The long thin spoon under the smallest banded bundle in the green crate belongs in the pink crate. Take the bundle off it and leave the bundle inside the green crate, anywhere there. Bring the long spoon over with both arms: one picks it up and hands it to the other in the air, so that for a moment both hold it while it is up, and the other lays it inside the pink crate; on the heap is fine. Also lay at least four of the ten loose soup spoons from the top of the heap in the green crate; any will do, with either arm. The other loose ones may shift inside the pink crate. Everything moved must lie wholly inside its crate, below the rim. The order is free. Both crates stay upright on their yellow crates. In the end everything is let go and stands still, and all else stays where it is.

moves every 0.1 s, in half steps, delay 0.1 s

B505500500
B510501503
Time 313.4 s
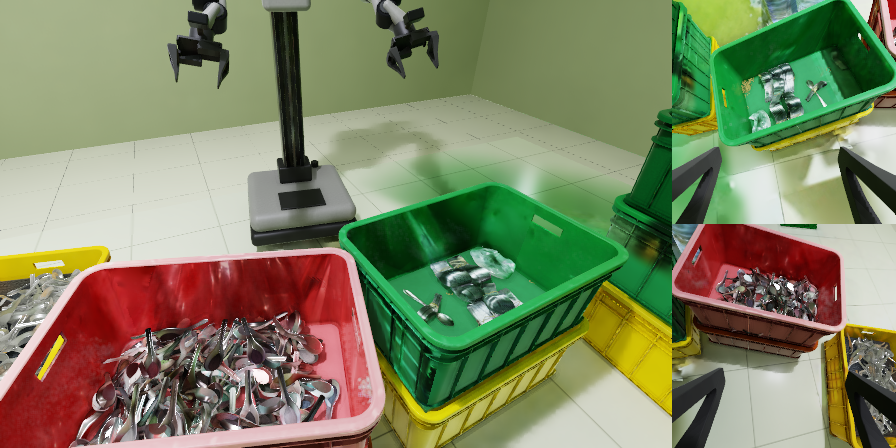C535 R424550476502564424404479480090e410499594 L564551509530566431405524482089e528499621

B515501504
B518501505
B519502505
B519502505
B519502505
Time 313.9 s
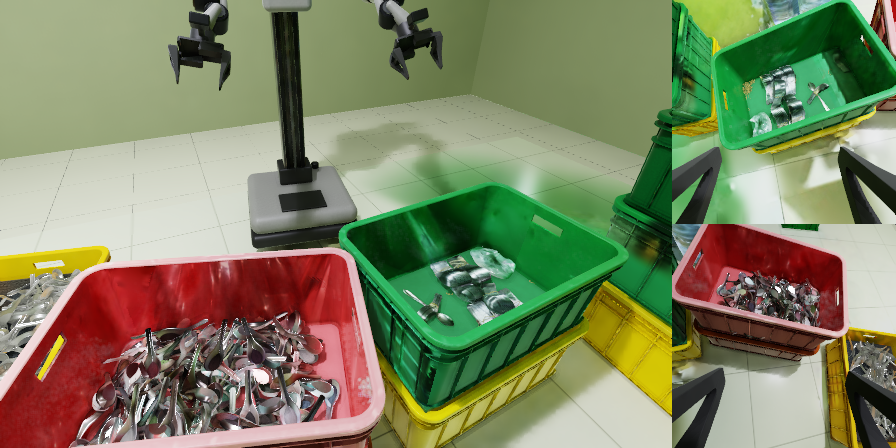C535 R426550471502564424404479480090e412499589 L566551505530566431405524481089e529499617

B519502505
B519502505
B519502505
B519503505
B519503505
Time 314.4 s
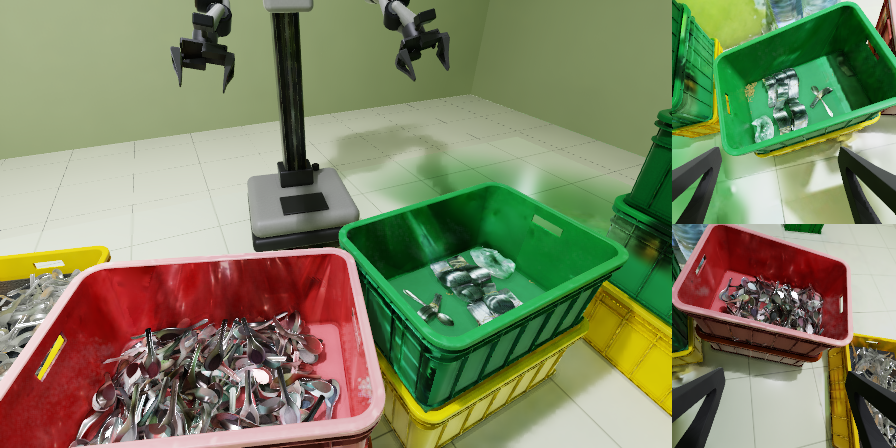C535 R431550464504564424405479478090e414499582 L569551500531566432405524480089e531499611

B519503505
B519502505
B519502505
B519502506
B519502505
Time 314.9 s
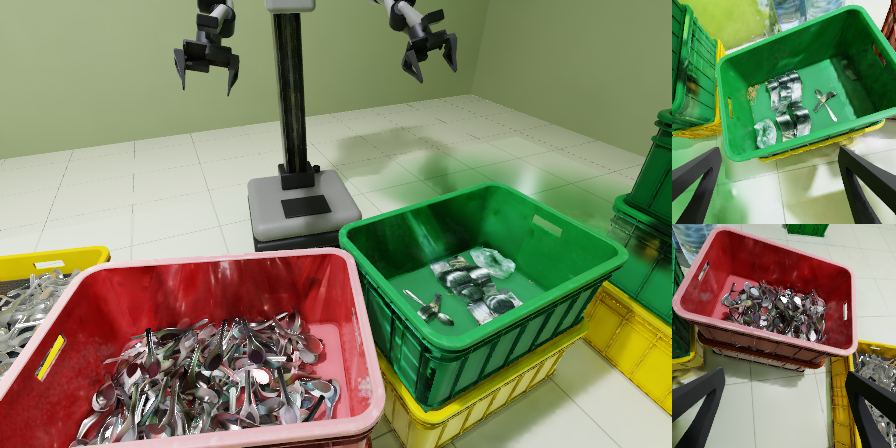C535 R434550458504564424405479477090e417499576 L573551496532566432405524479089e533499607

B519503505
B519503505
B519503505
B520502506
B520502506
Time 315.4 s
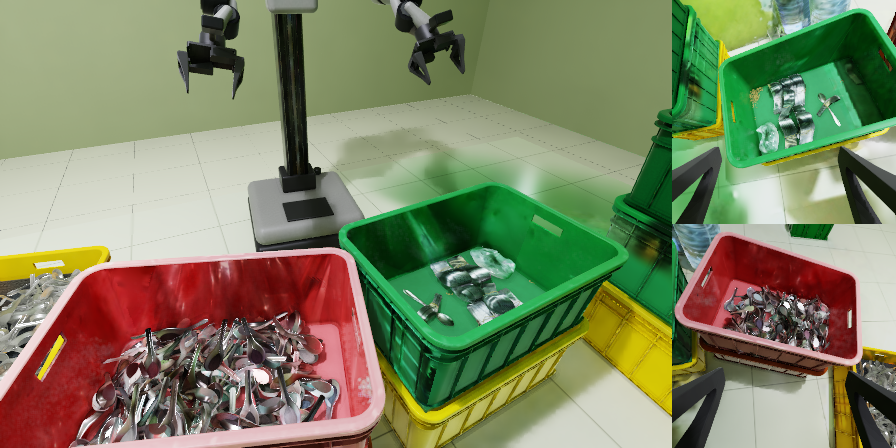C535 R439550452506564424405479476090e419499569 L577551492533566433406524477089e535499602

B520502505
B519502505
B519502505
B519502505
B519503505
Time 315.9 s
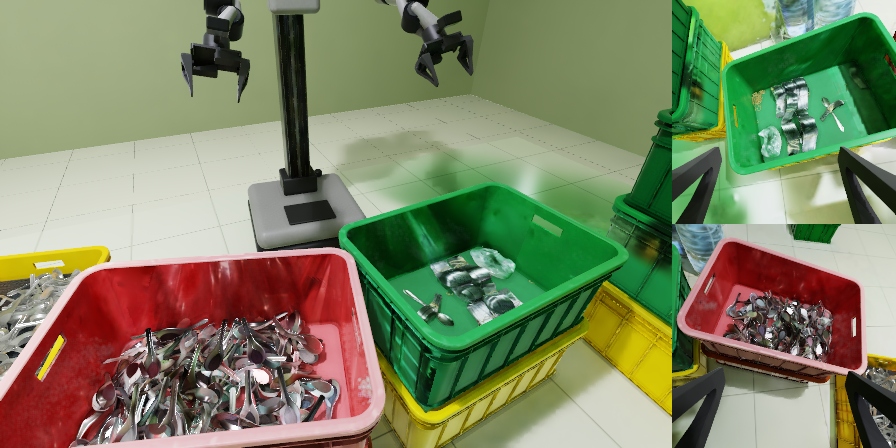C535 R444550445507564424406479474090e422499562 L581551487534566433406524476089e538499596

B519503505
B519503505
B519502505
B519502506
B519502506
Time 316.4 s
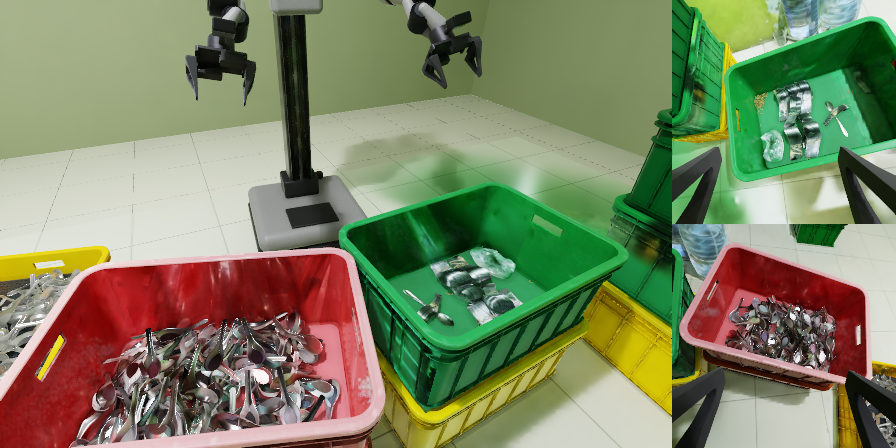C535 R448550439508564424406479473090e425499555 L585551482535566434406524475089e540499591

B519502505
B519503505
B520503505
B520503505
B520502505
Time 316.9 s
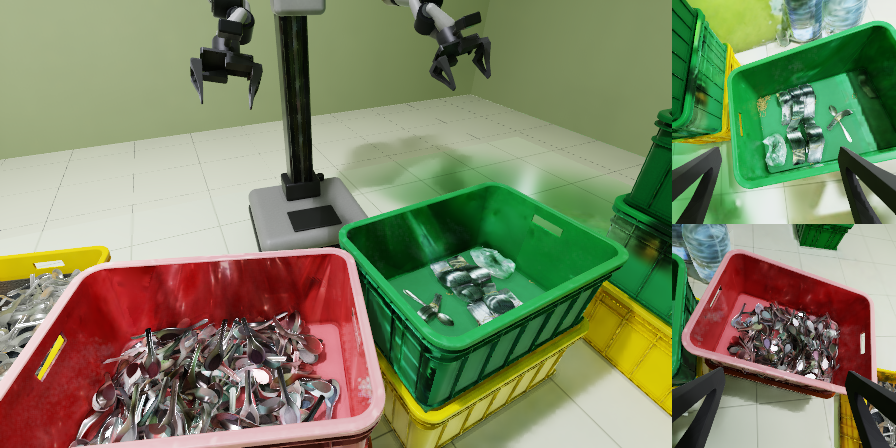C535 R453550432509564424406479472090e428499549 L589551478536566434407524473089e543499586

B519502505
B519502505
B519502505
B519502505
B519502505
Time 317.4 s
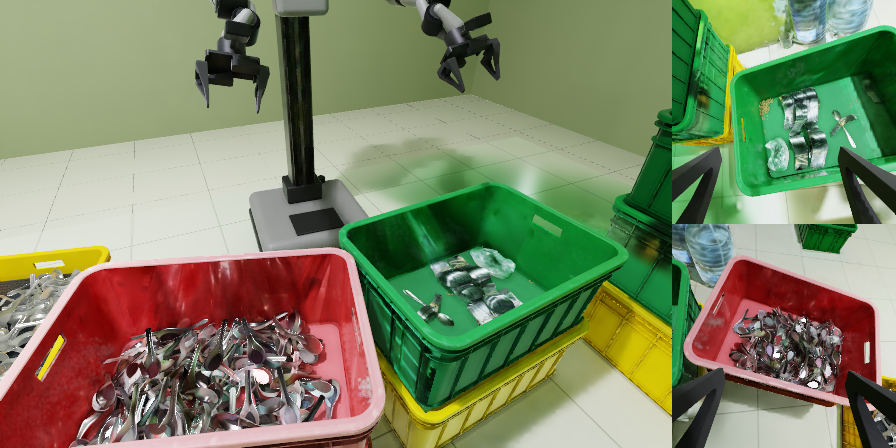C535 R457550427510564424407479471090e431499543 L592551474537566434407524472089e545499581

B519502505
B519503505
B520503505
B520503506
B520502506
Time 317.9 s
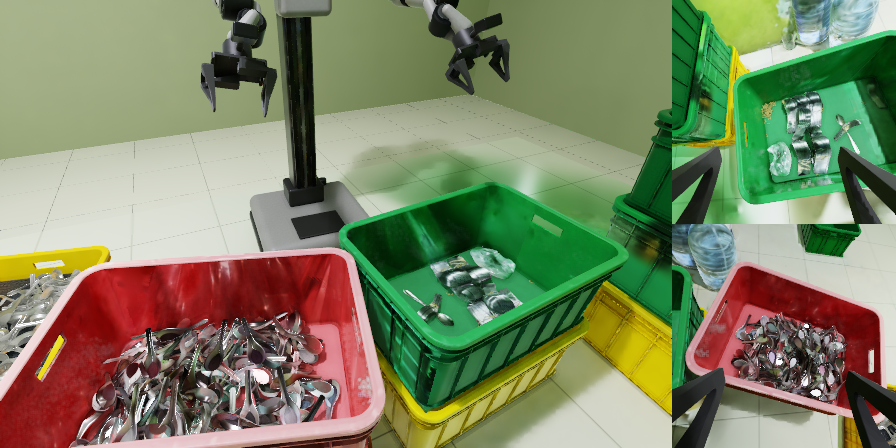C535 R462550420511564424407479469090e435499535 L597551469538566435407524471089e548499576

B519502505
B519502505
B519502505
B519502505
B519502505
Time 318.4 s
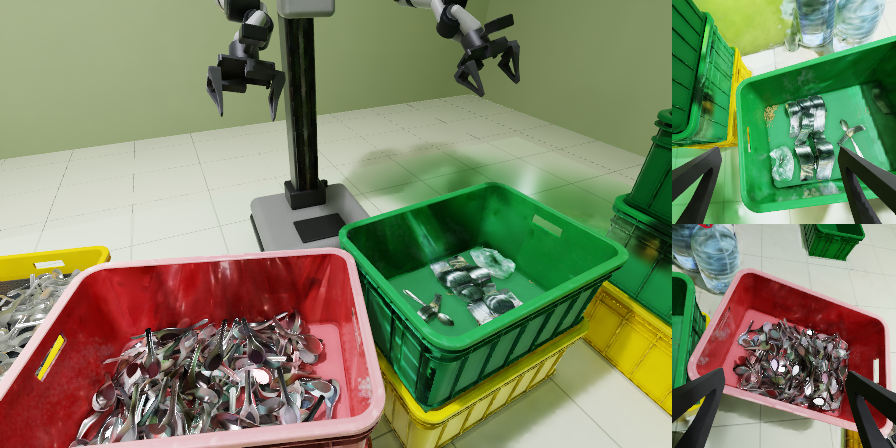C535 R467550414512564424408479468090e438499529 L601551465539566436408524469089e551499571

B519503505
B519503505
B520503505
B520502505
B520502505
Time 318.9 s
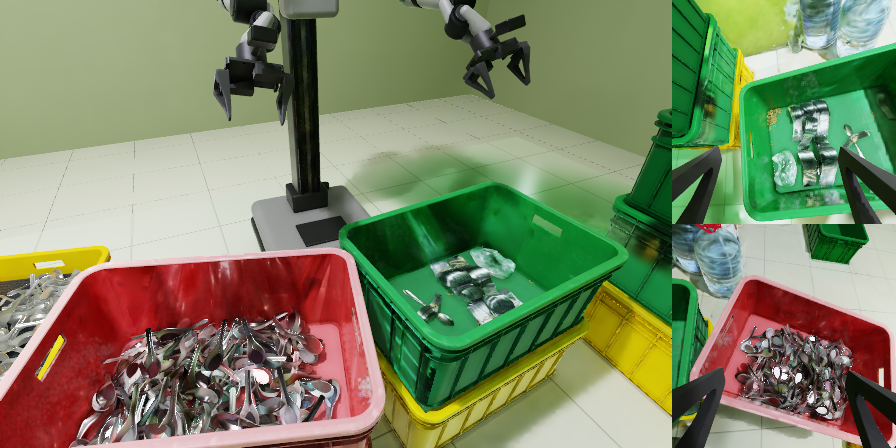C535 R471550409513564425408479467090e441499523 L605551461539566436408524468089e553499567

B519502505
B519502505
B519502505
B519502505
B519502505
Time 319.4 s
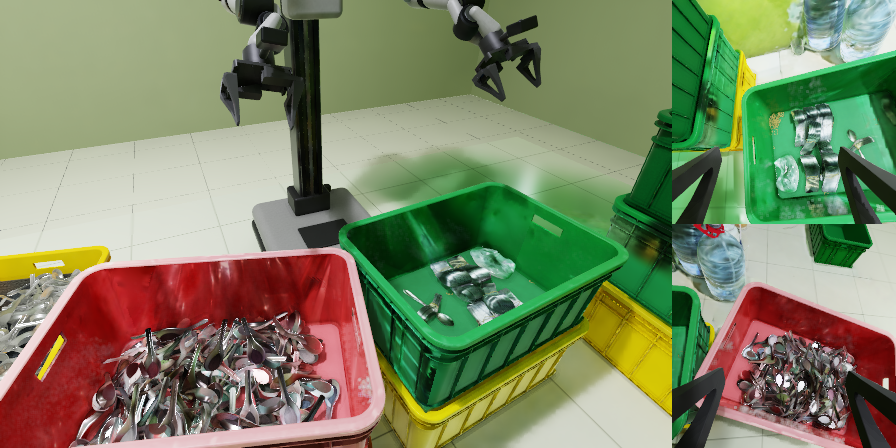C535 R476550403514564425408479466090e444499517 L609551457540566437409524467089e556499562

B519503506
B519503505
B520503505
B520502505
B520502505
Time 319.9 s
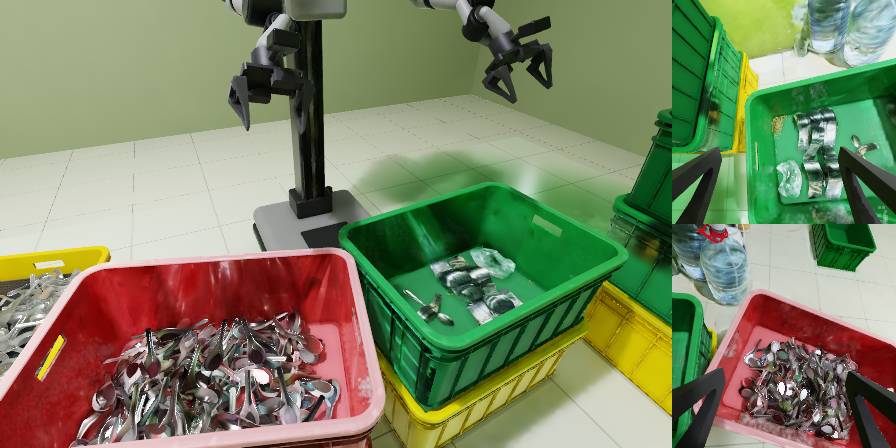C535 R482550396515564425409479464090e448499510 L614551453541566437409524466089e559499557

B519502505
B519502505
B519502506
B519502506
B520502505
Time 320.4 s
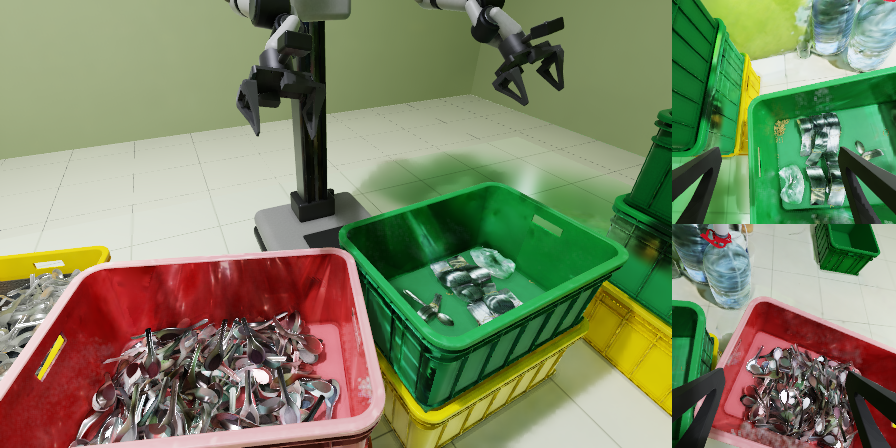C535 R487550390516564425409479463090e452499504 L618551449542566438410524464089e562499552

B520502505
B520502505
B519503505
B519503505
B519503505
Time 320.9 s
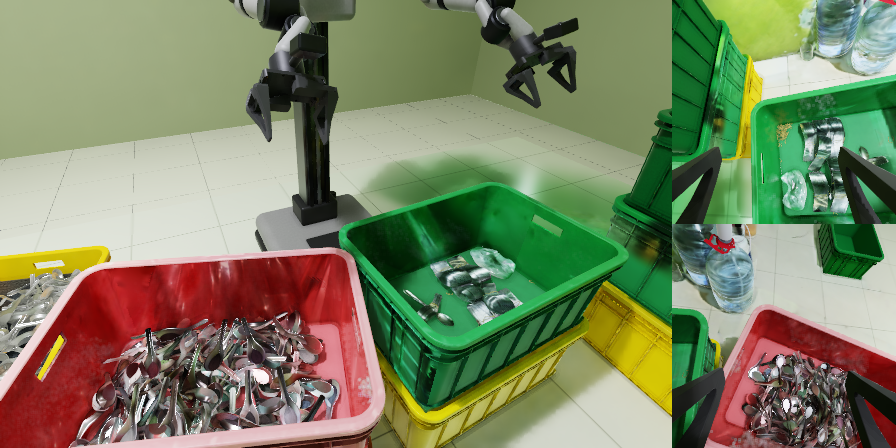C535 R492550385517564425410479462090e455499497 L622551445543566438410524463089e565499547

B519502505
B519502505
B519502505
B520502505
B520502505
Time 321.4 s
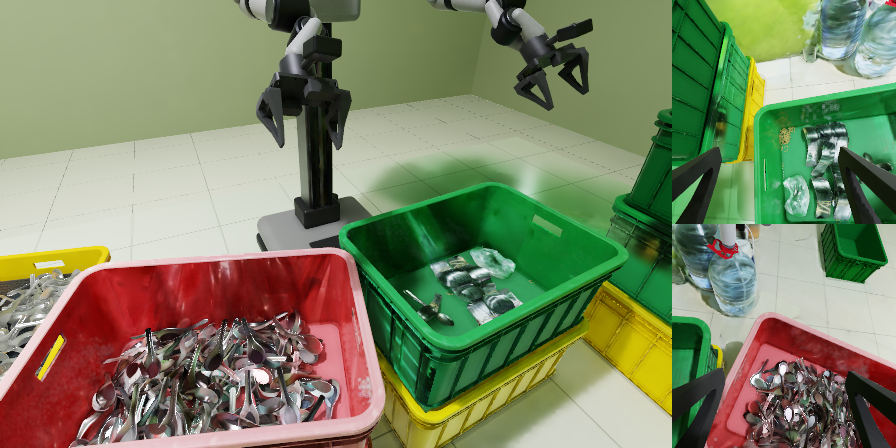C535 R497550379518564426410479460090e459499491 L627551441544566439411524462089e568499542

B520502505
B520502505
B519502506
B519502506
B519502505
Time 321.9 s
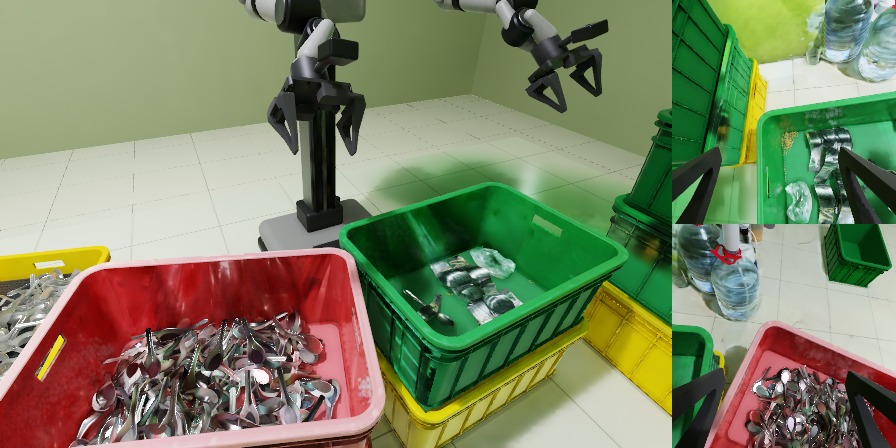C535 R502550374519564426411479459090e463499486 L631551437544566439411524461089e571499538

B519502505
B519503505
B519503505
B519503505
B520502505
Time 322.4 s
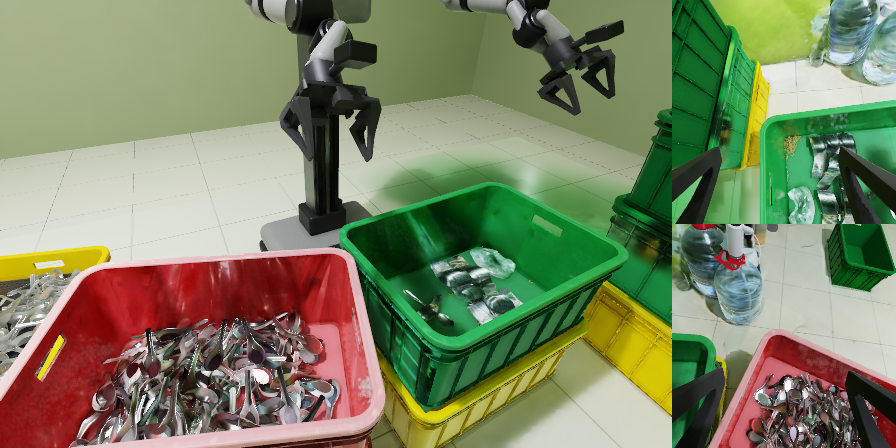C535 R508550369520564426412479458090e467499480 L636551434545566440412524460089e574499534

B520502505
B520502505
B520502505
B519502505
B514502504
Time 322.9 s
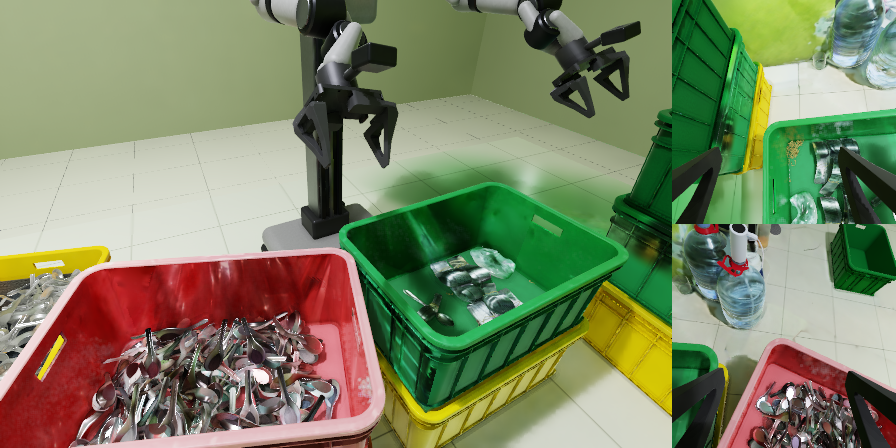C535 R513550363521564426412479457090e470499474 L640551430546566441412524459089e577499529

B509501502
B505501501
hold
hold
hold
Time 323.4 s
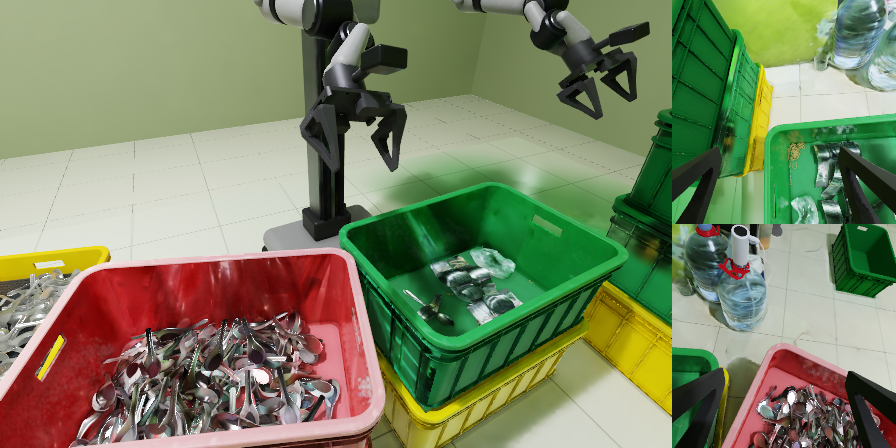C535 R515550361521564427412479457090e472499471 L642551428546566441412524458089e579499527

hold
R479504505504502500460 L483506498504506502473
R458508512507504499460 L464512495508514502473
R436514519510508498462 L446516492510520503486
R427524527513508500483 L445518496512522502500
R437524526513506500500 L454516498512520504500
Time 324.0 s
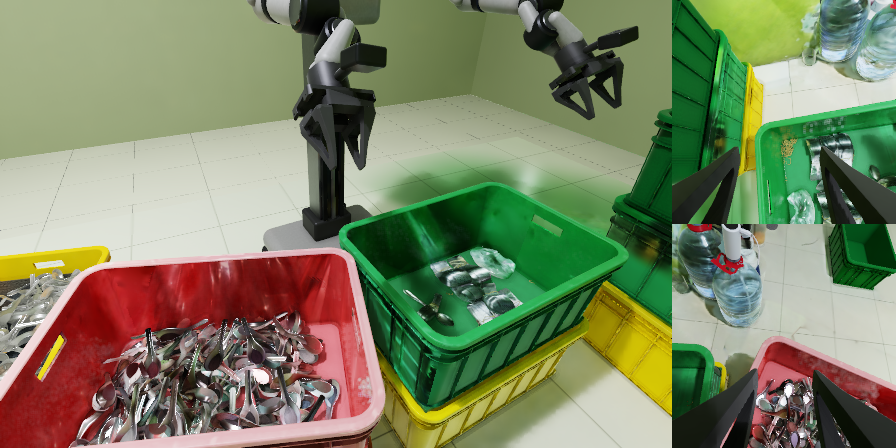C535 R507551362519567428411482459038e469500473 L634553426539569440408524468061e580498528

R439518522512506499500 L451518499512518504500
R434516522513506498500 L450516496512520502500
R431518525514508498500 L443516493512522502500
R427520527516508499500 L448512491511522501500
R432518526514506498500 L450510492511522501500
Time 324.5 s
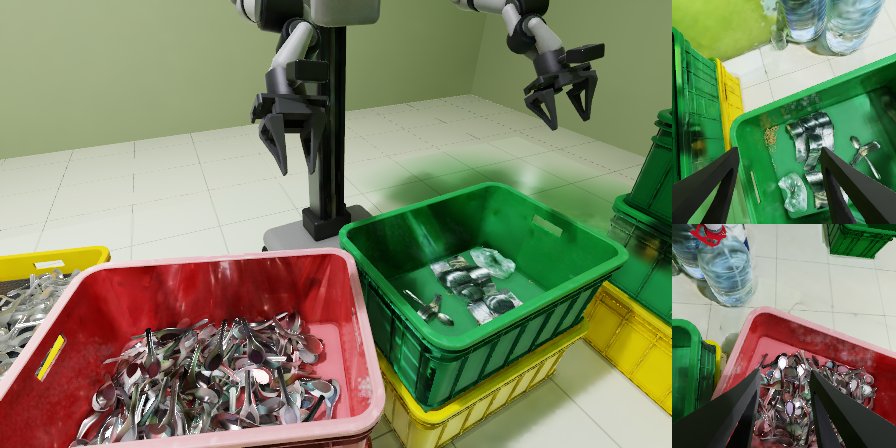C535 R489556368515575436408487464037e461500478 L619559425525577442403523489062e582497529

R431518525512506499500 L447512493512522502500
R431518527513506500500 L449514494512522502500
R431520527514508498500 L450514492512522502500
R432516523513508498500 L452518497512522502500
R431516525514508498500 L450518496512522502500
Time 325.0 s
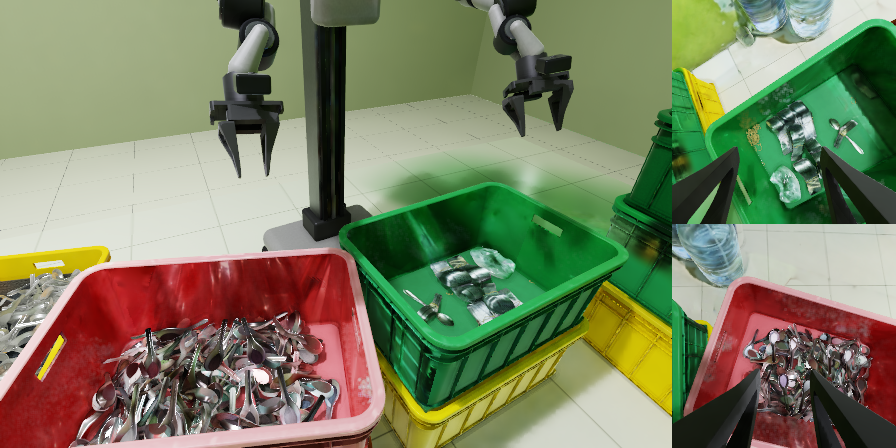C535 R472559372511581443405491469037e455499480 L603563423511584446402519510062e584494527

R429520528514506498500 L449516494512522502500
R429522528514506498500 L449514494512522502500
R426522529516508499500 L450514492512522502500
R429520528516508499500 L447514490512522504500
R429518524513508500500 L445512489510520503500
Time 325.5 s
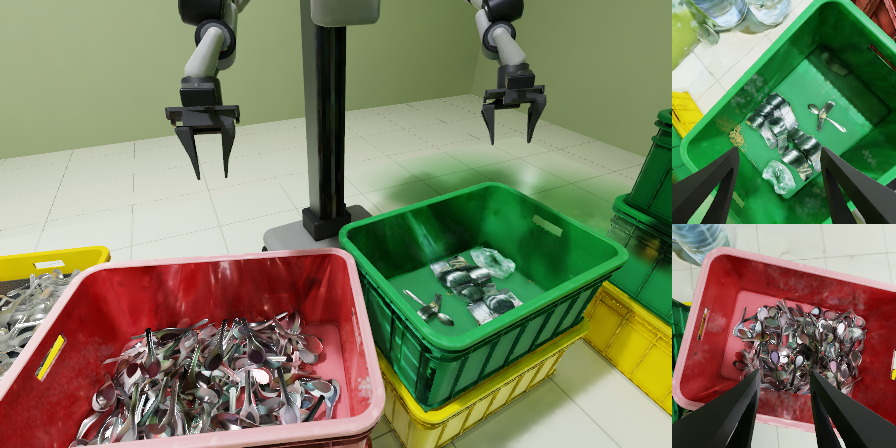C535 R454563378509587452403495474037e450497481 L590568423499590455406514531062e586491522

R433518524512508499500 L452510488508520502500
R444516525513506498500 L457510491508518502500
R455514522510506498500 L468508492508514502500
R463510515507504499500 L473504491506512501500
R473508513505504498500 L480502492503508499500
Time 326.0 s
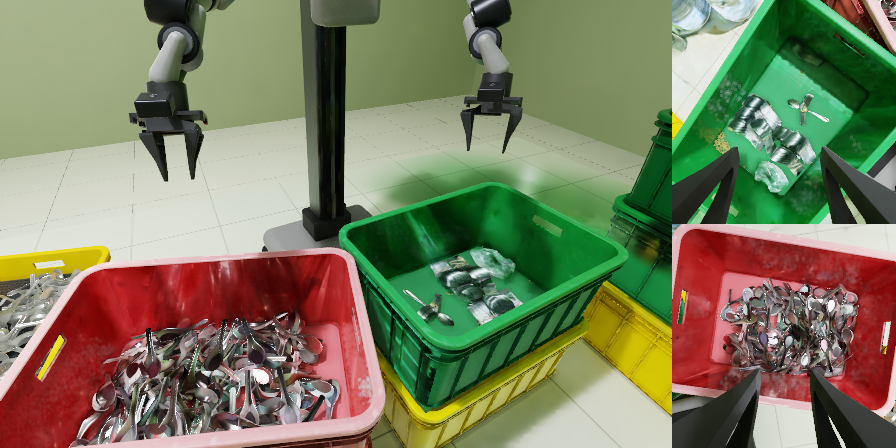C535 R442565382506590458402497479037e446495481 L580571422491593463411509545062e585489516

R476508512505502498500 L483502493503506499500
R479508509505502498500 L484504496503506499500
R481506510505502498500 L486502497502506501500
R483504507 L487500495502506501500
R484502505503502499500 L488502496502506501500
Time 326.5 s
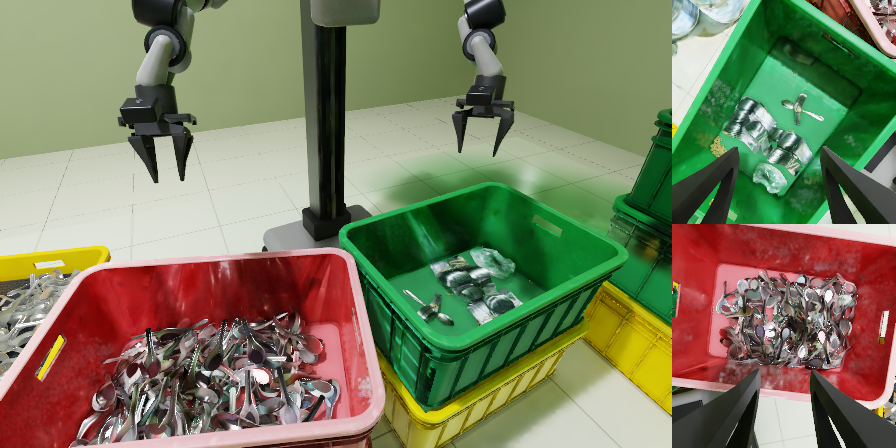C535 R437567383507592460402498480037e444494480 L576572421489593466413508548062e584489514

R482506509504504500500 L487502495502506501500
R486504506 L489502494502506501500
R491502504 L494500495
R496500503 L497498496
hold
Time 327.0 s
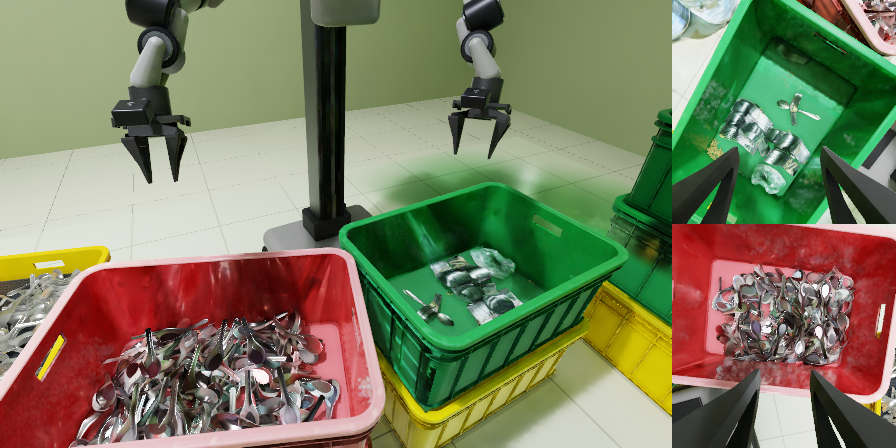C535 R435568384505592462402498482037e443494480 L574573421488594467414506551062e584488512

hold
hold
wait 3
R519504490503498499500 L501502498
R541508478504496500500 L500506500
R561508464504492502500 L499508502501502498500
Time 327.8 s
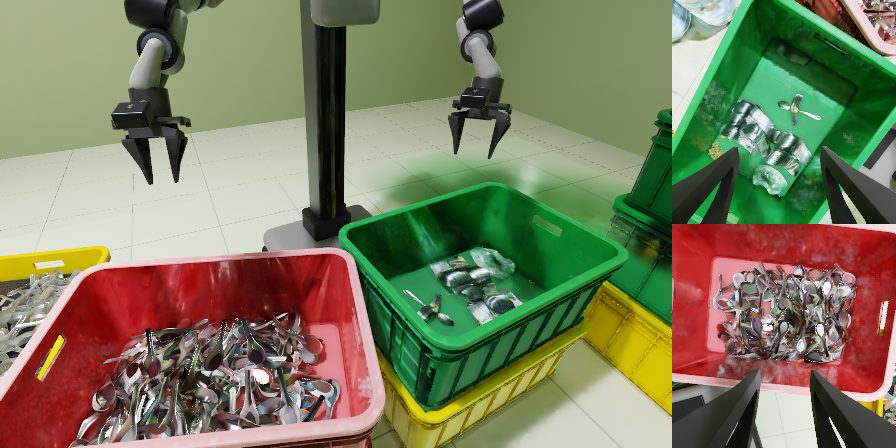C535 R437570385507593465402500481037e445493477 L574573420487594467415507552062e584488512

R564500455501492503500 L500508504
R562502458501494503500 L500508504502502496500
R563506461502494501500 L500506504
R567508458502494501500 L499506506
R569506455501494503500 L500506504501500498500
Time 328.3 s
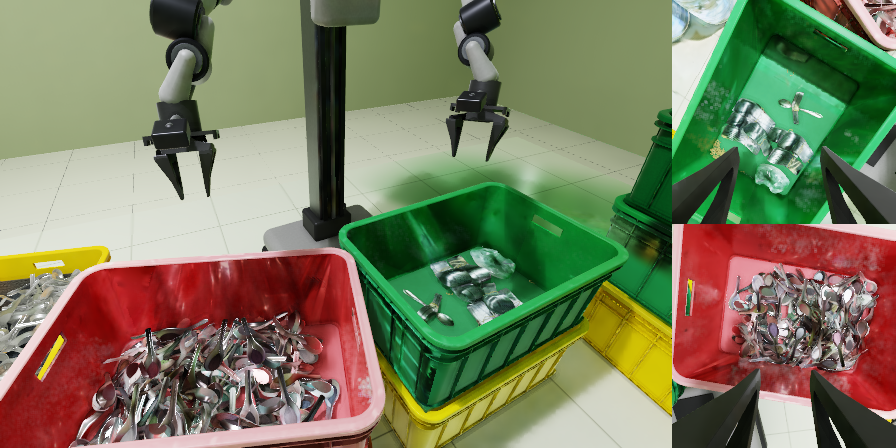C535 R451572377508595469403501476037e451491468 L573574421489594468416508553062e583488512

R549498462498494504500 L500506504
R551496463499494502500 L500508504504502497500
R555506463501494503500 L502508505
R574506458502492501500 L499506506502502496500
R560496463498492499500 L500504504
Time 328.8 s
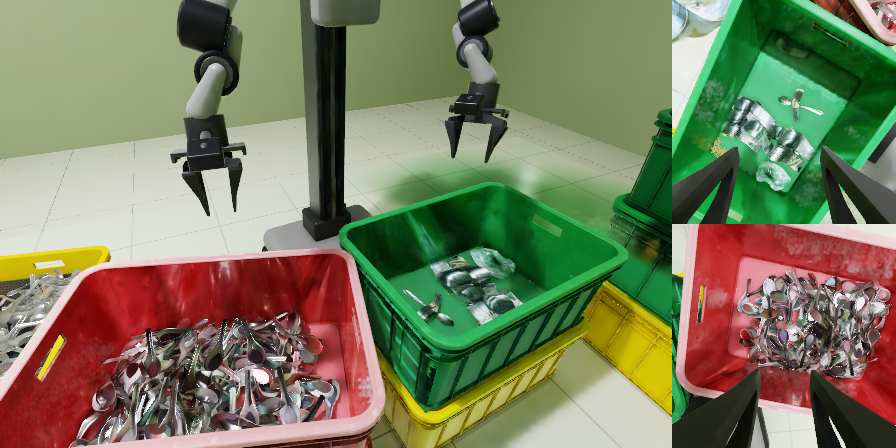C535 R464575370507596474404500472037e463484455 L573575422490595470417509555062e583488511

R546494459496494500500 L502520505502502496500
R536504474497494501500 L503518504
R560508480500492500500 L502528505502502496500
R558502472499492497500 L499518502
R540506476e532524487 L499520502
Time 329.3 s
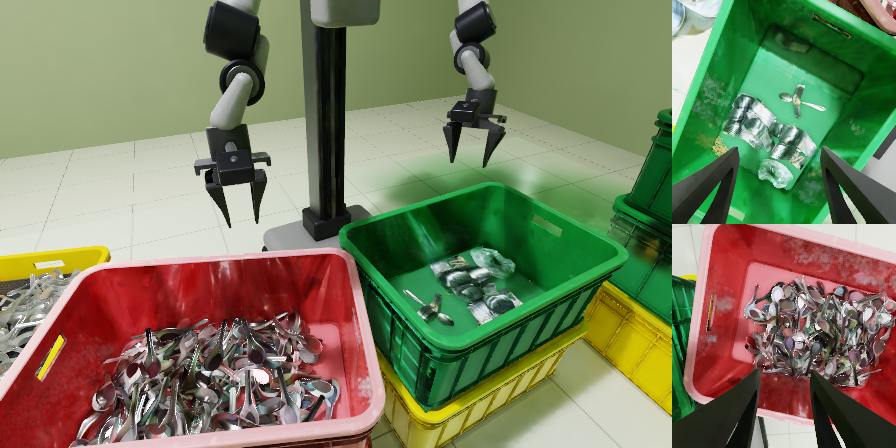C535 R475575363510596473405500468037e475477445 L572579422491595470418510557062e583490510

R516538490e526544498 L503546506502500496500
R517560502499498502500 L506570514505502496500
R522554505503496499500 L501556512
R512560502 L500556509502502496500
R504564497 L499562506502502496500
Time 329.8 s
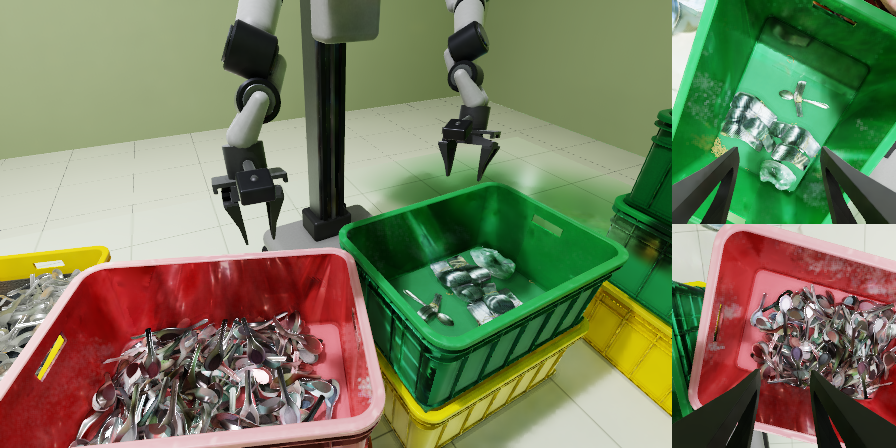C535 R476582362510596473405500468037e479484444 L573587423493596472420511559062e583498511

R504572500497498501500 L502576510503504495500
R514552496500498500500 L503556508
R509556496 L500552504502502496500
R505564496 L502558501502502496500
R508570497497498501500 L503576508504502497500
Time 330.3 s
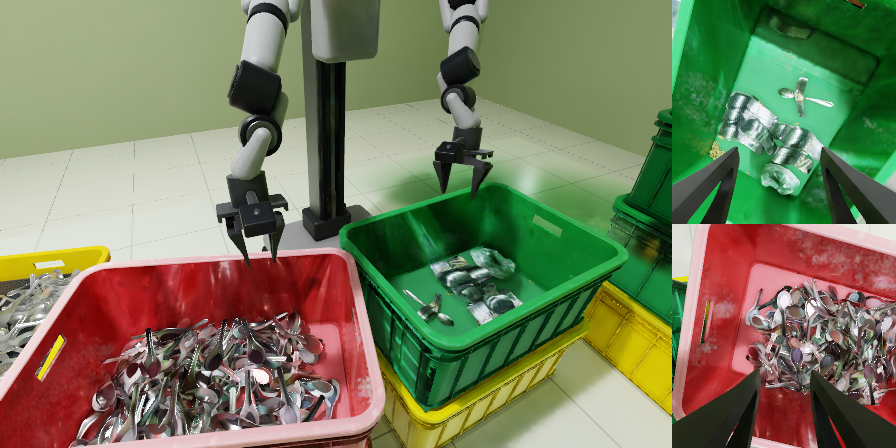C535 R475594363509596474405500468037e480496444 L573599424496596473422514561062e584509511

R510550494500496500500 L501556512
R507554495 L498554508501502498500
R503562495 L499562502501502498500
R504568497496498503500 L502578505
R504550493501498503500 L501556507
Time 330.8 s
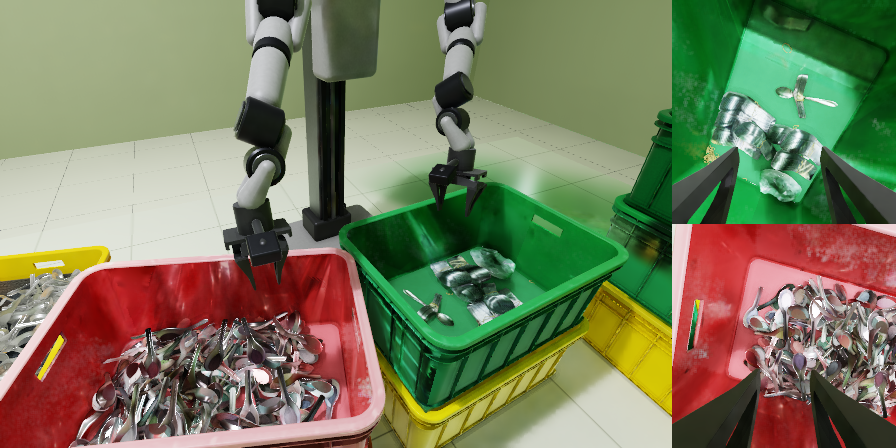C535 R476607363510596474405501468037e480509444 L573613426497597475423514563062e584522510

R505554494 L498554504501500498500
R504562493 L499564502
R505568496495498502500 L503578504
R505550494499498502500 L502556505
R505552494 L497552501
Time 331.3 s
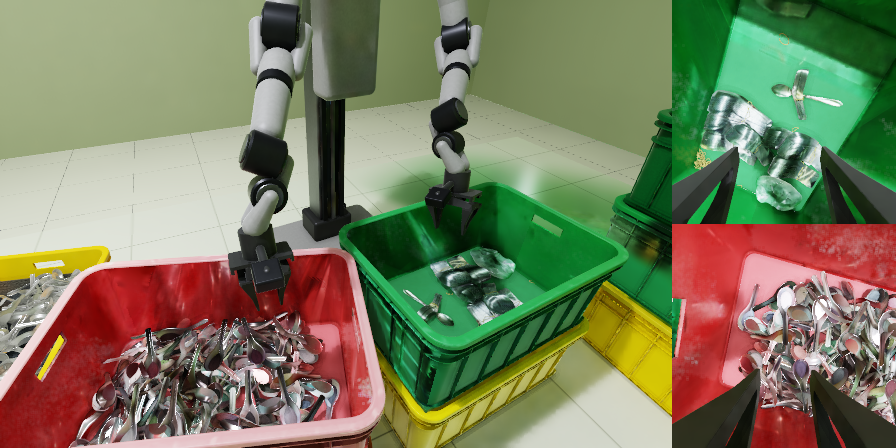C535 R476618363510596474405501468037e480520444 L573624426498597476424514563062e584533510

R503562495 L500562500
R504568497495498502500 L503578504
R503550495499498502500 L502556505
R505554496 L500552500
R503562495 L500564500
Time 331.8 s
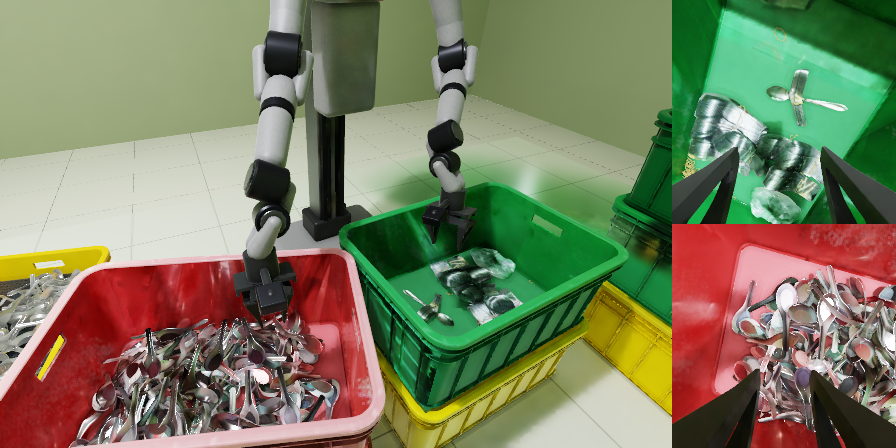C535 R476631363510596474405501468037e480533444 L573636426498597475424515563062e584545510

R504568497496498503500 L502580505
R503550495501498503500 L502556505
R505552494 L501554503
R503562495 L501564498
R504568497495498502500 L502580505
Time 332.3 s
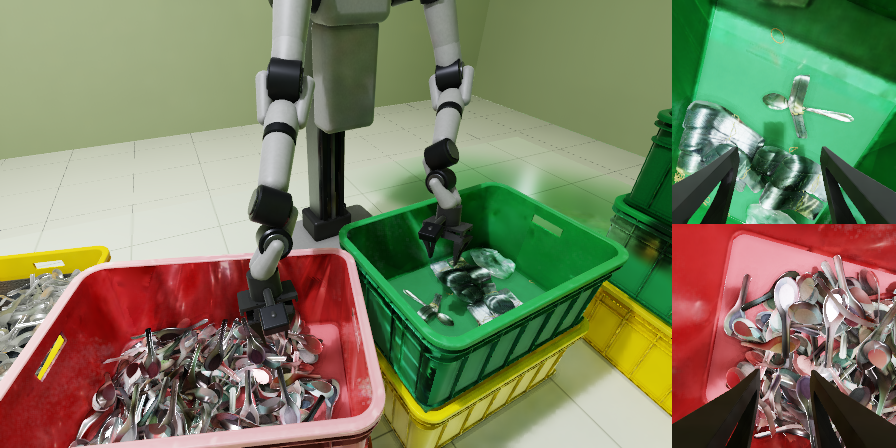C535 R477643363510596474405501468037e481545444 L573648426498597475424515564062e584557510

R503550495499498502500 L502556505
R505552496 L499550502
R503538495 L501536498
R504540493 L499546502
R505540496 L500546504
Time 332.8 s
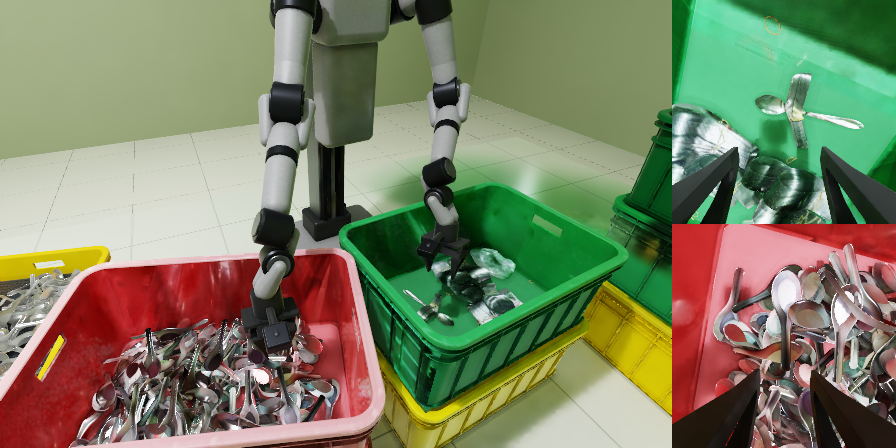C535 R477653363510596474405501468037e481555444 L573658426498597475424515563062e584567510

R505540496 L500546504
R504532497 L498538504
R504526497 L498532504
R504522497 L498528504
R504520497 L500526504
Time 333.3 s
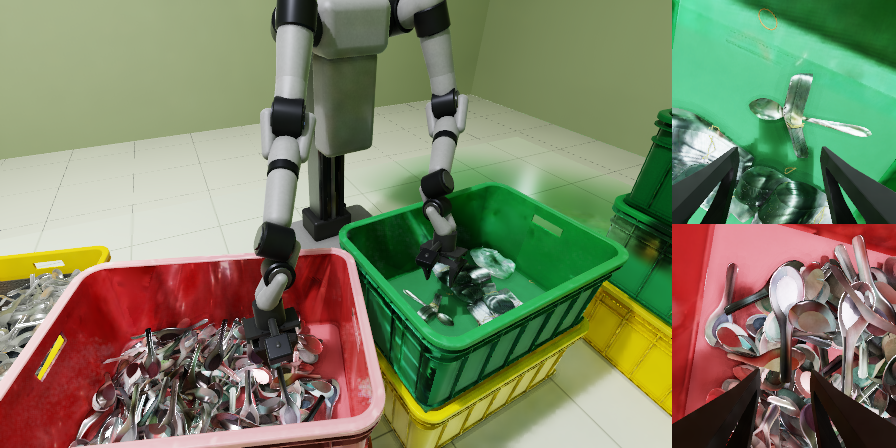C535 R477659362510596474405501468037e481561444 L573665426498597475424515563062e584574510

R502520496 L500526504
R501518498 L500524504
R503518499 L500524504
R503516499 L500520504
R503512499 L500514504
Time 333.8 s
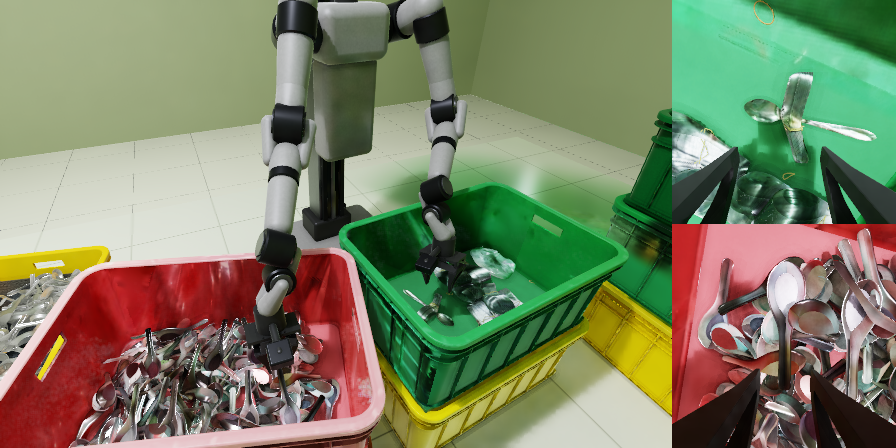C535 R477663362509596474405500468037e481565444 L574669426498597475424515563062e584577510

R503506499 L500510504
R503504499 L498506504
L499504502
L499504502
L498504504
L499504502
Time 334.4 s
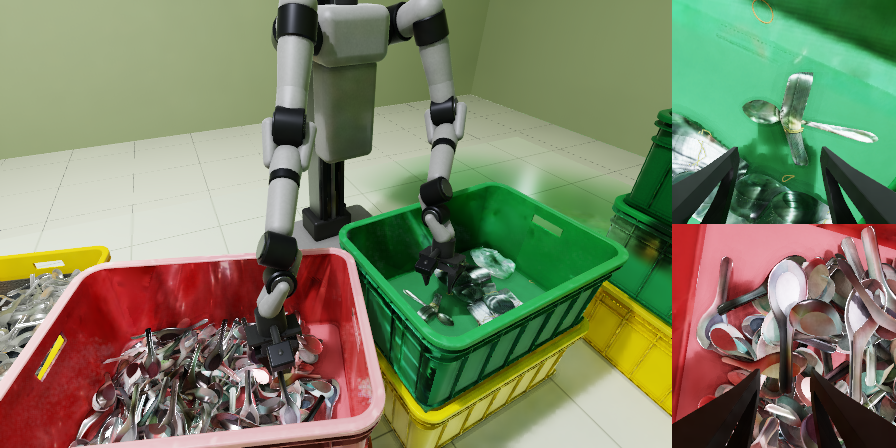C535 R477664363509596474406500467037e481566444 L574670426498597475424515563062e584579510

hold
L499504502
L499504502
L499504502
hold
L499504502
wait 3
R500518496 L500520500
R501536494499500502500 L501538498504500497500
R503554495 L503554499
R502562496 L504560497505500496500
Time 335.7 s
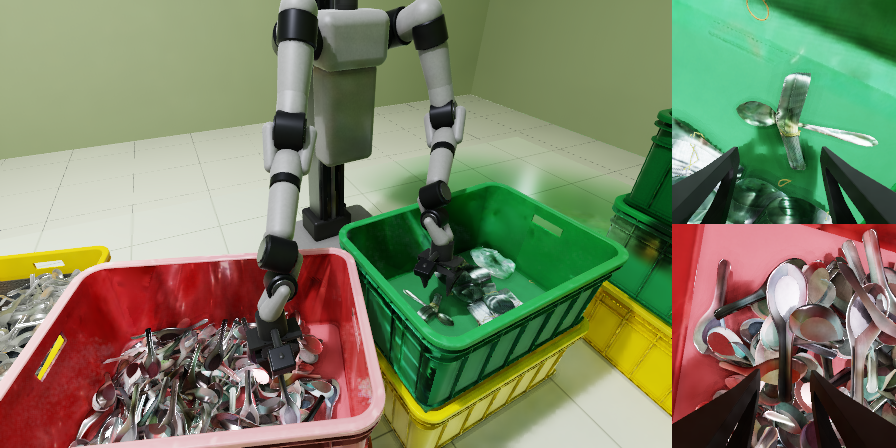C535 R477667361509596473406500467037e481569444 L573673427498597476424514563062e584582510

R500546496 L503540495
R498538495 L505536496
R499532493 L506532492499502497500
R497532496501500503500 L506534497502502496500
R495528502 L504528497
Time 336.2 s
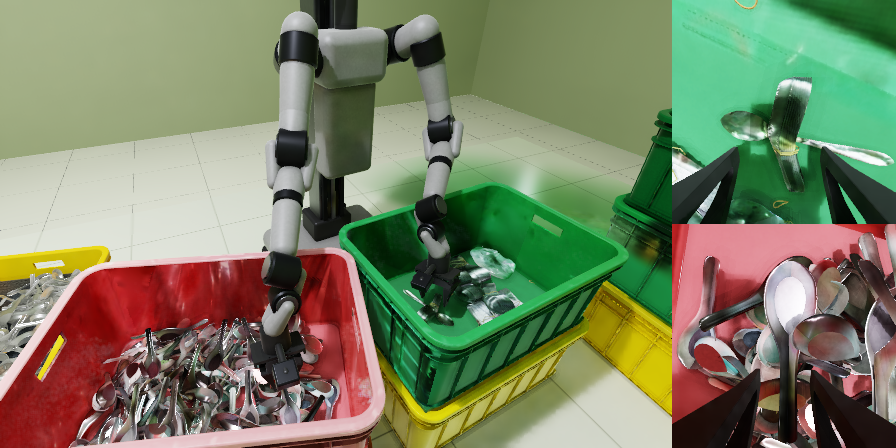C535 R478675360509596473406499467037e481579443 L573683426500598478424514563062e584592509

R496518503 L505522496
R497508501 L508518497
R497504501 L505516496502500496500
L504514493
R496502503 L504514493
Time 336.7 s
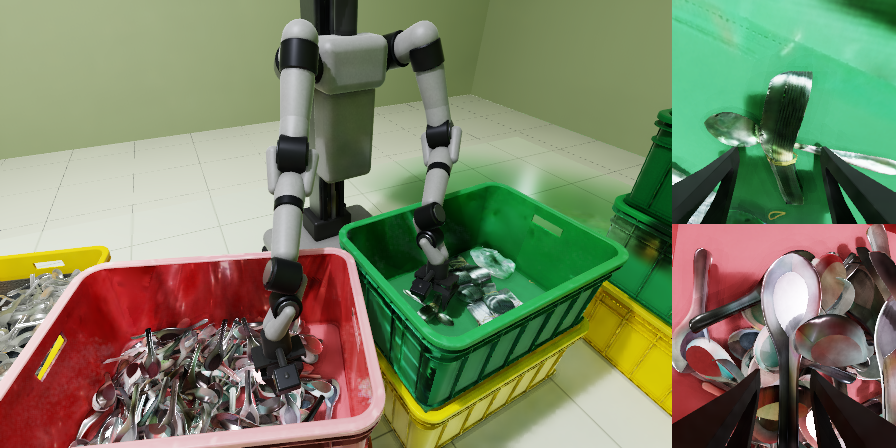C535 R478677360508596473406499467037e482581443 L573688427501598481424513563062e583594508

R496504503 L505512494
R497504501500500500495 L505510498499500497495
R499504502500500500495 L504504497499500497495
R499504502500500500490 L505502496499500497490
R500504500500500500490 L507500495499500497490
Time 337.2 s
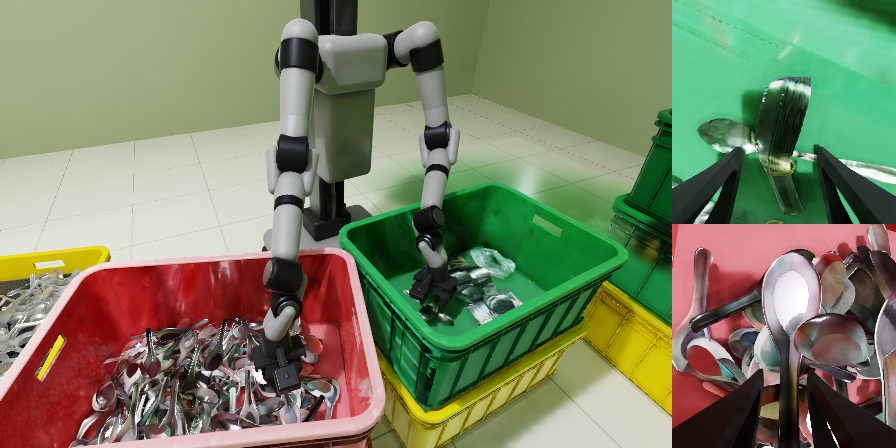C535 R478677360508596474406499467029e482581443 L573689427501598481424513563054e581595507

R501502498498500499490 L506502497499500497490
R501500498498500499490 L505502498499502497490
R501502498500500500490 L504502497501500498490
R501500498500500500492 L501500498500500500490
R500502500500500500494 L499500497500500500490
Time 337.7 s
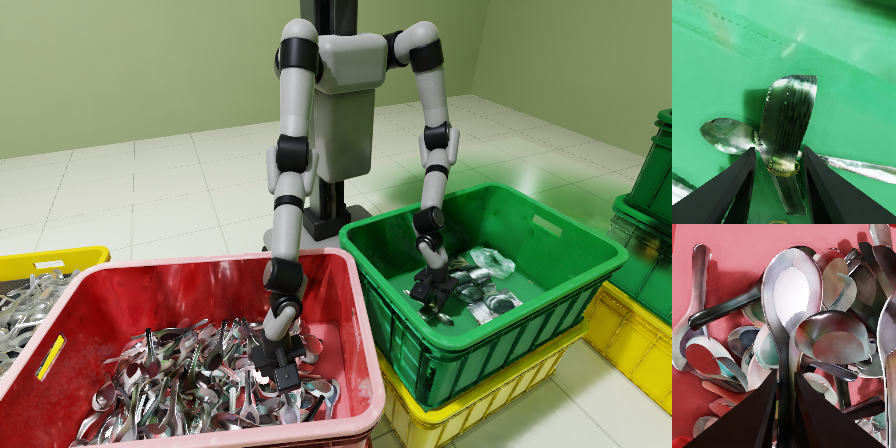C535 R478677360508596474406499467010e482581443 L574690427502598481424514564035e581595506

R500502500500500500495 L499500497500500500490
R498502499498500499495e498508508 L500500500500500500490
R497502501500502500495e498510508 L500500500500500500490
R500502504500500500495 L500500500500500500490
R500506509503500499505 L502500501500500500495
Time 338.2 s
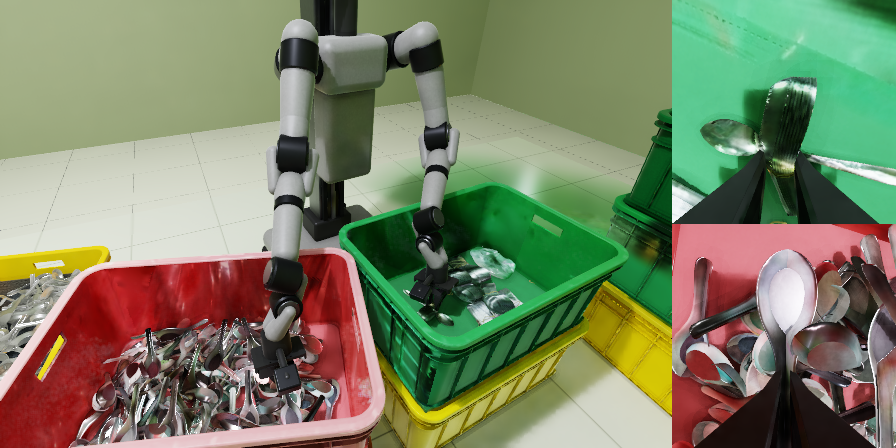C535 R478677359508596473406498466006e482581443 L573690426502598481424514564020e581595506

L501500503500500500495
L500500500500500500495
L500500500500500500505
hold
hold
hold
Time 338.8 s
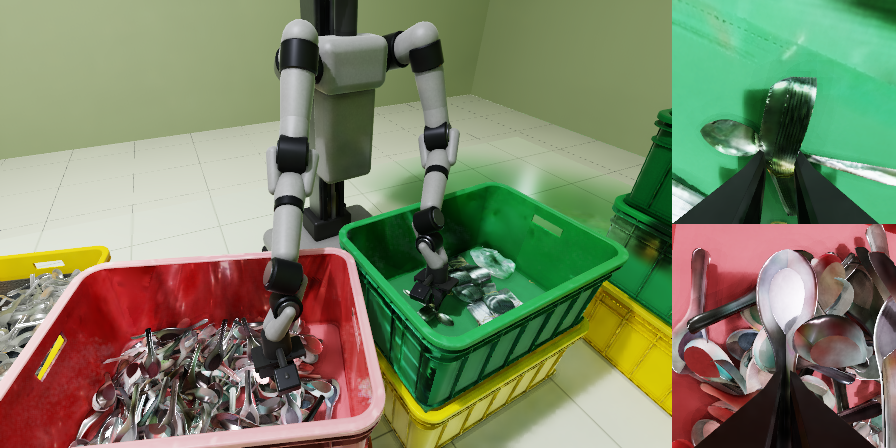C535 R478677360508596473406498467006e481582443 L573690426502598481424514564020e581595506

R496494498500502500500e499502502
R485488490497504501500e489512508
R475476483495506502500e479522514
R466468480492506503500e470532523
R468466488492504503500e463536528
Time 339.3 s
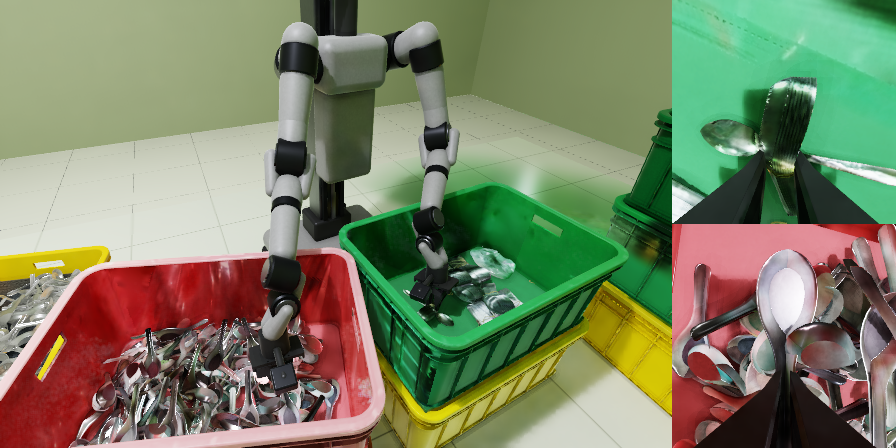C535 R477674357508595470405499469006e479585445 L573690426502598481424514564020e581595506

R482468500495502502500e461536531
R499472511497498501500e464532531
R509474518497496501500e466528530
R512480520497494501500e473524526
R504492518e484512517
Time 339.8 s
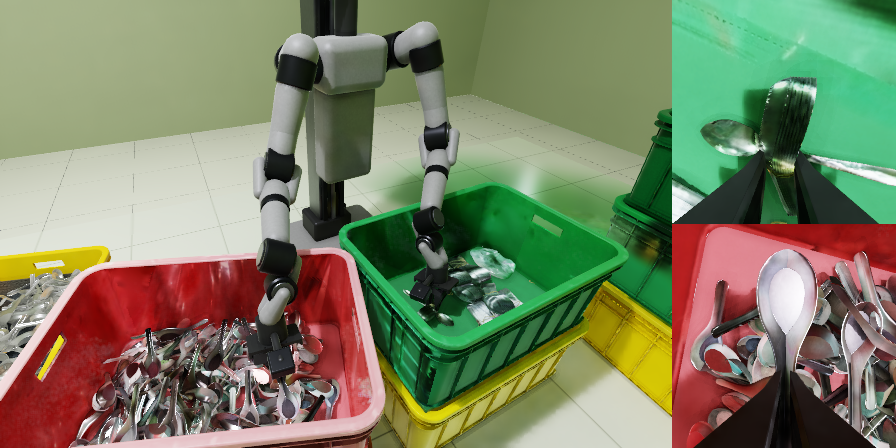C535 R478665358511594467405500467006e471594452 L573690426502598481424514564020e581595506

R495500509e493502505
R491498500
R491496495
R493496496
R495496497
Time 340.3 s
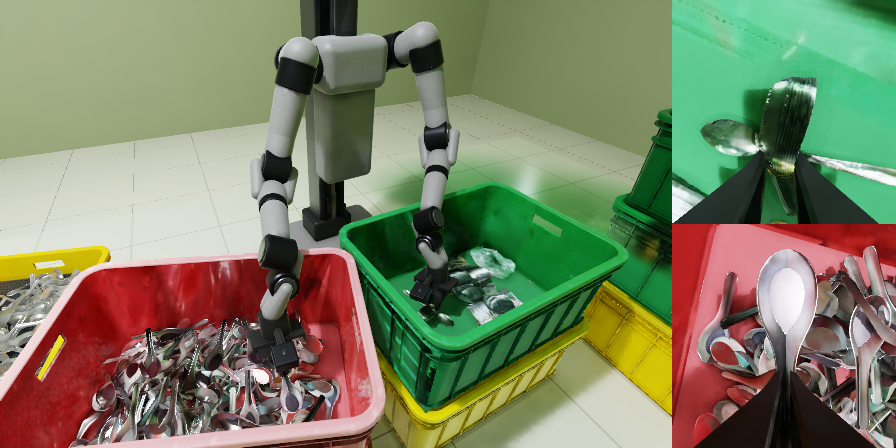C535 R479665360511594467406500466006e469596454 L573690426502598481424514564020e581595506

R495496497
R495496497
R497498496
hold
hold
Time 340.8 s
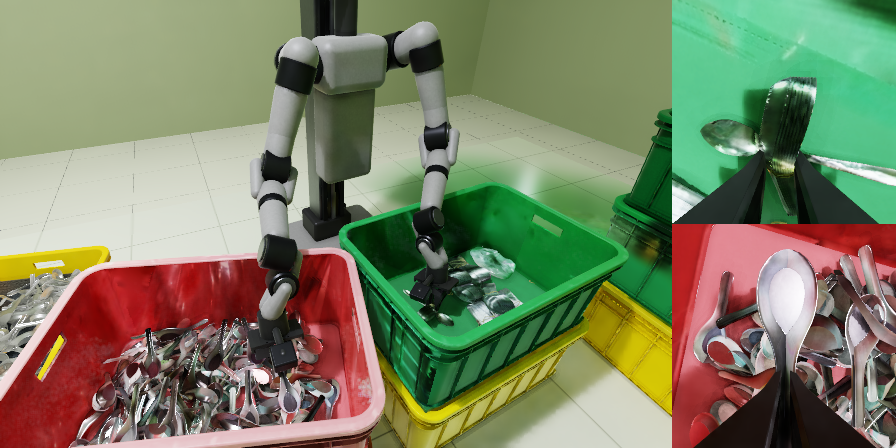C535 R478665360510594467406498467006e468596455 L573690426502598481424514564020e582595507

hold
R502478501499498497500 L498480499498502504500
R504454502495498497500 L498458499495502506500
R502434501491498495500 L493456487491508504500
R500430504491498495500 L491466482492516503500
R494442511495498497500 L482474479491518504500
R498440508492496494500 L477478470491520504500
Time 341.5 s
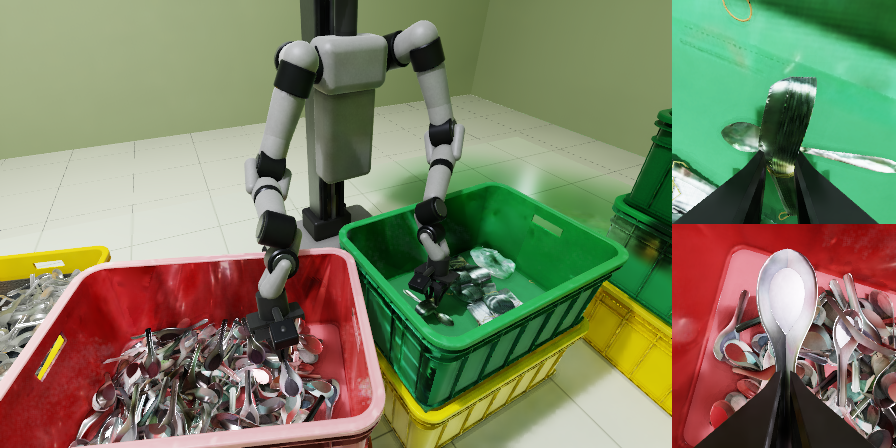C535 R479651360513591461406498465006e464598458 L571682424497597475428515568020e585593509

R503434508487496491500 L477486467490520502500
R501428507484498492500 L479492466491522500500
R502462510493498496500 L484494478496514500500
R504462509489496494500 L480492474493516501500
R506444510481494490500 L476492465491522500500
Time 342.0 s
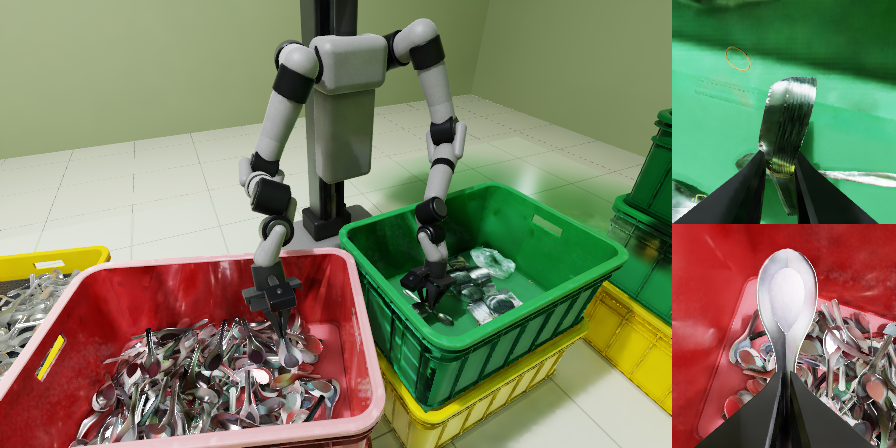C535 R481635361519585452407499462006e459600463 L566680417490595469440519578020e585591507

R507440508479496489500 L475492466491524500500
R509448509477494488500 L470490462490526502500
R513444509472492485500 L466492457488528501500
R512454511475494487500 L469504461489524499500
R512470511483496489500 L473514465493520496500
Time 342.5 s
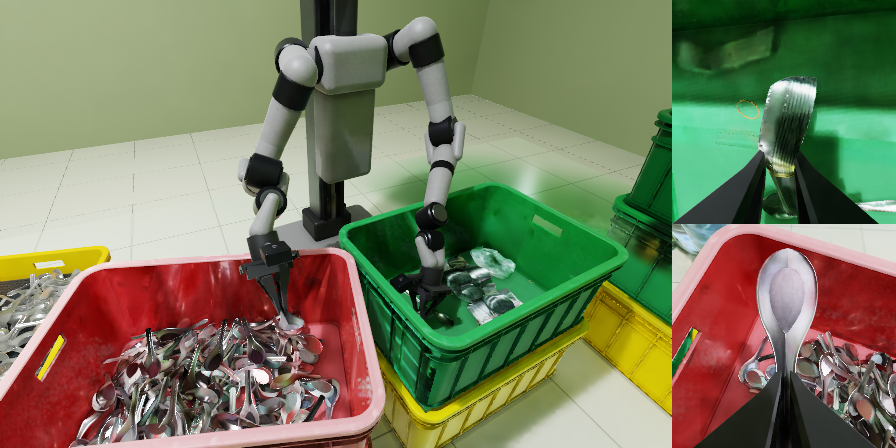C535 R482620363528572436409498459006e457604470 L559680410483592465457525587020e583590502

R508488506492496494500e493506517 L487526477498510495500
R504494502e490500506 L491532486501502494500
L489518490499500497525
R496498498 L487504495497502501525
L496496495497500501517
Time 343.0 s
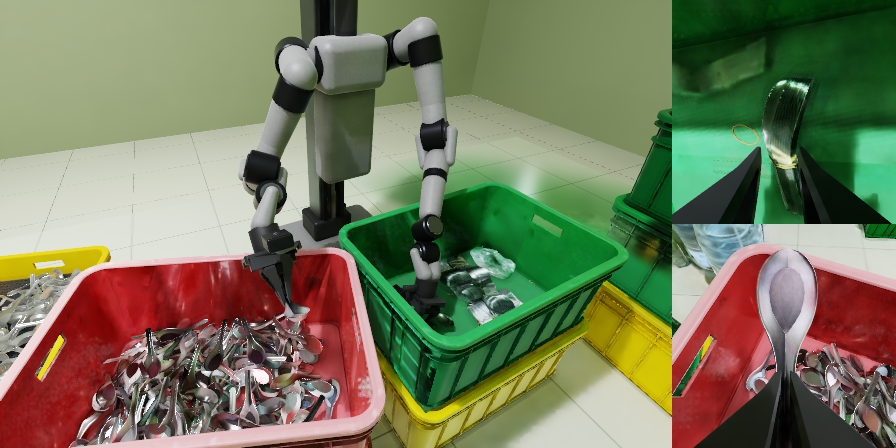C535 R484618364532568434410500457006e456606473 L556686407483592466464527589043e576590496

L502498496
hold
hold
hold
L500478500499500502500
L500456500498502504500
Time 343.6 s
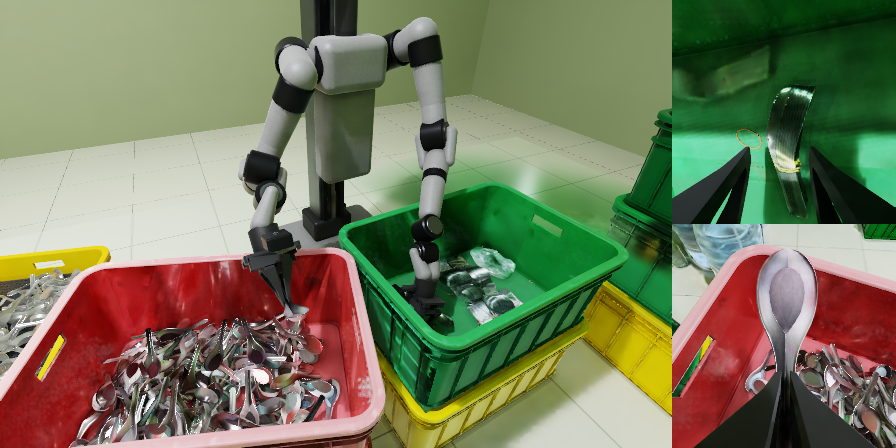C535 R484618364532567433410500457006e456606473 L556685406483592464464528589044e576590497

L504448509503490508495
L520454517510474507495
L518472525512468507490
L509484525512468507492
L506492523512466507495
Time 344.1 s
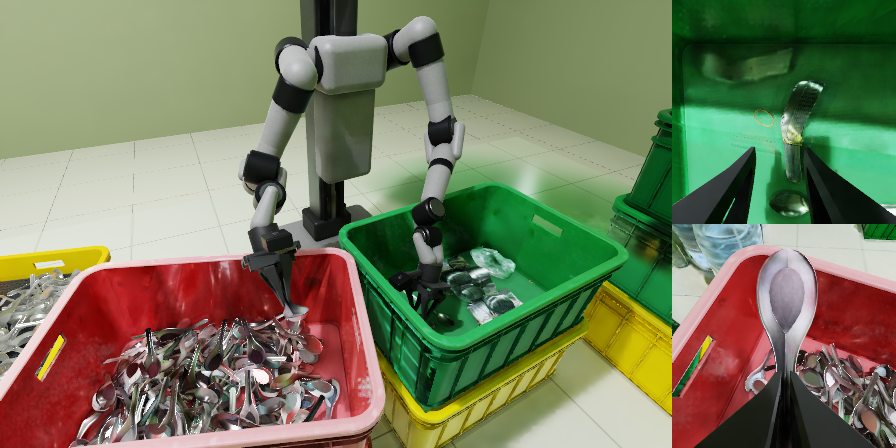C535 R484618364532567433410500457006e456606473 L558674408485592464448523582034e583590502

L506496523512464507500
L507498522512464507500
L503498520512464507500
L499498520511464508500
L495496518510464507500
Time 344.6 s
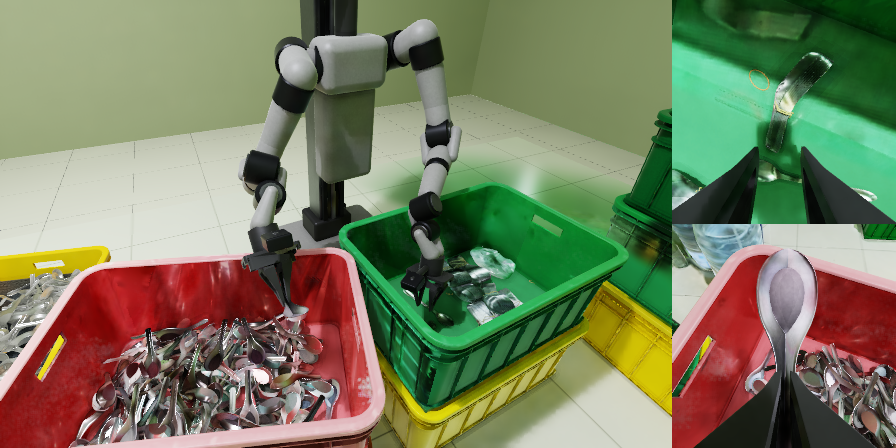C535 R484618364532567433410500457006e456606473 L563674414493595471423513563031e581594504

L499500520510464507500
Re488496501 L498504521511464508500
Re488496501 L498504521510464507500
L494504520509464509500
R497504501 L492506519507464508500
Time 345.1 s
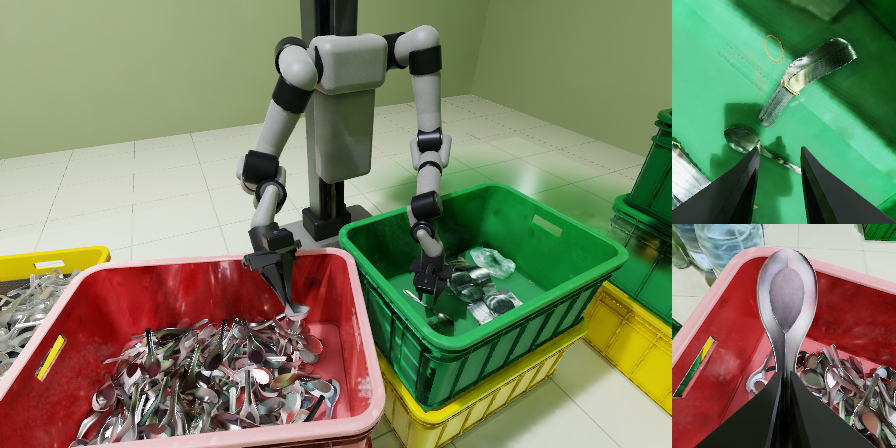C535 R484617364532567433410500456006e455605473 L566674418498597477406506534031e574599505

L494508520507464508500
L492508519507464508500
L497508519507464508500
L496510516505464507500
L500512518503464506500
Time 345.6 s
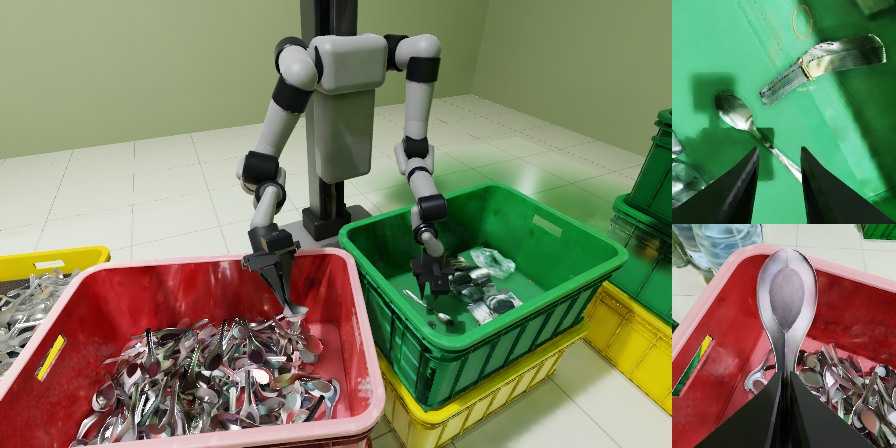C535 R484618364532567433410500457006e455606473 L568676423501598482400500499031e561605505

L497512519503464506500
L500512518504464505500
L499512515504464505500
L498508512502466505500
L495504506502478505500
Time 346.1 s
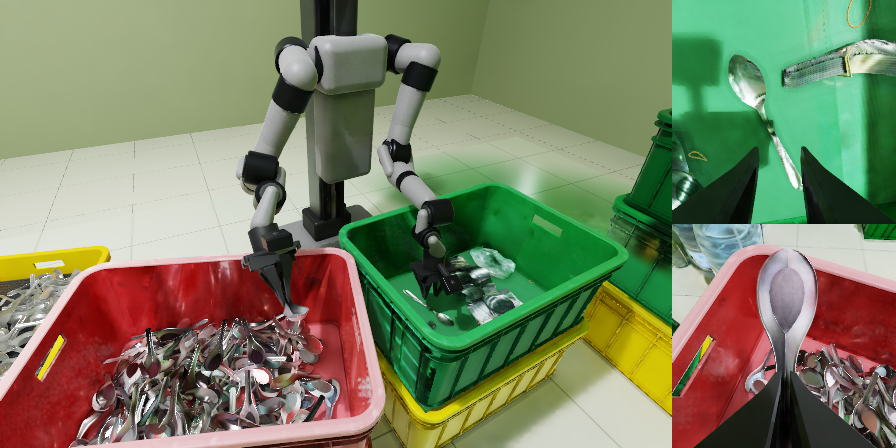C535 R484618364532567433410500457006e455605473 L570679429502599487406498467031e548607504

Re489494499 L497504505501482503500
Re488494498 L502504505501480503500
L500508509503476504500
L501504503501486503500
L498500499499488502500
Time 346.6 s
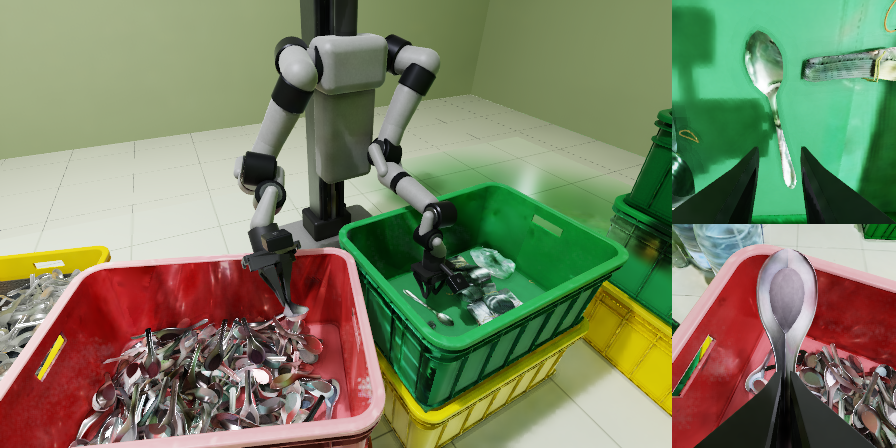C535 R484618364532567433410500457006e453605473 L571681431502599489412497452031e541607502

L501504503499486502500e467488485
L501502503499488502500e473488486
L489498494497496505500
L493496492
L495498493
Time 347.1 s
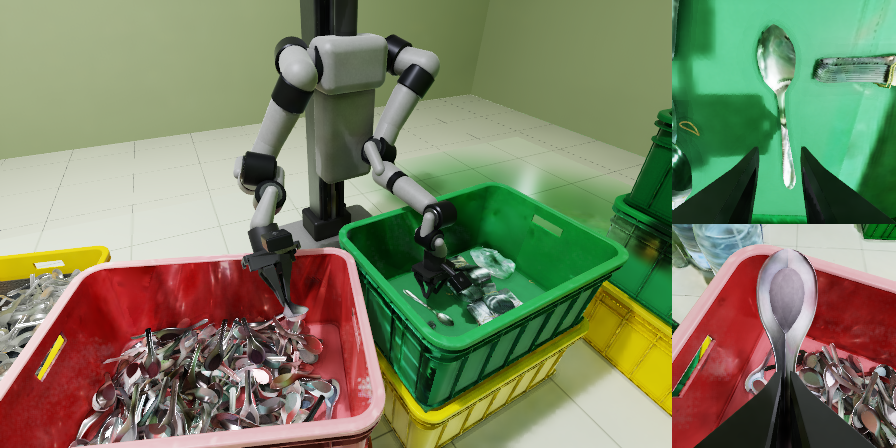C535 R484618364532567433410500457006e453605473 L572682432503599490416497446031e537605500

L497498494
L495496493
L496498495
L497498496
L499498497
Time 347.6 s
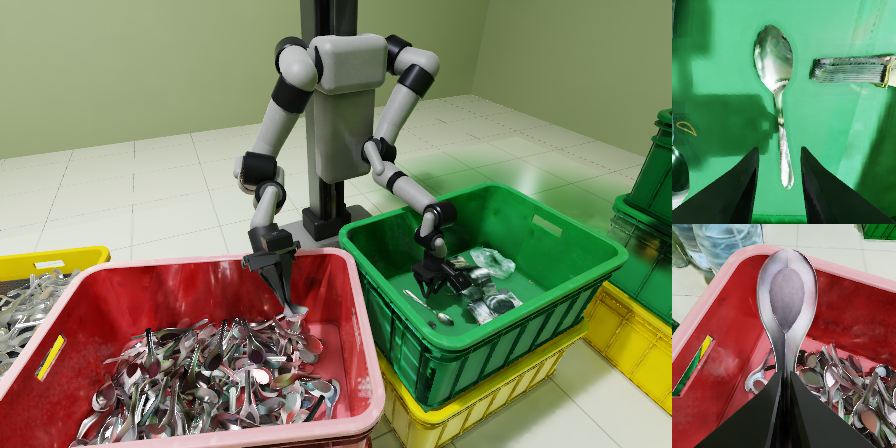C535 R484618364532567433410500457006e453605473 L571681432502599490416496446031e537605500

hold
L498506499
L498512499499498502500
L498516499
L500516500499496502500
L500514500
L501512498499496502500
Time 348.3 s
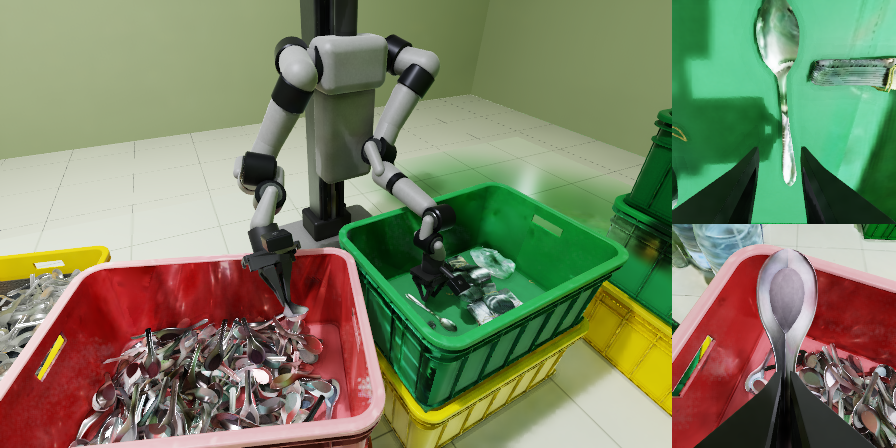C535 R484618364532567433410500457006e453605473 L570684432501599488417495445031e537604500

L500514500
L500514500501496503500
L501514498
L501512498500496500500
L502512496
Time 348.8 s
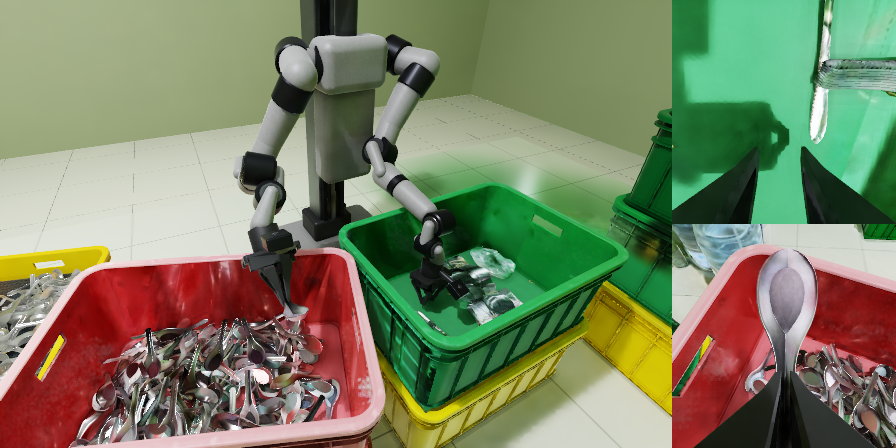C535 R484618364532567433410500457006e453605473 L570688432500599489418493443031e538604498

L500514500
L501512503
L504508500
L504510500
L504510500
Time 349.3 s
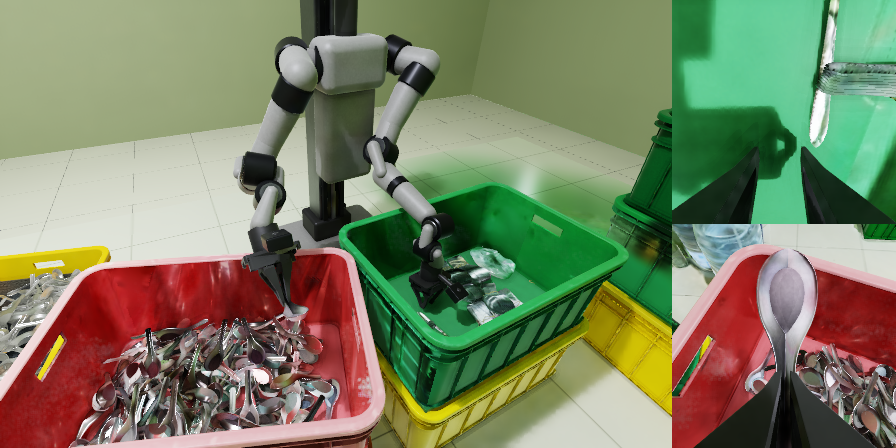C535 R484618364532567433410500457006e453605473 L570691431500599488419493442031e538603497

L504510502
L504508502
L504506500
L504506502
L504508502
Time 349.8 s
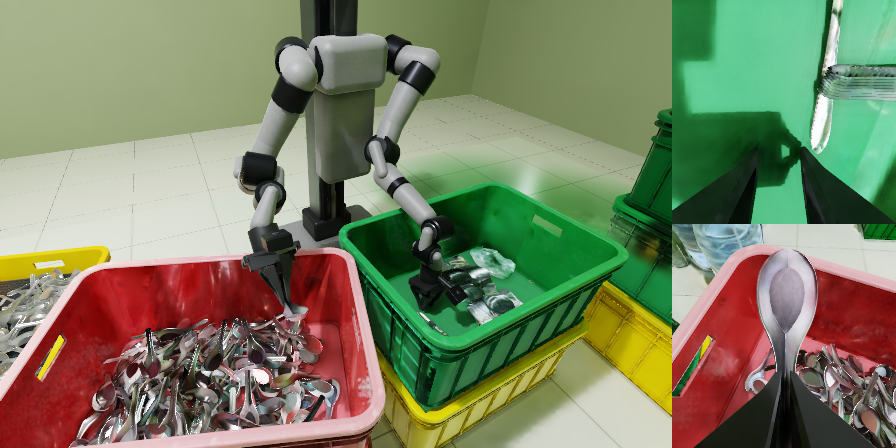C535 R484618364532567433410500457006e453605473 L570692431500599488419493442031e539603497

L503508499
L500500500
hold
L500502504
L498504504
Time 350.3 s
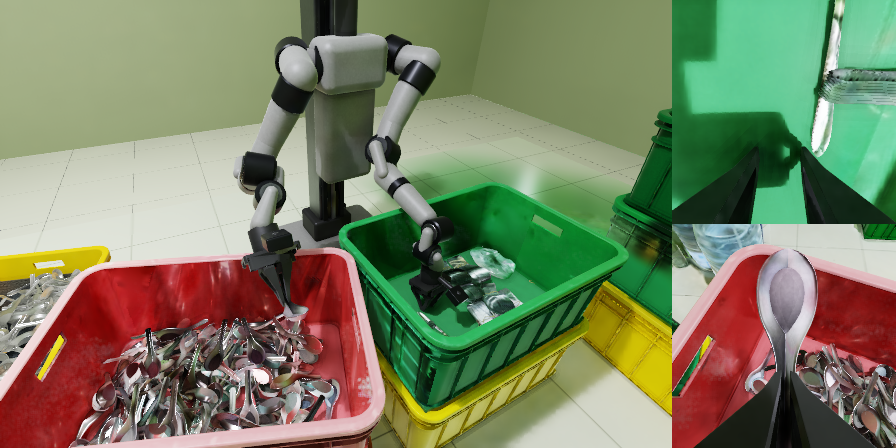C535 R484618364532567433410500457006e453605473 L570692431501599488419494442031e540602496

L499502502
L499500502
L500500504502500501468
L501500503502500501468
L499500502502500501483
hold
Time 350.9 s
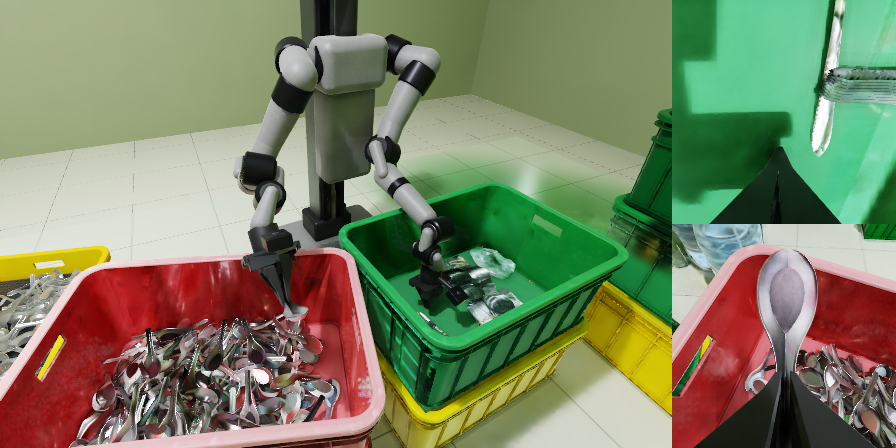C535 R484618364532567433410500457006e453605473 L570692431500599489419494442000e539602496

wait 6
L505482496496500498532
L507464490494500495532
L512454468485506490524
L512458459479510489505
L515472449477514488500
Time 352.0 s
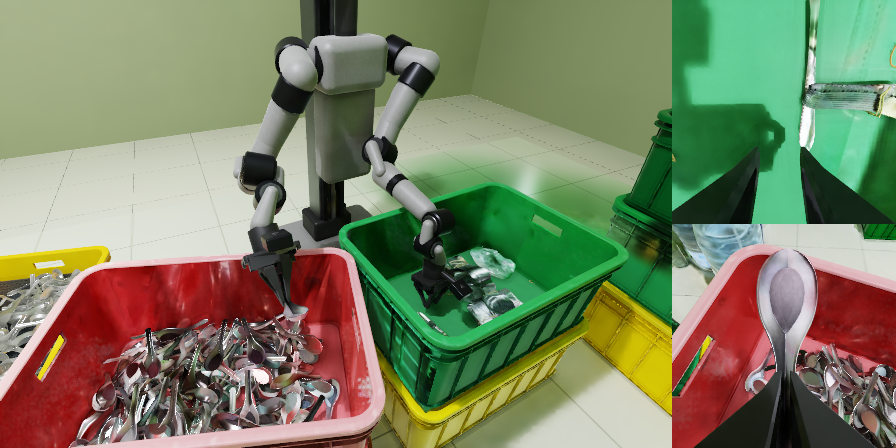C535 R484618364532567433410500457006e453605473 L572683424505598479417492445031e538604498

L515492454481514490500
L509500462486514493500
L511494463486512493500
L509492462488510493500
L506494467489510494500
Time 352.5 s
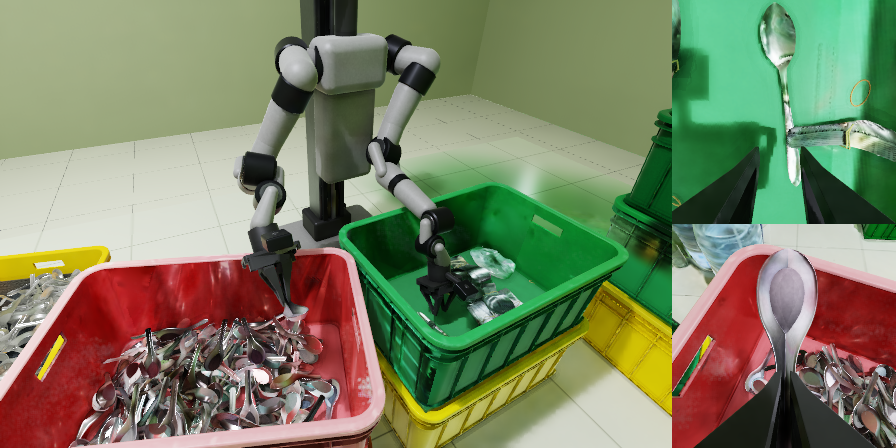C535 R484618364532567433410500457006e453605473 L575682416509594467412492454031e541605500

L505496473491508495500
L507496479491506495500
L503498481492506498500
L502498483495506497500
L503496481495506497500
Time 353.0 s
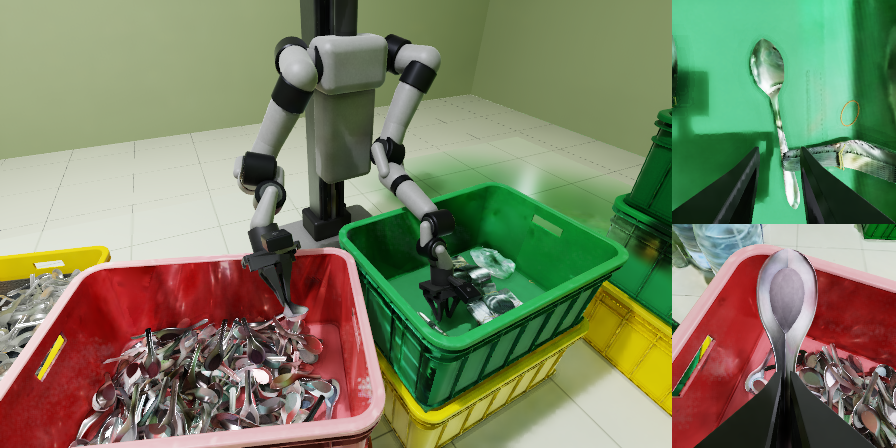C535 R484618364532567433410500457006e453605473 L576682411509592461409492460031e544605499

L504496480493504496500
L506496485493504496500
L501498494e513504505
Le512504504
hold
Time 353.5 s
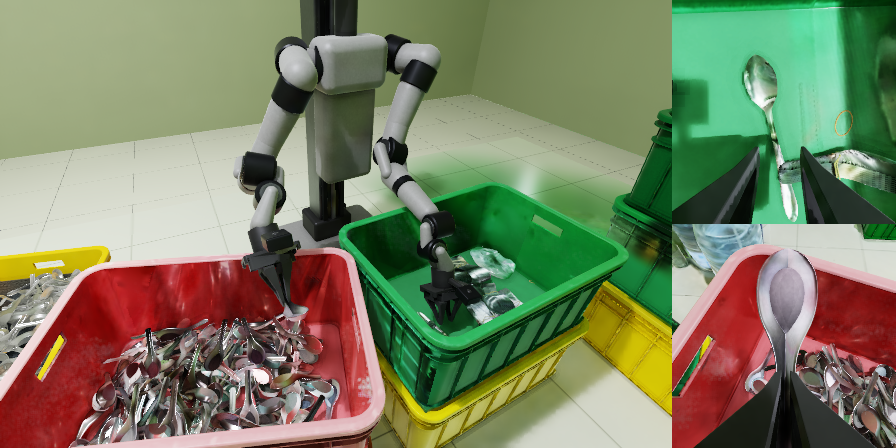C535 R484618364532567433410500457006e453605473 L576681408509590458408492462031e546604499

hold
hold
L499504497
L501510498
L502516501502498501500
L504516500
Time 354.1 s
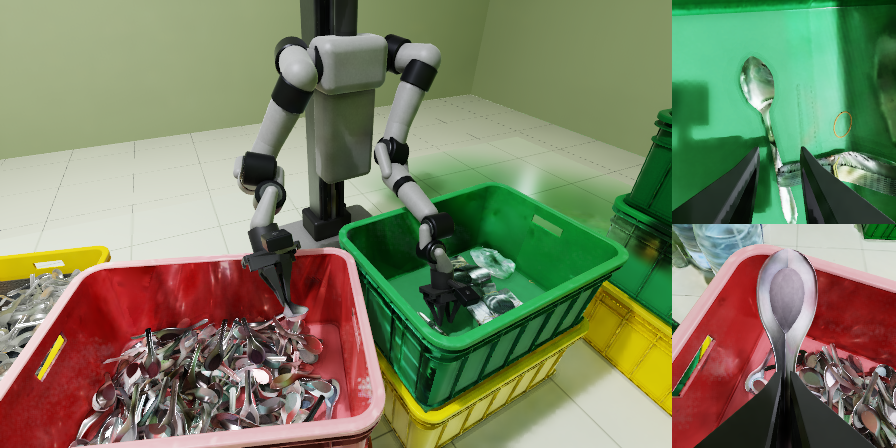C535 R484618364532567433410500457006e453605473 L576683408509590457407492463031e546604499

L504512497
L501506494
L504510497
L504516500503500499500
L504516500
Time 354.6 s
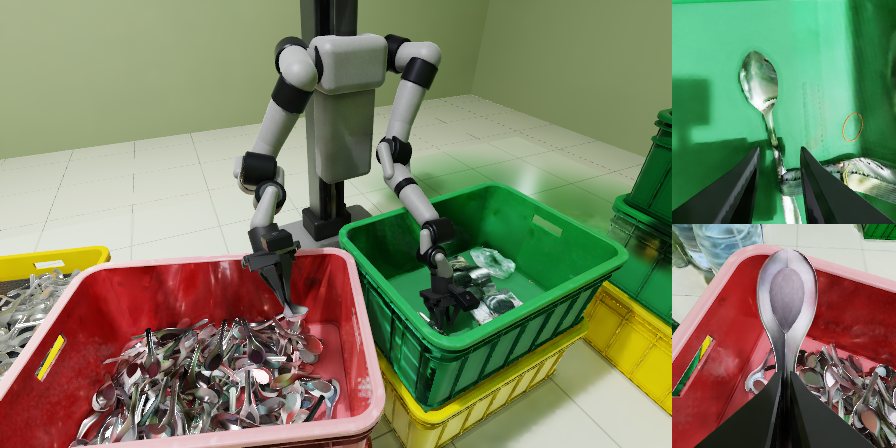C535 R484618364532567433410500457006e453605473 L576687408509591459408492462031e548603496

L505508496
L505506496
L503510499
L504512502
L503510499
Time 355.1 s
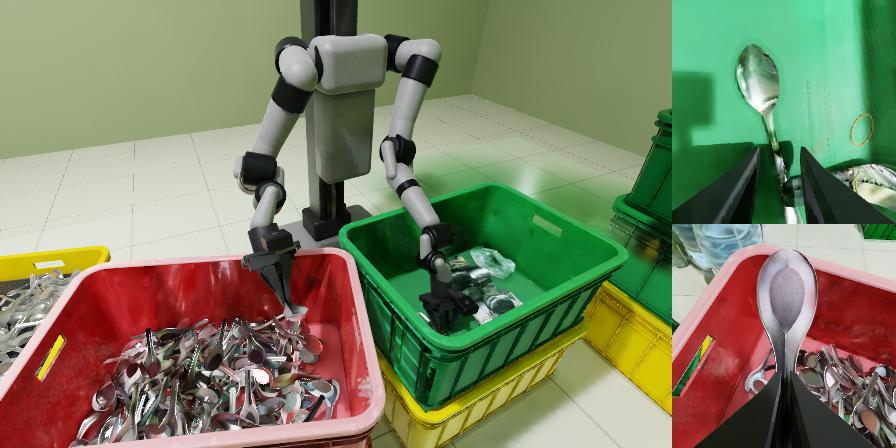C535 R484618364532567433410500457006e453605473 L576690408509591459408492463031e550601494

L504506500
L504504497
L504504497e513492493
L504504500
L504502497
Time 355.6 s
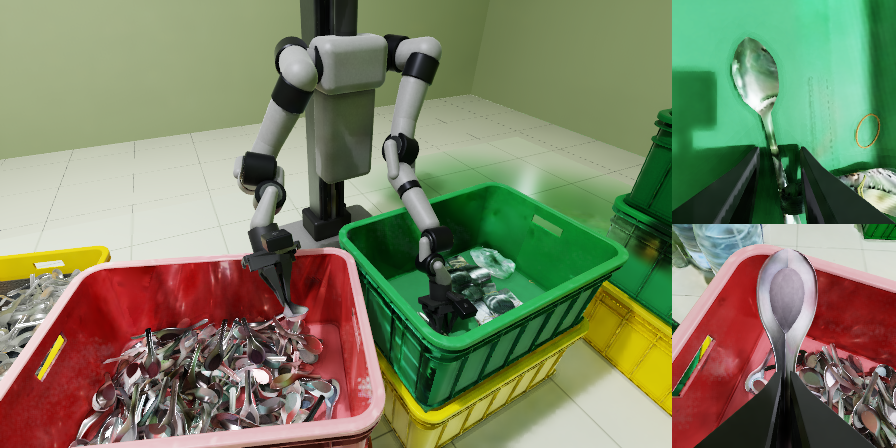C535 R484618364532567433410500457006e453605473 L576691407509591459408492463031e552599492

L504508502
L501508503
L504506502
L500500500
L500500500
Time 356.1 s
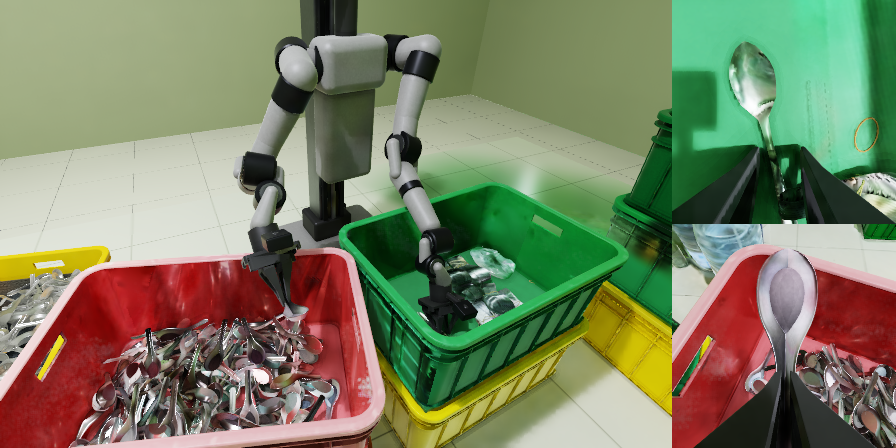C535 R484618364532567433410500457006e453605473 L576691406509590458407493463031e553598491

L498504504
L497504505
L498504504
L498502504
L499502502502500501469
L501502503502500501469
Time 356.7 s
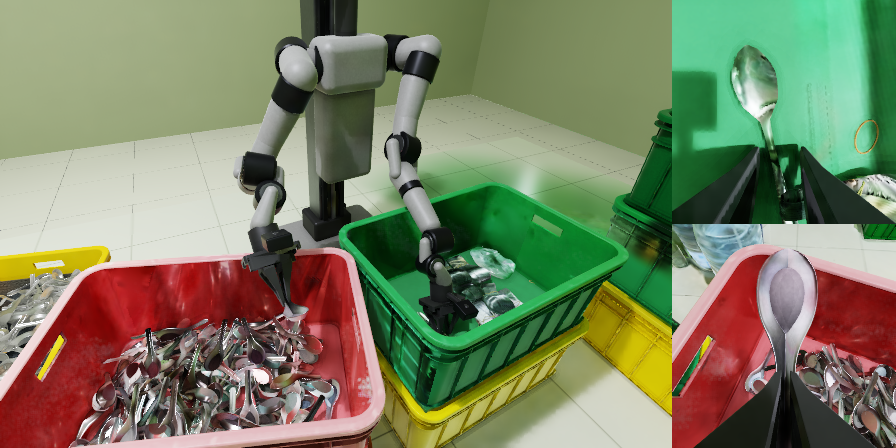C535 R484618364532567433410500457006e453605473 L576692407509591459408492463017e553598491

L499500502500500500483
L500498500500500500494
L497502501500502500494
L499502502500500500494
hold
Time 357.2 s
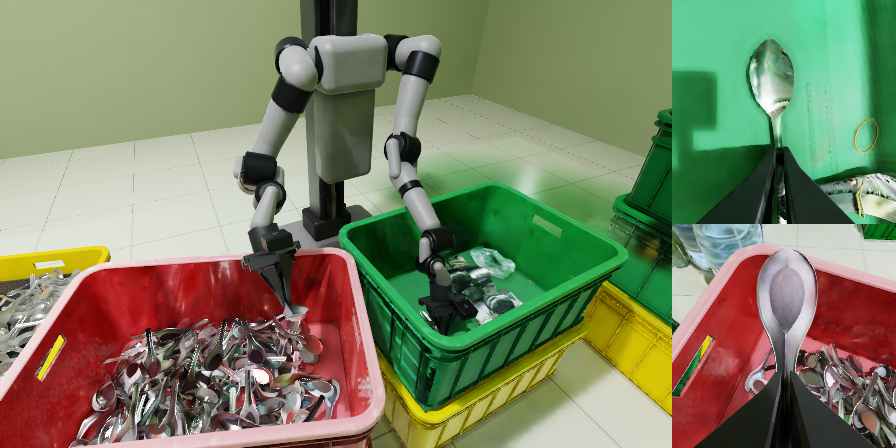C535 R484618364532567433410500457006e453605473 L576692407509591459408493463006e552599492

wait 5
R522500505500498500500 L513496505
R544498512500494500500 L527492514
R566496517500490500500 L527482517
R571494519500490500500 L516478517497500501494
R570494517500490500500 L507476513
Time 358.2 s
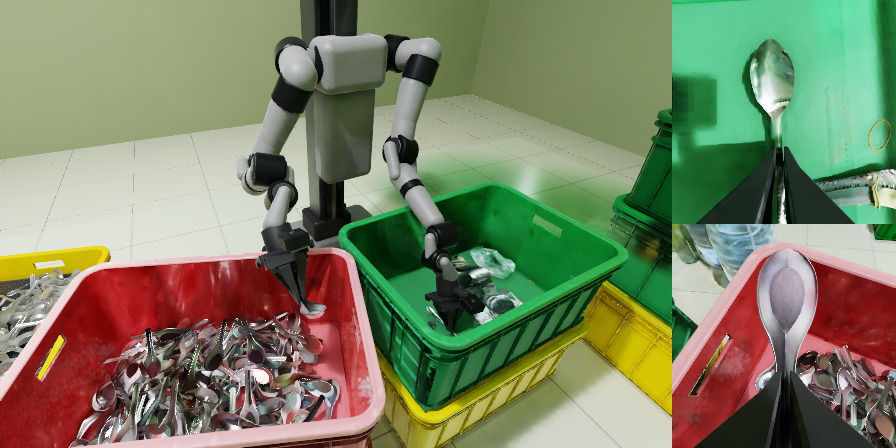C535 R492619367535568436412500452006e455605473 L581688408511590458408494462006e552602496

R567488515498490499500 L506468510496502503494
R567490515497490501500 L510458507494502503494
R573490516497490501500 L512448499491502504494
R545490508 L506470501495502504494
R544488507498494499500e507494486 L506466501495504506494
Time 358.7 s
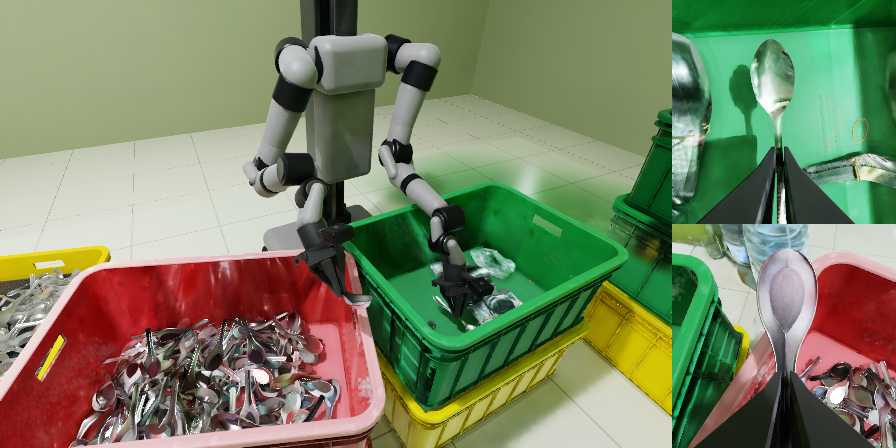C535 R510619372541568439417500444006e459606472 L584677409509588453407490464006e550607503

R555490511499492502500e509492482 L509448500492506507494
R577494520500488500500 L519430494488504505494
R544492507 L512456495493504505494
R544494507500494500500 L508460497490506506494
R555496511501492503500 L509444496486506506494
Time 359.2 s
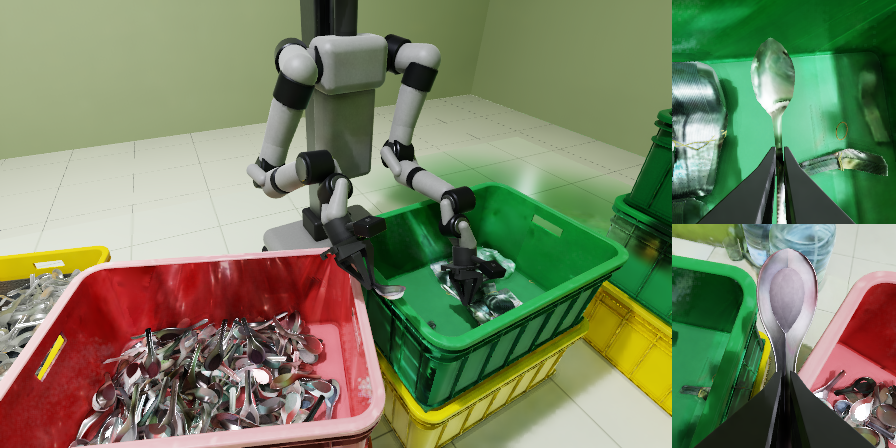C535 R523618375545568442421500438006e463606469 L586665409502584446407483469006e553609508

R574494518500488500500 L514428494481506506494
R544492507 L506456497488506505494
R543492504499496502500 L504464500488506505494
R556494509499494502500e518488478 L504456500483508507494
R578490516498488499500e524486476 L511440497477508506494
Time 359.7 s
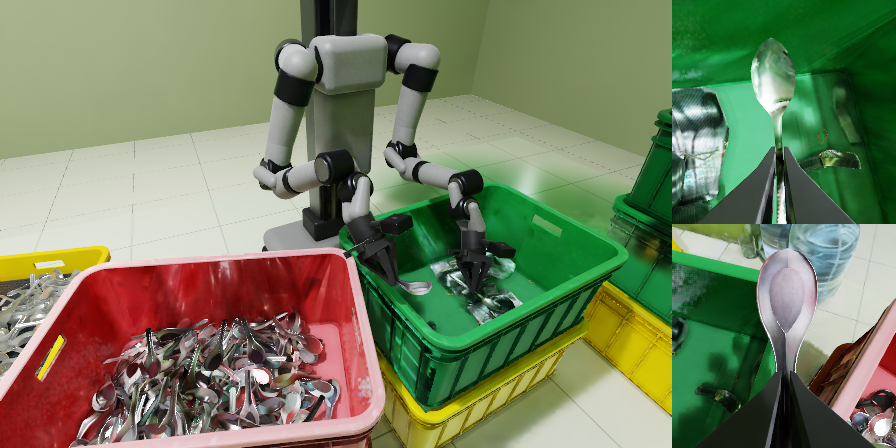C535 R538619379548569447426500433006e467605466 L588651407495575435406474477006e556611512

R546488506498494499500 L507466499487504504495
R545490505498494499500 L506474501487504504495
R558492510498492499500 L503466499481506506494
R575492517500488500500 L509454500478506504494
R549488505497494501500 L506472501487504502495
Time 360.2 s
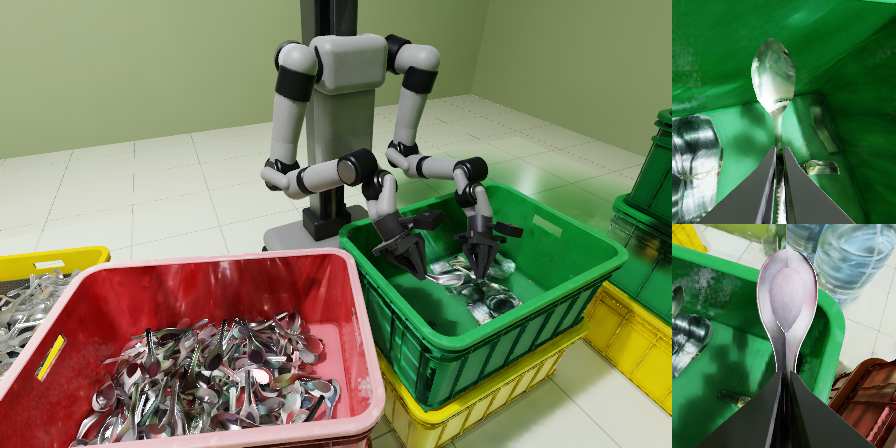C535 R552620384553570453433501426006e473603463 L590640407490564424406468486006e558612517

R545494510499494502500 L502476501487504504495
R551508522501492503500 L503466499479506505495
R566514534505488503500 L507458499475506505495
R542502515502494501500 L504476502487504504495
R521510520503496504500 L502476501487506504495
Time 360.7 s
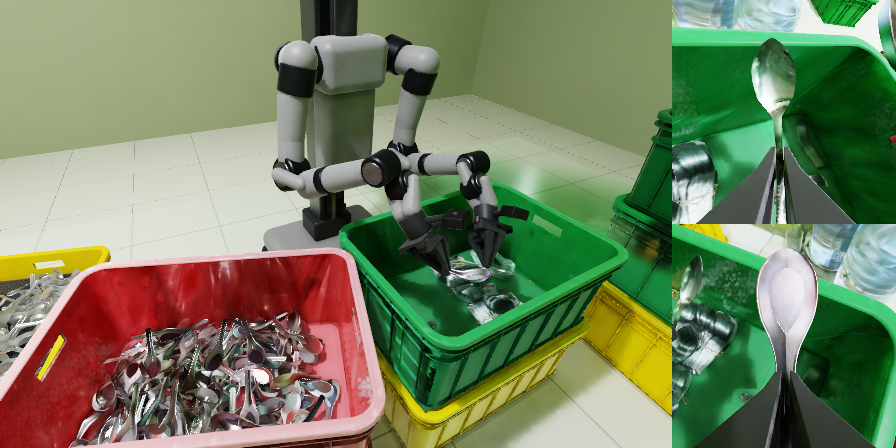C535 R563623390555572459438502422006e478602461 L591633407485552416407464494006e558614521

R513532536507494508500 L503464499479508505495
R518548552513492509500 L509456500476506503495
R499556549515494510500 L504458500478506504495
R486556549515496510500 L502458501477508506495
R478556550516496513500 L504456500477506506495
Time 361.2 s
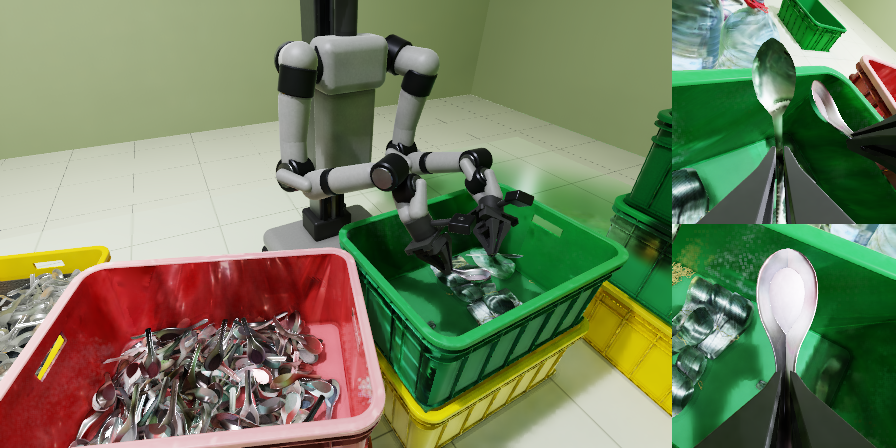C535 R566631399553578467442505419006e480603463 L592624406479536409408461506006e558615523

R486538536511496508500 L504474502485504503495
R485536533510498507500 L502472501485504503495e507500508
R480546539513498509500 L504464500480506503495e509500509
R475560552517496511500 L507458499478506504495
R484540535511498508500 L504472500485504503495
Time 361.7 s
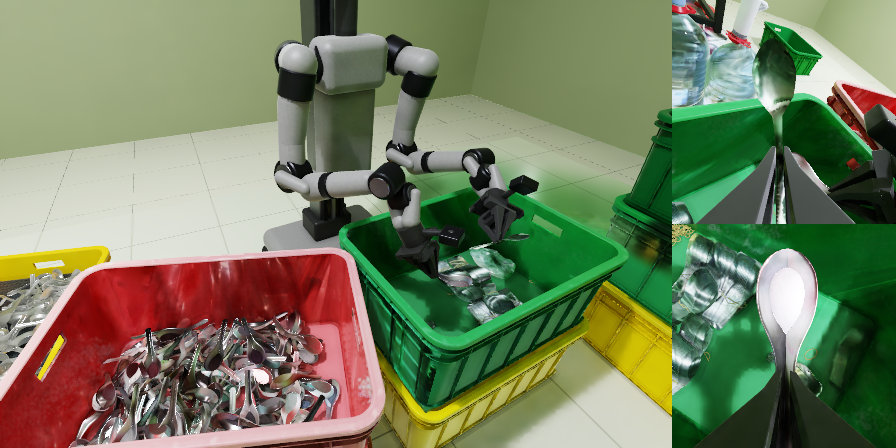C535 R561644409547586478443510418006e478606467 L593613406473518405410460518006e559615525

R482540534511498508500 L502474501487504504495
R481546540513498509500 L504468502482506504495
R478558551515498510500 L505460498479506505495
R482544538511498508500 L503476499487504504495
R481540535511498508500 L501482498489504503495
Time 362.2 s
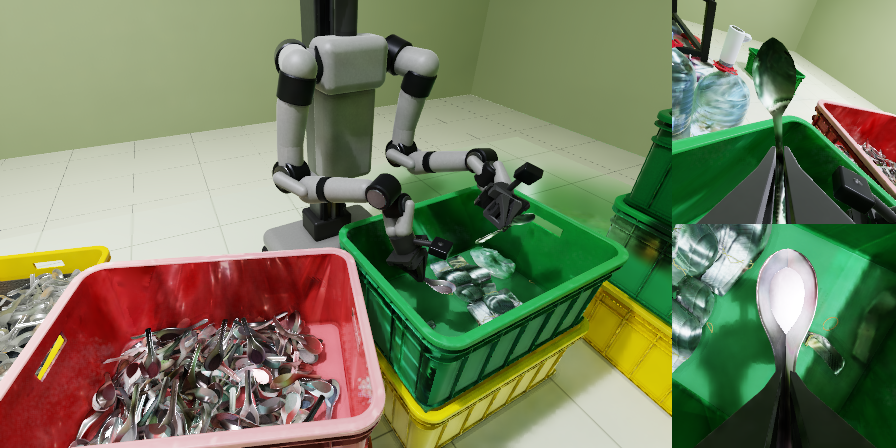C535 R557655418541590487443514419006e476608470 L594607407469505405412461527006e558615525

R480546539513498509500 L503480499489504503495
R477556549516498513500 L505478498487504502495
R481544540513498509500 L504484497492502503495
R484538535510500507500 L502490496
R482544538511500508500 L501492498
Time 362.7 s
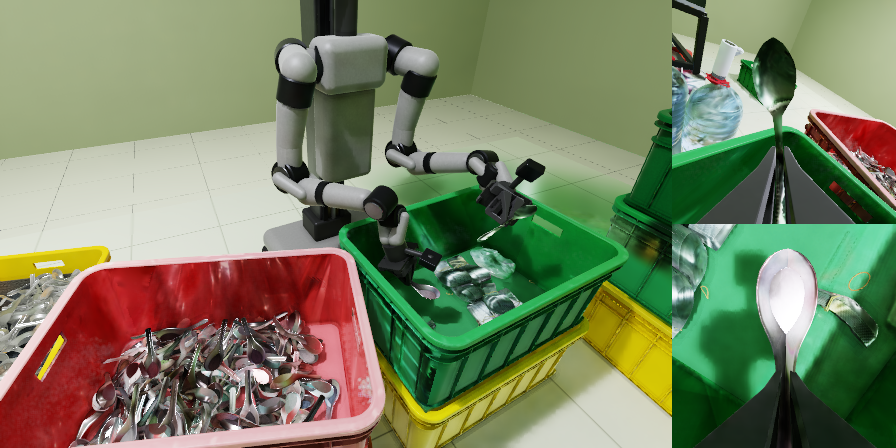C535 R553665426534594496443517420006e475609474 L594604407467499406413461531006e558615525

R478554547515500510500 L503492499
R483540536511500508500 L503494499
R489534526510500507500 L503494499
R493534521508498506500
R496534521508498506500
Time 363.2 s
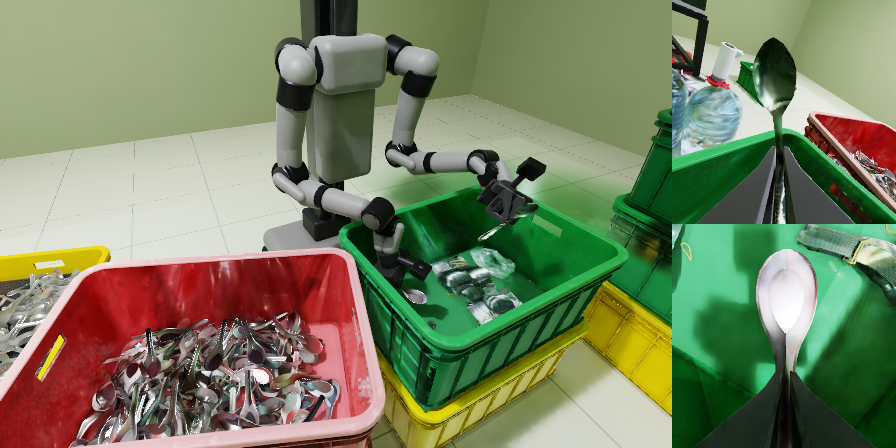C535 R547677434526596506441521422006e475610476 L594603406467498406413461531006e558615524

R498524512505498503500
R504510502
R505510498500498500500
R505512496501500503500
R502514496
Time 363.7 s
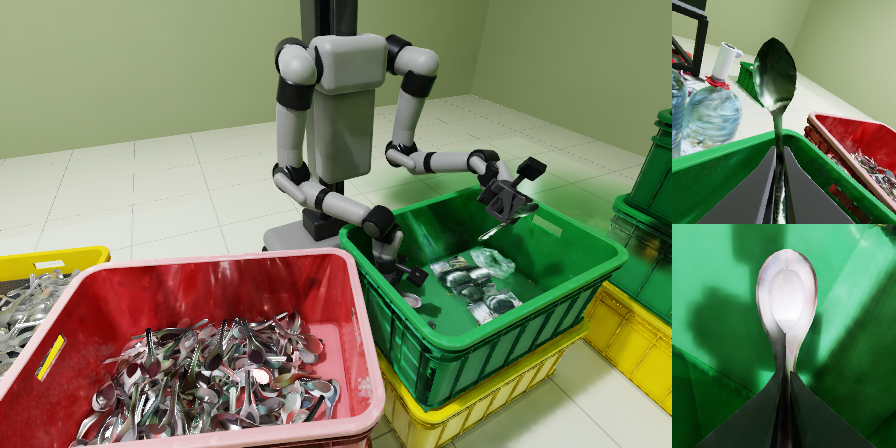C535 R546682437524597509441522423006e476610475 L594603407467498406413461531006e558615524

R509508496500498500500
R507508495500498500500e508490481
R507508495501498503500
R505506494
R504502493500500500522
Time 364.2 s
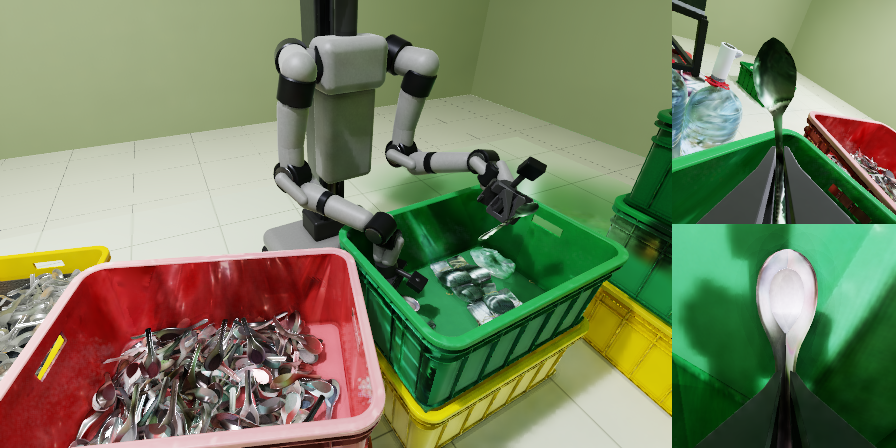C535 R546686437521597511441522423006e477609473 L594603407467498406413461531006e558615524

R509496496499500497522
R509494496498500499514
R509494496
R509494496
R505496496
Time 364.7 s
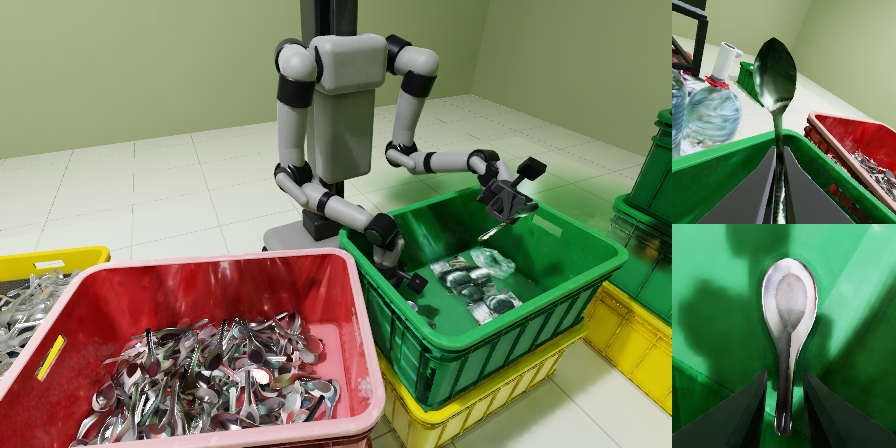C535 R546686437522597511440522423027e477609473 L594603407467498406413461531006e558615524

R502496496
R502498496
hold
hold
hold
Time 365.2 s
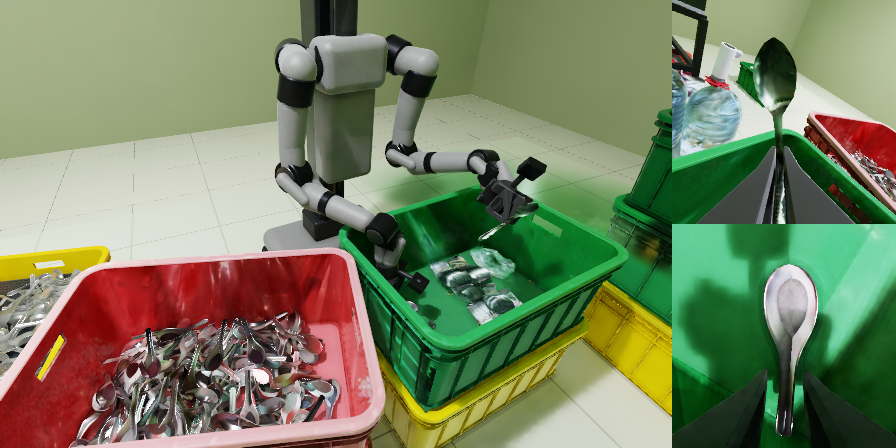C535 R547686437522597511441522423027e477609473 L594603407467498406413461531006e558615524

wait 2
R500478500497500496500
R503456499495502493500
R514430491491504482514
R514426491490506477514
R524430485490508472508
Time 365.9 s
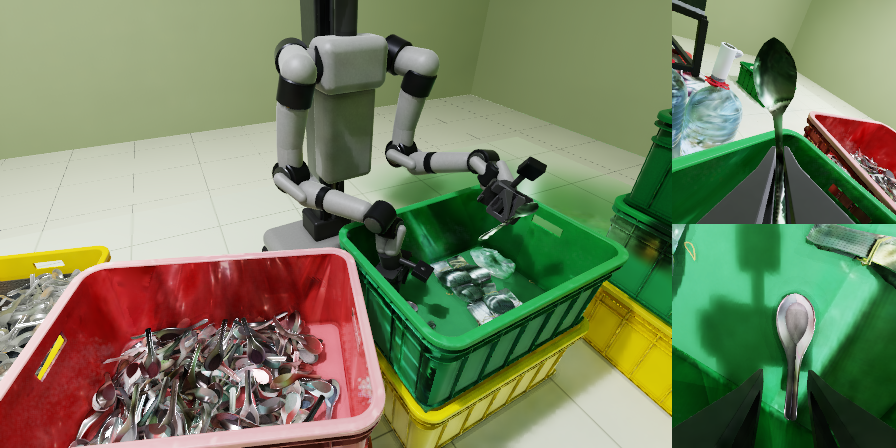C535 R550674434531595504441522422036e475610475 L594603407467498406413461531006e558615524

R533438479490508468500
R541438474489508465500
R544436476489506465500
R542436479489504465500
R539436482492502464500
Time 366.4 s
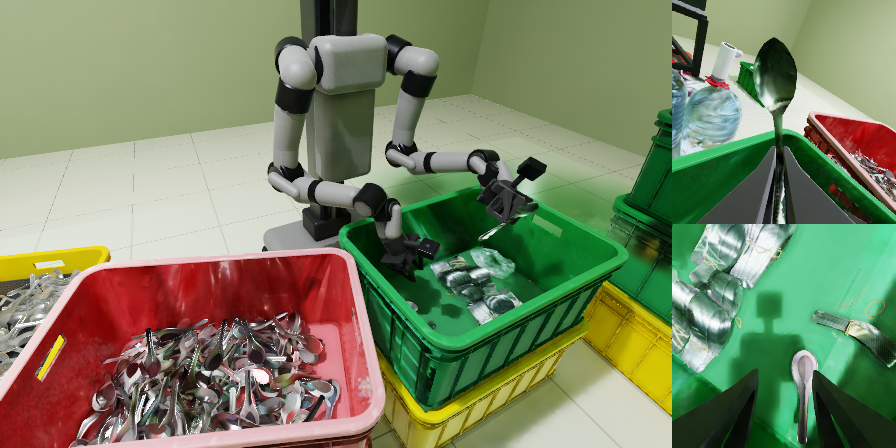C535 R560657426556582490443529423040e471612479 L594603407467498406413461531006e558615524

R534436482492502464500
R533436484490500463500
R531438489490496463500
R525440491492496464500
R523440490492494464500
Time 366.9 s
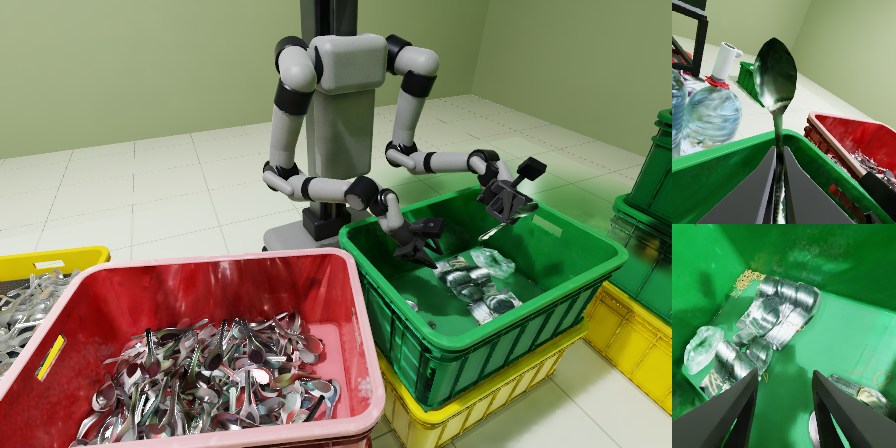C535 R570638420580557482455538419040e467612481 L594603407467498406413461531006e558615524

R526438493490494463500
R522438496489492465500
R522440498491492466500
R519442494491492466500
R518444496491492466500
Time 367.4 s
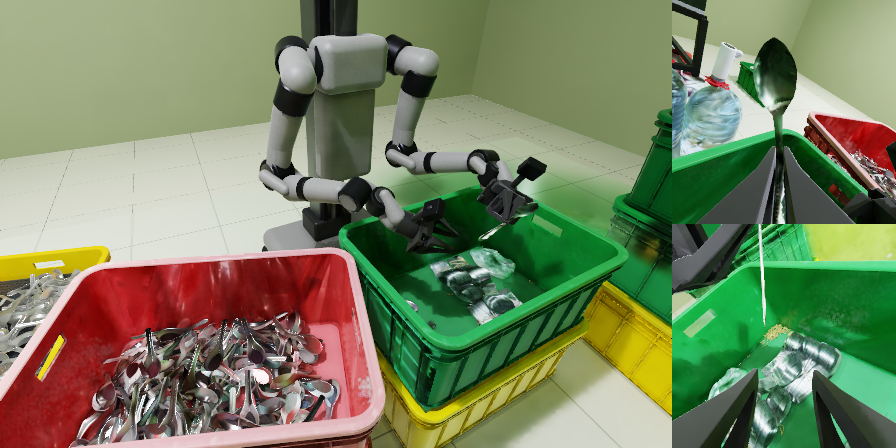C535 R576624417594531483471541413040e465612482 L594603407467498406413461531006e558615524

R514460498495494475500
R512472499497494480500
R506482501499496488500
R500494500
R499496502
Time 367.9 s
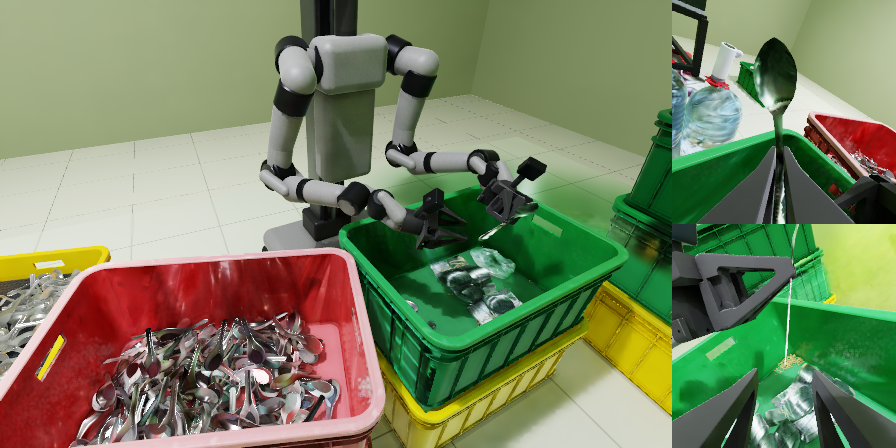C535 R578616417598515486481540410040e466612482 L594603407467498406413461531006e558615524

R499496502
R499496502
R499496502
hold
hold
hold
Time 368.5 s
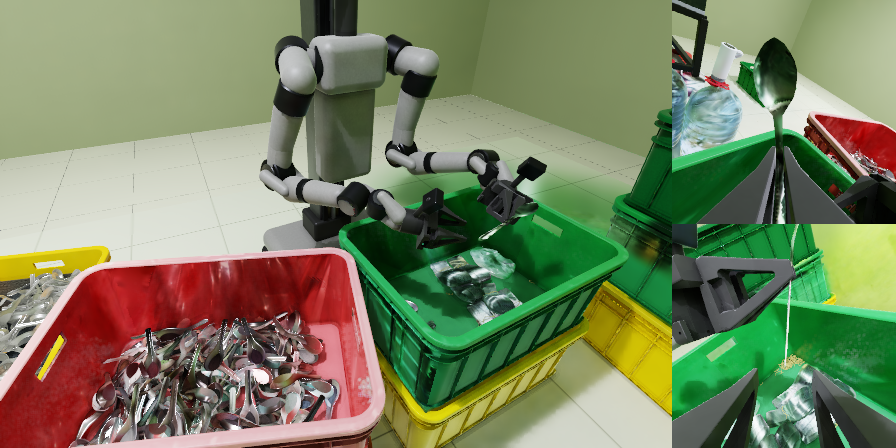C535 R578616416598514486482540410040e466612482 L594603407467498406413461531006e558615524

R519502499
R538504497498500499500
R547506496
R543500491
R533500488496502500500
R526502493
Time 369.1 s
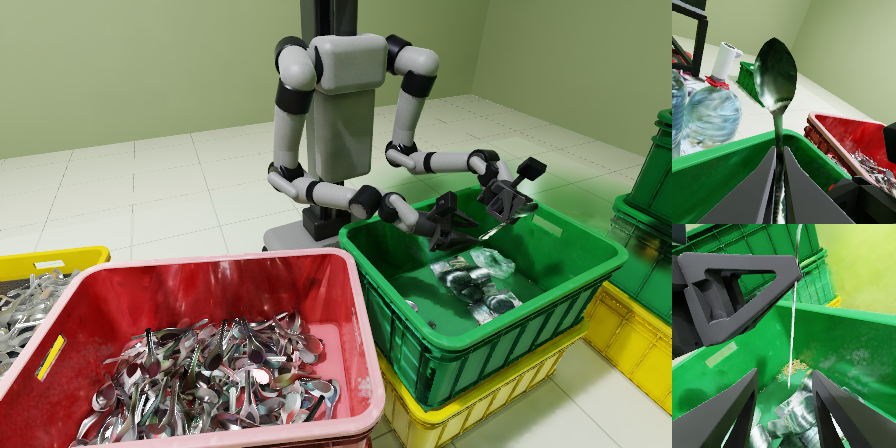C535 R587617416598513487483541410040e472612480 L594603407467498406413461531006e558615524

R521504495
R518502496
R516502495495502502500
R518502496
R518504496
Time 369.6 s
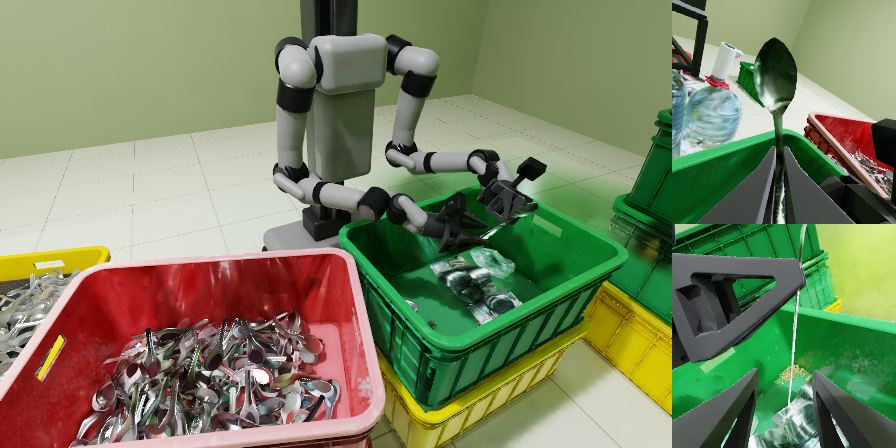C535 R591618415598513487483540410040e476612478 L594603407467498406413461531006e558615524

R519502494
R512500495497502501460
R505500498497500501460
R501502498497500501475
R502502501497500501495
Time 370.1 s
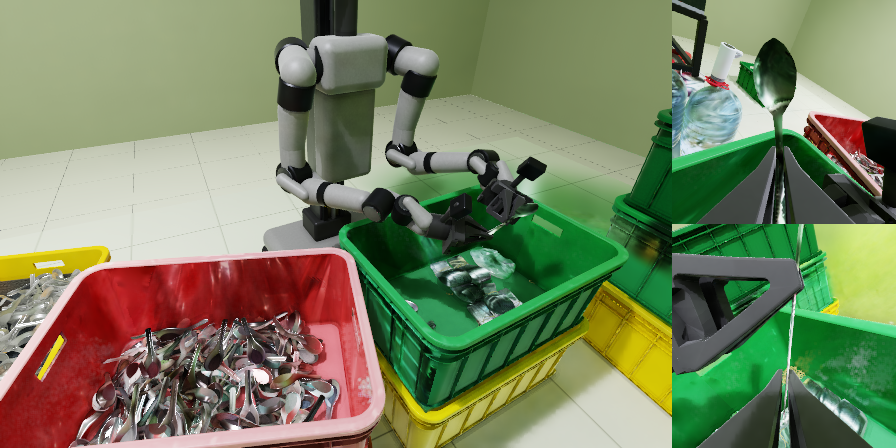C535 R593618414598513486481539410003e477611478 L594603407467498406413461531006e558615524

R504500505
R504500505
R504500505
R503500504
R503500504
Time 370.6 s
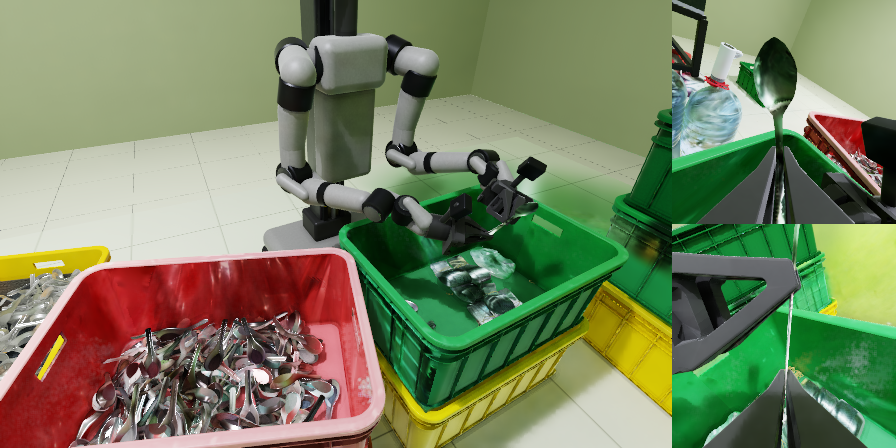C535 R593618414598513485481538409002e477611478 L594603407467498406413461531006e558615524

R503500504
R503500504
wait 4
L500502500500500500540
L500502500500500500540
L500502500500500500531
R494500490 L500502500500500500510
R494500490
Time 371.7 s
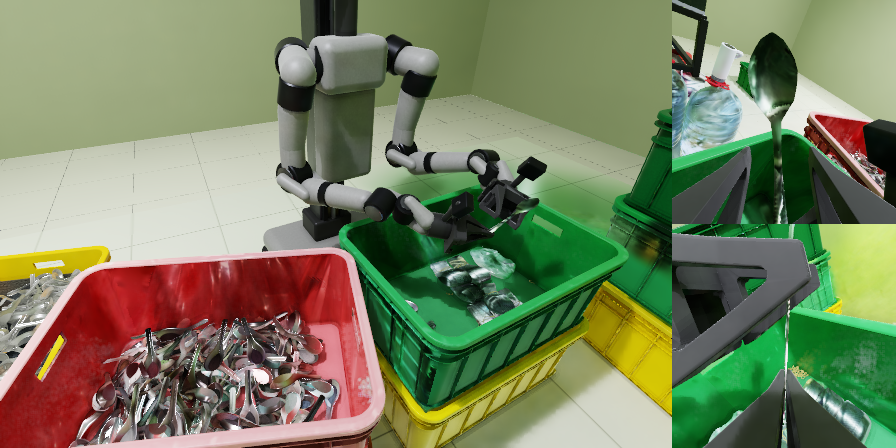C535 R594618416598513487483538409001e478611478 L594603407467498406413461531044e558615524

R497500494
R497502496
L506502519
L514502539
R483496502 L523500559503500499500
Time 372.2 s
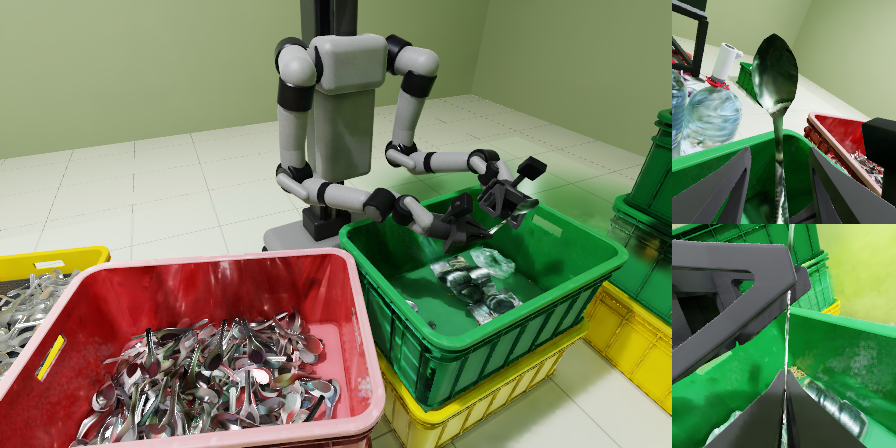C535 R593618415598513486482538409001e477611478 L595602408467497406413461531044e558615525

R467490503 L528506567506498497500
R464490504 L526504559506498497500
R451500504504502505499 L529502544512498495500
R436496502506504505499 L538500536520496492500
R432492496502504505499 L541494530519496490500
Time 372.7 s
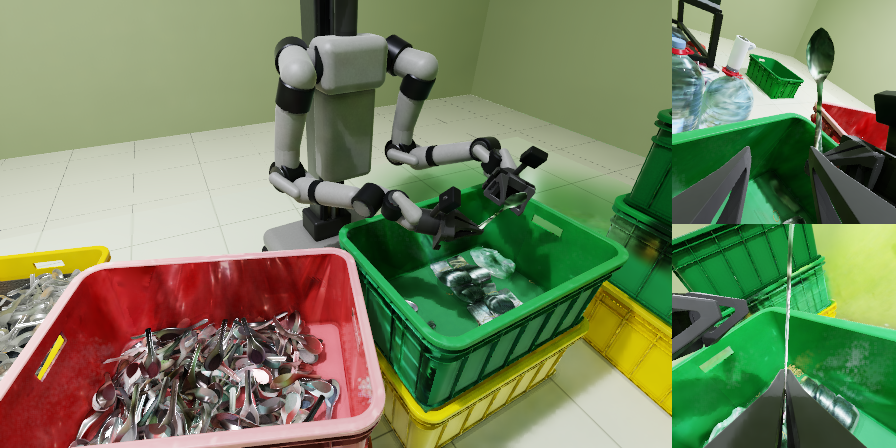C535 R583613414598513484480538410001e471612480 L604604423471508405411461524044e561616532

R436502489504506509499 L540488519517494489500
R435508482506508510499 L539494511520494488500
R432506476506510510499 L542494511523494487500e554484505
R458506489503506506499 L530492507514494491500e539488507
R459508488504506509499 L528490508512496490500
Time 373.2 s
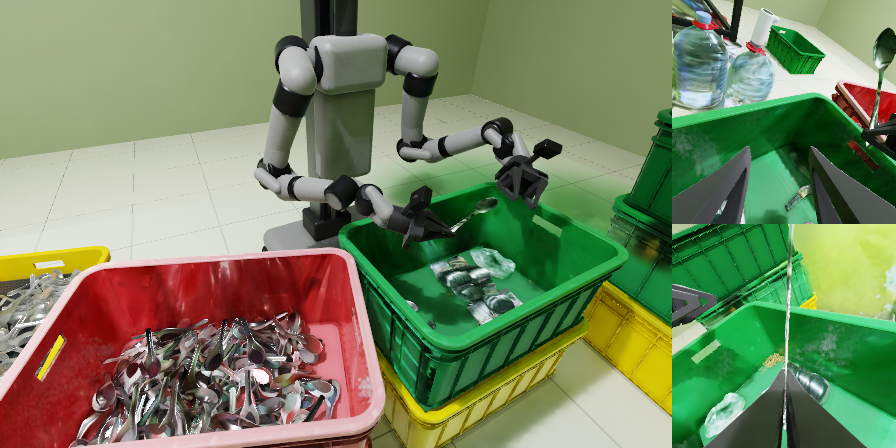C535 R568613408596519478472538412001e462611482 L613603426475524406408465515044e570613533

R448506479506508510499 L529496509516494490500
R432504467503512511499 L541492508520492488500
R462506487503506506499 L531490505512494490500
R463508489505506507499 L530492507512496490500
R449506480506508510499 L536500510518494491500
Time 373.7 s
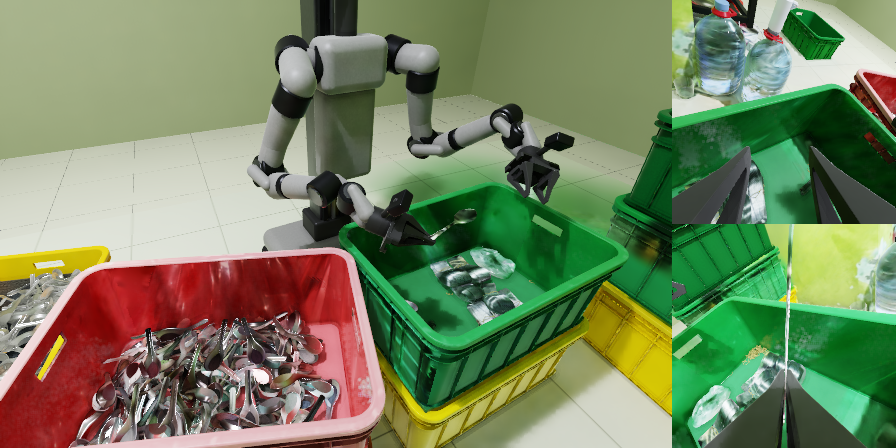C535 R557613403592526472463539415001e458611482 L618602427480536409405469508044e578610533

R432504467505512512499e470488493 L545498510522492489500
R462504487503504506499e474490493 L531492505512494490500
R462506487503504508499 L521496504508496493500
R449504480506508510499 L520502506510496494500
R433504469505512512499 L526500507513494493500
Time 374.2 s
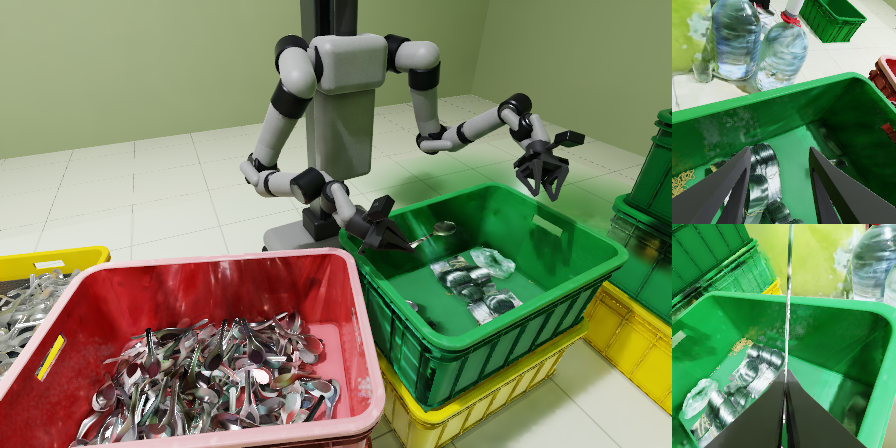C535 R544614396588534466454538420001e454609482 L625602429486547413404473501044e584606532

R462504487503506506499 L516496504507496495500
R462506487503504506499 L508498502e515490510
R450508483506506510499 L504502502e512494511
R433504469505510512499 L504502502
R463506485505506507499 L502500501
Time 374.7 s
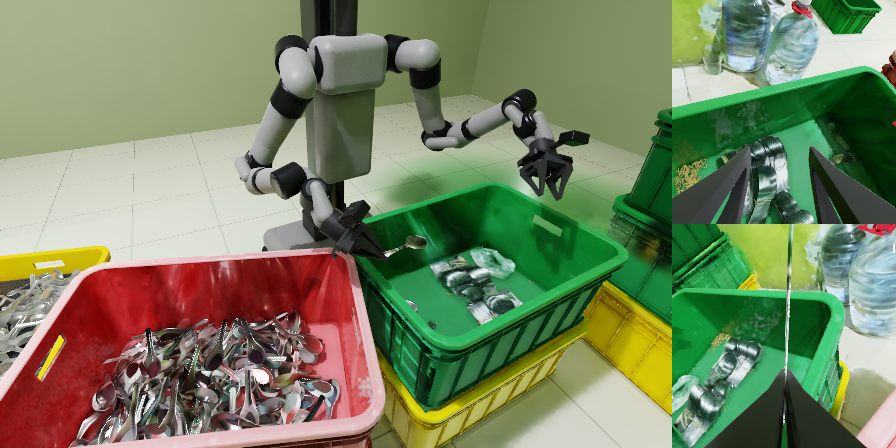C535 R528614388581542459444536426001e450607481 L627602430489552415403475497044e588604533

R462506482505506507499
R451504477505508507499e478484486
R433502465503512511499e474480484
R459502479503506508499
R460502481505506507499
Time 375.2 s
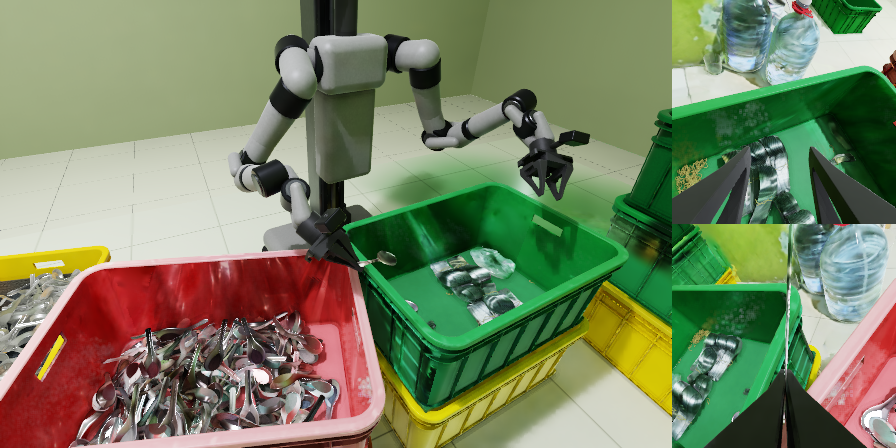C535 R517615383575548455437534431001e447605479 L628602430489552415403475498044e588604533

R448502475506508510499
R433502465505512512499
R463500481503506506499 Le509494509
R465508481505506507499 Le511494510
R449518476510508512499
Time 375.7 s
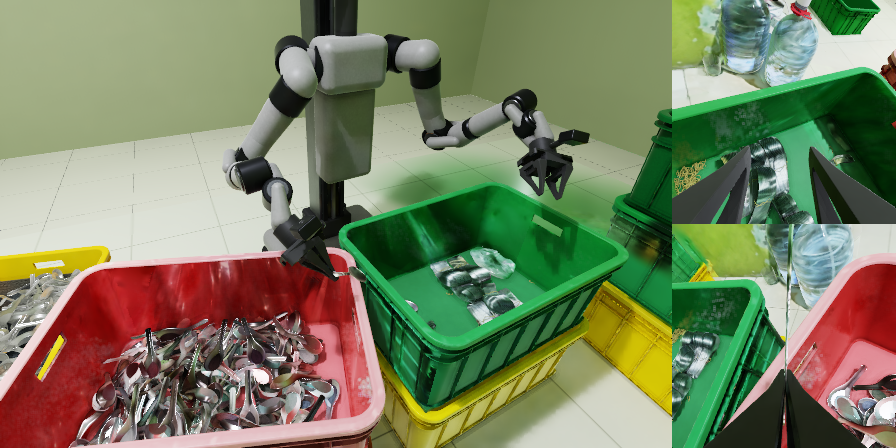C535 R505616377568556452429532437001e444601475 L627601430489552415403476498044e589603534

R434522467510510516499
R442532469512510520499
R448548475516510522499
R460548481515508519499
R467554485518508518499
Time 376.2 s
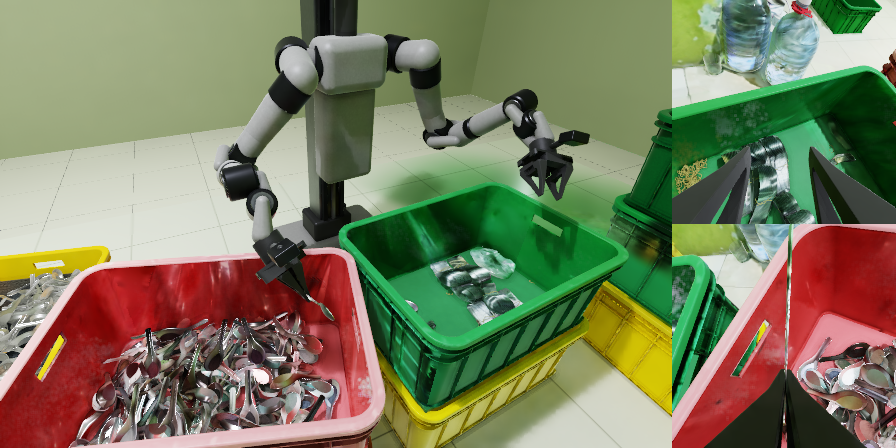C535 R491626370555570454420528447001e443597470 L628602430489552415403476497044e589603535

R472562488518506521499
R478556491518506518499
R477556488516506517499 Le509494509
R480560487516506517499 Le511494510
R482564491516506517499
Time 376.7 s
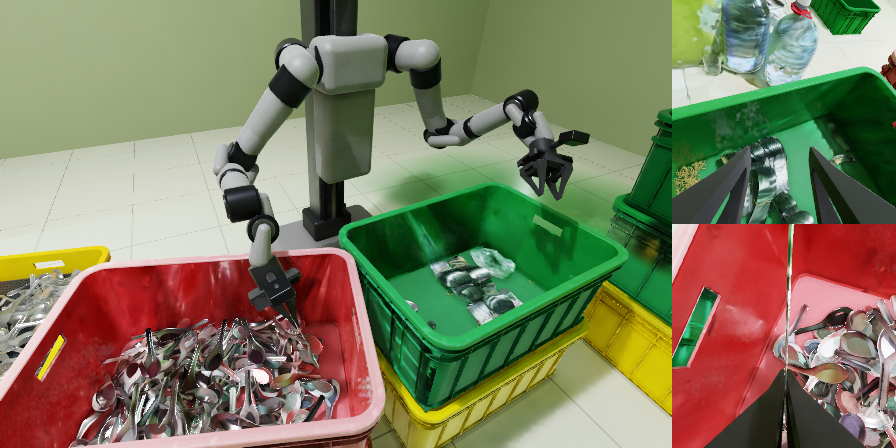C535 R486640368542583463414524455001e445594464 L627602430489552415403475498044e590603535

R483562489510506512499
R489564487506506505499
R489572490507506504499
R498544495
R504538493499502497499
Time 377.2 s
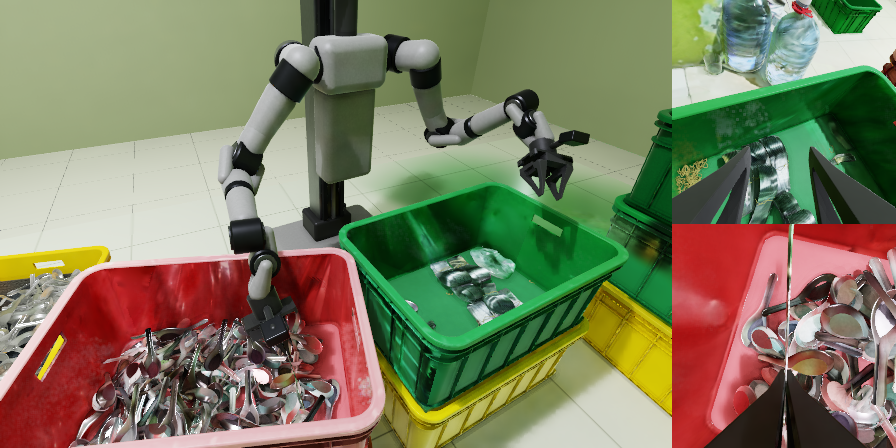C535 R481659367532590470409520463001e450592458 L627602430489552415403476498044e591602536

R502550488496504495499
R496570495499506497499
R501570503505502498499 Le509494509
R504562500507500499499 Le511492510
R507542490504498500499
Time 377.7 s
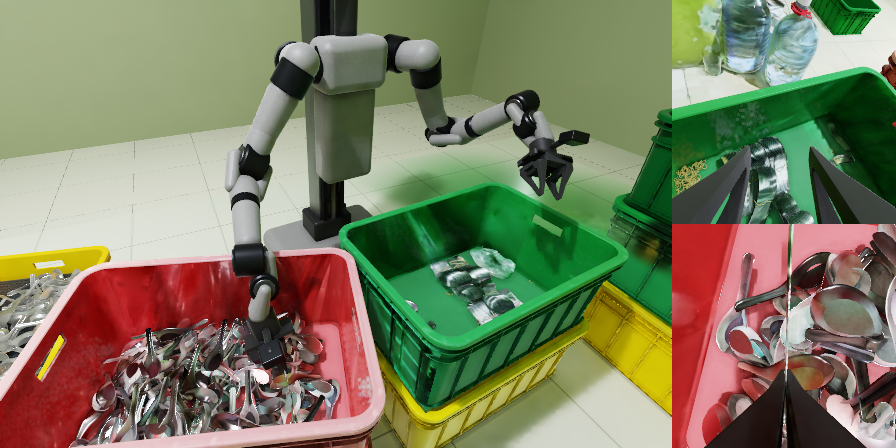C535 R479673366532589469408521466001e455592456 L627602430489552415403475498044e591602536

R510536489506498501499
R512520495504498500531
R516500495501498498531
R511502501500498500522
R507504504
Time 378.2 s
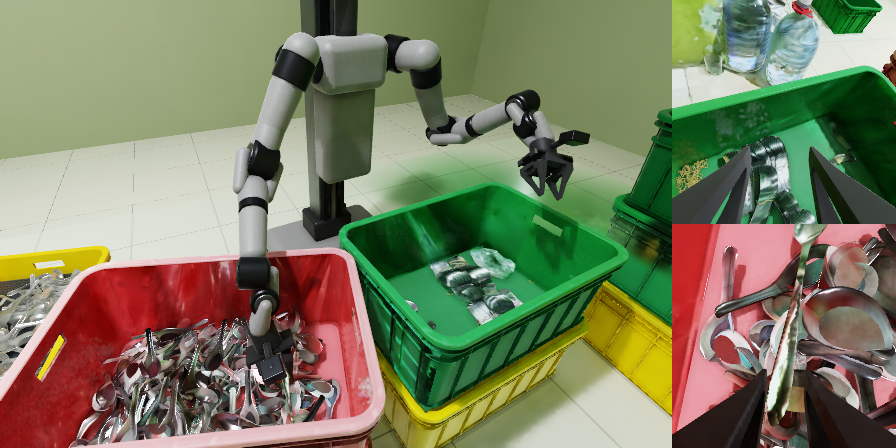C535 R479678364532590471408522466029e461588450 L628602430489552415403476498044e592601537

R504504505
R503504504
R504504502
R502482501
R499462502
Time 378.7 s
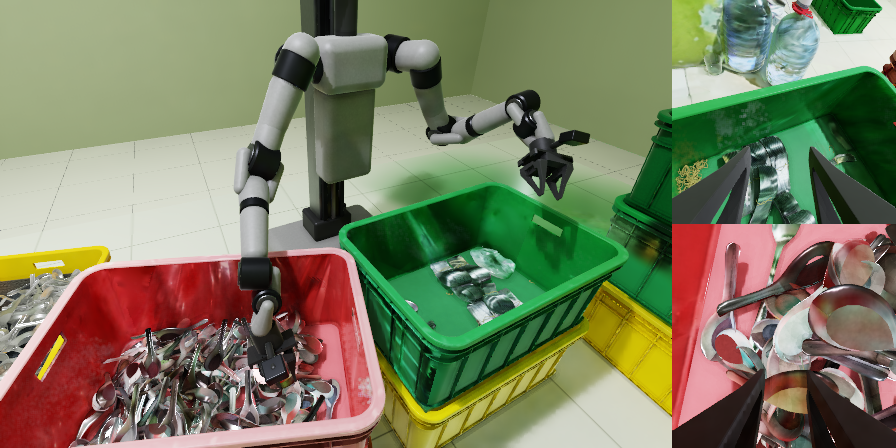C535 R481677364532590471409522465030e460589451 L628602430489552415403476497044e592601537

R480442503500502500507
R453440507502506505507
R451458511503506506505
R445482514503506508500
R431496520503508508500
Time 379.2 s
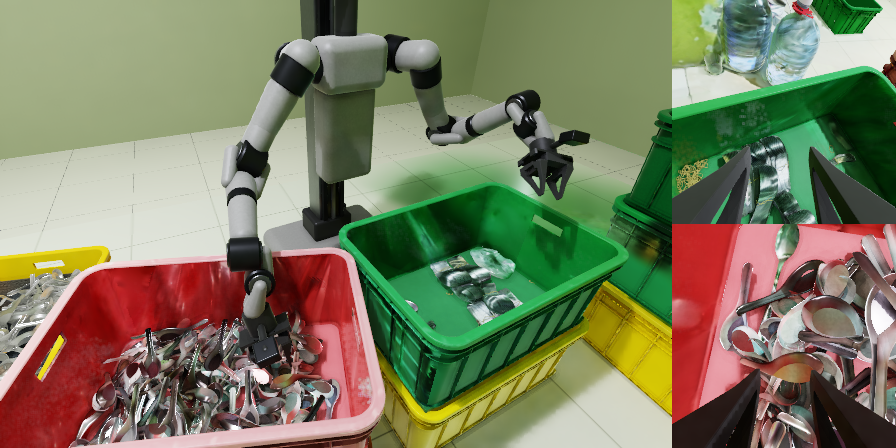C535 R477665364530591471408520467037e453590455 L628602430489552415403476497044e592601537

R418502523504510509500 Le510494507
R418502523504508509500 Le509492509
R423498518503508508500
R425498517503508508500
R424498519504510509500
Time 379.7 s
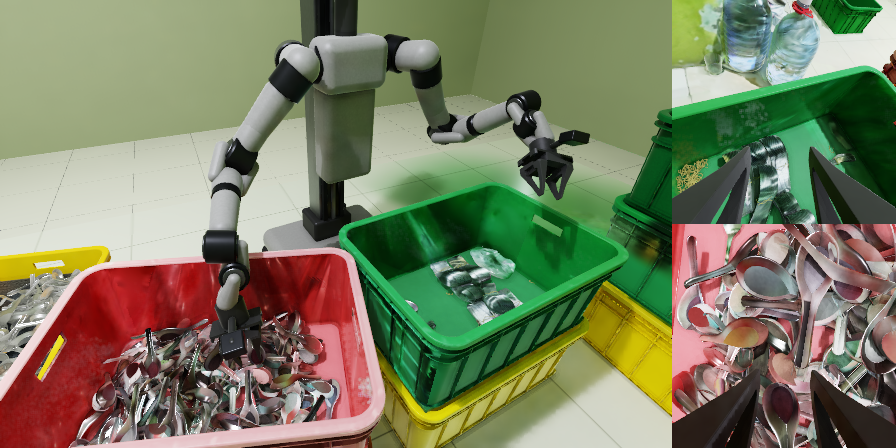C535 R457665369521593470404514474037e445590460 L628602430489552415403476497044e593600538

R425498522504510509500
R424496519503508508500
R424498519503508508500
R424498519504508509500
R427498518503508508500
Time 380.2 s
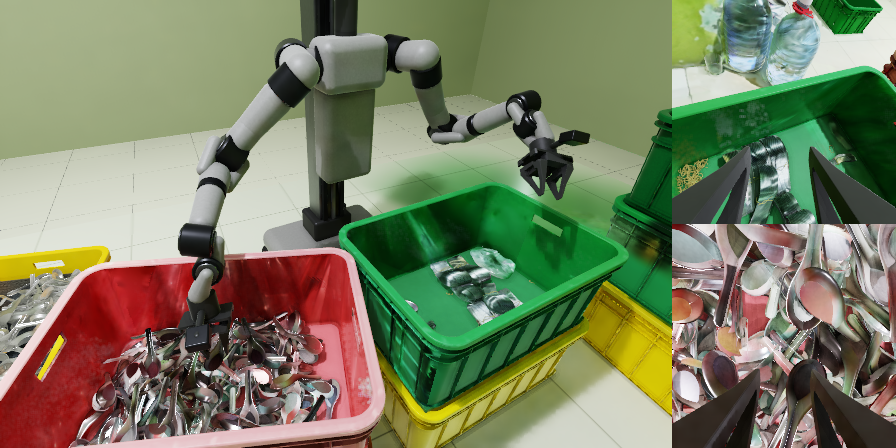C535 R439665373512595471402506481037e439589463 L628602430489552415403476497044e593600538

R432496518503510506500
R441500519503508506500 Le508494506
R453500516503506504500 Le510492507
R460498511501506503500
R466498509
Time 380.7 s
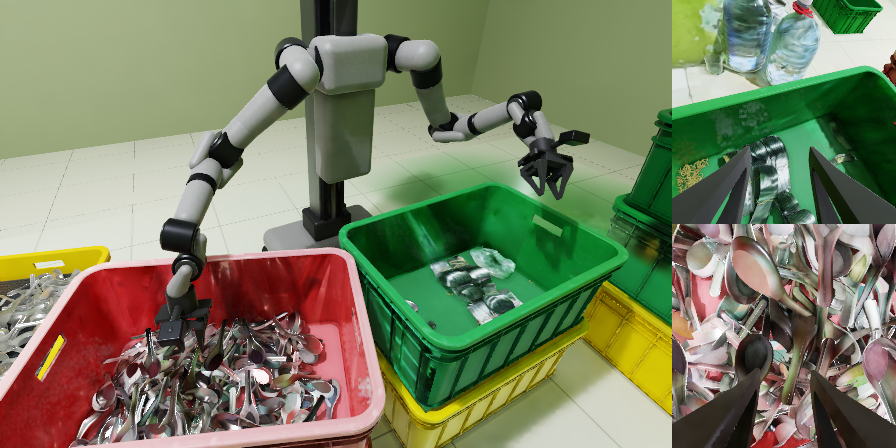C535 R427665376505596472401501487037e436587465 L628602430489552415403476497044e594600539

R474498507502502501500
R478498504
R478496502501502503500
R480496503
R479498505501504503500
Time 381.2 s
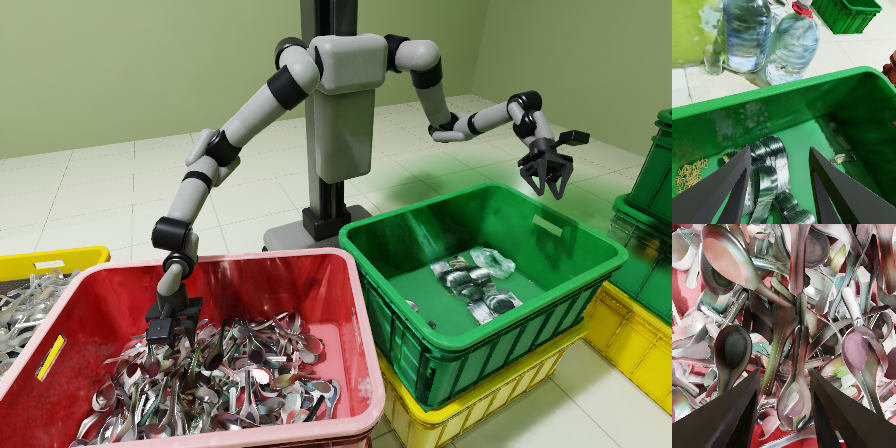C535 R422665377504596473401500488037e435586465 L628602430489552415403476497044e594599539

R479498505
R482498504
R486498502
R491498500
R494496499
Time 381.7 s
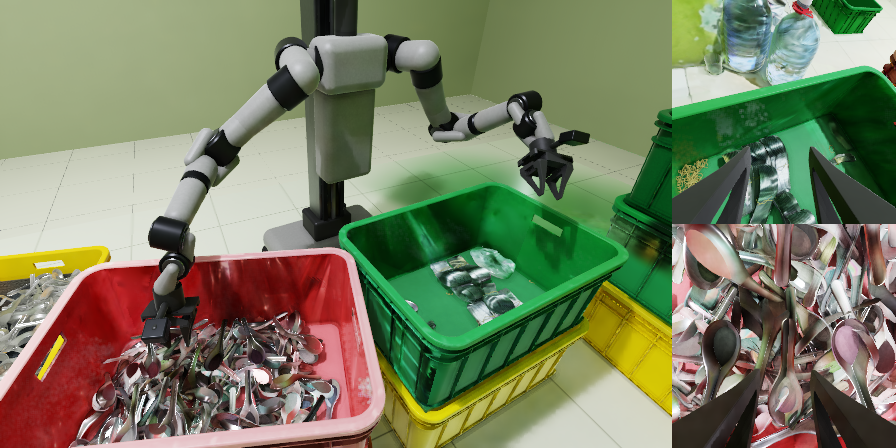C535 R419665378502596473401499490037e434586465 L628602430489552415403476497044e594599539

R496496498
R496496498
R496496498
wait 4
R500516500502502501500
R501532498504502500500
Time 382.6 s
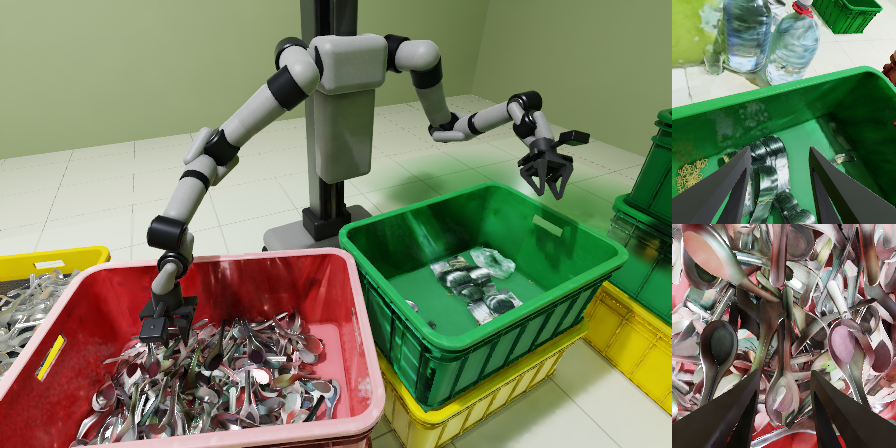C535 R418665378502596473400499490037e434586465 L628602430489552415403476497044e594599539

R504540497506500501500
R512530490
R509520487501500498500
R509516491
R510514494503500499500
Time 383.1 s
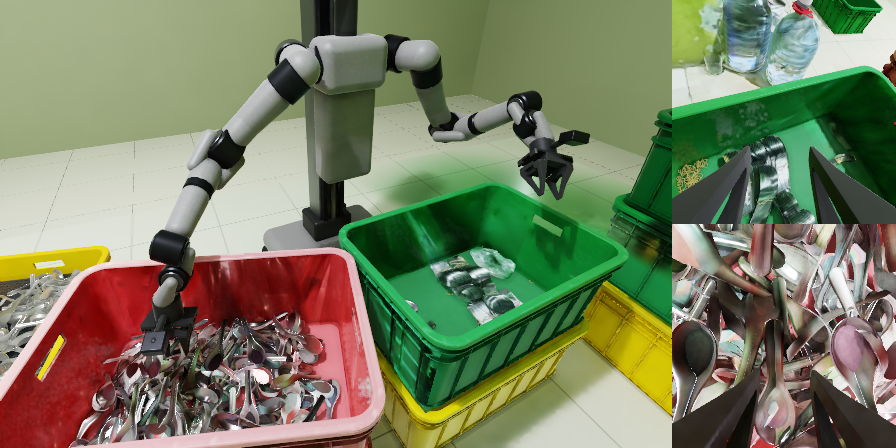C535 R417673379501597477400499491037e439584459 L628602430489552415403476497044e594599539

R510512494
R510514494
R510514494503500499500
R509516496
R515508490
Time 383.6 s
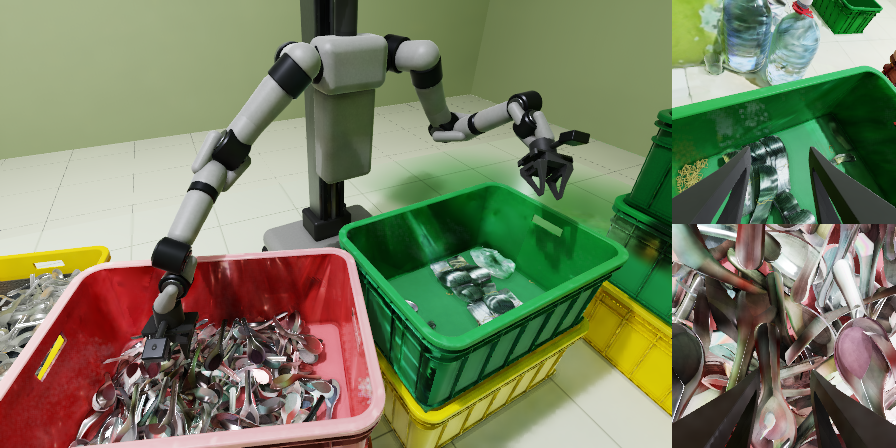C535 R416677379500598479400499492037e443583455 L628602430489552415403476497044e594599539

R515500490500498500495
R512500495500498500495
R507502499500498500490
R507502499500500500490
R506502501501500498490
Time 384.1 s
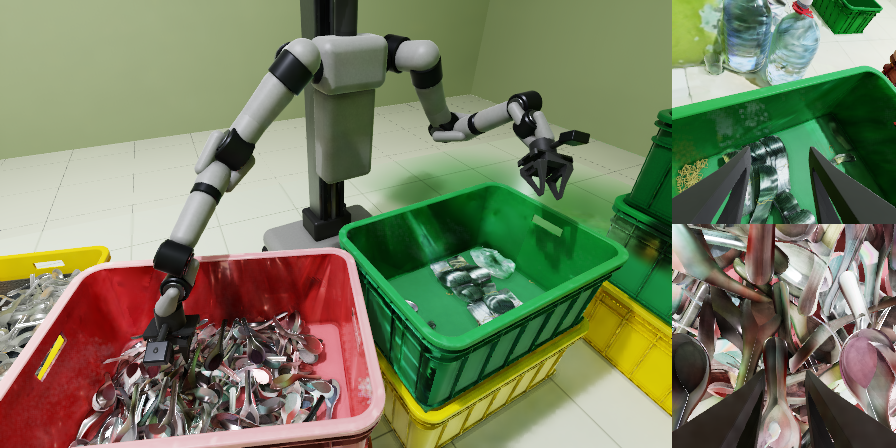C535 R418677377501598479400499491027e446582452 L628602430489552415403476497044e594599539

R504500500501500498490
R504502502500500500490
R504502500500500500492
R501500498500500500494
R495500502502500501495
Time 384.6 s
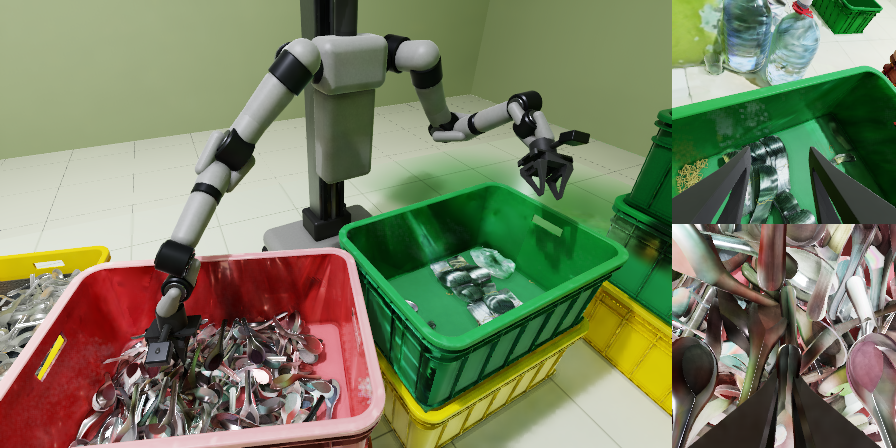C535 R418677377501598479400499492007e446582452 L628602430489552415403476497044e594599539

R500500500502500501495
R504500497498500499495
R502498496498500499495
R500500500500500500505
R494500503
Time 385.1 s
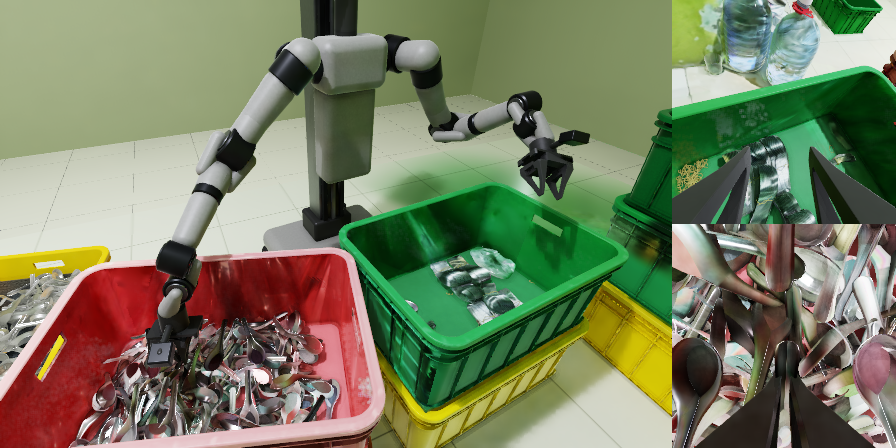C535 R420677377502598479400500491006e447582452 L628602430489552415403476497044e594599539

R494500503
R495500502
hold
R501476498496500500500
R503454499491498500500
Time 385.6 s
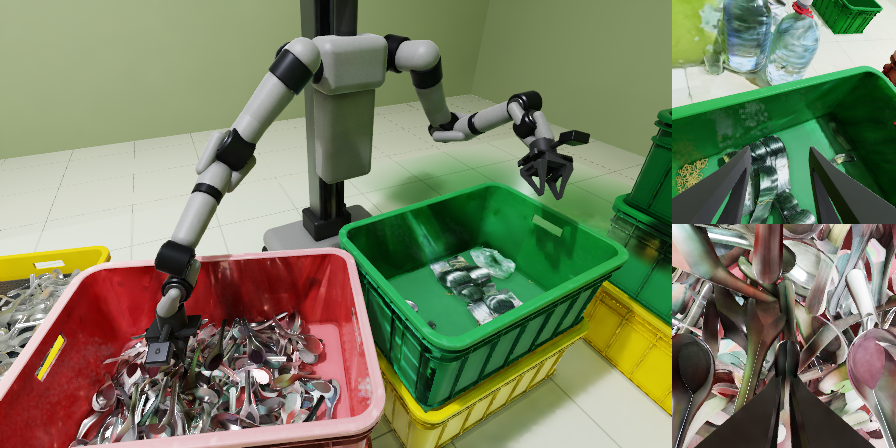C535 R419677377502598478400500491006e445582453 L628602430489552415403476497044e594599539

R510428503488494501500
R512418507487492502500
R543414500485488499500
R556418498485486499500
R571422499486484497500
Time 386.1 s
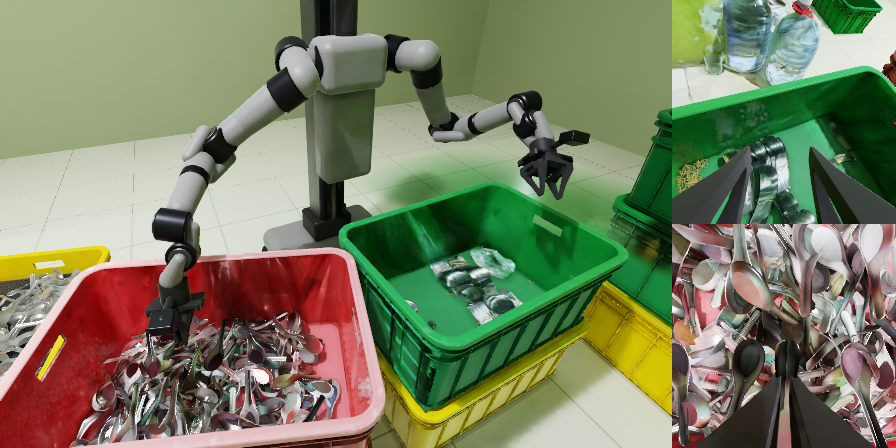C535 R427656373505593464401500484006e432586468 L628602430489552415403476497044e594599539

R576424497484486496500
R584428499482486495500
R591434503483486493500
R594440506487488491500
R592436501484488492500
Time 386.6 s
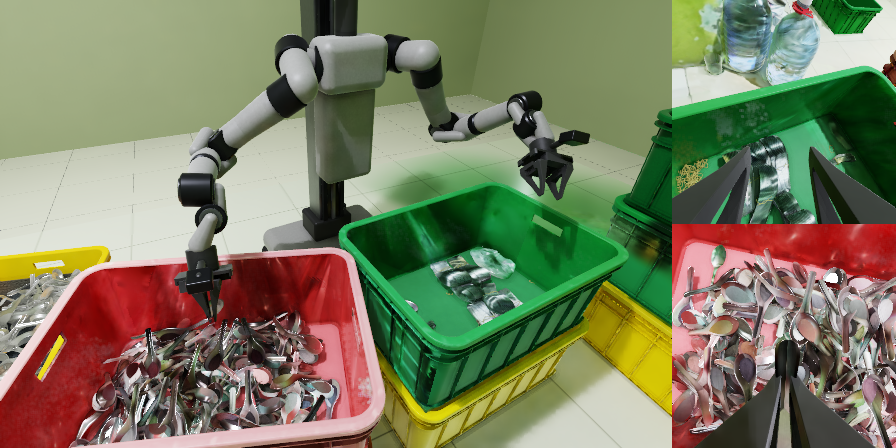C535 R447636372513586451404499472006e431590474 L628602430489552415403476497044e594599539

R594430497482488491500
R597424497482488491500
R598428497483486493500
R604434500483484493500
R596452507489486492500
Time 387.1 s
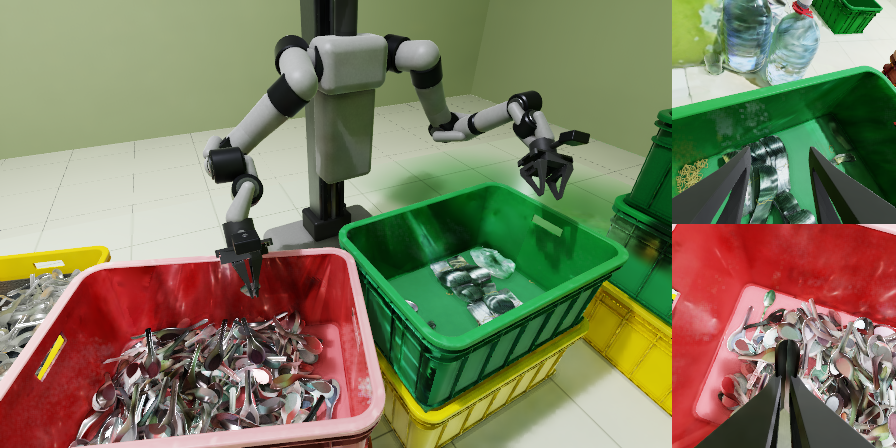C535 R470620372523578442408499461006e436595474 L628602430489552415403476497044e594599539

R581464509492488494500
R574470509494488495500
R548478507495492497500
R550482508496490498500
R563488513498488499500
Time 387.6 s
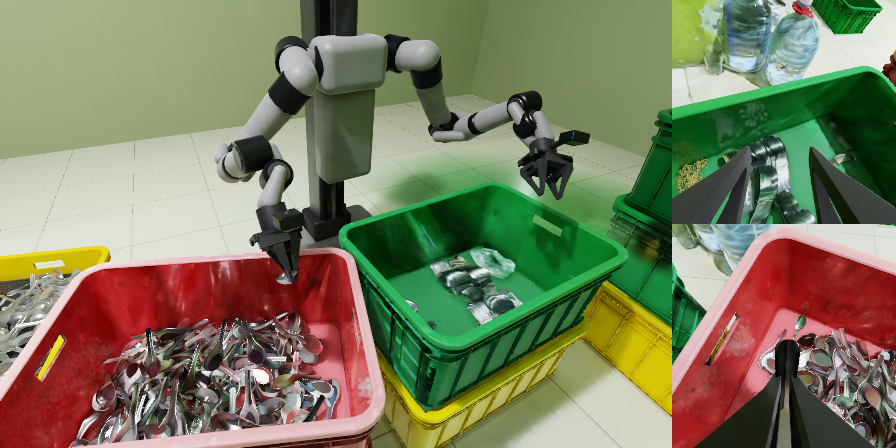C535 R488613374532573440412499452006e442597471 L628602430489552415403476497044e594599539

R578482516497486496500
R547482509496492498500
R547488509496492498500
R560494515498488499500
R577492520498484499500
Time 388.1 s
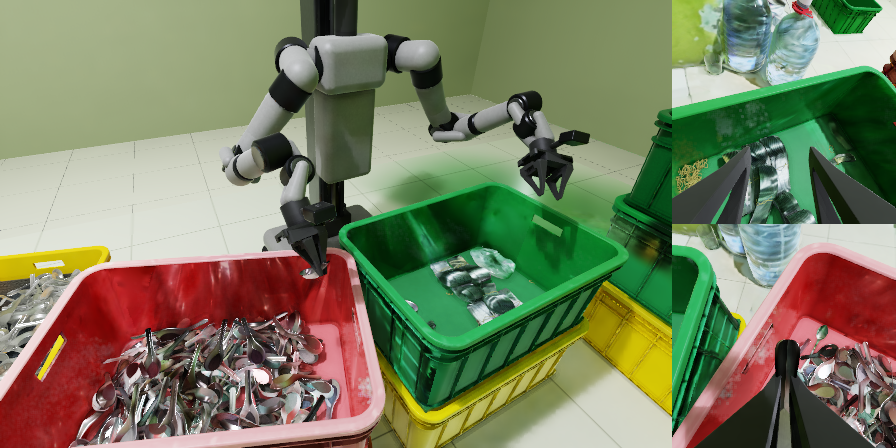C535 R502612378539572443417500445006e445598469 L628602430489552415403476497044e594599539

R545486508496492500500
R546488506496492498500e525508491
R558492510498490499500e532508487
R581492522499484497500
R548488512498490499500
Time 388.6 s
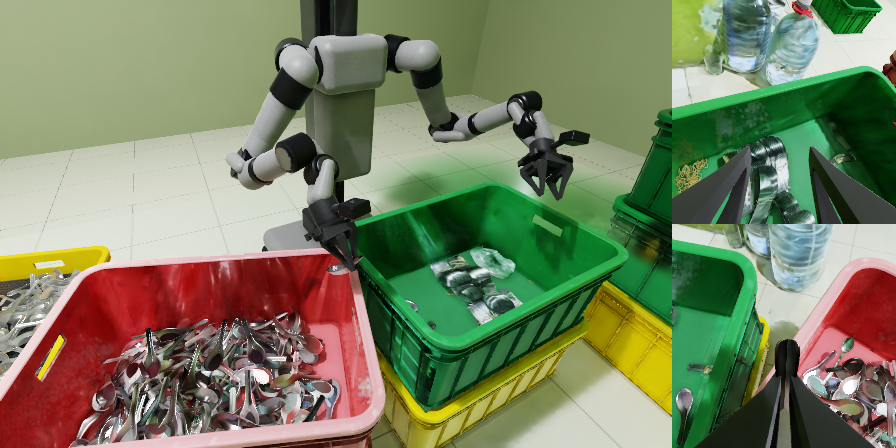C535 R519612383546572447424501435006e451599466 L628602430489552415403476497044e594599539

R545488508496492500500
R560490511496490500500
R576494519499486497500
R543490504498492499500
R546488503496492498500
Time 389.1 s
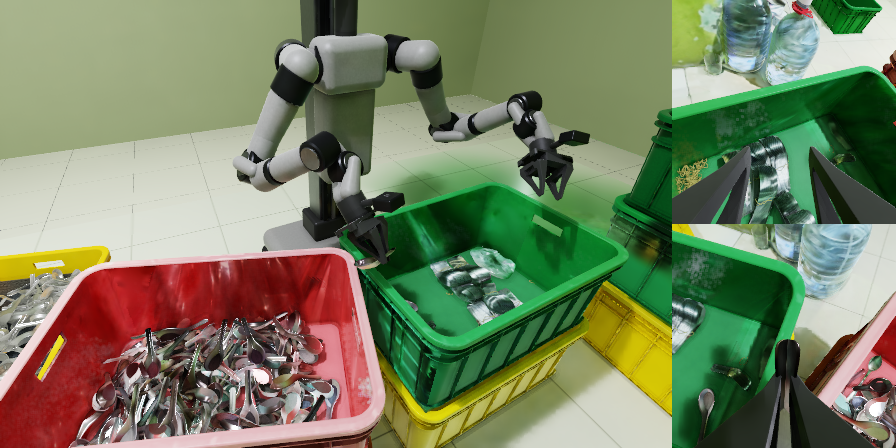C535 R532612387550572452431501428006e456599463 L628602430489552415403476497044e594599539

R559492508496490498500e536504487
R577494517499486497500e545504487
R551492511501490498500
R548492512500490500500
R559496513498488499500
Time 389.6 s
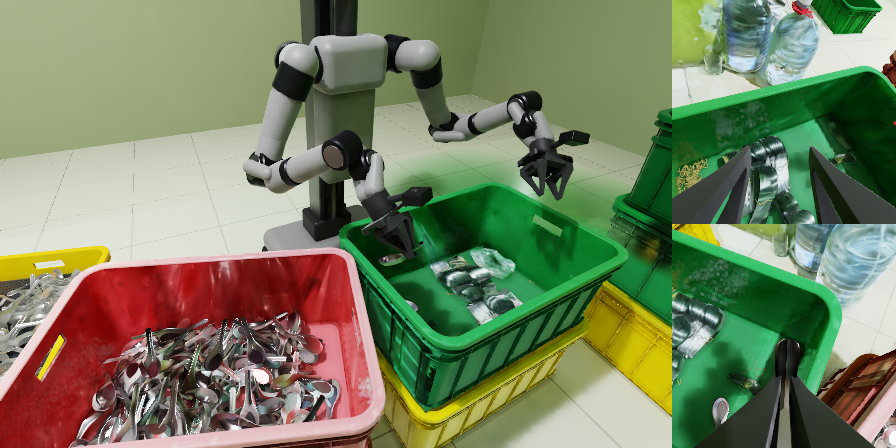C535 R544611389554571455436500423006e462599460 L628602430489552415403476498044e594599539

R577498522499486497500
R545492508499492497500
R544498511502490501500
R556512518504488505500
R572520531504484505500e547494488
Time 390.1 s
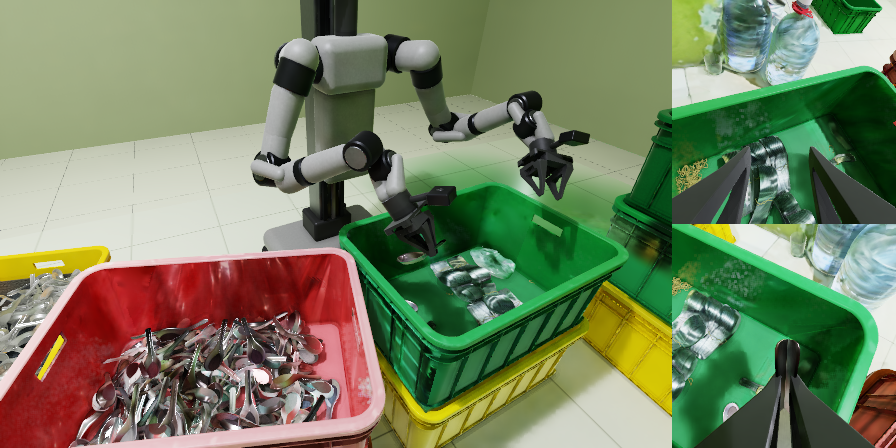C535 R558615395557573463445500417006e468597456 L628602430489552415403476498044e594599539

R544504514502490501500e531500496
R525522517508492506500
R517546524513492514500
R522562536517490516500
R507562531516492517500
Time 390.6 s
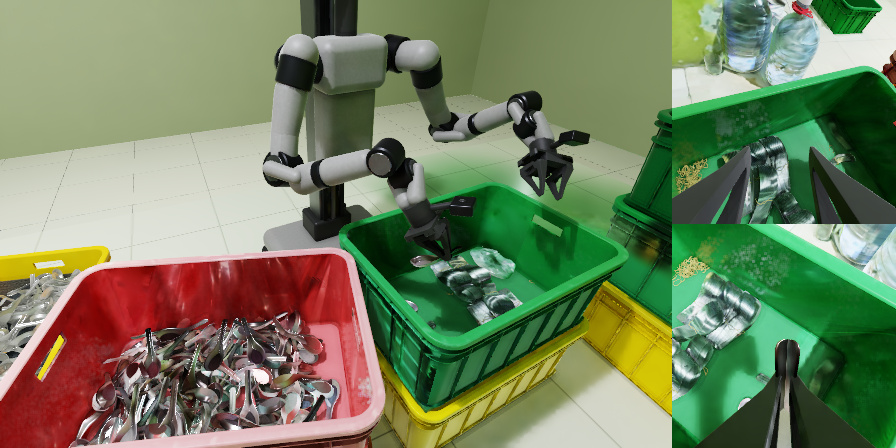C535 R566623400554579472451503413006e474596455 L628602430489552415403476498044e594599539

R491560525515496519500
R485562524517496520500
R493536517511496510500
R493534514511498510500
R486548518512498515500
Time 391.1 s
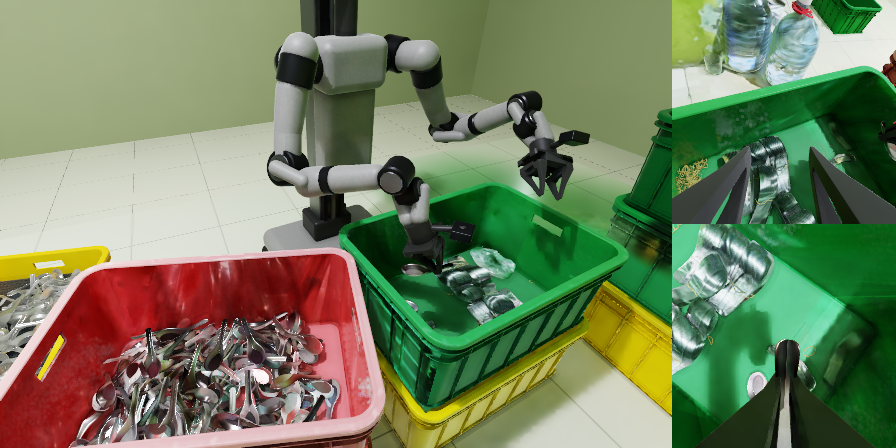C535 R564637406544588484453507412006e477595454 L628602430489552415403476498044e594599539

R480566526517498520500
R490540519510498512500
R490534515506498510500
R486548522507498513500e505494496
R478566529510500516500
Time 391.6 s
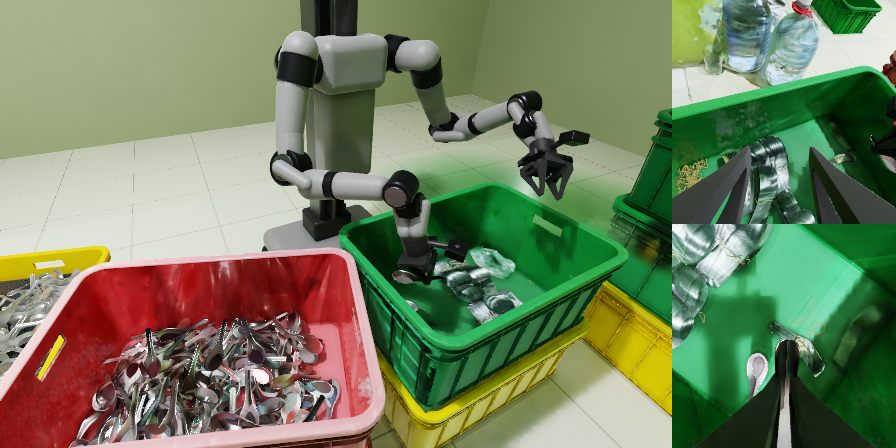C535 R559652411530595493453509412006e479594454 L628602430489552415403476498044e594599539

R487538516506500510500
R489536512502500510500
R486548522501500512500
R481562528500502513500
R487542520500502509500
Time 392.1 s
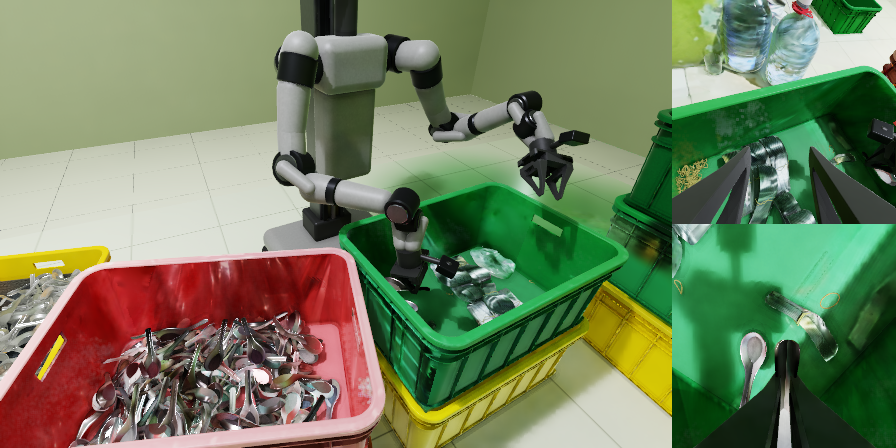C535 R554663415521598496452506413006e480595455 L628602430489552415403476498044e594599539

R486544522500502509500
R482552522496502512500
R477562526495502513500
R485546528500502509500
R491538518499502506500
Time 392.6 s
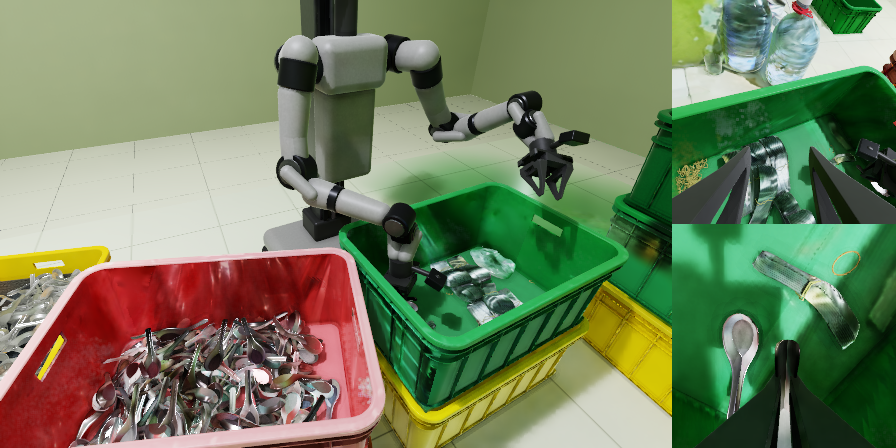C535 R548678422509599495450500414006e482599460 L628602430489552415403476498044e594599539

R496534507496500507500
R495536509498500508500
R497530510499500506500e520512517
R503516504e513514518
R505516512504502502500
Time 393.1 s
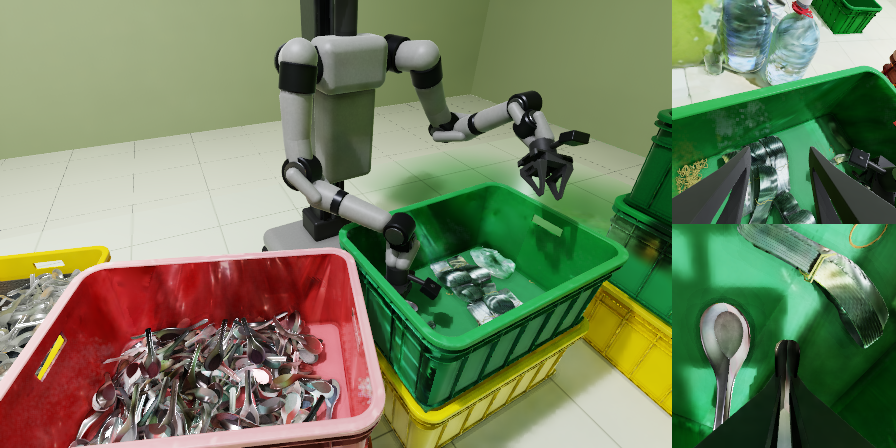C535 R546685423504600491450495414006e485601462 L628602430489552415403476498044e594599539

R503516508
R503514504504500502500
R503514499
R504512497502500501500
R508508497
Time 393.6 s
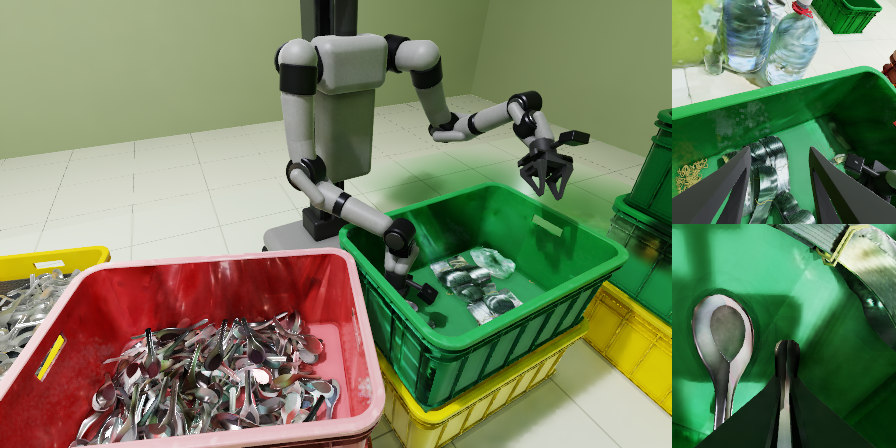C535 R545690424501600495449496414006e487602463 L628602430489552415403476498044e594599539

R510506498500500500500
R508502497500500500522
R507498495500500500522
R507494495498500499515
R509494496
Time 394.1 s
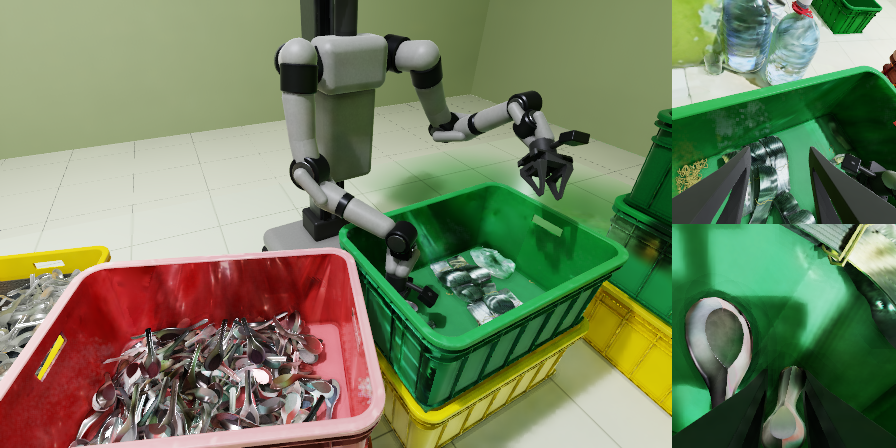C535 R545691425499600495449495414026e489601463 L628602430489552415403476498044e594599539

R506496497
R506496497
R504498497
R504498497
hold
hold
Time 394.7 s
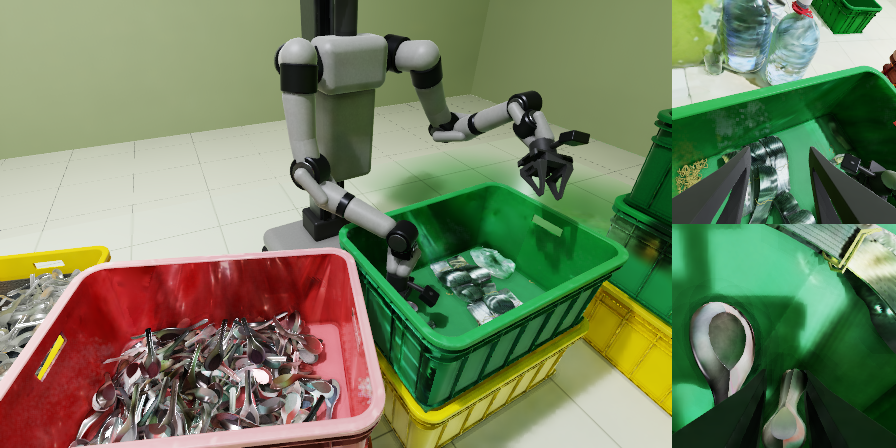C535 R546691425500600495449495414027e489601463 L628602430489552415403476498044e594599539

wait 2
R501476498498500495500
R503452495497500489500
R506426489499500481510
R501418485499502477510
R508410477500502470506
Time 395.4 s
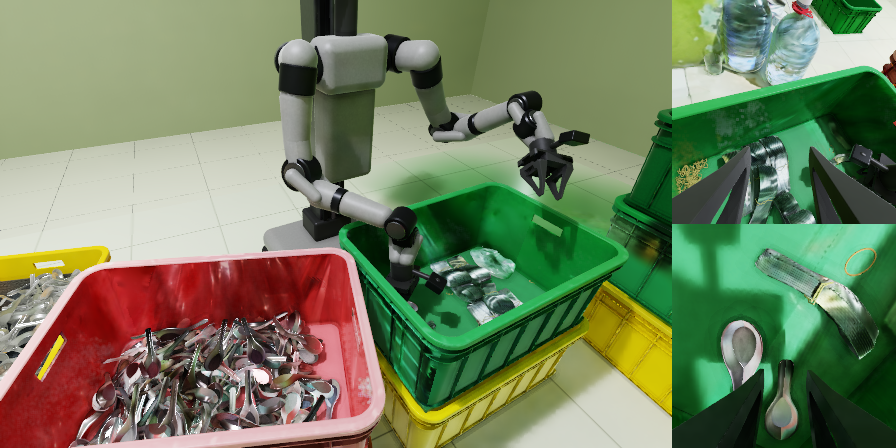C535 R551677421513599491449499414033e483602463 L628602430489552415403476498044e594599539

R514406473501502469500
R518406471498502470500
R521406473494502472500
R525406475488504476500
R525406475485506476500
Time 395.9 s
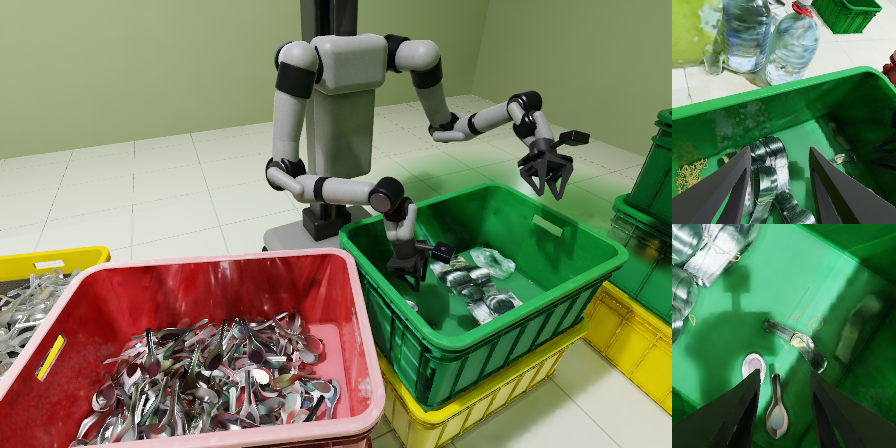C535 R557650411539590483447507415036e474602462 L628602430489552415403476498044e594599539

R520406470480510478500
R519406465476512481500e518518521
R490420454479516484500e507518522
R459436445483518484500
R436476453492516494500
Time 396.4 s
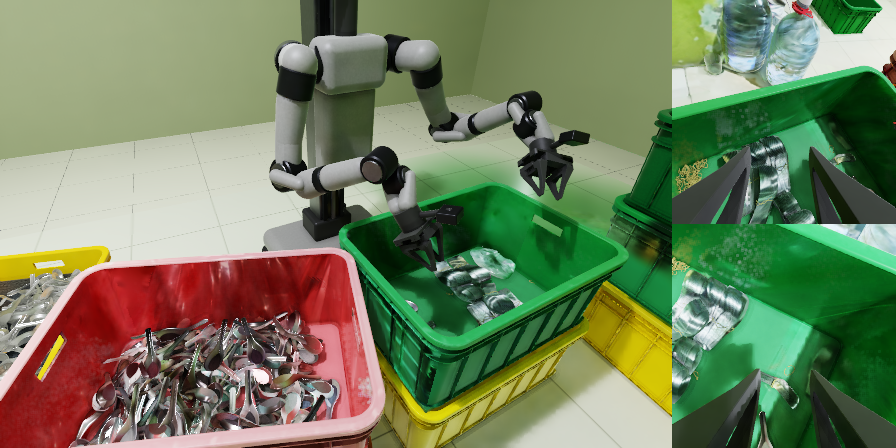C535 R557623396551575458437500422036e474604465 L628602430489552415403476497044e594599539

R435506468498512499500
R438518476503510499500
R459512488
R461514488503504499500
R452514484504506497500
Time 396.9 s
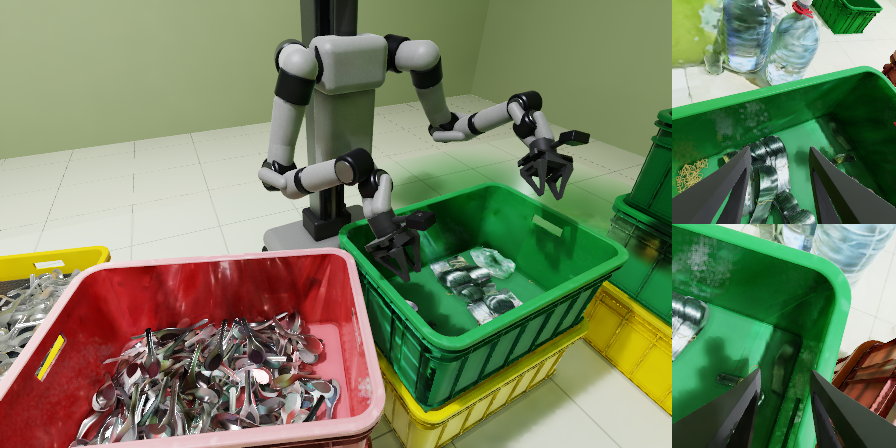C535 R544624388548573451430498429036e468605467 L628602430489552415403476497044e594599539

R432518471502510501500
R459516488
R463514489503504499500
R448516482504506497500
R431518473503510499500
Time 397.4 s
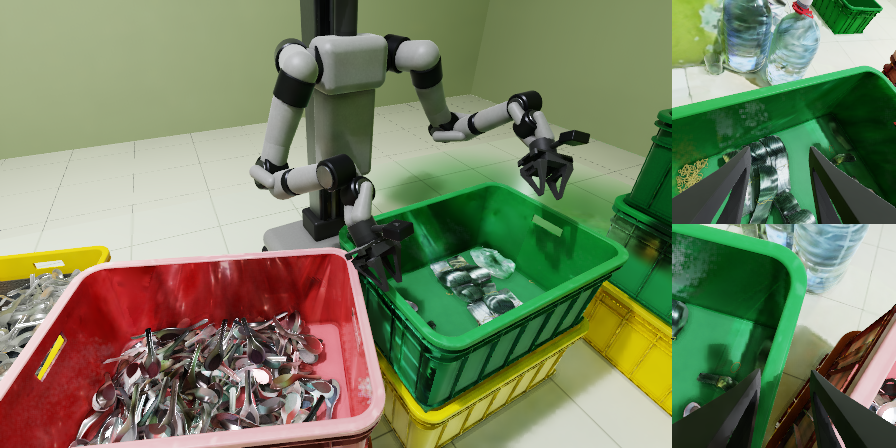C535 R532625382545573448425499434036e463605468 L628602430489552415403476497044e594599539

R459518488
R461520488504504500500
R449520480503506499500
R432522471502510501500
R456520488504506500500
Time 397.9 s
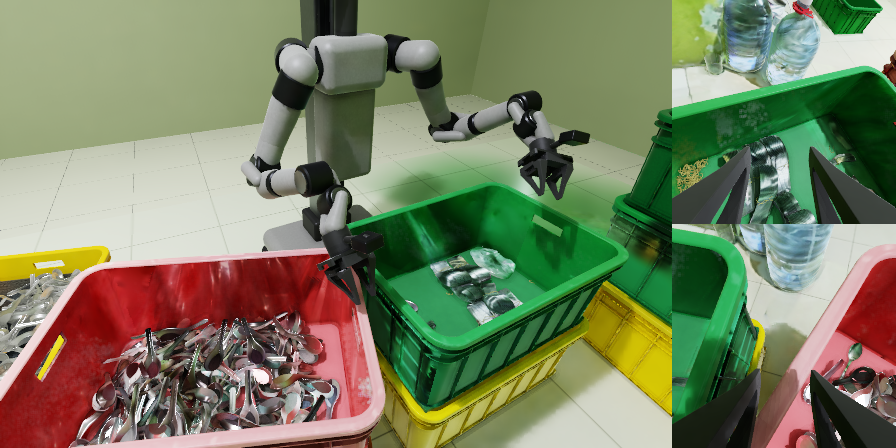C535 R516627373540572443419498441036e458604469 L628602430489552415403476497044e594599539

R459518488504506500500
R449518480504506497500
R433520472503510499500
R457520487504506500500
R462518487503504499500
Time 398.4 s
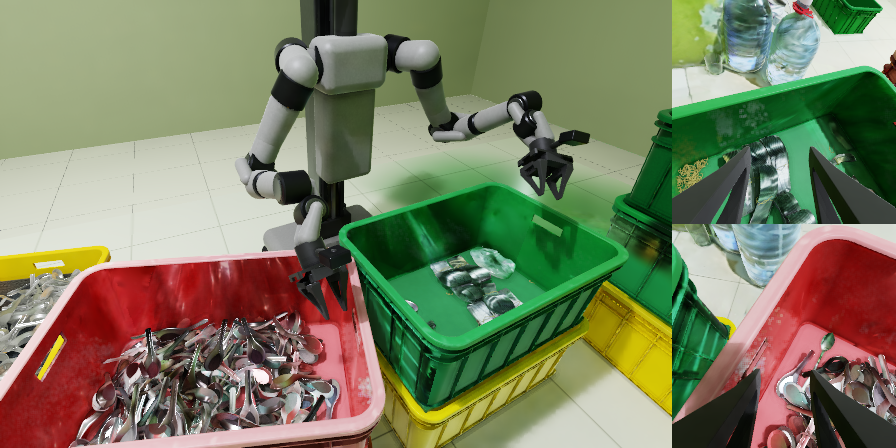C535 R504629367536572440415498447036e454603469 L628602430489552415403476497044e594599539

R449516477503506499500
R429520472503510499500
R458516485503506499500
R460512486504506500500
R448516482506510501500
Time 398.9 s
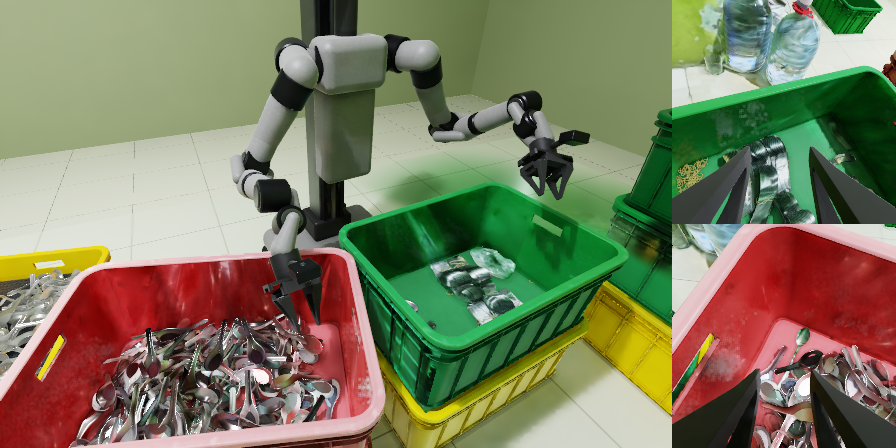C535 R492631361532572438412499452036e452601468 L628602430489552415403476497044e594599539

R430514474508514502500
R457502482504506500500
R456500493512510502500
R442508499521516507500
R447504497520516506500
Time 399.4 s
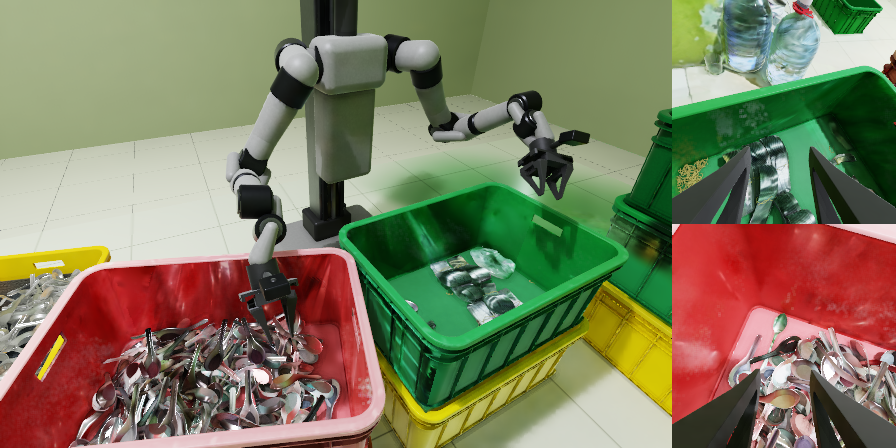C535 R479634357525577441408500462036e451599465 L628602430489552415403476497044e594599539

R448510500520516508500
R439524509527520509500
R455518508520514506500
R473532504510508503500
R477556506509508505500
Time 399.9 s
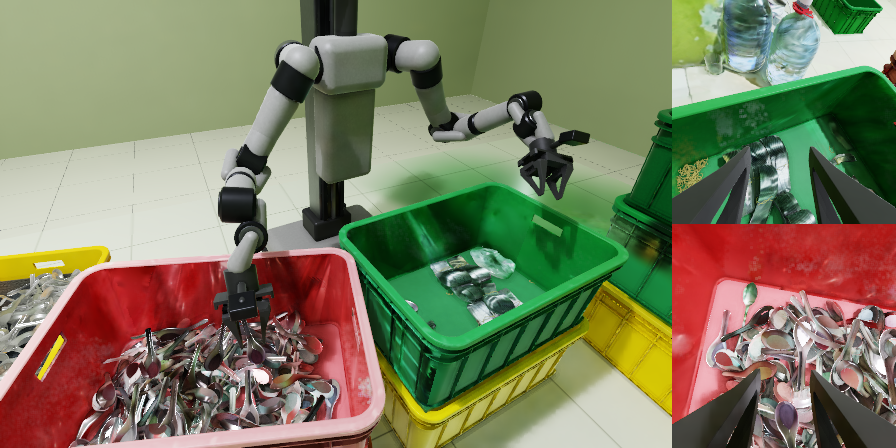C535 R467638357513587452403501475036e452594459 L628602430489552415403476497044e594599539

R472576510511510506500
R490554511508506502500
R494548508504506500500
R492550503e501500498
R491558509506504501500e501500498
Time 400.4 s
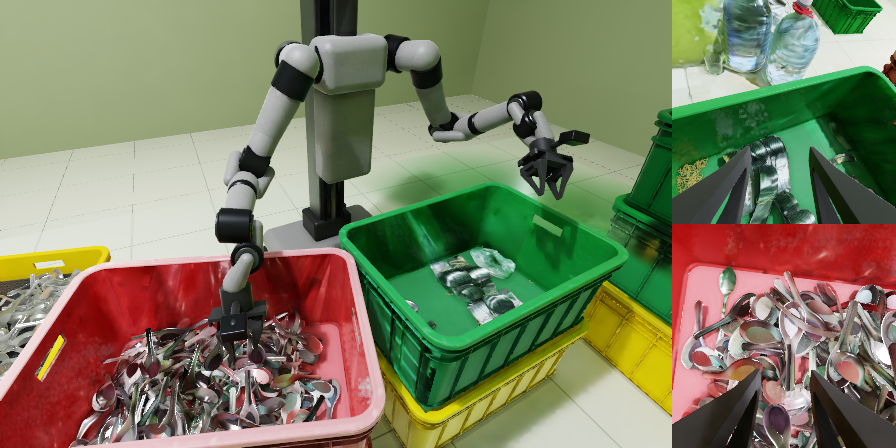C535 R462650358508589455402500481036e454595459 L628602430489552415403476497044e594599539

R494548511506504501500
R493532505
R500522500500502500500
R499522502
R498522504503502499500
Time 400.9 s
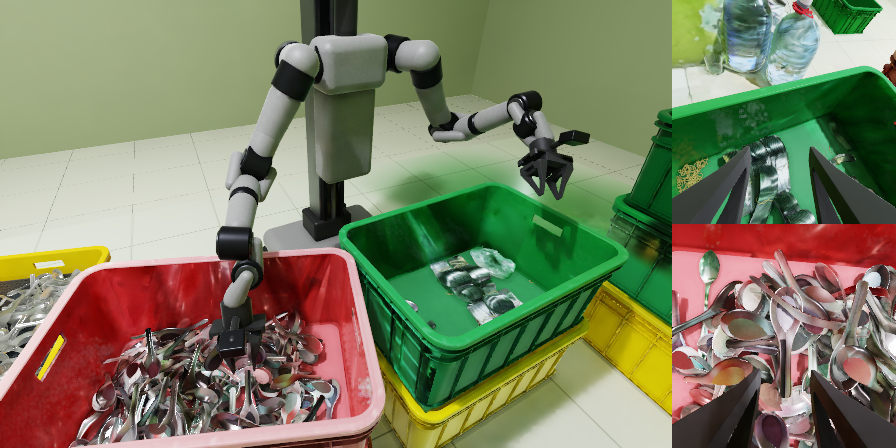C535 R460659359507590457401500484036e455595458 L628602430489552415403476497044e594599539

R500520504
R501516503
R501518503502500501500
R500520504
R503512504
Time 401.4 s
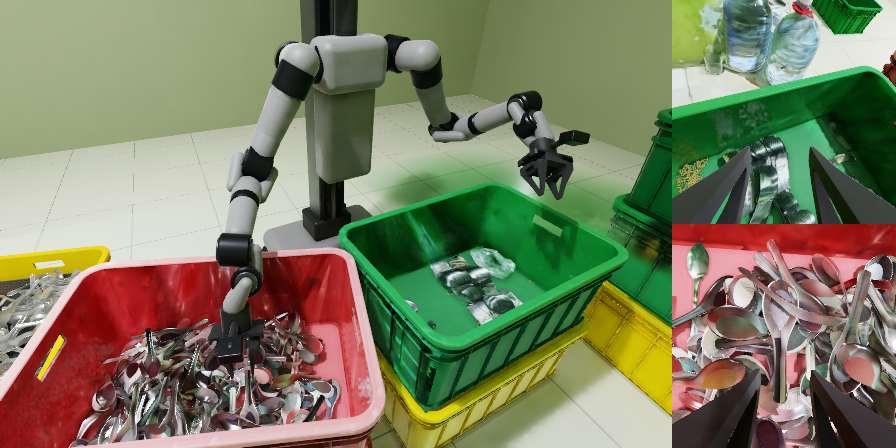C535 R458664359505590457401499486036e456595458 L628602430489552415403476497044e594599539

R504506505
R505504503
R505504503
R505504503
R504504502
R504502502
hold
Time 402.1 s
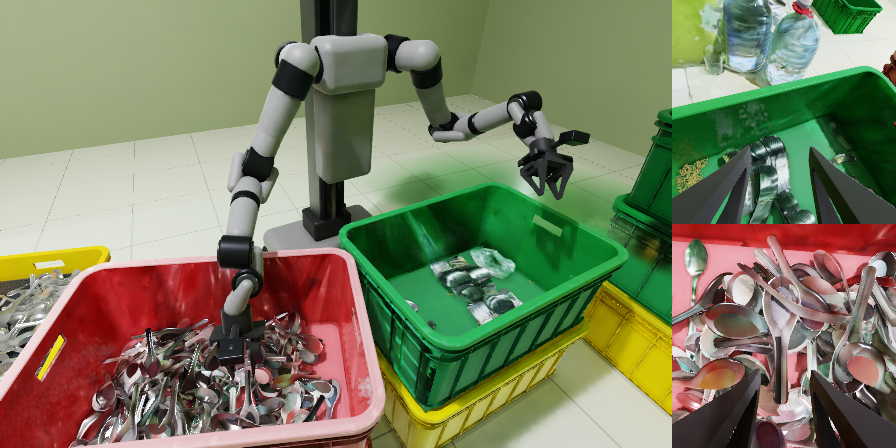C535 R459664359506590458401499485036e457595457 L628602430489552415403476497044e594599539

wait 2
R503518499
R504532497502498501500
R503540499504496502500
R502532496
R502520492
R503512495500498500500
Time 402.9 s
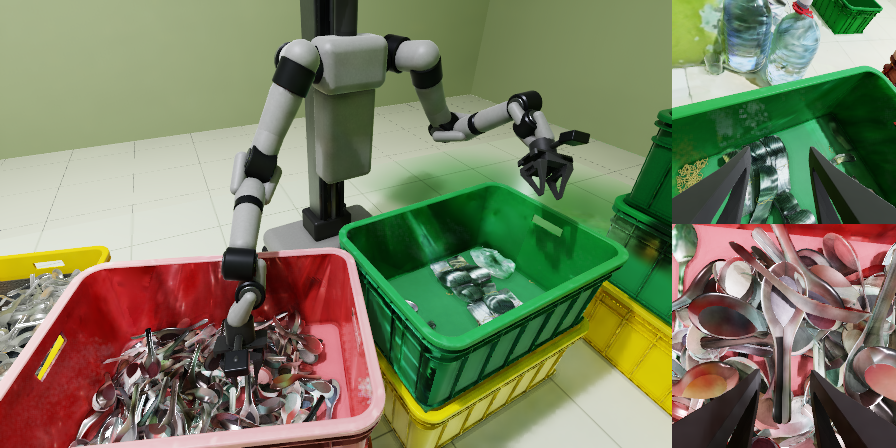C535 R459673359505591459401499484036e460593454 L628602430489552415403476497044e594599539

R505512496
R500512496
R501514498500498500500
R504514497
R502514496
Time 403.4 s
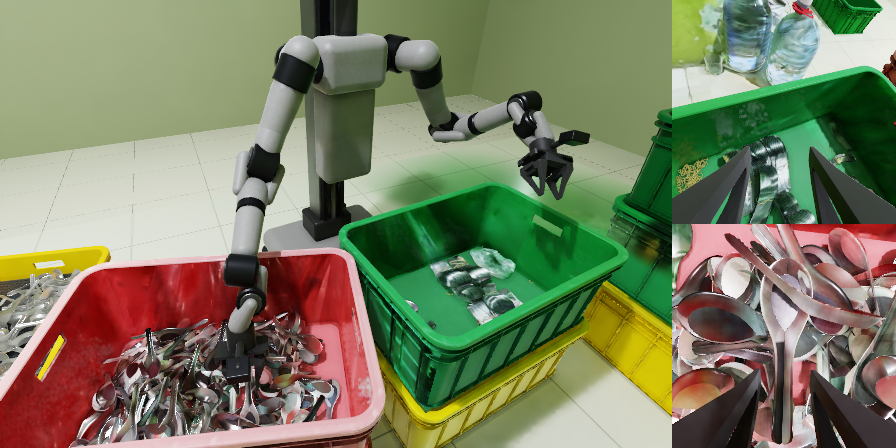C535 R460676359506591460402499482036e462591452 L628602430489552415403476497044e594599539

R502508496
R502502496500500500495
R501500498500500500495
R500500500500500500490
R500500500500500500490
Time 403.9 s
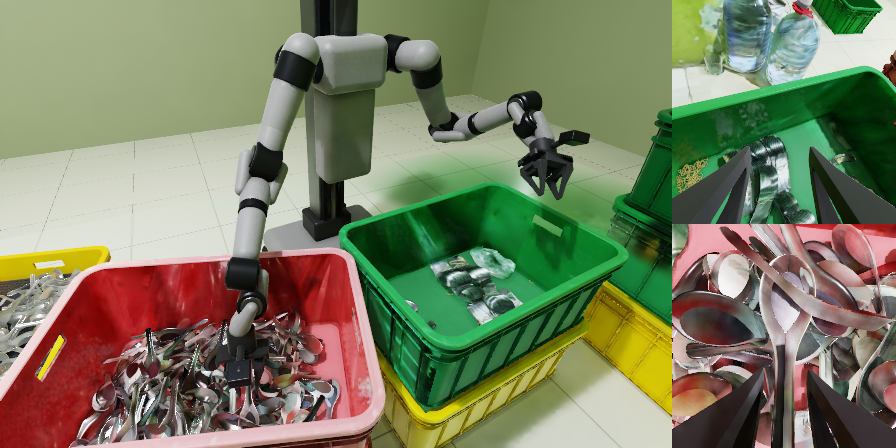C535 R460677358506591460402499482029e463589450 L628602430489552415403476497044e594599539

R499502502500500500490
R500500500500500500490
R500500500500500500490
R500500500500500500492
R500500500500500500494
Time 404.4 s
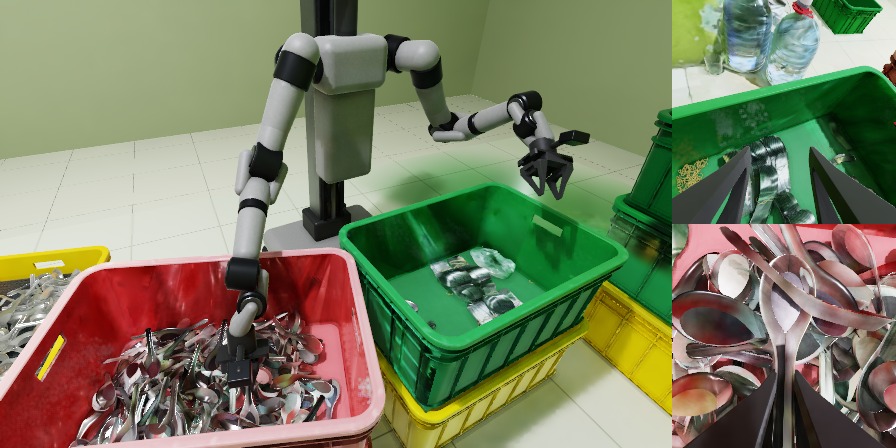C535 R460677358506591460402499482010e463589450 L628602430489552415403476497044e594599539

R500500500500500500495
R500500500500500500495
R500500500500500500495
R500500500500500500495
R500500500500500500505
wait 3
R500478500498500499500
R500456500495498497500
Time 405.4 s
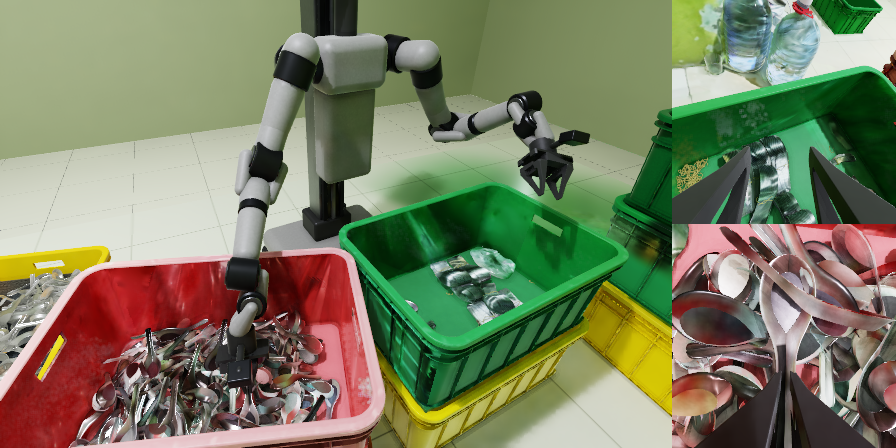C535 R461676358507591460402499481006e463590451 L628602430489552415403476497044e594599539

R498424499496496500500
R490412506500498504500
R507398499501492503500
R518392496500488500500
R528390494492486498500
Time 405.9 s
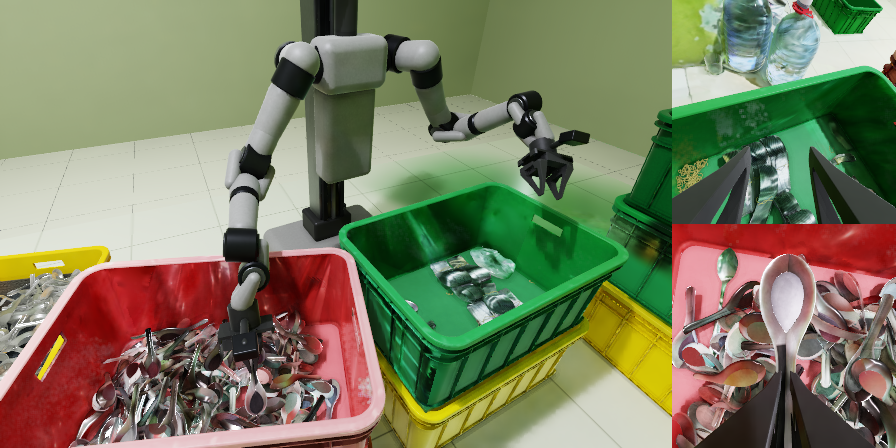C535 R465656358511590459403500475006e454593457 L628602430489552415403476497044e594599539

R538392493483486493500
R546408502475486491500
R549422510473486491500
R564436520476482490500
R575436526476480490500
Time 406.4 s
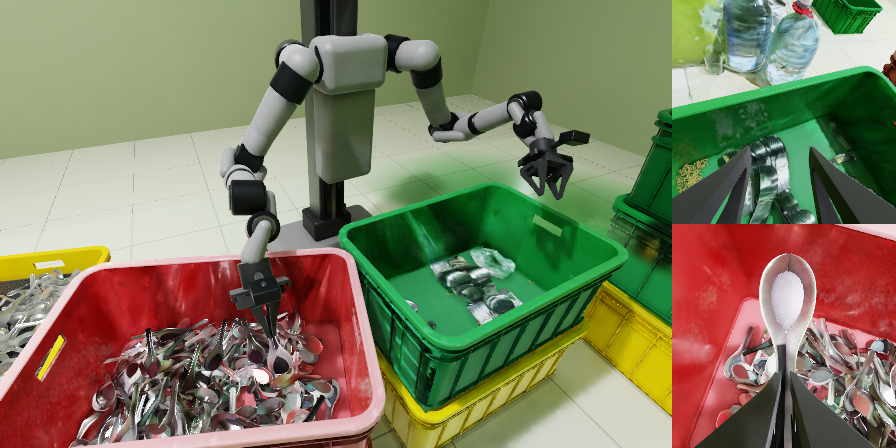C535 R480628357525578443409500460006e449595462 L628602430489552415403476497044e594599539

R574456532484484492500
R563482535493488496500
R559494538496488498500
R538500527499492497500
R535502528501494498500
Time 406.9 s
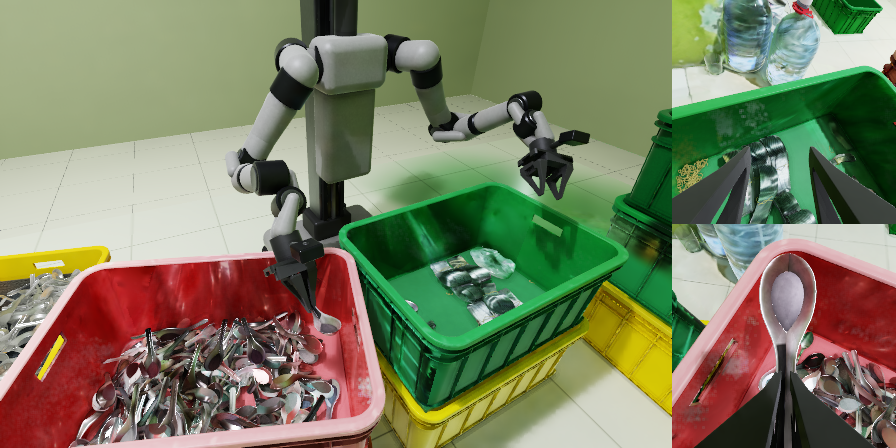C535 R496621364536571440414500448006e450599467 L628602430489552415403476497044e594599539

R545502535502492501500
R564502545500488500500
R536502526500494500500
R533504527502494501500
R545502535501492503500
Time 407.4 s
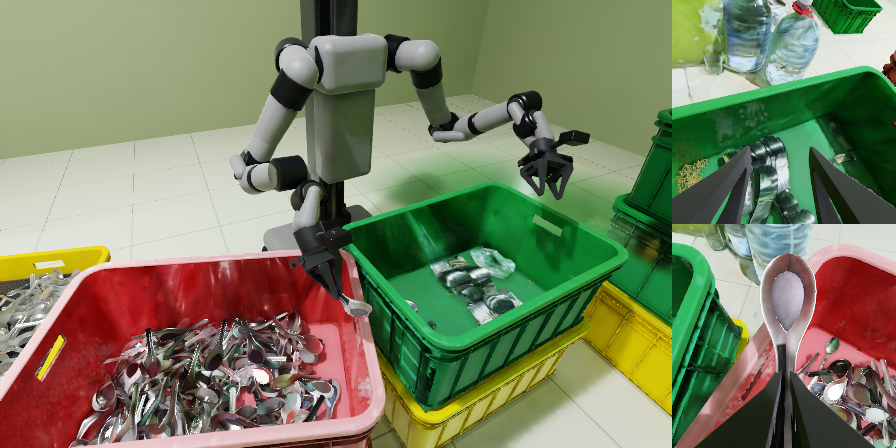C535 R507621371541571442418500442006e451601468 L628602430489552415403476497044e594599539

R563500544500488500500
R534500525e497500501
R529502522499496502500e496498498
R544502532499490502500
R560500540500488500500
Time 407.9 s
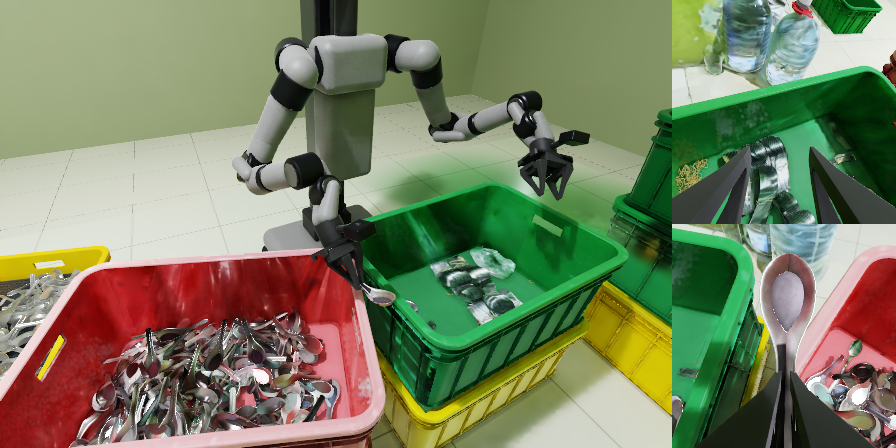C535 R519622380545571446423501436006e453602469 L628602430489552415403476497044e594599539

R536494521498494499500
R537492519498494499500
R547492527497492501500
R564492538498488499500
R535492519497494501500
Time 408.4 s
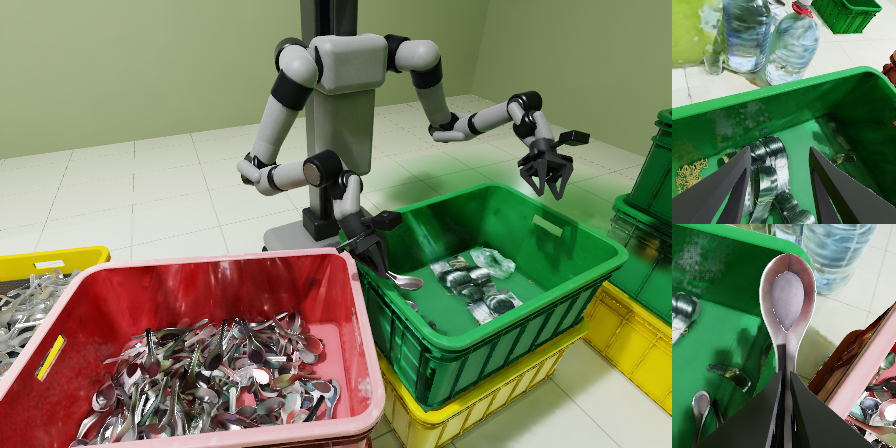C535 R532623389551571451430502429006e456603469 L628602430489552415403476498044e594599539

R532492517496494503500
R543492525496492503500
R561494539498488499500
R534492518
R535492516497496501500e526508502
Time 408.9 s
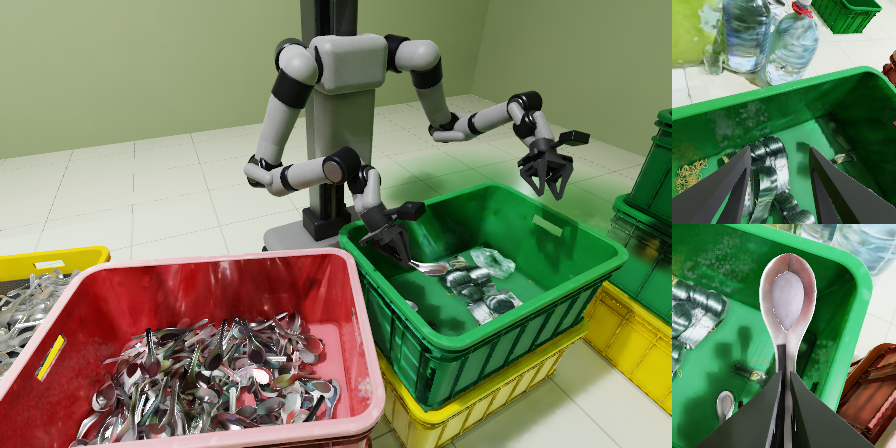C535 R545623397556571457437502423006e461604469 L628602430489552415403476498044e594599539

R547492522496494503500e531508501
R566494539498488499500
R535496518498494499500
R529498513499496502500
R544498523499492502500
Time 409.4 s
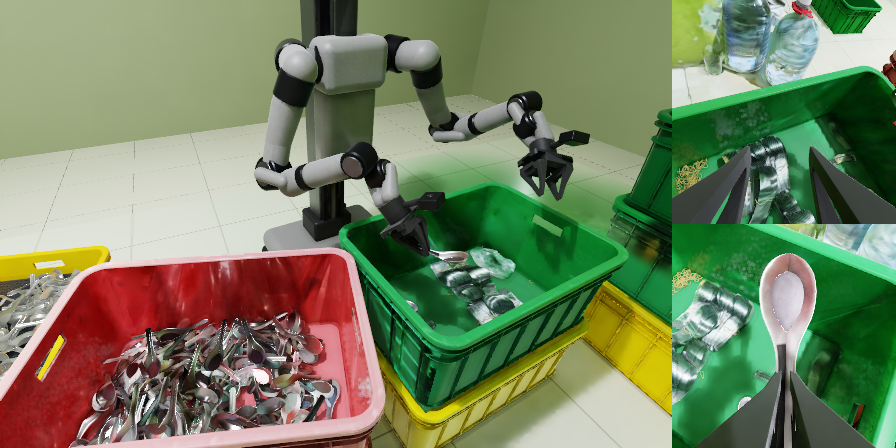C535 R556622404558570459442501419006e467605468 L628602430489552415403476498044e594599539

R560496536497488501500
R534498513e529506504
R528512515503496504500e532508508
R535528532510494507500
R546540546511490508500
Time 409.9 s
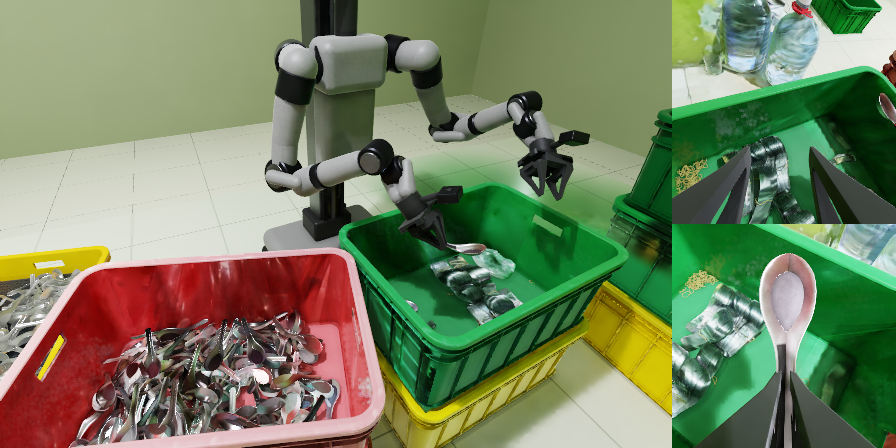C535 R568625412560572466449502414006e473606468 L628602430489552415403476498044e594599539

R524550533514494512500
R503558520516500517500
R496566521518500518500
R493568521516500517500
R488570519516502517500
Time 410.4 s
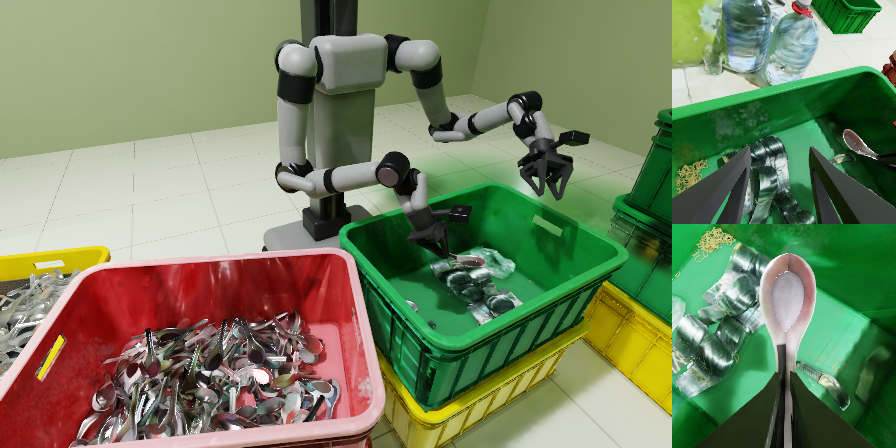C535 R571640420552583479451508413006e480607469 L628602430489552415403476498044e594599539

R486570518514504516500e521508516
R492544511508502511500e517508515
R493548519509504509500
R488562519510506512500
R485578524510506514500
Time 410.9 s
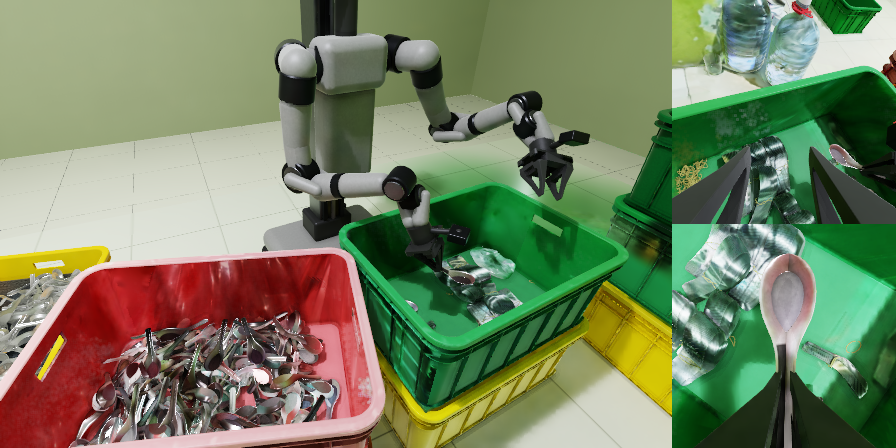C535 R569654424543589485448511415006e483608472 L628602430489552415403476498044e594599539

R487550511504504509500
R493546510501506507500
R493558510500508509500
R488574519502510513500
R488550514503506508500
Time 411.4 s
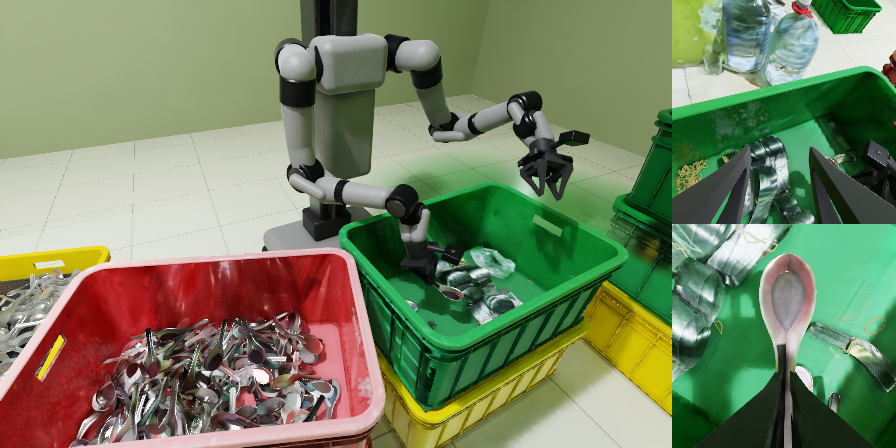C535 R567667426535592486443509418006e486610475 L628602430489552415403476498044e594599539

R494540508501504507500
R496540500499504506500e520504517
R495542502501504507500e522504518
R498534508504504505500
R496522507
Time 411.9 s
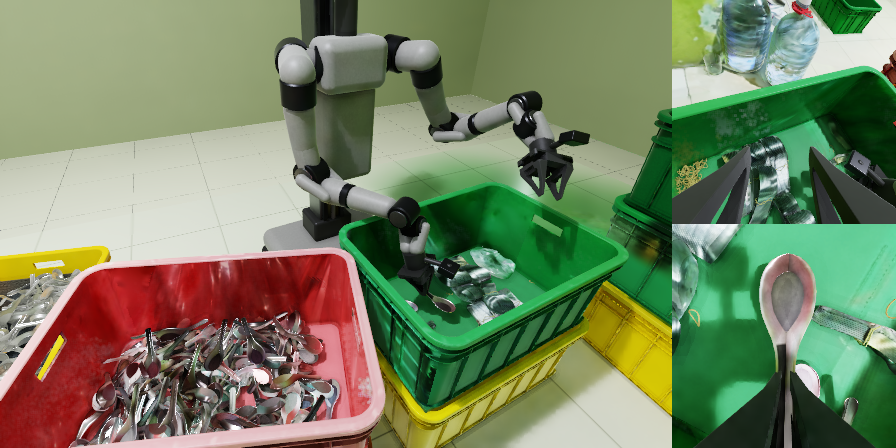C535 R566678429529595486441507420006e490611479 L628602430489552415403476498044e594599539

R496518498
R497518496501502503500
R495520497
R496516495
R498514495501502503500
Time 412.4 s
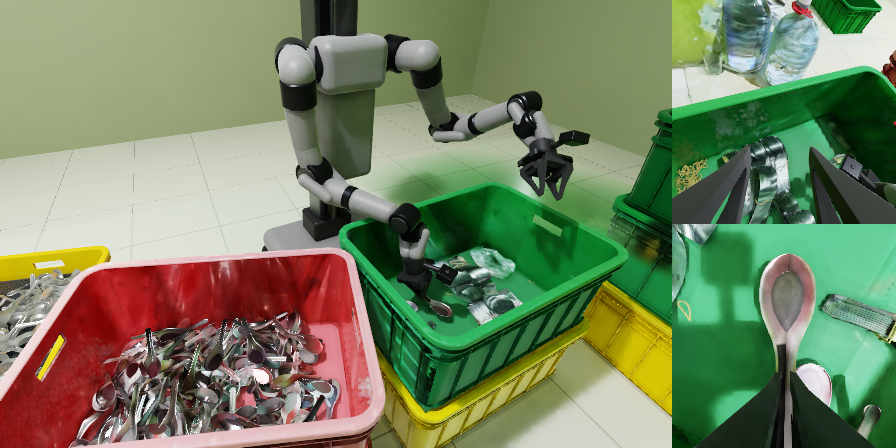C535 R566683430527595488440507420006e491611479 L628602430489552415403476498044e594599539

R497514494e515498501
R499510493
R500504496500502500522
R497506501501500503522
R496504498501500503515
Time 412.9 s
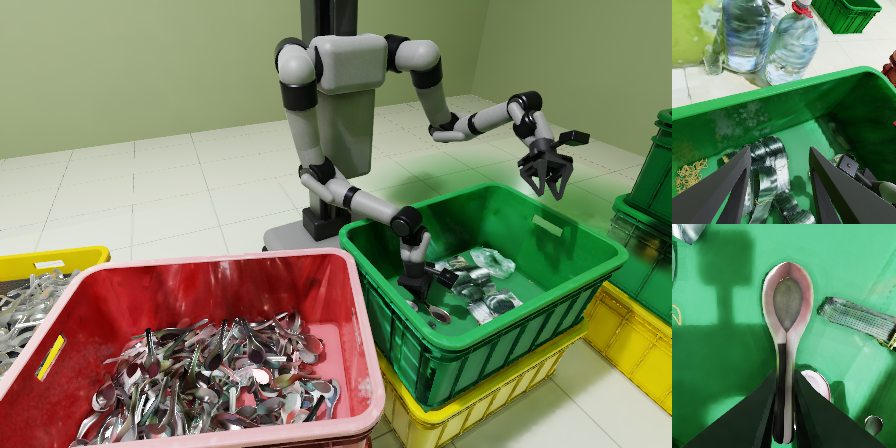C535 R566685429526596488440506421026e493610479 L628602430489552415403476498044e594599539

R495502497
R496500498
R497500496
R497500496
hold
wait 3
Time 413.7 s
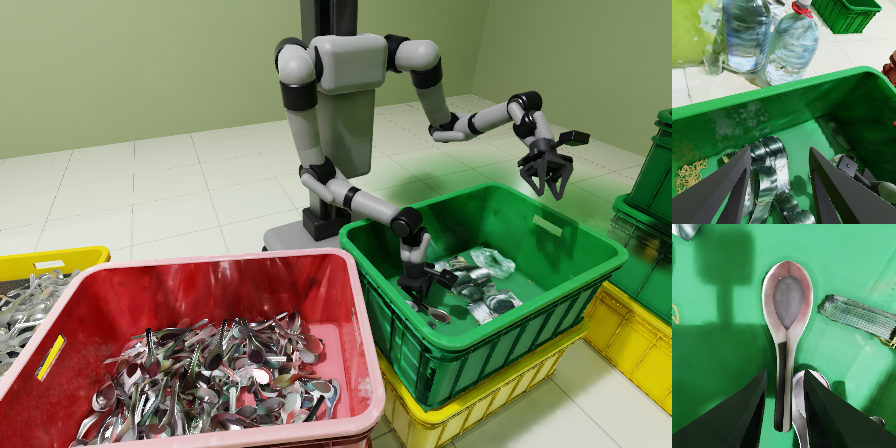C535 R566685429526596488439506421027e493610479 L628602430489552415403476498044e594599539

hold
R501478498497502496500
R502456496495502493500
R508424484495502488510
R508414480497502489510
R516406470496502487506
R521402459494502486500
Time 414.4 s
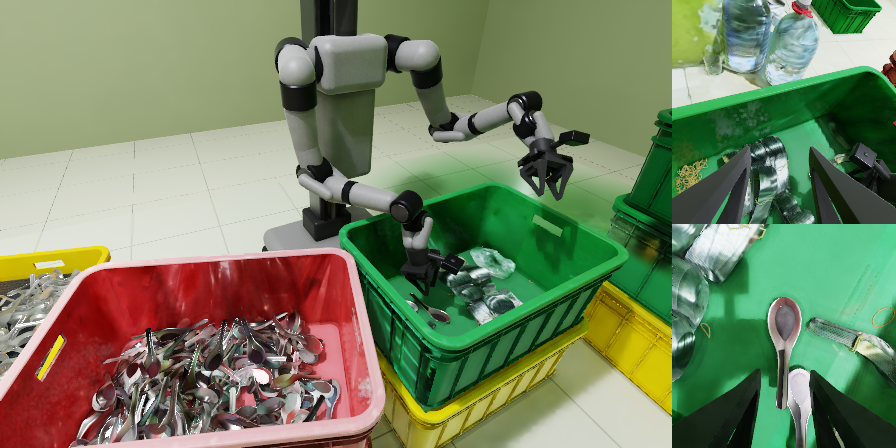C535 R569667425534593484439509422036e492611479 L628602430489552415403476498044e594599539

R522398448490504484500
R528394451489504483500
R530396455484506483500
R533394454480508483500
R525394448475512483500
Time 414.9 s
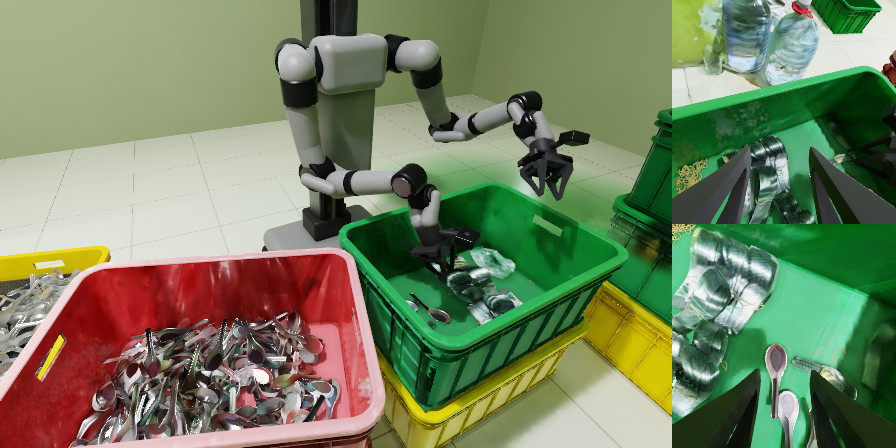C535 R575642412545585472436508423036e494609476 L628602430489552415403476498044e594599539

R521394443471514483500
R493406431472516485500
R471418426475516487500
R445452433483514493500
R437482451490510497500e475508500
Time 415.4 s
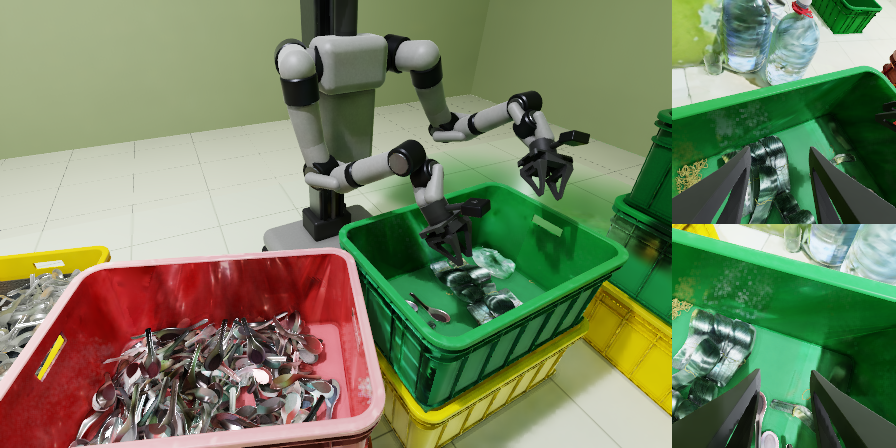C535 R573622398549572451428502430036e496607474 L628602430489552415403476498044e594599539

R434500461496508500500e471510503
R460504481
R459508483500504500500
R448508479501504498500
R431512468500506500500
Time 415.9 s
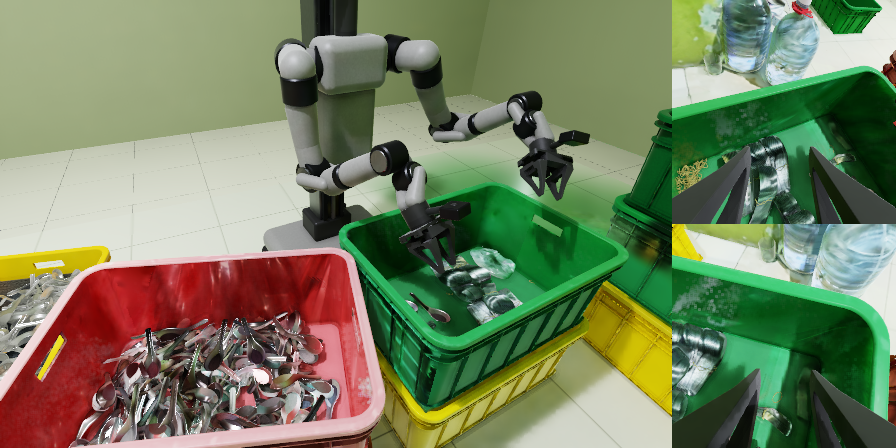C535 R560620389546570445424500435036e491608473 L628602430489552415403476498044e594599539

R460510486
R462510487502502501500
R452508479501502498500
R431510468500506500500
R461506484
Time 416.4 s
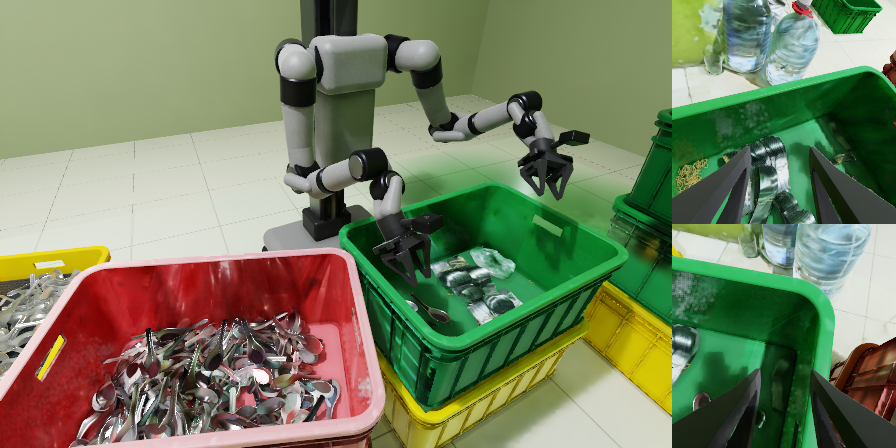C535 R546622381543571444421500439036e484609472 L628602430489552415403476497044e594599539

R464506486500502500500
R455506479501502498500
R434508467500506500500
R462506482
R464508483500502500500
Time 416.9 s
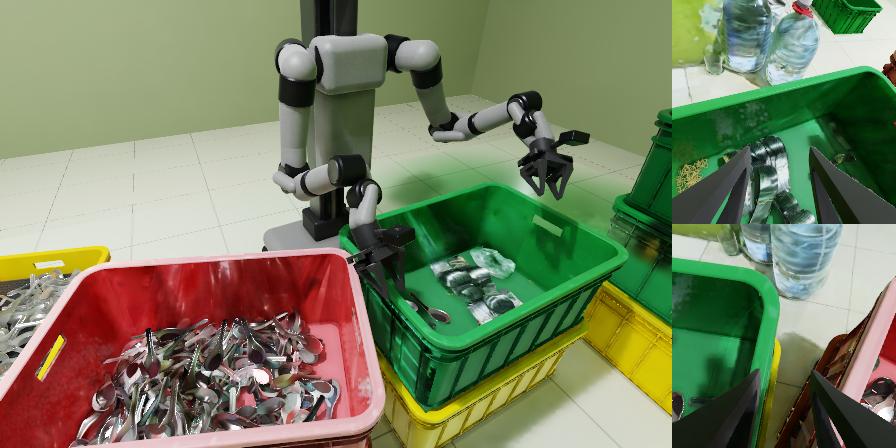C535 R532623374539571441417499444036e477608470 L628602430489552415403476497044e594599539

R453510478501502498500
R434512467500506500500e455492490
R461510484e467494494
R458510480499504502500
R445508471499504502500
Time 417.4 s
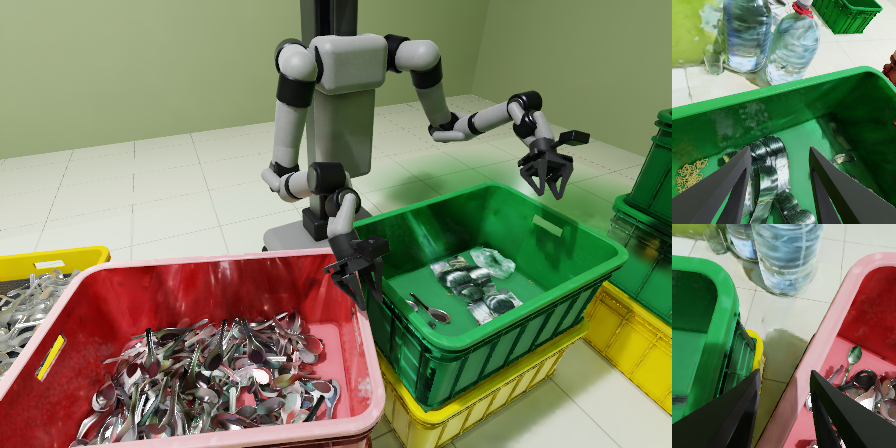C535 R521625369539571441416501446036e471607469 L628602430489552415403476497044e594599539

R430512465501506503500
R460506481
R467500481498502499500
R456502472499502497500
R434508463500506500500
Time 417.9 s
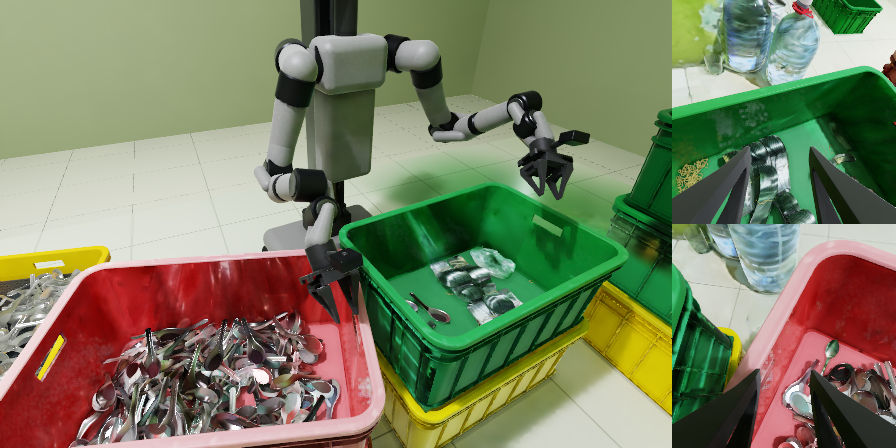C535 R509627363535572440413500450036e467606467 L628602430489552415403476497044e594599539

R460502477
R465500481500502500500
R451502477500502500500
R431506468501506503500
R458502480
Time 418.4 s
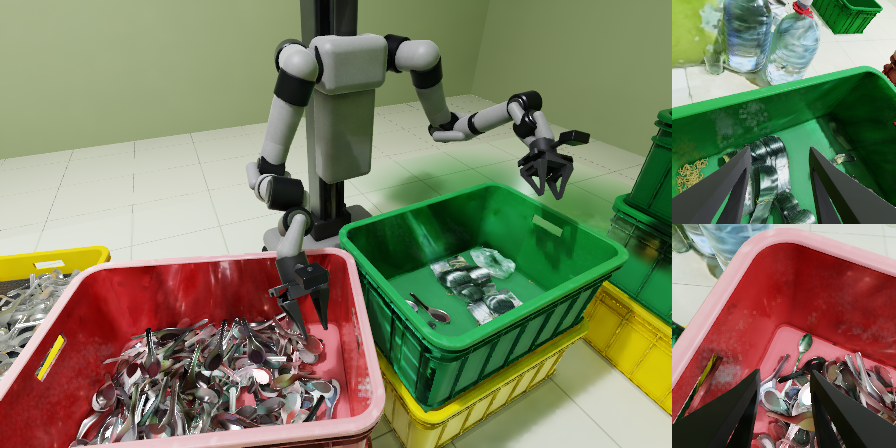C535 R492630356530573439411500455036e461603465 L628602430489552415403476497044e594599539

R462502496504500502500
R448504504508500502500
R422510506511502506500
R452510506507500504500
R461514527511498506500
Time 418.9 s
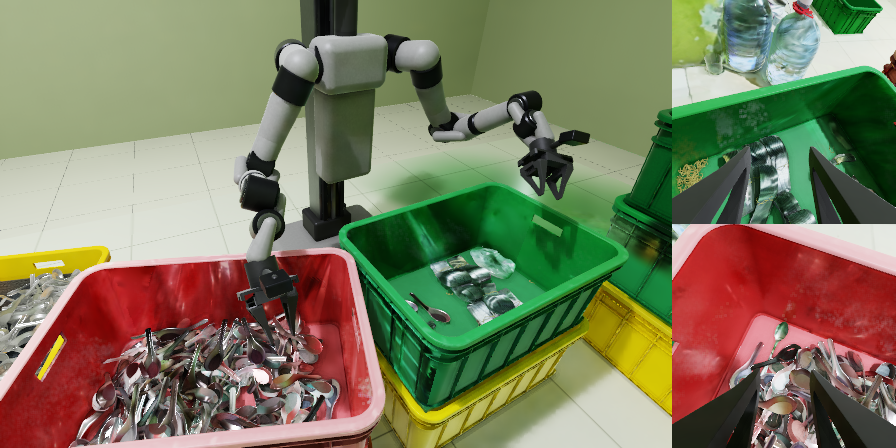C535 R479629354527576441410499456036e455599464 L628602430489552415403476497044e594599539

R458518546519498508500
R440518554521498511500
R463508532510498507500
R470514536512496507500
R468524553519494508500e454480514
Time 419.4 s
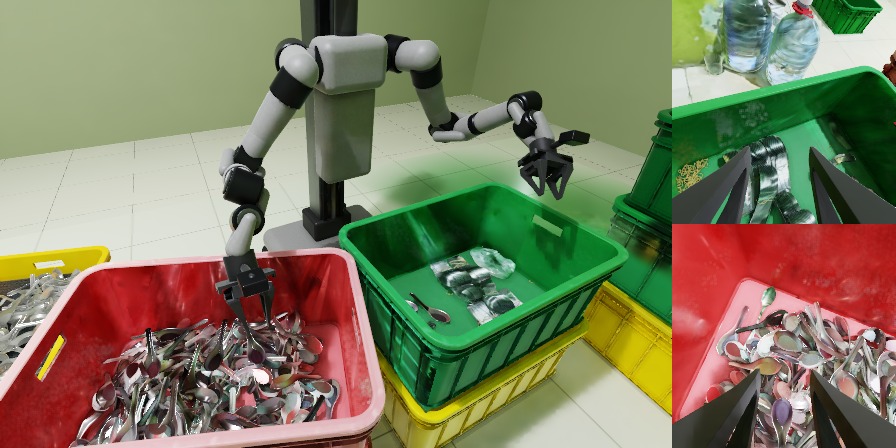C535 R470632362523584451410499456036e447597466 L628602430489552415403476497044e594599539

R456528563522494509500
R468518540514496507500
R477526540515496506500
R478538551520494506500
R469550563526494507500
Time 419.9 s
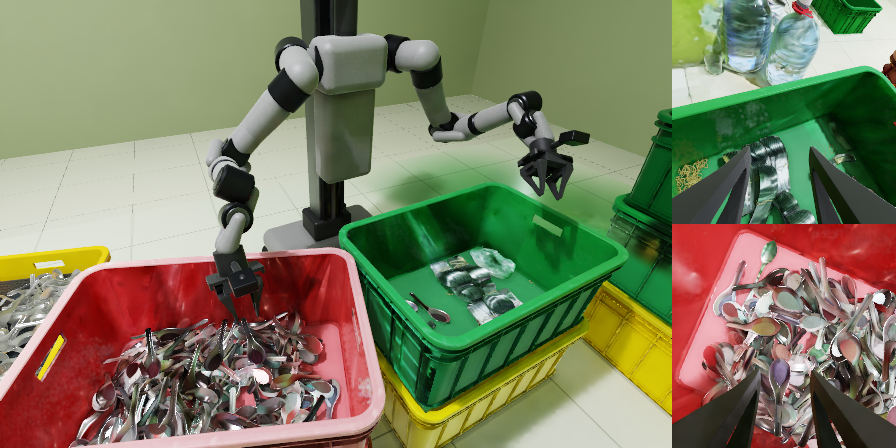C535 R462637373520591464412501453036e439593468 L628602430489552415403476497044e594599539

R480534542516496504500
R485538537516496504500
R486552544521496504500
R482566556525496504500
R489544539515496501500
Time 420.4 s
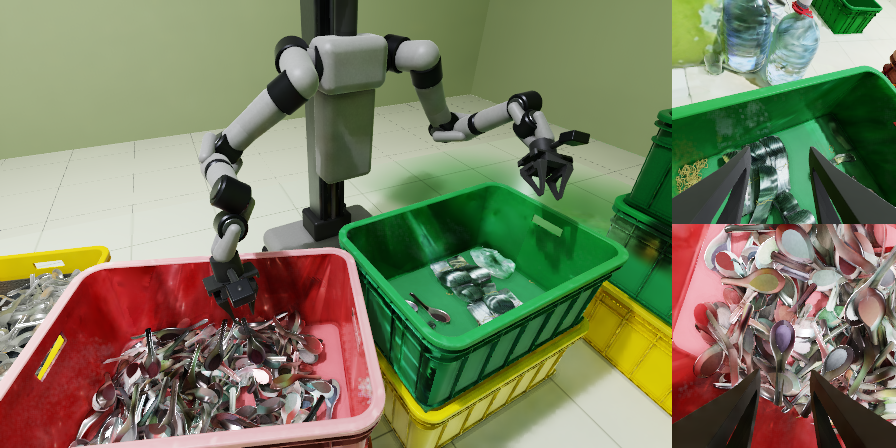C535 R457647383517596479413505451036e434590470 L628602430489552415403476497044e594599539

R490540533513496500500
R491542534515496501500
R493544535517496502500e488482494
R494536529513496500500e489482492
R489524517507498504500
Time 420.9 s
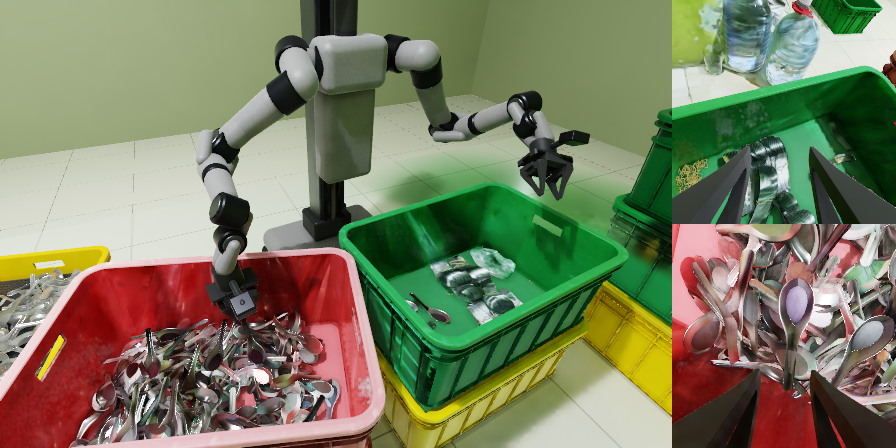C535 R454660393517598495414512450036e432588470 L628602430489552415403476497044e594599539

R492516511505498503500
R498518512506496501500
R496516512
R496510507502498501500
R497512510504498500500
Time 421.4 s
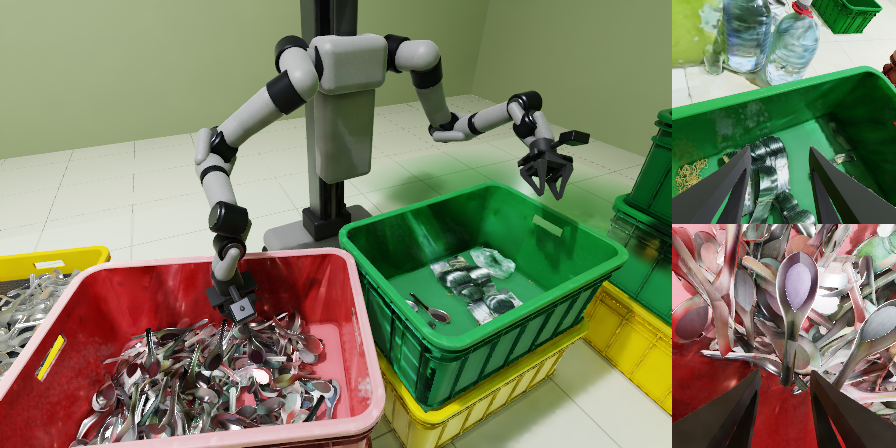C535 R452663395515599498414512450036e431587470 L628602430489552415403476497044e594599539

R497514510e493486492
R499514511504498500500
R496504503
R496500498
hold
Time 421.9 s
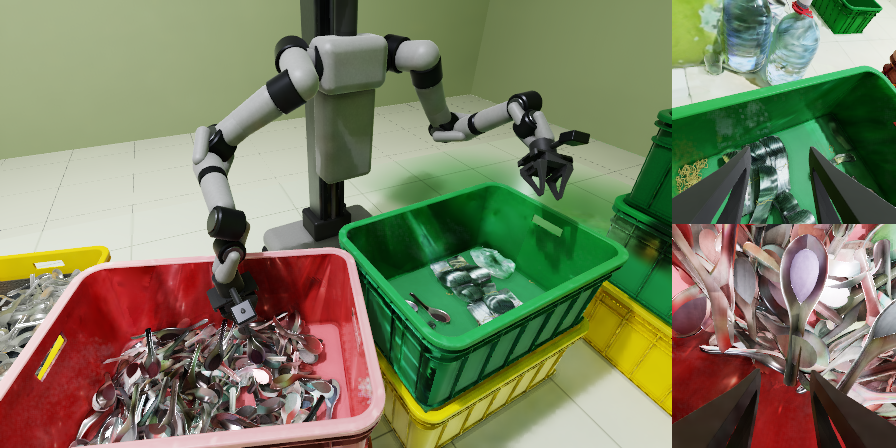C535 R452665397516599502414514450036e431586468 L628602430489552415403476497044e594599539

hold
R500510491496500507500
R501522485495502513500
R506532485496502512500
R508534493
R505530494498500504500
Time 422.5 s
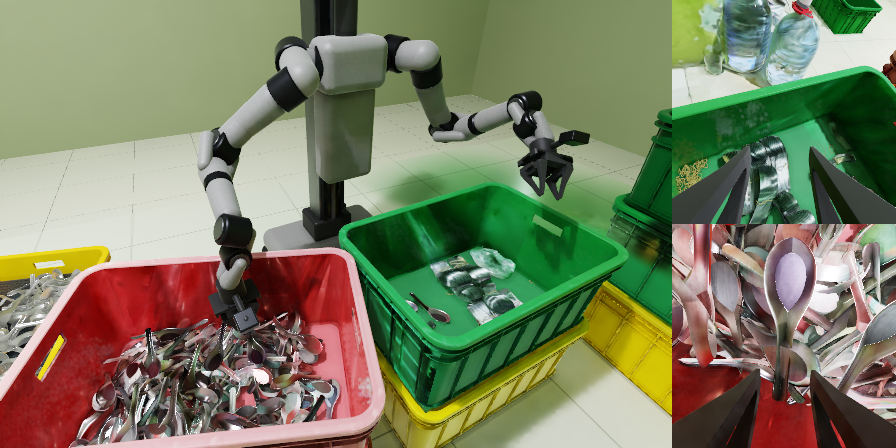C535 R452670395508600499413507451036e434588467 L628602430489552415403476497044e594599539

R503520495
R505516496
R502516496
R503518499
R504518500
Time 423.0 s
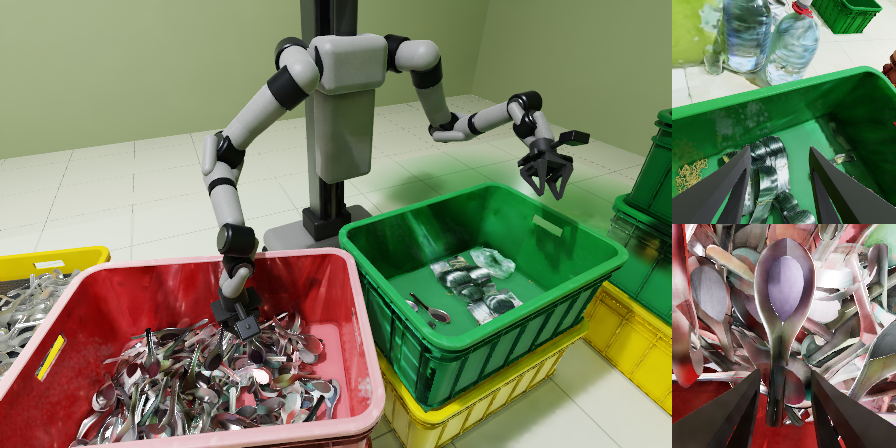C535 R452674394507600499413506451036e437589466 L628602430489552415403476497044e594599539

R503516499e503496495
R503516499e501496494
R504508500
R501502498498500499495
R504500497498500499495
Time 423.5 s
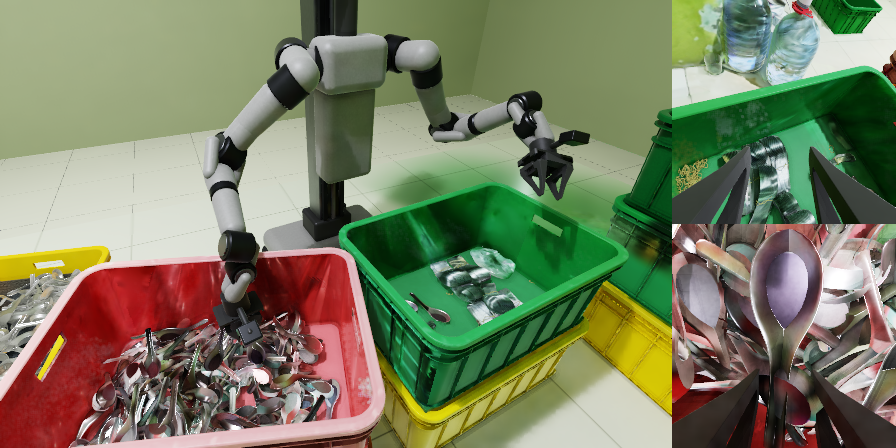C535 R452678394507600499413505451035e438589465 L628602430489552415403476497044e594599539

R504500502501500498490
R504500502501500498490
R504500502501500498490
R500500500500500500490
R502500501500500500490
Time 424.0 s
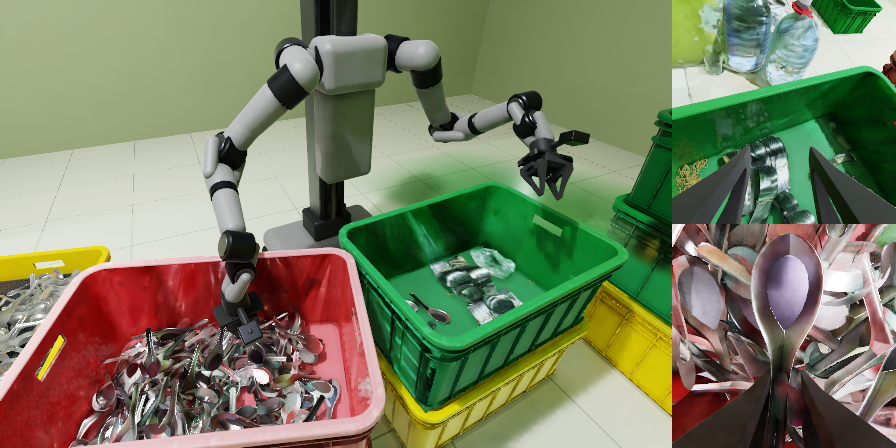C535 R452678394507600498413505451016e438589465 L628602430489552415403476497044e594599539

R502500501500500500492
R500500500500500500494
R500500500500500500495
R500500500500500500495
R500500500500500500495
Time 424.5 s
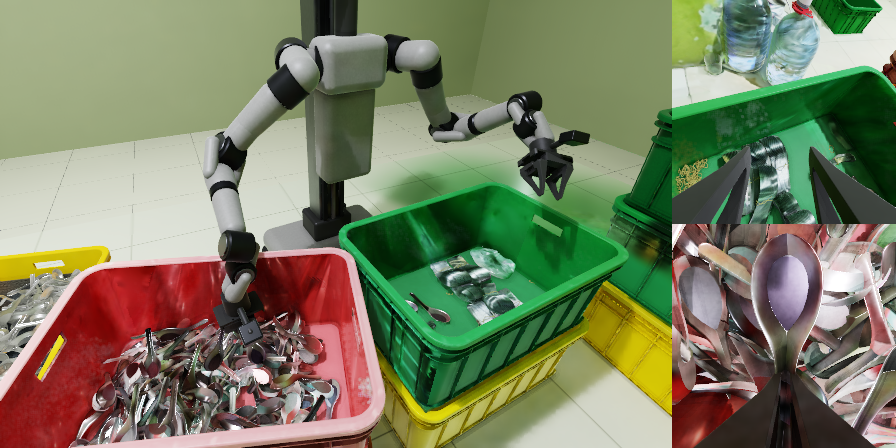C535 R452678394507600498413506451006e437589465 L628602430489552415403476497044e594599539

R500500500500500500495
R500500500500500500505
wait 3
R501478498496500498500
R501454498491502495500
R506424485480502494500
R510418485476502494500
R525418479473504491500
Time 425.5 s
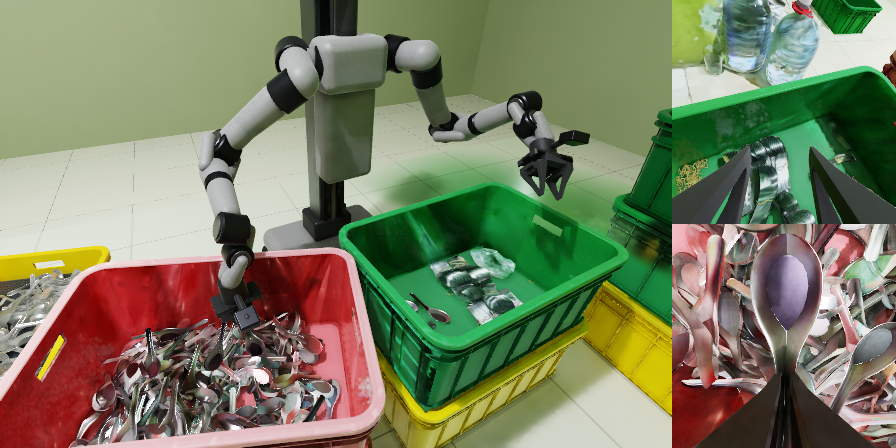C535 R455662389513598484413503451006e434590471 L628602430489552415403476497044e594599539

R528422472470504489500
R544420469468504488500
R552418471469504486500
R559416470472506485500
R560416468472506485500
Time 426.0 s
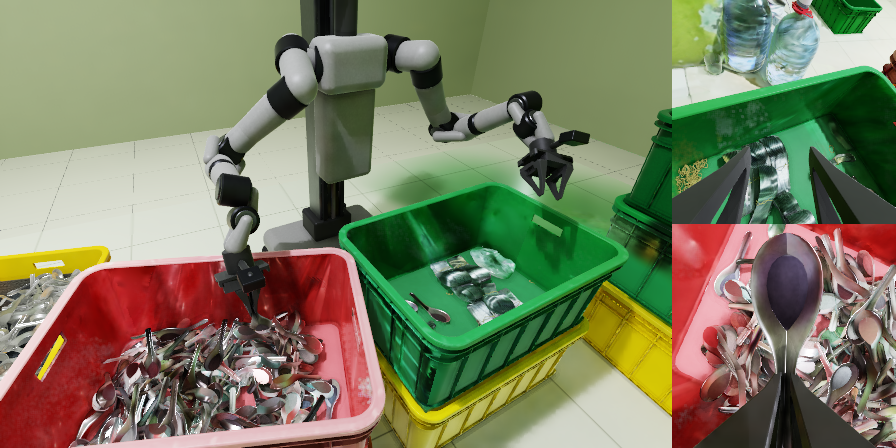C535 R463642381520589459412498453006e435595477 L628602430489552415403476497044e594599539

R573418468474504484500e533522493
R577410466474502484500e535518485
R576430476479500489500
R572452488484498492500
R567466497489496494500
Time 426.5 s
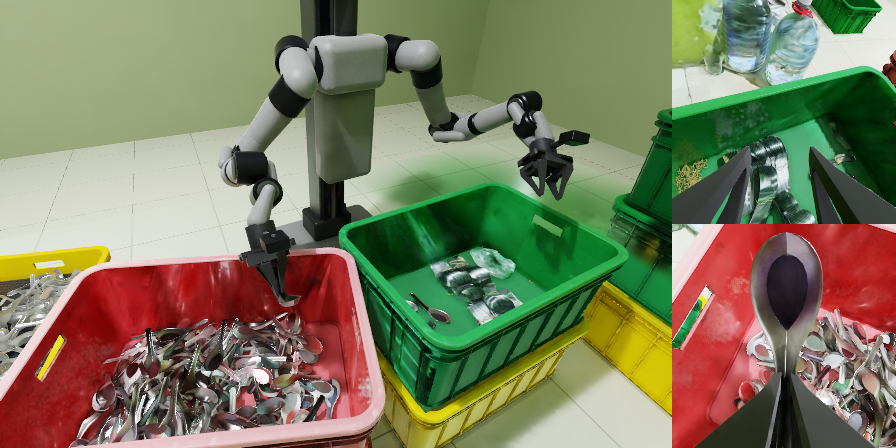C535 R483622374530575441411500454006e443601476 L628602430489552415403476497044e594599539

R538478497495498497500
R543482500495496497500
R556490505496496500500e514500487
R576488510496492498500e519502485
R548484503496494498500
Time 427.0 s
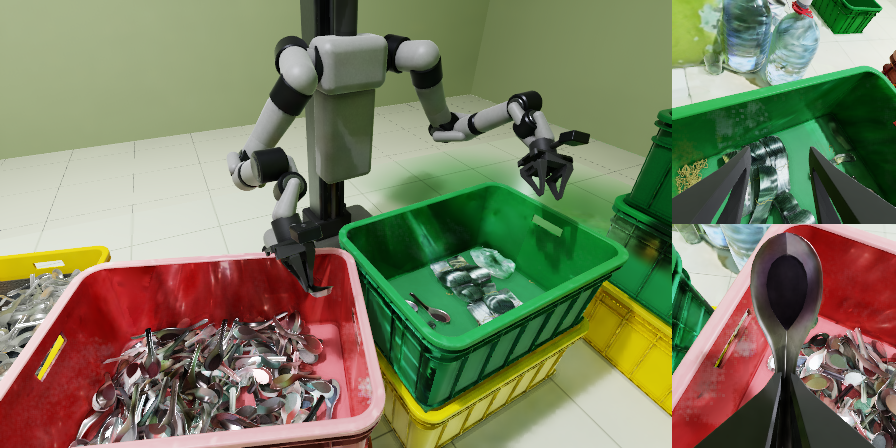C535 R497620377535573441414501450006e449603474 L628602430489552415403476497044e594599539

R546486504496496498500
R558494510497494501500
R578496516498490499500
R543492504
R543492504497496501500
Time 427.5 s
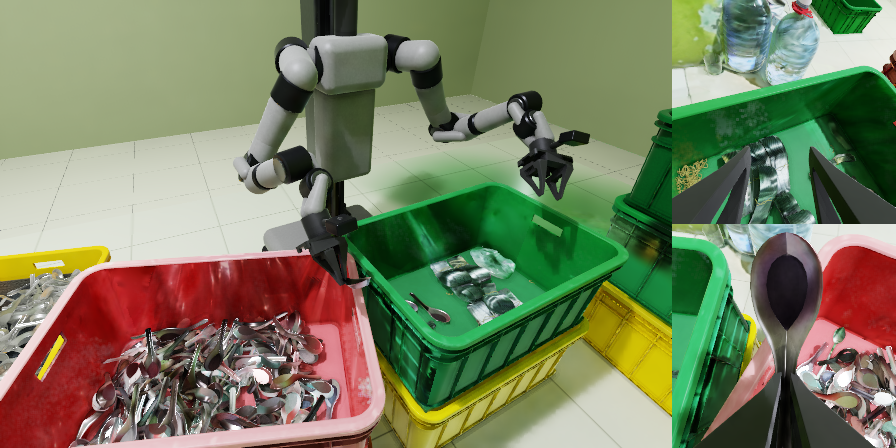C535 R510619379539572442417501445006e453604471 L628602430489552415403476498044e594599539

R554496508497494501500
R575498517500490500500
R541496503
R541496503498496499500
R553498507497494501500e541508494
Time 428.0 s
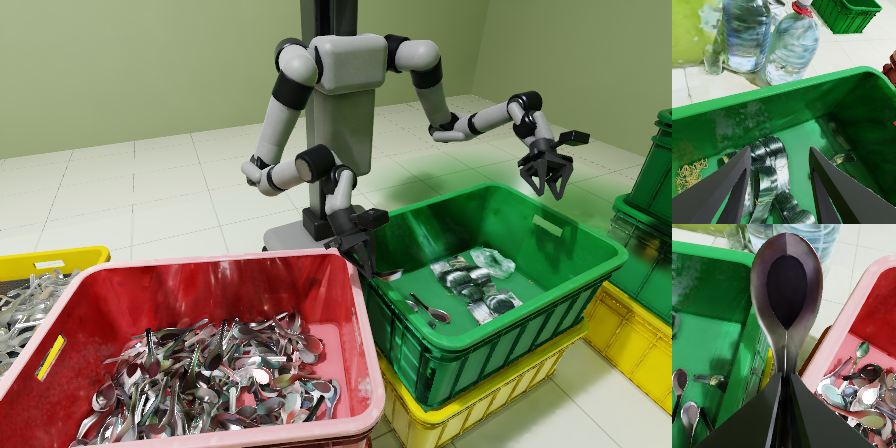C535 R524618382543571444420501440006e459605469 L628602430489552415403476498044e594599539

R576500515500492500500e553510494
R550494508
R546494506498494499500
R554498508497494501500
R574500514500492500500e547502493
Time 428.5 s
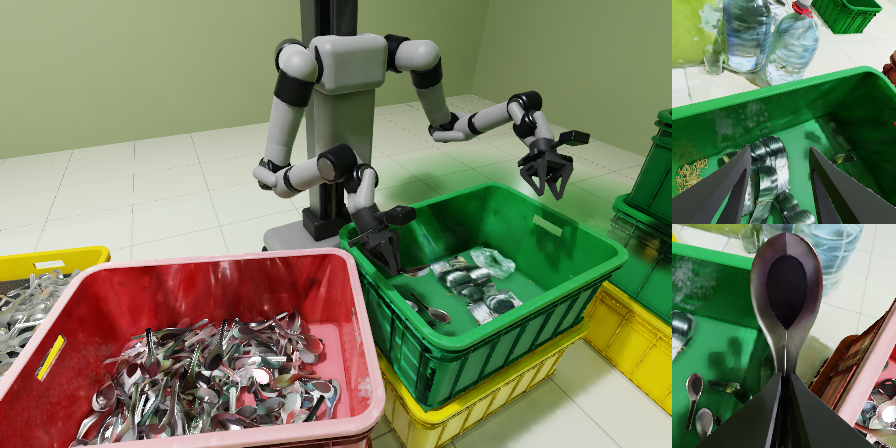C535 R539619386547571448425500434006e467605467 L628602430489552415403476497044e594599539

R546492502
R549490505498494499500
R562498512500492500500
R578498516498490499500
R546492502
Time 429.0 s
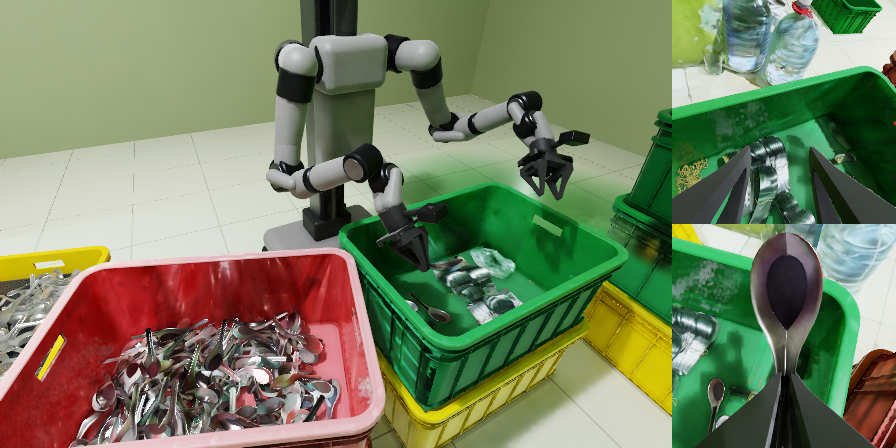C535 R554620389550571451430501429006e476605465 L628602430489552415403476498044e594599539

R546492504498494499500e540500501
R558496506497494501500e549498501
R581498522501488498500
R553494512501494498500
R541500508500496500500
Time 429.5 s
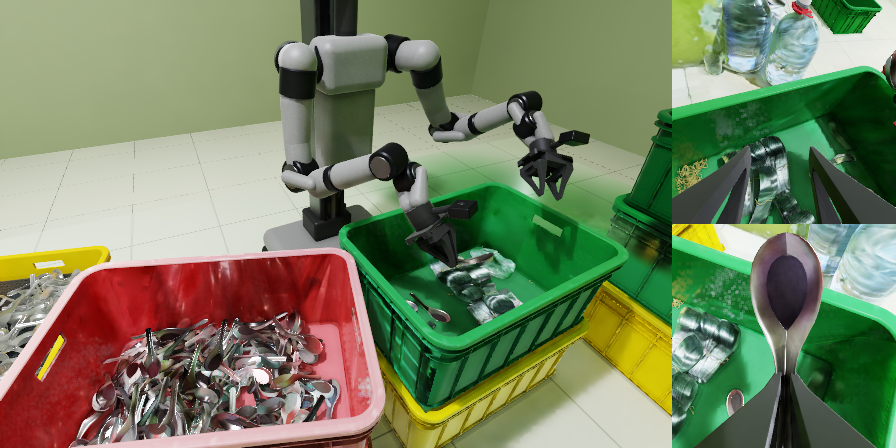C535 R568620392554571454435501424006e485604464 L628602430489552415403476498044e594599539

R551512520501492503500
R565518532503488504500
R541506517501494503500e531498505
R521516520503494504500e521504511
R517538541511490506500
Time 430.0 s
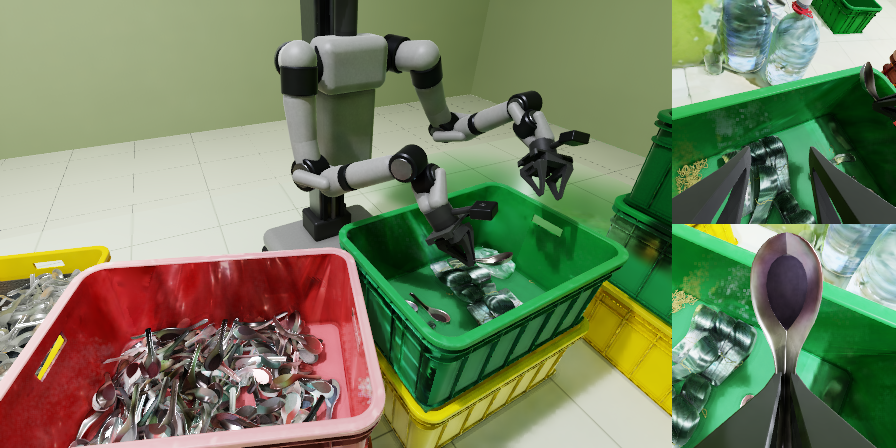C535 R578622396555572458439500421006e490603464 L628602430489552415403476498044e594599539

R515558558515488510500
R508542536511494508500
R497538532511496506500
R488546541511494508500
R479562552517492511500
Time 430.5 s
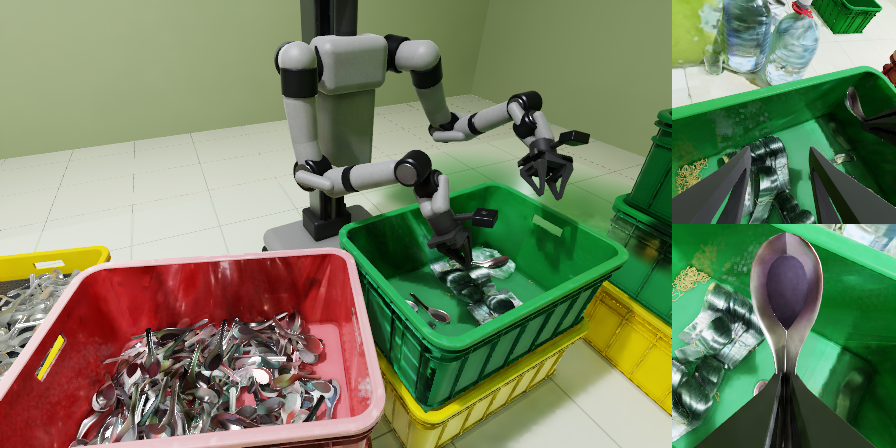C535 R579632405553578467444503417006e491604466 L628602430489552415403476498044e594599539

R484546539513494509500
R482542534511496508500
R481552544513494509500
R475564552519492512500
R481550537513494509500
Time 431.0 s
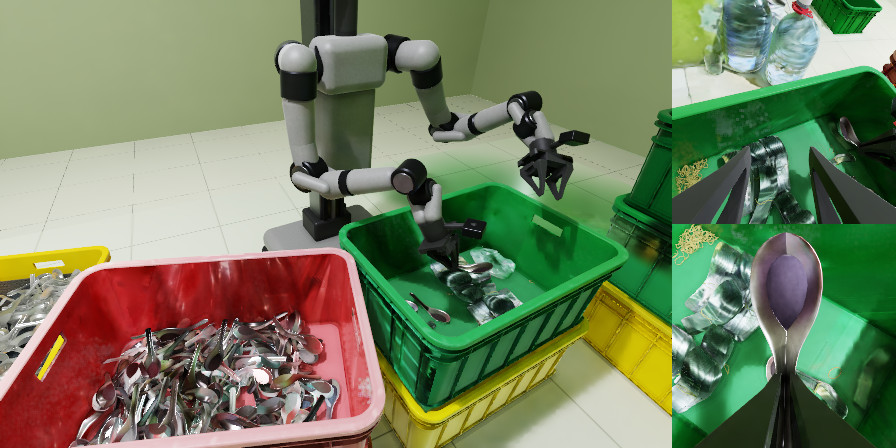C535 R575645416547586480448509415006e488606468 L628602430489552415403476498044e594599539

R482544534513496509500
R480550542516494508500
R476564555521492511500
R480546539513496509500
R481542537513496509500
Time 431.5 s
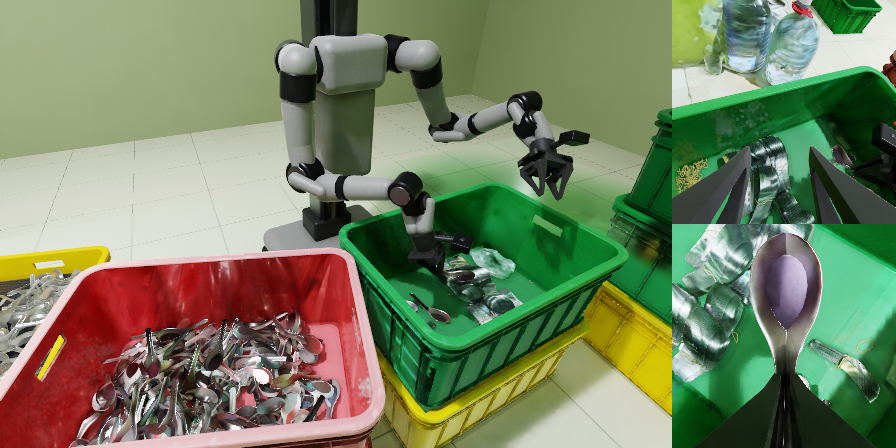C535 R570656424541591492450515415006e486607470 L628602430489552415403476498044e594599539

R480548543518494509500
R473562551522494514500
R480542535515496510500
R485538537514496507500e492494489
R481546544518494509500e492490485
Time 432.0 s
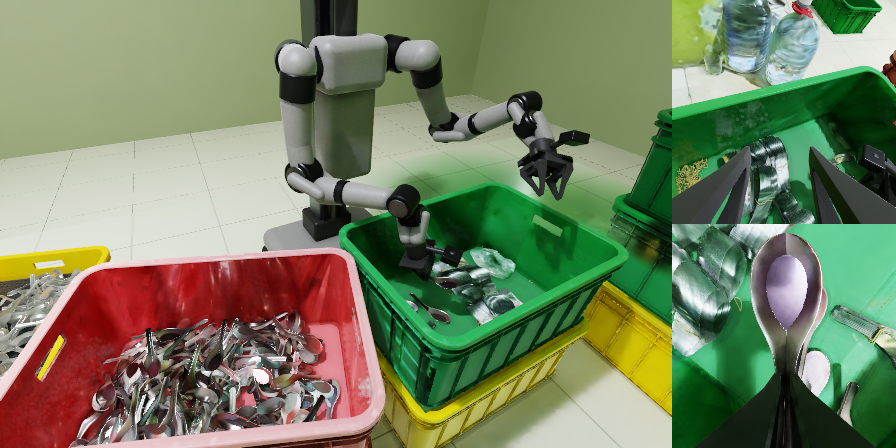C535 R566666432535594504452522415006e485607470 L628602430489552415403476498044e594599539

R469560542518494514500
R482536522511498508500
R494530520511498506500
R497534519511496506500
R496534521511496506500
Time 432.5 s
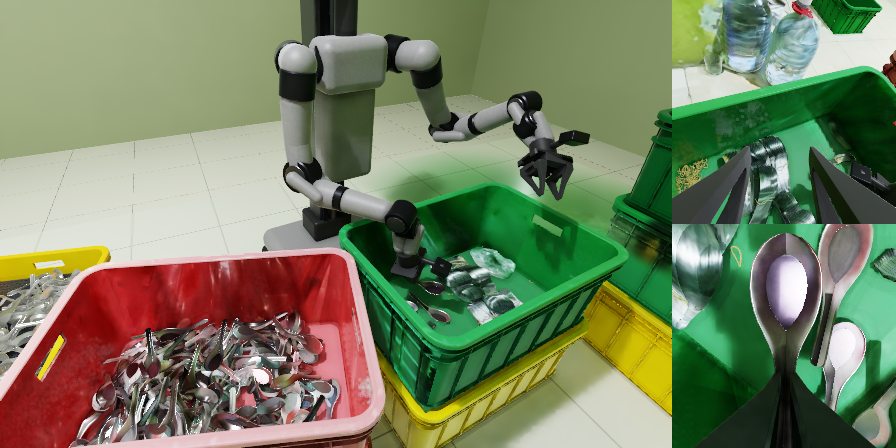C535 R560678441526595517452528417006e484605468 L628602430489552415403476498044e594599539

R499524515507496504500
R504512505e505486482
R506512501502498501500e507484479
R503512495
R498514495501500503500
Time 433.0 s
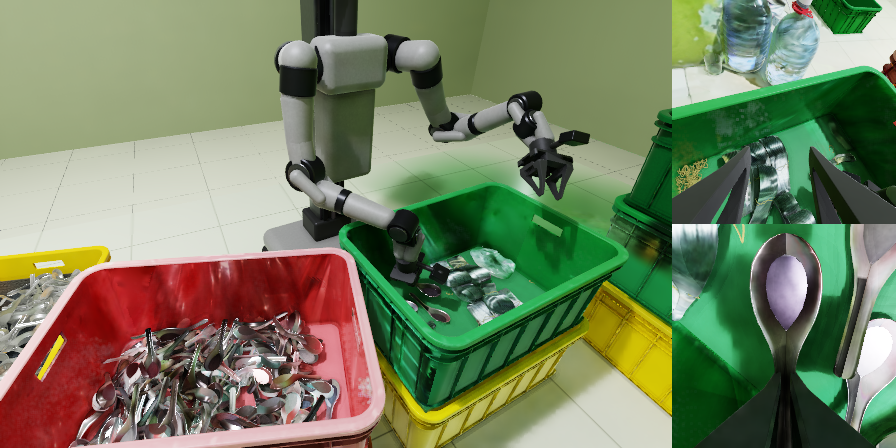C535 R560684444523595523453532418006e487603465 L628602430489552415403476498044e594599539

R503512499501498503500
R504512500
R509510500500498500500
R505510498e514486487
R505504498500498500522e511488488
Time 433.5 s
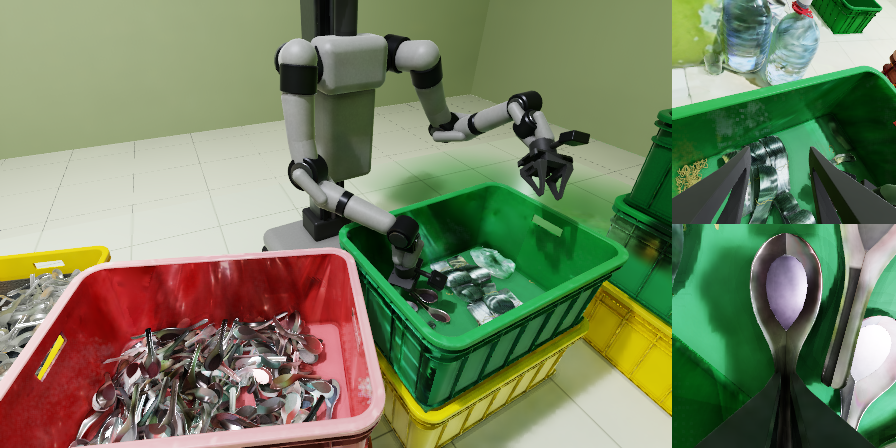C535 R559689445521595525452532418006e488601463 L628602430489552415403476498044e594599539

R505496496499498502522
R503498495499500502514
R502498496
R502498496
hold
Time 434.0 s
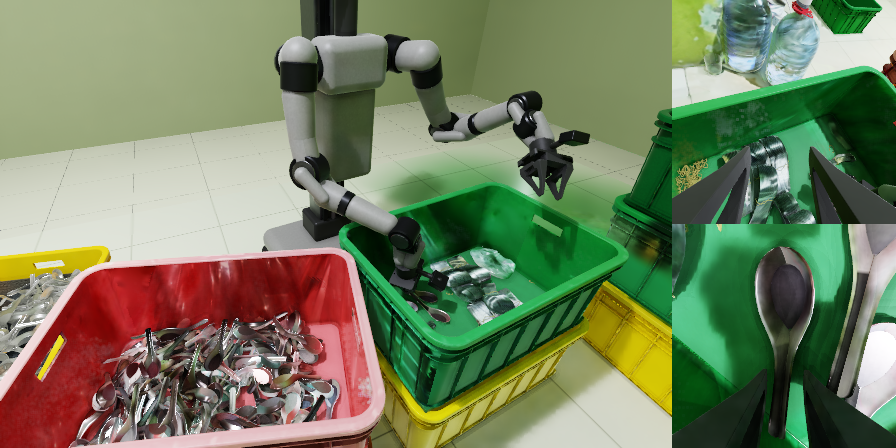C535 R560688444521595525453532418027e489600462 L628602430489552415403476498044e594599539

hold
hold
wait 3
R501480498497500496500
R501462498495502493500
R506436492491508486500
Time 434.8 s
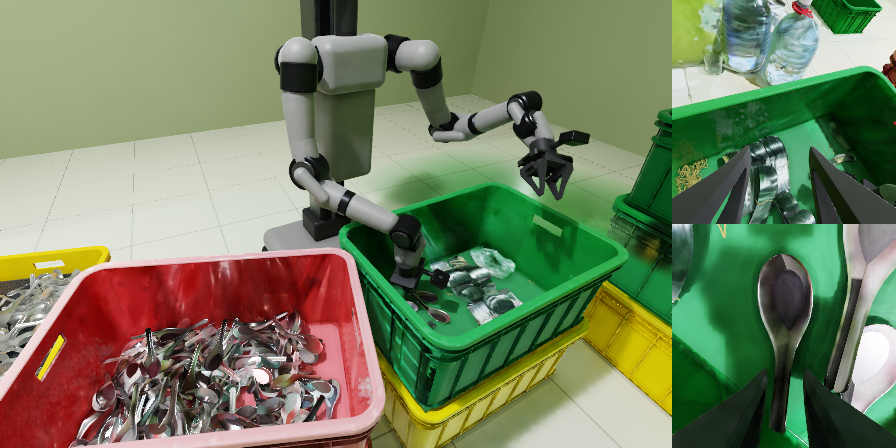C535 R562683442524595522454531417027e488602464 L628602430489552415403476498044e594599539

R499430488489512487500
R509428478484514487500
R519426467480516487500
R525424461477516483500
R532422465478516482500
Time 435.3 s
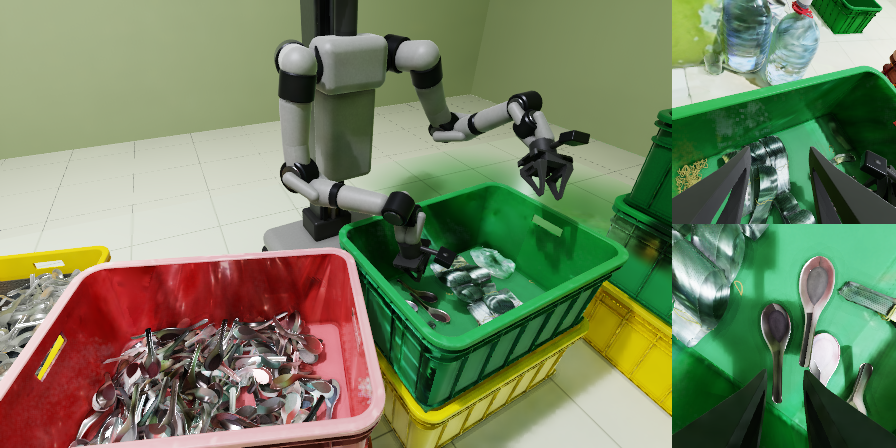C535 R564665433534594503447521418027e483607470 L628602430489552415403476498044e594599539

R531422462477518483500e526522545
R531422458477518483500e535520545
R536420462478516482500
R532422460477516483500
R528424456476518485500
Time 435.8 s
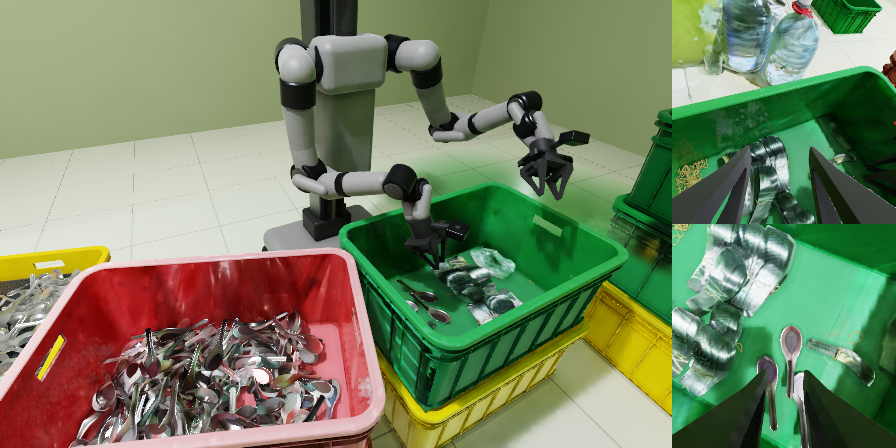C535 R571645422544587477437512423027e488610478 L628602430489552415403476498044e594599539

R529424457477516483500
R525440466481512485500e534502522
R519452476485510490500e531502523
R517478498496504491500
R510490503
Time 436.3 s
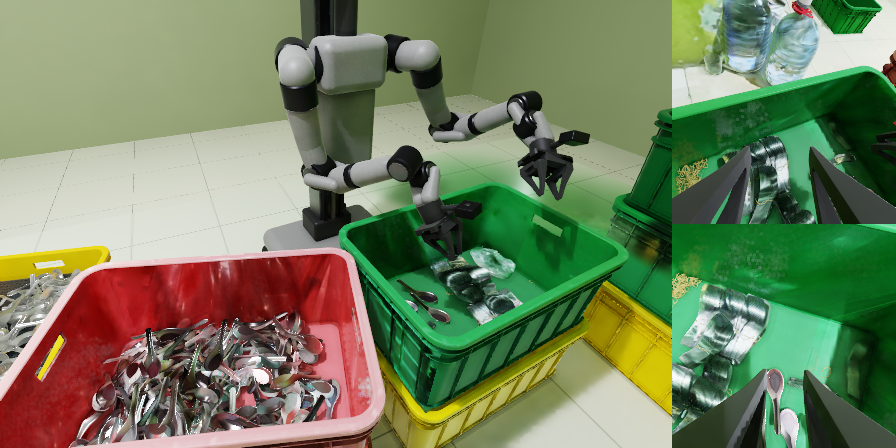C535 R575630412548577458429505430027e495611481 L628602430489552415403476498044e594599539

R504498502
R503498504
hold
hold
hold
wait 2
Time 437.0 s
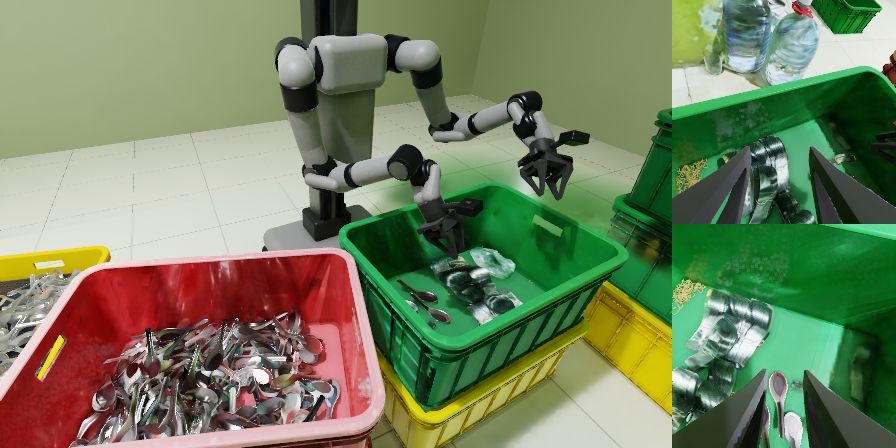C535 R576630413549576457429506430027e495611482 L628602430489552415403476498044e594599539

hold
hold
hold
hold
hold
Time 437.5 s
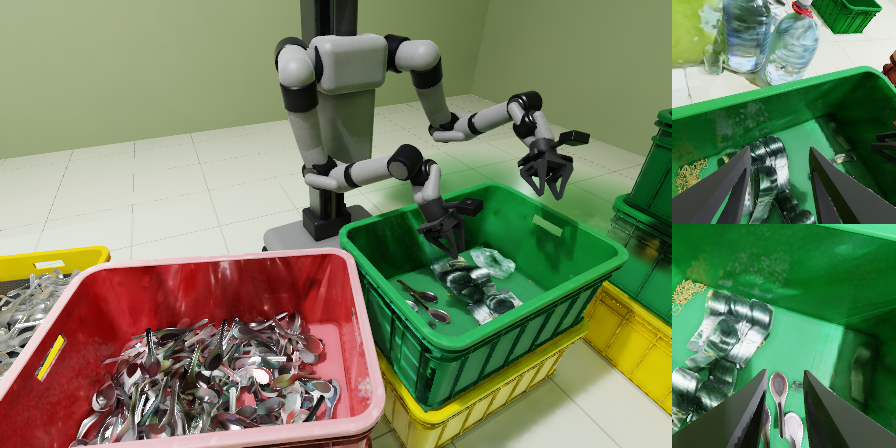C535 R576630413549576457429506430027e495611482 L628602430489552415403476498044e594599539

hold
hold
hold
hold
hold
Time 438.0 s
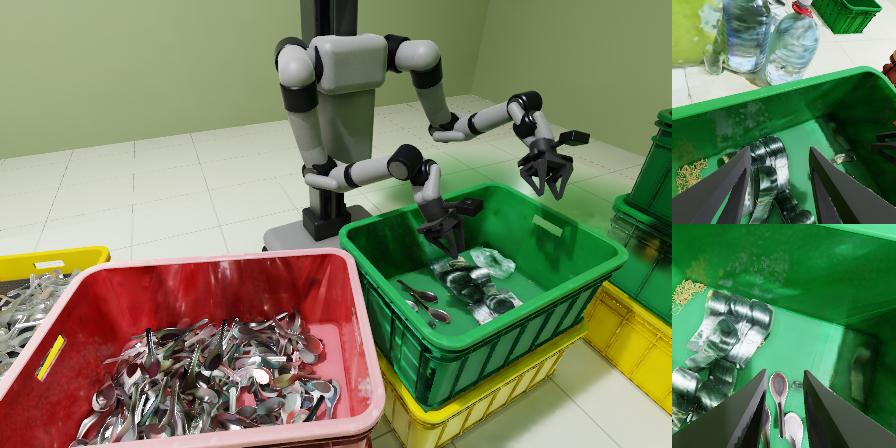C535 R576630413549576457429506430027e495611482 L628602430489552415403476498044e594599539

done
